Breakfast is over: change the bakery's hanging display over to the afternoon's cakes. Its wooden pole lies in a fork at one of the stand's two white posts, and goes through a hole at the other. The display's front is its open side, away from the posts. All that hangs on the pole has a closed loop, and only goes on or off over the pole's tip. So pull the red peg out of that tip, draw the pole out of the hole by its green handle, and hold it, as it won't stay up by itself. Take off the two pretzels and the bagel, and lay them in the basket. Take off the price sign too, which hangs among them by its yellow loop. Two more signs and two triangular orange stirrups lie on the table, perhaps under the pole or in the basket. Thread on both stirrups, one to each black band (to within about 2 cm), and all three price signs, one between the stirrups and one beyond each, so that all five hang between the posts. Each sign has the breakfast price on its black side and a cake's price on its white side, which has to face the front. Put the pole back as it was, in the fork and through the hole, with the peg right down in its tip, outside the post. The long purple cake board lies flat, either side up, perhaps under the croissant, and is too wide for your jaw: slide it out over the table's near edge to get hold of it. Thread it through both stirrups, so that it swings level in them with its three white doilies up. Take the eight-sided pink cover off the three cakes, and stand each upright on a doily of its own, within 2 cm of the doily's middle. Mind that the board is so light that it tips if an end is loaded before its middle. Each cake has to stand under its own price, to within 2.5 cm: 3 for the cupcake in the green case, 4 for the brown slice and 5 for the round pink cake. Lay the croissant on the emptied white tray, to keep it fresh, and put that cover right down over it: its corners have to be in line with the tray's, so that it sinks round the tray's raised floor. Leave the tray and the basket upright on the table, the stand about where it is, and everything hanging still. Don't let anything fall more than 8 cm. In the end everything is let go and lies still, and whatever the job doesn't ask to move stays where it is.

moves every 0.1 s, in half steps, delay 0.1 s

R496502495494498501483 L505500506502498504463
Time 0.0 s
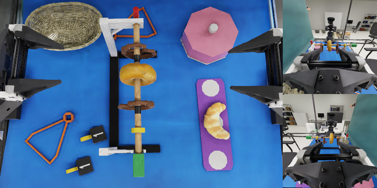C579 R543618287400504501501497600067 L458619290600504499499497400066

R493504490490496500483 L510502513502494507463
R485506476479494502491 L526500532505488516477
R481510466469490502500 L540490547508484523495
R475512454459488502500 L549486562507482530500
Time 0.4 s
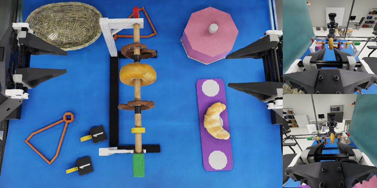C579 R541619284400503498499508600051 L461622294599515504504499400031

R473516452456488502500 L553486565509482534500
R471514448456490502500 L554488568509484534500
R470514447457494500500 L554486568509486534500
R479508462470496500500 L538484546504490521500
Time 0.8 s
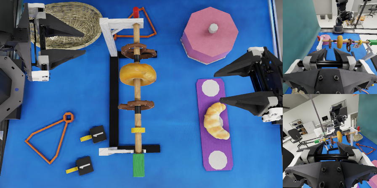C579 R536623276400502493494534594051 L470623306591538515514506401031

R479504462472498501500 L538482546502494521500
R472500461468500503500 L546482552499498524500
R476496459470498503500 L542482551497496520500
R474496455470500503500 L543480552492504514500
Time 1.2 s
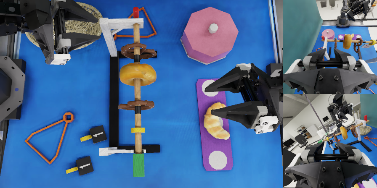C579 R532626271400502492494550586051 L477624314583553518515509402031

R469500452466504502500 L549482554489514512500
R473498452470502503500 L543478552485510506500
R469502444469506504500 L544480545484510498500
R460504440464514505500 L549482534486514492500
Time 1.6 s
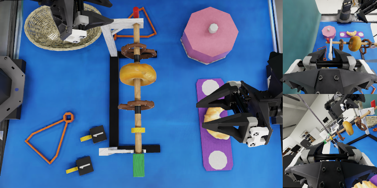C579 R527628264400502496498565576051 L484625323579561508506504400031

R459504429461520508500 L542484521489510492500
R460508427464522508500 L529484512493502492500
R462506431466526509500 L516478502499500492500
R463506437466530512500 L510476500503500492500
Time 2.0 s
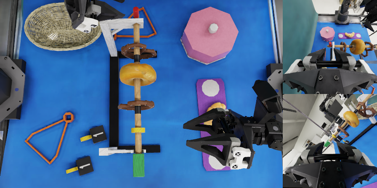C579 R520632253401500510506580559051 L489627326580561501503498400031

R467506440469532514500 L507476498502502494500
R471504446471532516500 L505474496502502494500
R473500450471532516500 L505474496502502494500
R474500451470532517500 L504472498503502492500
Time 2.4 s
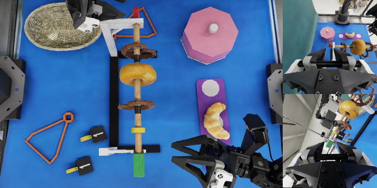C579 R513635245405497532511590542051 L489628326580560501503498400031

R478498453471530518500 L504472498503502492500
R479498454471530518500 L506472499502500494500
R482494457471530518500 L504474498
R484492458470530517500 L504474498502500494500
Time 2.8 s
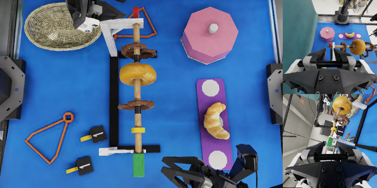C579 R509638239414496552510596524051 L489628326580560501503499400031

R484492461470528517500 L506472499503502492500
R488490463470524517500 L505472496503502492500
R492488471478516513500 L504472498502500494500
R491484478482512511500 L504476498
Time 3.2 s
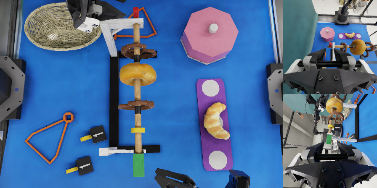C579 R506640234425499566506600508051 L489627326580560501503499400031

R489482484484510511500 L506472499502500494500
R487482488484508511500 L505472496502500494500
R486478495488504509500 L504472498502500494500
R486476505492500507500 L505474496502502494500
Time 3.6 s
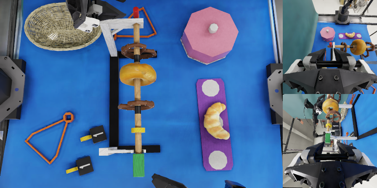C579 R505641232428501570503600501051 L489628326580561502503499400031

R487476508496500505500 L505472496502502494500
R489476504496498505500 L505474496502502494500
R494474498498498506500 L504474498502500494500
R496474495498498506500 L504472498503500492500
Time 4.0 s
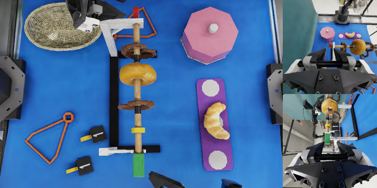C579 R503642234429502571503600500051 L489628326580561502503499400031

R496474495498498506500 L504472498503500492500
R496474495498496506500 L505474496502502494500
R496474495498496506500 L504474495502502494500
R496472495496496505500 L504474495502502494500
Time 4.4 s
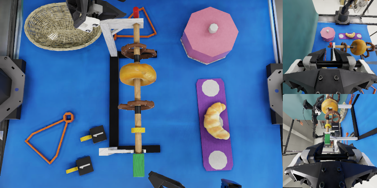C579 R503642234429502571503600501051 L489627326580560502503499400031

R496474495496498505500 L505472496502502494500
R498474496498498506500 L505472496502502494500
R498472496498498506500 L504474498502500494500
R498474496496498505500 L505474496502500494500
R498474496496498505500 L504474498502500494500
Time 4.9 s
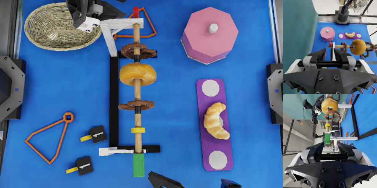C579 R503642234429502570503600501051 L489627326580561502503499400031

R498474496498498506500 L505474496500502493500
R499474494498496506500 L505472496500502493500
R499474494498496506500 L504474498502500494500
R498474496496498505500 L504474498502500494500
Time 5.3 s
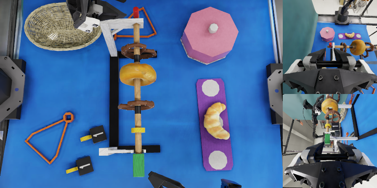C579 R503642234429502570503600501051 L489627326580560501503499400031

R498474496496498505500 L503472500503500492500
R499474494496498505500 L504474498502500494500
R498474496498496506500 L504474498502500494500
R498474493498496506500 L502474497502502494500
R498474496496498505500 L504474498502500494500
R498474496 L502474497502500494500
R498474496496498505500 L502474497502500494500
R498474496498498506500 L502474497502500494500
R498474496498498506500 L504474495502502494500
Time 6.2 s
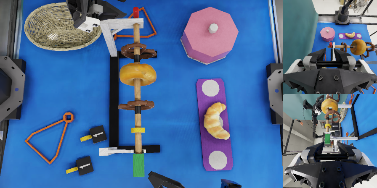C579 R503642234429502571503600500051 L489627326580561502503499400031

R498474496498498506500 L504474495502502494500
R498474496498496506500 L504476495500502493500
R498474496498496506500 L502472497500500493500
R496474495496498505500 L502474497502500494500
R498476496 L502476497
R498474496 L502476497
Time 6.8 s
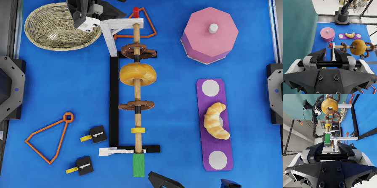C579 R503642234429502571503600500051 L489627326580560501502499400031

R498474496 L502474497502500494500
R498474496498496506500 L502474497
R498474496498496506500 L502476497502500494500
R498474496 L504474498502500494500
R498474496 L504474498500500493500
R498476496 L502474497500500493500
R498474496 L502474497502500494500
R498476496 L501474498502500494500
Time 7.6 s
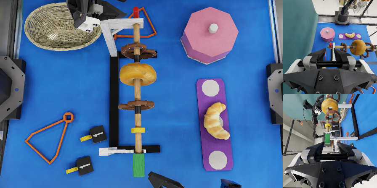C579 R503641234429501570502600500051 L489627326580560502503499400031

R498476496 L502474497502500494500
R500478497 L502476497
R501480498 L502476497
R502482497 L502476497
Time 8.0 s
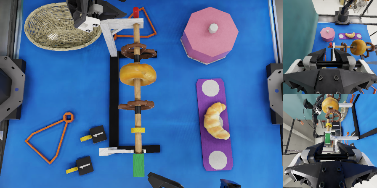C579 R503641233428501570502600501051 L489627326580560502503499400031

R501480498 L502474497502502494500
R501478498 L502476497
R501480498 L504476495
R501480498 L502476497
R501478498 L502476497
R501480498 L502476497
R501482498 L502476497
R500480500 L501476498
R501480498 L502476497
R501480498 L502478497
R501480498 L501476498
R500482500 L502474497
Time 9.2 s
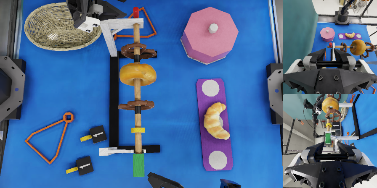C579 R503641233428501570501600501051 L489627326580560501503499400031

R500484500 L501476498
R500482500 L502478497
R501484498 L501476498
R500484500 L501476498
R501488498 L501476498
R500490500 L501476498
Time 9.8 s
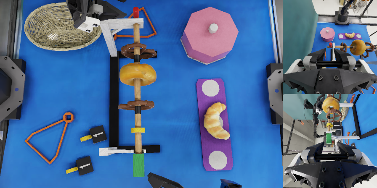C579 R503640233428500570501600500051 L489627326580560501503499400031

R500488500 L501476498
R500488500 L501476498
R501494498 L501476498
L501476498
L501476498
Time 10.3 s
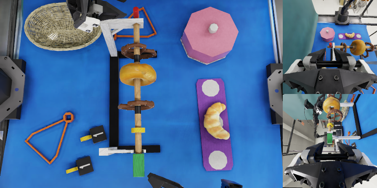C579 R503639233428500570500600500051 L489627326580560501503499400031

L501476498
L501478498
L503482500
L501490498
L500494497
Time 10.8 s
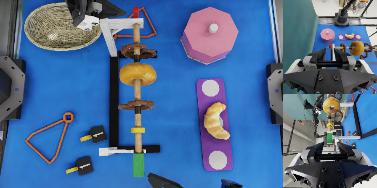C579 R503639233428500570500600500051 L490625326581559502502500400031

L500496497
L501494498
R498500503 L504496498
R495498504 L508494496
R487498510 L518494496500500497500
R480500517 L526494495
R476500522 L532502494498500496500
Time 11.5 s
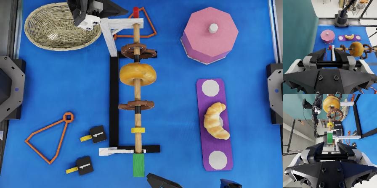C579 R501638234428500569500600499051 L492623326582557502502501400031

R475498524 L529504494
R480498520 L522506497
R485498514 L517508498
R486496512 L513510500
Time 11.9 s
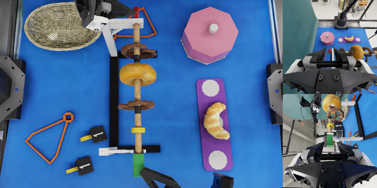C579 R498638237428500569500600499051 L495623325583556502502500400031

R484498511 L511512498
R486498512 L508512499
R487496510 L510512497
R490496507 L508512499
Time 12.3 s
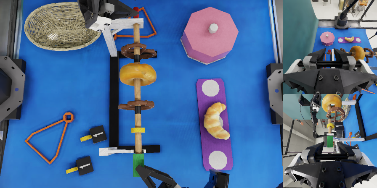C579 R496638239428500569500600499051 L496624325583556502502500400031

R492498504 L506512499
R495498504 L504510498
R496498502 L503510500
R496496502 L504508498
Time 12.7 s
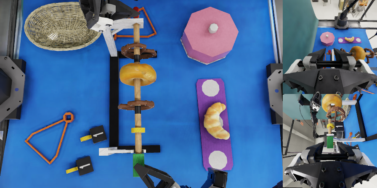C579 R496638239428500569500600499051 L497624325583555502502500400031

R497496500 L503508500
R496496502 L503508500
R496496502 L503508500
R496496502 L503508500
R497496500 L501508498
R497498500 L501508498
R497496500 L501508498
R497498500 L501508498
R496496502 L501508498
R498498503 L503508500
L501508498
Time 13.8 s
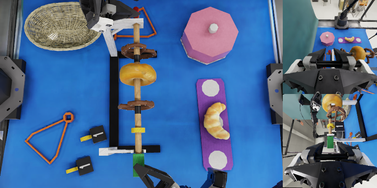C579 R495638240428500569500600500051 L497625325583556502502500400031

L501504498
L501504498
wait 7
L500502500
L497504500
L496508502
L496516502500500503500
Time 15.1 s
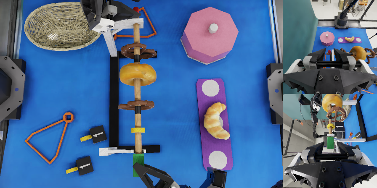C579 R495638240428500569500600500051 L498625325583555502502500400031

L494520501
L493520502
L493524502498498506500
L493520502
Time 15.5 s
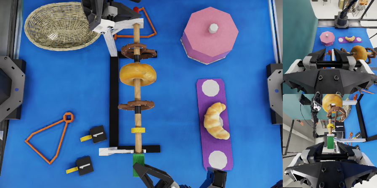C579 R495638240428500569500600500051 L497627325583556502502501400031

L493520502
L493518502
L493516502
L494514501
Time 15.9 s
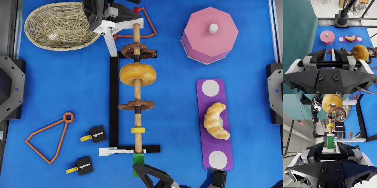C579 R495638240428500569500600500051 L497628325582557502502500400031

L494510501
L494512501
L493510502
L493512502
L494512501
L494508501
L494508501
L493510502
L493508502
L493510502
L494510501
L494508501
L494510501
L494510501
L493508502
L493510502
L494510501
L494508501
L494508501
L494510501
L494510501
L493510502
L493508502
L494510501
L494508501
L493510502
L493508502
L494510501
L494510501
L493510502
L493510502
L494510501
L494510501
L493510502
L493510502
L494510501
L494510501
L494510501
L493508502
L493510502
L494510501
L494510501
L494510501
L494510501
L494510501
L494510501
L494506501
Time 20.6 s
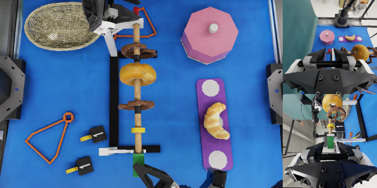C579 R495638240428500569500600500051 L497629325582557502502500400031

L496506502
L497504500
R500498500500500500460 L496504502499500502469
R500500500500502500460 L496504499499500502469
R501500498501500498463 L497504500499500502483
R500498500500500500477 L497504500500500500489
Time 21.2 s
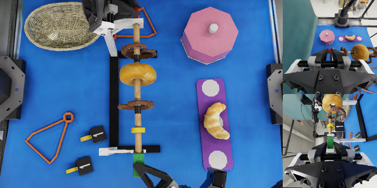C579 R495638240428500569500600500024 L497629325582558502502500400012

R500498500500500500477 L497504500500500500489
R500498500500500500477 L497504500499500502489
L496506502
L496506502
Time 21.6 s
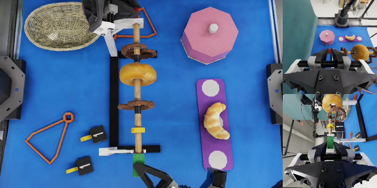C579 R495638240428501569500600500024 L497629325582557501502500400012

L496504502
L496504502
L496504502
L496504502
L496504502
L497504500
L496494502
L497484500
L497470500
L499458502
L499460502
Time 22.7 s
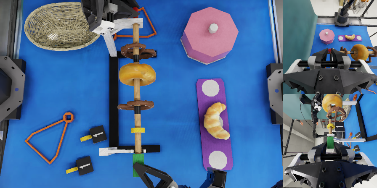C579 R495638240428501569501600500024 L497628325580560500502498400012

L502454501504500495490
L502452501505500494490
L502448501503500492490
L500452503503498492490
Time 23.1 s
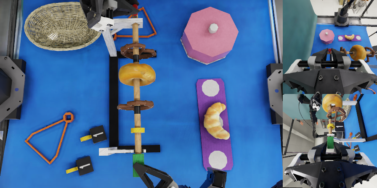C579 R495638240428501569501600500024 L497625325580560500501499400012

L502456501502498494490
L502456501502500494490
L502456501502500494490
L500456500503500492490
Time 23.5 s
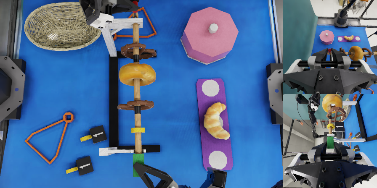C579 R495638240428501569501600500024 L497622325580561500502498400012

L500464500503498492490
L502468501502498494490
L500472503502498494490
L502474501502500494490
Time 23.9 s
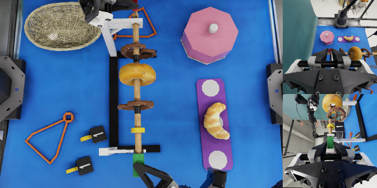C579 R495638240428501569501600500024 L497621325580560501502499400012

L502474501502500494490
L502474501502500494490
L502474501502500494490
L502474501502500494490
L502474501503498492490
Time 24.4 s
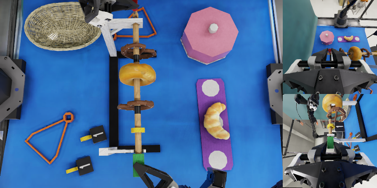C579 R495638240428501569501600500024 L497620325580561500502498400012

L502474501502500494490
L502474501502500494490
L502476501502500494490
L502476501502498494490
L502476501502498494490
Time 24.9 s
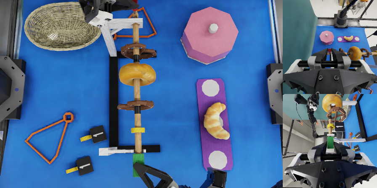C579 R495638240428501569501600500024 L497620325580561500502498400012

L502474501503500492490
L502476501502500494490
L502476501502500494490
L502478501502500494490
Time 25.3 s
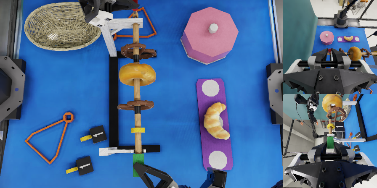C579 R495638240428501569500600500024 L497620325580560500502498400012

L502476501502498494490
L502476501502500494490
L502476501504500495490
L502476501502498494490
L502476501502498494490
L502476501502498494490
L502476501503500492490
L492476511504496495490
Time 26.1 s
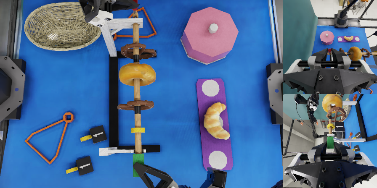C579 R495638240428501569500600500024 L497620325580560501502498400012

L479476522502494497490
L456480535503488502490
L437488547502484507490
L435494546501484508490
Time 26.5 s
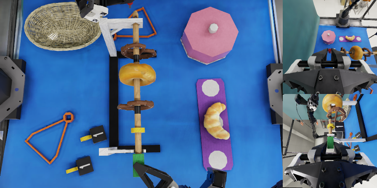C579 R495638240428501569500600500024 L491619330578562505507500400012

R500494500497500500490 L432510534500484513490
R500488500496500499490 L426520522497486518490
R500482500493500500490 L422528514497488520490
R499488502 L446516512500490513490
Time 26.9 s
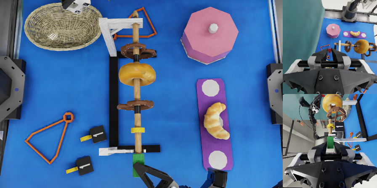C579 R495636240428502569500600497024 L479622335570570510515500401012

R500490500495500496490 L450526500499492514490
R502486501494500498490 L444536488496494519490
R503480500491500498490 L433546482495494524490
R501488498 L451532488495496516490
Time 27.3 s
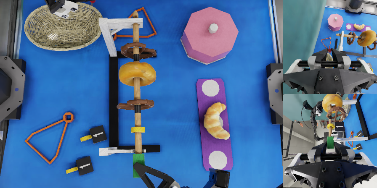C579 R495633240428504569500600493024 L470629333561578511519499402012

R506492499 L454534485497498518490
R511496498497496498490 L447542480494496521490
R514496498498496496490 L439550474496496525490
R514502495500496497490 L457536480497498518490
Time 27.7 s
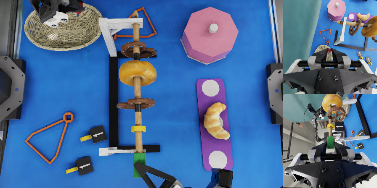C579 R496630240427506569499600490024 L461636330550586510521499402012

R519506492501494496490 L458536476496502519490
R526510489502492497490 L452546471495502524490
R530508487502490497490 L444554465496502529490
R520510490502492497490 L459538474498502519490
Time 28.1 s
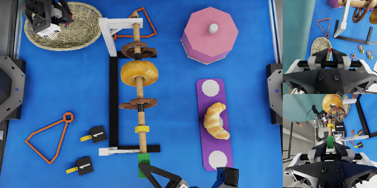C579 R499630240425507566500600490024 L453644326538592507521499402012

R521506486501492498490 L460538473497504520490
R520506483502492497490 L454546468496504525490
R524508478502492497490 L452550464497504528490
R524506471502492497490 L454550458497510530490
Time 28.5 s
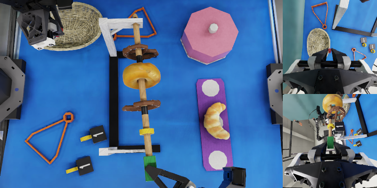C579 R502629238423507564500599490024 L445651321525597504519499402012

R525506466502492497490 L454554455498514533490
R520508473502494497490 L463546462498512526490
R523508470502494497490 L463548460498514529490
R524504465502494497490 L461554456498518533490
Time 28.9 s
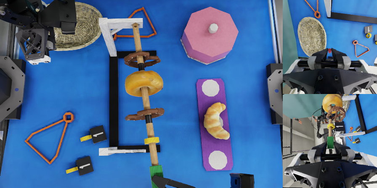C579 R505628233421507561500599489024 L439658314509600502512501401012

R524492468510496497490 L458558449498524539490
R521478468517496500490 L461556448498528539490
R532474491516484502490 L465552454501528538490
R544476511514472501490 L466550455502528537490
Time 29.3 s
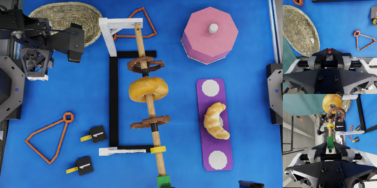C579 R509625229419503558500600495024 L434667305488599501496501400012

R560486527510460500490 L468546456505530536490
R566498535508456499490 L471544458505532536490
R567506541507452498490 L473540460506532535490
R565510544507452498490 L472538461508532533490
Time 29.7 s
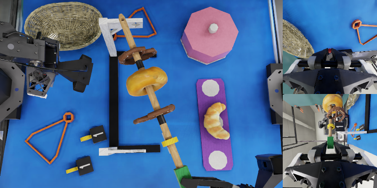C579 R519620236407500536498600497024 L430675297469595508477500403012

R562512547508452496490 L479536462510532530490
R560514550508452496490 L482534461510534530490
R555518556508454496490 L487532468511530526490
R549520562508456496490 L489532472512528521490
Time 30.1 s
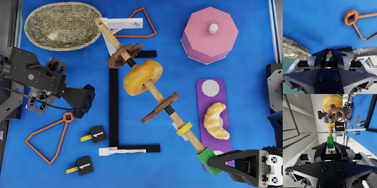C579 R531617245400498507498600496024 L426681290456587520458499409012

R544526561509456494490 L490532480509520514490
R541528561509456494490 L492532487507514510490
R533528550510462493490 L498530496504508505490
R522534541513470492490 L500528500
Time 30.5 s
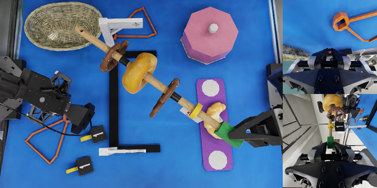C579 R539614256402495481496600493024 L425687287452583528449499414012

R514538528514478491490 L500522500
R509538522516482492490 L499514502
R504536518514486491490 L496506502
R501534518513488492490 L496502502
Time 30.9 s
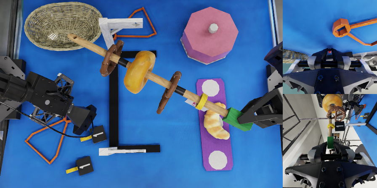C579 R542615261405495468496600495024 L425690287452583528449499414012

R502534521510486493490 L496502502
R502530521508484493490 L495502504
R504528535508476493490 L496500502
R506528542506470492490 L496500502
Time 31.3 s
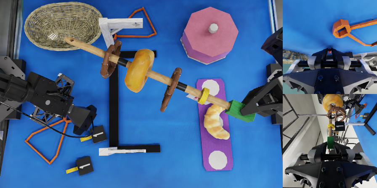C579 R544615265409495458495600499024 L425690287452583528449499414012

R501526538503476490490 L496500502
R498516533499480492490 L496500502
R495510526495478494490 L496500502
R490506533492482494490 L496498502
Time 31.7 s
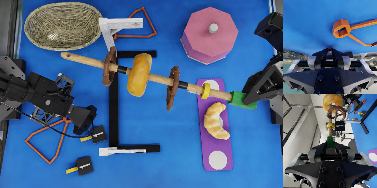C579 R546618270417500445497600505024 L425690287452583528449499414012

R488504536491488496490 L496500502
R490502530491490496490 L496498502
R488500526490492497490 L496498502
R487502528490494497490 L496500502
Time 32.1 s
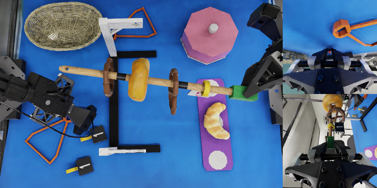C579 R547619274422502438498600505024 L425690287452583528449499414012

R486500529491494498490 L496500502
R486500529491494498490 L494498501
R486500525491498498490 L496498502
R486502519490502500490 L496500502
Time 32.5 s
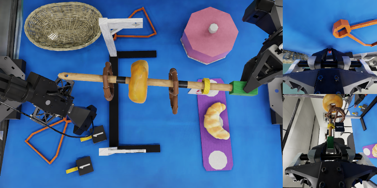C579 R547619276425503433499600505024 L425690287452583528449499414012

R485500516490504500490 L496500502
R484500515490504500490 L496498502
R485500514490504500490 L496498502
R484500515490504500490 L496498502
R484500515490504500490
R484500515490504500490 L496500502
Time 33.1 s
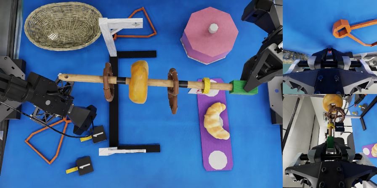C579 R547619276426502433499600505024 L425690287452583528449499414012

R485500516490504500490 L496500502
R484500515491504498490 L496500502
R484500515491506498490 L496500502
R484500515491506498490 L496500502
R485500514490504500490 L496500502
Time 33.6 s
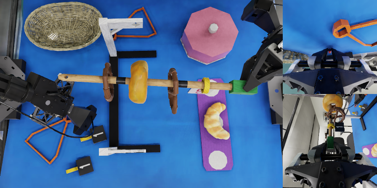C579 R547619276426503433499600505024 L425690287452583528449499414012

R486500515490504500490
R486498515490504500490
R485500514490504500490
R484500515490504500490
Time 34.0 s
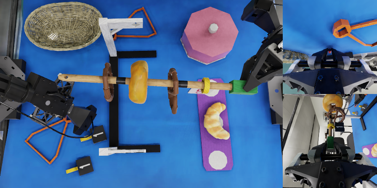C579 R547619276426503433499600505024 L425690288452583528448500414012

R485500514490504500490
R486500515490506500490
R484500515491506498490
R484500515491506498490
R486500515490504500490
R486498515490504500490
R486500512490504500490
R484500515490506500490
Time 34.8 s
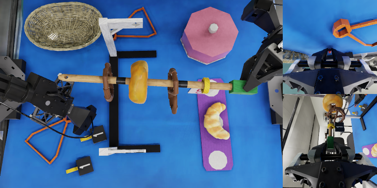C579 R547619276426503433499600505024 L425690288452583528448499414012

R486500515490506500490
R486500515490506497490 L498498499500500500521
R484500515488506499490 L498500499500500500521
R484502515490506500490 L501498498500500500516
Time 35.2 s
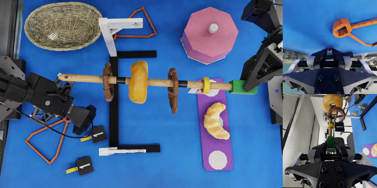C579 R547619276426503433499600505024 L425690288452583529448499414029

R484504515490506497490
R485504516490506497490 L501492498
R485506516488506496490 L501488498
R485506516488506496490 L504468498
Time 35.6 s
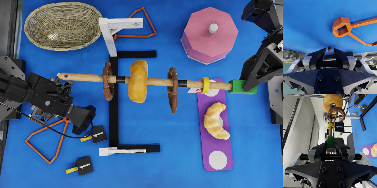C579 R547619276425503433499600505024 L424689288450582529449499414031

R485508516488506496490 L507450498
R484510515486506495490 L514440485494508491500
R484512515486506495490 L521440476492518487500
R485512516486506495490 L526440462487530480500
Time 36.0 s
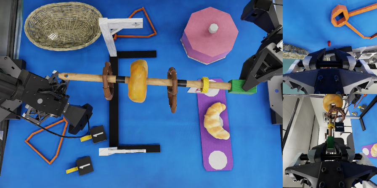C579 R547619277425503434500600505024 L424681287452583530446499416031

R486512515486506495490 L528442453486536479500
R486512515486506495490 L532438447482540477500
R486512515486506495490 L533436442482540477500
R486514515488506493490 L538432443481540476500
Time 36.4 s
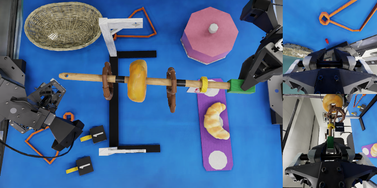C579 R547620277425503434501600504024 L427672279468589532428499430031

R486514515488506493490 L539430442480538477500
R486512515486506495490 L532448457485526484500
R488512513486506495490 L536444459486526485500
R488512513486506495490 L541436458486528485500
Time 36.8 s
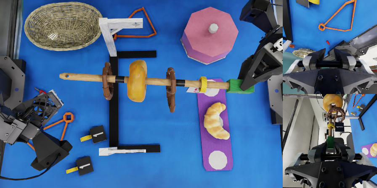C579 R547620277425504434501600504024 L430663272481594529417500445031

R488510513486506495490 L540436457486528485500
R488510513486506495490 L543432460488526486500
R488510513486506495490 L548426463487528488500
R488510513486506495490 L550422463487528488500
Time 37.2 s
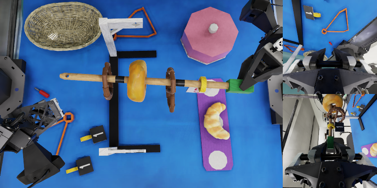C579 R547621277425504434502600504024 L436654266490596526409501459031

R488510513486506495490 L555420466488528489500
R488510513486506495490 L559418472490528490500
R489510512486506495490 L559418474490526490500
R488510513486506495490 L546440482493518492500
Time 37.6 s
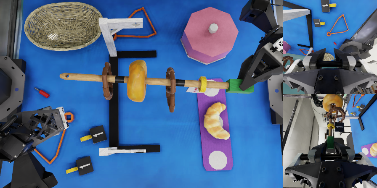C579 R546621277425504434502600504024 L444642261497597522403503476031

R489510512488506496490 L548440486495516494500
R488508513488506496490 L556434489495520494500
R488508513488506496490 L563424490494522491500
R489508512488504496490 L548442493496514492500
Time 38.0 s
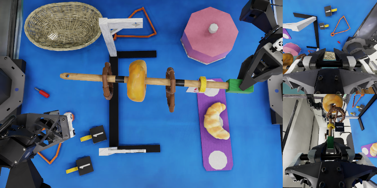C579 R546621277425504434502600504024 L451632260501598521401504488031

R489508512488504496490 L550442497495514494500
R489510512488506496490 L560434500496518495500
R488508513488506496490 L566426505496520495500
R488508513487506498490 L552442504498514493500
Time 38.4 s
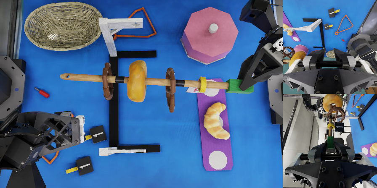C579 R546621277425504434502600504024 L459624260504598520400504499031

R489508512487506498490 L551448516496510495500
R489508512488506496490 L558450529498510496500
R489506512488504496490 L567444541500510497500
R488506513487504498490 L552456531500506497500
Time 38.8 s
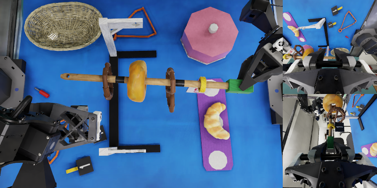C579 R547621277425504434502600504024 L468617263504598520400503507031

R488508513488506496490 L542466534
R488506513488506496490 L538474536498502499500
R488506513488506496490 L539476542
R488506513487506498490 L534478538
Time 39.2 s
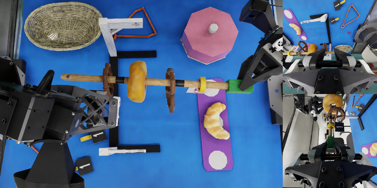C579 R547621277425504434503600504024 L473615269501598521400500508031

R488506513488506499490 L528478529500500497500
R489506512487506498490 L523478522
R489506512488504496490 L518480519
R489506512488504496490 L518482519498500496500
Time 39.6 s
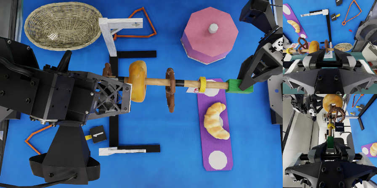C579 R546621277425504434502600504024 L477614273500598521400498508031

R489506512488504496490 L516482519
R488506513488506499490 L516482519
R488506513488506499490 L514482518499498494500
R488506513488506499490 L513482512
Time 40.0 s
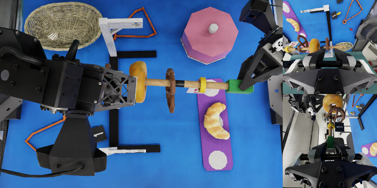C579 R547621277425504434502600504024 L478614276499598521400497507031

R488506513487506498490 L511482508
R488506513487506498490 L509482504499502494500
R488506513488506496490 L508482503498502493500
R488506513488506496490 L506482505498500493500
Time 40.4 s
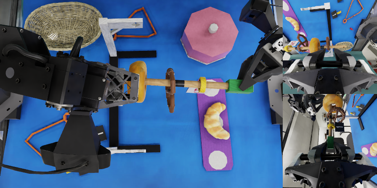C579 R547621277425504434502600504024 L479614277498598522400497507031

R488506513487506498490 L506482505498500493500
R489506512487506498490 L506482505498500493500
R489506512488504496490 L506482505498502493500
R489506512488504496490 L506482505498500493500
R489508512488506496490 L506482502498500493500
R488506513487506498490 L506482502498500493500
R488506513488506499490 L508482503498500493500
R489506512487506498490 L506482502498502493500
R488506513488506496490 L506484502498500493500
R488506513488506496490 L506484502498500493500
R488506513488506499490 L505484504498500493500
R489506512488504499490 L505482504498500493500
R489506512488504496490 L505484504499500494500
R488506513488506496490 L506484502498500493500
R488506513488506496490 L506484502498500493500
R488506513488506496490 L506482505498500493500
R489506512488506499490 L506484502498502493500
R488506513488506499490 L505484504498500493500
R488506513488506499490 L505484504
R489506512488504496490 L505484504498500493500
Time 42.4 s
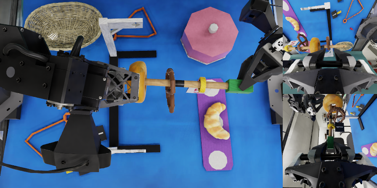C579 R546621277425504434502600504024 L479614277499598522400497507031

R489508512488506496490 L505484504
R489506512487506498490 L505482504498500493500
R488506513487506498490 L505484504
R488506513487506498490 L505484504
R489506512488504496490 L505484504499500494500
R489506512488504496490 L505484504499500494500
R489506512490504497490 L505484504498500493500
R488506513487506498490 L506484502498500493500
R488506513487506498490 L506484502498500493500
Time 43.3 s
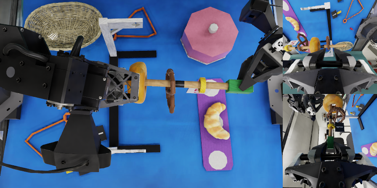C579 R546621277425504434502600504024 L479614277499598522400497507031

R488506513487506498490 L505484504
R488506513488506496490 L505484504498500493500
R489504512488506499490 L505484504498502493500
R488506513488506499490 L505484504498500493500
R488506513487506498490 L505482504499500494500
R489506512488504496490 L504484505
R489506512488504496490 L506484502498500493500
R489506512487506498490 L506482502498500493500
R488504513488506499490 L506484502498500493500
R488506513487506498490 L505482504498502493500
R488506513487506498490 L506484505498500493500
R488506513490506497490 L505484504498500493500
R488506513488506496490 L505484504498500493500
R489506512490504497490 L505484504499500494500
R489506512490504497490 L505484504
R488506513488506499490 L506484502496500495500
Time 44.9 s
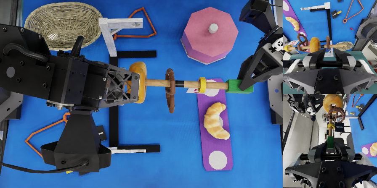C579 R547621277425505434503600504024 L479614277498598522400497507031

R488506513488506499490 L506484502498500493500
R488504513487506498490 L505482504498500493500
R489506512488504496490 L505482504498500493500
R489506512488504496490 L505484504498500493500
R488506513488506496490 L505484504498500493500
R488506513488506499490 L505482504498500493500
R488504513488506499490 L505482504498500493500
R488504513487506498490 L505482504498500493500
R488506513487506498490 L505482504498500493500
R488506513488506496490 L505482504498500493500
R489504512488506499490 L506482502498502493500
R488504513488506499490 L505482504498500493500
R488504513488506499490 L505482504498500493500
R489506512488504496490 L505482504498500493500
R489506512488504496490 L505482504498500493500
R488506513488506496490 L505482504498500493500
R488506513487506498490 L505482504498500493500
R488504513488506499490 L505482504498500493500
R488504513488506499490 L505482504498500493500
R488506513490506497490 L505482504498500493500
R488506513490506497490 L505482504498500493500
R488504513488506499490 L505482504498500493500
R488504513488506499490 L505482504498500493500
R488506513488506499490 L503484502499502494500
R489504512488506499490 L502488501
R488506513487506498490 L502492501
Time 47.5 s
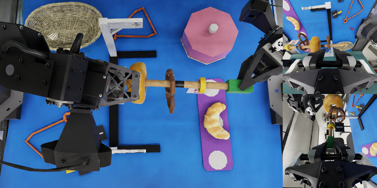C579 R546621277425504434502600504024 L479614277499598521400498507031

R489506512488504496490 L503496500
R489506512488504496490 L503508500
R488506513488506499490 L503518500
R488506513487506498490 L500526500
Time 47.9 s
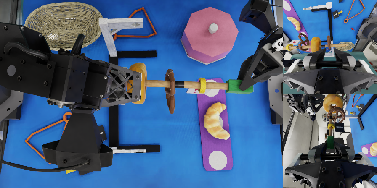C579 R547621277425504434503600504024 L480616277500598521400499507031

R488504513488506499490 L499524502
R488506513488506496490 L497518500
R489506512488504496490 L496512499
R488506513487506498490 L496508499
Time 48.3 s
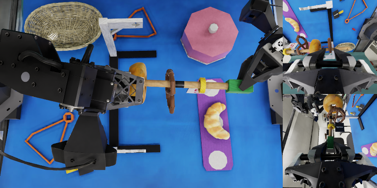C579 R547621277425504434503600504024 L481621277500598522400498508031

R488506513488506499490 L496508502
R488506513490506497490 L496506499
R489506512488504496490 L496504502
R488506513487506498490 L496502499
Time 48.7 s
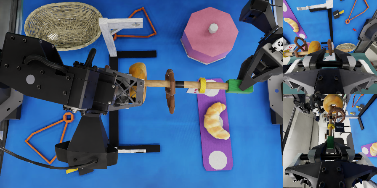C579 R547621277425504434502600504024 L481624277500598522400498508031

R488506513488506496490 L494498501
R488506513488506496490 L494494501
R488506513488506499490 L496492499
R488506513488506499490 L494490501
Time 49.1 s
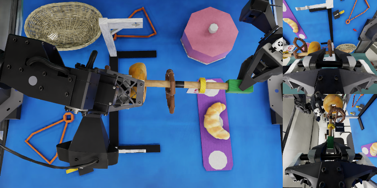C579 R547621277425504434503600504024 L481625277500598522400498508031

R488506513487506498490 L497490500
R489506512488504496490 L496490499
R489506512488504496490 L496490499
R488506513487506498490 L494490501
R488506513487506498490 L494490501
R488506513487506498490 L496490499
R488506513487506498490 L494490501
R488506513488506496490 L496490499
R488506513487506498490 L494490501
R489506512488504496490 L494490501
R489506512488504496490 L494490501
R488506513488506496490 L496490499
R488506513488506499490 L496490499
R488504513488506499490 L497492500
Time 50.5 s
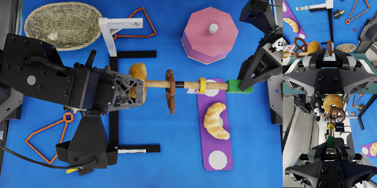C579 R547621277425504434503600504024 L481624277500598522400498508031

R488506513488506499490 L496492502
R488506513488506496490 L497494500
R488506513487506498490 L497494500
R488506513487506498490 L497494500
R488506513487506498490 L497494500
R488506513488506496490 L497494500
R488506513488506496490 L497494500
R491506508491504498490 L497494500
R491506508491504498490 L497494500
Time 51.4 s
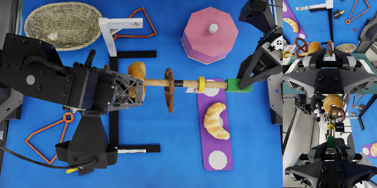C579 R546621278424503435503600502024 L481624277500598522400499508031

R491504508491504498490 L497494500
R492506507492502497490 L497494500
R494506505494502498490 L497494500
R492506507494502498490 L497494500
R492504507492502497490 L497494500
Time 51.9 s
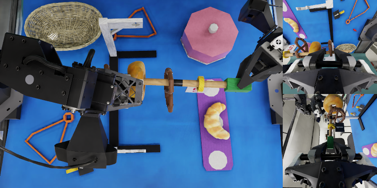C579 R546621278424503435503600502024 L481624277501598521400499508031

R494504505491502498490 L498496499
R492504507494502498490
R492504507494502498490
R492504507494502498490
R492506507494504498490 L500498500498500499469
R492504507494502498490 L498500499498500499469
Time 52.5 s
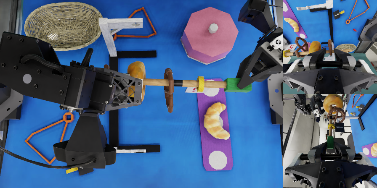C579 R546621278424503435503600502024 L481624277501598521400499508018

R492504507494502498490 L500500500500498500482
R494504505493502500490 L500500500500498500489
R494502505493502500490 L502498501500500500489
R492504507493502500490 L502500501500500500489
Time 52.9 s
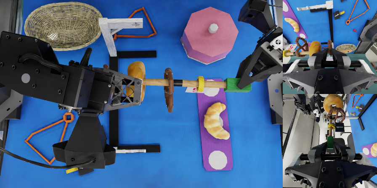C579 R546621278424503435503600502024 L480623277501598521400500507011

R494504505494502498490
R492504507494502498490
R492502507493502500490
R495504506494502498490
R492504507494504498490
R494504508494504498490
R492502507493502500490 L500498500
R494502505493502500490 L497496500
R494502505493502500490 L486490502
R494504505494502498490 L476484502
R495504506494504498490 L455488504
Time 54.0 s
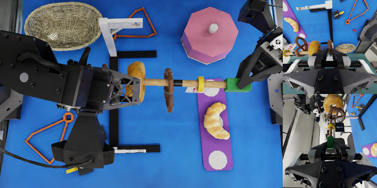C579 R546621278424503435503600501024 L479622277501598521400500507011

R494504508492504497490 L443494502
R494504505494502498490 L433502502
R492502507493502500490 L431504498
R492504507494504498490 L432506497
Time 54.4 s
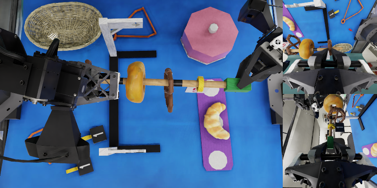C579 R546621278424503435503600501024 L468621279501598521400500506011

R492502507494504498490 L431508498
R494504505494502498490 L431510498
R495502506493502500490 L433510499
R495502506493502500490 L429506504501506498490
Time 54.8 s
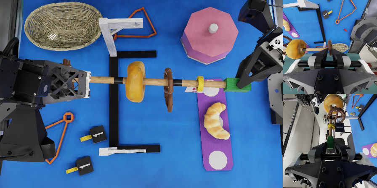C579 R546621278424503435503600502024 L456621280502598521400500506011

R495502506493502500490 L424500511501508496490
R492504507494504498490 L447500508500506497490
R492504507494504498490 L455506524502508497490
R492504507494504498490 L453512540504510495490
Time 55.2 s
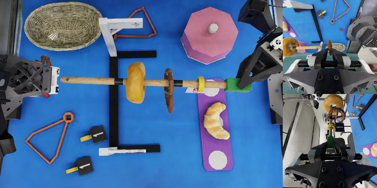C579 R546621278424503435503600501024 L445620282506598520401504510011

R492504507494504498490 L448512553505512494490
R495502506494502498490 L466512539505506496490
R495502506494502498490 L479526544506498505490
R494504505493502500490 L484538555509496512490
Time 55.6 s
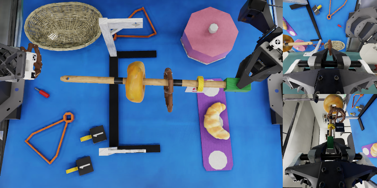C579 R546621278424503435503600502024 L437621289511597521401508514011

R495504506493504500490 L480546570510492513490
R494504505494502498490 L487536550507494510490
R494504505492502497490 L487540548506492515490
R492502507494504498490 L486548555507492520490
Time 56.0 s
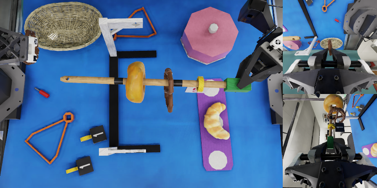C579 R546621278424503435503600502024 L434626299506597525401503510011

R495504506494504498490 L482556567508488523490
R492502507494502498490 L488544549506492519490
R494502505494502498490 L488546546502492524490
R494502505491502498490 L484552551501492528490
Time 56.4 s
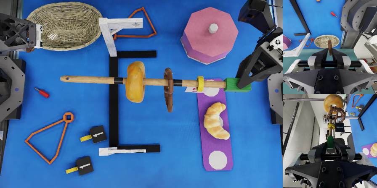C579 R546621278424503435503600502024 L431633309495596528400494504011

R494502505494502498490 L477560563500486533490
R495502506492502497490 L484546545501492526490
R494504505492502497490 L489548542497494528490
R494502505493502500490 L491560546493494532490
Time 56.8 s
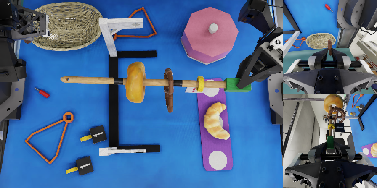C579 R546621278424503435503600501024 L428640317481594527402481498011

R492502507493502500490 L490560547493492532490
R492502507493502500490 L494564545491494536490
R494502505494502498490 L499570544487498538490
R492504507494504498490 L502562541488500533490
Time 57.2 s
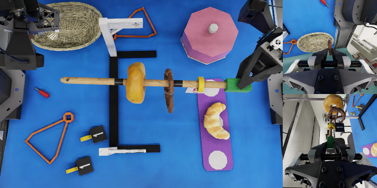C579 R546621278425503434503600501024 L427650325462590521407463495011

R492504507494504498490 L510562540488500529490
R492504507494504498490 L517564538488502526490
R494504505494502498490 L517556530490502520490
R494502505493502500490 L512552524491502516490
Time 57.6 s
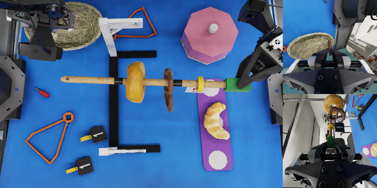C579 R546622278424503435503600502024 L428660331450585515414450497011

R495502506493504500490 L510548517494504511490
R494502505494502498490 L508544513496504509490
R494502505494502498490 L504532511497504508490
R494502505494502498490 L501528506498502506490
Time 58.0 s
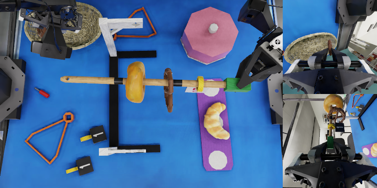C579 R546621278424503435503600501024 L429666334447584513416446499011

R495504506494502498490 L502526504
R495502506494502498490 L499526502
R495502506494502498490 L497526500
R494502505493502500490 L496524499498500506490
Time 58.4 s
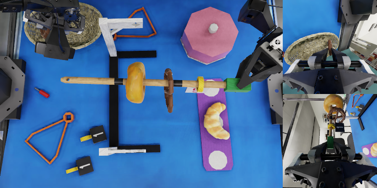C579 R546622278424503435503600501024 L431669334448584513415447499011

R492502507493502500490 L491524498498502506490
R494502505493502500490 L491526498498502506490
R492502507494504498490 L491520498498500506490
R492502507494504498490 L490516497497500508490
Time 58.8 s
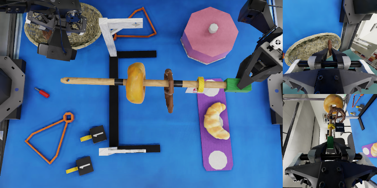C579 R546621278424503435503600501024 L431672334448584513415447499011

R492502507494504498490 L490512497498500506490
R494502505493502500490 L490510497498500506490
R495502506493502500490 L490510497498500506490
R494502505494502498490 L490508497498500506490
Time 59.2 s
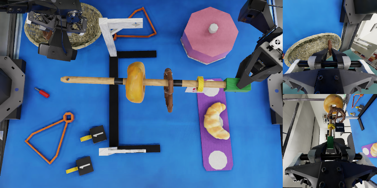C579 R546621278424503435503600501024 L431672335448584513415447499011

R494502505494502498490 L490508497498500506490
R492502507494504498490 L488510496497502508490
R492502507494504498490 L491510496498502506490
R492502507493502500490 L491510496498500506490
R494502505493502500490 L491510496498500506490
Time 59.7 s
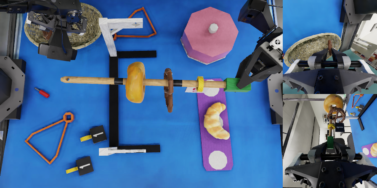C579 R546622278424503435503600502024 L431672335448584513415447499011

R494502508493504500490 L491510496498502506490
R492502507494504498490 L491510496498502506490
R492504507494502498490 L491510496497500508490
R494504505494502498490 L490510497498500506490
R494502505493502500490 L490508497498500506490
R494502505494502498490 L490508497498500506490
R494504505494502498490 L491510496498500506490
R494504508494502498490 L491510496498500506490
R492502507494502498490 L490508497498500506490
R494504505494502498490 L490508497498502506490
R494502505494502498490 L491510496498502506490
R492502507494504498490 L491508496498500506490
R492502507494504498490 L490508497498500506490
R492502507494502498490 L490508497498500506490
R494502505493502500490 L491508496498500506490
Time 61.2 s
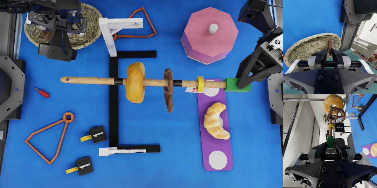C579 R546622278424503435503600502024 L431672335447584513415447499011

R495502506493502500490 L491508496498502506490
R494502505494502498490 L491508496498502506490
R494502505494502498490 L491510496498500506490
R492504507494504498490 L490508497498500506490
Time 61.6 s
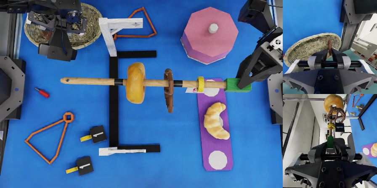C579 R546621278424503435503600501024 L431672335447584513415447499011

R492502507494502498490 L490508497498500506540
R490502507493502500490 L491510496498502506540
R486502509494502501490 L491510496498500506534
R484504508494502501490 L490508497498500506515
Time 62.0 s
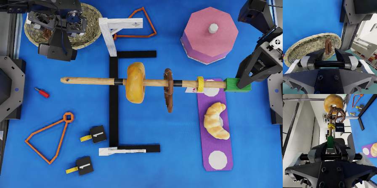C579 R545622278424503435503600501024 L431672335448584513415447499050

R480502507 L491510496498502506500
R477500508496502502490 L490508497498500506500
R477498508 L496496495498500506500
R477500508496500505490 L505482494498500506500
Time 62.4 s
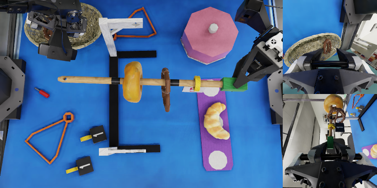C579 R544622278424502435502600501024 L430672334447584513415447499053

R476500509 L514464491
R477498508 L523450492500502500500
R477498508496500502490 L526434489503502492500
R475500506 L524424485505502486500
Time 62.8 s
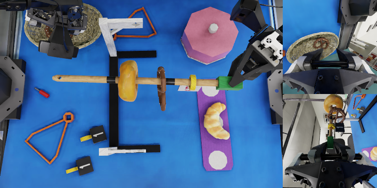C579 R542622279425501434500600502024 L433664334447584512415447497053

R481500506 L514446488503502490500
R482500504496500502490 L510444487505502486500
R481500506 L509436484507500480500
R481500506496500502490 L510432483508502476500
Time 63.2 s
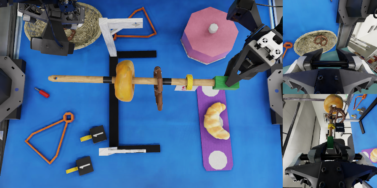C579 R540622279425501434499600502024 L434653332455588515411455495053

R481500506 L513430482508500476500
R481500506498502503490 L516426479508500473500
R482500507 L517424478508500473500
R484500505 L524424475506502472500
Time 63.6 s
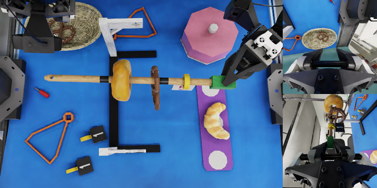C579 R538622279425500434498600503024 L436640329470593519405471492053

R485500506 L530426473505502474500
R486500505 L534426471504502475500
R486500505 L527448478502502484500
R486500505 L534452475501504486500
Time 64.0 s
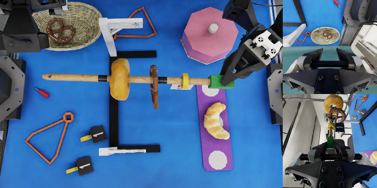C579 R538622280425500434498600503024 L440628324485596522401486492053

R489500504 L542448471499504484500
R489500504 L549438464497506480500
R489500504 L538456473497504488500
R489500504 L540460470497504490500
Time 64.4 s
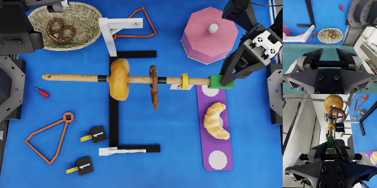C579 R538622280425500434498600503024 L446618320495598521400496494053

R489500504 L548458463496504489500
R489500504 L558454456493506490500
R489502504 L545470466495506494500
R489500504 L544470465495506494500
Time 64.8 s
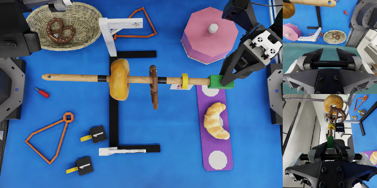C579 R538622280425500434498600503024 L453610314502598519400503496053

R490500503 L550464457493506492500
R490500503 L556458449492508491500
R489500504 L543472460494508495500
R489500504 L544476455492508497500
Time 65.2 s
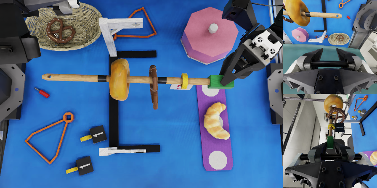C579 R538622280425500434498600503024 L459603307508599515400508500053

R489500504 L550474450491506496500
R490500503 L557470440489508494500
R490500503 L544480455492508497500
R489500504 L549494454493508502500
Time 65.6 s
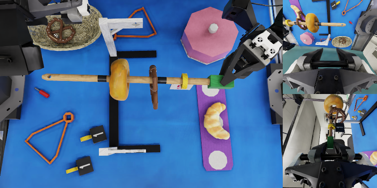C579 R538622280425500434498600503024 L466597299512599510401512503053

R489500504 L561504449491506506500
R490500503 L569510439490506507500
R490500503 L550510453492506507500
R489500504 L545520464494504508500
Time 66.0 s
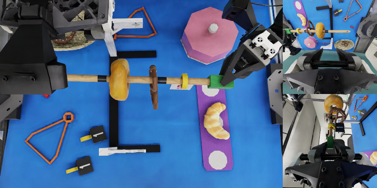C579 R538622280425500434498600503024 L475598292510599504401509505053

R490500503 L544528471496502509500
R489500504 L543532472496502509500
R489500504 L538528473496504509500
R490500503 L534522475497504508500
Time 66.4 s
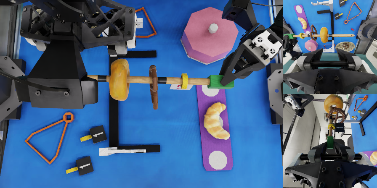C579 R538622280425500434498600503024 L481601288505600502400505506053

R490500503 L527520480498502506500
R490500503 L522518481
R489500504 L519518484498500503500
R489500504 L518516486
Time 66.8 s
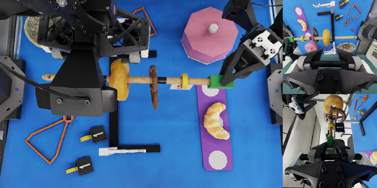C579 R537622280425500434498600502024 L484604286502600501400502506053

R492500504 L518516486499500504500
R492500504 L518516486
R493502502 L514512485
R493500502 L508508489
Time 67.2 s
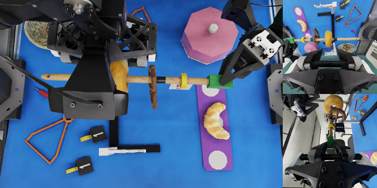C579 R537622280425500434498600502024 L486606286501600501400501506053

R493500502 L507504490
R493502502 L506506492
R493500502 L506504492
R493500502 L507506490
R493500502 L506506492
R493500502 L504506491
R493500502 L504506491
R493500502 L506506492
R493500502 L504506491
R493500502 L506506492
R493502502 L504506491
R495500504 L504506491
R495500504 L504506491
R493500502 L504506491
R493500502 L504504491
R493500502 L505504494
R493500502 L504504495
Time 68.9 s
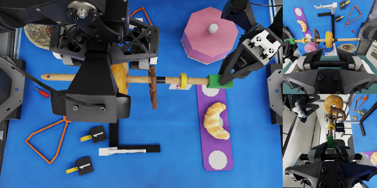C579 R537622280425500434498600502024 L487606285500600501400500506053

R495500504 L504502495
R493500502 L504504495
R493500502 L504502495
R495500504 L504502495
R495500504 L504504495
R493500502 L504504495
R493500502 L502502494
R493502502 L502502497
R495500504
R493500502
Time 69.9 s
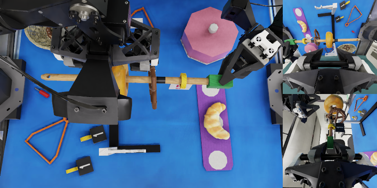C579 R537622280425500434498600502024 L487606284500600501400500506053

R495500504
R495500504
R493500502
R493500502
R495500504
R493500502
R493500502
R493500502
R493502502
R495500504
R493500502
R493500502
R493500502
R495500504
R495500504
R495500504
R493500502
R493500502
R496500502
R496500502
hold
L501504498
R496502502 L500508500
L500518497
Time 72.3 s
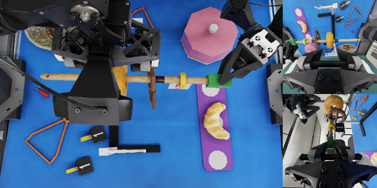C579 R537622280424499435498600501024 L487606284501600501400501506053

L498528496499498502500
L495530494
L492526494500498500500
L490518497
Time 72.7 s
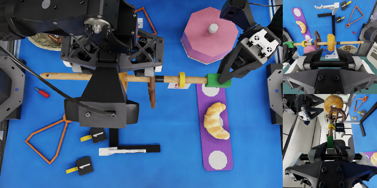C579 R536622280424499435498600501024 L488613283499600500400499505053

L491512496500498500500
L491510498
L491508498501496498500
L491508498
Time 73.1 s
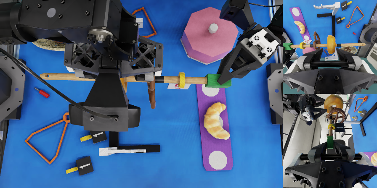C579 R536622280424499435498600501024 L488616283499600500400499504053

L491506498
L490504500
L492500501
L490494503
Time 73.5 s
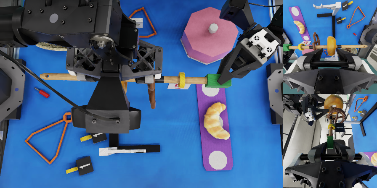C579 R536622280424499435498600501024 L488618282499600500400499504053

L490494503
L490494503
L492492501
L492492501
L492492501
L490492503
L492492501
L490492503
L492492504
L492492504
L490492503
L492492504
L490492503
L490492503
L492492501
L490492503
L490492503
L492492501
L492492504
L492492504
L492492501
L490492503
L490492503
L490494503500498500460
L490492503500498497460
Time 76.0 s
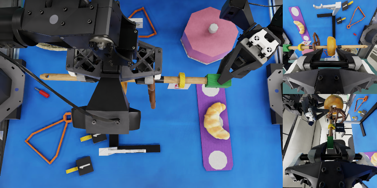C579 R536622280424499435498600501024 L488618282499600500400499504040

L492492504500500497460
L492492501500500497476
L490492503500500500479
L492492504500500500479
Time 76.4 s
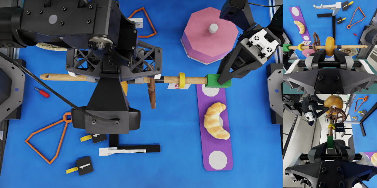C579 R536622280424499435498600501024 L488618282499600500400499503022

L492492501501500498479
L493492502
L495492504
L493492502
L492492504
L493492502
L493492502
L490490503
L488490503
L473488502
R501498498 L459484504
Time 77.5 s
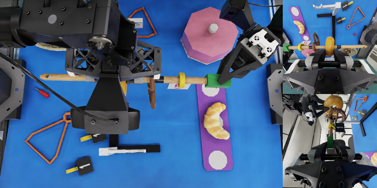C579 R536622280424499435498600501024 L487618282499600500400499503022

R508500499 L442486504
R513498500 L431490505
R518498499 L424494505
R522502497 L424496505
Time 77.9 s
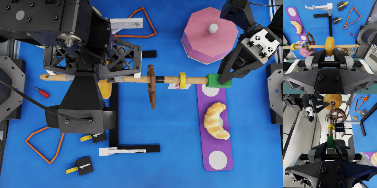C579 R537622280425498434497600501024 L477616282499600500400499504022

R524502495 L424498505
R524504495 L425502503
R522504497 L424502505
R524504498 L424504505
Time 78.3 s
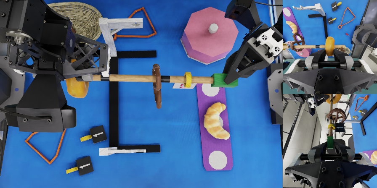C579 R540621280425498434497600502024 L464616283500600500400500504022

R525504496 L426506505
R524504495 L426506505
R522506494 L428508506499496502490
R521506496 L432508507497494500490
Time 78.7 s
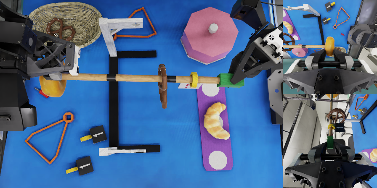C579 R543621280425498434496600502024 L452615283501600500400501503022

R517506498 L442512511492484497490
R514504498 L449514514490476493490
R511504498 L460516523489466492490
R508506499 L468518523487462490490
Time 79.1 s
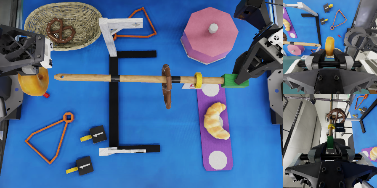C579 R545621280425498434496600502024 L443616285507600495401506491022

R507506498 L478520523486460489490
R505506496 L482520524484458491490
R505506496 L488520523484456491490
R505506496 L488524523484456491490
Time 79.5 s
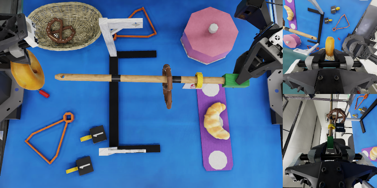C579 R545621280425498434496600502024 L440617289517598489407512465022

R506506499 L490524523484458491490
R506506499 L495522524484458491490
R505506496 L498522523483458492490
R505506496 L499524524483456492490
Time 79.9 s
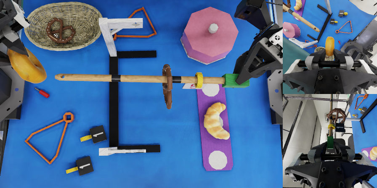C579 R545621280425498434496600502024 L438619293528595486420515442022

R506508499 L501524526483456492490
R506506499 L502524527483456492490
R504506498 L502526527482456494490
R504506498 L505526526482458494490
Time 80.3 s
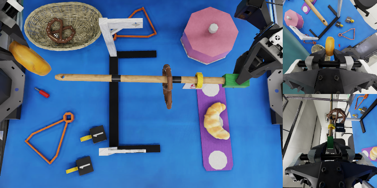C579 R545621280425498434496600502024 L438621297538592486439513422022

R505506496 L507526528482458494490
R506506499 L507526528482458494490
R506506499 L507528530479456494490
R504506498 L508528529479456494490
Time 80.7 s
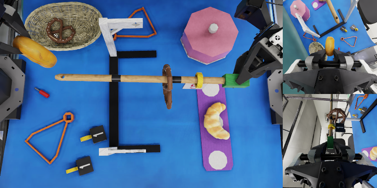C579 R545621280425498434496600502024 L439623302546588488461507408022

R504506498 L510526530478456493490
R504506498 L510528530478458493490
R506506499 L509528532478458493490
R506506499 L509530532478458493490
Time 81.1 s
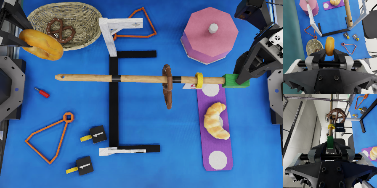C579 R545621280425498434496600502024 L440626307554584490487497401022

R505506496 L508532533478458493490
R504506498 L507532530476460495490
R505506496 L506532532476460495490
R506506499 L505534534475460494490
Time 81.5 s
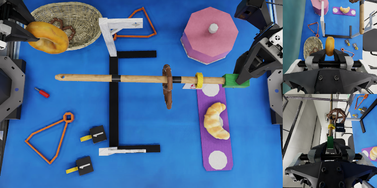C579 R545621280425498434496600502024 L441629312560580494510485402022

R506506499 L503536532475458494490
R504506498 L502538534474458495490
R504506498 L503538532474460495490
R504506498 L502540534472460494490
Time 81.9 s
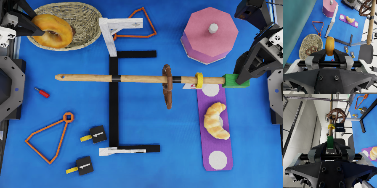C579 R545621280425498434496600502024 L442633318565576499532471410022

R506506499 L501542536472460494490
R506506499 L501542536472460494490
R506506499 L500544533471460496490
R504506498 L498544533471460496490
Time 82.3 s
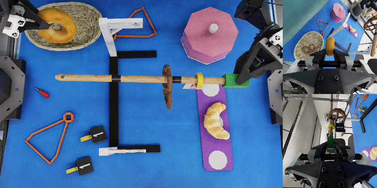C579 R545621280425498434496600502024 L442638323569573503550456426022

R504506498 L498546533470462497490
R505506496 L498546533470462497490
R504506498 L498548533470462497490
R506506499 L496550532470462497490
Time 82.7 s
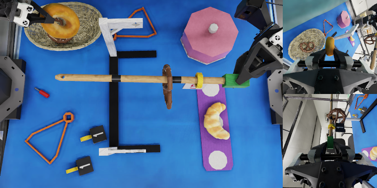C579 R545621280425498434496600502024 L442643329570571507563443447022

R506506499 L496552532468462499490
R504506498 L494554531467462500490
R504506498 L496554529467464500490
R504506498 L497556528467464500490
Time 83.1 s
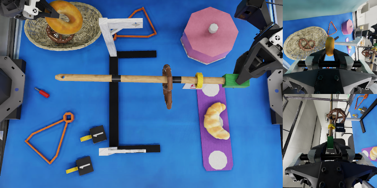C579 R545621280425498434496600502024 L443650334570571510571435473022

R504506498 L497560528467464500490
R506506499 L498562526467464500490
R504504498 L498564523470468503490
R503504500 L497566518472470504490
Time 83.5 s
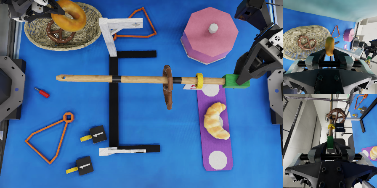C579 R545621280425499434497600501024 L443658340568572512573431500022

L496564509479480504490
L495560504485486504490
L494550498490494503490
L492544494493498502490
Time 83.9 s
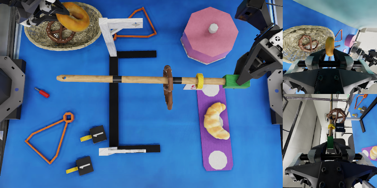C579 R545622280425499434497600501024 L444665342567573513572432514022

L492540494
L490538493
L490534493496498505490
L490532493
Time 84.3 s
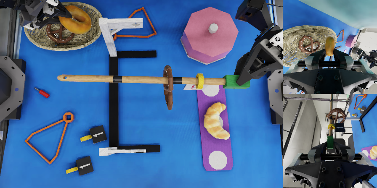C579 R546622280425499434497600501024 L444669342567573513572432514022

L490532490
L490534487
L491526488
L491520488
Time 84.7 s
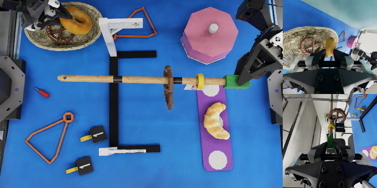C579 R546622280425499434497600501024 L444671343566574513572432515022

L491518488
L491516488
L491518488
L491518488
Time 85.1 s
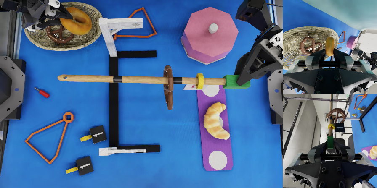C579 R546622280425499434498600501024 L444672343566574513572432515022

L491516488
L491516488
L491516488
L491516488
L491516488
L491516488
L493512490
L495508494
L498504496
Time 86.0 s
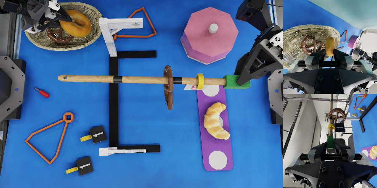C579 R546622280425499434498600501024 L443673341565575512573433516022

L498504496
L497502498
hold
R494498501 L498502499500500500514
R492498501 L498502499500500500511
R483498502 L498502499500500500508
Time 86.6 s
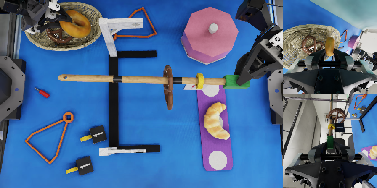C579 R545622280424499435498600501024 L443673341565575512573433515031

R473498502
R467496500500500503490 L497504498
R463496500
R462496501 L490490497
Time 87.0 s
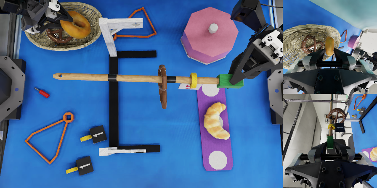C579 R541623280424499435499600500024 L443673341566575512573433515031

R462494501502500504490 L484478495
R463494502 L475462496
R463494502504502505490 L471452496503502500500
R463494502 L478448493506508499500
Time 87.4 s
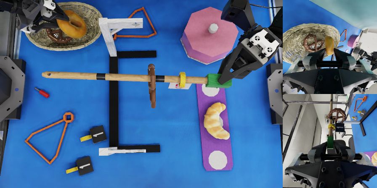C579 R535622281423498436498600500024 L439669340565575511573434515031

R462494501 L485446494511512498500
R462494501 L500442493518522496500
R463494500502500504490 L512438494524528495500
R464494498 L520440493525534496500
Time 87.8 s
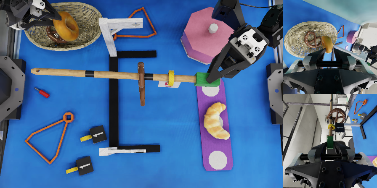C579 R530623281422498437498600500024 L438661337567573508574432502031

R464494498 L526442489527536498500
R471494498 L528444486527540498500
R478492499 L529444484528540496500
R487494498 L528446486527540498500
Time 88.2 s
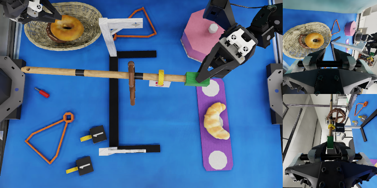C579 R525623281422498437498600500024 L442653334569572502570433476031

R492494497 L531446486525540496500
R495494496 L531448486524540498500
R495492496 L529448484524540498500
R495492496 L529450484524542498500
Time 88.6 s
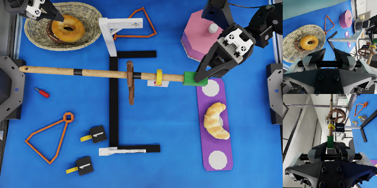C579 R525623281422498437498600500024 L447646330569572494561438451031

R495492496 L529452484524542498500
R495492496 L529456484521540498500
R495492496 L530458483520540500500
R495492496 L530460483520542500500
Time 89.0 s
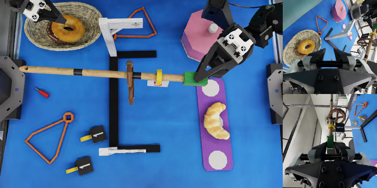C579 R525623281422498437498600500024 L451640326566574486546445430031

R495492496 L530460483518542499500
R495492496 L530462483518542499500
R495492496 L530462483518542499500
R495494496 L532462484520542497500
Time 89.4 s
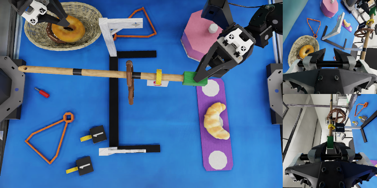C579 R525622281422498437497600500024 L455635322561576477526454415031

R497496498 L530462483518542499500
R497496498 L532462481518542499500
R497496498 L532464481517542498500
R497496498 L532464481517542498500
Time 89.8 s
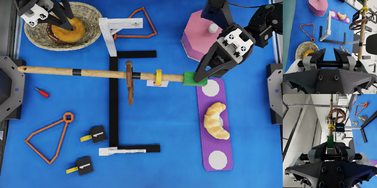C579 R525622281422498437497600500024 L460631319553579469502463407031

R497496498 L530464483517542498500
R497496498 L532464481518542496500
R497496498 L531464478518542496500
R497496498 L531464478518542496500
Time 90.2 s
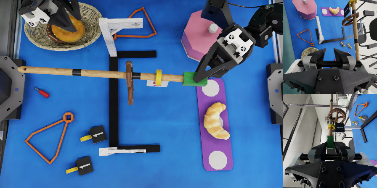C579 R525622281422498437497600500024 L464626315544582464477472407031

R497496498 L531464478516540495500
R497496498 L531464478516542495500
R497496498 L530464480516542495500
R497496498 L531464478516542495500
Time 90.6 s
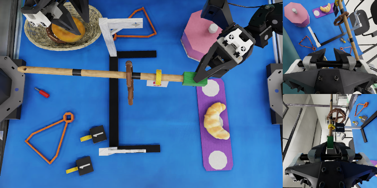C579 R525622281422498437497600500024 L469622311535585462453481414031

R497496498 L532464477516542495500
R497496498 L532464477516540495500
R498496499 L532464477516542495500
R497496498 L532464477516542495500
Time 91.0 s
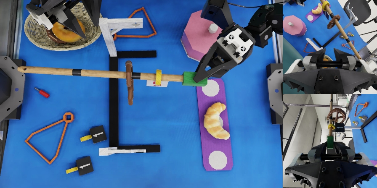C579 R525622281422498437497600500024 L474619307525589462432488428031

R497496498 L532468477516542495500
R497496498 L532468474516540495500
R497496498 L532468474516540495500
R497496498 L532470474515542496500
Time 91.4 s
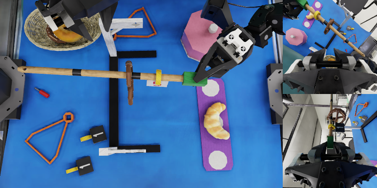C579 R525622281422498437497600500024 L479615303516592465415495447031

R497496498 L532470474515542496500
R498496499 L532474474515542496500
L530476473514542495500
L532480471514540495500
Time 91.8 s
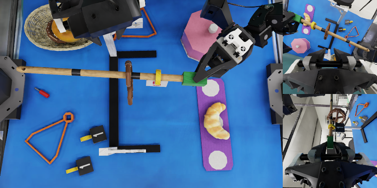C579 R524622281422498437497600501024 L485613298507595469404498472031

L529482474512536497500
L520482480511526496500
L518484483508520496500
L515484486506518495500
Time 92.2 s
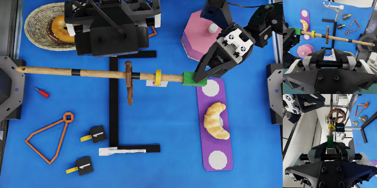C579 R524622281422498437496600501024 L489613295501597474400499491031

L514486485505518496500
L512486487505516496500
L510484490505512496500
L508484489505512496500
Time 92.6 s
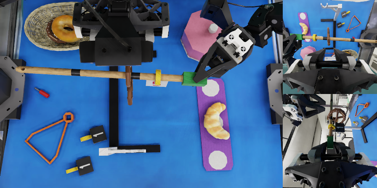C579 R524622281423498437496600501024 L491614293498597477400498501031

L508484489505512496500
L506486492504508495500
L503482492502504494500
L500482497499500494500
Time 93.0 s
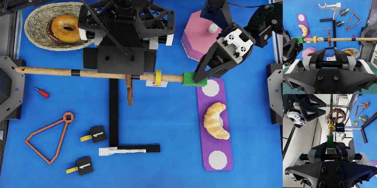C579 R524622281423498437496600501024 L492614292496598479400497506031

L498482499
L500484497
L500484497
L498482499
L498484499
L498482499
L498484499
L500482497
L500482497
L500482497
L500482497
L498482496
L498480499500500493500
L498482499
L498482499
L497482498
L497482498
L497482498
L496482499
L496482499
L497482498
L496482499
L496482499
L496482499
L496482499
L496484499
L496484499
L496484499
L496484499
L496484499
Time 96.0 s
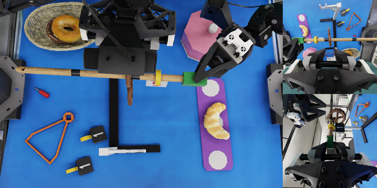C579 R524622281423498437496600501024 L493614291497598479400498506031

L497486498
L498490499
L498494499
L500496500
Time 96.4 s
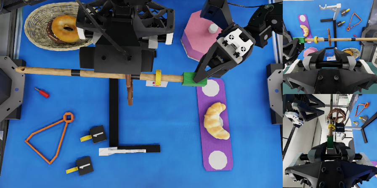C579 R524622281423498437496600501024 L492613291498598479400499506031

L500500497
L501506496
L500520493
L497530490
L499526492
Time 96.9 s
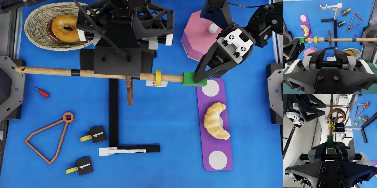C579 R524622281423498437496600501024 L493615291499598479400500506031

L499522492
L498520493
L498520493500498503500
L498520493
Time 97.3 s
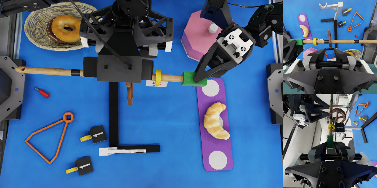C579 R524622281423498437496600501024 L493618290499598479400500506031

L498516493
L498514496
L498516493
L496512495
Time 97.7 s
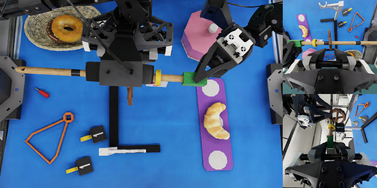C579 R524622281423498437496600501024 L493621289499598479400500506031

L498506496
L497504498
L497502498
L497502498
L497502498
L497502498
L497502498
L497502498
L497502498
L497502498
L497502498
L497502498
L498502499
L497502498
L498502496
L498502499
L497502498
hold
L497502498
L497502498
L497502498
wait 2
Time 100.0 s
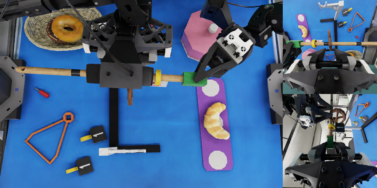C579 R524622281423498437496600501024 L493621289499598479400500506031

hold
L498502499500498500468
L498502499500500500468
L500502500500500500482
L500502500500500500489
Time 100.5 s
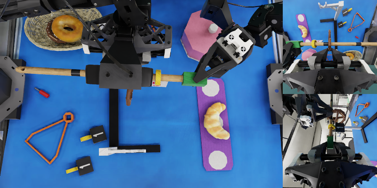C579 R524622281423498437496600501024 L493622289499598479400500506011

L500502500500500500489
L500500500500500500489
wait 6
L499498502
L497498500
L484492501
L474484501
R511500498 L455486504
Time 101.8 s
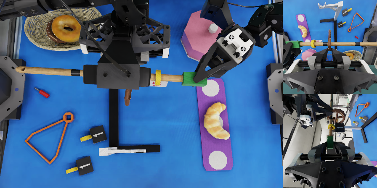C579 R524622281423498437496600501024 L491620289499598479400500506011

R520500500 L442494507
R531500498 L435498506
R537502498 L433502509
R540502497 L433502509
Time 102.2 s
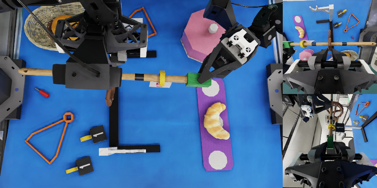C579 R528621281423497436495600502024 L479618288499598479400500506011

R538504499 L434504511
R540504500 L434506511
R540504497 L434508511
R540504497 L434508511
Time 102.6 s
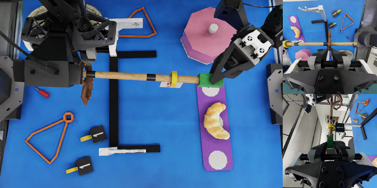C579 R534621280423497436495600502024 L467618289500598479400501506011

R538504499 L434508511
R538508499 L434510511
R538506499 L434510511
R537508498 L450510510502506504490
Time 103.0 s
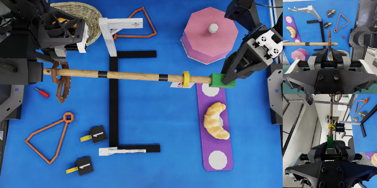C579 R540621280423497436495600502024 L455617290501598480400502506011

R536506499 L466512509506512505490
R527508498 L482524537518518509490
R520506500 L493534562527522510490
R514508498 L493542575525514516490
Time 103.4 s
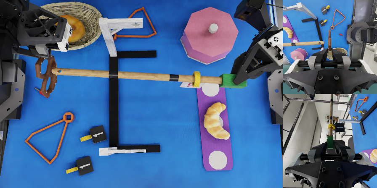C579 R544621280423497436495600503024 L449619295499599489401500516011

R508508499 L488548579519506522490
R506508499 L485552584516500525490
R503506500 L490544560510498520490
R503506500 L488548556508500523490
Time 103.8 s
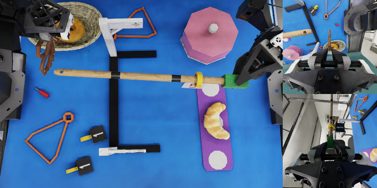C579 R545621280423498436495600503024 L446624307490600500402490518011

R503506500 L486556559506502529490
R504506501 L480566570506502535490
R504506501 L487548550504500525490
R503506500 L486552545501502528490
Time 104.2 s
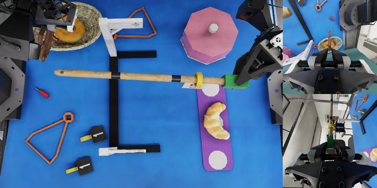C579 R545621280423498436495600502024 L444631316478597505404477519011

R503504500 L483562550500506533490
R503504500 L482566551501506536490
R503506500 L478568556498504536490
R503504500 L474570558496504539490
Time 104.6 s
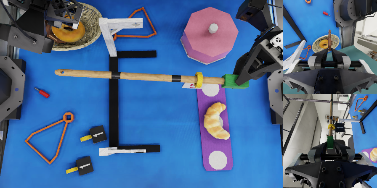C579 R545621280423498436495600502024 L441639324463593507410463522011

R503506500 L472568557494502538490
R503506500 L471568558492498537490
R503506500 L468566559491496536490
R503504500 L463566562489496534490
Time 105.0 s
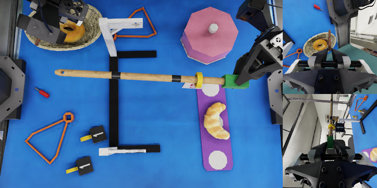C579 R545621280423498436495600502024 L437649333447584504418447523011

R503506500 L472548544492498524490
R503504500 L475548544492496521490
R503504500 L475552546492496521490
R503504500 L475552546493494520490
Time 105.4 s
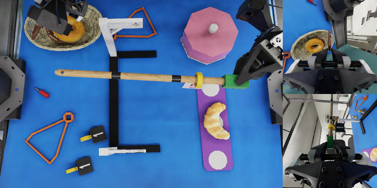C579 R545621280423498436495600502024 L432657340437577499424439523011

R503506500 L480548540494494515490
R503504500 L487546530494498511490
R503504500 L489542524496500509490
R503504500 L491530518497500508490
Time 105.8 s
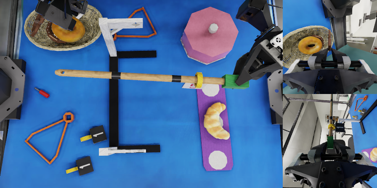C579 R545621280423498436495600502024 L430664345433574496427435522011

R503504500 L493528512495500506490
R503504500 L494528508496500505490
R502504501 L496528505496500505490
L495528504496500505490
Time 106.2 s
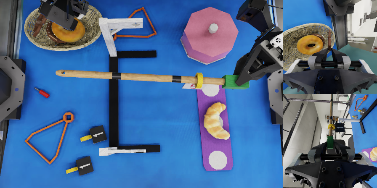C579 R545622279423498436496600502024 L430667346433574495427435522011

L492526504498500506490
L490526503497500508490
L490526500497500508490
L487522500497500508490
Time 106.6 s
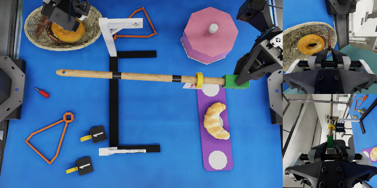C579 R545622280423498437496600501024 L430670347433574496427436522011

L487516500497500508490
L488514499497500508490
L488512499497500508490
L488512499495500506490
L488512499495500506490
L488512499495500506490
L488512499496500509490
L488512499496500509490
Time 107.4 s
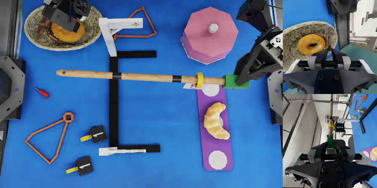C579 R545622280423498436496600501024 L430671347433574495427435522011

L490508500496500505490
L490508500
L492506501
L493504502
L492506501
L492504501
L492506501
L492504501
L492504501
L492504501
L494506501
L492504501
L494504501
L494506501
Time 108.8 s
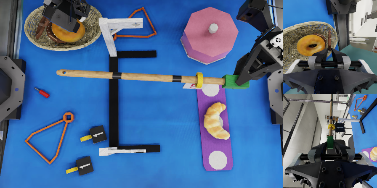C579 R545622280423498437496600501024 L430671347432574495427435522011

L494504501
L494504501
R493500500 L494504501499500504540
R487500500 L494504501499500504540
R472500501 L496504499498500503540
R456498502 L496506499498500503521
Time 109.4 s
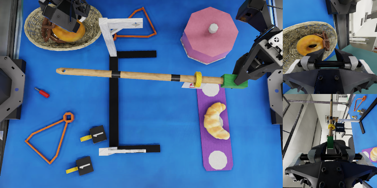C579 R543622280422498437497600500024 L430671347432573495427435522052

R445494504 L496506499498500503507
R442492501 L494506498
R440492503 L502492501
R440494503502500501490 L512482501
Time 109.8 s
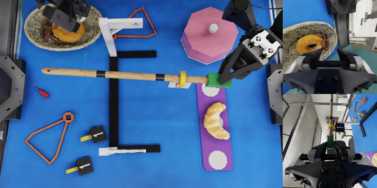C579 R534622280422498437497600500024 L429671347432573494428434522059

R439492504 L525466504
R439492504 L536456505
R440490503 L542446504502498491500
R442490501 L545442504504496485500
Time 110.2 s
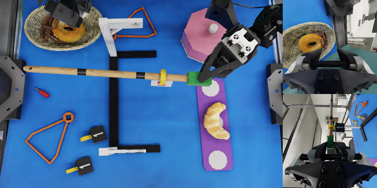C579 R525622281422498438498600500024 L433665347432573493428434521059

R440490500 L545432504506492475500
R440492500 L546422502508488466500
R443490500 L548418499508486459500
R446490502 L551416496508484459500
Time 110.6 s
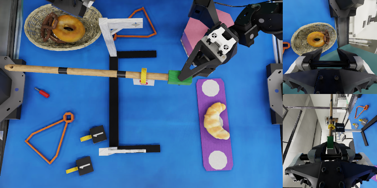C579 R515622282422499438498600500024 L441654347445583491417447515059

R463488500 L535438496506488469500
R474488498 L539442492502488471500
R479488494 L548440483500488467500
R482488497 L544444485500490470500
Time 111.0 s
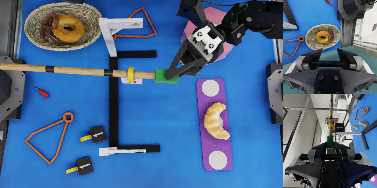C579 R510622283422499438498600500024 L448645345462592488408462508059

R488488496 L548444479497492470500
R492488497 L556446469493492470500
R496488495 L559446464491494468500
R496488495 L560450457487496470500
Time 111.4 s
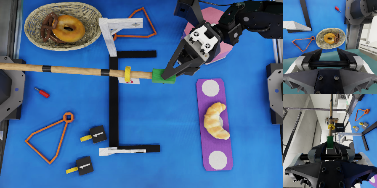C579 R509622283422499438498600500024 L455637341478596482403478505059

R496488495 L563452450483496472500
R496488495 L565454447482496474500
R496488495 L565454444479498474500
R496490495 L564456441476498475500
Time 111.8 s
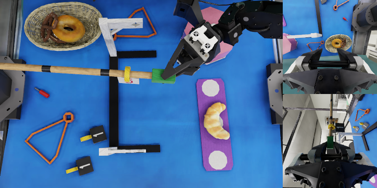C579 R509622283422498438497600500024 L465630332492596471400493504059

R498494496 L557464448478498479500
L558464449474498481500
L559462444469498482500
L549468454474498485500
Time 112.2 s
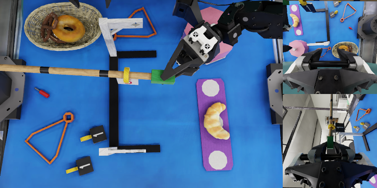C579 R509621282422498437497600501024 L474624323504590457400505502059

L548470449470498487500
L553470440462500487500
L543476452473502490500
L540486447471502496500
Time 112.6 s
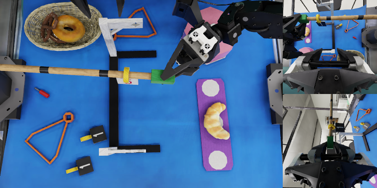C579 R509621282422498437497600501024 L481620315510581442401512500059

L544494435463504500500
L545506424456506505500
L541512426460508507500
L530512443470508507500
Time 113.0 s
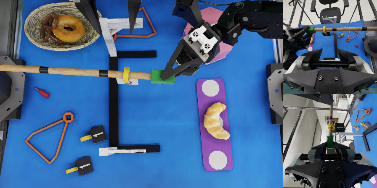C579 R508621282422498437497600501024 L487621304506566425400510500059

L523514452477506508500
L520514457481504508500
L516514462483504510500
L514514465484506508500
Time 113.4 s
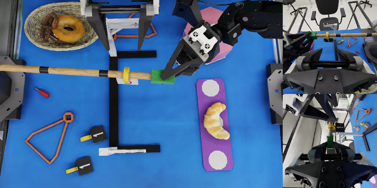C579 R508621282422498437497600501024 L490624297500557418400505503059

L512512471485504506500
L510508477488502506500
L508508479490502507500
L508510479491502506500
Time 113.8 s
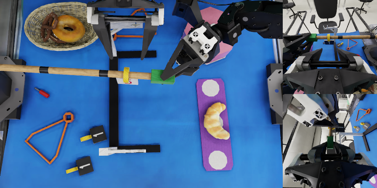C579 R508621282422498437497600501024 L491626294497553415400502504059

L507508478491502506500
L508508479492502504500
L508506483492502504500
L506502489495500504500
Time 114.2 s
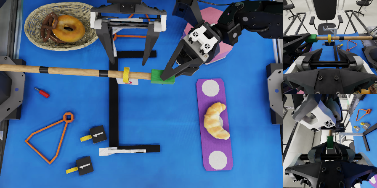C579 R508621282422498437497600501024 L492627292495550414400501506059

L504498491
L503498492
L503498492
L503498492
L503498492
L503498492
L503498492
L503498492
L503498492
L503498492
L503498492
L503498492
L503498492
L503498492
L503498492
L503498492
L503496492
L503498492
L503498492
L503498492
L503498492
L503498492
L503498492
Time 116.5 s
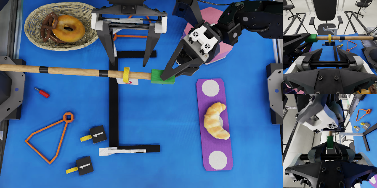C579 R509621282422498437497600501024 L492627292495550413400500506059

L503498492
L502500497
hold
hold
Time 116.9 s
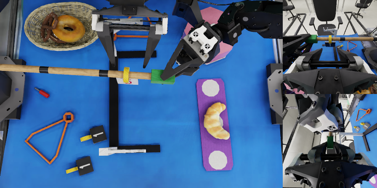C579 R509621282422498437497600501024 L492627291495549413400500506059

L500502493
L500504490
L498512479
L498514473501502498500
L496508475
L496502479
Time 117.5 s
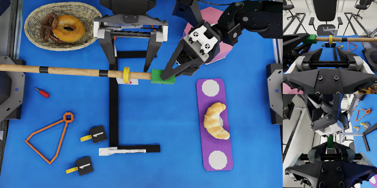C579 R509621282422498437497600501024 L492631287493548413400497506059

L495500484
L496496485502502494500
L495494484502502494500
L495492486502502494500
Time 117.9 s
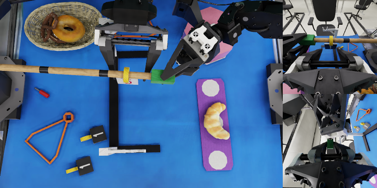C579 R509621282422498437497600501024 L492633284493548412400497507059

L494494488
L494492488502500494500
L496490492
L496488495502500494500
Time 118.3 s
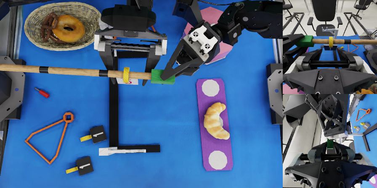C579 R509621282422498437497600501024 L492634282493548413400497507059

L497488498502502494500
L497486500502502494500
L497486498502502494500
L496486499502502494500
L497486500502500494500
L497486500502500494500
L497486500502500494500
L497486500502502494500
L497486500502502494500
L497486500502500494500
L497486500502500494500
L497486500502500494500
L497486500502502494500
L497486500502502494500
L497486500502500494500
L497486500502500494500
L497486500502500494500
L497486500502500494500
L498486499502502494500
L497486500502502494500
L497486500502500494500
L497486500502500494500
L497486500502500494500
L497486500502500494500
L497486500502500494500
L497486500502502494500
L497486500502500494500
L497486500502500494500
L497486500502500494500
L497484500500500493500
L497486500502502494500
L497486500502500494500
L497486500502500494500
L497486500502500494500
L497486500502500494500
L497484500502500494500
L497482500502500494500
L497480500502500494500
L496476499502502494500
L494476501502500494500
L497478500502500494500
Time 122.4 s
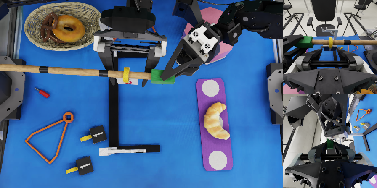C579 R509621282422498437497600501024 L491633282492548412400497507059

L499480502502500494500
L498482499
L499482502
L499482502502500494500
L499480502502500494500
L499482502502500494500
L499482502
L499482502502500494500
L500482500502500494500
L499482502502500494500
L500482500502500494500
L499482502502500494500
L500482500502500494500
L502482501502500494500
L500482500502500494500
L500482500502500494500
L500482500502500494500
L500482500502500494500
L500482500502500494500
L500482500502500494500
L502482501502498494500
L500482500502500494500
L502484501502500494500
L502482501502500494500
L500482500502500494500
L500482500502500494460
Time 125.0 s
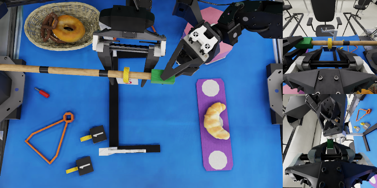C579 R509621282422498437497600501024 L491633282492548412400497508059

L502482501502498494460
L500482500502500494460
L500482500502500494460
L500482500502500494460
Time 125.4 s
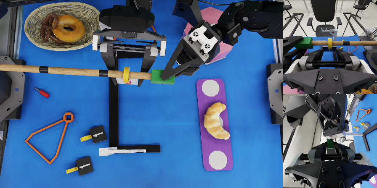C579 R509621282422498437497600501024 L491633282492548412400497508045

L500482500502500494460
L500482500502500494490
L500486500
L502488501
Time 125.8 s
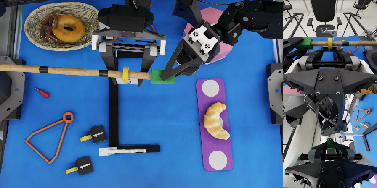C579 R509621282422498437497600501024 L491632282492548413400498508045

L502490501
L502490501
L502492501
L499490502
L496492502
L476492505
L458492506
R520502500 L440494507
R540502500 L433494509
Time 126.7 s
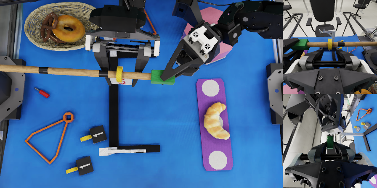C579 R509620282422497437496600501024 L485631281492548413400499508045

R555504496 L430496513
R560508497 L429500514
R562510494 L426502515
R562510494 L426502512
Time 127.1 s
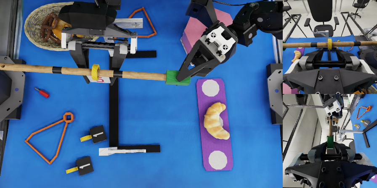C579 R518620281422497437496600501024 L473630283493549413400500508045

R562510494 L426502512
R564510495 L426506512
R561510496 L426506512
R561512496 L426506512
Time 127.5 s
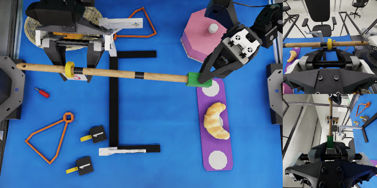C579 R529620280422498437495600502024 L461629284494549413400501508045

R561512496496502495490 L429506511
R561510496496502495490 L429506511500498503490
R558510496 L437494510511494506490
R555512496 L444484508518490509490
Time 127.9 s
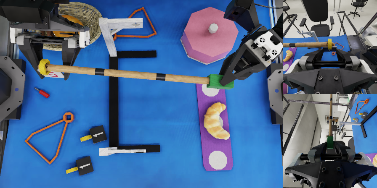C579 R539620279422498437495600503024 L449628285495552415400501507045

R542512497495500496490 L452472507526482512490
R528510499495500496490 L460466507530476513490
R516510499494500495490 L466466509533472512490
R507512500495500494490 L470466510533472512490
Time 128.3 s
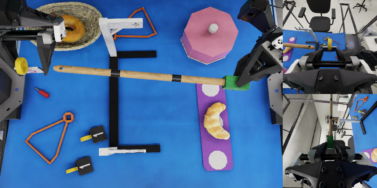C579 R545620278422498437495600503024 L441621285502566425400495493045

R502512501496500495490 L477466510533470512490
R500510503495502496490 L480468510530470513490
R499510504495502496490 L483468510528468513490
R499508504495502496490 L484470511528466513490
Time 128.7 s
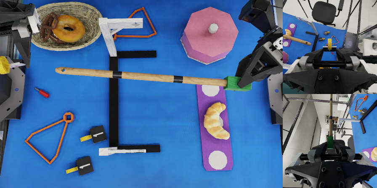C579 R545620278422498437495600503024 L436614286510580440404491472045

R499508504495502496490 L487474510525464514490
R500510503495502496490 L488476509523464512490
R500510503495500496490 L492478511520462513490
R500510503495502496490 L494482511519462514490
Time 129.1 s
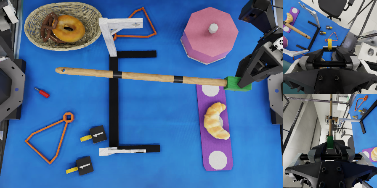C579 R545620278423498437495600503024 L431609286515588455415489449045

R500510503495502496490 L497484510516460515490
R499510504495502496490 L500488510516460515490
R499510504495502496490 L502490511515460514490
R499510504495502496490 L504492511515460514490
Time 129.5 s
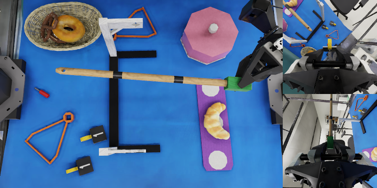C579 R546620278423498437495600503024 L429606287517593468432488428045

R499510504495502496490 L506494512512458514490
R499510504495502496490 L509494512512458514490
R498508503495502496490 L510498510513458512490
R499510504495502496490 L510500510513458512490
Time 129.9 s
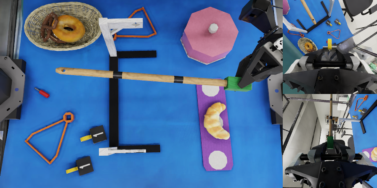C579 R546620278423498437495600503024 L427604287517596479455489412045

R499510504495502496490 L511500508513458510490
R499510504495502496490 L513502510511458508490
R499510504495502496490 L514502508512456507490
R500510503495502496490 L516502509514456505490
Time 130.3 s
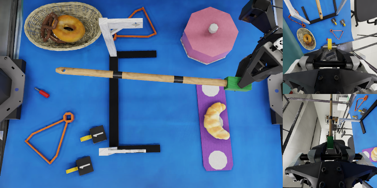C579 R545620278422498437495600503024 L426604287516598489481492402045

R500510503495502496490 L517502508513456502490
R498510503495502496490 L516504509512456501490
R498510503495502496490 L517504508513456500490
R498510503495502496490 L517504508513456500490
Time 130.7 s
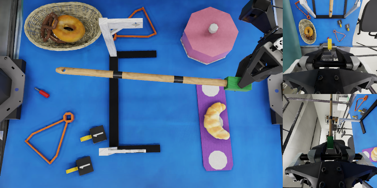C579 R545620278422498437495600503024 L426604287518598498509497400045

R499510504495502496490 L520506507512456497490
R499508504495500496490 L518508509512456497490
R499508504 L520512507514456495490
R498508503 L520516507514456495490
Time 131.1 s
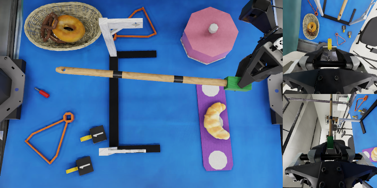C579 R546620278422498437495600503024 L426603287521598508536500407045

R499510502 L521522506514458495490
R499510502 L522524507515458494490
R500508503 L525526506516456495490
R499508504 L526528505518456493490
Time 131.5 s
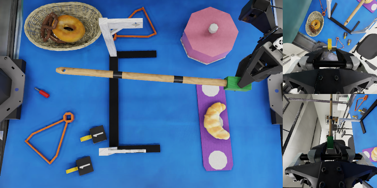C579 R545621278422498437496600503024 L427605287523596517560500420045

R498508503 L529532504520458493490
R499508502 L530536503522460494490
R499508502 L532540504523460492490
R498508503 L534542505526460492490
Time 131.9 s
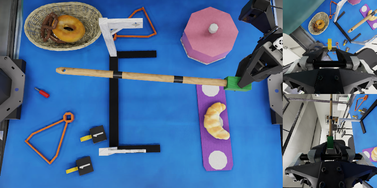C579 R545621278422498437496600502024 L429609287522593529580500440045

R499508504 L538546503529460492490
R499508504 L539548504530462493490
R498508503 L540552503534464495490
R498508503 L542552504536464495490
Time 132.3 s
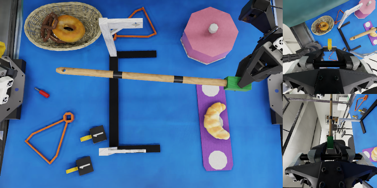C579 R545621278422498437496600502024 L433616287518587545592501462045

R499508502 L542556504539468494490
R498508503 L542556504540470493490
R499508502 L543556502540474493490
R499508502 L543552502538478493490
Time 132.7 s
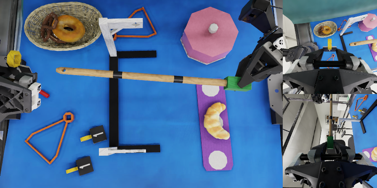C579 R545621278422498437496600502024 L439625287511577563598500482045

R499508502 L534536505530488497490
R499508504 L534528505523494500490
R499508504 L536522505520496500490
R499508502 L535518504517496500490
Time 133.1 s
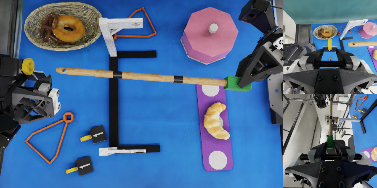C579 R545621278422498437496600502024 L444630286508569571599500489045

R498508503 L534512505513498500490
R499508502 L534504505508498499490
R499508502 L534502505508498499490
R499508502 L532502504508500499490
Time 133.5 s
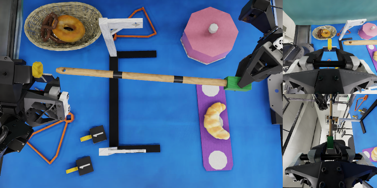C579 R545621278422498437496600502024 L447631286507568573600500490045

R499508502 L529502504508500499490
R499508504 L526502505508500499490
R499508504 L528502506507500500490
R499508502 L525502506507500500490
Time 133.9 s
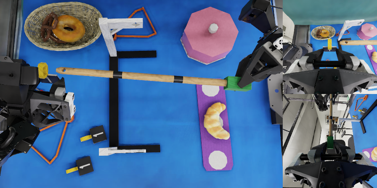C579 R545621278422498437496600502024 L449631285507568573600499491045

R499508502 L520502507509500502490
R499510502 L515500506509502502490
R499508504 L514500508509502502490
R499508504 L515500506507502500490
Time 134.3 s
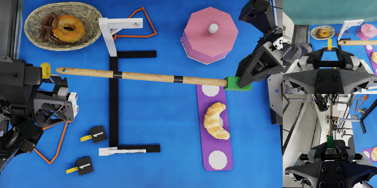C579 R545621278422498437496600502024 L450631285507568573600499491045

R499508502 L512500507507500500490
R499508502 L514500505507502500490
R499508502 L512500507507500500490
R498508503 L512500507507500500490
R499508504 L514502505507502500490
R499508504 L514500505507502500490
R499508502 L512502507507500500490
R498508503 L512500507507500500490
R499508502 L512500507507500500490
R499508502 L512500507507500500490
R499508504 L512500507507500500490
R499508504 L512500507507500500490
R498508503 L512502507509500502490
R498508503 L512502507509500502490
R499508502 L512500507507500500490
R499508502 L512500507507502500490
R499508502 L512500507507502500490
R499508504 L514500508507500500490
R499508504 L512500507507500500490
R498508503 L512500507507500500490
R499508502 L514500508509500502490
R499508502 L514500508507500500490
R499508502 L517500508509500502490
R499508502 L518500509509500502490
R499508504 L520500510510500503490
R499508504 L522500511510500503490
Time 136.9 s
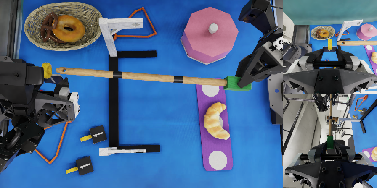C579 R545621278422498437496600502024 L451631286507567574600500491045

R499506502 L522500511510500503490
R499506502 L523498510512500501490
R499506502 L520498510512500501490
R499506502 L521500508510500503490
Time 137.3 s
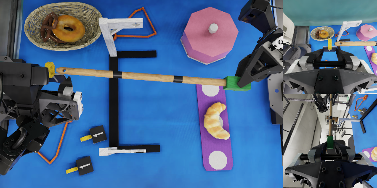C579 R545621278422498437496600502024 L452631286506566575600500491045

R499506502 L521500508510500503490
R499506502 L523500510510500503490
R499506502 L523500510509500502490
R500504503 L521500508509500502490
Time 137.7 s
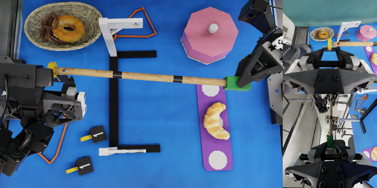C579 R545621278422498437496600502024 L454631286505565576600501492045

R500506503 L521500508509500502490
R500504500 L521500508509502502490
R500504500 L523500510509500502490
L521502508509500502490
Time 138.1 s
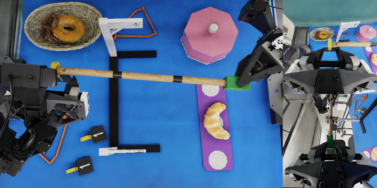C579 R545621279422498437496600502024 L455631286505565576600501492045

L525502506507500500490
R500504500 L527502508507502500490
R500504500 L528502509507502500490
L531500506507502500490
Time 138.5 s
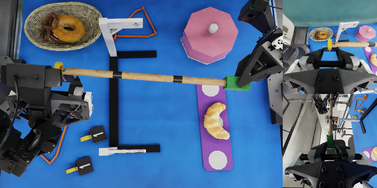C579 R545621279422498437496600502024 L457631286505565576600501492045

L527500508507500500490
L527500508509502502490
L528500509509502502490
L526500509507500500490
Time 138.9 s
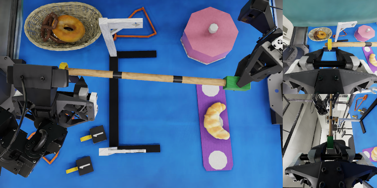C579 R545621279422498437496600501024 L460631286505565576600502492045

L521500508507500500490
L520500507507502500490
L518500509507502500490
L517500508507502500490
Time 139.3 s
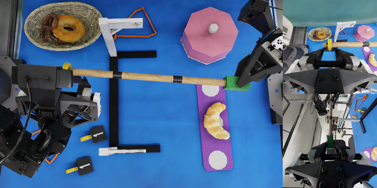C579 R545621279422498437496600501024 L461631286505565576600501492045

L516500509507502500490
L516500509507502500490
L514500511507500500490
L514500511507500500490
L516500509507500500490
L516500509507500500490
L513500510509500502490
L513500510507502500490
L513498510507502500490
L513498510507500500490
L513500510507500500490
L513500510507502500490
L513498510507502500490
L513500510507500500490
L513498510508500499490
L513498510508500499490
L513498510507500500490
L513498510507500500490
L513498510508500499490
L513500510507500500490
L513500510507500500490
L513500510507500500490
L513500510507500500490
R488500503 L518500509507500500490
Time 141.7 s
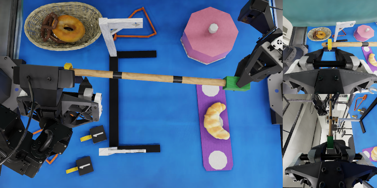C579 R545622279422498437497600501024 L462631286505565576600502492045

R475500504 L521500508507500500490
R463498502 L538498506506502499490
R458494499 L551500506506502499490
R457492500 L561500506506502499490
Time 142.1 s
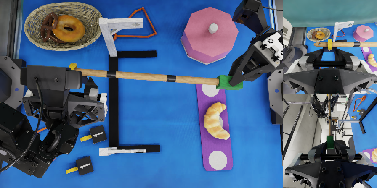C579 R541623279422499438499600500024 L466631286505564576600502492045

R457490500 L566500505506500499490
R457490500 L566500505
R456490502 L566500505
R457488500504500505490 L565500504
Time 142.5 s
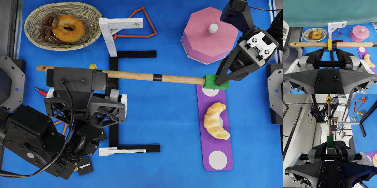C579 R534623280422499438499600499024 L476632285505564576600502492044

R457488500 L564500505
R456486499504500505490 L562500504
R456486499504498505490 L562500504
R458486499504498505490 L560498503504500498490
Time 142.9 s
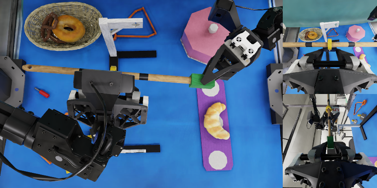C579 R527623280422499438500600499024 L486632284505564576600502492044

R464484501502500507490 L555498504
R473486500505500506490 L542496507
R481486498505500506490 L535496506
R486486499505500506490 L531496506
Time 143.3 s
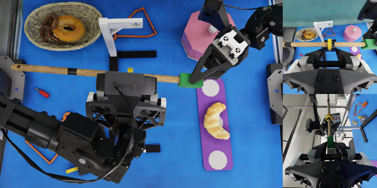C579 R522623281422500438500600499024 L493633283505565576600502492044

R490486497502498507490 L528496506503500500490
R490486500502498507490 L525494506
R491484498502498507490 L524492508
R492484497505500506490 L524494508
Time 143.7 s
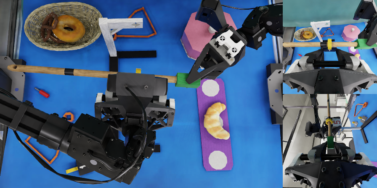C579 R521623281422499438500600499024 L497633283504565576600502492044

R494486498505500506490 L524494508
R495486496505498506490 L517494508
R497484498505500506490 L511492508
R497484498505500506490 L508492509
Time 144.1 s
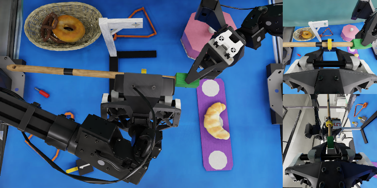C579 R521623281422499438500600499024 L499633283504565576600502493044

R497486498504500505490 L507492510
R497484498502498507490 L507492508
R498484496502498507490 L508492509
R497484498504498508490 L507492508
R497484498504500505490 L506494509
R497484498505500506490 L507494510
R497484498505500506490 L507494510
R498484496504498505490 L506492509
R498484496502498507490 L507494508
R498484496505498506490 L507494510
R497484498504498505490 L507494510
R498484496504500505490 L506492509
R498484496505500506490 L507494510
R498484499505500506490 L506494509
R500484497504498508490 L507492508
R500484497504498508490 L506494509
R498484499504500508490 L507494508
R498484499505500506490 L506494509
R500486497504498505490 L506494509
R498484499504500505490 L507492508
R498484496504498505490 L506494509
R498486496504498505490 L507494510
R498484499504500505490 L506494509
R498484499504500505490 L507494510504500498514
R498484499505500506490 L506494509504502498509
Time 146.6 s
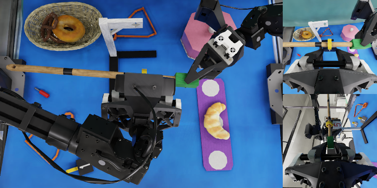C579 R521623281422499438500600499024 L499633283504565576600502493045

R498484496504498508490 L506494509504502498507
R498484496504498508490 L506494509
R500482497504498508490 L504492508
R500484497504498508490 L504494508
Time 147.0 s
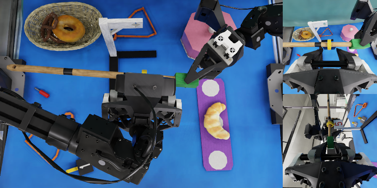C579 R521623281422500438500600499024 L499633283505565576600502492053

R498482499504500508490 L503494510
R498484496504500505490 L504494511
R498484499504500508490 L504490505
R500482497504498508490 L503486500
R500482497504498508490 L502472484
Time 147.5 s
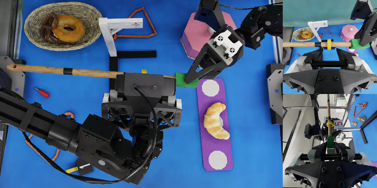C579 R521623281422500438500600499024 L499633283504565576600502492053

R498482496504498508490 L500458467
R498482499502500507490 L488442466498504496500
R498482499502500507490 L476430472494508495500
R498482499504500508490 L481444486494506495500
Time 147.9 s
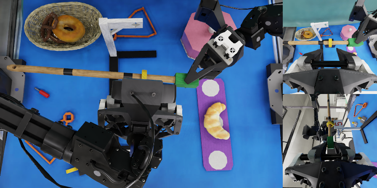C579 R521623281422500438500600499024 L497626277505566575600503491053

R498482499504500508490 L472434504489508492500
R498482499502500507490 L460430513487512490500
R498482499504500508490 L450422517484512491500
R498482499504500508490 L465446514490510493500
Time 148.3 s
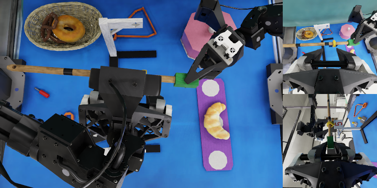C579 R521623281422500438500600499024 L491615278512572568599497486053

R511484496502498507490 L464452515489510494500
R521484496504498505490 L455450516485514494500
R531484496504500505490 L444438521482516491500
R525480496502500507490 L460454520489510492500
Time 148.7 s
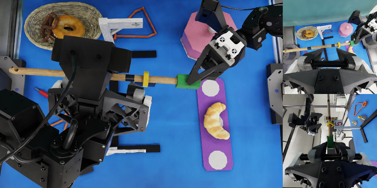C579 R523623280422500437501600499024 L484607279519578559597492479053

R530482497502500507490 L457462520486512492500
R536482495504500505490 L450464520483516492500
R538482496504500505490 L444460521482518491500
R542482497504500505490 L439466521480520490500
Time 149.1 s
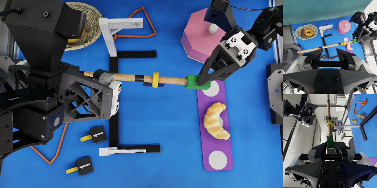C579 R528623280422500438501600499024 L475599281529583548595484472053

R546486495504500505490 L433474519480522490500
R539484494502500507490 L446482515483518492500
R541486496504500505490 L443498512483520492500
R546488495 L437510510479526494500
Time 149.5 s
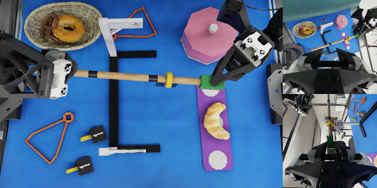C579 R535622279422500438501600500024 L464594283539587532589474463053

R538488496 L448512509484520495500
R535488496 L451524506484518495500
R538490496 L446540499482522497500
R535490496 L450538500485520496500
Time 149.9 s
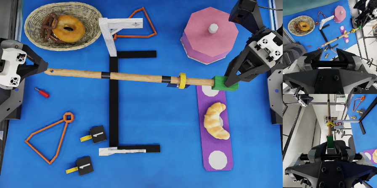C579 R541622279422501438501600500024 L452596283546588514582464455053

R525492496 L452546497484518495500
R518492496 L452556491481520496500
R515492496 L454556491481518496500
R511492498 L460564487481514496500
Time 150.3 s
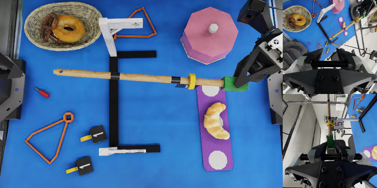C579 R545622278422501438500600500024 L441602282552586497574454451053

R506494499 L465574484479512494500
R503492500 L467580480479512494500
R501492498 L483558490487508498500
R501492498 L494562488489504504500
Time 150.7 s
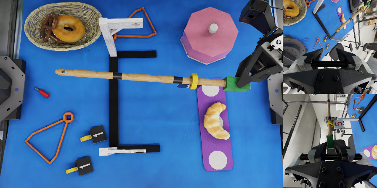C579 R545622278422501438500600500024 L433611279556581483567443452053

R501494498 L501578486488504509500
R501494498 L500594483486504509500
R502492501 L504572491490502507500
R501494498 L509572492489500514500
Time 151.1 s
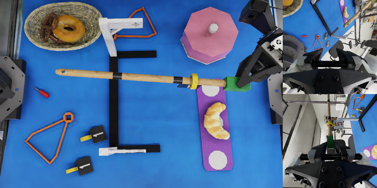C579 R545622278422501438500600500024 L432623277554580475568441456053

R501492498 L512582491490500520500
R501492498 L513596490488500526500
R502492501 L513576492492500521500
R502492501 L515574494491500526500
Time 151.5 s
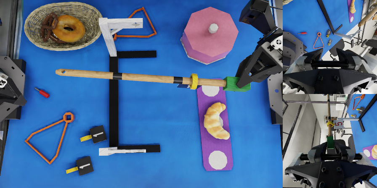C579 R545622278422501438500600500024 L433634275546583469573445460053

R501492498 L518584493492500531500
R500492500 L516584495492498534500
R501492498 L518586493492498537500
R500492500 L518590493490498540500
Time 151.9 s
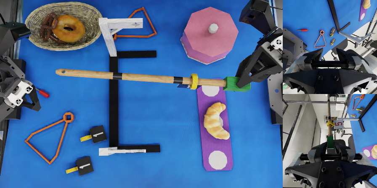C579 R545622278422501438500600500024 L435646273532588465581455462053

R500492500 L514574495493498532500
R501494498 L511576496492496534500
R501494498 L511584496491498538500
R501492498 L508574496493498532500
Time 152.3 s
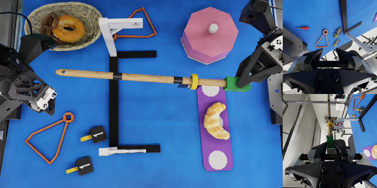C579 R545622278422501438501600500024 L438658272514591460589470465053

R502492501 L512572497494496531500
R502492501 L519578494492496534500
R501492498 L521570496494498531500
R501492498 L520566497495498526500
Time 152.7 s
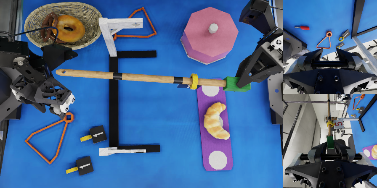C579 R545622278422501438501600500024 L440669270498590457594486468053

R501492498 L514564498496496522500
R501492498 L510560497496496519500
R500492500 L506548499498498516500
R500494500 L506540499497498510500
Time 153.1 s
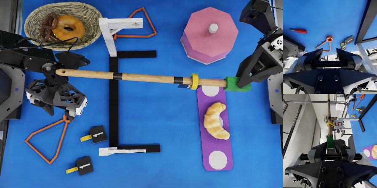C579 R546621278422500438500600501024 L442678270489588454595496470053

R500494500 L503534502498498506500
R500494500 L500532503
R499496502 L500528503501500506500
R499496502 L496528502501500506500
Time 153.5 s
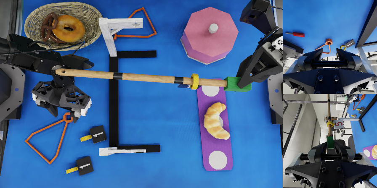C579 R546621278422500438500600501024 L443682270488588454595497470053

L496522502
R499496502 L496522502
R500496500 L494524501
R499496502 L493520502
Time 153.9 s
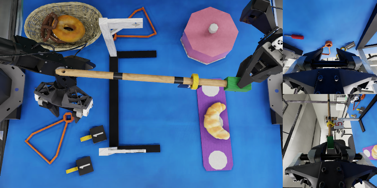C579 R546621278422500438500600501024 L443685270488588454595498470053

R500496500 L490516500
R500496500 L490512500
R500496500 L490512500
R500496500 L489512502
R500496500 L489512502
L490512500
L489512502
L490510500
L489510502
L489512502
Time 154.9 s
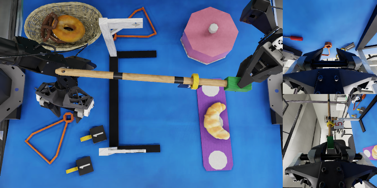C579 R546621278422500438499600501024 L444685270488588454595497470053

L489512502
L489512502
L489512502
L489512502
L489510502
L490510500
L490508500
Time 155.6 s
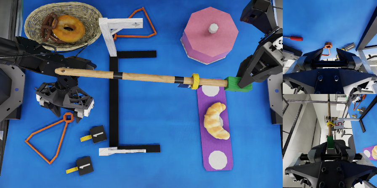C579 R546621278422500438499600501024 L443686270488588454595498470053

L492508501
L490508500
L492508501
L492508501
L492508501
L492508501
L490508503
L492506501
L490508500
L492506501
L492508501499500504495
L492510501499500504495
L490516503
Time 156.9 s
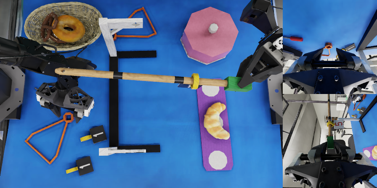C579 R546621278422500438499600501024 L443686270487588454595498470049

L489520502499502504500
L490516503
L489514502
L490512503
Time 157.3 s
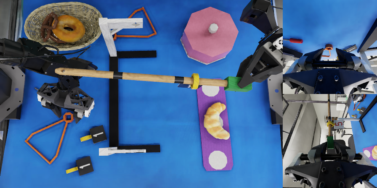C579 R546621278422500438499600501024 L443688270485587454595499468049

L489510502
L492508501
L492506501
L492506501
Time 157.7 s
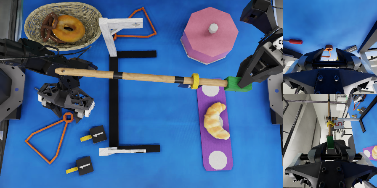C579 R546621278422500438499600501024 L443689270485587454595499468049

L492506501
L492506501
L492506501
L492506501
L492506501
L492506501
L492504501
L493504502
L494502501
L496502502
L494502501
L494502501
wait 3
L497502500
hold
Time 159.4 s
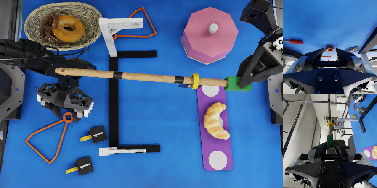C579 R546621278422500438499600501024 L442690270485587453595500469049

hold
L500500500499500502460
L500500500499500502460
L502500501500500500465
L502500501500502500469
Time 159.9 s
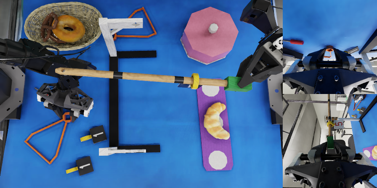C579 R546621278422500438499600501024 L442690270484587453595500469031

L502500501500502500469
L502500501500500500469
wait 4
L500498500
L504494501
R500500500498500499490 L503472500
L504448501
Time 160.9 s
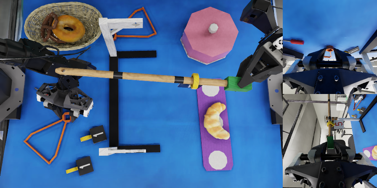C579 R546621278422500438499600501024 L441689270483587453595502468031

L510430500501502488490
R499498502500500497490 L514424501502504481490
R499498502498502496490 L513422502503506470490
R498500503 L513418502504508461490
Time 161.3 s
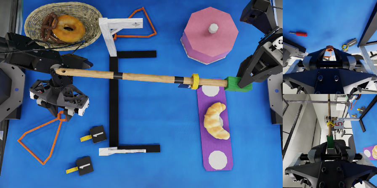C579 R546621278422500438500600500024 L442677270489588454594494466031

R498498503501502496490 L510420500505510456490
L503424500507512458490
R500496503 L501426498508512456490
R499498504501502498490 L501428496508514456490
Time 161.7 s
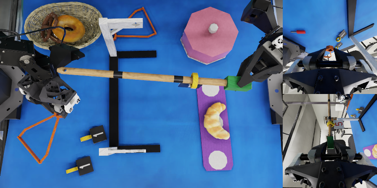C579 R546621278421502438502600500024 L443664271510590457588472461031

R499498504 L501428496508514456490
R498498503500502497490 L504428498508514456490
L503428500508512456490
L503426500511512456490
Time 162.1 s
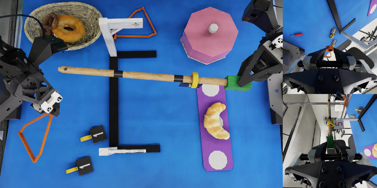C579 R546621279421502439503600500024 L443651271530586460575452454031

L503426500512514457490
L506424499512516457490
L507420500514514455490
L510414500514514455490
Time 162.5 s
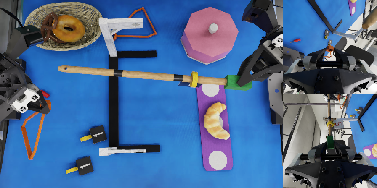C579 R545620279421503439503600500024 L442640272548580463558440445031

L513408500515514454490
L512406501516514455490
L510406503519516454490
L510408503521516456490
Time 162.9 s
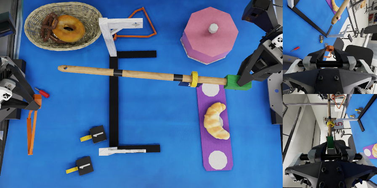C579 R545620279421503439503600500024 L443627272563569466537434435031

L511410506522514457490
L510412507524512458490
L510416510527512460490
L509420512530512460490
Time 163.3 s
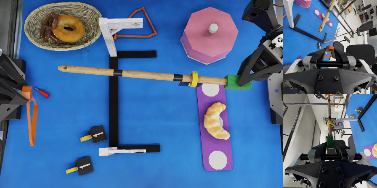C579 R545620279421503439503600500024 L444615274575558470517438423031

L509424512530512463490
L508424513530510463490
L507434518534508465490
L506442519535506466490
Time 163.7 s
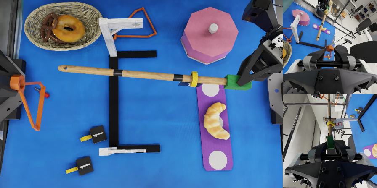C579 R545620279421503439503600500024 L444605277584548475502452412031

L508462523539506472490
L508480526542504477490
L506518529541502486490
L506552529541502496490
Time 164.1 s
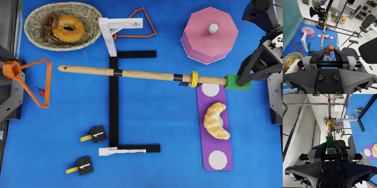C579 R545620279421503439503600500024 L444603282590541485495476403031

L506548522530502500490
L510550517522502504490
L512554517520502507490
L514554515517500508490
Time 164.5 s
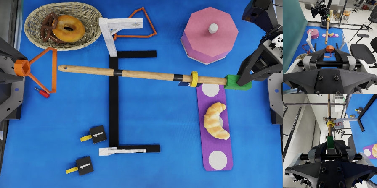C579 R545620279421503439503600500024 L444613286588546490493492401031

L511534508509500504490
L518524503508500503490
L523520502508502503490
L526520499506502505490
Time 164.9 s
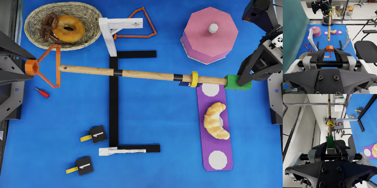C579 R545620279421503439503600500024 L446619287587549494494498400031

L526510499
L527504498
L526498495
L525494494
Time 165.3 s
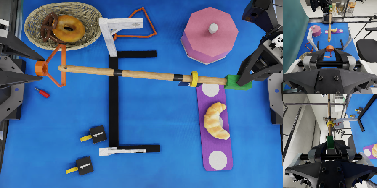C579 R545620279421503439503600500024 L449621288586551495494499400031

L520490493
L519488494
L522486494
L519486494
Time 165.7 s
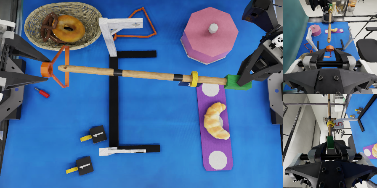C579 R545620279421503439503600500024 L451623288585552495494499400031

L514482495499502494490
L511480496499502494490
L511480496499502494490
L510480497
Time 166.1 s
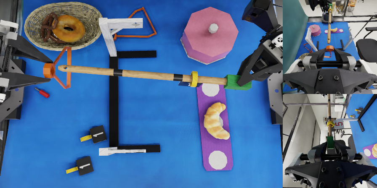C579 R545620279421503439503600500024 L451623287585552494494499400031

L511480498
L511480498
L510482500
L511480498
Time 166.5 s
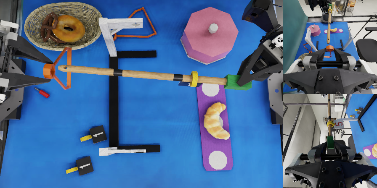C579 R545620279421503439503600500024 L451623287585552494493499400031

L511480498
L510480500
L511480498
L510480500
L508480499
L508482499
L510480500
L510480497
L508482499
L511480498
L510480497
L510480497
L510480497
L510480497
L510480497
L510480497
L512480501502502494490
L515480504504504495490
L517480508504504495490
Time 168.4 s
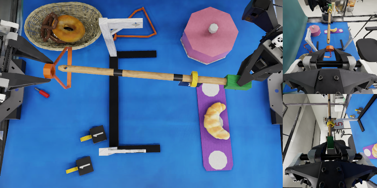C579 R545620279421503439503600500024 L452623287585552493492500400031

L516480509504504495490
L514480505
L512480501
L511480498
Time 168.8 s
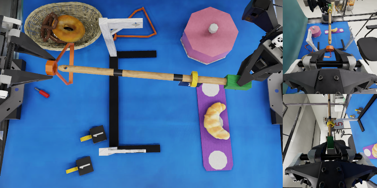C579 R545620279421503439503600500024 L453623289585552493491502400031

L511482498
L510482500
L510482500
L510480500
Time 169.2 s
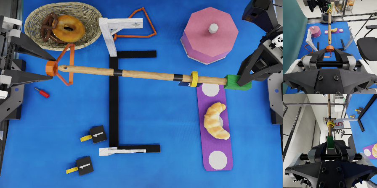C579 R545620279421503439503600500024 L453623289585552493490502400031

L510480500
L510480500
L510480500
L510480500
L510480500
L510480500
L510480500
L510480500
L510482500
L510482500
L510480500
L510480500
L510480500
L510482500
L510480500
L510480500
L510480500
L510480500
L510482500
L510480500
L510480500
L510480500
L510480500
L510482500
L508484499
L504490498
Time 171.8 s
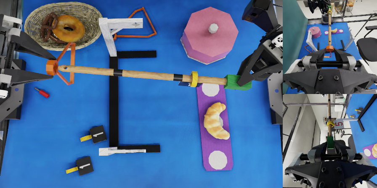C579 R545620279421503439503600500024 L453621289586551493490502400031

L504492498
L503494500
L503494500
L504492498
L504492498
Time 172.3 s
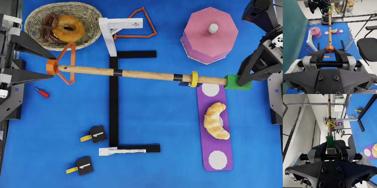C579 R545620279421503439503600500024 L453621289586551493491502400031

L504492498
L503494500
L504494498
L504494498
L504494498
L501494498
L501494498
L504496498
L504498498
L504498498
L508500496
L508500496
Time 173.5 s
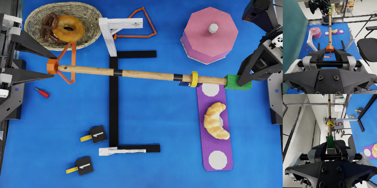C579 R545620279421503439503600500024 L454621289586550493491503400031

L509500494
L510498497
L511496496
L511496496
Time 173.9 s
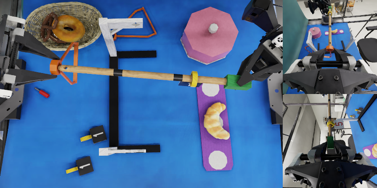C579 R545620279421503439503600500024 L455622289586551493491502400031

L511494496
L512494497
L514496498
L515496496
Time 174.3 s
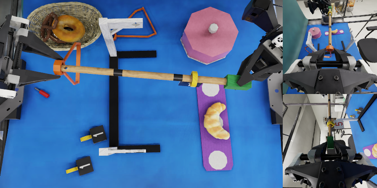C579 R545620279421503439503600500024 L457622289586551493491502400031

L518494496
L514494495
L514496495
L515496494
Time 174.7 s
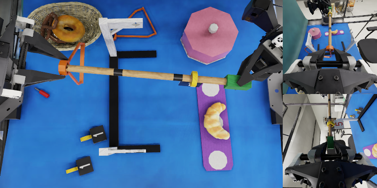C579 R545620279421503439503600500024 L460622289586551493491502400031

L511496496
L510494497
L507496498
L507494498
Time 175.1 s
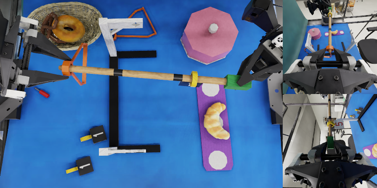C579 R545620279421503439503600500024 L461622288586551493491502400031

L504496498
L502496497
L501494498
L502496497
L502494497
L502494497
L501494498
L501494496
L501496496
L500496497
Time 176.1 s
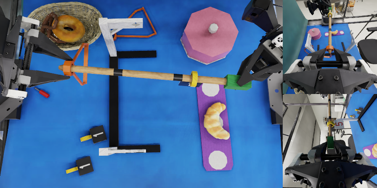C579 R545620279421503439503600500024 L462622288586551493491502400031

L501496498
L501494498
L501494498
L500496497
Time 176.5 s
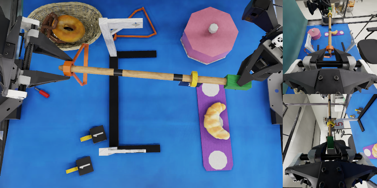C579 R545620279421503439503600500024 L462622288586551493491502400031

L500496497
L501496498
L501496498
L501496498
L501496498
L501496498
L501496498
L501496498
L501496498
L501494498
L504496498
L508496499499500502490
L520496497499502504490
L528496496501502506490
L538496496498502506490
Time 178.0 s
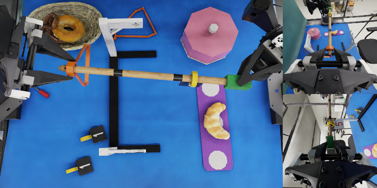C579 R545620279421503439503600500024 L464622288584553493490501400031

L542496494498500506490
L548496493494500505490
L553494492492502501490
L556492492488502499490
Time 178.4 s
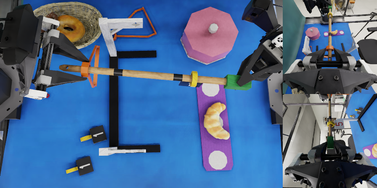C579 R545620279421503439503600500024 L473622287582556490490498401031

L558490493487500500490
L558488496486498499490
L560488497488500499490
L560490497487500498490
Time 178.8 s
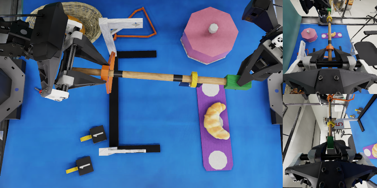C579 R545620279421503439503600500024 L483622286581556486489490401031

L560486497487498498490
L558488496487498498490
L558486496488500499490
L557486498487500498490
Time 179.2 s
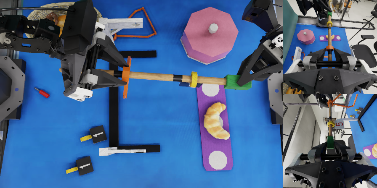C579 R545620279421503439503600500024 L493622285581556482490482402031

L557484498487500498490
L557486498487500498490
L557484498488500499490
L552484497490500497490
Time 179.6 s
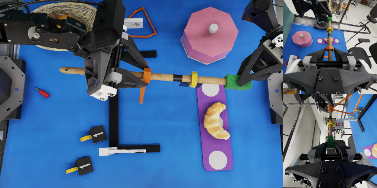C579 R545620279421503439503600500024 L504622284581555477490475404031

L547482498490500497490
L534484498492500497490
L528484499494500498490
L523482500
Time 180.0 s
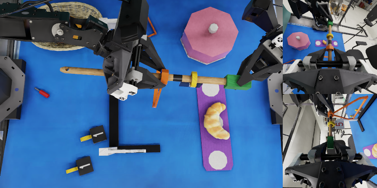C579 R545620279421503439503600500024 L511622283580554475490470405031

L520484500495500496490
L516484499495500496490
L514484498
L509484502
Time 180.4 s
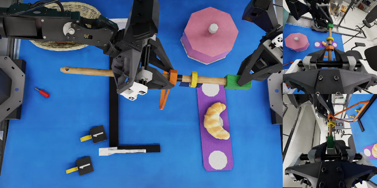C579 R545620279421503439503600500024 L515622283581553473491467406031

L507484500497500498490
L510484500
L507484500
L503484502
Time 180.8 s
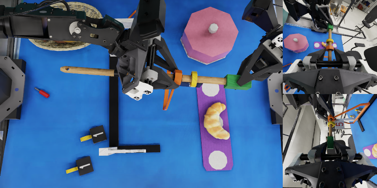C579 R545620279421503439503600500024 L517622283580553473490466406031

L499486502
L499484502
L497484500
L497484500
L496486502
L496484502
L496484502
L496484502
L497484500
L496484502
L496484502
L496484502
L496484502
L496484502
L497488500
L497486500
L499486502
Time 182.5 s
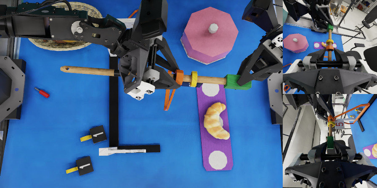C579 R545620279421503439503600500024 L517622283580553473491466406031

L497488500
L499486502
L497486500
L499486502
L499486502
L497486500
L498486499
L499486502500500497531
L499486502500500497531
L499486502500500497526
L498488499500500497507
L498488499
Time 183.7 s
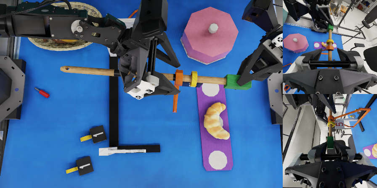C579 R545620279421503439503600500024 L517622283580553472491466407061

L498486499
L498488499
L498486499
L498488499
L494484501
L492482501
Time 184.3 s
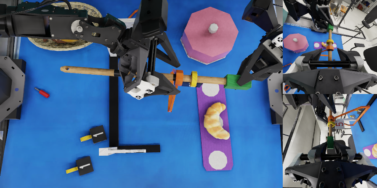C579 R545620279421503439503600500024 L517622283580553472491466407061

L477468508
L462454511
L451450508502502497500
L443456502507506498500
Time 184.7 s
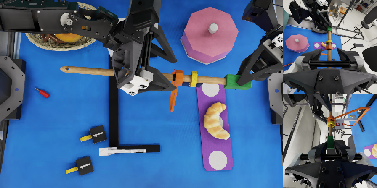C579 R545620279421503439503600500024 L513615285581551472490466406061

L438468486515512496500
L434474478524516495500
L434486465530522493500
L434496455535526494500
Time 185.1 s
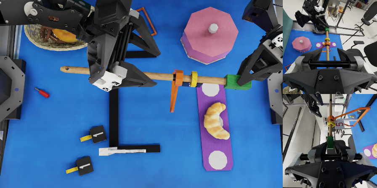C579 R545620279421503439503600500024 L503608283581552473482478404061

L437508447536528495500
L440514447537530498500
L443522450537530498500
L444528451536530499500
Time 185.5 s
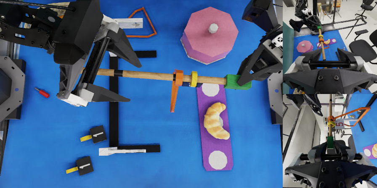C579 R545620279421503439503600500024 L493608275579555471465501406061

L448532453536530499500
L449538454536530499500
L452542457534532501500
L454546458534532501500
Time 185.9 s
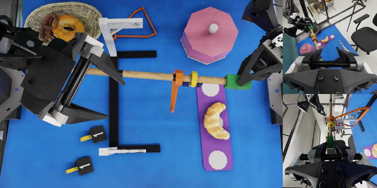C579 R545620279421503439503600500024 L485611267574560470449521416061

L454548461533532502500
L456550459533532502500
L456552462535532504500
L458554463535532504500
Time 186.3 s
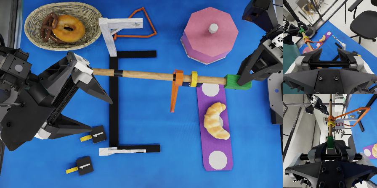C579 R545620279421503439503600500024 L478617261569566469435537433061

L459554464533532502500
L460554467533534502500
L461554468533534502500
L460556470533534502500
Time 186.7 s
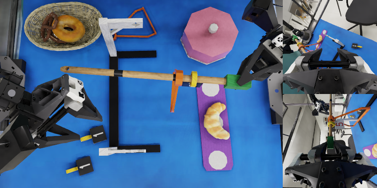C579 R545620279421503439503600500024 L472624256563571470425549456061

L460554473534534501500
L460552473533534500500
L462550474532534501500
L461552478532534501500
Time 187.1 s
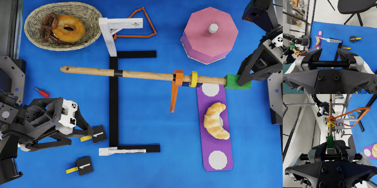C579 R545620279421503439503600500024 L466630251559576472419556482061

L463552480533534500500
L463554480534534501500
L466552479534534501500
L467556480533534502500
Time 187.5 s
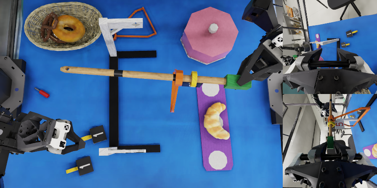C579 R545620279421503439503600500024 L460636248556579476420559509061

L470558483533534502500
L470564483535534504500
L475564484536534505500
L476566485536534505500
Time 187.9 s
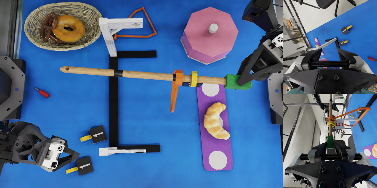C579 R545620279421503439503600500024 L457642244553583480425556535061

L478566486536532505500
L478568486536532505500
L481570486538534506500
L484572488540532507500
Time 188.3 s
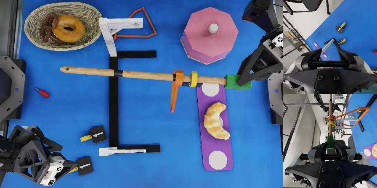C579 R545620279421503439503600500024 L455650241549586487434547559061

L488576489540532507500
L492574487540532507500
L496576485540532507500
L500574480538530506500
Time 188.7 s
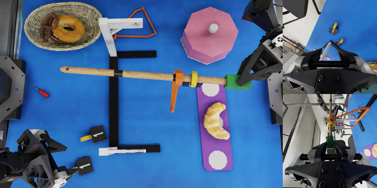C579 R545620279421503439503600500024 L454662239545589498446529579061

L506576479538530506500
L508576479537530508500
L504554488526520505500
L503548490521516506500
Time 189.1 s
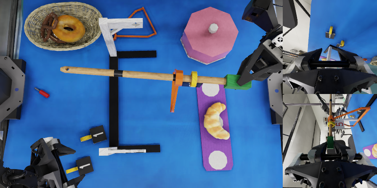C579 R545620279421503439503600500024 L456673236543590509458511590061

L502548491519514504500
L500548493518514503500
L498536496513512502500
L495532496508508503500
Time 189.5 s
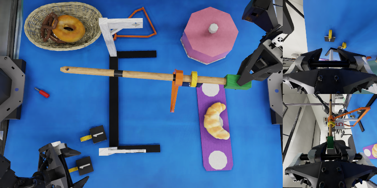C579 R545620279421503439503600500024 L457679235542590513464503593061

L494530498506506502500
L496528499506504502500
L494526501506504502500
L493526500
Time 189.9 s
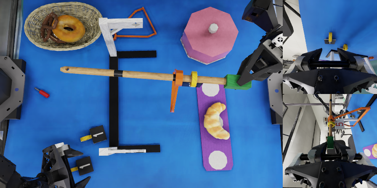C579 R545620279421503439503600500024 L457683234542590514465501594061

L494524501
L492526501
L492518501
L490516503
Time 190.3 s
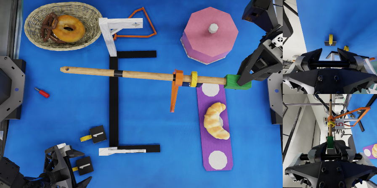C579 R545620279421503439503600500024 L458685234542590514466501594061

L489512504
L489512504
L489510504
L489510504
L489510504
L489510504
L489512504
L489510504
L489510504
L489510504
L489510504
L489510504
L491510506
L494506505
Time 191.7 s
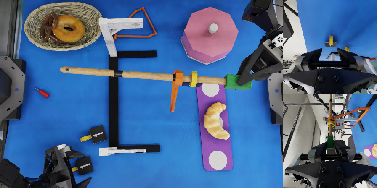C579 R545620279421503439503600500024 L457686233542590514466501594061

L494506508
L495506506
L495506506
L495506506
L495506506
L494506508
L495504506
L498504503
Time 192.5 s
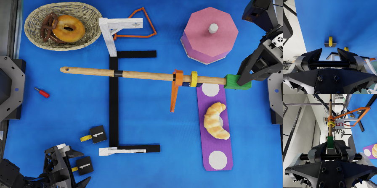C579 R545620279421503439503600500024 L457686234541590515467500594061

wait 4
L499502502
L497504500
L496508502500502500500
L493512500
L494514498498504499500
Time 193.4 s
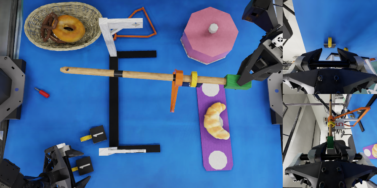C579 R545620279421503439503600500024 L456687234542590515467500594061

L494516498498506499500
L496514499
L496510499
L497506500
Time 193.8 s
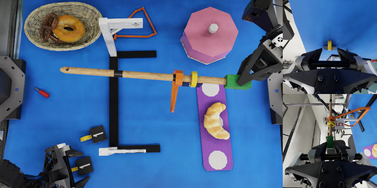C579 R545620279421503439503600500024 L456690234542590513469501595061

hold
hold
hold
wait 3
L498498499500500500460
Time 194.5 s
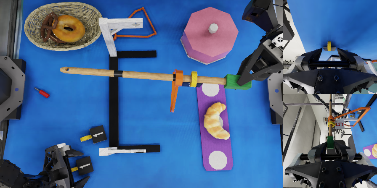C579 R545620279421503439503600500024 L455690234542590513469501595061

L500498500501500498460
L500498500500500500460
L500500500500500500460
L500500500500500500460
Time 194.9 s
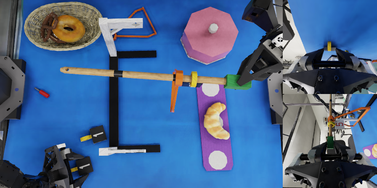C579 R545620279421503439503600500024 L455690234543590513469501595045

L500500503500500500460
L500500503
L502498501
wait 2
L500496503
L500492503
L502470501
L502446501
R501500498 L502432504497492498490
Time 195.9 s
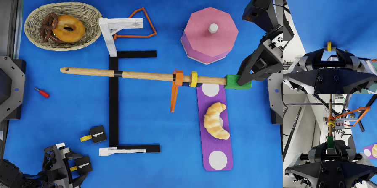C579 R545620279421503439503600500024 L454688235541590514470499595045

R501498498502500501490 L505432506492484494490
R501498498502500504490 L505442514489474492490
L502450521486466489490
L500456530486458489490
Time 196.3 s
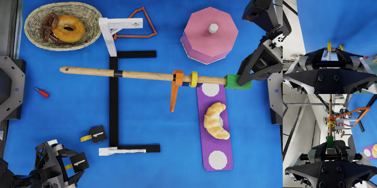C579 R545620279421502439502600501024 L454679237542589516457504590045

R501502498500498503490 L498462539487456488490
R502502497 L500466540488456489490
R501504498499498504490 L498468539488458489490
L498468539487458488490
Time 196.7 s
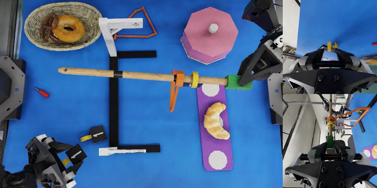C579 R546620279421501438500600502024 L453674244543588522435513575045

R501506498 L497470540487458488490
R501504498 L498472539487458488490
R501504498 L498472539488458486490
R501504498 L498474536488458486490
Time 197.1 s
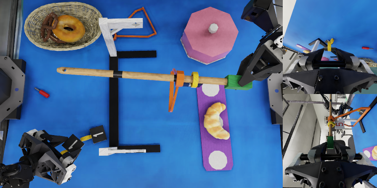C579 R546620279421500438499600502024 L451670250542587527419523554045

R501504498 L498476536490458487490
R501504498 L499474534490458487490
R501504498 L499476534488458486490
R501504498 L499476534489456484490
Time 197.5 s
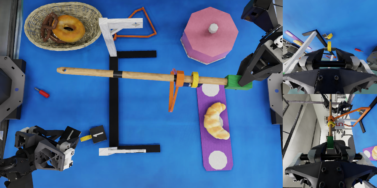C579 R546620279421500438499600502024 L450667256541585532410532530045

R501504498 L498476533489458484490
R501504498 L499476532489458484490
L499476532490458483490
L499478532490458483490
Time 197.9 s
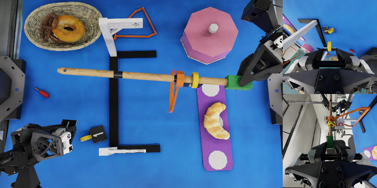C579 R546620279421500438499600501024 L449664261540584538409541504045

L499476532490460483490
L497476530490460483490
L498478529492458481490
L500478527490458480490
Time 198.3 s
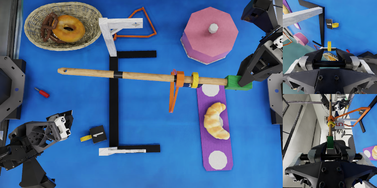C579 R546620279421500438499600501024 L448661266537582543416550479045

L501476528490458480490
L502476527490460480490
L500476527493460480490
L501476526491460478490
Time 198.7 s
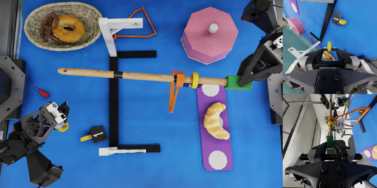C579 R546620279421500438499600501024 L447658271535580548430556456045

L502474524491460478490
L503472522492460477490
L504470521491460476490
L506470519491462476490
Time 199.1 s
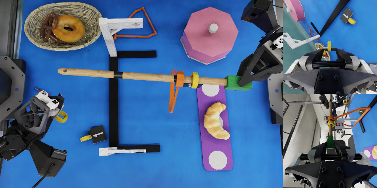C579 R546620279421500438499600501024 L446656275532579553450561439045

L507468518489460474490
L508466516490460473490
L509464514490462473490
L509464514492462474490
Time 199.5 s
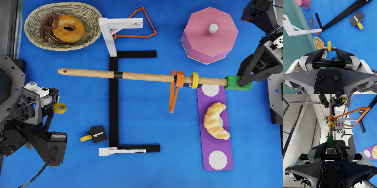C579 R546620279421500438499600501024 L445652278529577557475563427045

L509464514492462471490
L508466513492462471490
L509464512492462471490
L509464512492462471490
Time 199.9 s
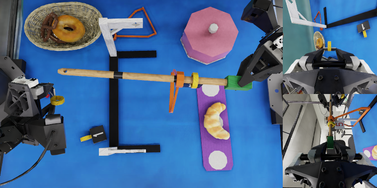C579 R546620279421500438499600501024 L444648281526576560502562421045

L509464514492462471490
L509464512493462472490
L509464512494462471490
L507466510494462471490
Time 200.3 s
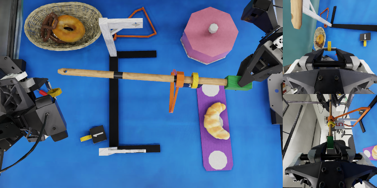C579 R546620279421500438499600501024 L444644283523574563530556423045

L509466512494462471490
L509464512494462471490
L507464510494462471490
L507464510496462469490
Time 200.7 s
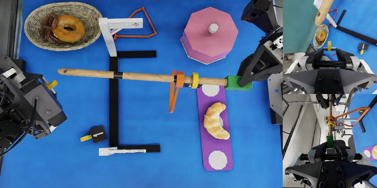C579 R546620279421500438499600501024 L443641285519573566555547431045

L508466509496462469490
L508468509497462470490
L508468509499462472490
L508470509499462472490
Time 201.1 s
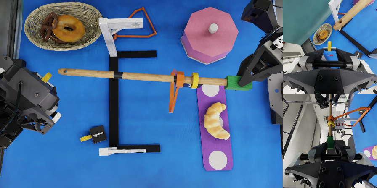C579 R546620279421500438499600501024 L443637286516571568577534446045

L508470506502464471490
L508474506502464471490
L508474506503462472490
L508476506503462472490
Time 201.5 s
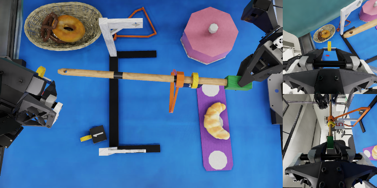C579 R546620279421500438499600501024 L443634287512569571592520465045

L508474506503462472490
L513478502504466475490
L516480502504470478490
L524482501505478484490
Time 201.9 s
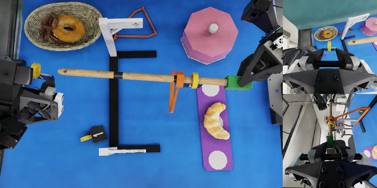C579 R546620279421500438499600501024 L443631287506567574599506486045

L532486501504484488490
L526488502503490492490
L524490501502494494490
L524490501
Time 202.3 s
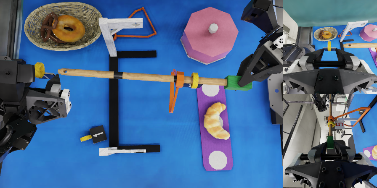C579 R546620279421500438499600501024 L446631287504566575600502493045

L527490500
L527490500
L524492501
L522492501
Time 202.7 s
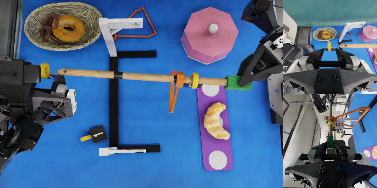C579 R546620279421500438499600501024 L449631287504566575600501494045

L523492502
L519490502
L513492502
L512490501
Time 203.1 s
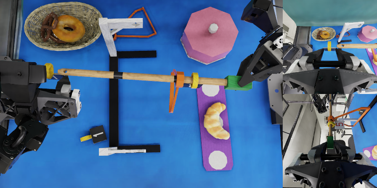C579 R546620279421500438499600501024 L451631287504566575600501494045

L510490503
L509490502
L509492502
L509492502
L509492502
L509492502
L509490502
L506494502
L503496502
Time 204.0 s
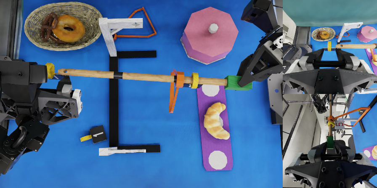C579 R546620279421500438499600501024 L452630287504565576600501494045

L503496502
L503496502
L503496502
L504496501
L504496501
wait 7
L504500498
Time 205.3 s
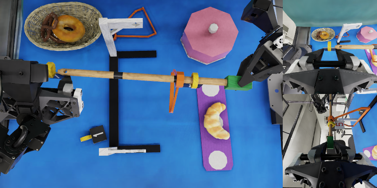C579 R546620279421500438499600501024 L452629287504565576600500494045

L505502496
L508500496
L507500498
L508500499
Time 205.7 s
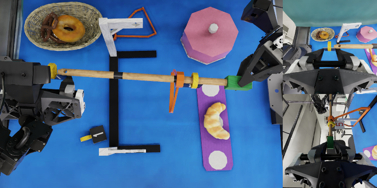C579 R546620279421500438499600501024 L453630287504565576600501494045

L508500499499500502490
L508500499
L510500500
L510500500
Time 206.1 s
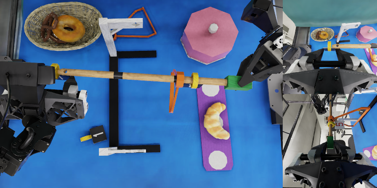C579 R546620279421500438499600501024 L455630286504565576600502494045

L510500500
L508500499
L508500499
L511498498
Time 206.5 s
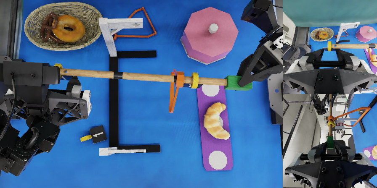C579 R546620279421500438499600501024 L456630286504565576600502494045

L514498501
L514500501
L517500500
L513500500
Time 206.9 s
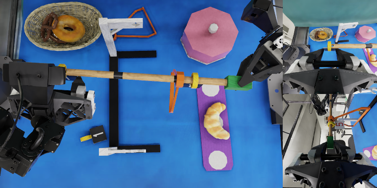C579 R546620279421500438499600501024 L459630286504565576600502494045

L513500500
L516498499
L510498500
L507498500
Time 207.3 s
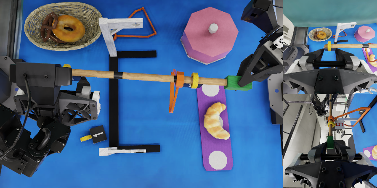C579 R546620279421500438499600501024 L461630286504565576600502494045

L507498500
L506498499
hold
hold
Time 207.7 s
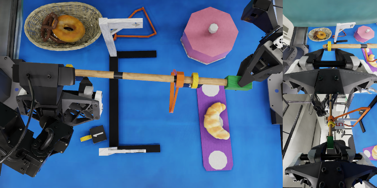C579 R546620279421500438499600501024 L461630286504565576600502494045

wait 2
L507498500
L514498501
L530498500
L544500498
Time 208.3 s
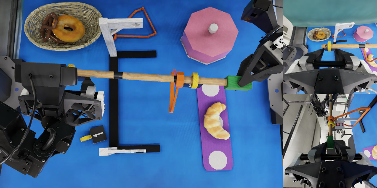C579 R546620279421500438499600501024 L464629286504565576600501493045

L554500498
L558500496
L560498497
L560498497
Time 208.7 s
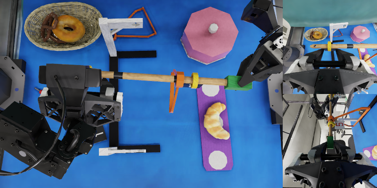C579 R546620279421500438499600501024 L474630285504565576600502493045

L560498497
L560496497
L560496497
L558494499
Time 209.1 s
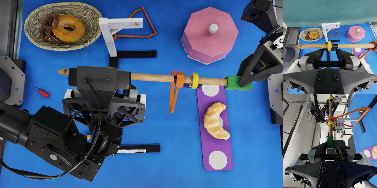C579 R546620279421500438499600501024 L485630284504565576600502493045

L556494499
L548494499
L538494499
L531492498
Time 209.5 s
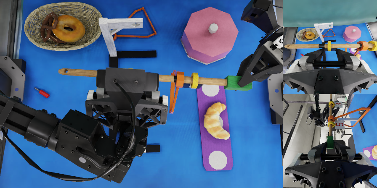C579 R546620279421500438499600501024 L494630284504565576600502493045

L526492499
L522492501
L519492502
L517494500
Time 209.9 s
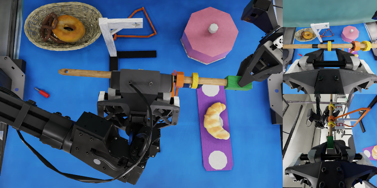C579 R546620279421500438499600501024 L498630283504565576600502493045

L512492501
L512492501
L512492501
L510492503
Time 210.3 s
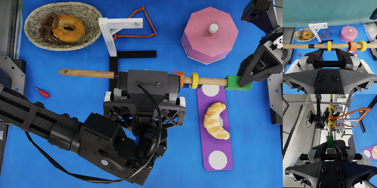C579 R546620279421500438499600501024 L501630283504565576600502493045

L505492504
L502492504
L500492503
L499492504
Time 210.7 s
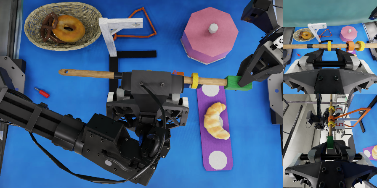C579 R546620279421500438499600501024 L502630283504565576600502493045

L499492502
L499492504
L499492504
L499492504
L499492504
L499494502
L499492504
L499492504
L499492502
L499492504
L499492502
L499492502
L499492502
L499492502
L499492504
L499492504
L499492502
L499492502
L499492502
L499492502
L499492502
L499492502500498497514
L499490502500498497512
L499492502500500497510
L499490504
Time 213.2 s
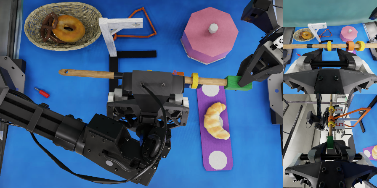C579 R546620279421500438499600501024 L502630283503565576600502494055

L499492502
L498490503
L498492503
L498492503
L497488500
L497486498
L496472482
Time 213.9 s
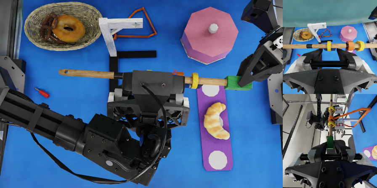C579 R546620279421500438499600501024 L502630283503565576600502494055

L496458465
L496442469496500495500
L498432476492502491500
L500414510485502484500
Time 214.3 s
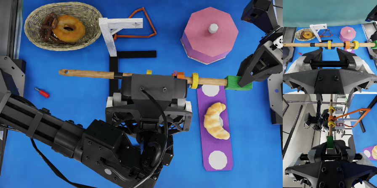C579 R546620279421500438499600501024 L502622279504566575600501494055

L501402538480500480500
L499386567476500475500
L496374585474500471500
L495376594476502469500
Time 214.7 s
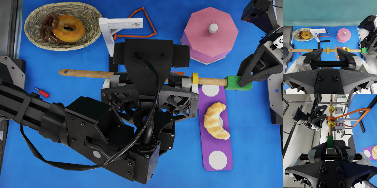C579 R546620279421500438499600501024 L504609287511573567599491494055

L492382594478506469500
L489402587482508474500
L490420580487508480500
L490430573489508484500
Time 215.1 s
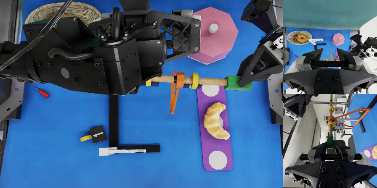C579 R546620279421500438499600501024 L504595304521578559598479492055

L489448544492506487500
L487458548494508491500
L486466559495512494500
L483466572494514495500
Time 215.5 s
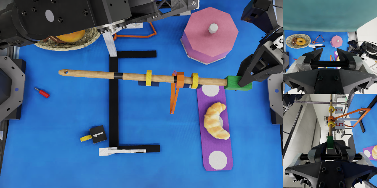C579 R546620279421500438499600501024 L504590313526579555596477488055

L484472558496508495500
L481488556497508500500
L479500554495514506500
L478506566494518508500
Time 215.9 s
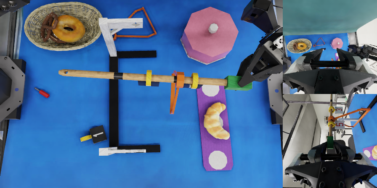C579 R546620279421500438499600501024 L502590324527581551596479483055

L479500552495510504500
L478508546494512505500
L478518543494518508500
L474528551492520511500
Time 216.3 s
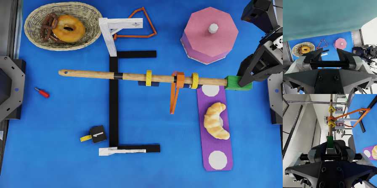C579 R546620279421500438499600501024 L500595335525585546596486475055

L477514540494512505500
L475522534491512506500
L474534528490518507500
L473544530487522510500
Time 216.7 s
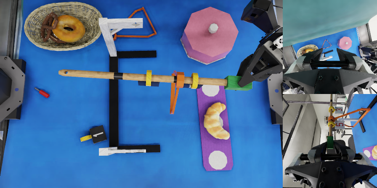C579 R546620279421500438499600501024 L497603343521589540594492467055

L470548530486518509500
L472554524486518509500
L475558514484518511500
L485532504489512504500
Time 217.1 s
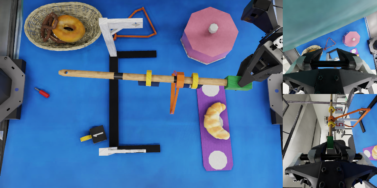C579 R546620279421500438499600501024 L492615349516594529590498457055

L486536499489510504500
L487552498486512505500
L484568501484512508500
L486546502488508506500
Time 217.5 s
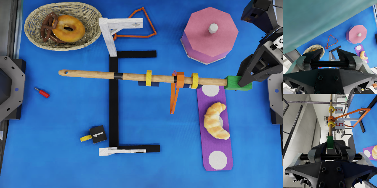C579 R546620279421500438499600501024 L490625350512597522587500451055

L488552499487508508500
L491566496486508509500
L491582496482508511500
L494556495488506506500
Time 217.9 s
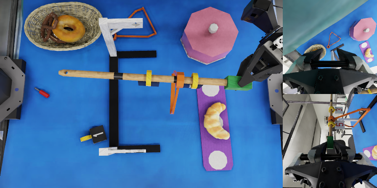C579 R546620279421500438499600501024 L488635351507599514585502447055

L492556494487506508500
L492564494486506509500
L490580493483506510500
L492556494488504506500
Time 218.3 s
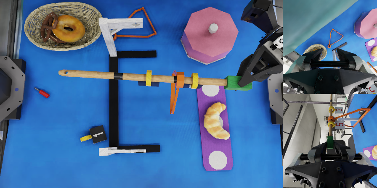C579 R546620279421500438499600501024 L487647351501600506582503443055

L493556492486504505500
L493564490485504506500
L490580490483504510500
L493556490487504508500
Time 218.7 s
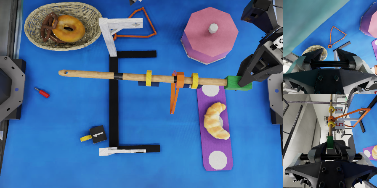C579 R546620279421500438499600501024 L485659351495600499580503440055

L494554491486502505500
L496564489485504506500
L493576490484504508500
L494552491488500506500
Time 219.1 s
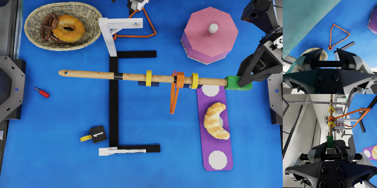C579 R546620279421500438499600501024 L485670350489599492578503437055

L496544489490500503500
L497542490492500501500
L496544489492500501500
L496538489492500501500
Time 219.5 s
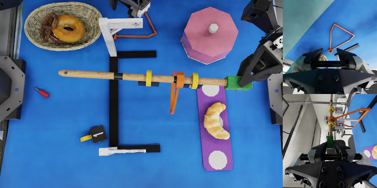C579 R546620279421500438499600501024 L484679350486598488577503437055

L496520492494500501500
L498516493
L499516492
L499514492
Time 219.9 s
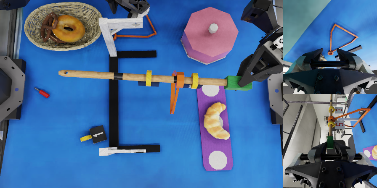C579 R546620279421500438499600501024 L484683350485598486577503436055

L499514492
L498512493
L499512494
L499514492
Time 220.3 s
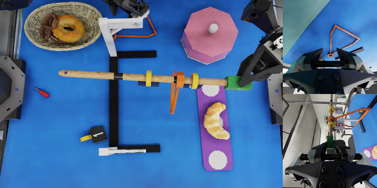C579 R546620279421500438499600501024 L483686349485598486577503436055

L499508492
L500502493
L499498494
L499498492
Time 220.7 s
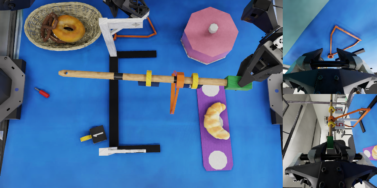C579 R546620279421500438499600501024 L483687349485598486577503436055

L500494493
L500496493
L500494493
L499496492
L500494493
L499494494
L499494494
L501494496
L501494496
L501494496
L501494496
L501494496
L501494496
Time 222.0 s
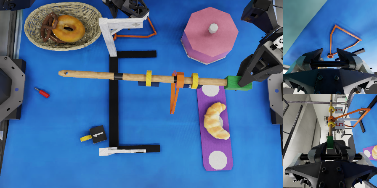C579 R546620279421500438499600501024 L483688349485598485577502437055

L501492498
L501492498
L503490500
L503492500
L503492500
L503490500
L503492500
L503492500
L503494500498500499470
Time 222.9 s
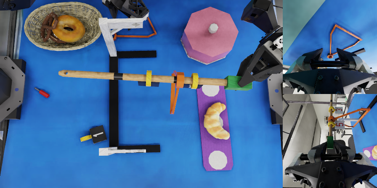C579 R546620279421500438499600501024 L483688348485598485577502437055

L503496500498500499470
L502502497498502499482
L504508501500502500500
L501510498
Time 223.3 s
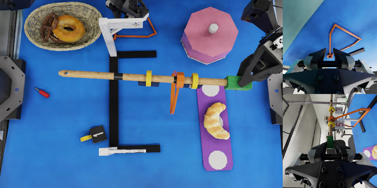C579 R546620279421500438499600501024 L483688348486598484577501436027

L501512498499502502500
L502514497
L501514498
L501514498
L502512497
L502512497
L501512498
L503510500
L503504502
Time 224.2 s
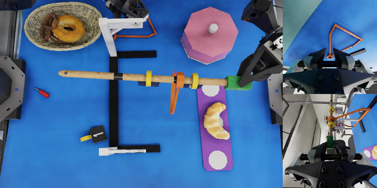C579 R546620279421500438499600501024 L483690348484597483577501436027

hold
hold
hold
hold
hold
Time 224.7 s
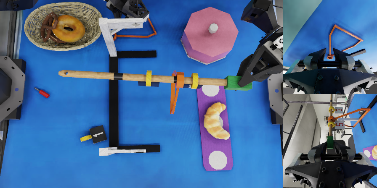C579 R546620279421500438499600501024 L483690348485597483577501436027

hold
L500502500
hold
L500504500
L500504500
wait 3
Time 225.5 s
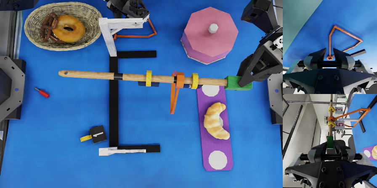C579 R546620279421500438499600501024 L483690348485597484577501436027

hold
L498502499499500502473
L498502499499500502473
L498502499499500502486
hold
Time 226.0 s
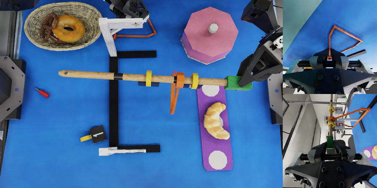C579 R546620279421500438499600501024 L483691348485597483577501436004

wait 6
L500496500
L500490500
L499466502
L500442503
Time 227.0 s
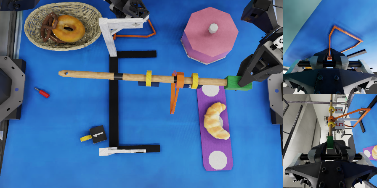C579 R546620279421500438499600501024 L483690348483597482577502436004

L490416513505500494497
L480394523508498486497
L459380532510496483497
L434382541513492482497
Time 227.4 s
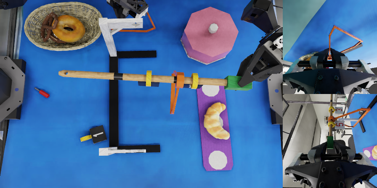C579 R546620279421500438499600501024 L481676350487598485576500435004

L420382540516492482497
L415382536517492480497
L414384525521496478497
L411390518523500480497
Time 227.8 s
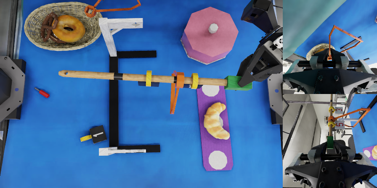C579 R546620279421500438499600501024 L467657356499600494578497438004

L406394502526506479497
L403402489528510479497
L414430468526514485497
L427452457523518490497
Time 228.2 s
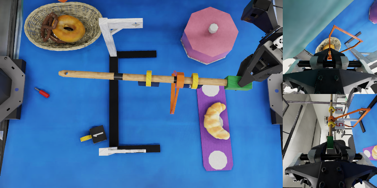C579 R546620279421500438499600501024 L452639355511599510574498433004

L436470452520520493497
L445484444519524494497
L451494436519528494497
L462502441514524498497
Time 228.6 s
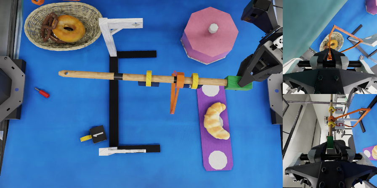C579 R546620279421500438499600501024 L442634346518596520563504423004

L464508441514526498497
L464512435517530498497
L472514447512526497497
L474516445514528495497
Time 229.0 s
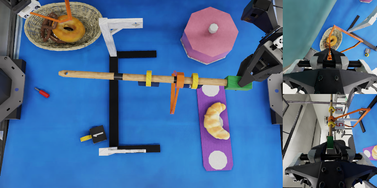C579 R546620279421500438499600501024 L436633335525593526549511414004

L470518440516532495497
L471524433518538493497
L475528431518540493497
L479532434516540495497
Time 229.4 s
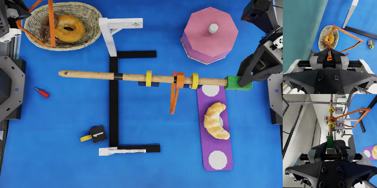C579 R546620279421500438499600501024 L431634324537588530531519407004

L484534435514542495497
L490538437512542497497
L490542440511542498497
L494546441510544500497
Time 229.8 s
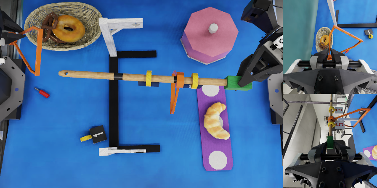C579 R546620279421500438499600501024 L428638312549583527507527404004

L498548443509544502497
L499550444505544506497
L502552444506546509497
L502552444505544514497
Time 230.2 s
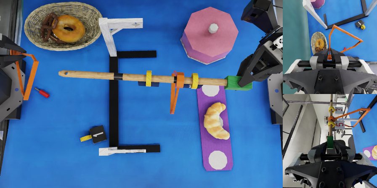C579 R546620279421500438499600501024 L428643302555582517480532407004

L503554442505544516497
L504552445504542521497
L503554450506540525497
L503554452508536529497
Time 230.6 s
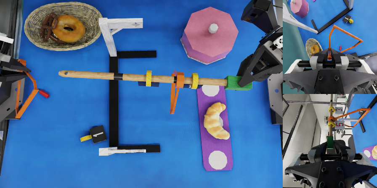C579 R546620279421500438499600501024 L429650292552585505454533417004

L503556450509536532497
L502556451510536533497
L500554453512536531497
L504550451513534532497
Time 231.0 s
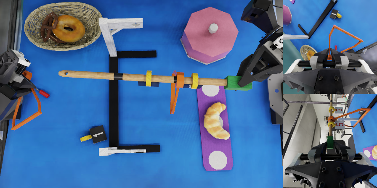C579 R546620279421500438499600501024 L429658283536593500432527432004

L511544448514532531497
L512544447516532532497
L511548448517532530497
L511554446517532530497
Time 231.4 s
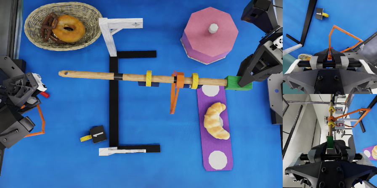C579 R546620279421500438499600501024 L430666274519598503415518450004

L513556442518532529497
L516558439520530527497
L516558439518528523497
L512550451514522518497
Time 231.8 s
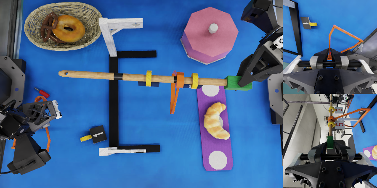C579 R546620279421500438499600501024 L433675264504599512405508468004

L508546463512516514497
L504544471509514512497
L502540474508512509497
L502534481507510508497
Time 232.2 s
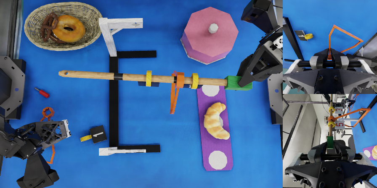C579 R546620279421500438499600501024 L434681258499599517403502478004

L500524487505506506497
L499522494504502505497
L498522499
L496526499
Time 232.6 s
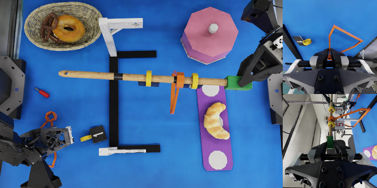C579 R546620279421500438499600501024 L434685256497598519402501480004

L496524499502502501497
L496520499
L495520504
L492522507
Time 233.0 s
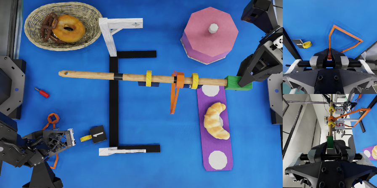C579 R546620279421500438499600501024 L435687255498598518402501482004

L492518507
L491514508
L490510510
L490510510
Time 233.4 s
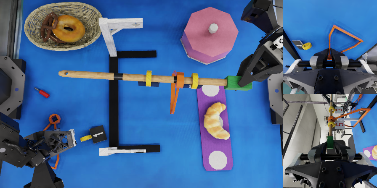C579 R546620279421500438499600501024 L435688255498598518402501482004

L488510509505498504497
L488510509505498504497
L488510509
L491510508
L491510508
L491508508
L491508508
L491508508
L491508508
L491508508
L491508508
L491508508
L491508508
L492508507
L491508508
L491508508
L491508508
L491508508
L491508508
L491508508
L491508508
L491508508502498504540
L491508508502498504540
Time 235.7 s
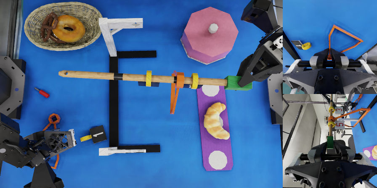C579 R546620279421500438499600501024 L435688255497598519402501482023

L494506505502500501539
L494506505502500501520
L492506507502500501507
L494504505
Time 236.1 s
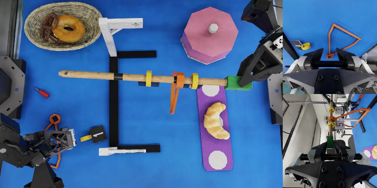C579 R546620279421500438499600501024 L435689255497598519402501482052

L494504505
L492504507
L494504505
L492504507
L494502505
L494498505
L494478501
L496458499
L490450480499498502500
L480454463496496502500
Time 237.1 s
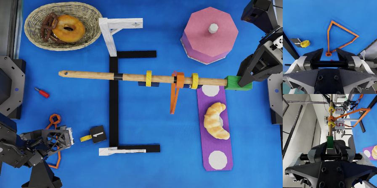C579 R546620279421500438499600501024 L433684255495598521402499481052

L462470447495486504500
L451484438493476502500
L463492452493480502500
L471496466495476504500
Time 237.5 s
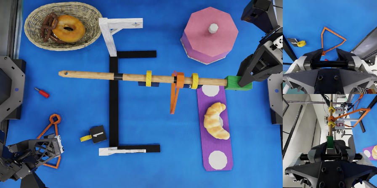C579 R546620279421500438499600501024 L425681247491598518404496472052

L474498475496466505500
L477500480498458506500
L480500487500458507500
L486500495501456508500
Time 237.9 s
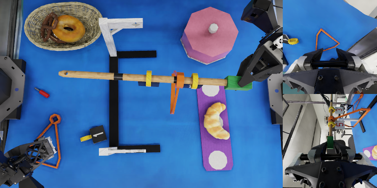C579 R546620279421500438499600501024 L421681244484598514414493450052

L491502498502456507500
L496502505502456507500
L497502508502456507500
L496502512503454510500
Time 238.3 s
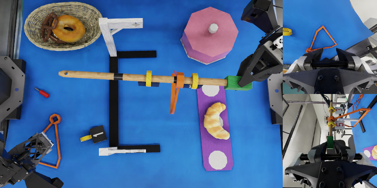C579 R546620279421500438499600501024 L420681244478597510430491429052

L493504512503454510500
L494504515504454511500
L494504515504456511500
L495502516506454509500
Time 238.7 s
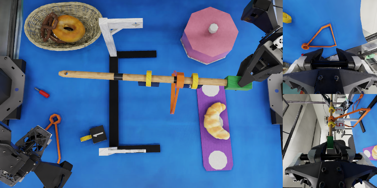C579 R546620279421500438499600501024 L420681245471596504453490413052

L495502516506454509500
L497502518504454511500
L498500519503454510500
L502500521503454510500
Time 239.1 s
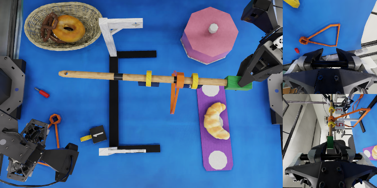C579 R546620279421500438499600501024 L420681248466594498479491403052

L504498521503456510500
L506498522503456510500
L506496525504454508500
L507498528503454510500
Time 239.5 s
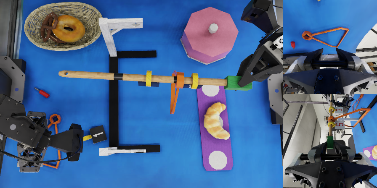C579 R546620279421500438499600501024 L421681251462592491506492400052

L510498527503454510500
L513496530501454508500
L512496531501454508500
L513496532501454508500
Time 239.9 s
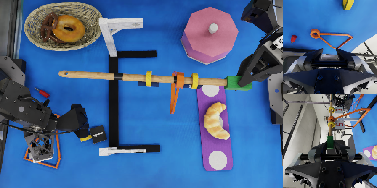C579 R546620279421500438499600501024 L424681256462591481533495406052

L513498532501454508500
L512498534501456508500
L515498534501454508500
L518496536501454508500
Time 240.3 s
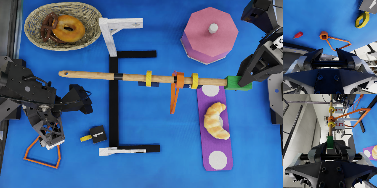C579 R546620279421500438499600501024 L428681262464589472558498418052

L517496538501454508500
L514504535500460507500
L510510530498466506500
L504510518499478504500
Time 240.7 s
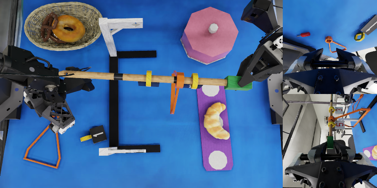C579 R546620279421500438499600501024 L432681268470588464575499434052

L496516509501488506500
L493520502499494504500
L490522503499494504500
L492522504499496504500
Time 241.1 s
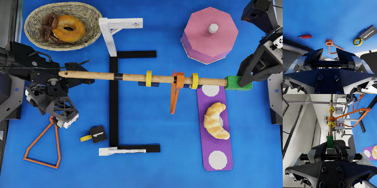C579 R546620279421500438499600501024 L432683269471588463579500439052

L493518502
L492518501
L490518500
L489514502
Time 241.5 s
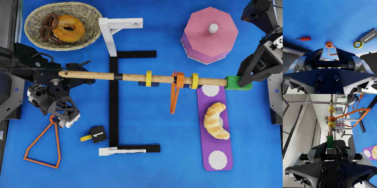C579 R546620279421500438499600501024 L433685269471588463579500439052

L490508500
L490506500
L489506502
L489504502
L492504501
L490504500
L492504501
L492504501
L492504501
L492504501
L492504501
L493504502
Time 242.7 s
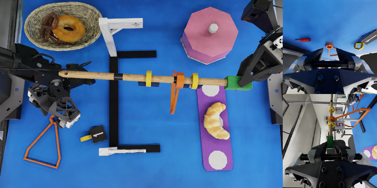C579 R546620279421500438499600501024 L432686269471588462579500439052

L494502501
hold
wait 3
L497504500500500500496
L500506500
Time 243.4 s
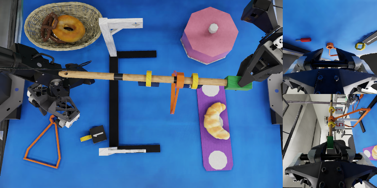C579 R546620279421500438499600501024 L431687269470588462580501439051

L502510501
L503514502
L503512502499500502500
L503508502
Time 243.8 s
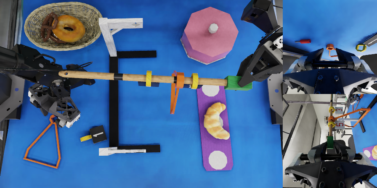C579 R546620279421500438499600501024 L431689269470587462579501439049

L504506501
L506504502
L506502502
L506500502
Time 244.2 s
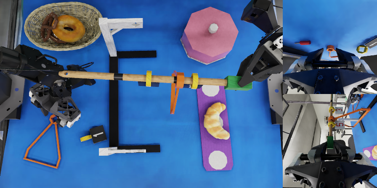C579 R546620279421500438499600501024 L431690269469587462579502439049

L506500502
L506498499
L506498499
L507498500
L506498499
L506498499
L506498499
L507498500
L506498499
L504498501
L506498502
L507498500
L506498499
L506498499
L504498501
L504498501
L504498501
L504498501
L506498499
L507500500
L504498501
L504498501
L504500501498498499460
L504498501498498499460
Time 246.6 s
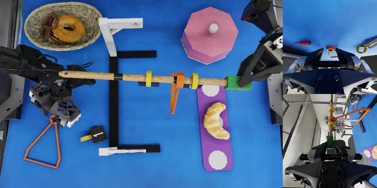C579 R546620279421500438499600501024 L431690269469587462580502440035

L504498501500500500465
L503500500500500500469
L503500500500500500469
L503500500500500500469
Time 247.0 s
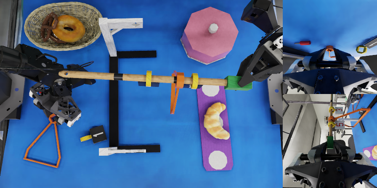C579 R546620279421500438499600501024 L431690269469587461580502440031

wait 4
L504494501
L506490499
L503466500
L504446501501500496490
L508432509501498486490
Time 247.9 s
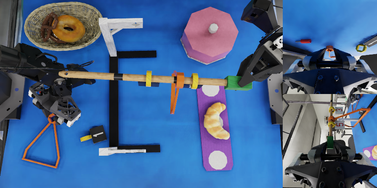C579 R546620279421500438499600501024 L431685269468586461580502440031

L512430517503496480490
L516432529506492469490
L512434537507490460490
L510436540510490457490
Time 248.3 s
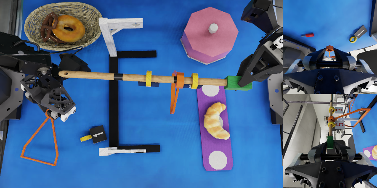C579 R546620279421500438499600501024 L434673273485591462581489442031

L509442542511492456490
L508444539512494457490
L508444539514494458490
L508444536517496458490
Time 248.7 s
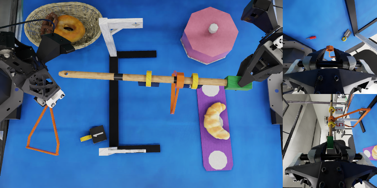C579 R546620279421500438499600501024 L436662280512594469579472445031

L510442537518498456490
L511440536520500457490
L511440536521498458490
L512436534523500460490
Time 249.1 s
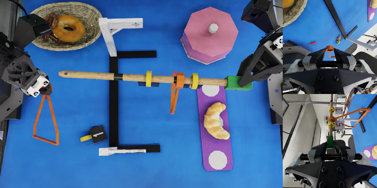C579 R546620279421500438499600501024 L438651286537591479571458443031

L513436532524502461490
L513432532528504463490
L517424530530506460490
L520418527532510461490
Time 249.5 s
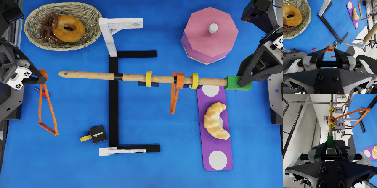C579 R546620279421500438499600501024 L439640292556583492560453435031

L519418524533512462490
L519420522535512466490
L520420517537514468490
L520424517538516469490
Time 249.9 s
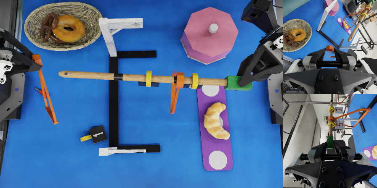C579 R546620279421500438499600501024 L441628296571571503547457423031

L520426520540514470490
L521436516539516474490
L522442507541520476490
L518462496539524482490
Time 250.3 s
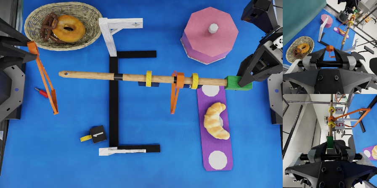C579 R546620279421500438499600501024 L444619299581558511533470411031

L515474484539528484490
L510500467534532488490
L505522454532536494490
L506532449528536496490
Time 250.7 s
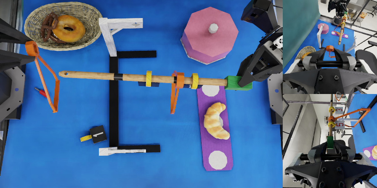C579 R546620279421500438499600501024 L444617294586550507515488402031

L509532452522534497490
L510522467514522498490
L517516478510516500490
L523516480509514502490
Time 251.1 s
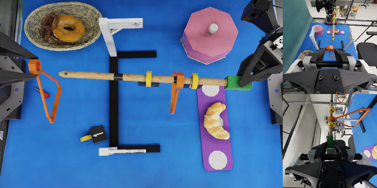C579 R546620279421500438499600501024 L445621288588548499500497400031

L522514484507510500490
L521508488
L523506492
L523504492
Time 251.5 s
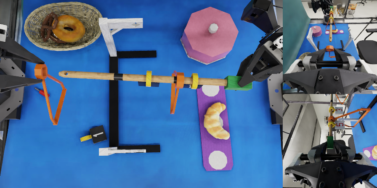C579 R546620279421500438499600501024 L448622286587549497496500400031

L524502495
L521498496
L521494496
L522492497
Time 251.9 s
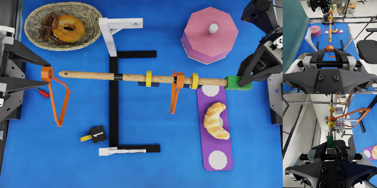C579 R546620279421500438499600501024 L451624286587550496496500400031

L517488498
L513486500
L508486499
L510486497
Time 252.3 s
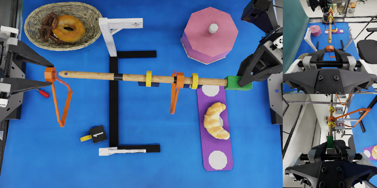C579 R546620279421500438499600501024 L452624286586550496496500400031

L510486497
L510486497
L510486497
L510486497
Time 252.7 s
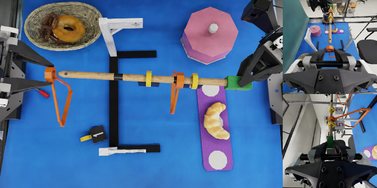C579 R546620279421500438499600501024 L452624286586550496496500400031

L510486497
L510488497
L510486497
L510486497
L508488496
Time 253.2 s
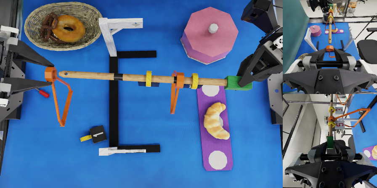C579 R546620279421500438499600501024 L452624286586550497496500400031

L510486497
L508486496
L508486496
L508486496
L508486496
L508486496
L507490498
L507492498
L507492498
L507492498
L505492496
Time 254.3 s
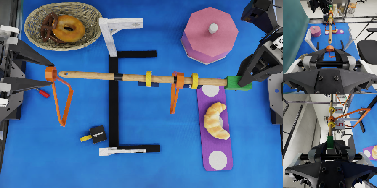C579 R546620279421500438499600501024 L452624286587550496496500400031

L505492496
L507492498
L506492499
L506492499
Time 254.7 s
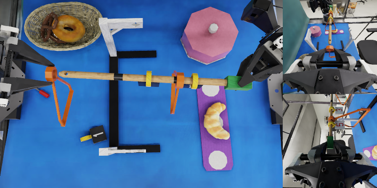C579 R546620279421500438499600501024 L452624286587550496496500400031

L507490498502504497490
L509486502505508496490
L509488502505506496490
L508488503
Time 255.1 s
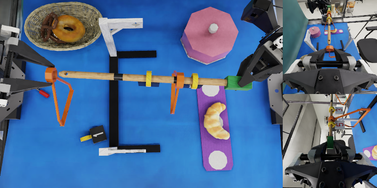C579 R546620279421500438499600501024 L452623286587549495493503400031

L507492498
L507492498
L506492499
L505490496
L505492496
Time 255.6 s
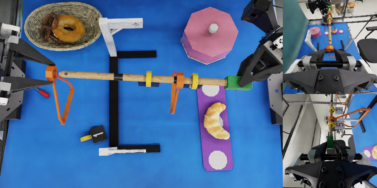C579 R546620279421500438499600501024 L453623286587549495492503400031

L505492496
L507490498
L505490496
L504490498
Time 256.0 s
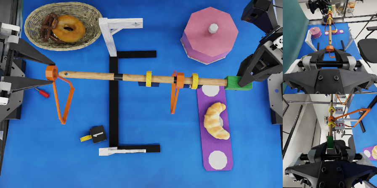C579 R546620279421500438499600501024 L453623286587549495493503400031

L505490496
L504492498
L507492498
L506494499
L504492498
L504492498
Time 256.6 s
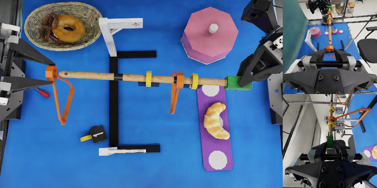C579 R546620279421500438499600501024 L453623286587549495493503400031

L504492498
L506492499
L506492499
L506492499
L506492499
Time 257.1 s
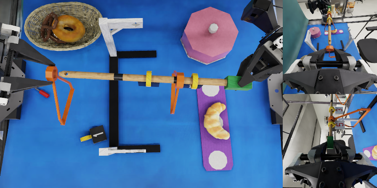C579 R546620279421500438499600501024 L453623286587549495492503400031

L506492499
L506492499
L506492499
L504492498
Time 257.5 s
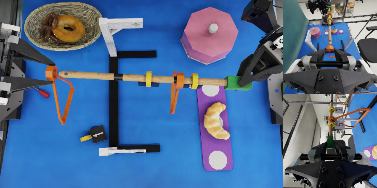C579 R546620279421500438499600501024 L453623286587549495492503400031

L504492498
L505492496
L507492498
L507492498
L510490497
L512490497
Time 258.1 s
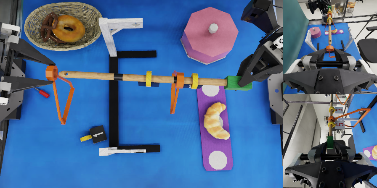C579 R546620279421500438499600501024 L453623286587549495493503400031

L514488498
L514490498
L512492497
L514490498
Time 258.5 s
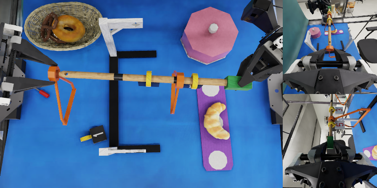C579 R546620279421500438499600501024 L454623286587549495492503400031

L514490498
L514490498
L514490498
L516490499
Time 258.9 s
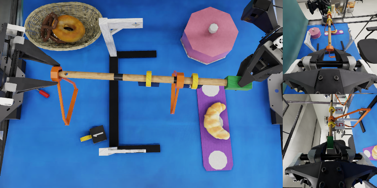C579 R546620279421500438499600501024 L456623286587549495492503400031

L517490500
L518490499
L520492500
L520492500
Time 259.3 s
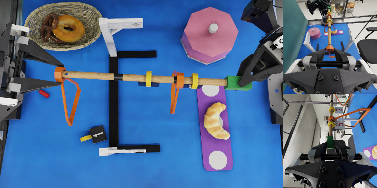C579 R546620279421500438499600501024 L458623285587550495492503400031

L517490500
L517492500
L518490499
L517492500
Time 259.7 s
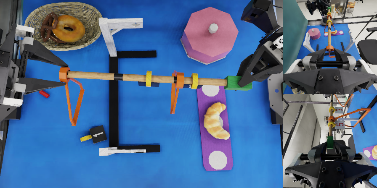C579 R546620279421500438499600501024 L460623285587550494492503400031

L513492502
L510492503
L507490500
L507492500
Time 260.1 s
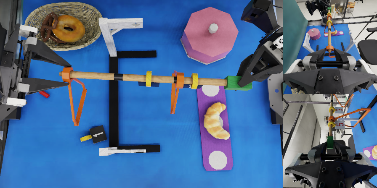C579 R546620279421500438499600501024 L461623285587550495492503400031

L507492500
L507492500
L504490501
L504492501
L504492501
L506490499
L504490501
L504492501
L506492499
L504490501
L504490501
L506490499
L506490499
L506490499
L504492501
L506492499
L506492499
L506490499
L504492501
L504492501
L504492501
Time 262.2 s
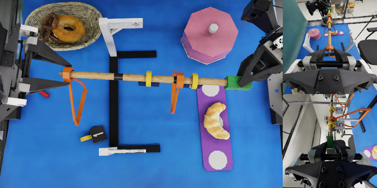C579 R546620279421500438499600501024 L461623285587549495492503400031

L504492501
L504492501
L508492499
L513492500
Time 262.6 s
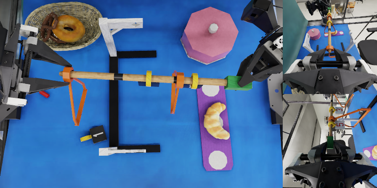C579 R546620279421500438499600501024 L461623285587549495492503400031

L523492500503500500490
L531492498
L540492497506502499490
L545490496510502500490
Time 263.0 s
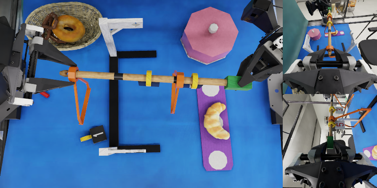C579 R546620279421500438499600501024 L465623286586551496492505400031

L551488496518500499490
L556488492525500496490
L557486488529502494490
L553486490529504494490
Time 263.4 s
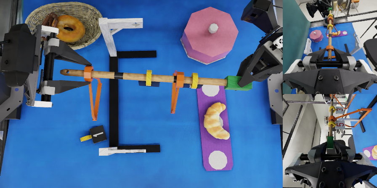C579 R546620279421500438499600501024 L474623285586552503494516402031

L543486492526504495490
L536488495521502496490
L530486493518502496490
L525486494515502496490
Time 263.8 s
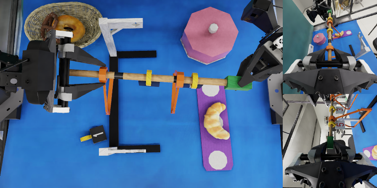C579 R546620279421500438499600501024 L480623285586550510493530405031

L522488494512502497490
L522488494511502496490
L515488494506502495490
L515488494505502496490
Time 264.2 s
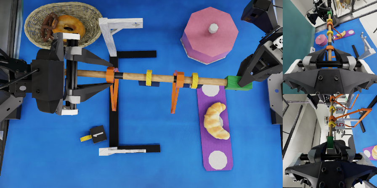C579 R546620279421500438499600501024 L483623285586549513493536407031

L518486493507502498490
L515488494505502496490
L508488493
L505488494
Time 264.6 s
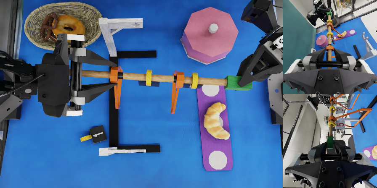C579 R546620279421500438499600501024 L485622285586549514493539408031

L502490494
L503492492
L503490492
L503490492
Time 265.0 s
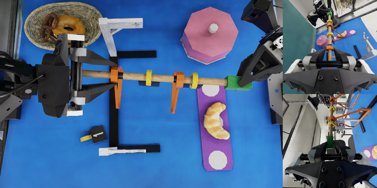C579 R546620279421500438499600501024 L485622285586548514493539408031

L503490492
L503490492
L503490492
L503490492
L502488494
L502490494
L501494496
L500494497
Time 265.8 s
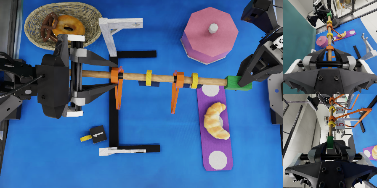C579 R546620279421500438499600501024 L485622284587548514493539408031

L500494497
L500494497
L502494497
L500494497
L500496497
L501494498
L501496498
L501496498
L501494498
L501496498
L500494497
L500496497500500500531
L501496498500500500531
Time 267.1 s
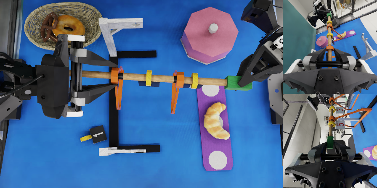C579 R546620279421500438499600501024 L485622284587548513493539408035

L501496498500500500526
L500498500500500500507
hold
hold
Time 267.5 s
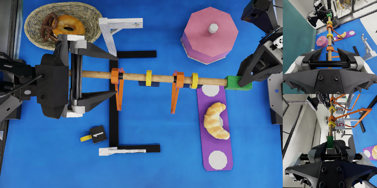C579 R546620279421500438499600501024 L485621284587548513493539408061

hold
hold
hold
L496496499
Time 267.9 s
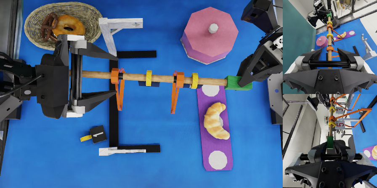C579 R546620279421500438499600501024 L485621284587548513493538408061

L491492498
L472476497
R500500500499500502490 L458460493
L446458489502504497500
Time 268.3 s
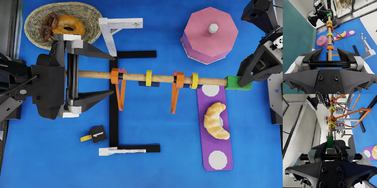C579 R546620279421500438499600501024 L482619284587548514493539408061

L441462488507508498500
L435478486517516498500
R500502500500500503490 L431498485523524500500
R499502502 L432514484529528502500
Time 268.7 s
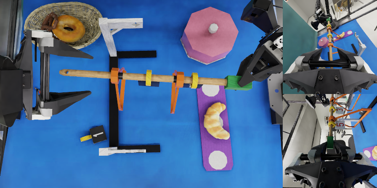C579 R546620279421499438498600501024 L472612281589544509485548413061

L438522483530530503500
R502502501499500502490 L446528479532530501500
R502500501 L453530480532530501500
L458534479533530502500
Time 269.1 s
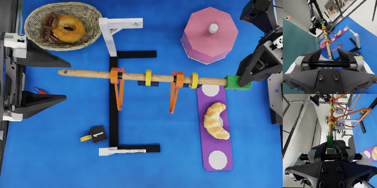C579 R546620279422498438497600501024 L462613277591542500471564429061

R499500502499502502490 L463538480535528504500
L471540478536528505500
L476544479538528506500
L479548482537526508500
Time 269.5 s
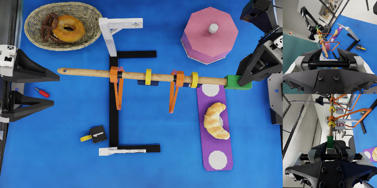C579 R545620279421498438496600501024 L456616273590543493460577451061

L482548481537526508500
L484552481536526509500
L487552480536526509500
L489556482537524510500
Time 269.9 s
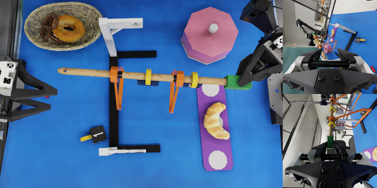C579 R545620279421498438496600501024 L454622270588547489452585477061

L489558482539524512500
L490562483539524512500
L491564486538524513500
L493566490539524514500
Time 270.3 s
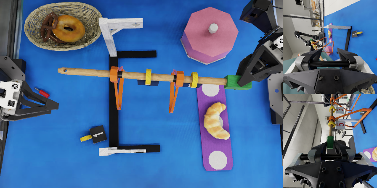C579 R545620279421498439496600501024 L452629266584553487447585506061

L494568488539524514500
L494568488538524516500
L494568488538524516500
L494570491538522519500
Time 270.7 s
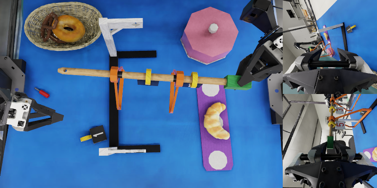C579 R545620279421498439496600501024 L452637264578561488445577533061

L494572491538522519500
L498574493537522520500
L500572493537522520500
L505570494536520522500
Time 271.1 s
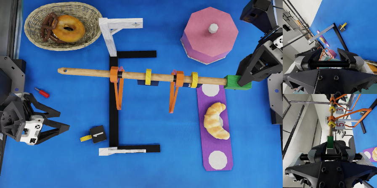C579 R545620279421498439496600501024 L453647262570571492445560558061

L508568493536520522500
L513564492536520522500
L516564492534520521500
L520566493533520522500
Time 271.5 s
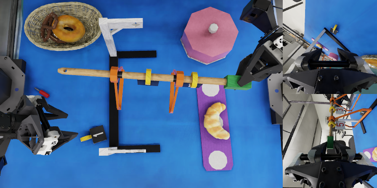C579 R545620279421498439496600501024 L455659260560580500449539577061

L525568494532520524500
L532572494532518524500
L536574495531518526500
L523552500520512517500
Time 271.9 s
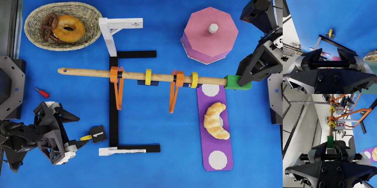C579 R545620279421498439496600501024 L460670257549587509457515589061

L520544503515508514500
L520544503514506511500
L520544503513506510500
L516534505510506507500
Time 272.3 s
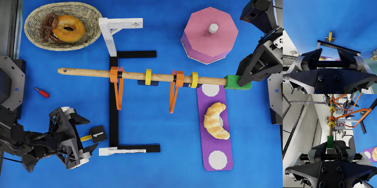C579 R545620279421498439496600501024 L464678256544589514462505592061

L508530506505504506500
L504526508504502505500
L501524508
L500522510
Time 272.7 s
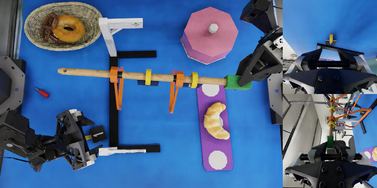C579 R545620279421498439496600501024 L465682256542590514465502594061

L500520510
L497514510
L499514512
L496518512
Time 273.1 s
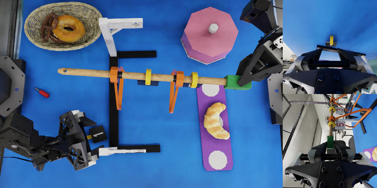C579 R545620279421498439496600501024 L466685256542590514465502594061

L495514514
L493510512
L492508514
L492508514
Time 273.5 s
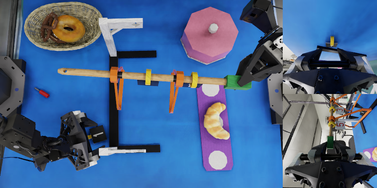C579 R545620279421498439496600501024 L466686255542590514465502594061

L493506512
L492506514
L490506513
L490506513
L490506513
L492506514
L492506514
L492506514
L493504512
L492506514
L490506513
L493504512
L493504512
L490506513
L492506514
L493504512
L490506513
L490506513
L492506514
L490506513
L490506513
L492506514
L490508513
L491508516503498502500
L489514514
L486518515503502502500
L485522514
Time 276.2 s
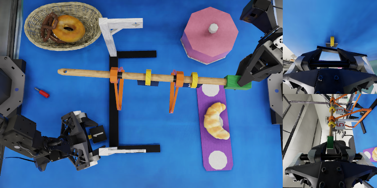C579 R545620279421498439496600501024 L467686255543589514466502594061

L482524517503502502500
L481522516
L482518517
L482516517504500505500
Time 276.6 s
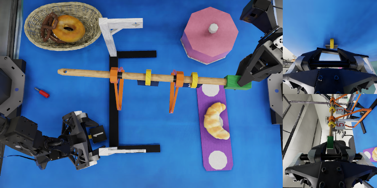C579 R545620279421498439496600501024 L467688255544589513468502595061

L482512517504500505500
L482512517504498505500
L482512517
L484510515
L485510516
L484510515
L484510515
L485510516
L485510516
L485510516
L485508516
L485508516
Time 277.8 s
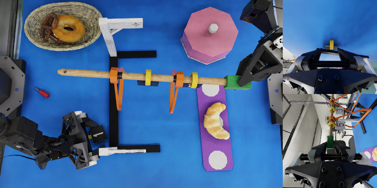C579 R545620279421498439496600501024 L466689256543589513468502595061

L486508515
L489506512
L490506513
L490504510
L490504510
L490506510
L489506512
L492504511
L490506513
L490506513
L489506512
L490506510
L490506513
L492504511
L490506513
L489506512
L490506510
L490506510
L490506513
L490506510
L490506513
L490504510
L490506510
L490504510
L489506512
L489508514
L486510515
L488510513
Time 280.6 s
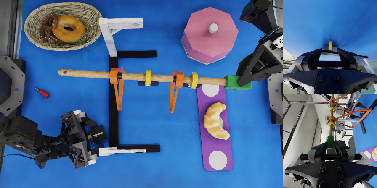C579 R545620279421498439496600501024 L465690256542590513468501595061

L489508514
L488508513
L490506513
L490506513
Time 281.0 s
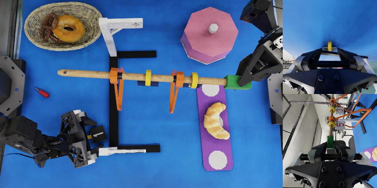C579 R545620279421498439496600501024 L465690256543590513469501595061

L490506513
L490506513
L490506513
L490506513
L490506513
L492506511
L492506511
L492506511
L492506511
L492506511
L490506513
L490506513
L492506511
L490506513
L492506511
L490506513
L492506511
L490506513
L490506513
L492506511
L492506511
L490506513502498501460
L490504513502498501460
L489506512502498501460
L492504511502498501460
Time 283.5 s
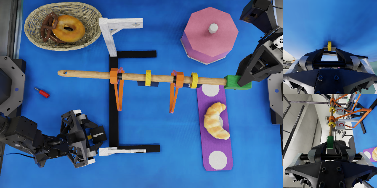C579 R545620279421498439496600501024 L465690257543589513469501595045

L490504513503498502460
L492506511503498502460
L490506510
L490506510
L490506510
L492506511
L490502510
L491496508
L491474508
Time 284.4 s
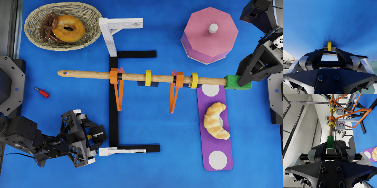C579 R545620279421498439496600501024 L465690257543589514468500595045

L492452507
L494440508497490498490
L496438505492484494490
L496446509489472492490
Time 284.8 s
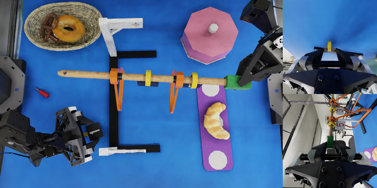C579 R545620279421498439496600501024 L463683259541590516463500593045

L494454511487466490490
L492460514486460489490
L489464514487460488490
L487468518487460488490
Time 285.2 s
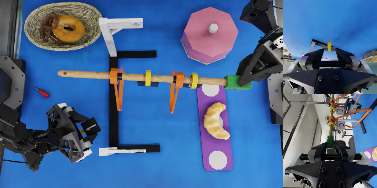C579 R545620279421498439496600501024 L462676262542589520442509581045

L485470516488460489490
L485472516488460489490
L486472515487460488490
L485474516487460488490
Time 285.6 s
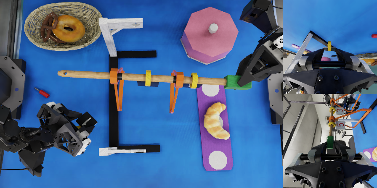C579 R545620279421498439496600501024 L459672265542587525424518563045

L485474516488460486490
L486476515490460487490
L486476512490460487490
L486476515488460486490
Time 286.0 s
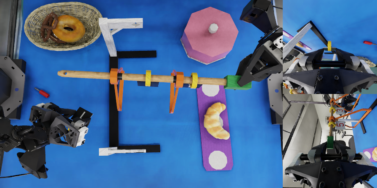C579 R545620279421498439496600501024 L457669269541586530412528539045

L488476513488460486490
L489478514488460486490
L489478512489460484490
L490478510489460484490
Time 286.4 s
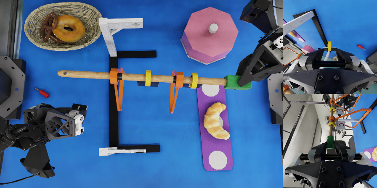C579 R545620279421498439496600501024 L455666272539585535408537513045

L490478510489462484490
L493476510490462483490
L493474510489460482490
L494474508489460482490
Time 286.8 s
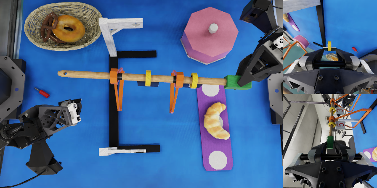C579 R545620279421498439496600501024 L452663275537584541411545487045

L495472506488462479490
L498472503488462479490
L499472504490462480490
L502470504490462477490
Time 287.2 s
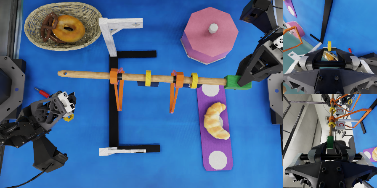C579 R545620279421498439496600501024 L450661277534582546423552464045

L500470503490462477490
L499470502490462477490
L500468503490462477490
L500468503489462474490
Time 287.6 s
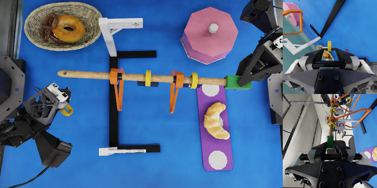C579 R545620279421498439496600501024 L448657279532581550441558444045

L502466501489462474490
L502466501489464474490
L503466502489464474490
L502466501491462476490
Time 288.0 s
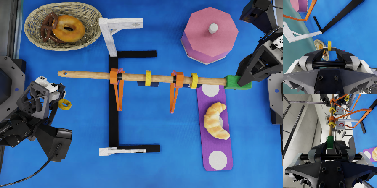C579 R545620279421498439496600501024 L447654281530579554465561429045

L502468501492462474490
L502468501490462473490
L502466501490464473490
L503464502490464473490
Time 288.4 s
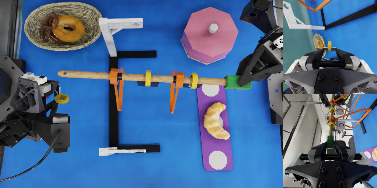C579 R545620279421498439496600501024 L446650283527577557492561421045

L503464500492464471490
L502468501493464472490
L502466501493464472490
L503466500493464472490
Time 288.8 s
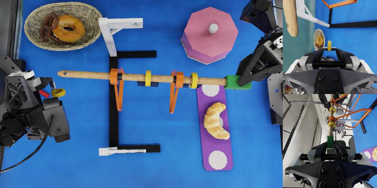C579 R545620279421498439496600501024 L445646284524576561520557421045

L504466501493464472490
L504466501493464472490
L503468502494464471490
L503468502494464471490
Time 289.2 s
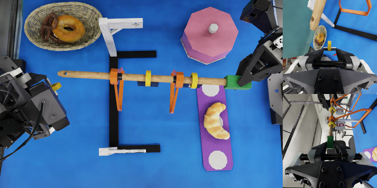C579 R545620279421498439496600501024 L444642284521574563546550426045

L503468502496464472490
L504468501496464472490
L504468501498462473490
L504472501498462473490
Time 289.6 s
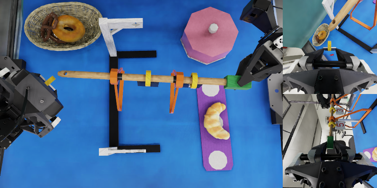C579 R545620279421498439496600501024 L444638285518573566569539439045

L503472502500462473490
L505476504500462473490
L505476504502462474490
L505476504502464474490
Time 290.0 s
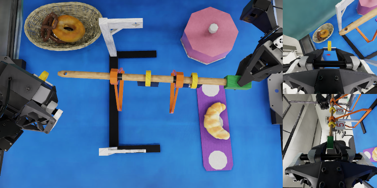C579 R545620279421498439496600501024 L443635285513571569587526457045

L505476504502462474490
L505476504505462474490
L506478502505462474490
L509480502505466476490
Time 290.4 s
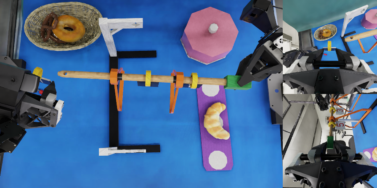C579 R545620279421498439496600501024 L443632285507568573597512479045

L513482502506470479490
L522486501506476485490
L530488500504484488490
L524490501503490492490
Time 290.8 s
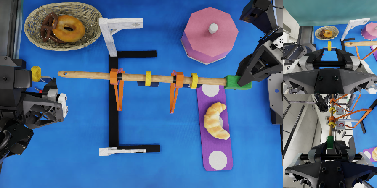C579 R545620279421498439496600501024 L445631285502566575600504494045

L523490502502494494490
L523490502
L524492501
L524492501
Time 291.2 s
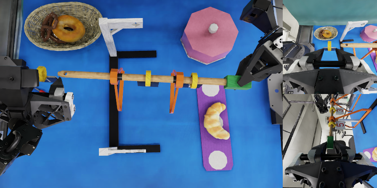C579 R545620279421498439496600501024 L448631285501566575600502497045

L520492503
L520492503
L522492501
L517490500
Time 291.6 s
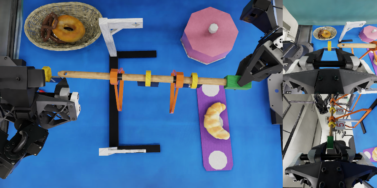C579 R545620279421498439496600501024 L450631285501566575600502497045

L512490501
L508492503
L506492502
L508492503
L508492503
L509492502
L507492500
L506492502
L506492502
L506492502
L506492502
L506492502
L506492502
L506492502
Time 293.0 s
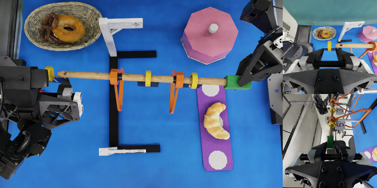C579 R545620279421498439496600501024 L451630285502565576600501497045

L504494501
hold
hold
hold
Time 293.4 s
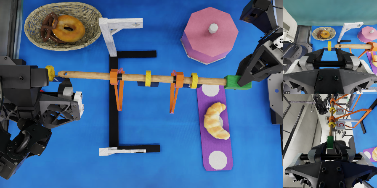C579 R545620279421498439496600501024 L452630285502565576600501497045

L500502500
L502502501
L503502500
L506504499
L507504500501502498490
L509504502
L510502500
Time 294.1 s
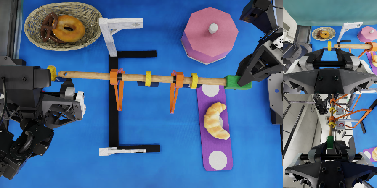C579 R545620279421498439496600501024 L453630285503565576600500496045

L508504499
L510502500
L508502499
L510500500
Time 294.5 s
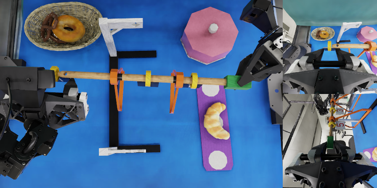C579 R545620279421498439496600501024 L454631285503565576600501496045

L510500500
L510500500
L510500500
L511498498
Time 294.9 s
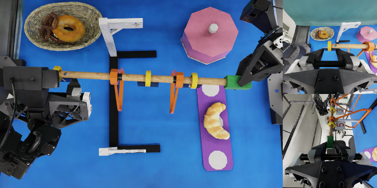C579 R545620279421498439496600501024 L456631285503565576600501496045

L514500498
L516498499
L517500500
L513498500
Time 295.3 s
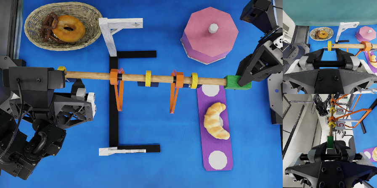C579 R545620279421498439496600501024 L458631285502565576600501496045

L513498500
L516498499
L511498498
L508500499
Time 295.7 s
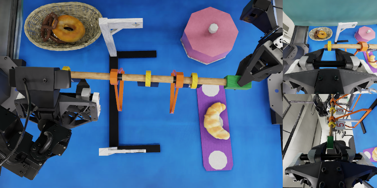C579 R545620279421498439496600501024 L460631285502565576600501496045

L507498498
L506498499
hold
hold
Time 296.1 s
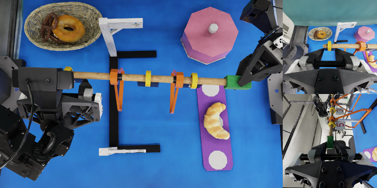C579 R545620279421498439496600501024 L461631285502565576600501496045

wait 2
L504498501
L511498498
L523500500
L531500498500500497490
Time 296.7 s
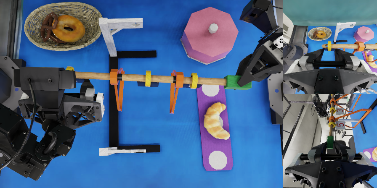C579 R545620279421498439496600501024 L463631285503565576600500496045

L527500500
L523500500
L520500497
L520500497
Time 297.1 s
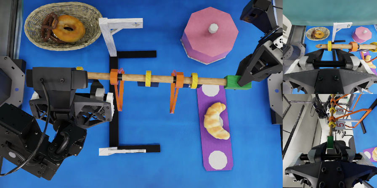C579 R545620279421498439496600501024 L468631285503565576600499496045

L517500498
L516500499
L516500499
L516500499
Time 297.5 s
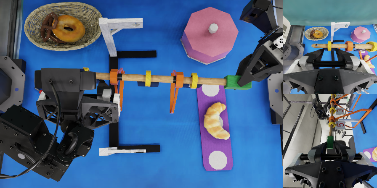C579 R545620279421498439496600501024 L470631284503565576600499496045

L510500500
hold
hold
hold
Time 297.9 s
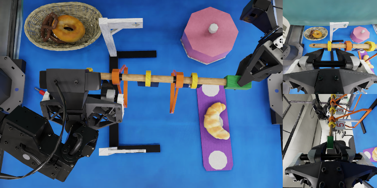C579 R545620279421498439496600501024 L472631284503565576600499496045

L500500500498500499514
L500500500498500499509
L500498500498500499506
hold
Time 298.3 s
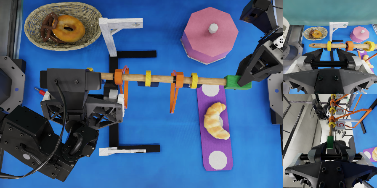C579 R545620279421498439496600501024 L472631284504565576600499496053

hold
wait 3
L498496496
L498492493
L498478476
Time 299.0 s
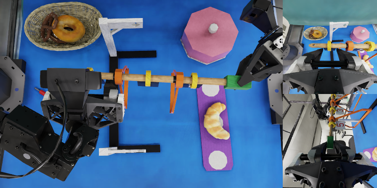C579 R545620279421498439496600501024 L472631284503565576600499496053

L496464459
R499502494502506501490 L492466447499508504500
R498502486500510500490 L492474441497516508500
R496500462502522501490 L488486443495526514500
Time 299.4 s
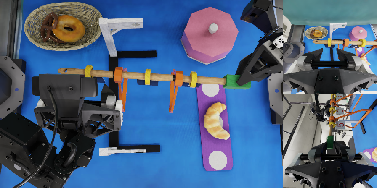C579 R545621279419498441496600501024 L471625278505566575600500493053

R493500442502530501490 L485494446492532517500
R491500438500532500490 L483498450491538518500
R490502443500530500490 L479498454490538517500
R490504457498526499490 L477502460491538518500
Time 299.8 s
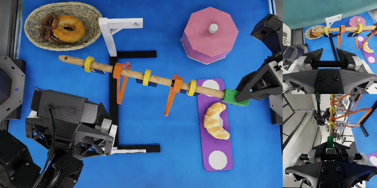C579 R543620269409496458494600503024 L470625270512571570596511472053

R492506467495522496490 L475508466493540522500
R492506477495518496490 L472514471495540524500
R493506480495516496490 L471516476495538524500
R492506477497514498490 L472520481496536525500
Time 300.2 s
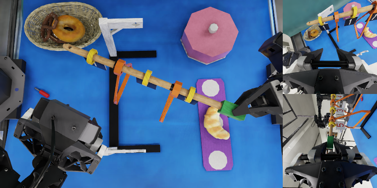C579 R541620264405496470495600503024 L466627265517576563584523450053

R489506474497512498490 L470522483495536526500
R487502468497516498490 L470524487497536528500
R484494465497518500490 L469526492498536526500
R475490454496524502490 L468530493498536526500
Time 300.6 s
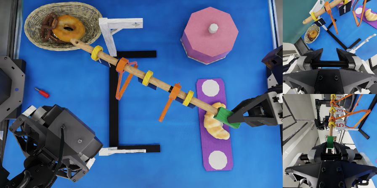C579 R539622260402499480498600503024 L462630263517580558566534433053

R470488447498530503490 L468532496497536528500
R465490444499534504490 L466534499498536529500
R463490442499534504490 L466532502498534526500
R461488446501536506490 L465536504497534528500
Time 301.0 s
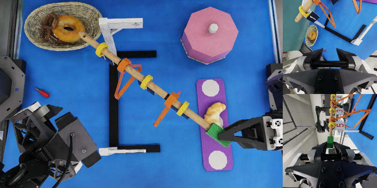C579 R533623252400500501500600502024 L458636263515583553543543420053

R459488444501534506490 L464538505497534528500
R458488443501534506490 L462538507497534528500
R456488445501532506490 L462538507497534528500
R455488446502532507490 L461538508497534528500
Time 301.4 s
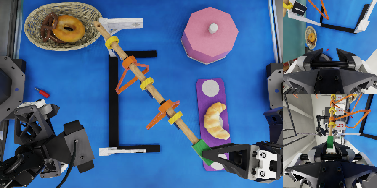C579 R525624244403500524501600503024 L452642264512587548515546413053

R452488447502530507490 L462540511497534528500
R450484450502532507490 L459540512495534526500
R450482453501532506490 L458540513495534526500
R448482456501532506490 L458542513495532526500
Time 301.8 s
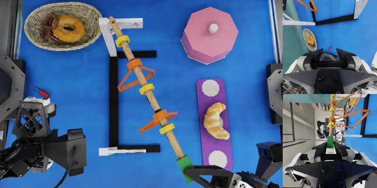C579 R517625236411500545502600504024 L446648265508590544487544411053

R447482458500532507490 L456544515494532528500
R445480466500532507490 L456546519494532528500
R445478474501532508490 L453548522491530528500
R456476482501524508490 L450554530492528531500
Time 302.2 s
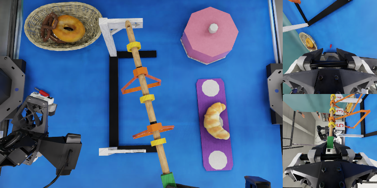C579 R508627229422500562503600504024 L440655268502592539461537415053

R468474489501516508490 L449558534492526534500
R483470492498506509490 L450562543492518534500
R491470496500502507490 L451562548492512534500
R496468499500498507490 L460552540494508528500
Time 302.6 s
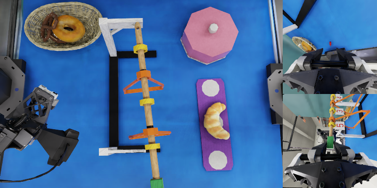C579 R505628228427500568504600504024 L433664275489593535443523421053

R496468499501498508490 L462552541494500528500
R496468499501498508490 L460558547493496532500
R496466499501498508490 L464552545494492531500
R496468502501498508490 L468550539495488526500
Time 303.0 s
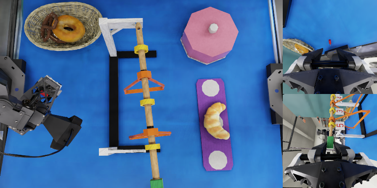C579 R505628228427500569504600504024 L428672283475592531440510420053

R496466499500498507490 L470546530495488524500
R496466502501498508490 L472542527496490522500
R494468501501498508490 L476532519497492518500
R496468502501498508490 L478530509499494512500
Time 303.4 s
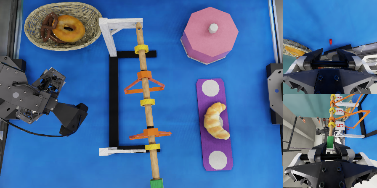C579 R505628228427500569504600504024 L426678288465590526444502417053

R496468499501496508490 L479530504500496510500
R494468501501496508490 L480528503500498507500
R496468499501498508490 L482526501500498507500
R494468501501498508490 L480524503500498507500
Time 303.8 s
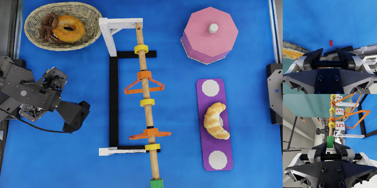C579 R505628228427500569504600504024 L426681289463589526445501417053

R496468502501498508490 L482524501500498507500
R494466501501496508490 L482524501500498507500
R496466499501496508490 L482520501501498508500
R494468501501496508490 L480514500501498506500
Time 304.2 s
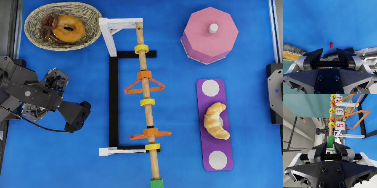C579 R505628228427500569504600504024 L426684289463589525445501416053

R496466499501496508490 L483508500501498506500
R496468499501496508490 L483506500
R496468502501498508490 L483506500
R496468502501498508490 L483506500
R494466501501496508490 L483506500
R494468501501496508490 L483506500
R496468499501496508490 L483506500
R496468502501498508490 L483506500
R496466502501496508490 L483506500501498506500
R496468499501496508490 L483506500
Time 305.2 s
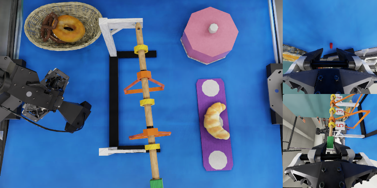C579 R505628228427500569504600504024 L426684289462589525445500416053

R496468502501498508490 L486506499
R496466502501498508490 L487506500
R496466502501496508490 L486506499
R496468502501498508490 L486506499
R496466499501496508490 L487506500
R496468502501498508490 L488506499
R496468499501496508490 L487504500
R496468502501498508490 L487504500
R496468502501498508490 L488504499
R497466500501496508490 L488504499
R494468501501496508490 L488504499
R494466501501496508490 L488506499
R496468502501498508490 L488504499
R496466502501498508490 L491504498
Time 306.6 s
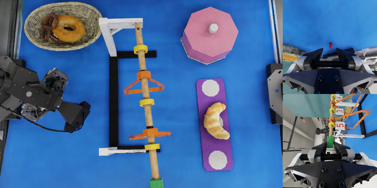C579 R504628228427500569504600504024 L425685289461589525445500416053

R496468499501496508490 L491504498
R496468502501498508490 L490504500
R496468502501498508490 L491504498
R498474499494496515490 L493506500500500503479
R500482500490494520490 L490508500500498503479
R498486503490496520490 L490514500500498503488
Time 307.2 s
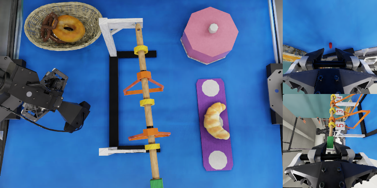C579 R505628228427500569500600500024 L425685289461589525445500416034

R496488505494496518490 L491518498
R496486505498496513490 L491516498
R495482506502496511490 L490518497
R492480507504498508490 L491518498502496501500
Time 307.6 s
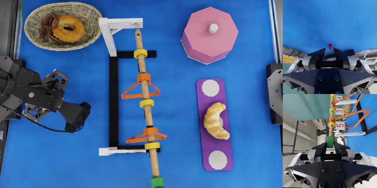C579 R505630229427499569495600496024 L424687289461589525446500416033

R492478507504498508490 L491516498
R492478507504498508490 L491512498
R494476505504496508490 L491512498
R495476504504496508490 L490508500
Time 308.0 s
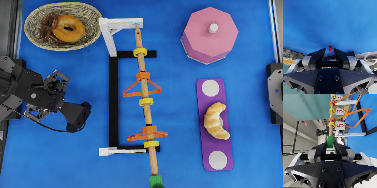C579 R504631229428498569495600497024 L424689289461589525447500415033

R496474502501496508490 L491506498
R494474501501496508490 L490504500
R494474501501496508490 L490504500
R494474501501496508490 L491504498
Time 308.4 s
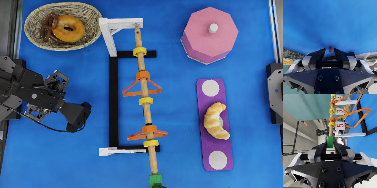C579 R504631230428498569495600497024 L424689289461589524447500415033

R496472502501496508490 L491504498
R496474499502496507490 L491504498
R496474499502496507490 L491504498
R497472500502496507490 L491502498
R497472500502496507490 L491502498
R496472499501496508490 L493502500
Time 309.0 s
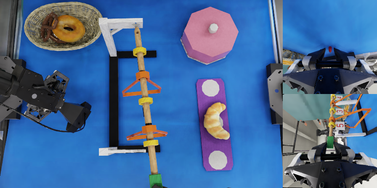C579 R504631230428498569495600497024 L424690289461589525447500415033

R497472500502496507490 L493502500
R496472502502496507490 L493502500
R496472502501496508490 L494502498
R496472499501496508490 L494502501
R496470499501496508490 L494502501
R496472502502496507490 L494502498
R497472500502496507490 L493502500
R496470499501496508490 L494502498
R496470499501496508490 L493502500
R496470499501496508490 L496502499
R496472499502496507490 L496502499
R496470499501496508490 L496502499
R499476502501498506490 L496502499
R499478502 L496502499
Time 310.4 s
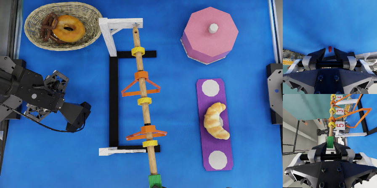C579 R504631230427497568494600498024 L424690289461589525447500415033

R499478502 L496502499
R499478502 L496502499
R499478502 L497504498
R499478502 L497504498
R500482503 L498504499
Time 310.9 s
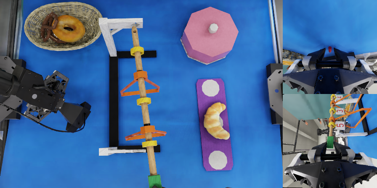C579 R504630229427496568493600499024 L424690289460588525447500415033

R500486503
R500490503
R499496502
R500496500
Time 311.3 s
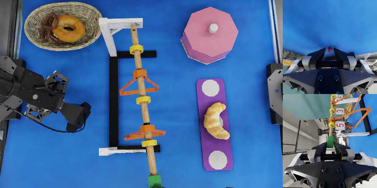C579 R504628230427495568492600498024 L423690289460588525447500415033

R500496500
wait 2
L500500500500500500467
L500500500500500500467
L500500500500498500481
L500500500499498502489
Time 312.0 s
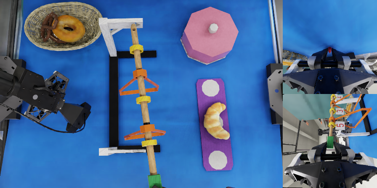C579 R504628230427495568492600498024 L423690289460588525447500415012

L501500498500500500489
L501500498500500500489
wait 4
L503486500
L503470500
L507452500498498496490
L513440500494496491490
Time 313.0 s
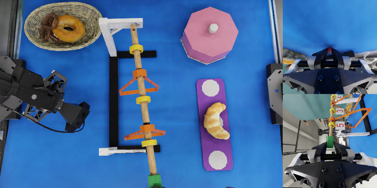C579 R504628230427496568492600498024 L422687289458587525448500414012

L520440503490490480490
L525446506486484472490
L530448510481480466490
L528450513480480463490
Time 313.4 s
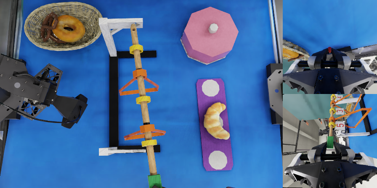C579 R504628230427496568492600498024 L426678289469594515455500411012

L525452516483480462490
L524452518484480461490
L527450518484478461490
L528450519486480462490
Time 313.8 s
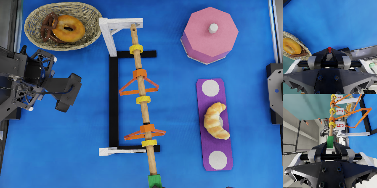C579 R504628230427496568492600498024 L430669291490599503467499406012

L533448520487480460490
L533446522488480459490
L539442524490480457490
L542438527490482457490
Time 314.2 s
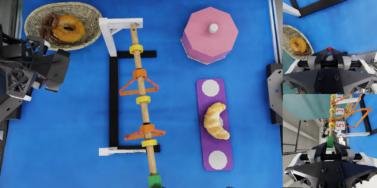C579 R504628230427496568492600498024 L435660295513599496478499402012

L550434530491482456490
L556428535491482456490
L566418539493484452490
L569412545496484452490
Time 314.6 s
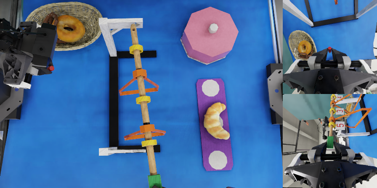C579 R504628230427496568492600498024 L443651300537593492488496401012

L575408547497486450490
L580404550497488450490
L584400555500488450490
L587400561502488451490
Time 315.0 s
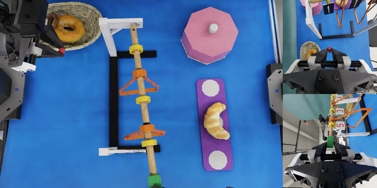C579 R503628230427495568492600498024 L455637307561579493494496400012

L592400564503490450490
L594400568502490451490
L586418565501490458490
L576436559502490467490
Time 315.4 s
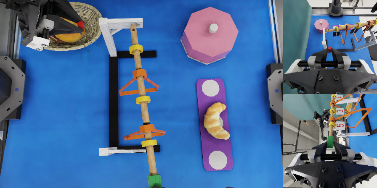C579 R503628230427495568492600498024 L469624317579561497498498400012

L563450550503492472490
L547460538503494480490
L539474534502494484490
L534484531501494486490
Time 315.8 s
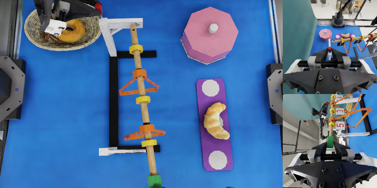C579 R503628230427495568492600498024 L478620322585553499500498400012

L530488530502494487490
L524484528501494488490
L516490522502496491490
L510494517502496494490
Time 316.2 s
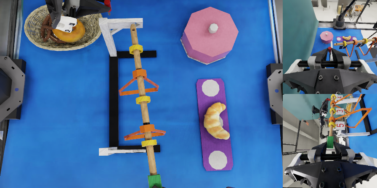C579 R503628230427495568492600498024 L482622325587549500501497400012

L506496515504498495490
L504502511
L502504511
L500508510
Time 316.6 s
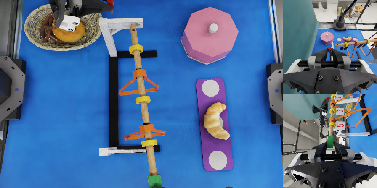C579 R503628230427495568492600498024 L483623325588548500501498400012

L500502510
L500498510
L500494510
L498494509
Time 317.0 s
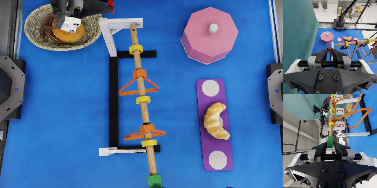C579 R503628230427495568492600498024 L483624325588548500501498400012

L498494509
L498494509
L498494509
L498494509
L500494507
L502494504
L500496503
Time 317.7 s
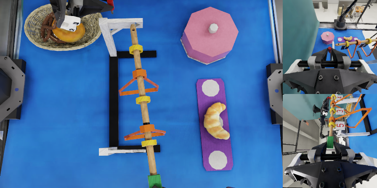C579 R503628230427495568492600498024 L482624326588548501502498400012

L502496501
L500496503
L500496503
L502496501
L502496501
L502496501
L500496503
L502496501
L502496501
hold
L500496503
L502496501
L502496501
L502496501
R500500500 L500496500
R502504501 L502496501
R503506502498502499490
R504510501498502496490 L500496500
R503512502
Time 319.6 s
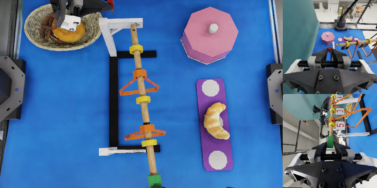C579 R504628230427496568493600498024 L482624326588548501502498400012

R503512502
R502508501 L500496500
R502508501 L500496503
R502508501
R502508501 L501496498
R502508501 L501496498
R502506501 L501496498
R502506501
R502506501 L501496498
R500508500 L501496498
R502504501
R502506501 L501496498
R500506500 L501496498
R500506500
R500506500
R502504501
R500506500
R500506500
R502504501
R502504501
R500506500
R500504500
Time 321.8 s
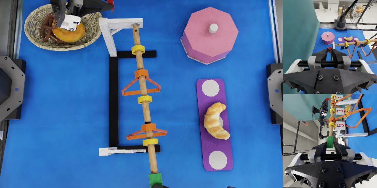C579 R504629230427497569494600497024 L482624327588548501503498400012

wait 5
R500504503
R501504506
R500502507499502502490
R498498509
R497498510
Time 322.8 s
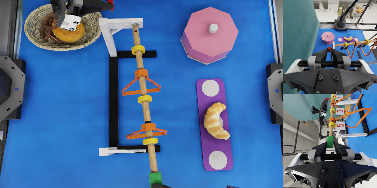C579 R504630231428497569493600497024 L482623327588547501502498400012

R499500512
R500498510
R499498512
R499494512
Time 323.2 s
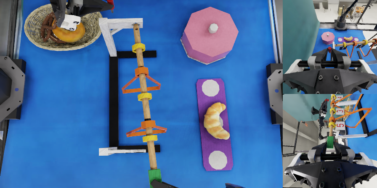C579 R504631232428497569494600497024 L482623327588547501502498400012

R499492514
R501492516
R497492520
R496494522
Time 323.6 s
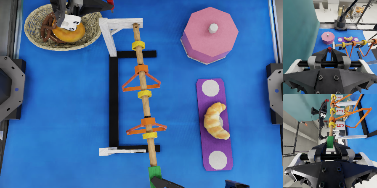C579 R504631234428497569494600498024 L482623327588547501502498400012

R496494519
R498494519
R500494517
R499496514
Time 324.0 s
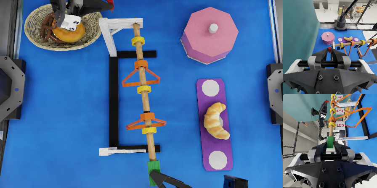C579 R503631237428497569494600498024 L482623327588547501502498400012

R499496512
R498494509
R500494507
R499494504
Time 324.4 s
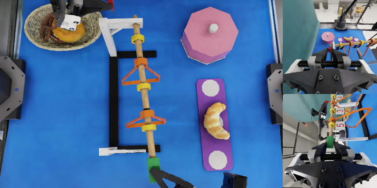C579 R503631238428497569494600498024 L482623327588547501502498400012

R500494503
R500494503
R500494503
R500494503
R500496503
R500496503
R500496503
R500496503
R500496503
R500496503
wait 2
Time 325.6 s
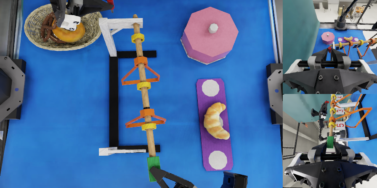C579 R503630238428497569493600497024 L482623327588547501502498400012

hold
R496498502
R492500501500502500490
R482500501500506500490
R473500500501510498490
R467506498501512498490 L507498500
R466510499502512497490 L513498500
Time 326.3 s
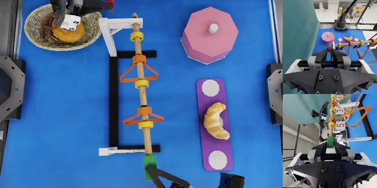C579 R500628239431498572492600495024 L483623327588547502503499400012

R471518498504508498490 L524496498
R478524499507506498490 L534502495
R488532496510504497490 L538500496
R493534492511502498490 L538500496
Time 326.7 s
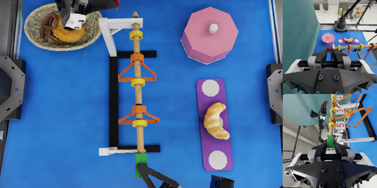C579 R496630240434497575492600497024 L487621326588547502502499400012

R494534491511500498490 L537500498
R496534492511500498490 L534500498
R496528495508500499490 L526504499
R496528495508500499490 L521504498500498503490
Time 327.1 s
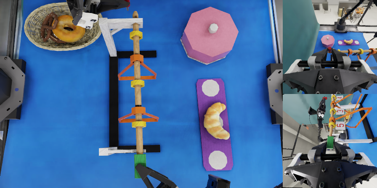C579 R496633240435494575492600502024 L492620326588547502502499400012

R498530496508500499490 L520506500
R498530496508500499490 L518504499
R498528499508498499490 L513510500
R498524506507500498490 L508512499
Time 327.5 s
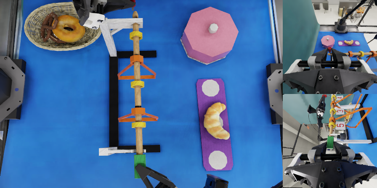C579 R496635239435491575492600504024 L495620326588547503503500400012

R497522508507500498490 L506516499
R496520505 L504518498
R497518500 L501520498
R497518500 L501520498
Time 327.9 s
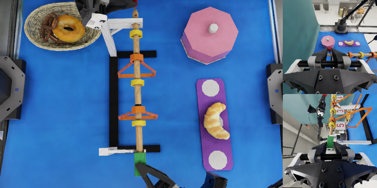C579 R496636240435491575491600505024 L496620326589546503503500400012

R497516500 L500520497
R497518500 L498522496
R497514500 L498522496
R497512500 L497522498
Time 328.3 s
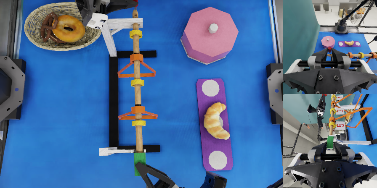C579 R496636240435490575492599506024 L496620326589546503503500400012

R499514502 L497522498498502506490
R497514500 L498522496498502506490
R497512500 L497522498
R497512500 L498518499
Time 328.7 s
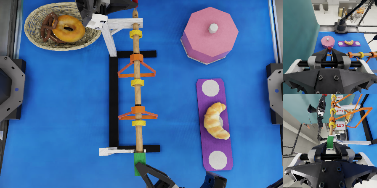C579 R496636240435490575492599506024 L496621326588547502502500400012

R499514502 L498518499
R499514502 L498516499
R497512500 L497518500
R497512500 L497516500
R497512500 L497514500
R497512500 L498514499
R497512500 L498514499
R499512502 L498514499
R497514500 L497514500
R497512500 L498514499
R499512502 L497514500
R497512500 L498514499
R497512500 L498514499
R499512502 L497514500
R497512500 L497514500
R499512502 L498514499
R497512500 L498514499
R497512500 L498512499
R497512500 L497514500
R497512500 L498512499
R497512500 L498510499
R497512500 L498510499
R497512500 L497510500
R497512500 L497510498
R499512502 L497510498
R497512500 L497508500
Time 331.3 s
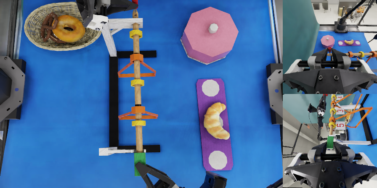C579 R496637240434490575492599506024 L496622326588548502502500400012

R499512502 L497508500
R499512502 L498508499
R497512500 L498506499
R497512500 L498506499
R497512500 L497506500
R497512500 L499504502
R499510502 L498506499
R497512500 L498506499
R497512500 L500508500
R497512500 L500508500
R499510502 L498506499
R497512500 L498504499
R499510502 L498506499
R497512500 L498504499
R497512500 L498506499
R497512500 L498506499
R499512502 L498504499
R497512500 L498504499
R497512500 L498506499
R497512500 L498506499
R497512500 L499510502
R497512500 L499508502
R499508502 L499512504
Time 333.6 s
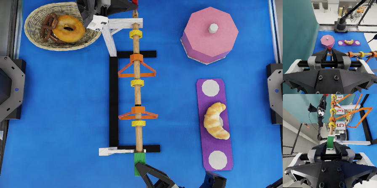C579 R496637240434490575492599507024 L496622326588548502502499400012

R499506502 L500512503500500503490
R499506502 L499512504
R499506502 L498512503
R500504500 L499512502
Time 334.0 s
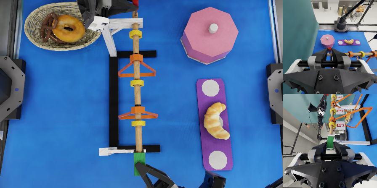C579 R496638240434490575492599507024 L496624326587548501502499400012

L498514503
R500506500 L498514503
R500504500 L498516503
L498518503
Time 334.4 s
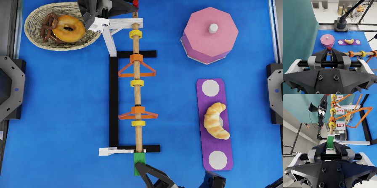C579 R496638240434490575492599507024 L496625326587549501502499400012

R499504502 L498518503
R499506502 L498520503
L496522502
L497522500
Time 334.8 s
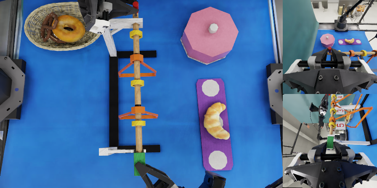C579 R496638240434490575492599507024 L496627326587548501502500400012

L497520500
L498518503
L498514503
L497512500
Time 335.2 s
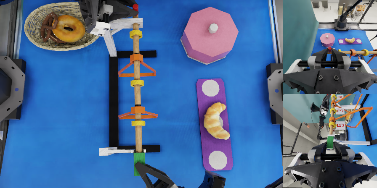C579 R496638240434490575492599507024 L496629326587549501502500400012

L496508502
L497508500
L497506500
L496508502
L499508502
L497506500
L497506500
L498506503
L497506500
L499504502
L497506500
L497506500
L499504502
L499504502
L497506500
L497506500
L497506500
L498506503
L499504502
L497506500
L497506500
L499504502
L499504502
L497506500
L497506500
L497506500
L497506500
L497506500
L497506500
L497504500
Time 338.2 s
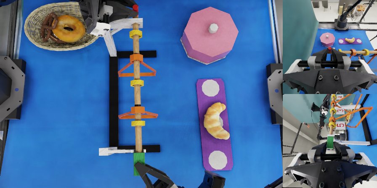C579 R496638240434489575492599507024 L496630326587549502502499400012

L499502502
hold
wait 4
R500500500500500500540 L499502502499498502523
R501500498500500500540 L499502502499498502523
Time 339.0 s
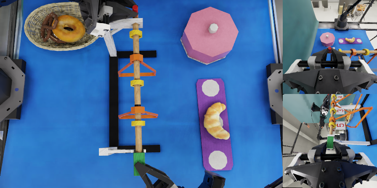C579 R496638241435490575493599507031 L496630326587549502502500400016

R501496498499498502533 L499500502500500500517
R500492493500498503514
R500490493
R500488493
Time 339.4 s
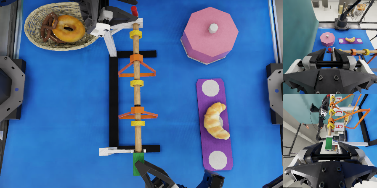C579 R496640242435491576494600507064 L496630326587549502502500400033

R500488493
R500488493
R500488493
R502488491
R504490488 L497496500
R508492486 L496490499
R522496471 L486472499
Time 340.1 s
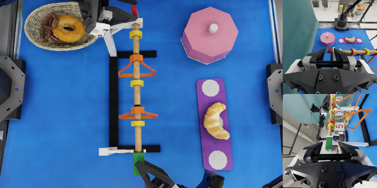C579 R496639242436490576493599507064 L495631326587550501502499400033

R534498455 L478450499
R539502452500488500500 L467438490500500500500
R535504456504480498500 L463440482500500503500
R528506479506474495500 L456454462501502506500
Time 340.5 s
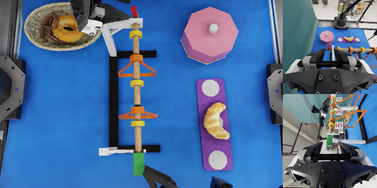C579 R501641235432489573494599509064 L490626324585553500503496400033

R524496495506470495500 L450472447500504510500
R517492500504472495500 L455488444499506512500
R517492500501472496500 L454502438499506514500
R517494500499470494500 L451510438500504517500
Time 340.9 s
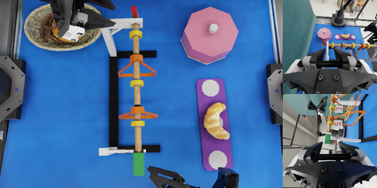C579 R504642236421490561497599512064 L482624317581559498502494400033

R517496500499470494500 L448512433500504517500
R514494498498478496500 L463508450500504513500
R514496498498478496500 L462508451503506512500
R514498501496474495500 L454514445505506514500
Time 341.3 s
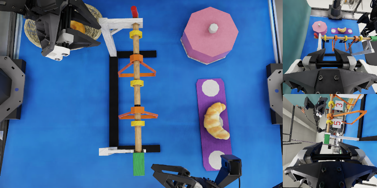C579 R505643237413493549499599512064 L474626307574567496501493400033

R516500505495470494500 L449514434505506514500
R514498505495478494500 L463510450504506511500
R514500508493480492500 L463512452507506510500
R516504512492478491500 L457514450507506510500
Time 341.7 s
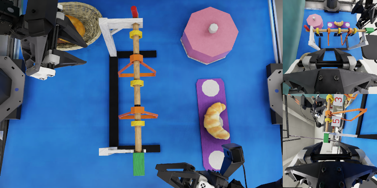C579 R508644237407498535501600509064 L466629298568573496500494400033

R518506513491474488500 L453514437510510510500
R522510517488470486500 L460512447510510507500
R527514518483466482500 L468510459509508504500
R530518520481466478500 L481506478506504502500
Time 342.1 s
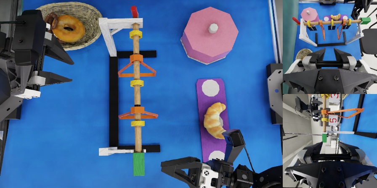C579 R511646239402508518508600502064 L459631288564577495495498400033

R533520522481466476500 L493504492
R536524522480468473500
R538526526479470472500
R541528526480474467500
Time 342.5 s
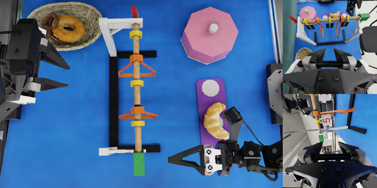C579 R516649243403523496524597492064 L458632287564577495494499400033

R542530527481476466500
R544532528483480462500
R546538532486482459500
R549538532491486456500
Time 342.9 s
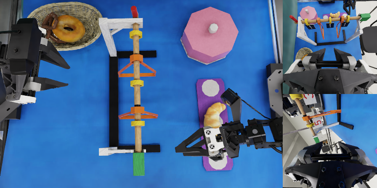C579 R523653247411542479545588484064 L458631287564577496494499400033

R551542536498490453500
R550538533500492453500
R550540533502494451500
R548536533500494453500
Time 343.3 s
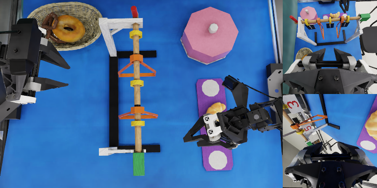C579 R532659253428565475569572487064 L458631287564577496494499400033

R543530530498494453500
R538524523493500452500
R536522522498500453500
R534522521508500453500
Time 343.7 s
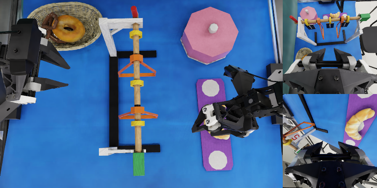C579 R540664259449582473586550490064 L458631287564577496494499400033

R533522522512500454500
R530524523518498456500
R530524523521498456500
R526522522522500457500
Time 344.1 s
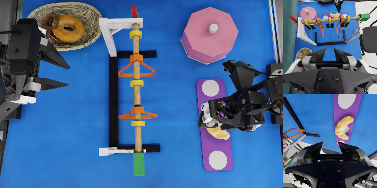C579 R546668263472594481596527494064 L458631287564577496494499400033

R527522520524500458500
R524524515525498464500
R521524508523498470500
R513518502516498479500
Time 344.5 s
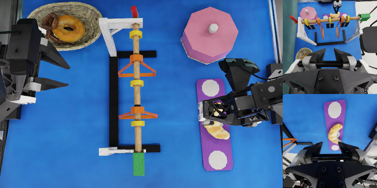C579 R550671267493600496600507497064 L458631287564577496494499400033

R506518499507500488500
R504520495503500492500
R501522496502502494500
R504524495
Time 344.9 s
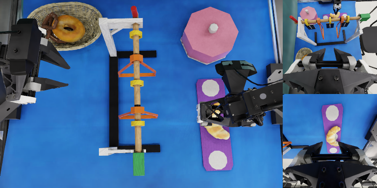C579 R551673268497600499600503498064 L458631287564577496494500400033

R505518494
R506518495
R509522494
R511522496500502493500
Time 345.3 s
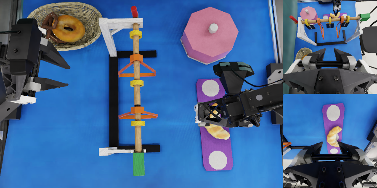C579 R550675268497600499600503498064 L458631287564577496494500400033

R511516496502502494500
R512512494500502493500
R511512496
R512512497
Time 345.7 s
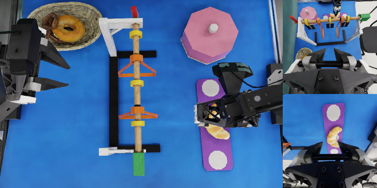C579 R550676268497600500600503498064 L458631287564577496494500400033

R511512496
R511510496
R511510496
R512512497
R511510496
R511510496
R511510496
R511510496
R511510496
R508508496
R511508496
R508506496
R508506496
R508506496
R508506496
R508506496
R508506496
R507506498
R508506496
R507506498
R507506498
R507510498
R507514498501502498500
R505524496501506498500
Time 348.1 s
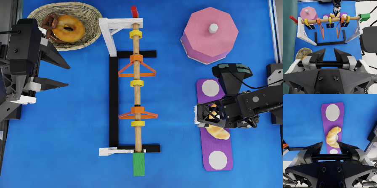C579 R550677267499600499600501497064 L458631287564577496494500400033

R505530496500508497500
R504536498500508497500
R504534498501508498500
R504528498501508498500
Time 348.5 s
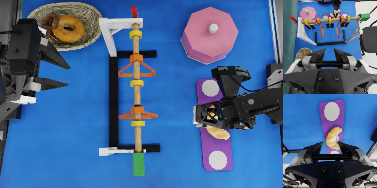C579 R550682267499600500600501493064 L458631287564577496494500400033

R506524499500506497500
R506522499
R506522499500506497500
R506522499501506498500
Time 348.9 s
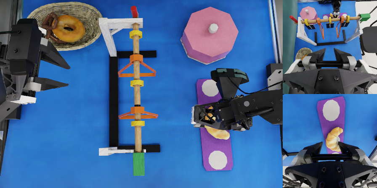C579 R550685267499600499600501490064 L458631287564577496494500400033

R506520499501506498500
R507516500
R507512500
R506508499
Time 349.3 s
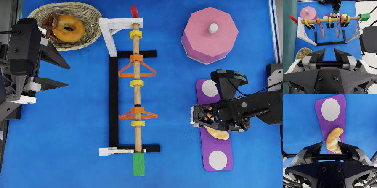C579 R550687267498600500599502488064 L458631287564577496494500400033

R506506499
R507506500
R507504500
R507504500
R506504499
R507504500
R506504499
R506504499
R506504499
R507504500
R507504500
R507504500
R507504500
R506504499
R506504499
R506504499
R507504500
R506504499
R507504500
R506504499
R507506500
R507504500
R506504499
R507504500500502497460
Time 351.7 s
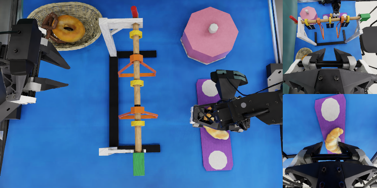C579 R550687267498600500599502488064 L458631287564577496494500400033

R506504499500502497460
R506504502500502497474
R507504500500502497479
R507504500500502497479
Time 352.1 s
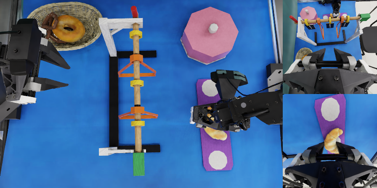C579 R550687267498600499599502488045 L458631287564577496494500400033

R504504501501502498479
R504504501
R506504502
R507504500
R506504499
R507504500
R507504500
R506492499
R506482499
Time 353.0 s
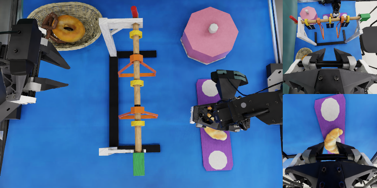C579 R550687267499600500599501487045 L458631287564577496494500400033

R508462496
R506444489
R518450466499506502490
R531464446499510502490
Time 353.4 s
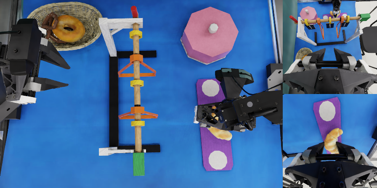C579 R553681265501600500599499485045 L458631287564577496494500400033

R526480452
R534492451500504500490
R544500448500508500490
R553502437502508501490
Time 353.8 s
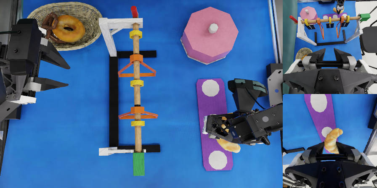C579 R558679256500600500598500480045 L458631287564577496494500400033

R556504432502506501490
R555504434502506501490
R555502436500506500490
R555504436500506500490
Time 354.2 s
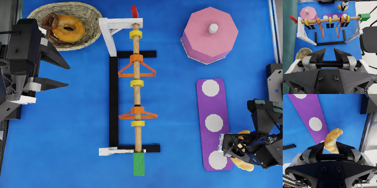C579 R568680243499600500597501476045 L458631287564577496494500400033

R555504436500508500490
R555508436500508500490
R549510439500508500490
R540510447500506500490
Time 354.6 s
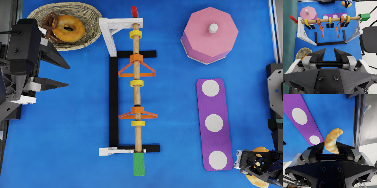C579 R577681233499600500595501470045 L458631287564577496494500400033

R531510456499506502490
R518508469
R511512478
R508518483500504500490
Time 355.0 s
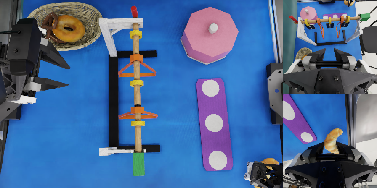C579 R582683227499600499595501468045 L458631287564577496494500400033

R508518483
R507518488
R502516491
R501518496
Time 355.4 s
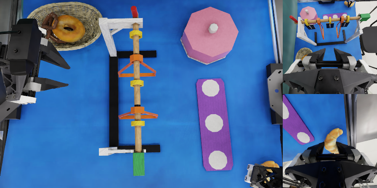C579 R582686225498600499594501467045 L458631287564577496494500400033

R501518498
R503518500
R503516502
R505512504
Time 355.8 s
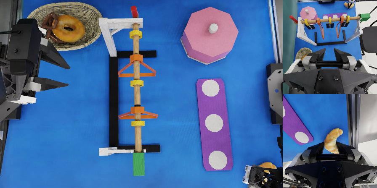C579 R582688224498600498594501467045 L458631287564577496494500400033

R505508504
R506506505
R506506505
R506506505
R506506505
R505504506
R506504505
R506504505
R505504504
R505504506
R505504506
R505502504
R503502502
R505502504
R505502504
R505502504
R505502504
R505502504
R502502504
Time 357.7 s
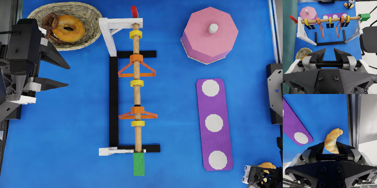C579 R582689224498600499594501467045 L458631287564577496494500400033

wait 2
R502502504
R502502504
R502502504
R502502501501502498514
R502502504501500498514
R502502501500500500511
hold
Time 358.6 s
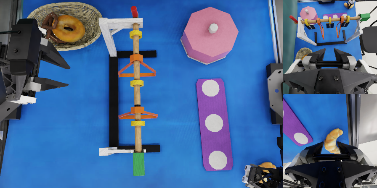C579 R582689225498600499594501467058 L458632287564577496494500400033

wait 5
R500494500
R500488500
R500466500
R498442499
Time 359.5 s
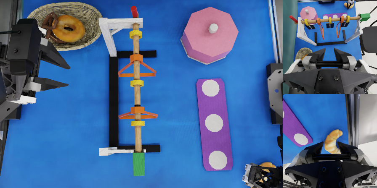C579 R583688226499600501594501467058 L458632287564577496494500400033

R493436500495488504500
R488438503492478504500
R483448512491468506500
R479458522490462507500
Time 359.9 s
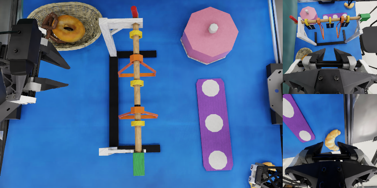C579 R583679227498600498598501479058 L458632287564577496494500400033

R481466528491460508500
R483470532493460510500
R482474534494458508500
R480476533496458509500
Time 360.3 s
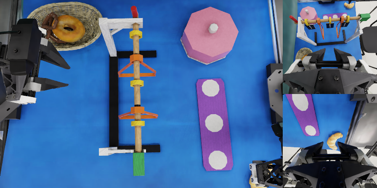C579 R581674233494600494600506507058 L458632287564577496494500400033

R479478534494460511500
R482480534497458510500
R481480536499458512500
R481482536499458512500
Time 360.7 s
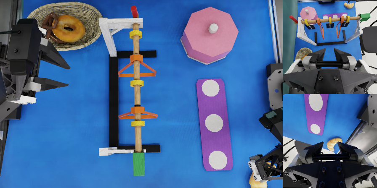C579 R578671239491599490593512534058 L458632287564577496494500400033

R481484536499458512500
R482486537502460511500
R481488536503460512500
R481490536503458512500
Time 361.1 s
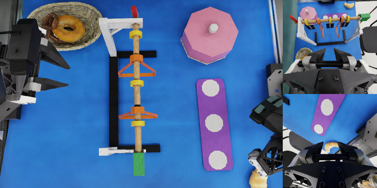C579 R576669245487599489579517558058 L458632287564577496494500400033

R480490537503458512500
R478490539506460512500
R478492539506460512500
R481494538509458512500
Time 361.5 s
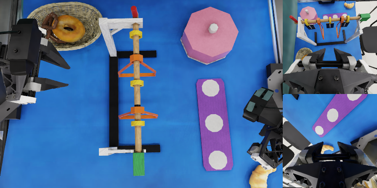C579 R573668252484598489559519579058 L458632287564577496494500400033

R481494538509460512500
R480494537510460510500
R478494539510460510500
R478496539510460510500
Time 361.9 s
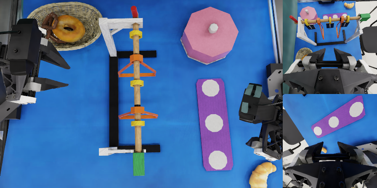C579 R571668259481598490534516593058 L458632287564577496494500400033

R477498540511460508500
R477498540511460508500
R477496540512460507500
R478496539512460507500
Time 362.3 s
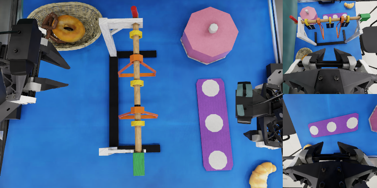C579 R568668267479598493507509599058 L458632287564577496494500400033

R478496539512460507500
R477496540514460505500
R479498542512460504500
R477498540513460502500
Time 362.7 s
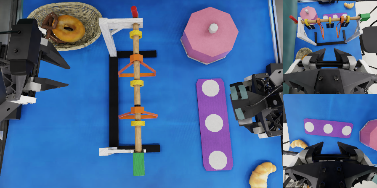C579 R565668274479598496479499598058 L458632287564577496494500400033

R476500539512462501500
R474498538512460501500
R470496537512460501500
R470496537512460501500
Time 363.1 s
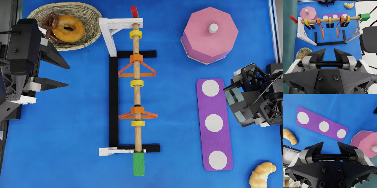C579 R564669281481598499453492588058 L458632287564577496494500400033

R470498537510460500500
R470498537508460499500
R471500538508460499500
R471500538507462498500
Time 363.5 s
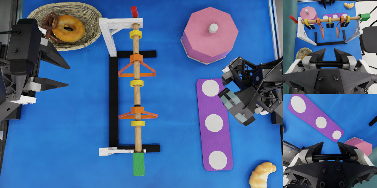C579 R561671287484599501430488570058 L458632287564577496494500400033

R470502537507460498500
R471506538506460495500
R471508538506460495500
R471508538504460495500
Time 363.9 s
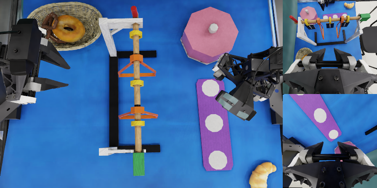C579 R558673293489599502413489548058 L458632287564577496494500400033

R474510538504460495500
R474514538502460494500
R474516538500460493500
R474516538500460493500
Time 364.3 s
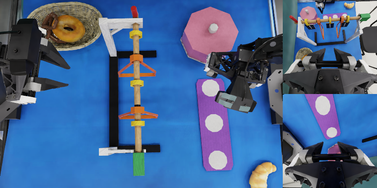C579 R556676299494600501402494521058 L458632287564577496494500400033

R475520536499464494500
R475522534498466496500
R480526527498476499500
R483528520498486499500
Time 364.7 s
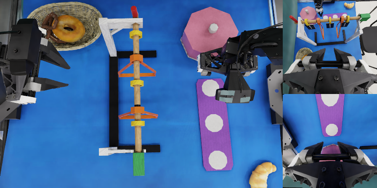C579 R554681304499600500400499499058 L458632287564577496494500400033

R485520514499492502500
R487516510
R488514509
R491514506
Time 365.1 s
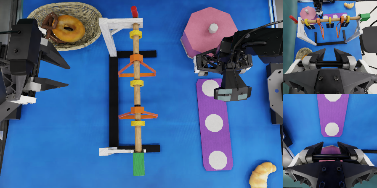C579 R553685306500600500400500495058 L458632287564577496494500400033

R495514504
R496512505
R498514503
R499514504
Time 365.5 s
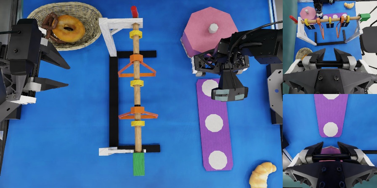C579 R552688306499600500400499495058 L458632287564577496494500400033

R500510503
R502504504
hold
hold
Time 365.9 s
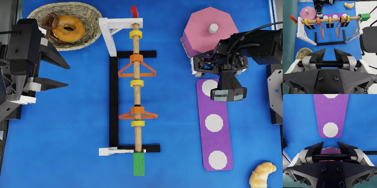C579 R552689306499600500400499495058 L458632287564577496494499400033

hold
hold
hold
hold
hold
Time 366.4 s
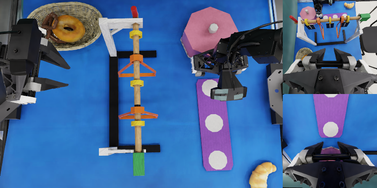C579 R552689306499600500400499495058 L458632287564577496494499400033

hold
R501502498500500500488
R500504497500500500488
R499508494500500500493
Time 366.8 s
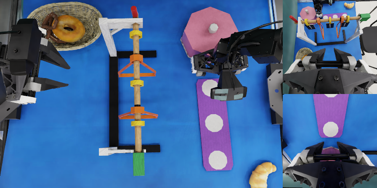C579 R552689306498600500400498496047 L458632287564577496494499400033

R499512492
R500512487
R498508479
R508504469501506498500
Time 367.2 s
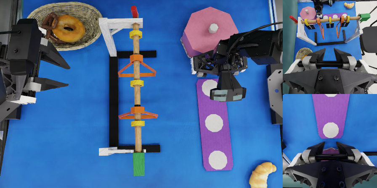C579 R552691305498600500400498496047 L458632287564577496494499400033

R515502464500510500500
R524500458500512500500
R524496458502514501500
R528498453500516500500
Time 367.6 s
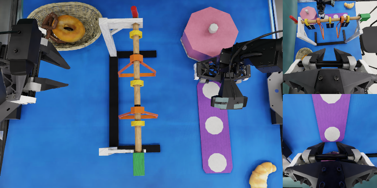C579 R556691299499600500400499505046 L458632287564577496494499400033

R526496452500516500500
R525498454500516500500
R523498452500516503500
R523496452500516503500
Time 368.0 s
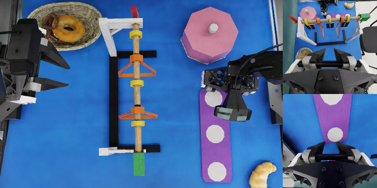C579 R561691292500600500401500517046 L458632287564577496494499400033

R522498451500516503500
R522498451502514501500
R520496450500514503500
R518498449499514502500
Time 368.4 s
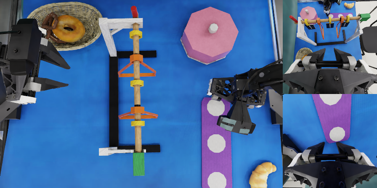C579 R565691283499600500404500528046 L458632287564577496494499400033

R516498449499516502500
R516498449500516500500
R514498448499516502500
R512498447500516503500
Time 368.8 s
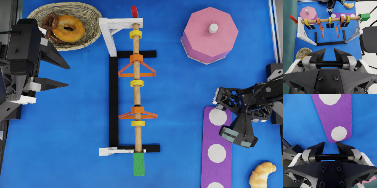C579 R568691275500600499408500539046 L458632287564577496494499400033

R512498447500516503500
R510498447500514503500
R507498448499514502500
R504498448499514502500
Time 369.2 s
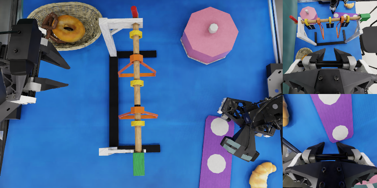C579 R571691267500600500413500549046 L458632287564577496494499400033

R500496450499514502500
R496498459499510502500
R495498464499506502500
R493496470500506503500
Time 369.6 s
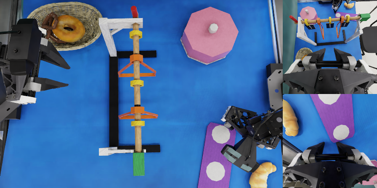C579 R572691261500600499417500556046 L458632287564577496494499400033

R494498471500506503500
R493498472499504502500
R492498474499504502500
R494498475
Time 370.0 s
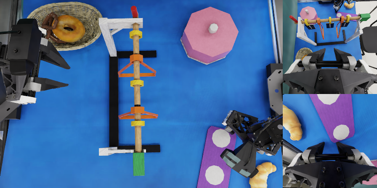C579 R572691257500600500420500560046 L458632287564577496494499400033

R493496472499504502500
R494496478
R495498484
R491496488
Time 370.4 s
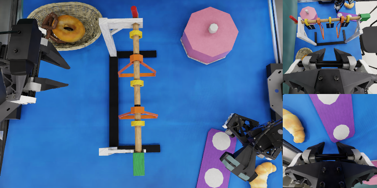C579 R572691256501600500421501561046 L458632287564577496494499400033

R491496488
R491496488
R491498488
R491498488
R494498491
R495498494
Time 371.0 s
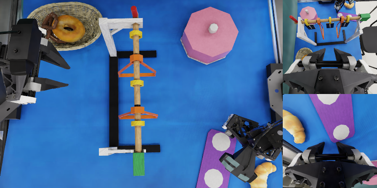C579 R572691255501600500421501561046 L458632287564577496494499400033

R495498494
R493496492
R493496492
R495498494
R495498494
R493496492
R495498494
R495498494
R495498494
R495498494
R495498494
R495498494
R496498495
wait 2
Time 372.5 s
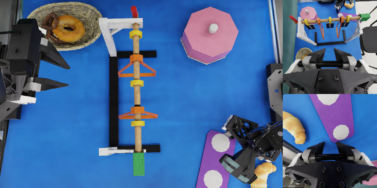C579 R571691254500600499421500561046 L458632287564577496494499400033

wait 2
R499490502500500503514
R499484502500500500514
R502462504499500502508
R504446505
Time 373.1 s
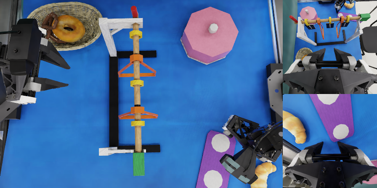C579 R572689254500600500421500561059 L458632287564577496494499400033

R501444498499508502500
R499452492500514500500
R494468475500526500500
R493482462500532500500
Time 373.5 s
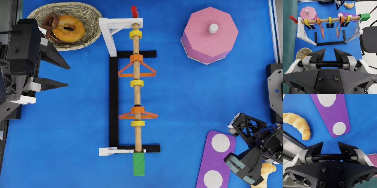C579 R572681253500600500427500569059 L458632287564577496494499400033

R490490453502538501500
R490498453503538500500
R490500453503540500500
R489500454501540498500
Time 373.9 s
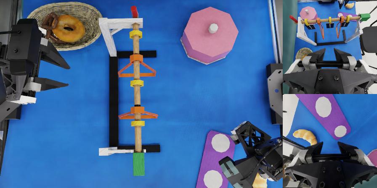C579 R570680245500600500448500585059 L458632287564577496494499400033

R489498454500540500500
R491500456500542500500
R492498454500542500500
R491500456500542500500
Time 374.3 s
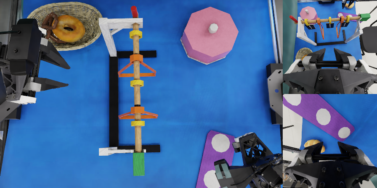C579 R569680236501600500473500596059 L458632287564577496494499400033

R489498454500540503500
R488498456499542502500
R490498457499540502500
R490498457499540502500
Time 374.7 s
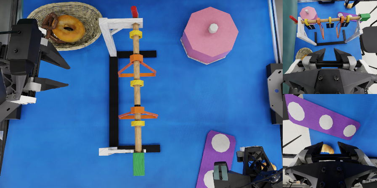C579 R567680228500600500501500600059 L458632287564577496494499400033

R492502461499538502500
R491506466499532502500
R492514474499522502500
R495520484500516500500
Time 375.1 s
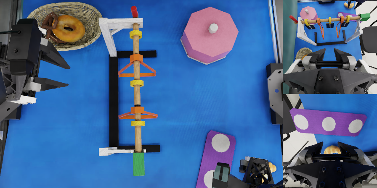C579 R566682222500600500522500598059 L458632287564577496494499400033

R497516490500508500500
R498514496
R498512499
R497512498
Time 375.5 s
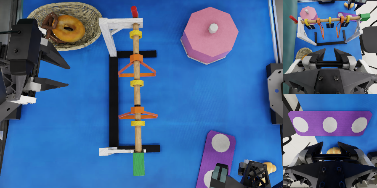C579 R566685221500600500525500597059 L458632287564577496494499400033

R500514500
R499512502
R502512504
R504512505
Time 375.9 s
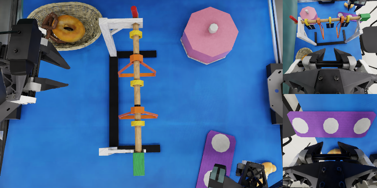C579 R565688220500600499525501597059 L458632287564577496494499400033

R504508505
R504506508
R504502508
R504502508
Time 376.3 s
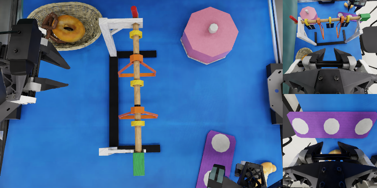C579 R565689220500600499525501597059 L458632287564577496494499400033

R506502509
R506502509
R506502509
R504500508
R506502509
R506502509
R504502508
R504502508
R504500505
R504500505
R504500505
R504500505
R504500505
R504500508
R504500505
R502500504
R502500504
R502500504
R502498504
R502500504
R502500504
R502502504500500500487
R500502503500500500487
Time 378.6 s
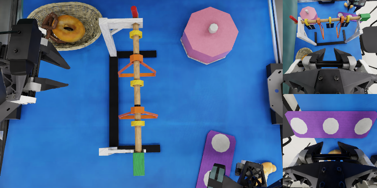C579 R565689220500600499525501597054 L458632287564577496494499400033

R498508503500502500492
R498512503
R492512504
R485510506500504500500
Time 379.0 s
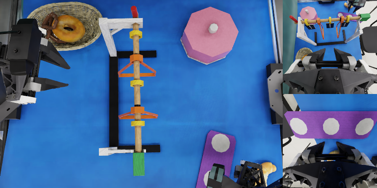C579 R565690220500600499525501597047 L458632287564577496494499400033

R472504511
R458500513
R446496515
R444496515
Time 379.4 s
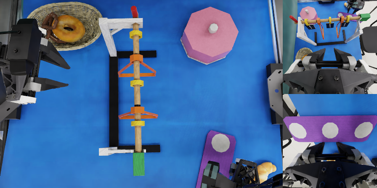C579 R561691222500600499527501596047 L458632287564577496494499400033

R441496516
R441496516
R444496515
R446496515
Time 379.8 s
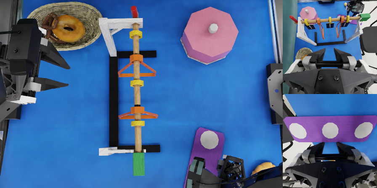C579 R552691224500600499527501596047 L458632287564577496494499400033

R458496513
R462496511
R466494509
R468494509
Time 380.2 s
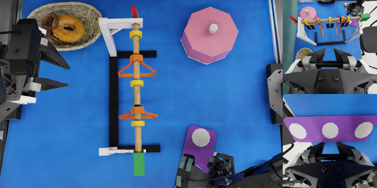C579 R547691226500600499527501596047 L458632287564577496494499400033

R473496510
R473494510
R473494510
R471494508
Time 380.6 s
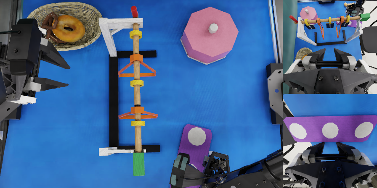C579 R544691227500600499527500596047 L458632287564577496494499400033

R478496506
R484496505
R486494505
R486494505
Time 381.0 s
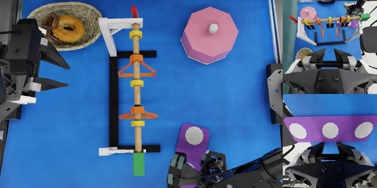C579 R543691227500600499527501596047 L458632287564577496494499400033

R486494505
R490494503
R492494501
R493494500
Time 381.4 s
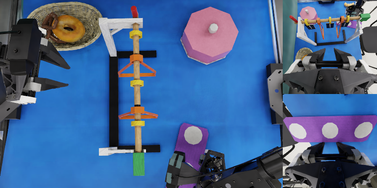C579 R542691228500600499527501596047 L458632287564577496494499400033

R493494500
R494496501
R494496501
R494496501
R494496501
R494496501
R496496499
R496496499
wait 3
R501490498500500500511
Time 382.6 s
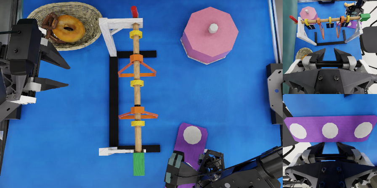C579 R542691228500600499527501596047 L458632287564577496494499400033

R501482498500500500511
R505460496500500500507
R508440493
R504428488502492507500
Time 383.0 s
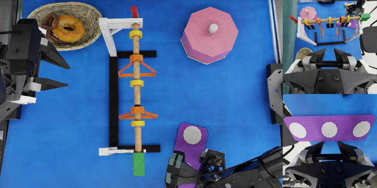C579 R542687228501600501527499596057 L458632287564577496494499400033

R508428483506486509500
R506436475510476513500
R504444471514470515500
R502454467520468517500
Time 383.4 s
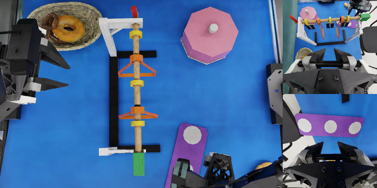C579 R543678226496600507516494599058 L458632287564577496494499400033

R502462467521466518500
R500470467524466518500
R501478468527466518500
R500488470531468516500
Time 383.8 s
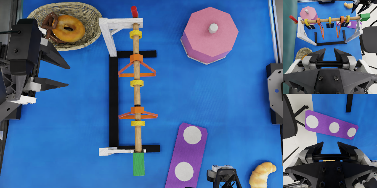C579 R542672222483597519497480598058 L458632287564577496494499400033

R500494470531470516500
R502500471531472516500
R502500471532472517500
R502502471532472517500
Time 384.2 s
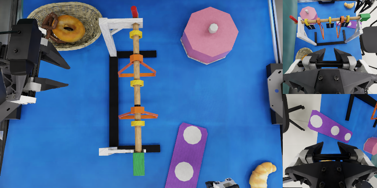C579 R542672217470590532482461590058 L458632287564577496494499400033

R500504470534472518500
R499504472534474518500
R500506473536474519500
R500504470534476521500
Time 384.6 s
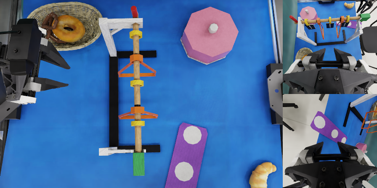C579 R541673213456578544473442577058 L458632287564577496494499400033

R502506471534476521500
R500504470533476522500
R500506470532476524500
R501506468532476524500
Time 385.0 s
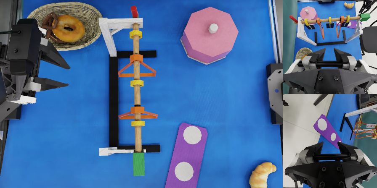C579 R540675209441562551471424558058 L458632287564577496494499400033

R503508470534476525500
R503510470534478525500
R503512470532478527500
R501516468532478527500
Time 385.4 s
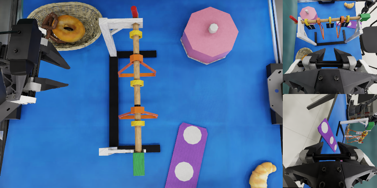C579 R540678205427542553475411537058 L458632287564577496494499400033

R501520468532478527500
R502524467531478528500
R505528466531478528500
R504536468530478530500
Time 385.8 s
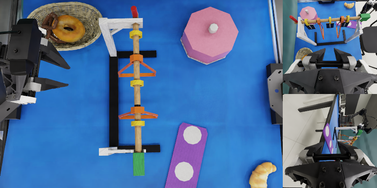C579 R539684200416520550486402516058 L458632287564577496494499400033

R504540468528478529500
R496530479520484523500
R488516489511488516500
R477502500504494511500
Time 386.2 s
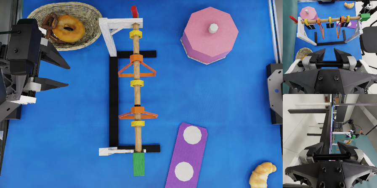C579 R538691197410503543496400500058 L458632287564577496494499400033

R471494508500498507500
R465492514496500505500
R468492516
R478494513
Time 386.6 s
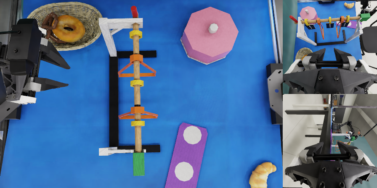C579 R532691198409502542497400499058 L458632287564577496494499400033

R484492508
R487492508
R487490508
R487492510
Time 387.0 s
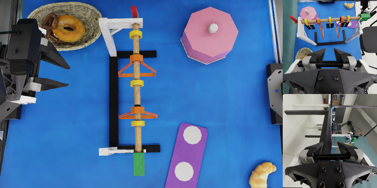C579 R529691199409502542498400500058 L458632287564577496494499400033

R488490509
R491490508
R495490506
R498490503
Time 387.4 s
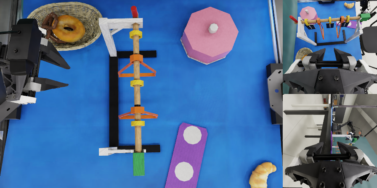C579 R527692201409502542498400499058 L458632287564577496494499400033

R500490503
R503490502
R502490504
R503490502
R502490501
R502490501
R502490501
R502490501
R502490501
R502490501
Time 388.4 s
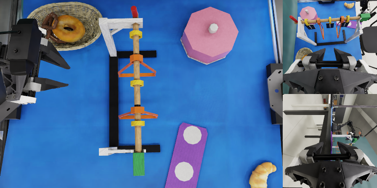C579 R527692201409502542498400500058 L458632287564577496494499400033

R502490501
R502490501
R500490500
R501488498
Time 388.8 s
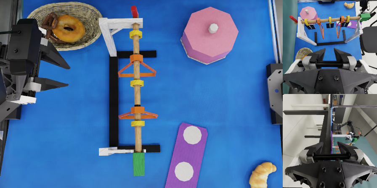C579 R527692201409501542498400499058 L458632287564577496494499400033

R501488498
R501488498
R501490498
R500490500
R501490498
R501492498
R501492498
R501492498
R501490498
R501490498499500502460
R501490498499500502460
R500486497499500502460
R500486497499498502475
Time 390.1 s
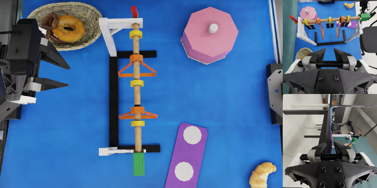C579 R527691201409501542499400499010 L458632287564577496494499400033

R500484497499498502490
R500486497
R501486496
R500488497
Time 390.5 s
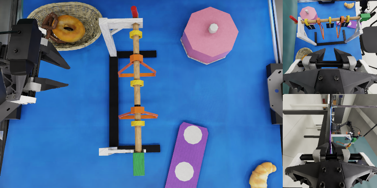C579 R527691201409500542499400499004 L458632287564577496494499400033

R501490496
R499490494
R499486494
R501482496
R500464497
R499446494
R489438492497496500496
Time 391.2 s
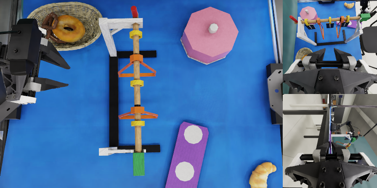C579 R527687201409500542499400499004 L458632287564577496494499400033

R480438490497492500496
R458442486498486499496
R439446484498480499496
R428450483500478500496
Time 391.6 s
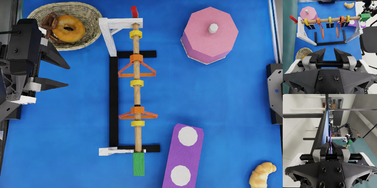C579 R522678199406501534499400500004 L458632287564577496494499400033

R429454481500476500496
R445464484500480500496
R454466485499484502496
R460468487499484502496
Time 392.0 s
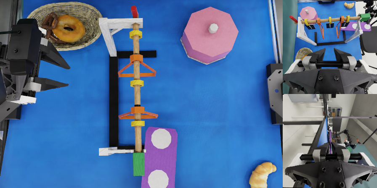C579 R510673197403501523499400500004 L458632287564577496494499400033

R463470490502486501496
R475476494502492501496
R478478499499494502496
R480476503499494502496
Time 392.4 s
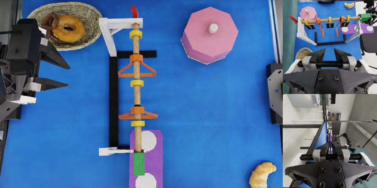C579 R506671196401501517499400499004 L458632287564577496494499400033

R485478504499494502496
R487480510
R493484512
R498484513
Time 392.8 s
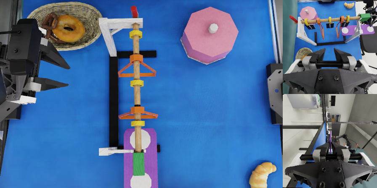C579 R504670198401501515499400498004 L458632287564577496494499400033

R498486513
R497486510
R496486505
R499488502
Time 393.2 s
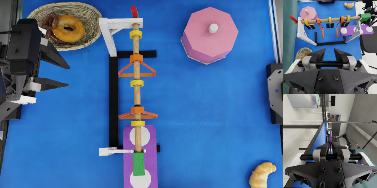C579 R504670200401501515499400498004 L458632287564577496494499400033

R498488499
R498486499
R498488499
R498488499
R498486499
R498488499
R498490499
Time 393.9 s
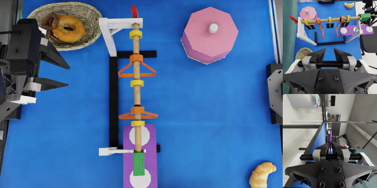C579 R504669200401501515499400499004 L458632287564577496494499400033

R500492500
R500492500
R498490499
R498490499
R498490499
R498492499
R498492499
R499494502
R500496500
hold
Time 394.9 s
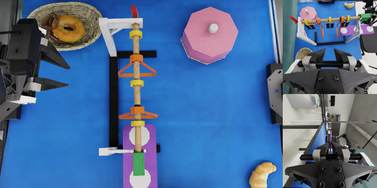C579 R503668200401500515500400499005 L458632287564577496494499400033

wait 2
R499498502
R500498503
R498500509
R499500512
R498500519
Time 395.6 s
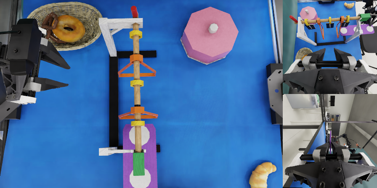C579 R503668201401500514500400500005 L458632287564577496494499400033

R498500523
R498500533
R497500538
R498500543
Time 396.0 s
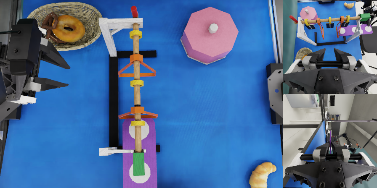C579 R503668206401500514500400500005 L458632287564577496494499400033

R498502546
R498502546
R501504546
R500504547
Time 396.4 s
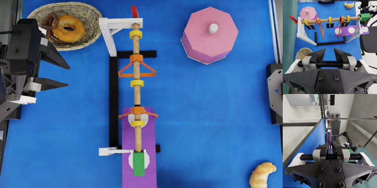C579 R503668214401500515500400500005 L458632287564577496494499400033

R500502547
R500504547
R498504549
R500504547
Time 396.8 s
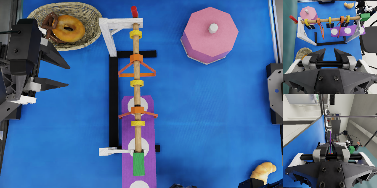C579 R502667222401500514500400500005 L458632287564577496494499400033

R500506547
R500506550
R501506548
R500506550
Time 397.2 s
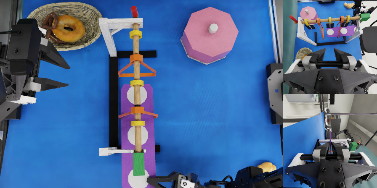C579 R502667230401500514500400501005 L458632287564577496494499400033

R501506548
R501506548
R501508548
R501506548
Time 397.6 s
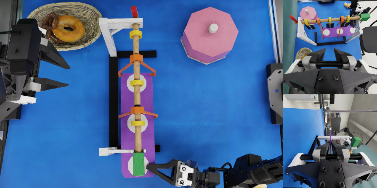C579 R502667238401500514500400501005 L458632287564577496494499400033

R500508550
R500508550
R500508550
R502510551
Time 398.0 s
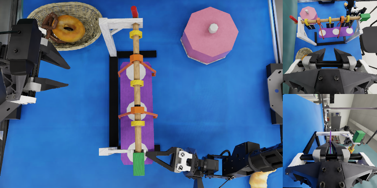C579 R501667246401500514501400501005 L458632287564577496494499400033

R504510548
R504510535
R503510530
R502512527
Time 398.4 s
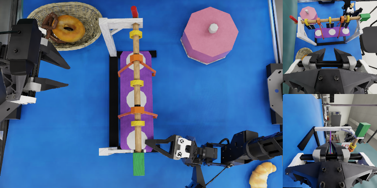C579 R501667252401499514501400500005 L458632287564577496494499400033

R502512527
R503512522
R504516515
R503520512
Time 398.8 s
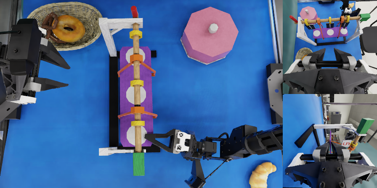C579 R501667255401499514501400501005 L458632287564577496494499400033

R504522511
R505530514
R506536512
R506540512504500495496
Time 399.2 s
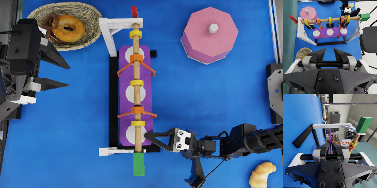C579 R501667256401497514503400502005 L458632287564577496494499400033

R506540512502500494496
R507536510503502492496
R507534508505502494496
R505530506505502494496
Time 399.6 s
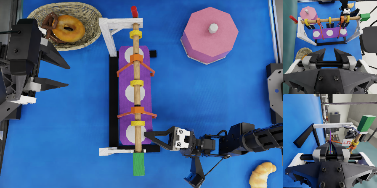C579 R501668257401498514503400502004 L458632287564577496494499400033

R507530508505502494496
R507530508505502494496
R507530508505502494496
R505530506505502494496
R507530508505502494496
R507530508505502494496
R507532508505502494496
R507530508505502494496
R505528506505502494496
R506532505505502494496
R507530508505502494496
R506530505505502494496
R507530508505502494496
R505528506505502494496
R507530508505502494496
R507530508505502494496
R507532508505502494496
R507530508505502494496
R506530505505502494496
R507530508505502494496
R506530505505502494496
R507530508505502494496
R505530506505502494496
R505532506505502494496
R507536508505502494496
R506540505505502494496
R505538506505502494496
R506534505504502495496
R504530505
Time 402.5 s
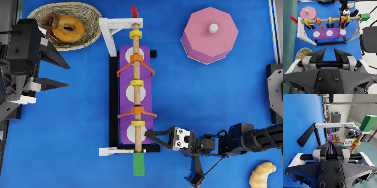C579 R501670257401498514502400501004 L458632287564577496494499400033

R505530504
R503526502
R503526502
R504526505
R504526505
R504526505
R504526505
R503526502
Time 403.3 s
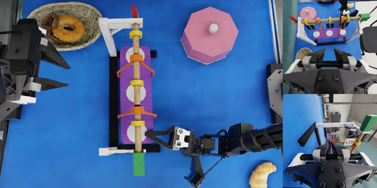C579 R501671257401498514502400501004 L458632287564577496494499400033

R503522502
R504520505
R503518502
R503518502
R502516504502500494540
R505516504502500494540
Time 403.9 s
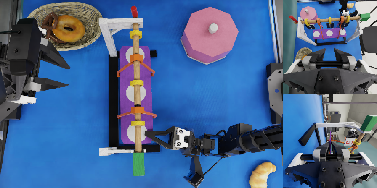C579 R501671257401498514502400501014 L458632287564577496494499400033

R502506504501500496536
R505500504502500497517
R503498502501500498505
R503496502
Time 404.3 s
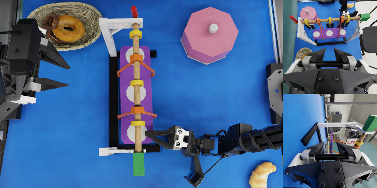C579 R501672257401500514500400501050 L458632287564577496494499400033

R513496502
R520494500
R537490498
R550488490
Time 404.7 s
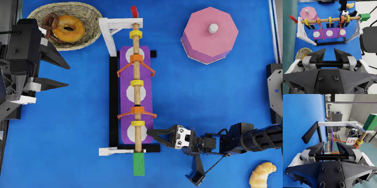C579 R504672258401500515500400500050 L458632287564577496494499400033

R555488496497504498500
R556488509496508495500
R554488535490518490500
R552486557482526487500
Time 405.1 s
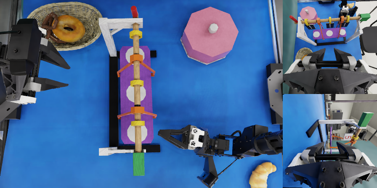C579 R513671259402503519497400503050 L458632287564577496494499400033

R535490544486520489500
R534494548483520490500
R541494556480526487500
R545492566474530488500
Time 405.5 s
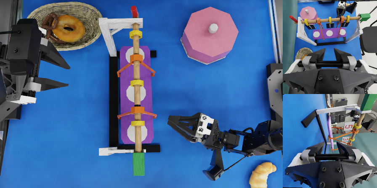C579 R519669269406513533492402516050 L458632287564577496494499400033

R545492566471532488500
R543494565472532491500
R542496567470534493500
R542498564469534494500
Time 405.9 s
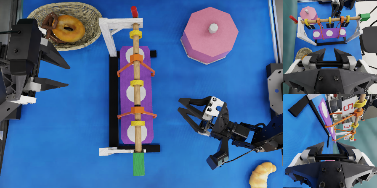C579 R526667279415524546493407535050 L458632287564577496494499400033

R540498560468532496500
R538500559468532499500
R538500556468532499500
R538500553470532500500
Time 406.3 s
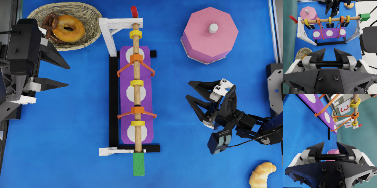C579 R532666289425535556502416554050 L458632287564577496494499400033

R536500552469532502500
R534500548469530504500
R532500547469530504500
R531502546469530504500
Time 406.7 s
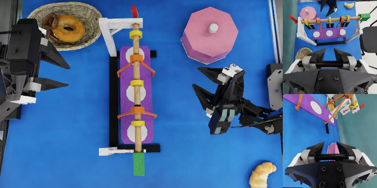C579 R537664298435544562516428568050 L458632287564577496494499400033

R532504544469532504500
R530502543470532507500
R529502542471530508500
R530502540471530508500
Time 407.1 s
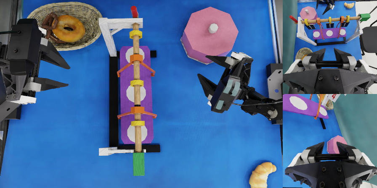C579 R542663305444552564534444575050 L458632287564577496494499400033

R530504540473530510500
R528504539472532511500
R527504538472532511500
R525502536473530512500
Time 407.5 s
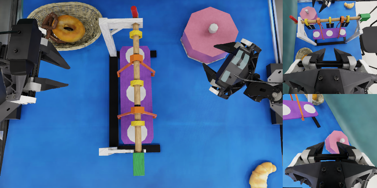C579 R547663312453560565554461575050 L458632287564577496494499400033

R525502536475530514500
R524502535475530514500
R526504535475530514500
R524504535476532515500
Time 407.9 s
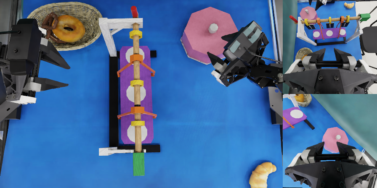C579 R551662319459565564571479567050 L458632287564577496494499400033

R522502534477532518500
R520504533479528514500
R516504529482524514500
R509506522487516508500
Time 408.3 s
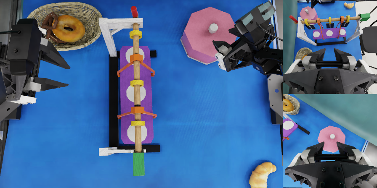C579 R556661325464569563584496553050 L458632287564577496494499400033

R499510514492508504500
R493512512
R490514513497500500500
R490516513
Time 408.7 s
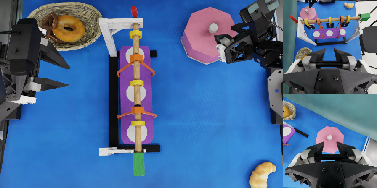C579 R556662328465570562587501549050 L458632287564577496494499400033

R491514508
R490514507
R490516507
R491514506
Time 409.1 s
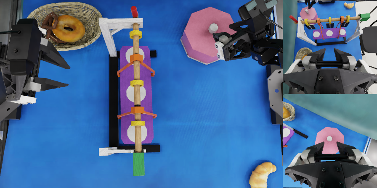C579 R556663329465570562587502548050 L458632287564577496494499400033

R493512502
R492508501
R493508500
R493506500
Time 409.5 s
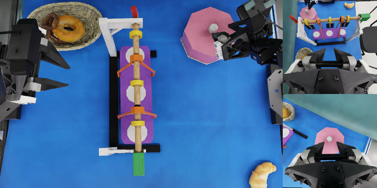C579 R555664330465570562587501549050 L458632287564577496494499400033

R493506500
R493506500
R493506500
R493506500
R494504501
R496502502
hold
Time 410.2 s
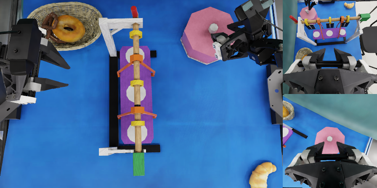C579 R555665330465571561587501549050 L458632287564577496494499400033

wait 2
R496504502
R494506505
R490514513
R490520517
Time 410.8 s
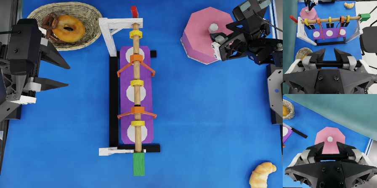C579 R554666331465571561587500550050 L458632287564577496494499400033

R490516513
R490512513
R490512510
R492512511
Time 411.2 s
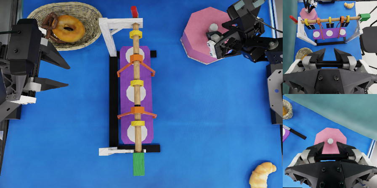C579 R552669333465571561587500550050 L458632287564577496494499400033

R493510510
R496508509
R494506508
R494506508
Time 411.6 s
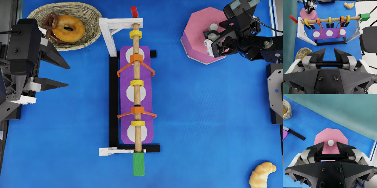C579 R551671335465571561586500550050 L458632287564577496494499400033

R498506506
hold
hold
hold
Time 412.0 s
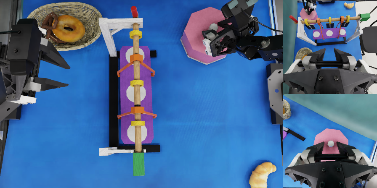C579 R551671335465571561586500550050 L458632287564577496494499400033

hold
R500500500500502500460
R502500501500502500460
R500500500500502500464
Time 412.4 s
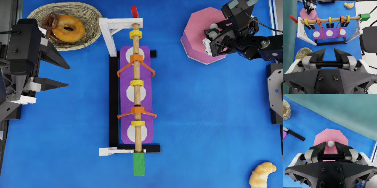C579 R551671335465571561587500550024 L458632287564577496494499400033

R500498500500502500477
R501500498500500500477
R498500499500500500477
hold
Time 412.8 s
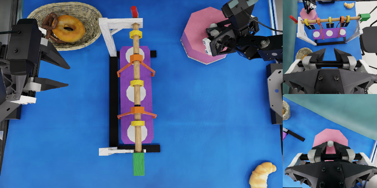C579 R551671335466571562587500549024 L458632287564577496494499400033

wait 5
R500490497
R500482497
R500466500
R497454500
R494438501501500506490
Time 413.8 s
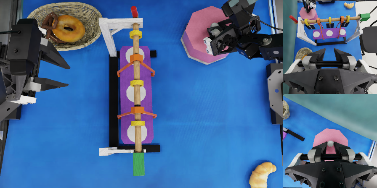C579 R551668335467572561587498549024 L458632287564577496494499400033

R497430500501502506490
R496422495501500508490
R494416488502496511490
R489420462503488520490
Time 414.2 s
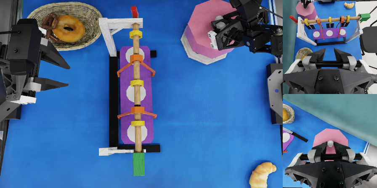C579 R552657335466571562587499550024 L458632287564577496494499400033

R484424441505480526490
R485444424506470525490
R491466416504468521490
R495482431504472515490
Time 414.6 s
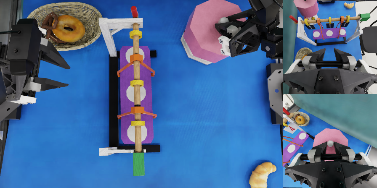C579 R549646323448563558579509561024 L458632287564577496494499400033

R495492431502470511490
R495502424501468508490
R494504428501470508490
R492510424501468506490
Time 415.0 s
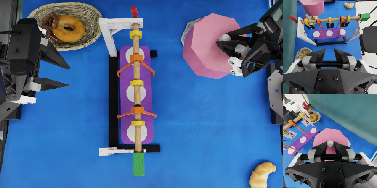C579 R548645311435559548566514573024 L458632287564577496494499400033

R493514422502466504490
R494516425500468503490
R493520422500468500490
R495522421501466498490
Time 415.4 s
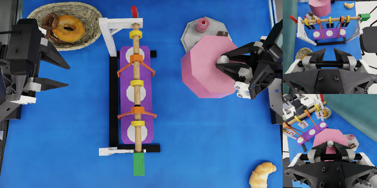C579 R547647298426558535552516584024 L458632287564577496494499400033

R496526422502466497490
R498534423503468492490
R495540424506470489490
R497546425507470488490
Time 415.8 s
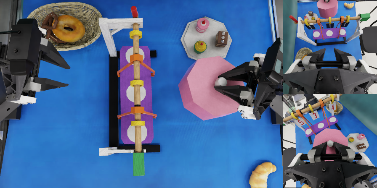C579 R545651285423560522537514592024 L458632287564577496494499400033

R499554429509472484490
R498558436510476483490
R498556443510480483490
R496532459506486489490
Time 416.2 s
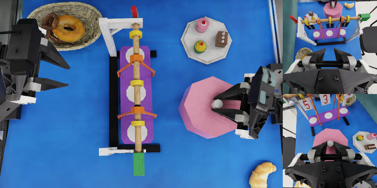C579 R545662274427567515524505597024 L458632287564577496494499400033

R496526469503490492490
R495528476504492495490
R496530479504492495490
R496524479504492495490
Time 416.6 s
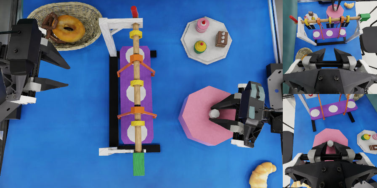C579 R545667270430570513520502598024 L458632287564577496494499400033

R496514485502494497490
R498512489
R499512492
R498514493
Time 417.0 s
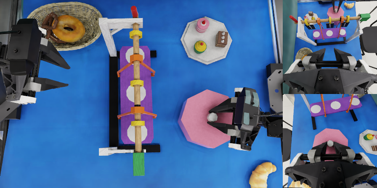C579 R545670268430571513519501598024 L458632287564577496494499400033

R500518493
R502514497
R504514498
R507516500
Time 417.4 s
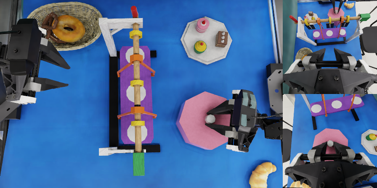C579 R544671267430570513519501598024 L458632287564577496494499400033

R507512500
R509510502
R509508502
R509508502
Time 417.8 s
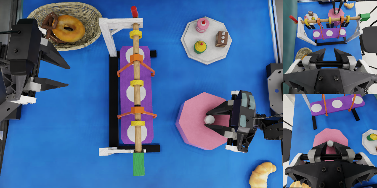C579 R543672267430570513519501598024 L458632287564577496494499400033

R509508502
R509508502
R508508503
R508508503
R504504501
R506504502
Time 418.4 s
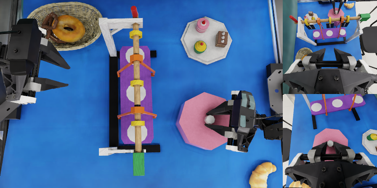C579 R544672267430570512518501598024 L458632287564577496494499400033

R506504502
R506504502
R504504501
R504504501
R506504502
R504504501
R506504502
R504504501
R504504501
R504504501
R506504502
R504504501
R504504501
R504504501
R506504502
R504504501501498498535
R504504501501498498535
R504504501501498498528
R504504501501498498509
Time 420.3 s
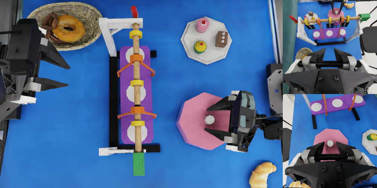C579 R544673267430570512518501598057 L458632287564577496494499400033

R504504501
R504504501
R506504502
R506504502
R506504502
R504502501
R506496502
R510492500
R519470502
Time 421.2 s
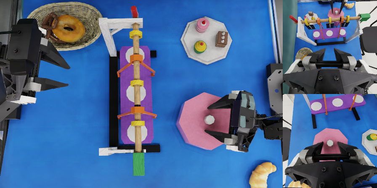C579 R544672267431571512518500598058 L458632287564577496494499400033

R529452504498502499500
R538452526491506496500
R542460547486508492500
R532474547485510494500
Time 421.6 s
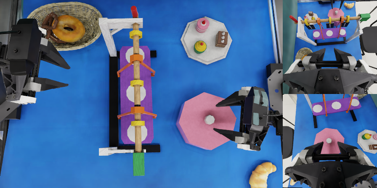C579 R550664270432573511517501599058 L458632287564577496494499400033

R532488554479510494500
R536496559475506494500
R526496549480508497500
R508494556484514505500
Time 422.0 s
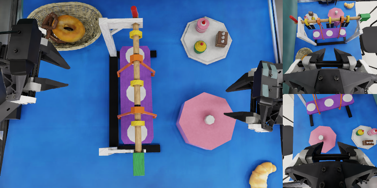C579 R555662281435576507521509597058 L458632287564577496494499400033

R498494559489512512500
R492492564490516513500
R493490570496522515500
R494490571502524514500
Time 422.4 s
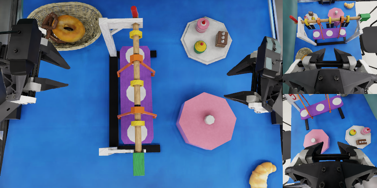C579 R555661292431572509525512596058 L458632287564577496494499400033

R494488581506526515500
R496492562504518511500
R503498562507520508500
R510504570508522503500
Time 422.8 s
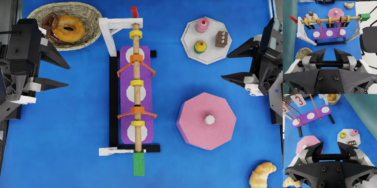C579 R555659304429567520536510593058 L458632287564577496494499400033

R513506582510526503500
R511506566506522502500
R514512555506518499500
R517518548504516495500
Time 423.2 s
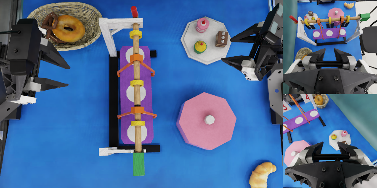C579 R557661315432566533546504588058 L458632287564577496494499400033

R518520549504518495500
R518518543502516497500
R514514535502512497500
R511512528502508497500
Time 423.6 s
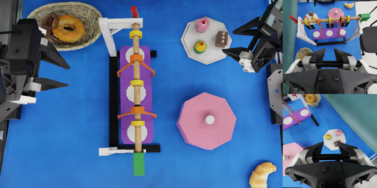C579 R560664322438568539554500584058 L458632287564577496494499400033

R508510523501508498500
R506508519500506500500
R508508519498508499500
R508508519501508498500
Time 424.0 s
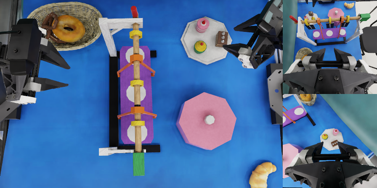C579 R562665325440569541556499583058 L458632287564577496494499400033

R508508519501508498500
R505504516
R503502510
R500500507
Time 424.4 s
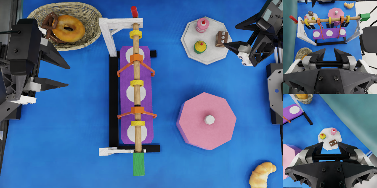C579 R563666327442570543557497582058 L458632287564577496494499400033

R501500506
R501500506
R498498506
R500498507
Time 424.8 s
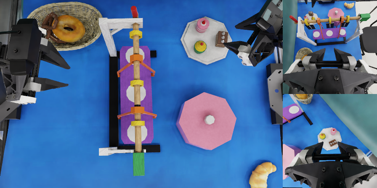C579 R563666327442570543557497582058 L458632287564577496494499400033

R501500506
R501498506
R500498507
R501498506
R501498506
R499498504
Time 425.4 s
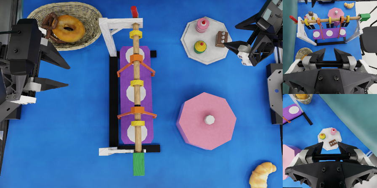C579 R563667327443570543558497582058 L458632287564577496494499400033

R501498506
R500498507
R501500506
R501500506
R501500506
R501500506
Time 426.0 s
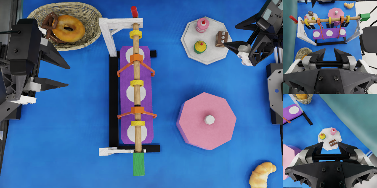C579 R563666327442569543558497581058 L458632287564577496494499400033

R501498506
R501498506
R499498504
hold
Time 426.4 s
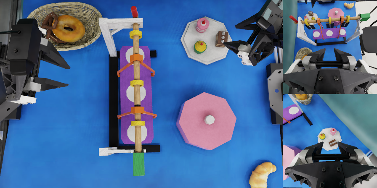C579 R563666327442569543558498581058 L458632287564577496494499400033

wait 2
R500500510498506503493
R497498518498510506493
R492496534495520514500
R485490546493526522500
R470484540492526531500
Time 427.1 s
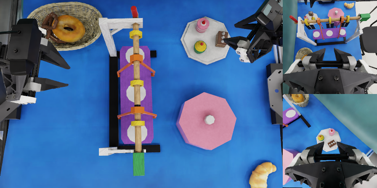C579 R562667332443568547567504574051 L458632287564577496494499400033

R457482528490522537500
R443482500490510540500
R431480478492504541500
R430486467497508538500
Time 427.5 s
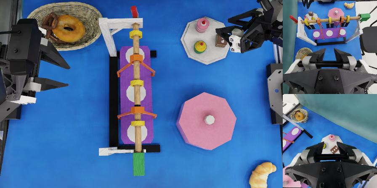C579 R554665334434557550572526565051 L458632287564577496494499400033

R438494466500514533500
R467510478507526518500
R493524490513534502500
R512530484518534489500
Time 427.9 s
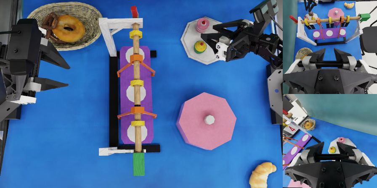C579 R546666329435547560575532557051 L458632287564577496494499400033

R519532474523530480500
R520526457525518476500
R518518449522510477500
R514512451519504482500
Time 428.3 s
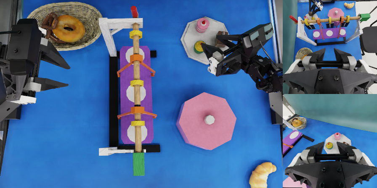C579 R550672323450546574586512550051 L458632287564577496494499400033

R506512459515500486500
R501512466514498488500
R498510476509496492500
R494508491505496496500
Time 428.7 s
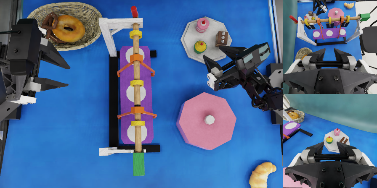C579 R551675316454544577586501551051 L458632287564577496494499400033

R492508504
R490508507
R490506510
R493504510
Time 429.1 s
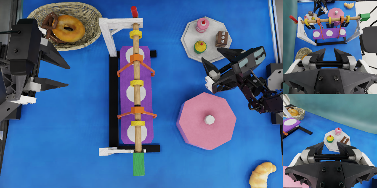C579 R550677317454544577586498552051 L458632287564577496494499400033

R491504508
R491504508
R494502505
R496498502
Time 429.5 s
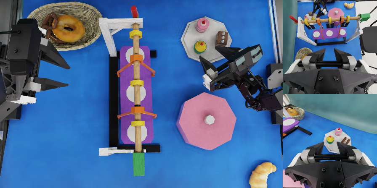C579 R549678319454544577586498552051 L458632287564577496494499400033

R496498499
R496498499
hold
hold
hold
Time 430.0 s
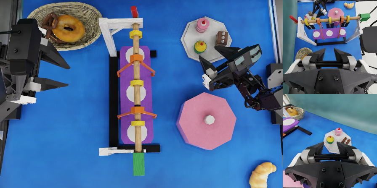C579 R549678319454544577585498552051 L458632287564577496494499400033

hold
hold
hold
hold
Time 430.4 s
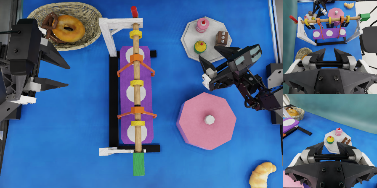C579 R549678319453543577585499552051 L458632287564577496494499400033

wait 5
R500500503
R498502506
R494508511
R492514514
R490518520
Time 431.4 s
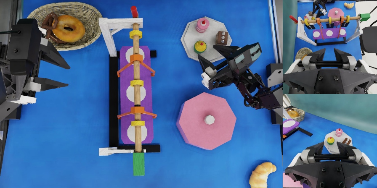C579 R548679320453543577585501552051 L458632287564577496494499400033

R490522520
R490522520
R490522517
R492518514
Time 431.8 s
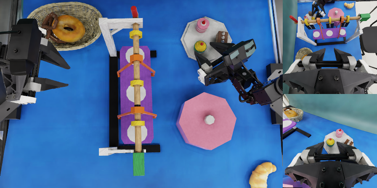C579 R546681324453543577586501552051 L458632287564577496494499400033

R494516511
R494514511
R493514512
R496512509
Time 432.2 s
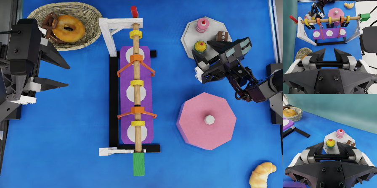C579 R544683326453543577585501552051 L458632287564577496494499400033

R497510508
R498508506
R499508504
R500506503
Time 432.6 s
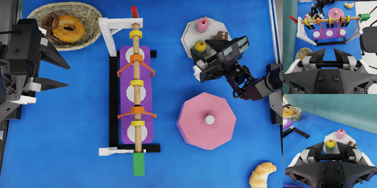C579 R544684327453543577585500552051 L458632287564577496494499400033

R502506501
R502504501
R502504501
R502504501
R502506501
R502504501
R503504500
R503504500
R502504501
R503504502
R502504501
R503504500
R502504501
R502504501
R502504501
R502504501
R502504501
R503504500
R504504501
hold
R504506501
R502504501
hold
R502504501500500500479
R503504500501500498479
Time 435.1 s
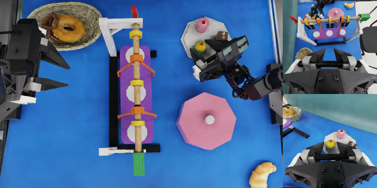C579 R544684327453543577585501552042 L458632287564577496494499400033

R503504500501502498488
R501502498500500497493
R503502500500500497493
R501504498500500497493
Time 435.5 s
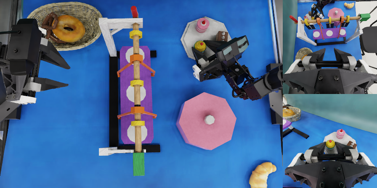C579 R544684327453543577586500552038 L458632287564577496494499400033

R501504498
R501504498
hold
R501504498
R501496498
R501490498
R500466497
R500442497500498503490
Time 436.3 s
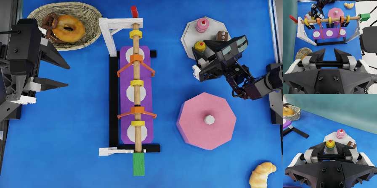C579 R544683327454544577586499552038 L458632287564577496494499400033

R494438488499490504490
R492446481496484505490
R482462464495472506490
R476472452495462506490
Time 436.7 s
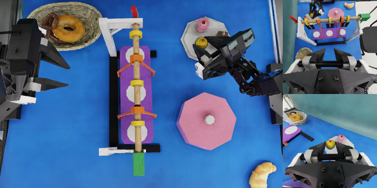C579 R541673324446543572581503559037 L458632287564577496494499400033

R470478443495454506490
R465480436494452505490
R465480434495452504490
R465480434496452505490
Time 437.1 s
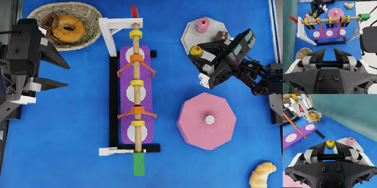C579 R535669314426543552561508579037 L458632287564577496494499400033

R463478432498452503490
R463480432500452500490
R460478430503452500490
R455472431506454502490
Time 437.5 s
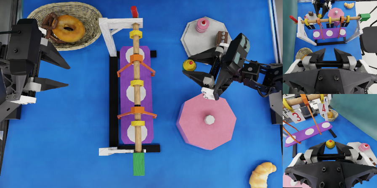C579 R529666302415544528536510593037 L458632287564577496494499400033

R452468431509454502490
R454468435509456502490
R466474455507470500490
R469476464509476502490
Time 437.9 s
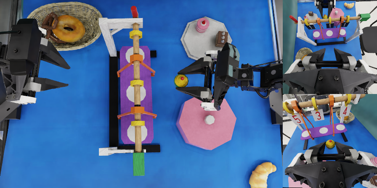C579 R522663291411544508511505599037 L458632287564577496494499400033

R468478469508480503490
R468480469506480502490
R475486476503486502490
R475492484503490502490
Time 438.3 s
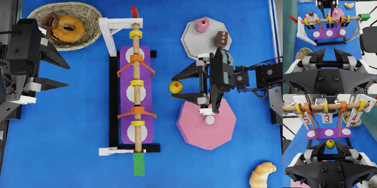C579 R518660287410543500500500600037 L458632287564577496494499400033

R476498489
R475500494
R475500494
R479498492500498500490
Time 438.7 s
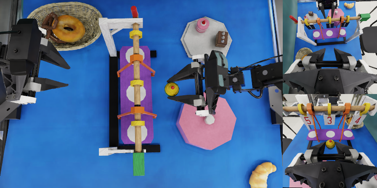C579 R515660286410543499499500600037 L458632287564577496494499400033

R479498492
R477500490
R482500491
R488498493
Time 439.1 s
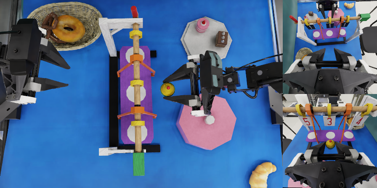C579 R513661286410544499499499600037 L458632287564577496494499400033

R492498491
R493496492
R493496492
R492496491
R492496494
R492496491
R492496491
R492496491
R492496494
R492496494
R492496491
R492496494
R490494493
R492494494
R490494493
R492496491
R493496492
R493496492
R492494494
R490496493
R493496492
R493496492
R493496492
R493496492
R493496492
R493496492
R493496492
R492494494
R492494491
R492494491
R493496492
R493494492
R493494492
R493494492
R493496492
R492496491
R493496492
R493494492
R489496492
R487498490
R480502490
R473502490
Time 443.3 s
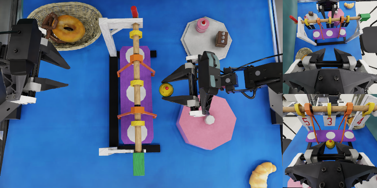C579 R512661286410544499499500600037 L458632287564577496494499400033

R464500488
R463500490
R460498490
R460498490
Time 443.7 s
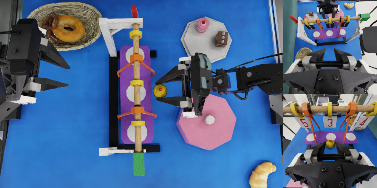C579 R507662285410544499499500600037 L458632287564577496494499400033

R458498489
R459500492
R459496492
R459496492
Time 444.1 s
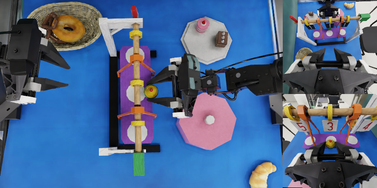C579 R501663285410544499499500600037 L458632287564577496494499400033

R462496491
R464496491
R470496490
R477496490
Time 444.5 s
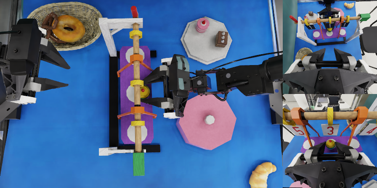C579 R496663285410544499499500600037 L458632287564577496494499400033

R480494490
R484498491
R490502490
R492504491
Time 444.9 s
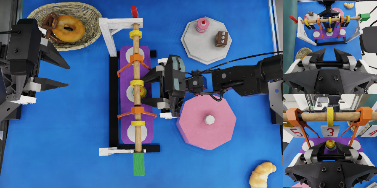C579 R495664285411545499499500600037 L458632287564577496494499400033

R490502490
R492502491
R492498491
R492496491
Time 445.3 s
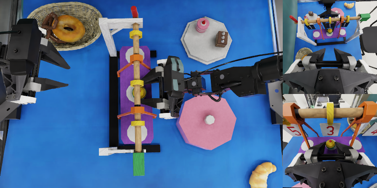C579 R495666285410544499499500600037 L458632287564577496494499400033

R494498491
R494496491
R494496491
R494496491
R493496492
R494496491
R494496491
R494496491
R493496492
R494496491
R494496491
R494496491
R494496491
R494496491
R494496491
R494498491
R494496491
R494496491
R494496491
R494496491
R494496491
R494496491
R494496491
R496498492
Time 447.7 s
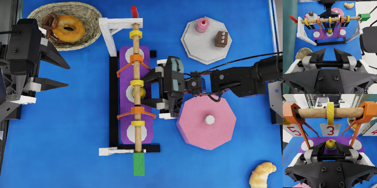C579 R495666285410544499499500600037 L458632287564577496494499400033

R496496495
R498498496
R497496498
hold
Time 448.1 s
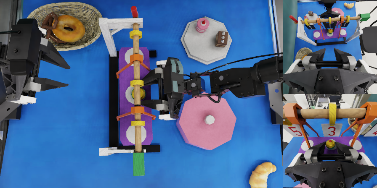C579 R494665284410544498498500600037 L458632287564577496494499400033

R498496499502498501514
R498498499502498501508
R497496500
R497496500
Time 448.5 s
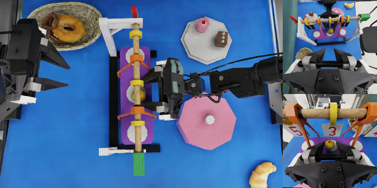C579 R494665284410544498497499600045 L458632287564577496494499400033

hold
R497496500
R499496502
R497496500
R499496502
R503492502
R510488503
R519484502
R526480502
R535474504
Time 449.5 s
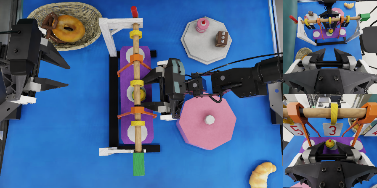C579 R496665284410544498497499600045 L458632287564577496494499400033

R539472504
R554468505
R564464505497502500500
R560460507492508507500
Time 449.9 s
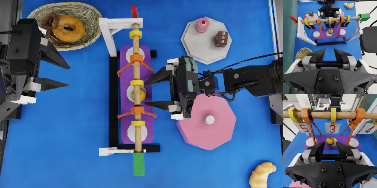C579 R504660284410543497496499600045 L458632287564577496494499400033

R554462508490512510500
R536466509484522515500
R524472508480526520500
R518484513480534520500
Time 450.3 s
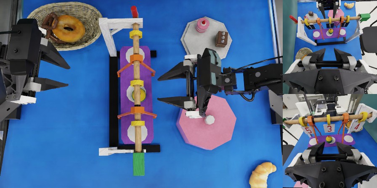C579 R510654285407536504507508599045 L458632287564577496494499400033

R519494522484538518500
R523506530488542513500
R527520538490546507500
R532528541495548504500
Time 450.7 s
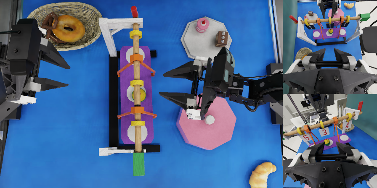C579 R512653289407527525530519594045 L458632287564577496494499400033

R533532542499548502500
R534530545501546498500
R532524547504546498500
R530518547504548498500
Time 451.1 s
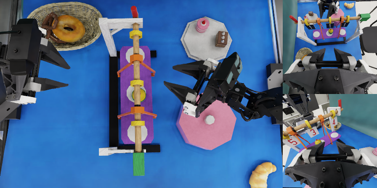C579 R518657297418527550556519581045 L458632287564577496494499400033

R529516544505546496500
R529516544505546496500
R529516544505546496500
R529514544505546496500
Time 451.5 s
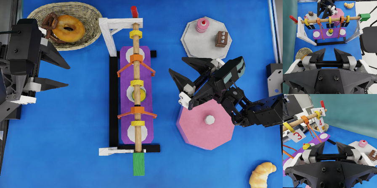C579 R523660305436526572577516562045 L458632287564577496494499400033

R529514542505546494500
R528516543503546492500
R529516544502546494500
R530518547502546494500
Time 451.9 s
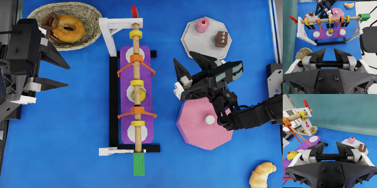C579 R528663311459527587591512539045 L458632287564577496494499400033

R531518548502548494500
R531520546500548493500
R531520546498548493500
R529520544498546493500
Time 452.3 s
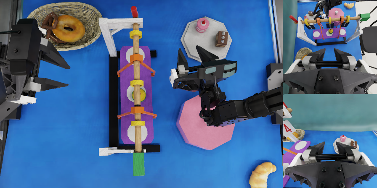C579 R533666318487529595599508511045 L458632287564577496494499400033

R530520543496546495500
R530522543496548495500
R529522542496548495500
R529524542495546494500
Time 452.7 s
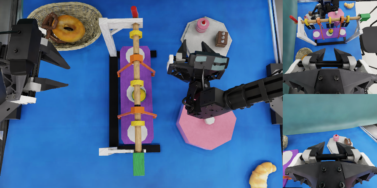C579 R538671325515531594598505483045 L458632287564577496494499400033

R529524542494546495500
R526524539494536495500
R521520536497526498500
R517516528497518498500
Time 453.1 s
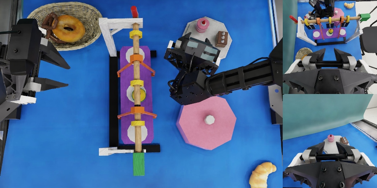C579 R542675331537534586592501461045 L458632287564577496494499400033

R512512524498510499500
R510508520
R507508520
R507508520
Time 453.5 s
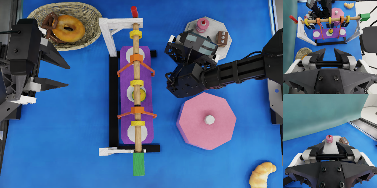C579 R544677333541535584590499457045 L458632287564577496494499400033

R508506519
R511506518
R513506520
R514504515
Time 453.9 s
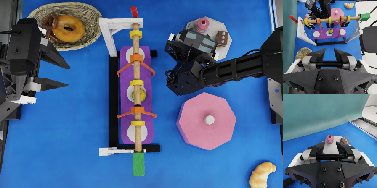C579 R544679335540536584590500457045 L458632287564577496494499400033

R512502511
R508500509
R508500509
R508500509
R510500507
R508500509
R508500509
R508500509
R508500506
R507498508
R508498509
R510498507
R510498507
R508500506
R508500509
R510498507
R507498508
R508500509
R508498506
R508500506
R508498509
R510498507
R508500506
R507498508
R510500510501502498515
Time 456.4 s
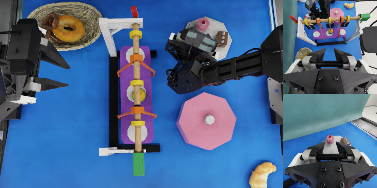C579 R544679335540535584590500457045 L458632287564577496494499400033

R510504513501502498515
R513508520501502498509
R515510526
R516512532
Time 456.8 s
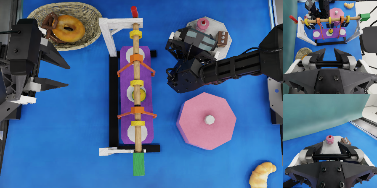C579 R545680337541535584590499456060 L458632287564577496494499400033

R519514532
R519514532
R517512528
R515508524
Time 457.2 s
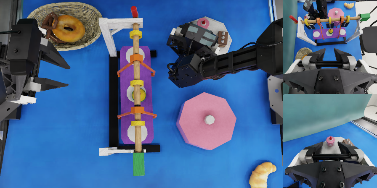C579 R546683341541535584590500456060 L458632287564577496494499400033

R514508521
R516508519
R516508519
R512506517
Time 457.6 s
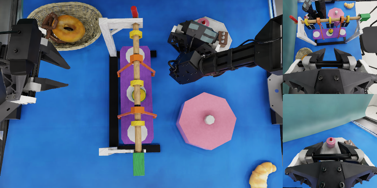C579 R547684344541535584590500456060 L458632287564577496494499400033

R514506515
R515504514
R513502510
R511500508
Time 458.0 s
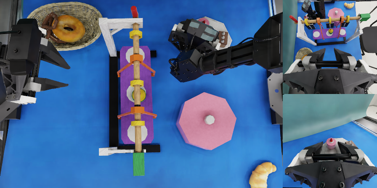C579 R548685345541535584590500456060 L458632287564577496494499400033

R510500507
R510500507
R510500507
R510500507
R510500507
R510498507
R510500507
R510500507
R509500504
R506498502
hold
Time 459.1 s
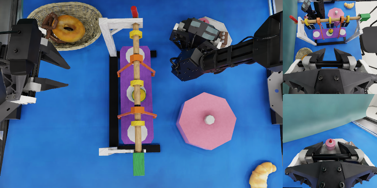C579 R549685346542535584590499456060 L458632287564577496494499400033

hold
hold
R499498502502498501470
R500498500502500501470
R500500500500500500482
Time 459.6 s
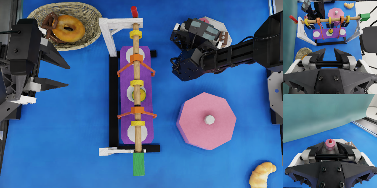C579 R549685346541534584590500456037 L458632287564577496494499400033

R500498500500500500493
R500498500500500500493
R500498500500500500493
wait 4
R500494500
R500492500
R500466497
R498440499
R492424484499494504490
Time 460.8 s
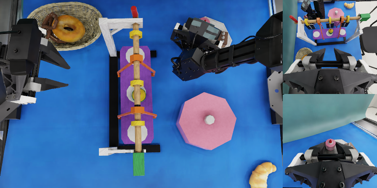C579 R549681346541534584590498456037 L458632287564577496494499400033

R486420469501486506490
R474422438501472506504
R465426416501462506500
R462438411501460506490
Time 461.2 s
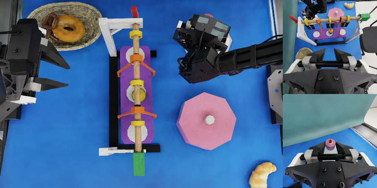C579 R547668338530535589595501468037 L458632287564577496494499400033

R464452418499462504490
R470460430500468503504
R472466431500468503500
R469470424499466502490
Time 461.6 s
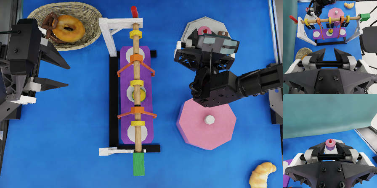C579 R542662325511536593599502488037 L458632287564577496494499400033

R470472427499468502490
R469476424499468502504
R469480422499466502500
R469482422499468502490
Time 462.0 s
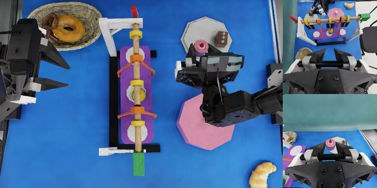C579 R537658313493536593600502506037 L458632287564577496494499400033

R466484419502468501490
R465484416502468501504
R464482415500468503500
R471484438498478503490
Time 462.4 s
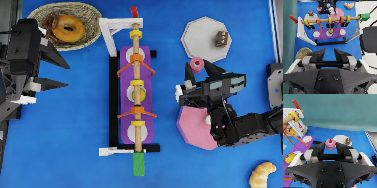C579 R533656300477536591597501524037 L458632287564577496494499400033

R470482437496478505490
R465482426496476505504
R462482411499472504500
R470484430499478504490
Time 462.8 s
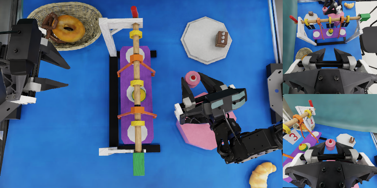C579 R529654289466536587593502536037 L458632287564577496494499400033

R469490432499480504490
R465494426499480502504
R462494411499476502500
R471496428499480502490
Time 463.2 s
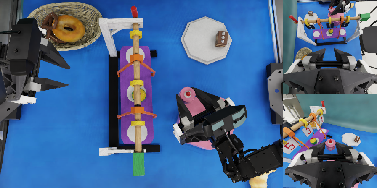C579 R525653279456536582589503546037 L458632287564577496494499400033

R473500430500482503490
R469502424502480501504
R465504411502478501500
R473502430500482500490
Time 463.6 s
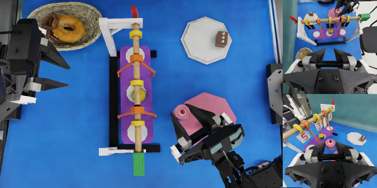C579 R521653268448536578584503555037 L458632287564577496494499400033

R473508430500484500490
R468514423502484501504
R466518412503482500500
R476512429502484501490
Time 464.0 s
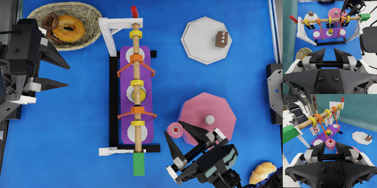C579 R516656257442535574579501561037 L458632287564577496494499400033

R479512439502486501490
R476516445500488500504
R476516445500490500500
R480516450500490500490
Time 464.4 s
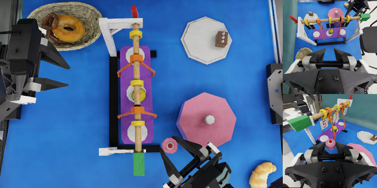C579 R513659249439535571576500565037 L458632287564577496494499400033

R482510457502490501490
R482506474502492501504
R481502486
R480500493499496502490
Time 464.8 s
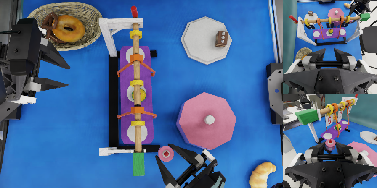C579 R512661246437534569573499568037 L458632287564577496494499400033

R480500497
R483498500498498503504
R483498500
R482500501499498502490
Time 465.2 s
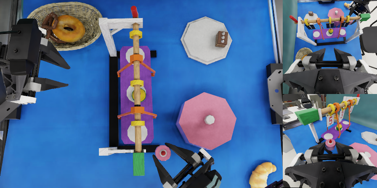C579 R510661247436535569573499568037 L458632287564577496494499400033

R486500499
R490498497499500502504
R492496494
R492496491499498502490
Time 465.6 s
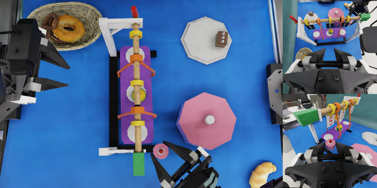C579 R509662248436535569573499568037 L458632287564577496494499400033

R492496491
R492496491498498503504
R492496491
R493496492499498502490
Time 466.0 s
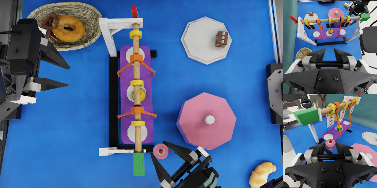C579 R509662248436535569573499568037 L458632287564577496494499400033

R493496492
R493496492499498502504
R493496492
R493496492499500502490
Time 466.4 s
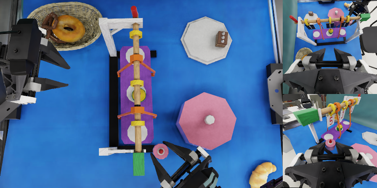C579 R509662248436535569573499568037 L458632287564577496494499400033

R493496492
R494496495499500502504
R497500498
R497498498499500502490
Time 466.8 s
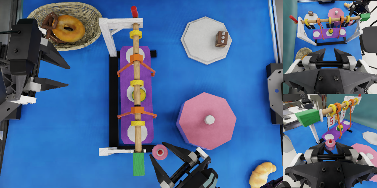C579 R508661247436535568573500569037 L458632287564577496494499400033

R497498498
R497500498500500500504
R498500496
R497498498500500500490
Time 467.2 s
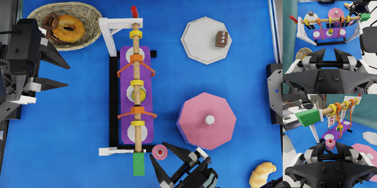C579 R508661247436535568573499569037 L458632287564577496494499400033

hold
R497498498499500502504
hold
R497498498499500502490
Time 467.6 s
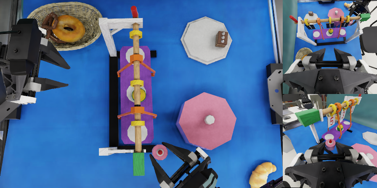C579 R508661247436535568573499569037 L458632287564577496494499400033

hold
R496498499499500502504
R492500501
R484500505500500500490
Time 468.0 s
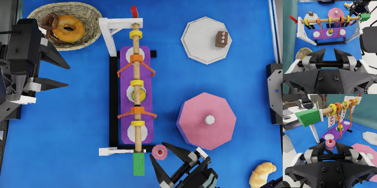C579 R508661247436535568573499569037 L458632287564577496494499400033

R478498509
R474500515500500503504
R471498516
R471500518499500502490
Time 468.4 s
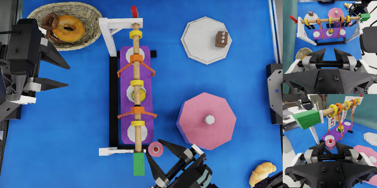C579 R505662250436534569573499568037 L458632287564577496494499400033

R473500520
R472500521500498500504
R472500521
R472500521499500502490
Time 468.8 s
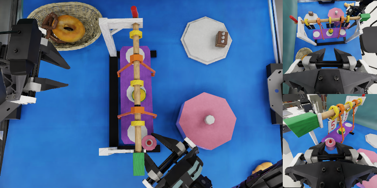C579 R500662254436535568573499569037 L458632287564577496494499400033

R472500521
R473500520500500503504
R475500516
R479500512500498500490
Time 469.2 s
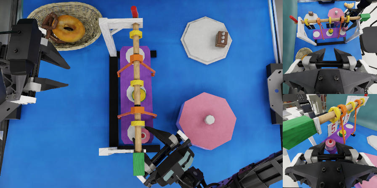C579 R497663258436534569573500568037 L458632287564577496494499400033

R482496507
R487496508499500502504
R490500503
R493504500499498502490
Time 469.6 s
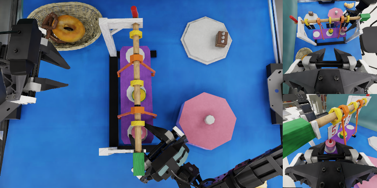C579 R495663260436535569573499568037 L458632287564577496494499400033

R494506495
R495510496499500502504
R496508499
R496504499500500503490
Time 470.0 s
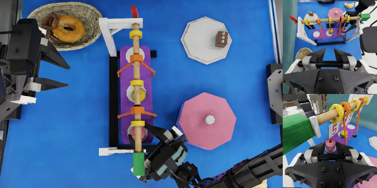C579 R495665260436535568573499569037 L458632287564577496494499400033

hold
R497500498499500502504
R497498498
R498498499499502502490
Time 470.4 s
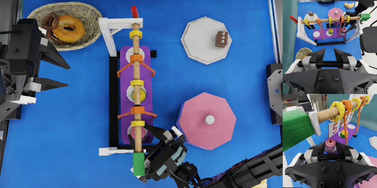C579 R494665260436535568572499569037 L458632287564577496494499400033

hold
R497498498499500502504
R497498498
R497498498499500502490
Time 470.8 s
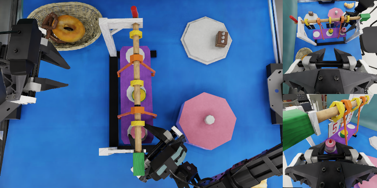C579 R495665260436535568573498569037 L458632287564577496494499400033

R497498498
R497498498499500502504
R497498498
R497498498499500502490
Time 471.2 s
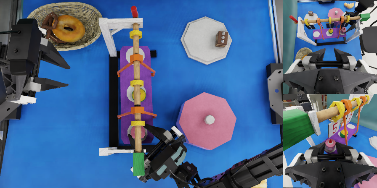C579 R495665260436535568573498569037 L458632287564577496494499400033

R497498498
R498496499499500502504
hold
R498500499499500502490
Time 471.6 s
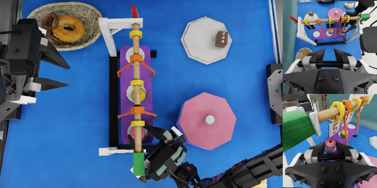C579 R494665260436535568572499569037 L458632287564577496494499400033

R498500499499500502514
R500500500499500502508
hold
hold
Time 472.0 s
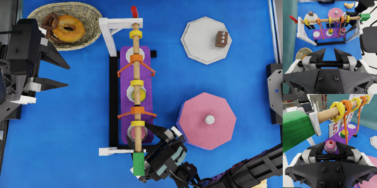C579 R494665260435534568572500569045 L458632287564577496494499400033

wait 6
R501498498
R510492490
R519488482
R529480472
R536474459
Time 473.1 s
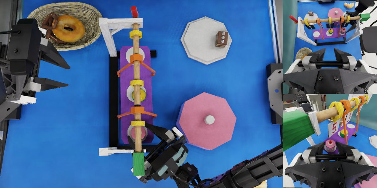C579 R496665258436535569573500568045 L458632287564577496494499400033

R544466451
R552464451
R566460465497500500500
R576458479494502501500
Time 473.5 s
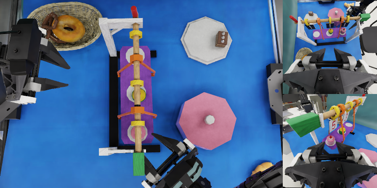C579 R504661251436535568573500568045 L458632287564577496494499400033

R553468492
R551482518492506501500
R555492544489512502500
R560490553487514500500
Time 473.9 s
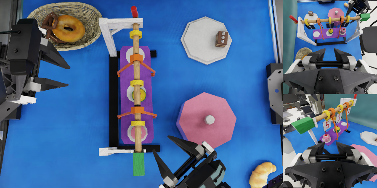C579 R513657253438537569575504565045 L458632287564577496494499400033

R558500559488516499500
R553510565491518498500
R553518572492520497500
R536510552497514498500
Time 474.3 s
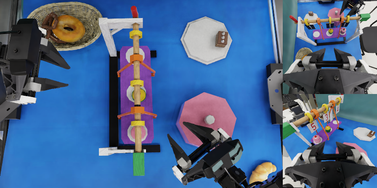C579 R522658263445542572582508557045 L458632287564577496494499400033

R537510550497514498500
R544512558497516498500
R554516568496520495500
R539512552498514496500
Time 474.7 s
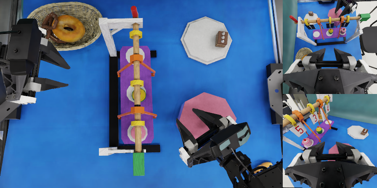C579 R529660272452544576587509549045 L458632287564577496494499400033

R541510548500512497500
R548512556500514497500
R558512566499518494500
R543510550501514496500
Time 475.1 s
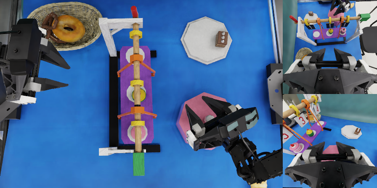C579 R536662281459545579590508542045 L458632287564577496494499400033

R544512548501514496500
R551514556501518496500
R559516567501522496500
R543512550501516496500
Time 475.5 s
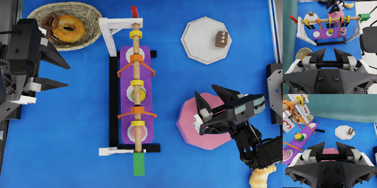C579 R543663289467545583594508533045 L458632287564577496494499400033

R543514550502518494500
R548518559502522494500
R555522569503528492500
R556526575502534491500
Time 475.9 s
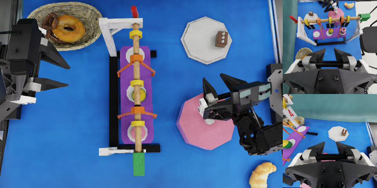C579 R550666299478546586598506521045 L458632287564577496494499400033

R556530572502536491500
R547526558504528491500
R541530556504530491500
R538534553504532488500
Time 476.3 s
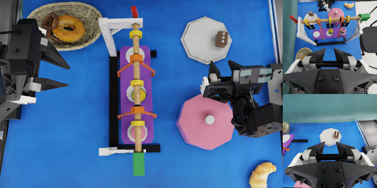C579 R556669309495546589600505503045 L458632287564577496494499400033

R534530545503528490500
R525528536502520491500
R517526530501514496500
R516524529501512496500
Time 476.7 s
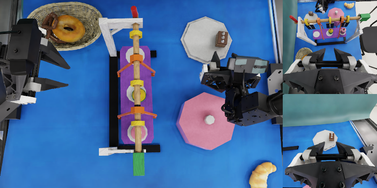C579 R560673316509545589599502489045 L458632287564577496494499400033

R514518521501510496500
R511518516502506494500
R509518514502504494500
R509518514
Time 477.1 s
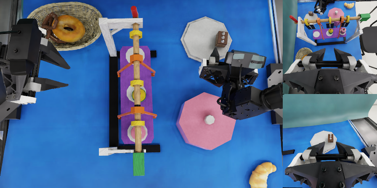C579 R560676319512544589599501486045 L458632287564577496494499400033

R509516514
R509514512
R512514511
R513514512
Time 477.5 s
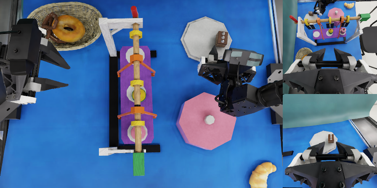C579 R560677321512545589599502485045 L458632287564577496494499400033

R513512510
R515510506502500494500
R513508502500500493500
R516508502500502493500
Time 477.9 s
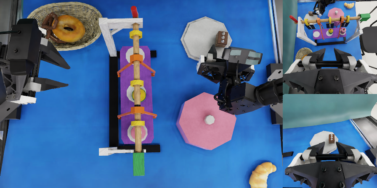C579 R560678322512545589599503485045 L458632287564577496494499400033

R516506502500502493500
R518506503500502493500
R516506502500502493500
R516506502502502494500
R518506503500502493500
R516506502500502493500
R518506503500502493500
R516506502500502493500
R516506502500502493500
R516506502500502493500
R518506503502502494500
R516506502502502494500
R516506502500502493500
R516506502500502493500
R516506502500502493500
R516506502500502493500
R516506502502502494500
R516506502502502494500
R516506502500502493500
R516506502500500493500
R516506502500500493500
R516508505502502491507
R517510508500502493507
R519516514502502494500
R520520520503502492500
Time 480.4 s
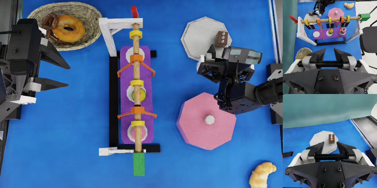C579 R560679323512545588599503485051 L458632287564577496494499400033

R521524526502502491500
R521524528500502493500
R521524526500500493500
R523524522500502493500
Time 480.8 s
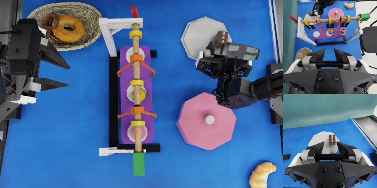C579 R560681327512545589599503485051 L458632287564577496494499400033

R522520517500502493500
R521518516500502493500
R519516514500500493500
R521516516500502493500
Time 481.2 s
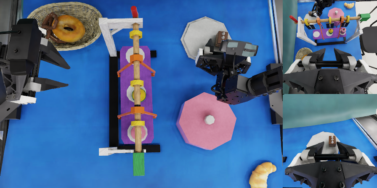C579 R560684330512545589599503485051 L458632287564577496494499400033

R522514511502502491500
R523514510502502491500
R521512508500502493500
R520510507500502493500
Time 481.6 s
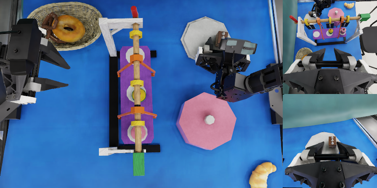C579 R561685331512545589599503485051 L458632287564577496494499400033

R522510504500502493500
R519508502502502494500
R519506502500502493500
R520506500500502493500
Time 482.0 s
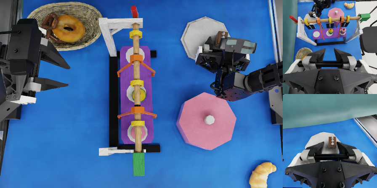C579 R561685332512545589599503485051 L458632287564577496494499400033

R519506502500502493500
R522506501500502493500
R519506502500502493500
R519506502500502493500
R520504500500502493500
R520504500500502493500
R519504502500502493500
R520506500500502493500
R520504500500502493500
R519506502500502493500
R519504502500502493500
R519504502500502493500
R520506500500502493500
R520506500500502493500
R519504502500502493500
R519504502500502493500
R519506502500502493500
R520504500500502493500
R522506501500502493500
R519504502500502493500
R519504502500502493471
R519504502500502493471
R519504502500502493482
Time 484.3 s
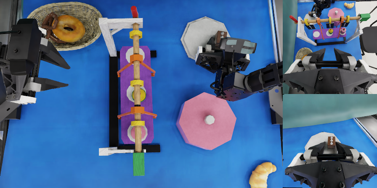C579 R561685332512545589599503485030 L458632287564577496494499400033

R519504502500502493493
R520506500500502493493
R520506500500502493493
R520504500500502493490
R519504502500502493490
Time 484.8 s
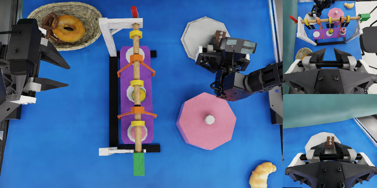C579 R561685332512545589599503485030 L458632287564577496494499400033

R519506502500502493490
R519504502500502493490
R520504500500502493490
R519500502500502493490
R520476500500502493490
R519450502500502493490
R516442502504496495490
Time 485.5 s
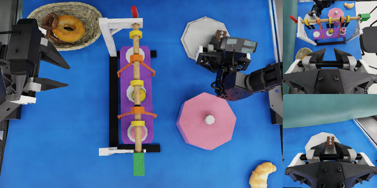C579 R561682332512545589599502486030 L458632287564577496494499400033

R513448502506490495490
R506466499508478493490
R496478495510468493490
R490486493513460492490
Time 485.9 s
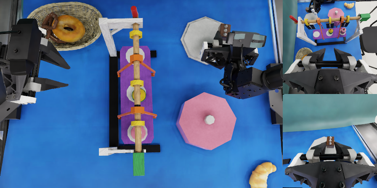C579 R561674333503541591600501496030 L458632287564577496494499400033

R486492492512458494490
R486494492510456497490
R484494491507456498490
R482494491506454499490
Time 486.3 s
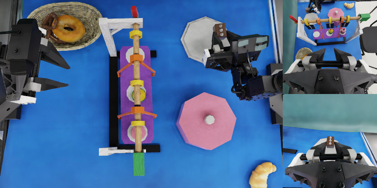C579 R556672332479535591597501522030 L458632287564577496494499400033

R480494490504454501490
R479494492502456504490
R480494493499458504490
R476494492497460508490
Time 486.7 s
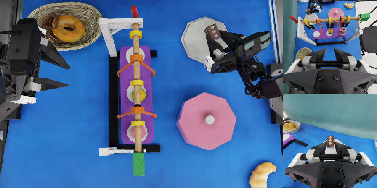C579 R550670330452532582587505549030 L458632287564577496494499400033

R474494491494460508490
R473494490491460508490
R471492488490460510490
R470494487491460508490
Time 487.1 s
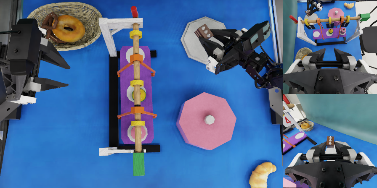C579 R543667328430530565571516569030 L458632287564577496494499400033

R469494484492458507490
R466494485494456505490
R464492485494456505490
R461488486496456502490
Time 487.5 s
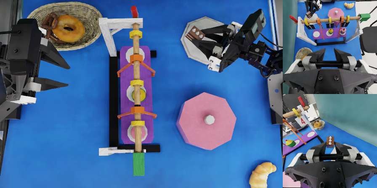C579 R536666326414529543550523584030 L458632287564577496494499400033

R458486486499456502490
R458488486504456498490
R460488487505456496490
R463490490509456494490
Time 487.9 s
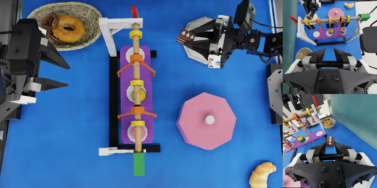C579 R528663323406529518525523594030 L458632287564577496494499400033

R466494492512458491490
R468496493516460489490
R470500493517462488490
R472500494518462489490
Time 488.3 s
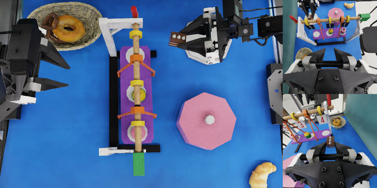C579 R523661320406534496500513599030 L458632287564577496494499400033

R472498497521464488490
R470500497520470490490
R470502497517476490490
R477504498509484494490
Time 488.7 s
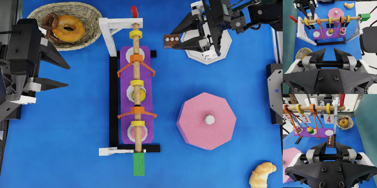C579 R519660320411542482481501598030 L458632287564577496494499400033

R478506493504492498490
R478506493
R475504494
R475504494500498500490
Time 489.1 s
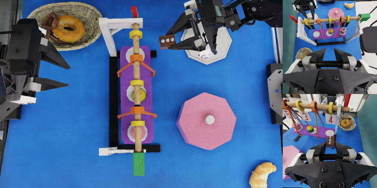C579 R516660319412544480477498597030 L458632287564577496494499400033

R481504496
R482504497
R481504496
R484506495
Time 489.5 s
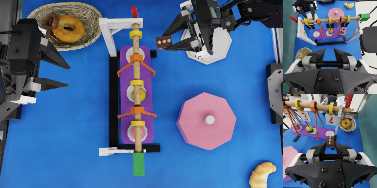C579 R514661319413544479476497597030 L458632287564577496494499400033

R485502496
R488500499
R491500498
R492504497
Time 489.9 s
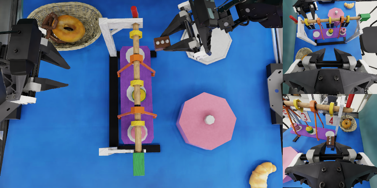C579 R513661319413544479476497597030 L458632287564577496494499400033

R492502497
R493502500
R493502500
R492502497
R493502500
R493502500
R492502497
R492502497
R494502498
R491502498
R493502500
R492502497
R492502497
R491502498
R491500498
R492502497
R492502497
R491500498
R493502500
R493502500
R492500497
R492502497
R491502498
R492502497
R491502498
R493502500
R494500498
R491502498
R492502497
R493502500
R492500497
R491502498
R492502497
R493502500
R491502498
R488502496
R484502495
R479504492
R471504488
R466504489
R463504490
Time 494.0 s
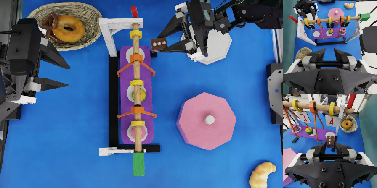C579 R510661317413544479476498597030 L458632287564577496494499400033

R462504491
R462502491
R462504491
R461504488
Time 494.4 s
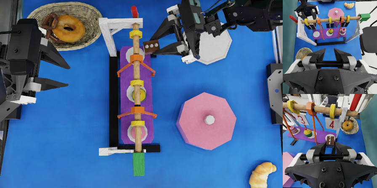C579 R505662316413544479476497597030 L458632287564577496494499400033

R462502491
R462502491
R472502494
R475502494
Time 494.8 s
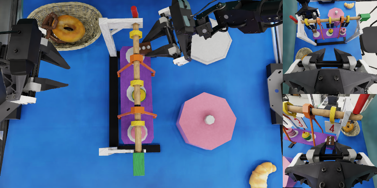C579 R500662315413544479475497597030 L458632287564577496494499400033

R475502494
R475500494
R479500492
R484500495
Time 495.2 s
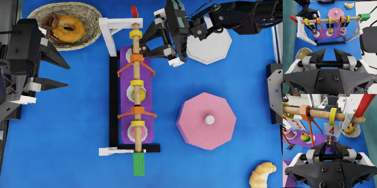C579 R497663314413544479476497597030 L458632287564577496494499400033

R488504496
R491508498
R490510497
R492512497
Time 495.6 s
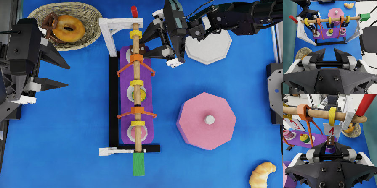C579 R497664315413545480476498597030 L458632287564577496494499400033

R491506496
R492506497
R494504495
R494500495
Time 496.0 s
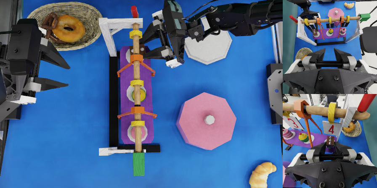C579 R496665315413544480476498597030 L458632287564577496494499400033

R494500495
R494500495
R494500495
R494500495
R494500495
R494500495
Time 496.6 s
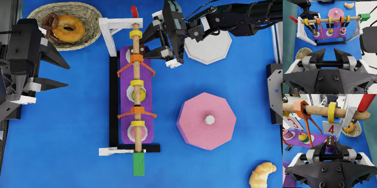C579 R496665314413544480477499597030 L458632287564577496494499400033

R495498496
hold
hold
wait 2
R500502500499500502514
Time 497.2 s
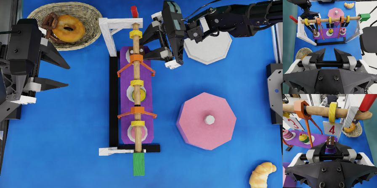C579 R496665314412544479477499597030 L458632287564577496494499400033

R497502500499500502510
R499502502500500500506
R502504501
R505502504
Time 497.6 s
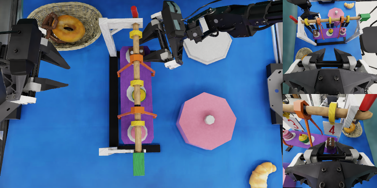C579 R495665314412543479476499597039 L458632287564577496494499400033

R506498502
R518494506
R528484509
R543476512
R551468518
R562464517
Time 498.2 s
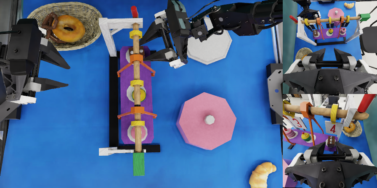C579 R500663314413543478475499597039 L458632287564577496494499400033

R571462516500504500500
R574460498508508503500
R573458480515510504500
R556470475512508501500
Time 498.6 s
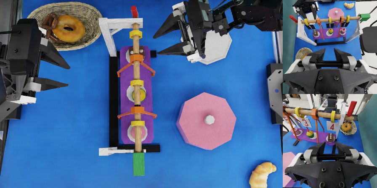C579 R511655315411542483479494598039 L458632287564577496494499400033

R550478460514508501500
R551484448519508502500
R554482435522508501500
R541494456513506500500
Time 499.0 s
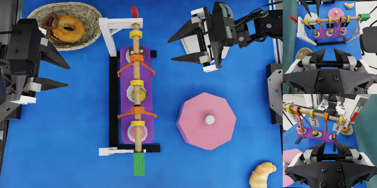C579 R519650307409541492483481597039 L458632287564577496494499400033

R544500455511504496500
R550504453512504494500
R557502435516500495500
R543508452509500494500
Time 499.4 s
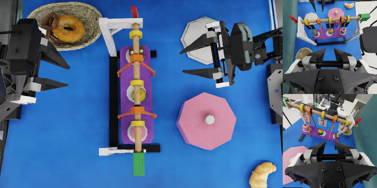C579 R526648298409542496483472595039 L458632287564577496494499400033

R545514454506498492500
R549516452506496489500
R555516436508490489500
R543518452507492490500
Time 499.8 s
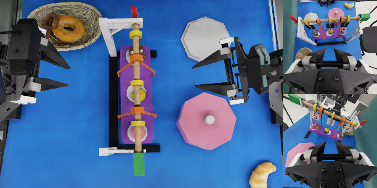C579 R533647288411545495479469593039 L458632287564577496494499400033

R544520455507490488500
R549524452506488485500
R555524436508484486500
R542522457508488489500
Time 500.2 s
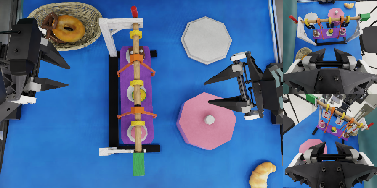C579 R540648278413549490470466589039 L458632287564577496494499400033

R541524458510486487500
R548526453510484487500
R556528439511478486500
R541526456510484487500
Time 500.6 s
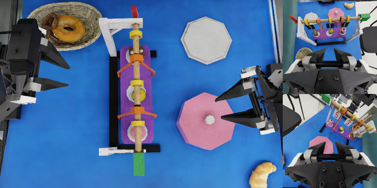C579 R548650268417554483459464583039 L458632287564577496494499400033

R540526460511484486500
R545528456513482482500
R547526450513478482500
R548524443516476479500
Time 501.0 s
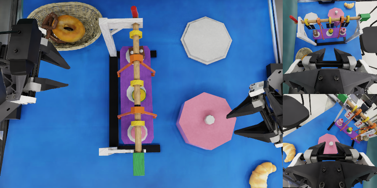C579 R556654259425562476446463575039 L458632287564577496494499400033

R546522442518476476500
R531516458514484481500
R530520460517484478500
R534524455520484473500
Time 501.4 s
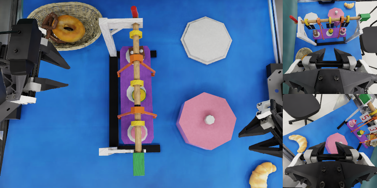C579 R562656251436572473433464565039 L458632287564577496494499400033

R542530447524480465500
R544530448525480464500
R540532453525484464500
R539534454526486465500
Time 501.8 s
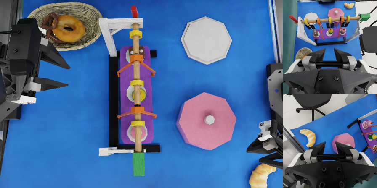C579 R570661241456587477418472550039 L458632287564577496494499400033

R539534454526486465500
R538536456528486463500
R537538458526486462500
R536538459525488464500
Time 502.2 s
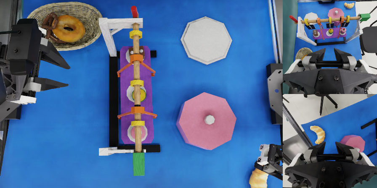C579 R577666232478597487409484539039 L458632287564577496494499400033

R524528475516494475500
R519526482513496480500
R516528485512496481500
R516528485513494482500
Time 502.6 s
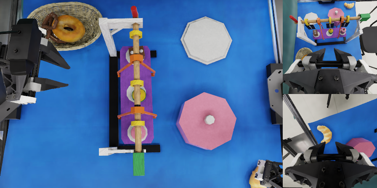C579 R581671228493600494406495534039 L458632287564577496494499400033

R512520491511496488500
R505520496506498495500
R502520501
R500522503502498497500
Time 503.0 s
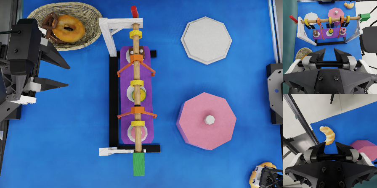C579 R582674225497600497406498533039 L458632287564577496494499400033

R502522504
R504520508505500496500
R503520510507500498500
R503524512507500498500
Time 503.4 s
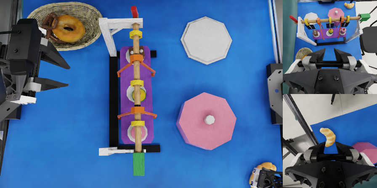C579 R582676225498600497405499532039 L458632287564577496494499400033

R504518511
R503512512
R503510512
R505512514
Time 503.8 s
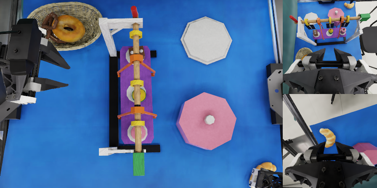C579 R582677224498600497405499532039 L458632287564577496494499400033

R505510514
R505510514
R505510514
R505510514
R505510514
R505510514
R505510514
R505510514
R505510514
R505508514
R505510514
R503508512
R503508512
R502506511
R503508512
R503508512
R503506510
R503506510
R503506510
R503506510
R503506510
R503510510503500500527
R503514510503498500527
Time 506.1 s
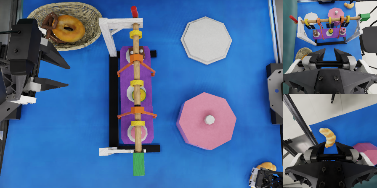C579 R582678225499600497405499532050 L458632287564577496494499400033

R502524511504494498516
R502532511504492498500
R499536512503492500500
R499536512503492500500
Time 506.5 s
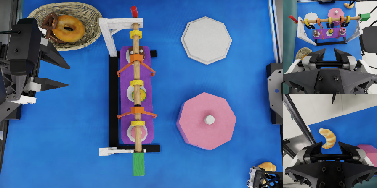C579 R582682224498600497404499528066 L458632287564577496494499400033

R499530512504494498500
R500526513504496498500
R500522513
R499524514504496498500
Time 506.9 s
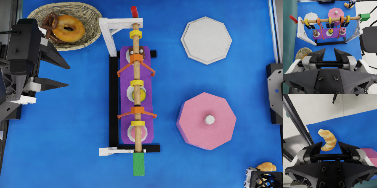C579 R582686224498600497403499524066 L458632287564577496494499400033

R500522513
R499518514
R499518514504498498500
R499514514
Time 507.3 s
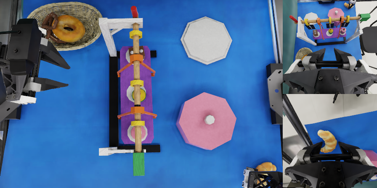C579 R582688224499600497402499521066 L458632287564577496494499400033

R500510513
R502508514
R501506516
R501506516
R500504513
R500504513
R499504514
R499504514
R500504513
R499504512
R500506513
R500504513
R500504513
R500504513
R500504513
R500504513
R500504510
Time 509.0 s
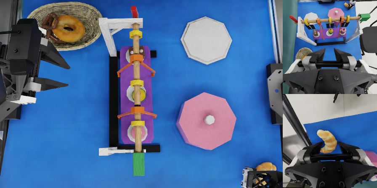C579 R581689225499600498402499521066 L458632287564577496494499400033

R500504510
R500504510
R500504510
R500504510
R502504511
R501504508
R501502506
hold
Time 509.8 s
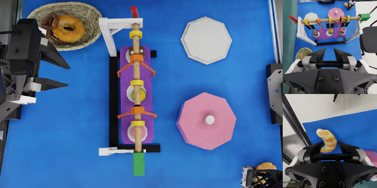C579 R581689226499600499402500521066 L458632287564577496494499400033

R499502504
R500500503500500500460
R500502503500500500460
R500500503500500500471
R502502504500500500479
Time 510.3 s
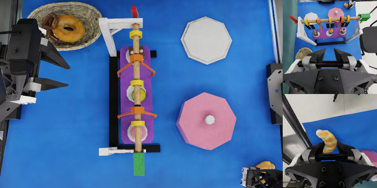C579 R581689226499600498402500521045 L458632287564577496494499400033

R500500503500500500480
R500502503500500500480
R502502504500500500481
R502500504
hold
hold
R502500504
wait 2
R502482504
R500464503
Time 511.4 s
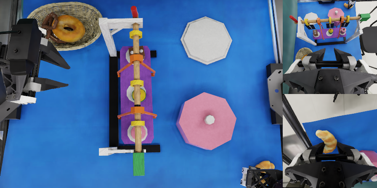C579 R582689226499600498402500521044 L458632287564577496494499400033

R497438508498500503490
R490420510492498507490
R480404527482496514490
R474398548476494519490
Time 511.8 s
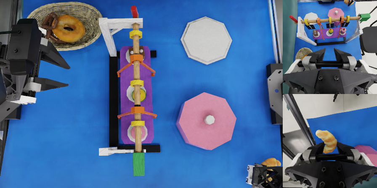C579 R581677229497600495402498519044 L458632287564577496494499400033

R469400572474494528490
R466406585472496534490
R469426582480496533490
R471446576487500530490
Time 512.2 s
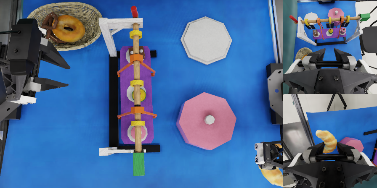C579 R575661243479595479403482517044 L458632287564577496494499400033

R475456569492502527490
R482472547494502518490
R480478550499506514490
R477482560502508517490
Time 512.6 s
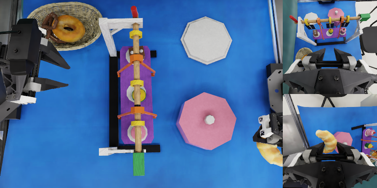C579 R572655253466591476406470517044 L458632287564577496494499400033

R472480574506510519490
R479486554505508514490
R479492554508508509490
R477496563514508505490
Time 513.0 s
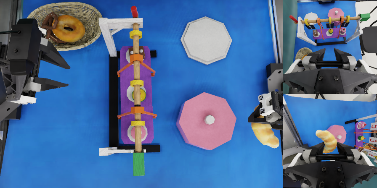C579 R568652264456588481411460519044 L458632287564577496494499400033

R471494578515514506490
R480496557510510503490
R479498554511510498490
R476500562514508495490
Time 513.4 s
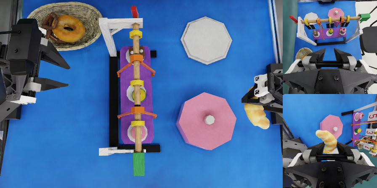C579 R565652276453588491413455520044 L458632287564577496494499400033

R471498576516510495490
R472492557510510497490
R472492554509506494490
R470496560510502490490
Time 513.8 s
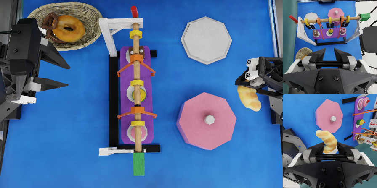C579 R562653288456590501412457519044 L458632287564577496494499400033

R465498576512506487490
R472496557509506492490
R472502554506502489490
R470510563506498485490
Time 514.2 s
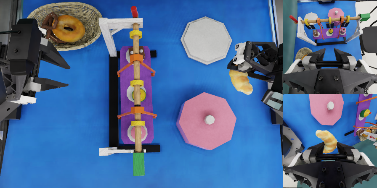C579 R558654298463593507409463517044 L458632287564577496494499400033

R467514578506500482490
R472506557504500488490
R475516554501496486490
R472526557500492483490
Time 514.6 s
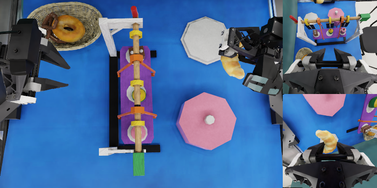C579 R554657309473596510405472514044 L458632287564577496494499400033

R471532568499494482490
R477522550498496486490
R476528549497496488490
R474538551496492485490
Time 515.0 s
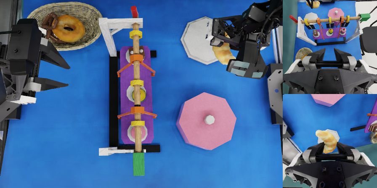C579 R552663319483598508402483510044 L458632287564577496494499400033

R473548560493490482490
R479532544497494488490
R480538540496494489490
R480544540496492489490
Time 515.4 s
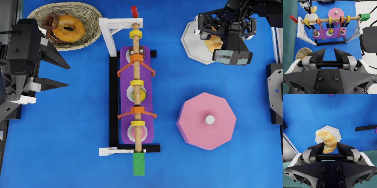C579 R549672327493600504400492505044 L458632287564577496494499400033

R483548540493492490490
R486526529496496495490
R487522520
R488524516498498499490
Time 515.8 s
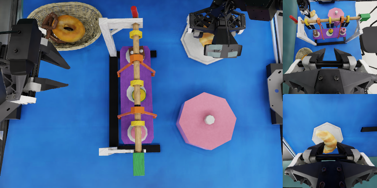C579 R548679331498600501400498501044 L458632287564577496494499400033

R488526516
R489518514498498499490
R490514510
R490512507
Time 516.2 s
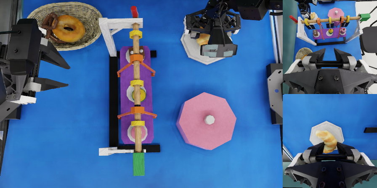C579 R547684333500600499400500500044 L458632287564577496494499400033

R492512507
R494512505
R494506505
R496506502
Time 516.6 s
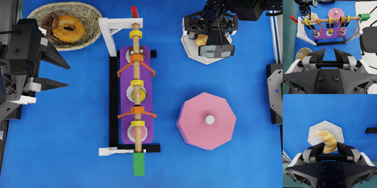C579 R546686333499600500400499500044 L458632287564577496494499400033

R496508502
R499506502
hold
hold
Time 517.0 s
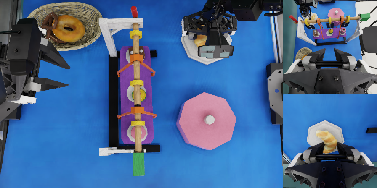C579 R546687334499600500400499500044 L458632287564577496494499400033

hold
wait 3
R500502500501500498516
R499502502501500498516
R500502500500500500512
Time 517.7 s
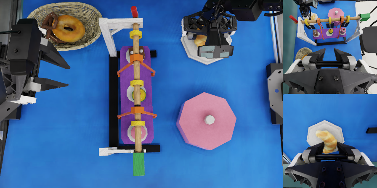C579 R546687334499600500400499499057 L458632287564577496494499400033

hold
hold
hold
hold
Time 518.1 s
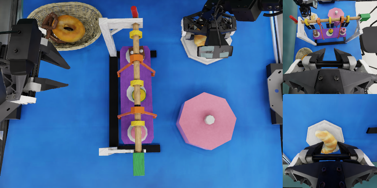C579 R546688334499600500400499500058 L458632287564577496494499400033

R501496498
hold
R500492500
R498490499
R498468499
R497444500
R492432504501508506500
R488430506500516510500
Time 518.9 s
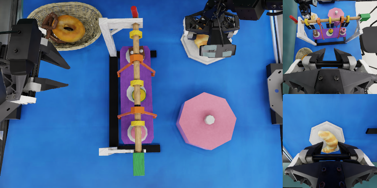C579 R547682333500600498400500500058 L458632287564577496494499400033

R488434499495526516500
R490438493493534520500
R490442480489538522500
R494448465487538520500
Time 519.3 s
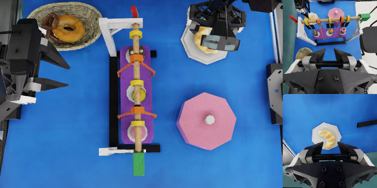C579 R546673331491599494402492519058 L458632287564577496494499400033

R496454445483536520500
R499456429480532517500
R498468446485522514500
R497474438484514511500
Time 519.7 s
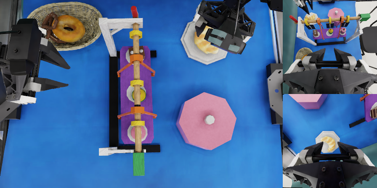C579 R547666322479597487409486539058 L458632287564577496494499400033

R497476428483512510500
R497474415483512510500
R497482438487508508500
R497486438488502506500
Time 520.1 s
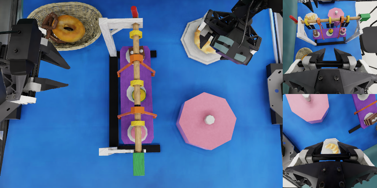C579 R547663310474594480413486547058 L458632287564577496494499400033

R499486429485502504500
R496484412482500504500
R497486435488500503500
R498490436488498503500
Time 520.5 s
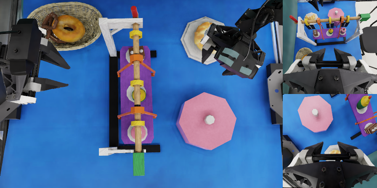C579 R547662299472592472413488548058 L458632287564577496494499400033

R501492428484496501500
R501492413483494500500
R499492434487494500500
R499494439488494499500
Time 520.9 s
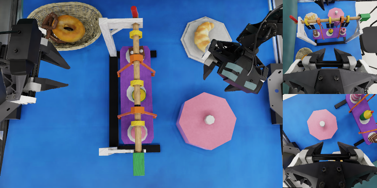C579 R547661287473589464412492546058 L458632287564577496494499400033

R500496440490494497500
R500496437490492497500
R499498444491492498500
R500498460491496498500
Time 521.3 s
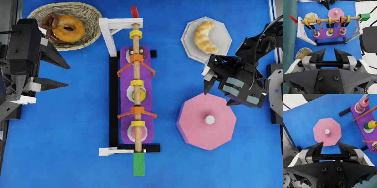C579 R548661278476588458410496543058 L458632287564577496494499400033

R498504469494498498500
R498510473
R498514476
R496512479497498498500
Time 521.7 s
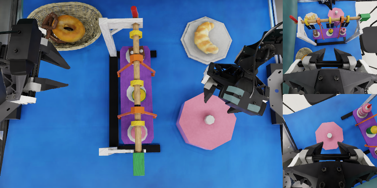C579 R547662274477587456409497542058 L458632287564577496494499400033

R497512480
R496514482
R496516485
R497510488
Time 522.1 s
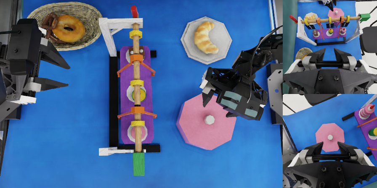C579 R547664272477587456409498542058 L458632287564577496494499400033

R497506490
R499504492
R499502492
R499502494
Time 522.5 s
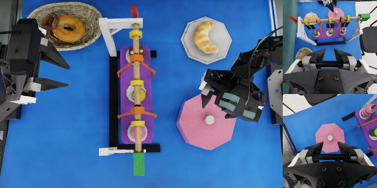C579 R547665271477587456409498542058 L458632287564577496494499400033

R500502493
R499502494
R500502493
R499502494
R498502493
R498502493
R498502493
R500502493
R500502493
R499502494
hold
R498500496
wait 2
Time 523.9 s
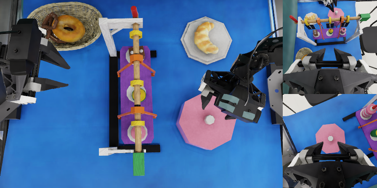C579 R547665271478587455409499542058 L458632287564577496494499400033

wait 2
R498502496
R496508495
R493518490
R494524488
R498522489
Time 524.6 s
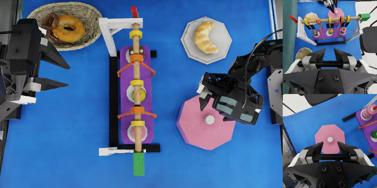C579 R545667269478586455409498542058 L458632287564577496494499400033

R500520490
R499518492
R502518491
R502518491
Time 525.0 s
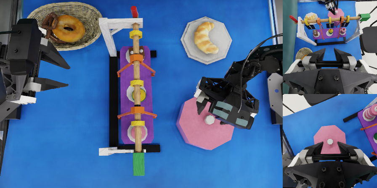C579 R545670267477586455409498542058 L458632287564577496494499400033

R502516494
R502514494
R502514494
R502510497
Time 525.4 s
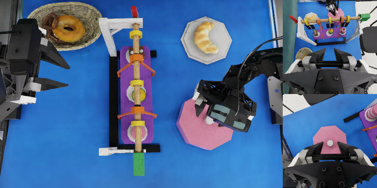C579 R544672266477586455409498542058 L458632287564577496494499400033

R504506498
R504504498
R506504499
R506504499
R504502501
R504502501
R504502501
R504502501
R504502501
hold
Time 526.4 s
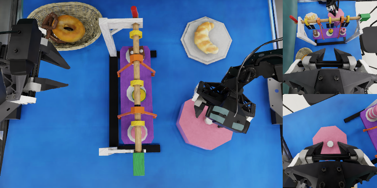C579 R544673266478586455409498542058 L458632287564577496494499400033

hold
hold
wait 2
R500500500500500500460
R500500500500500500460
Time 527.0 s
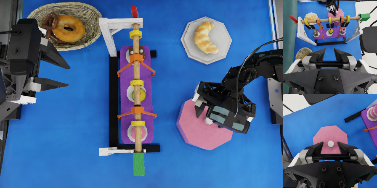C579 R545673266478587455409499542045 L458632287564577496494499400033

R500500500500500500460
R500500500500500500474
R500498500500500500476
R500498500500500500476
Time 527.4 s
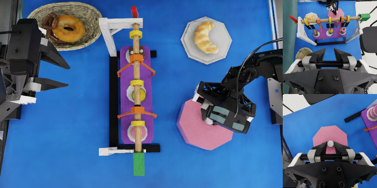C579 R545673266478587455409499541024 L458632287564577496494499400033

R499500502500500500476
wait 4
R500492500
R499488502
R498460503500500503490
R494432508499502504490
R490408533502504517490
R489400562505508526490
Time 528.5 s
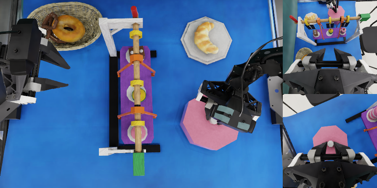C579 R547666267479587455409499540024 L458632287564577496494499400033

R491412576507512528490
R493430580508512523490
R493442575508510519490
R491454556506506515490
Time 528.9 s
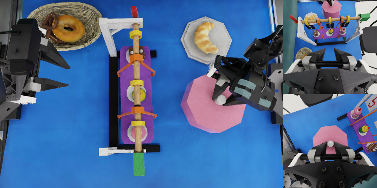C579 R547655280466585460412486546024 L458632287564577496494499400033

R491462558506506509490
R494466568507508508490
R495466584508510506490
R493470565506508505490
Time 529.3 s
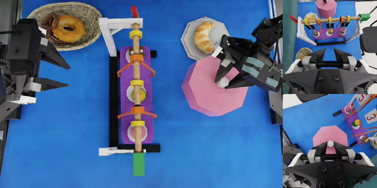C579 R548651291463586464414483548024 L458632287564577496494499400033

R493474565505506504490
R494478571503504502490
R497480588503508500490
R495482569503506500490
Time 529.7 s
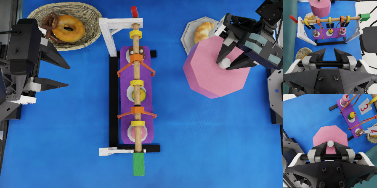C579 R549648303462587467416482550024 L458632287564577496494499400033

R497488568501504498490
R496492572500500497490
R499494587496502495490
R498494569
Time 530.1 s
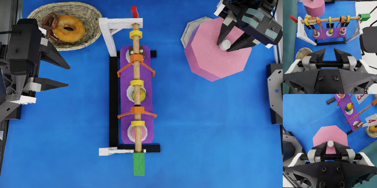C579 R550649315465588466415486551024 L458632287564577496494499400033

R498506566496502495490
R497518568493498492490
R500524580490498490490
R500516563492500494490
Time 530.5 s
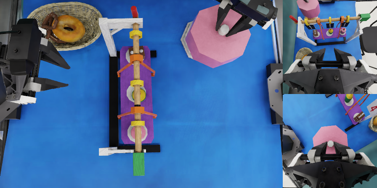C579 R551653326471588462414494550024 L458632287564577496494499400033

R500522547494500495490
R495530536494498498490
R496526529
R496524522
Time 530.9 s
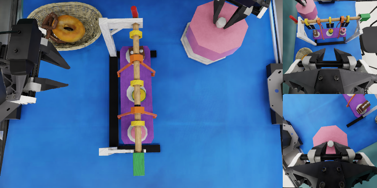C579 R552659331475587457413499549024 L458632287564577496494499400033

R494522515
R493520510
R495518504
R496516502
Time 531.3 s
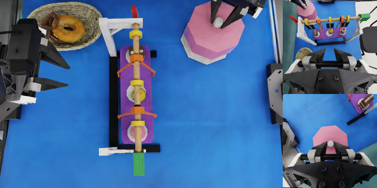C579 R551663333474587458413498549024 L458632287564577496494499400033

R497516500
R497514500
R497510500
R498508503
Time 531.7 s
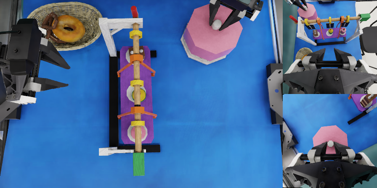C579 R551666333474587458413498549024 L458632287564577496494499400033

R497510500
R497506500
hold
hold
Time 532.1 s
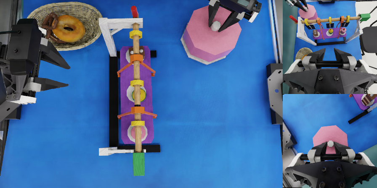C579 R551668333474587458413498550024 L458632287564577496494499400033

R497496500
hold
hold
hold
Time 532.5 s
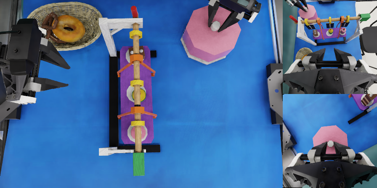C579 R551668333473587458413498550024 L458632287564577496494499400033

hold
R499500502
hold
R500502503
R500504503
R500506503
R499508504
R500510503
R500510503
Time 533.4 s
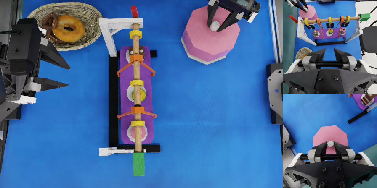C579 R551669334473587458413497550024 L458632287564577496494499400033

R500510503
R502512501497498500490
R502512501
R500510500
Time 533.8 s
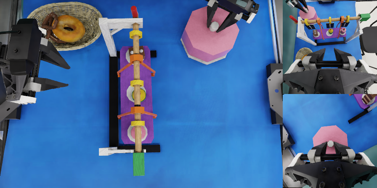C579 R551670334473586457413497549024 L458632287564577496494499400033

R500510500
R502508501
R502506501
R502506501
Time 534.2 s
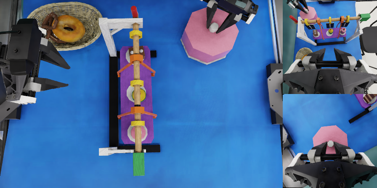C579 R551671334473586457413498549024 L458632287564577496494499400033

R500506503
R500504503
R502504501
R502504501
hold
R502504501
hold
hold
R502504501
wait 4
R502502501501500498527
R502502501501500498527
R502500501500500500521
R500498500500500500505
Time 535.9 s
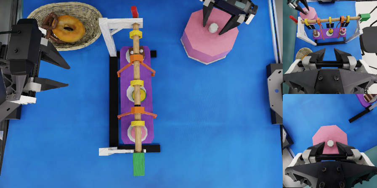C579 R551672334473586457413497549049 L458632287564577496494499400033

hold
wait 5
R500496500
R505474506
R508454513
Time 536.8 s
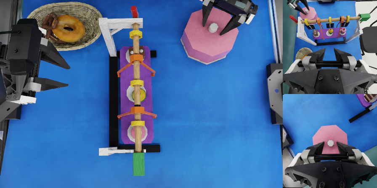C579 R552672334474586456413499549050 L458632287564577496494499400033

R507432520
R505422526
R504416525
R505412524
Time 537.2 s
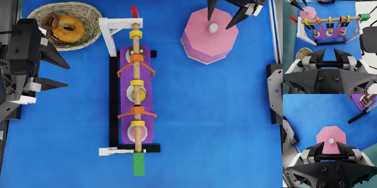C579 R553661336475586455413500549050 L458632287564577496494499400033

R506414522
R504414521
R503432520
R501448516
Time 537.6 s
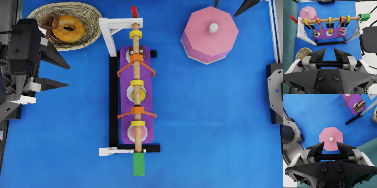C579 R555649338475586455413500548050 L458632287564577496494499400033

R499468512
R498478509
R498484509
R497484508
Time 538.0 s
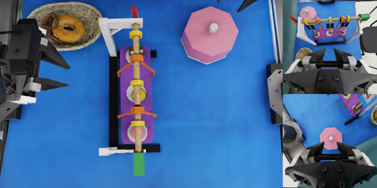C579 R555647339475586455413500548050 L458632287564577496494499400033

R497484508
R497484508505502504500
R497484508
R497484508
R497484508
R495484506
R495484506
R496490505
R496490505
R496490505
R496490505
R496490505
R496490505
R498492503
R498492503
R499492504
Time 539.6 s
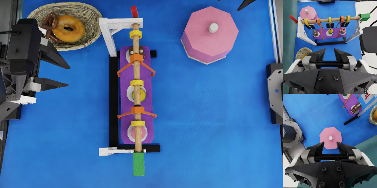C579 R555646339474586456413499549050 L458632287564577496494499400033

R499494504
R498494503
R498494503
R498494503
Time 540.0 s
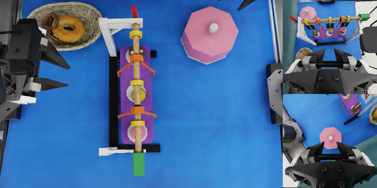C579 R555646339474586456413499549050 L458632287564577496494499400033

R498494503
R498494503
R496494502
R496494502
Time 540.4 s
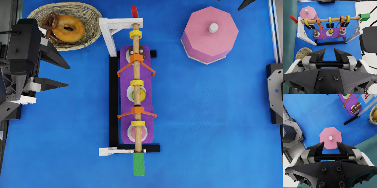C579 R555646339474586456413498549050 L458632287564577496494499400033

R498494503
R498496503
R499496502
R499496502
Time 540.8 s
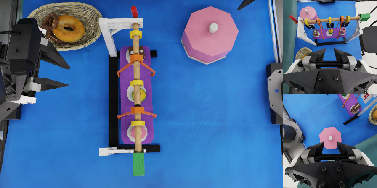C579 R555646340474586456413498549050 L458632287564577496494499400033

R499496502
hold
R499496502
done
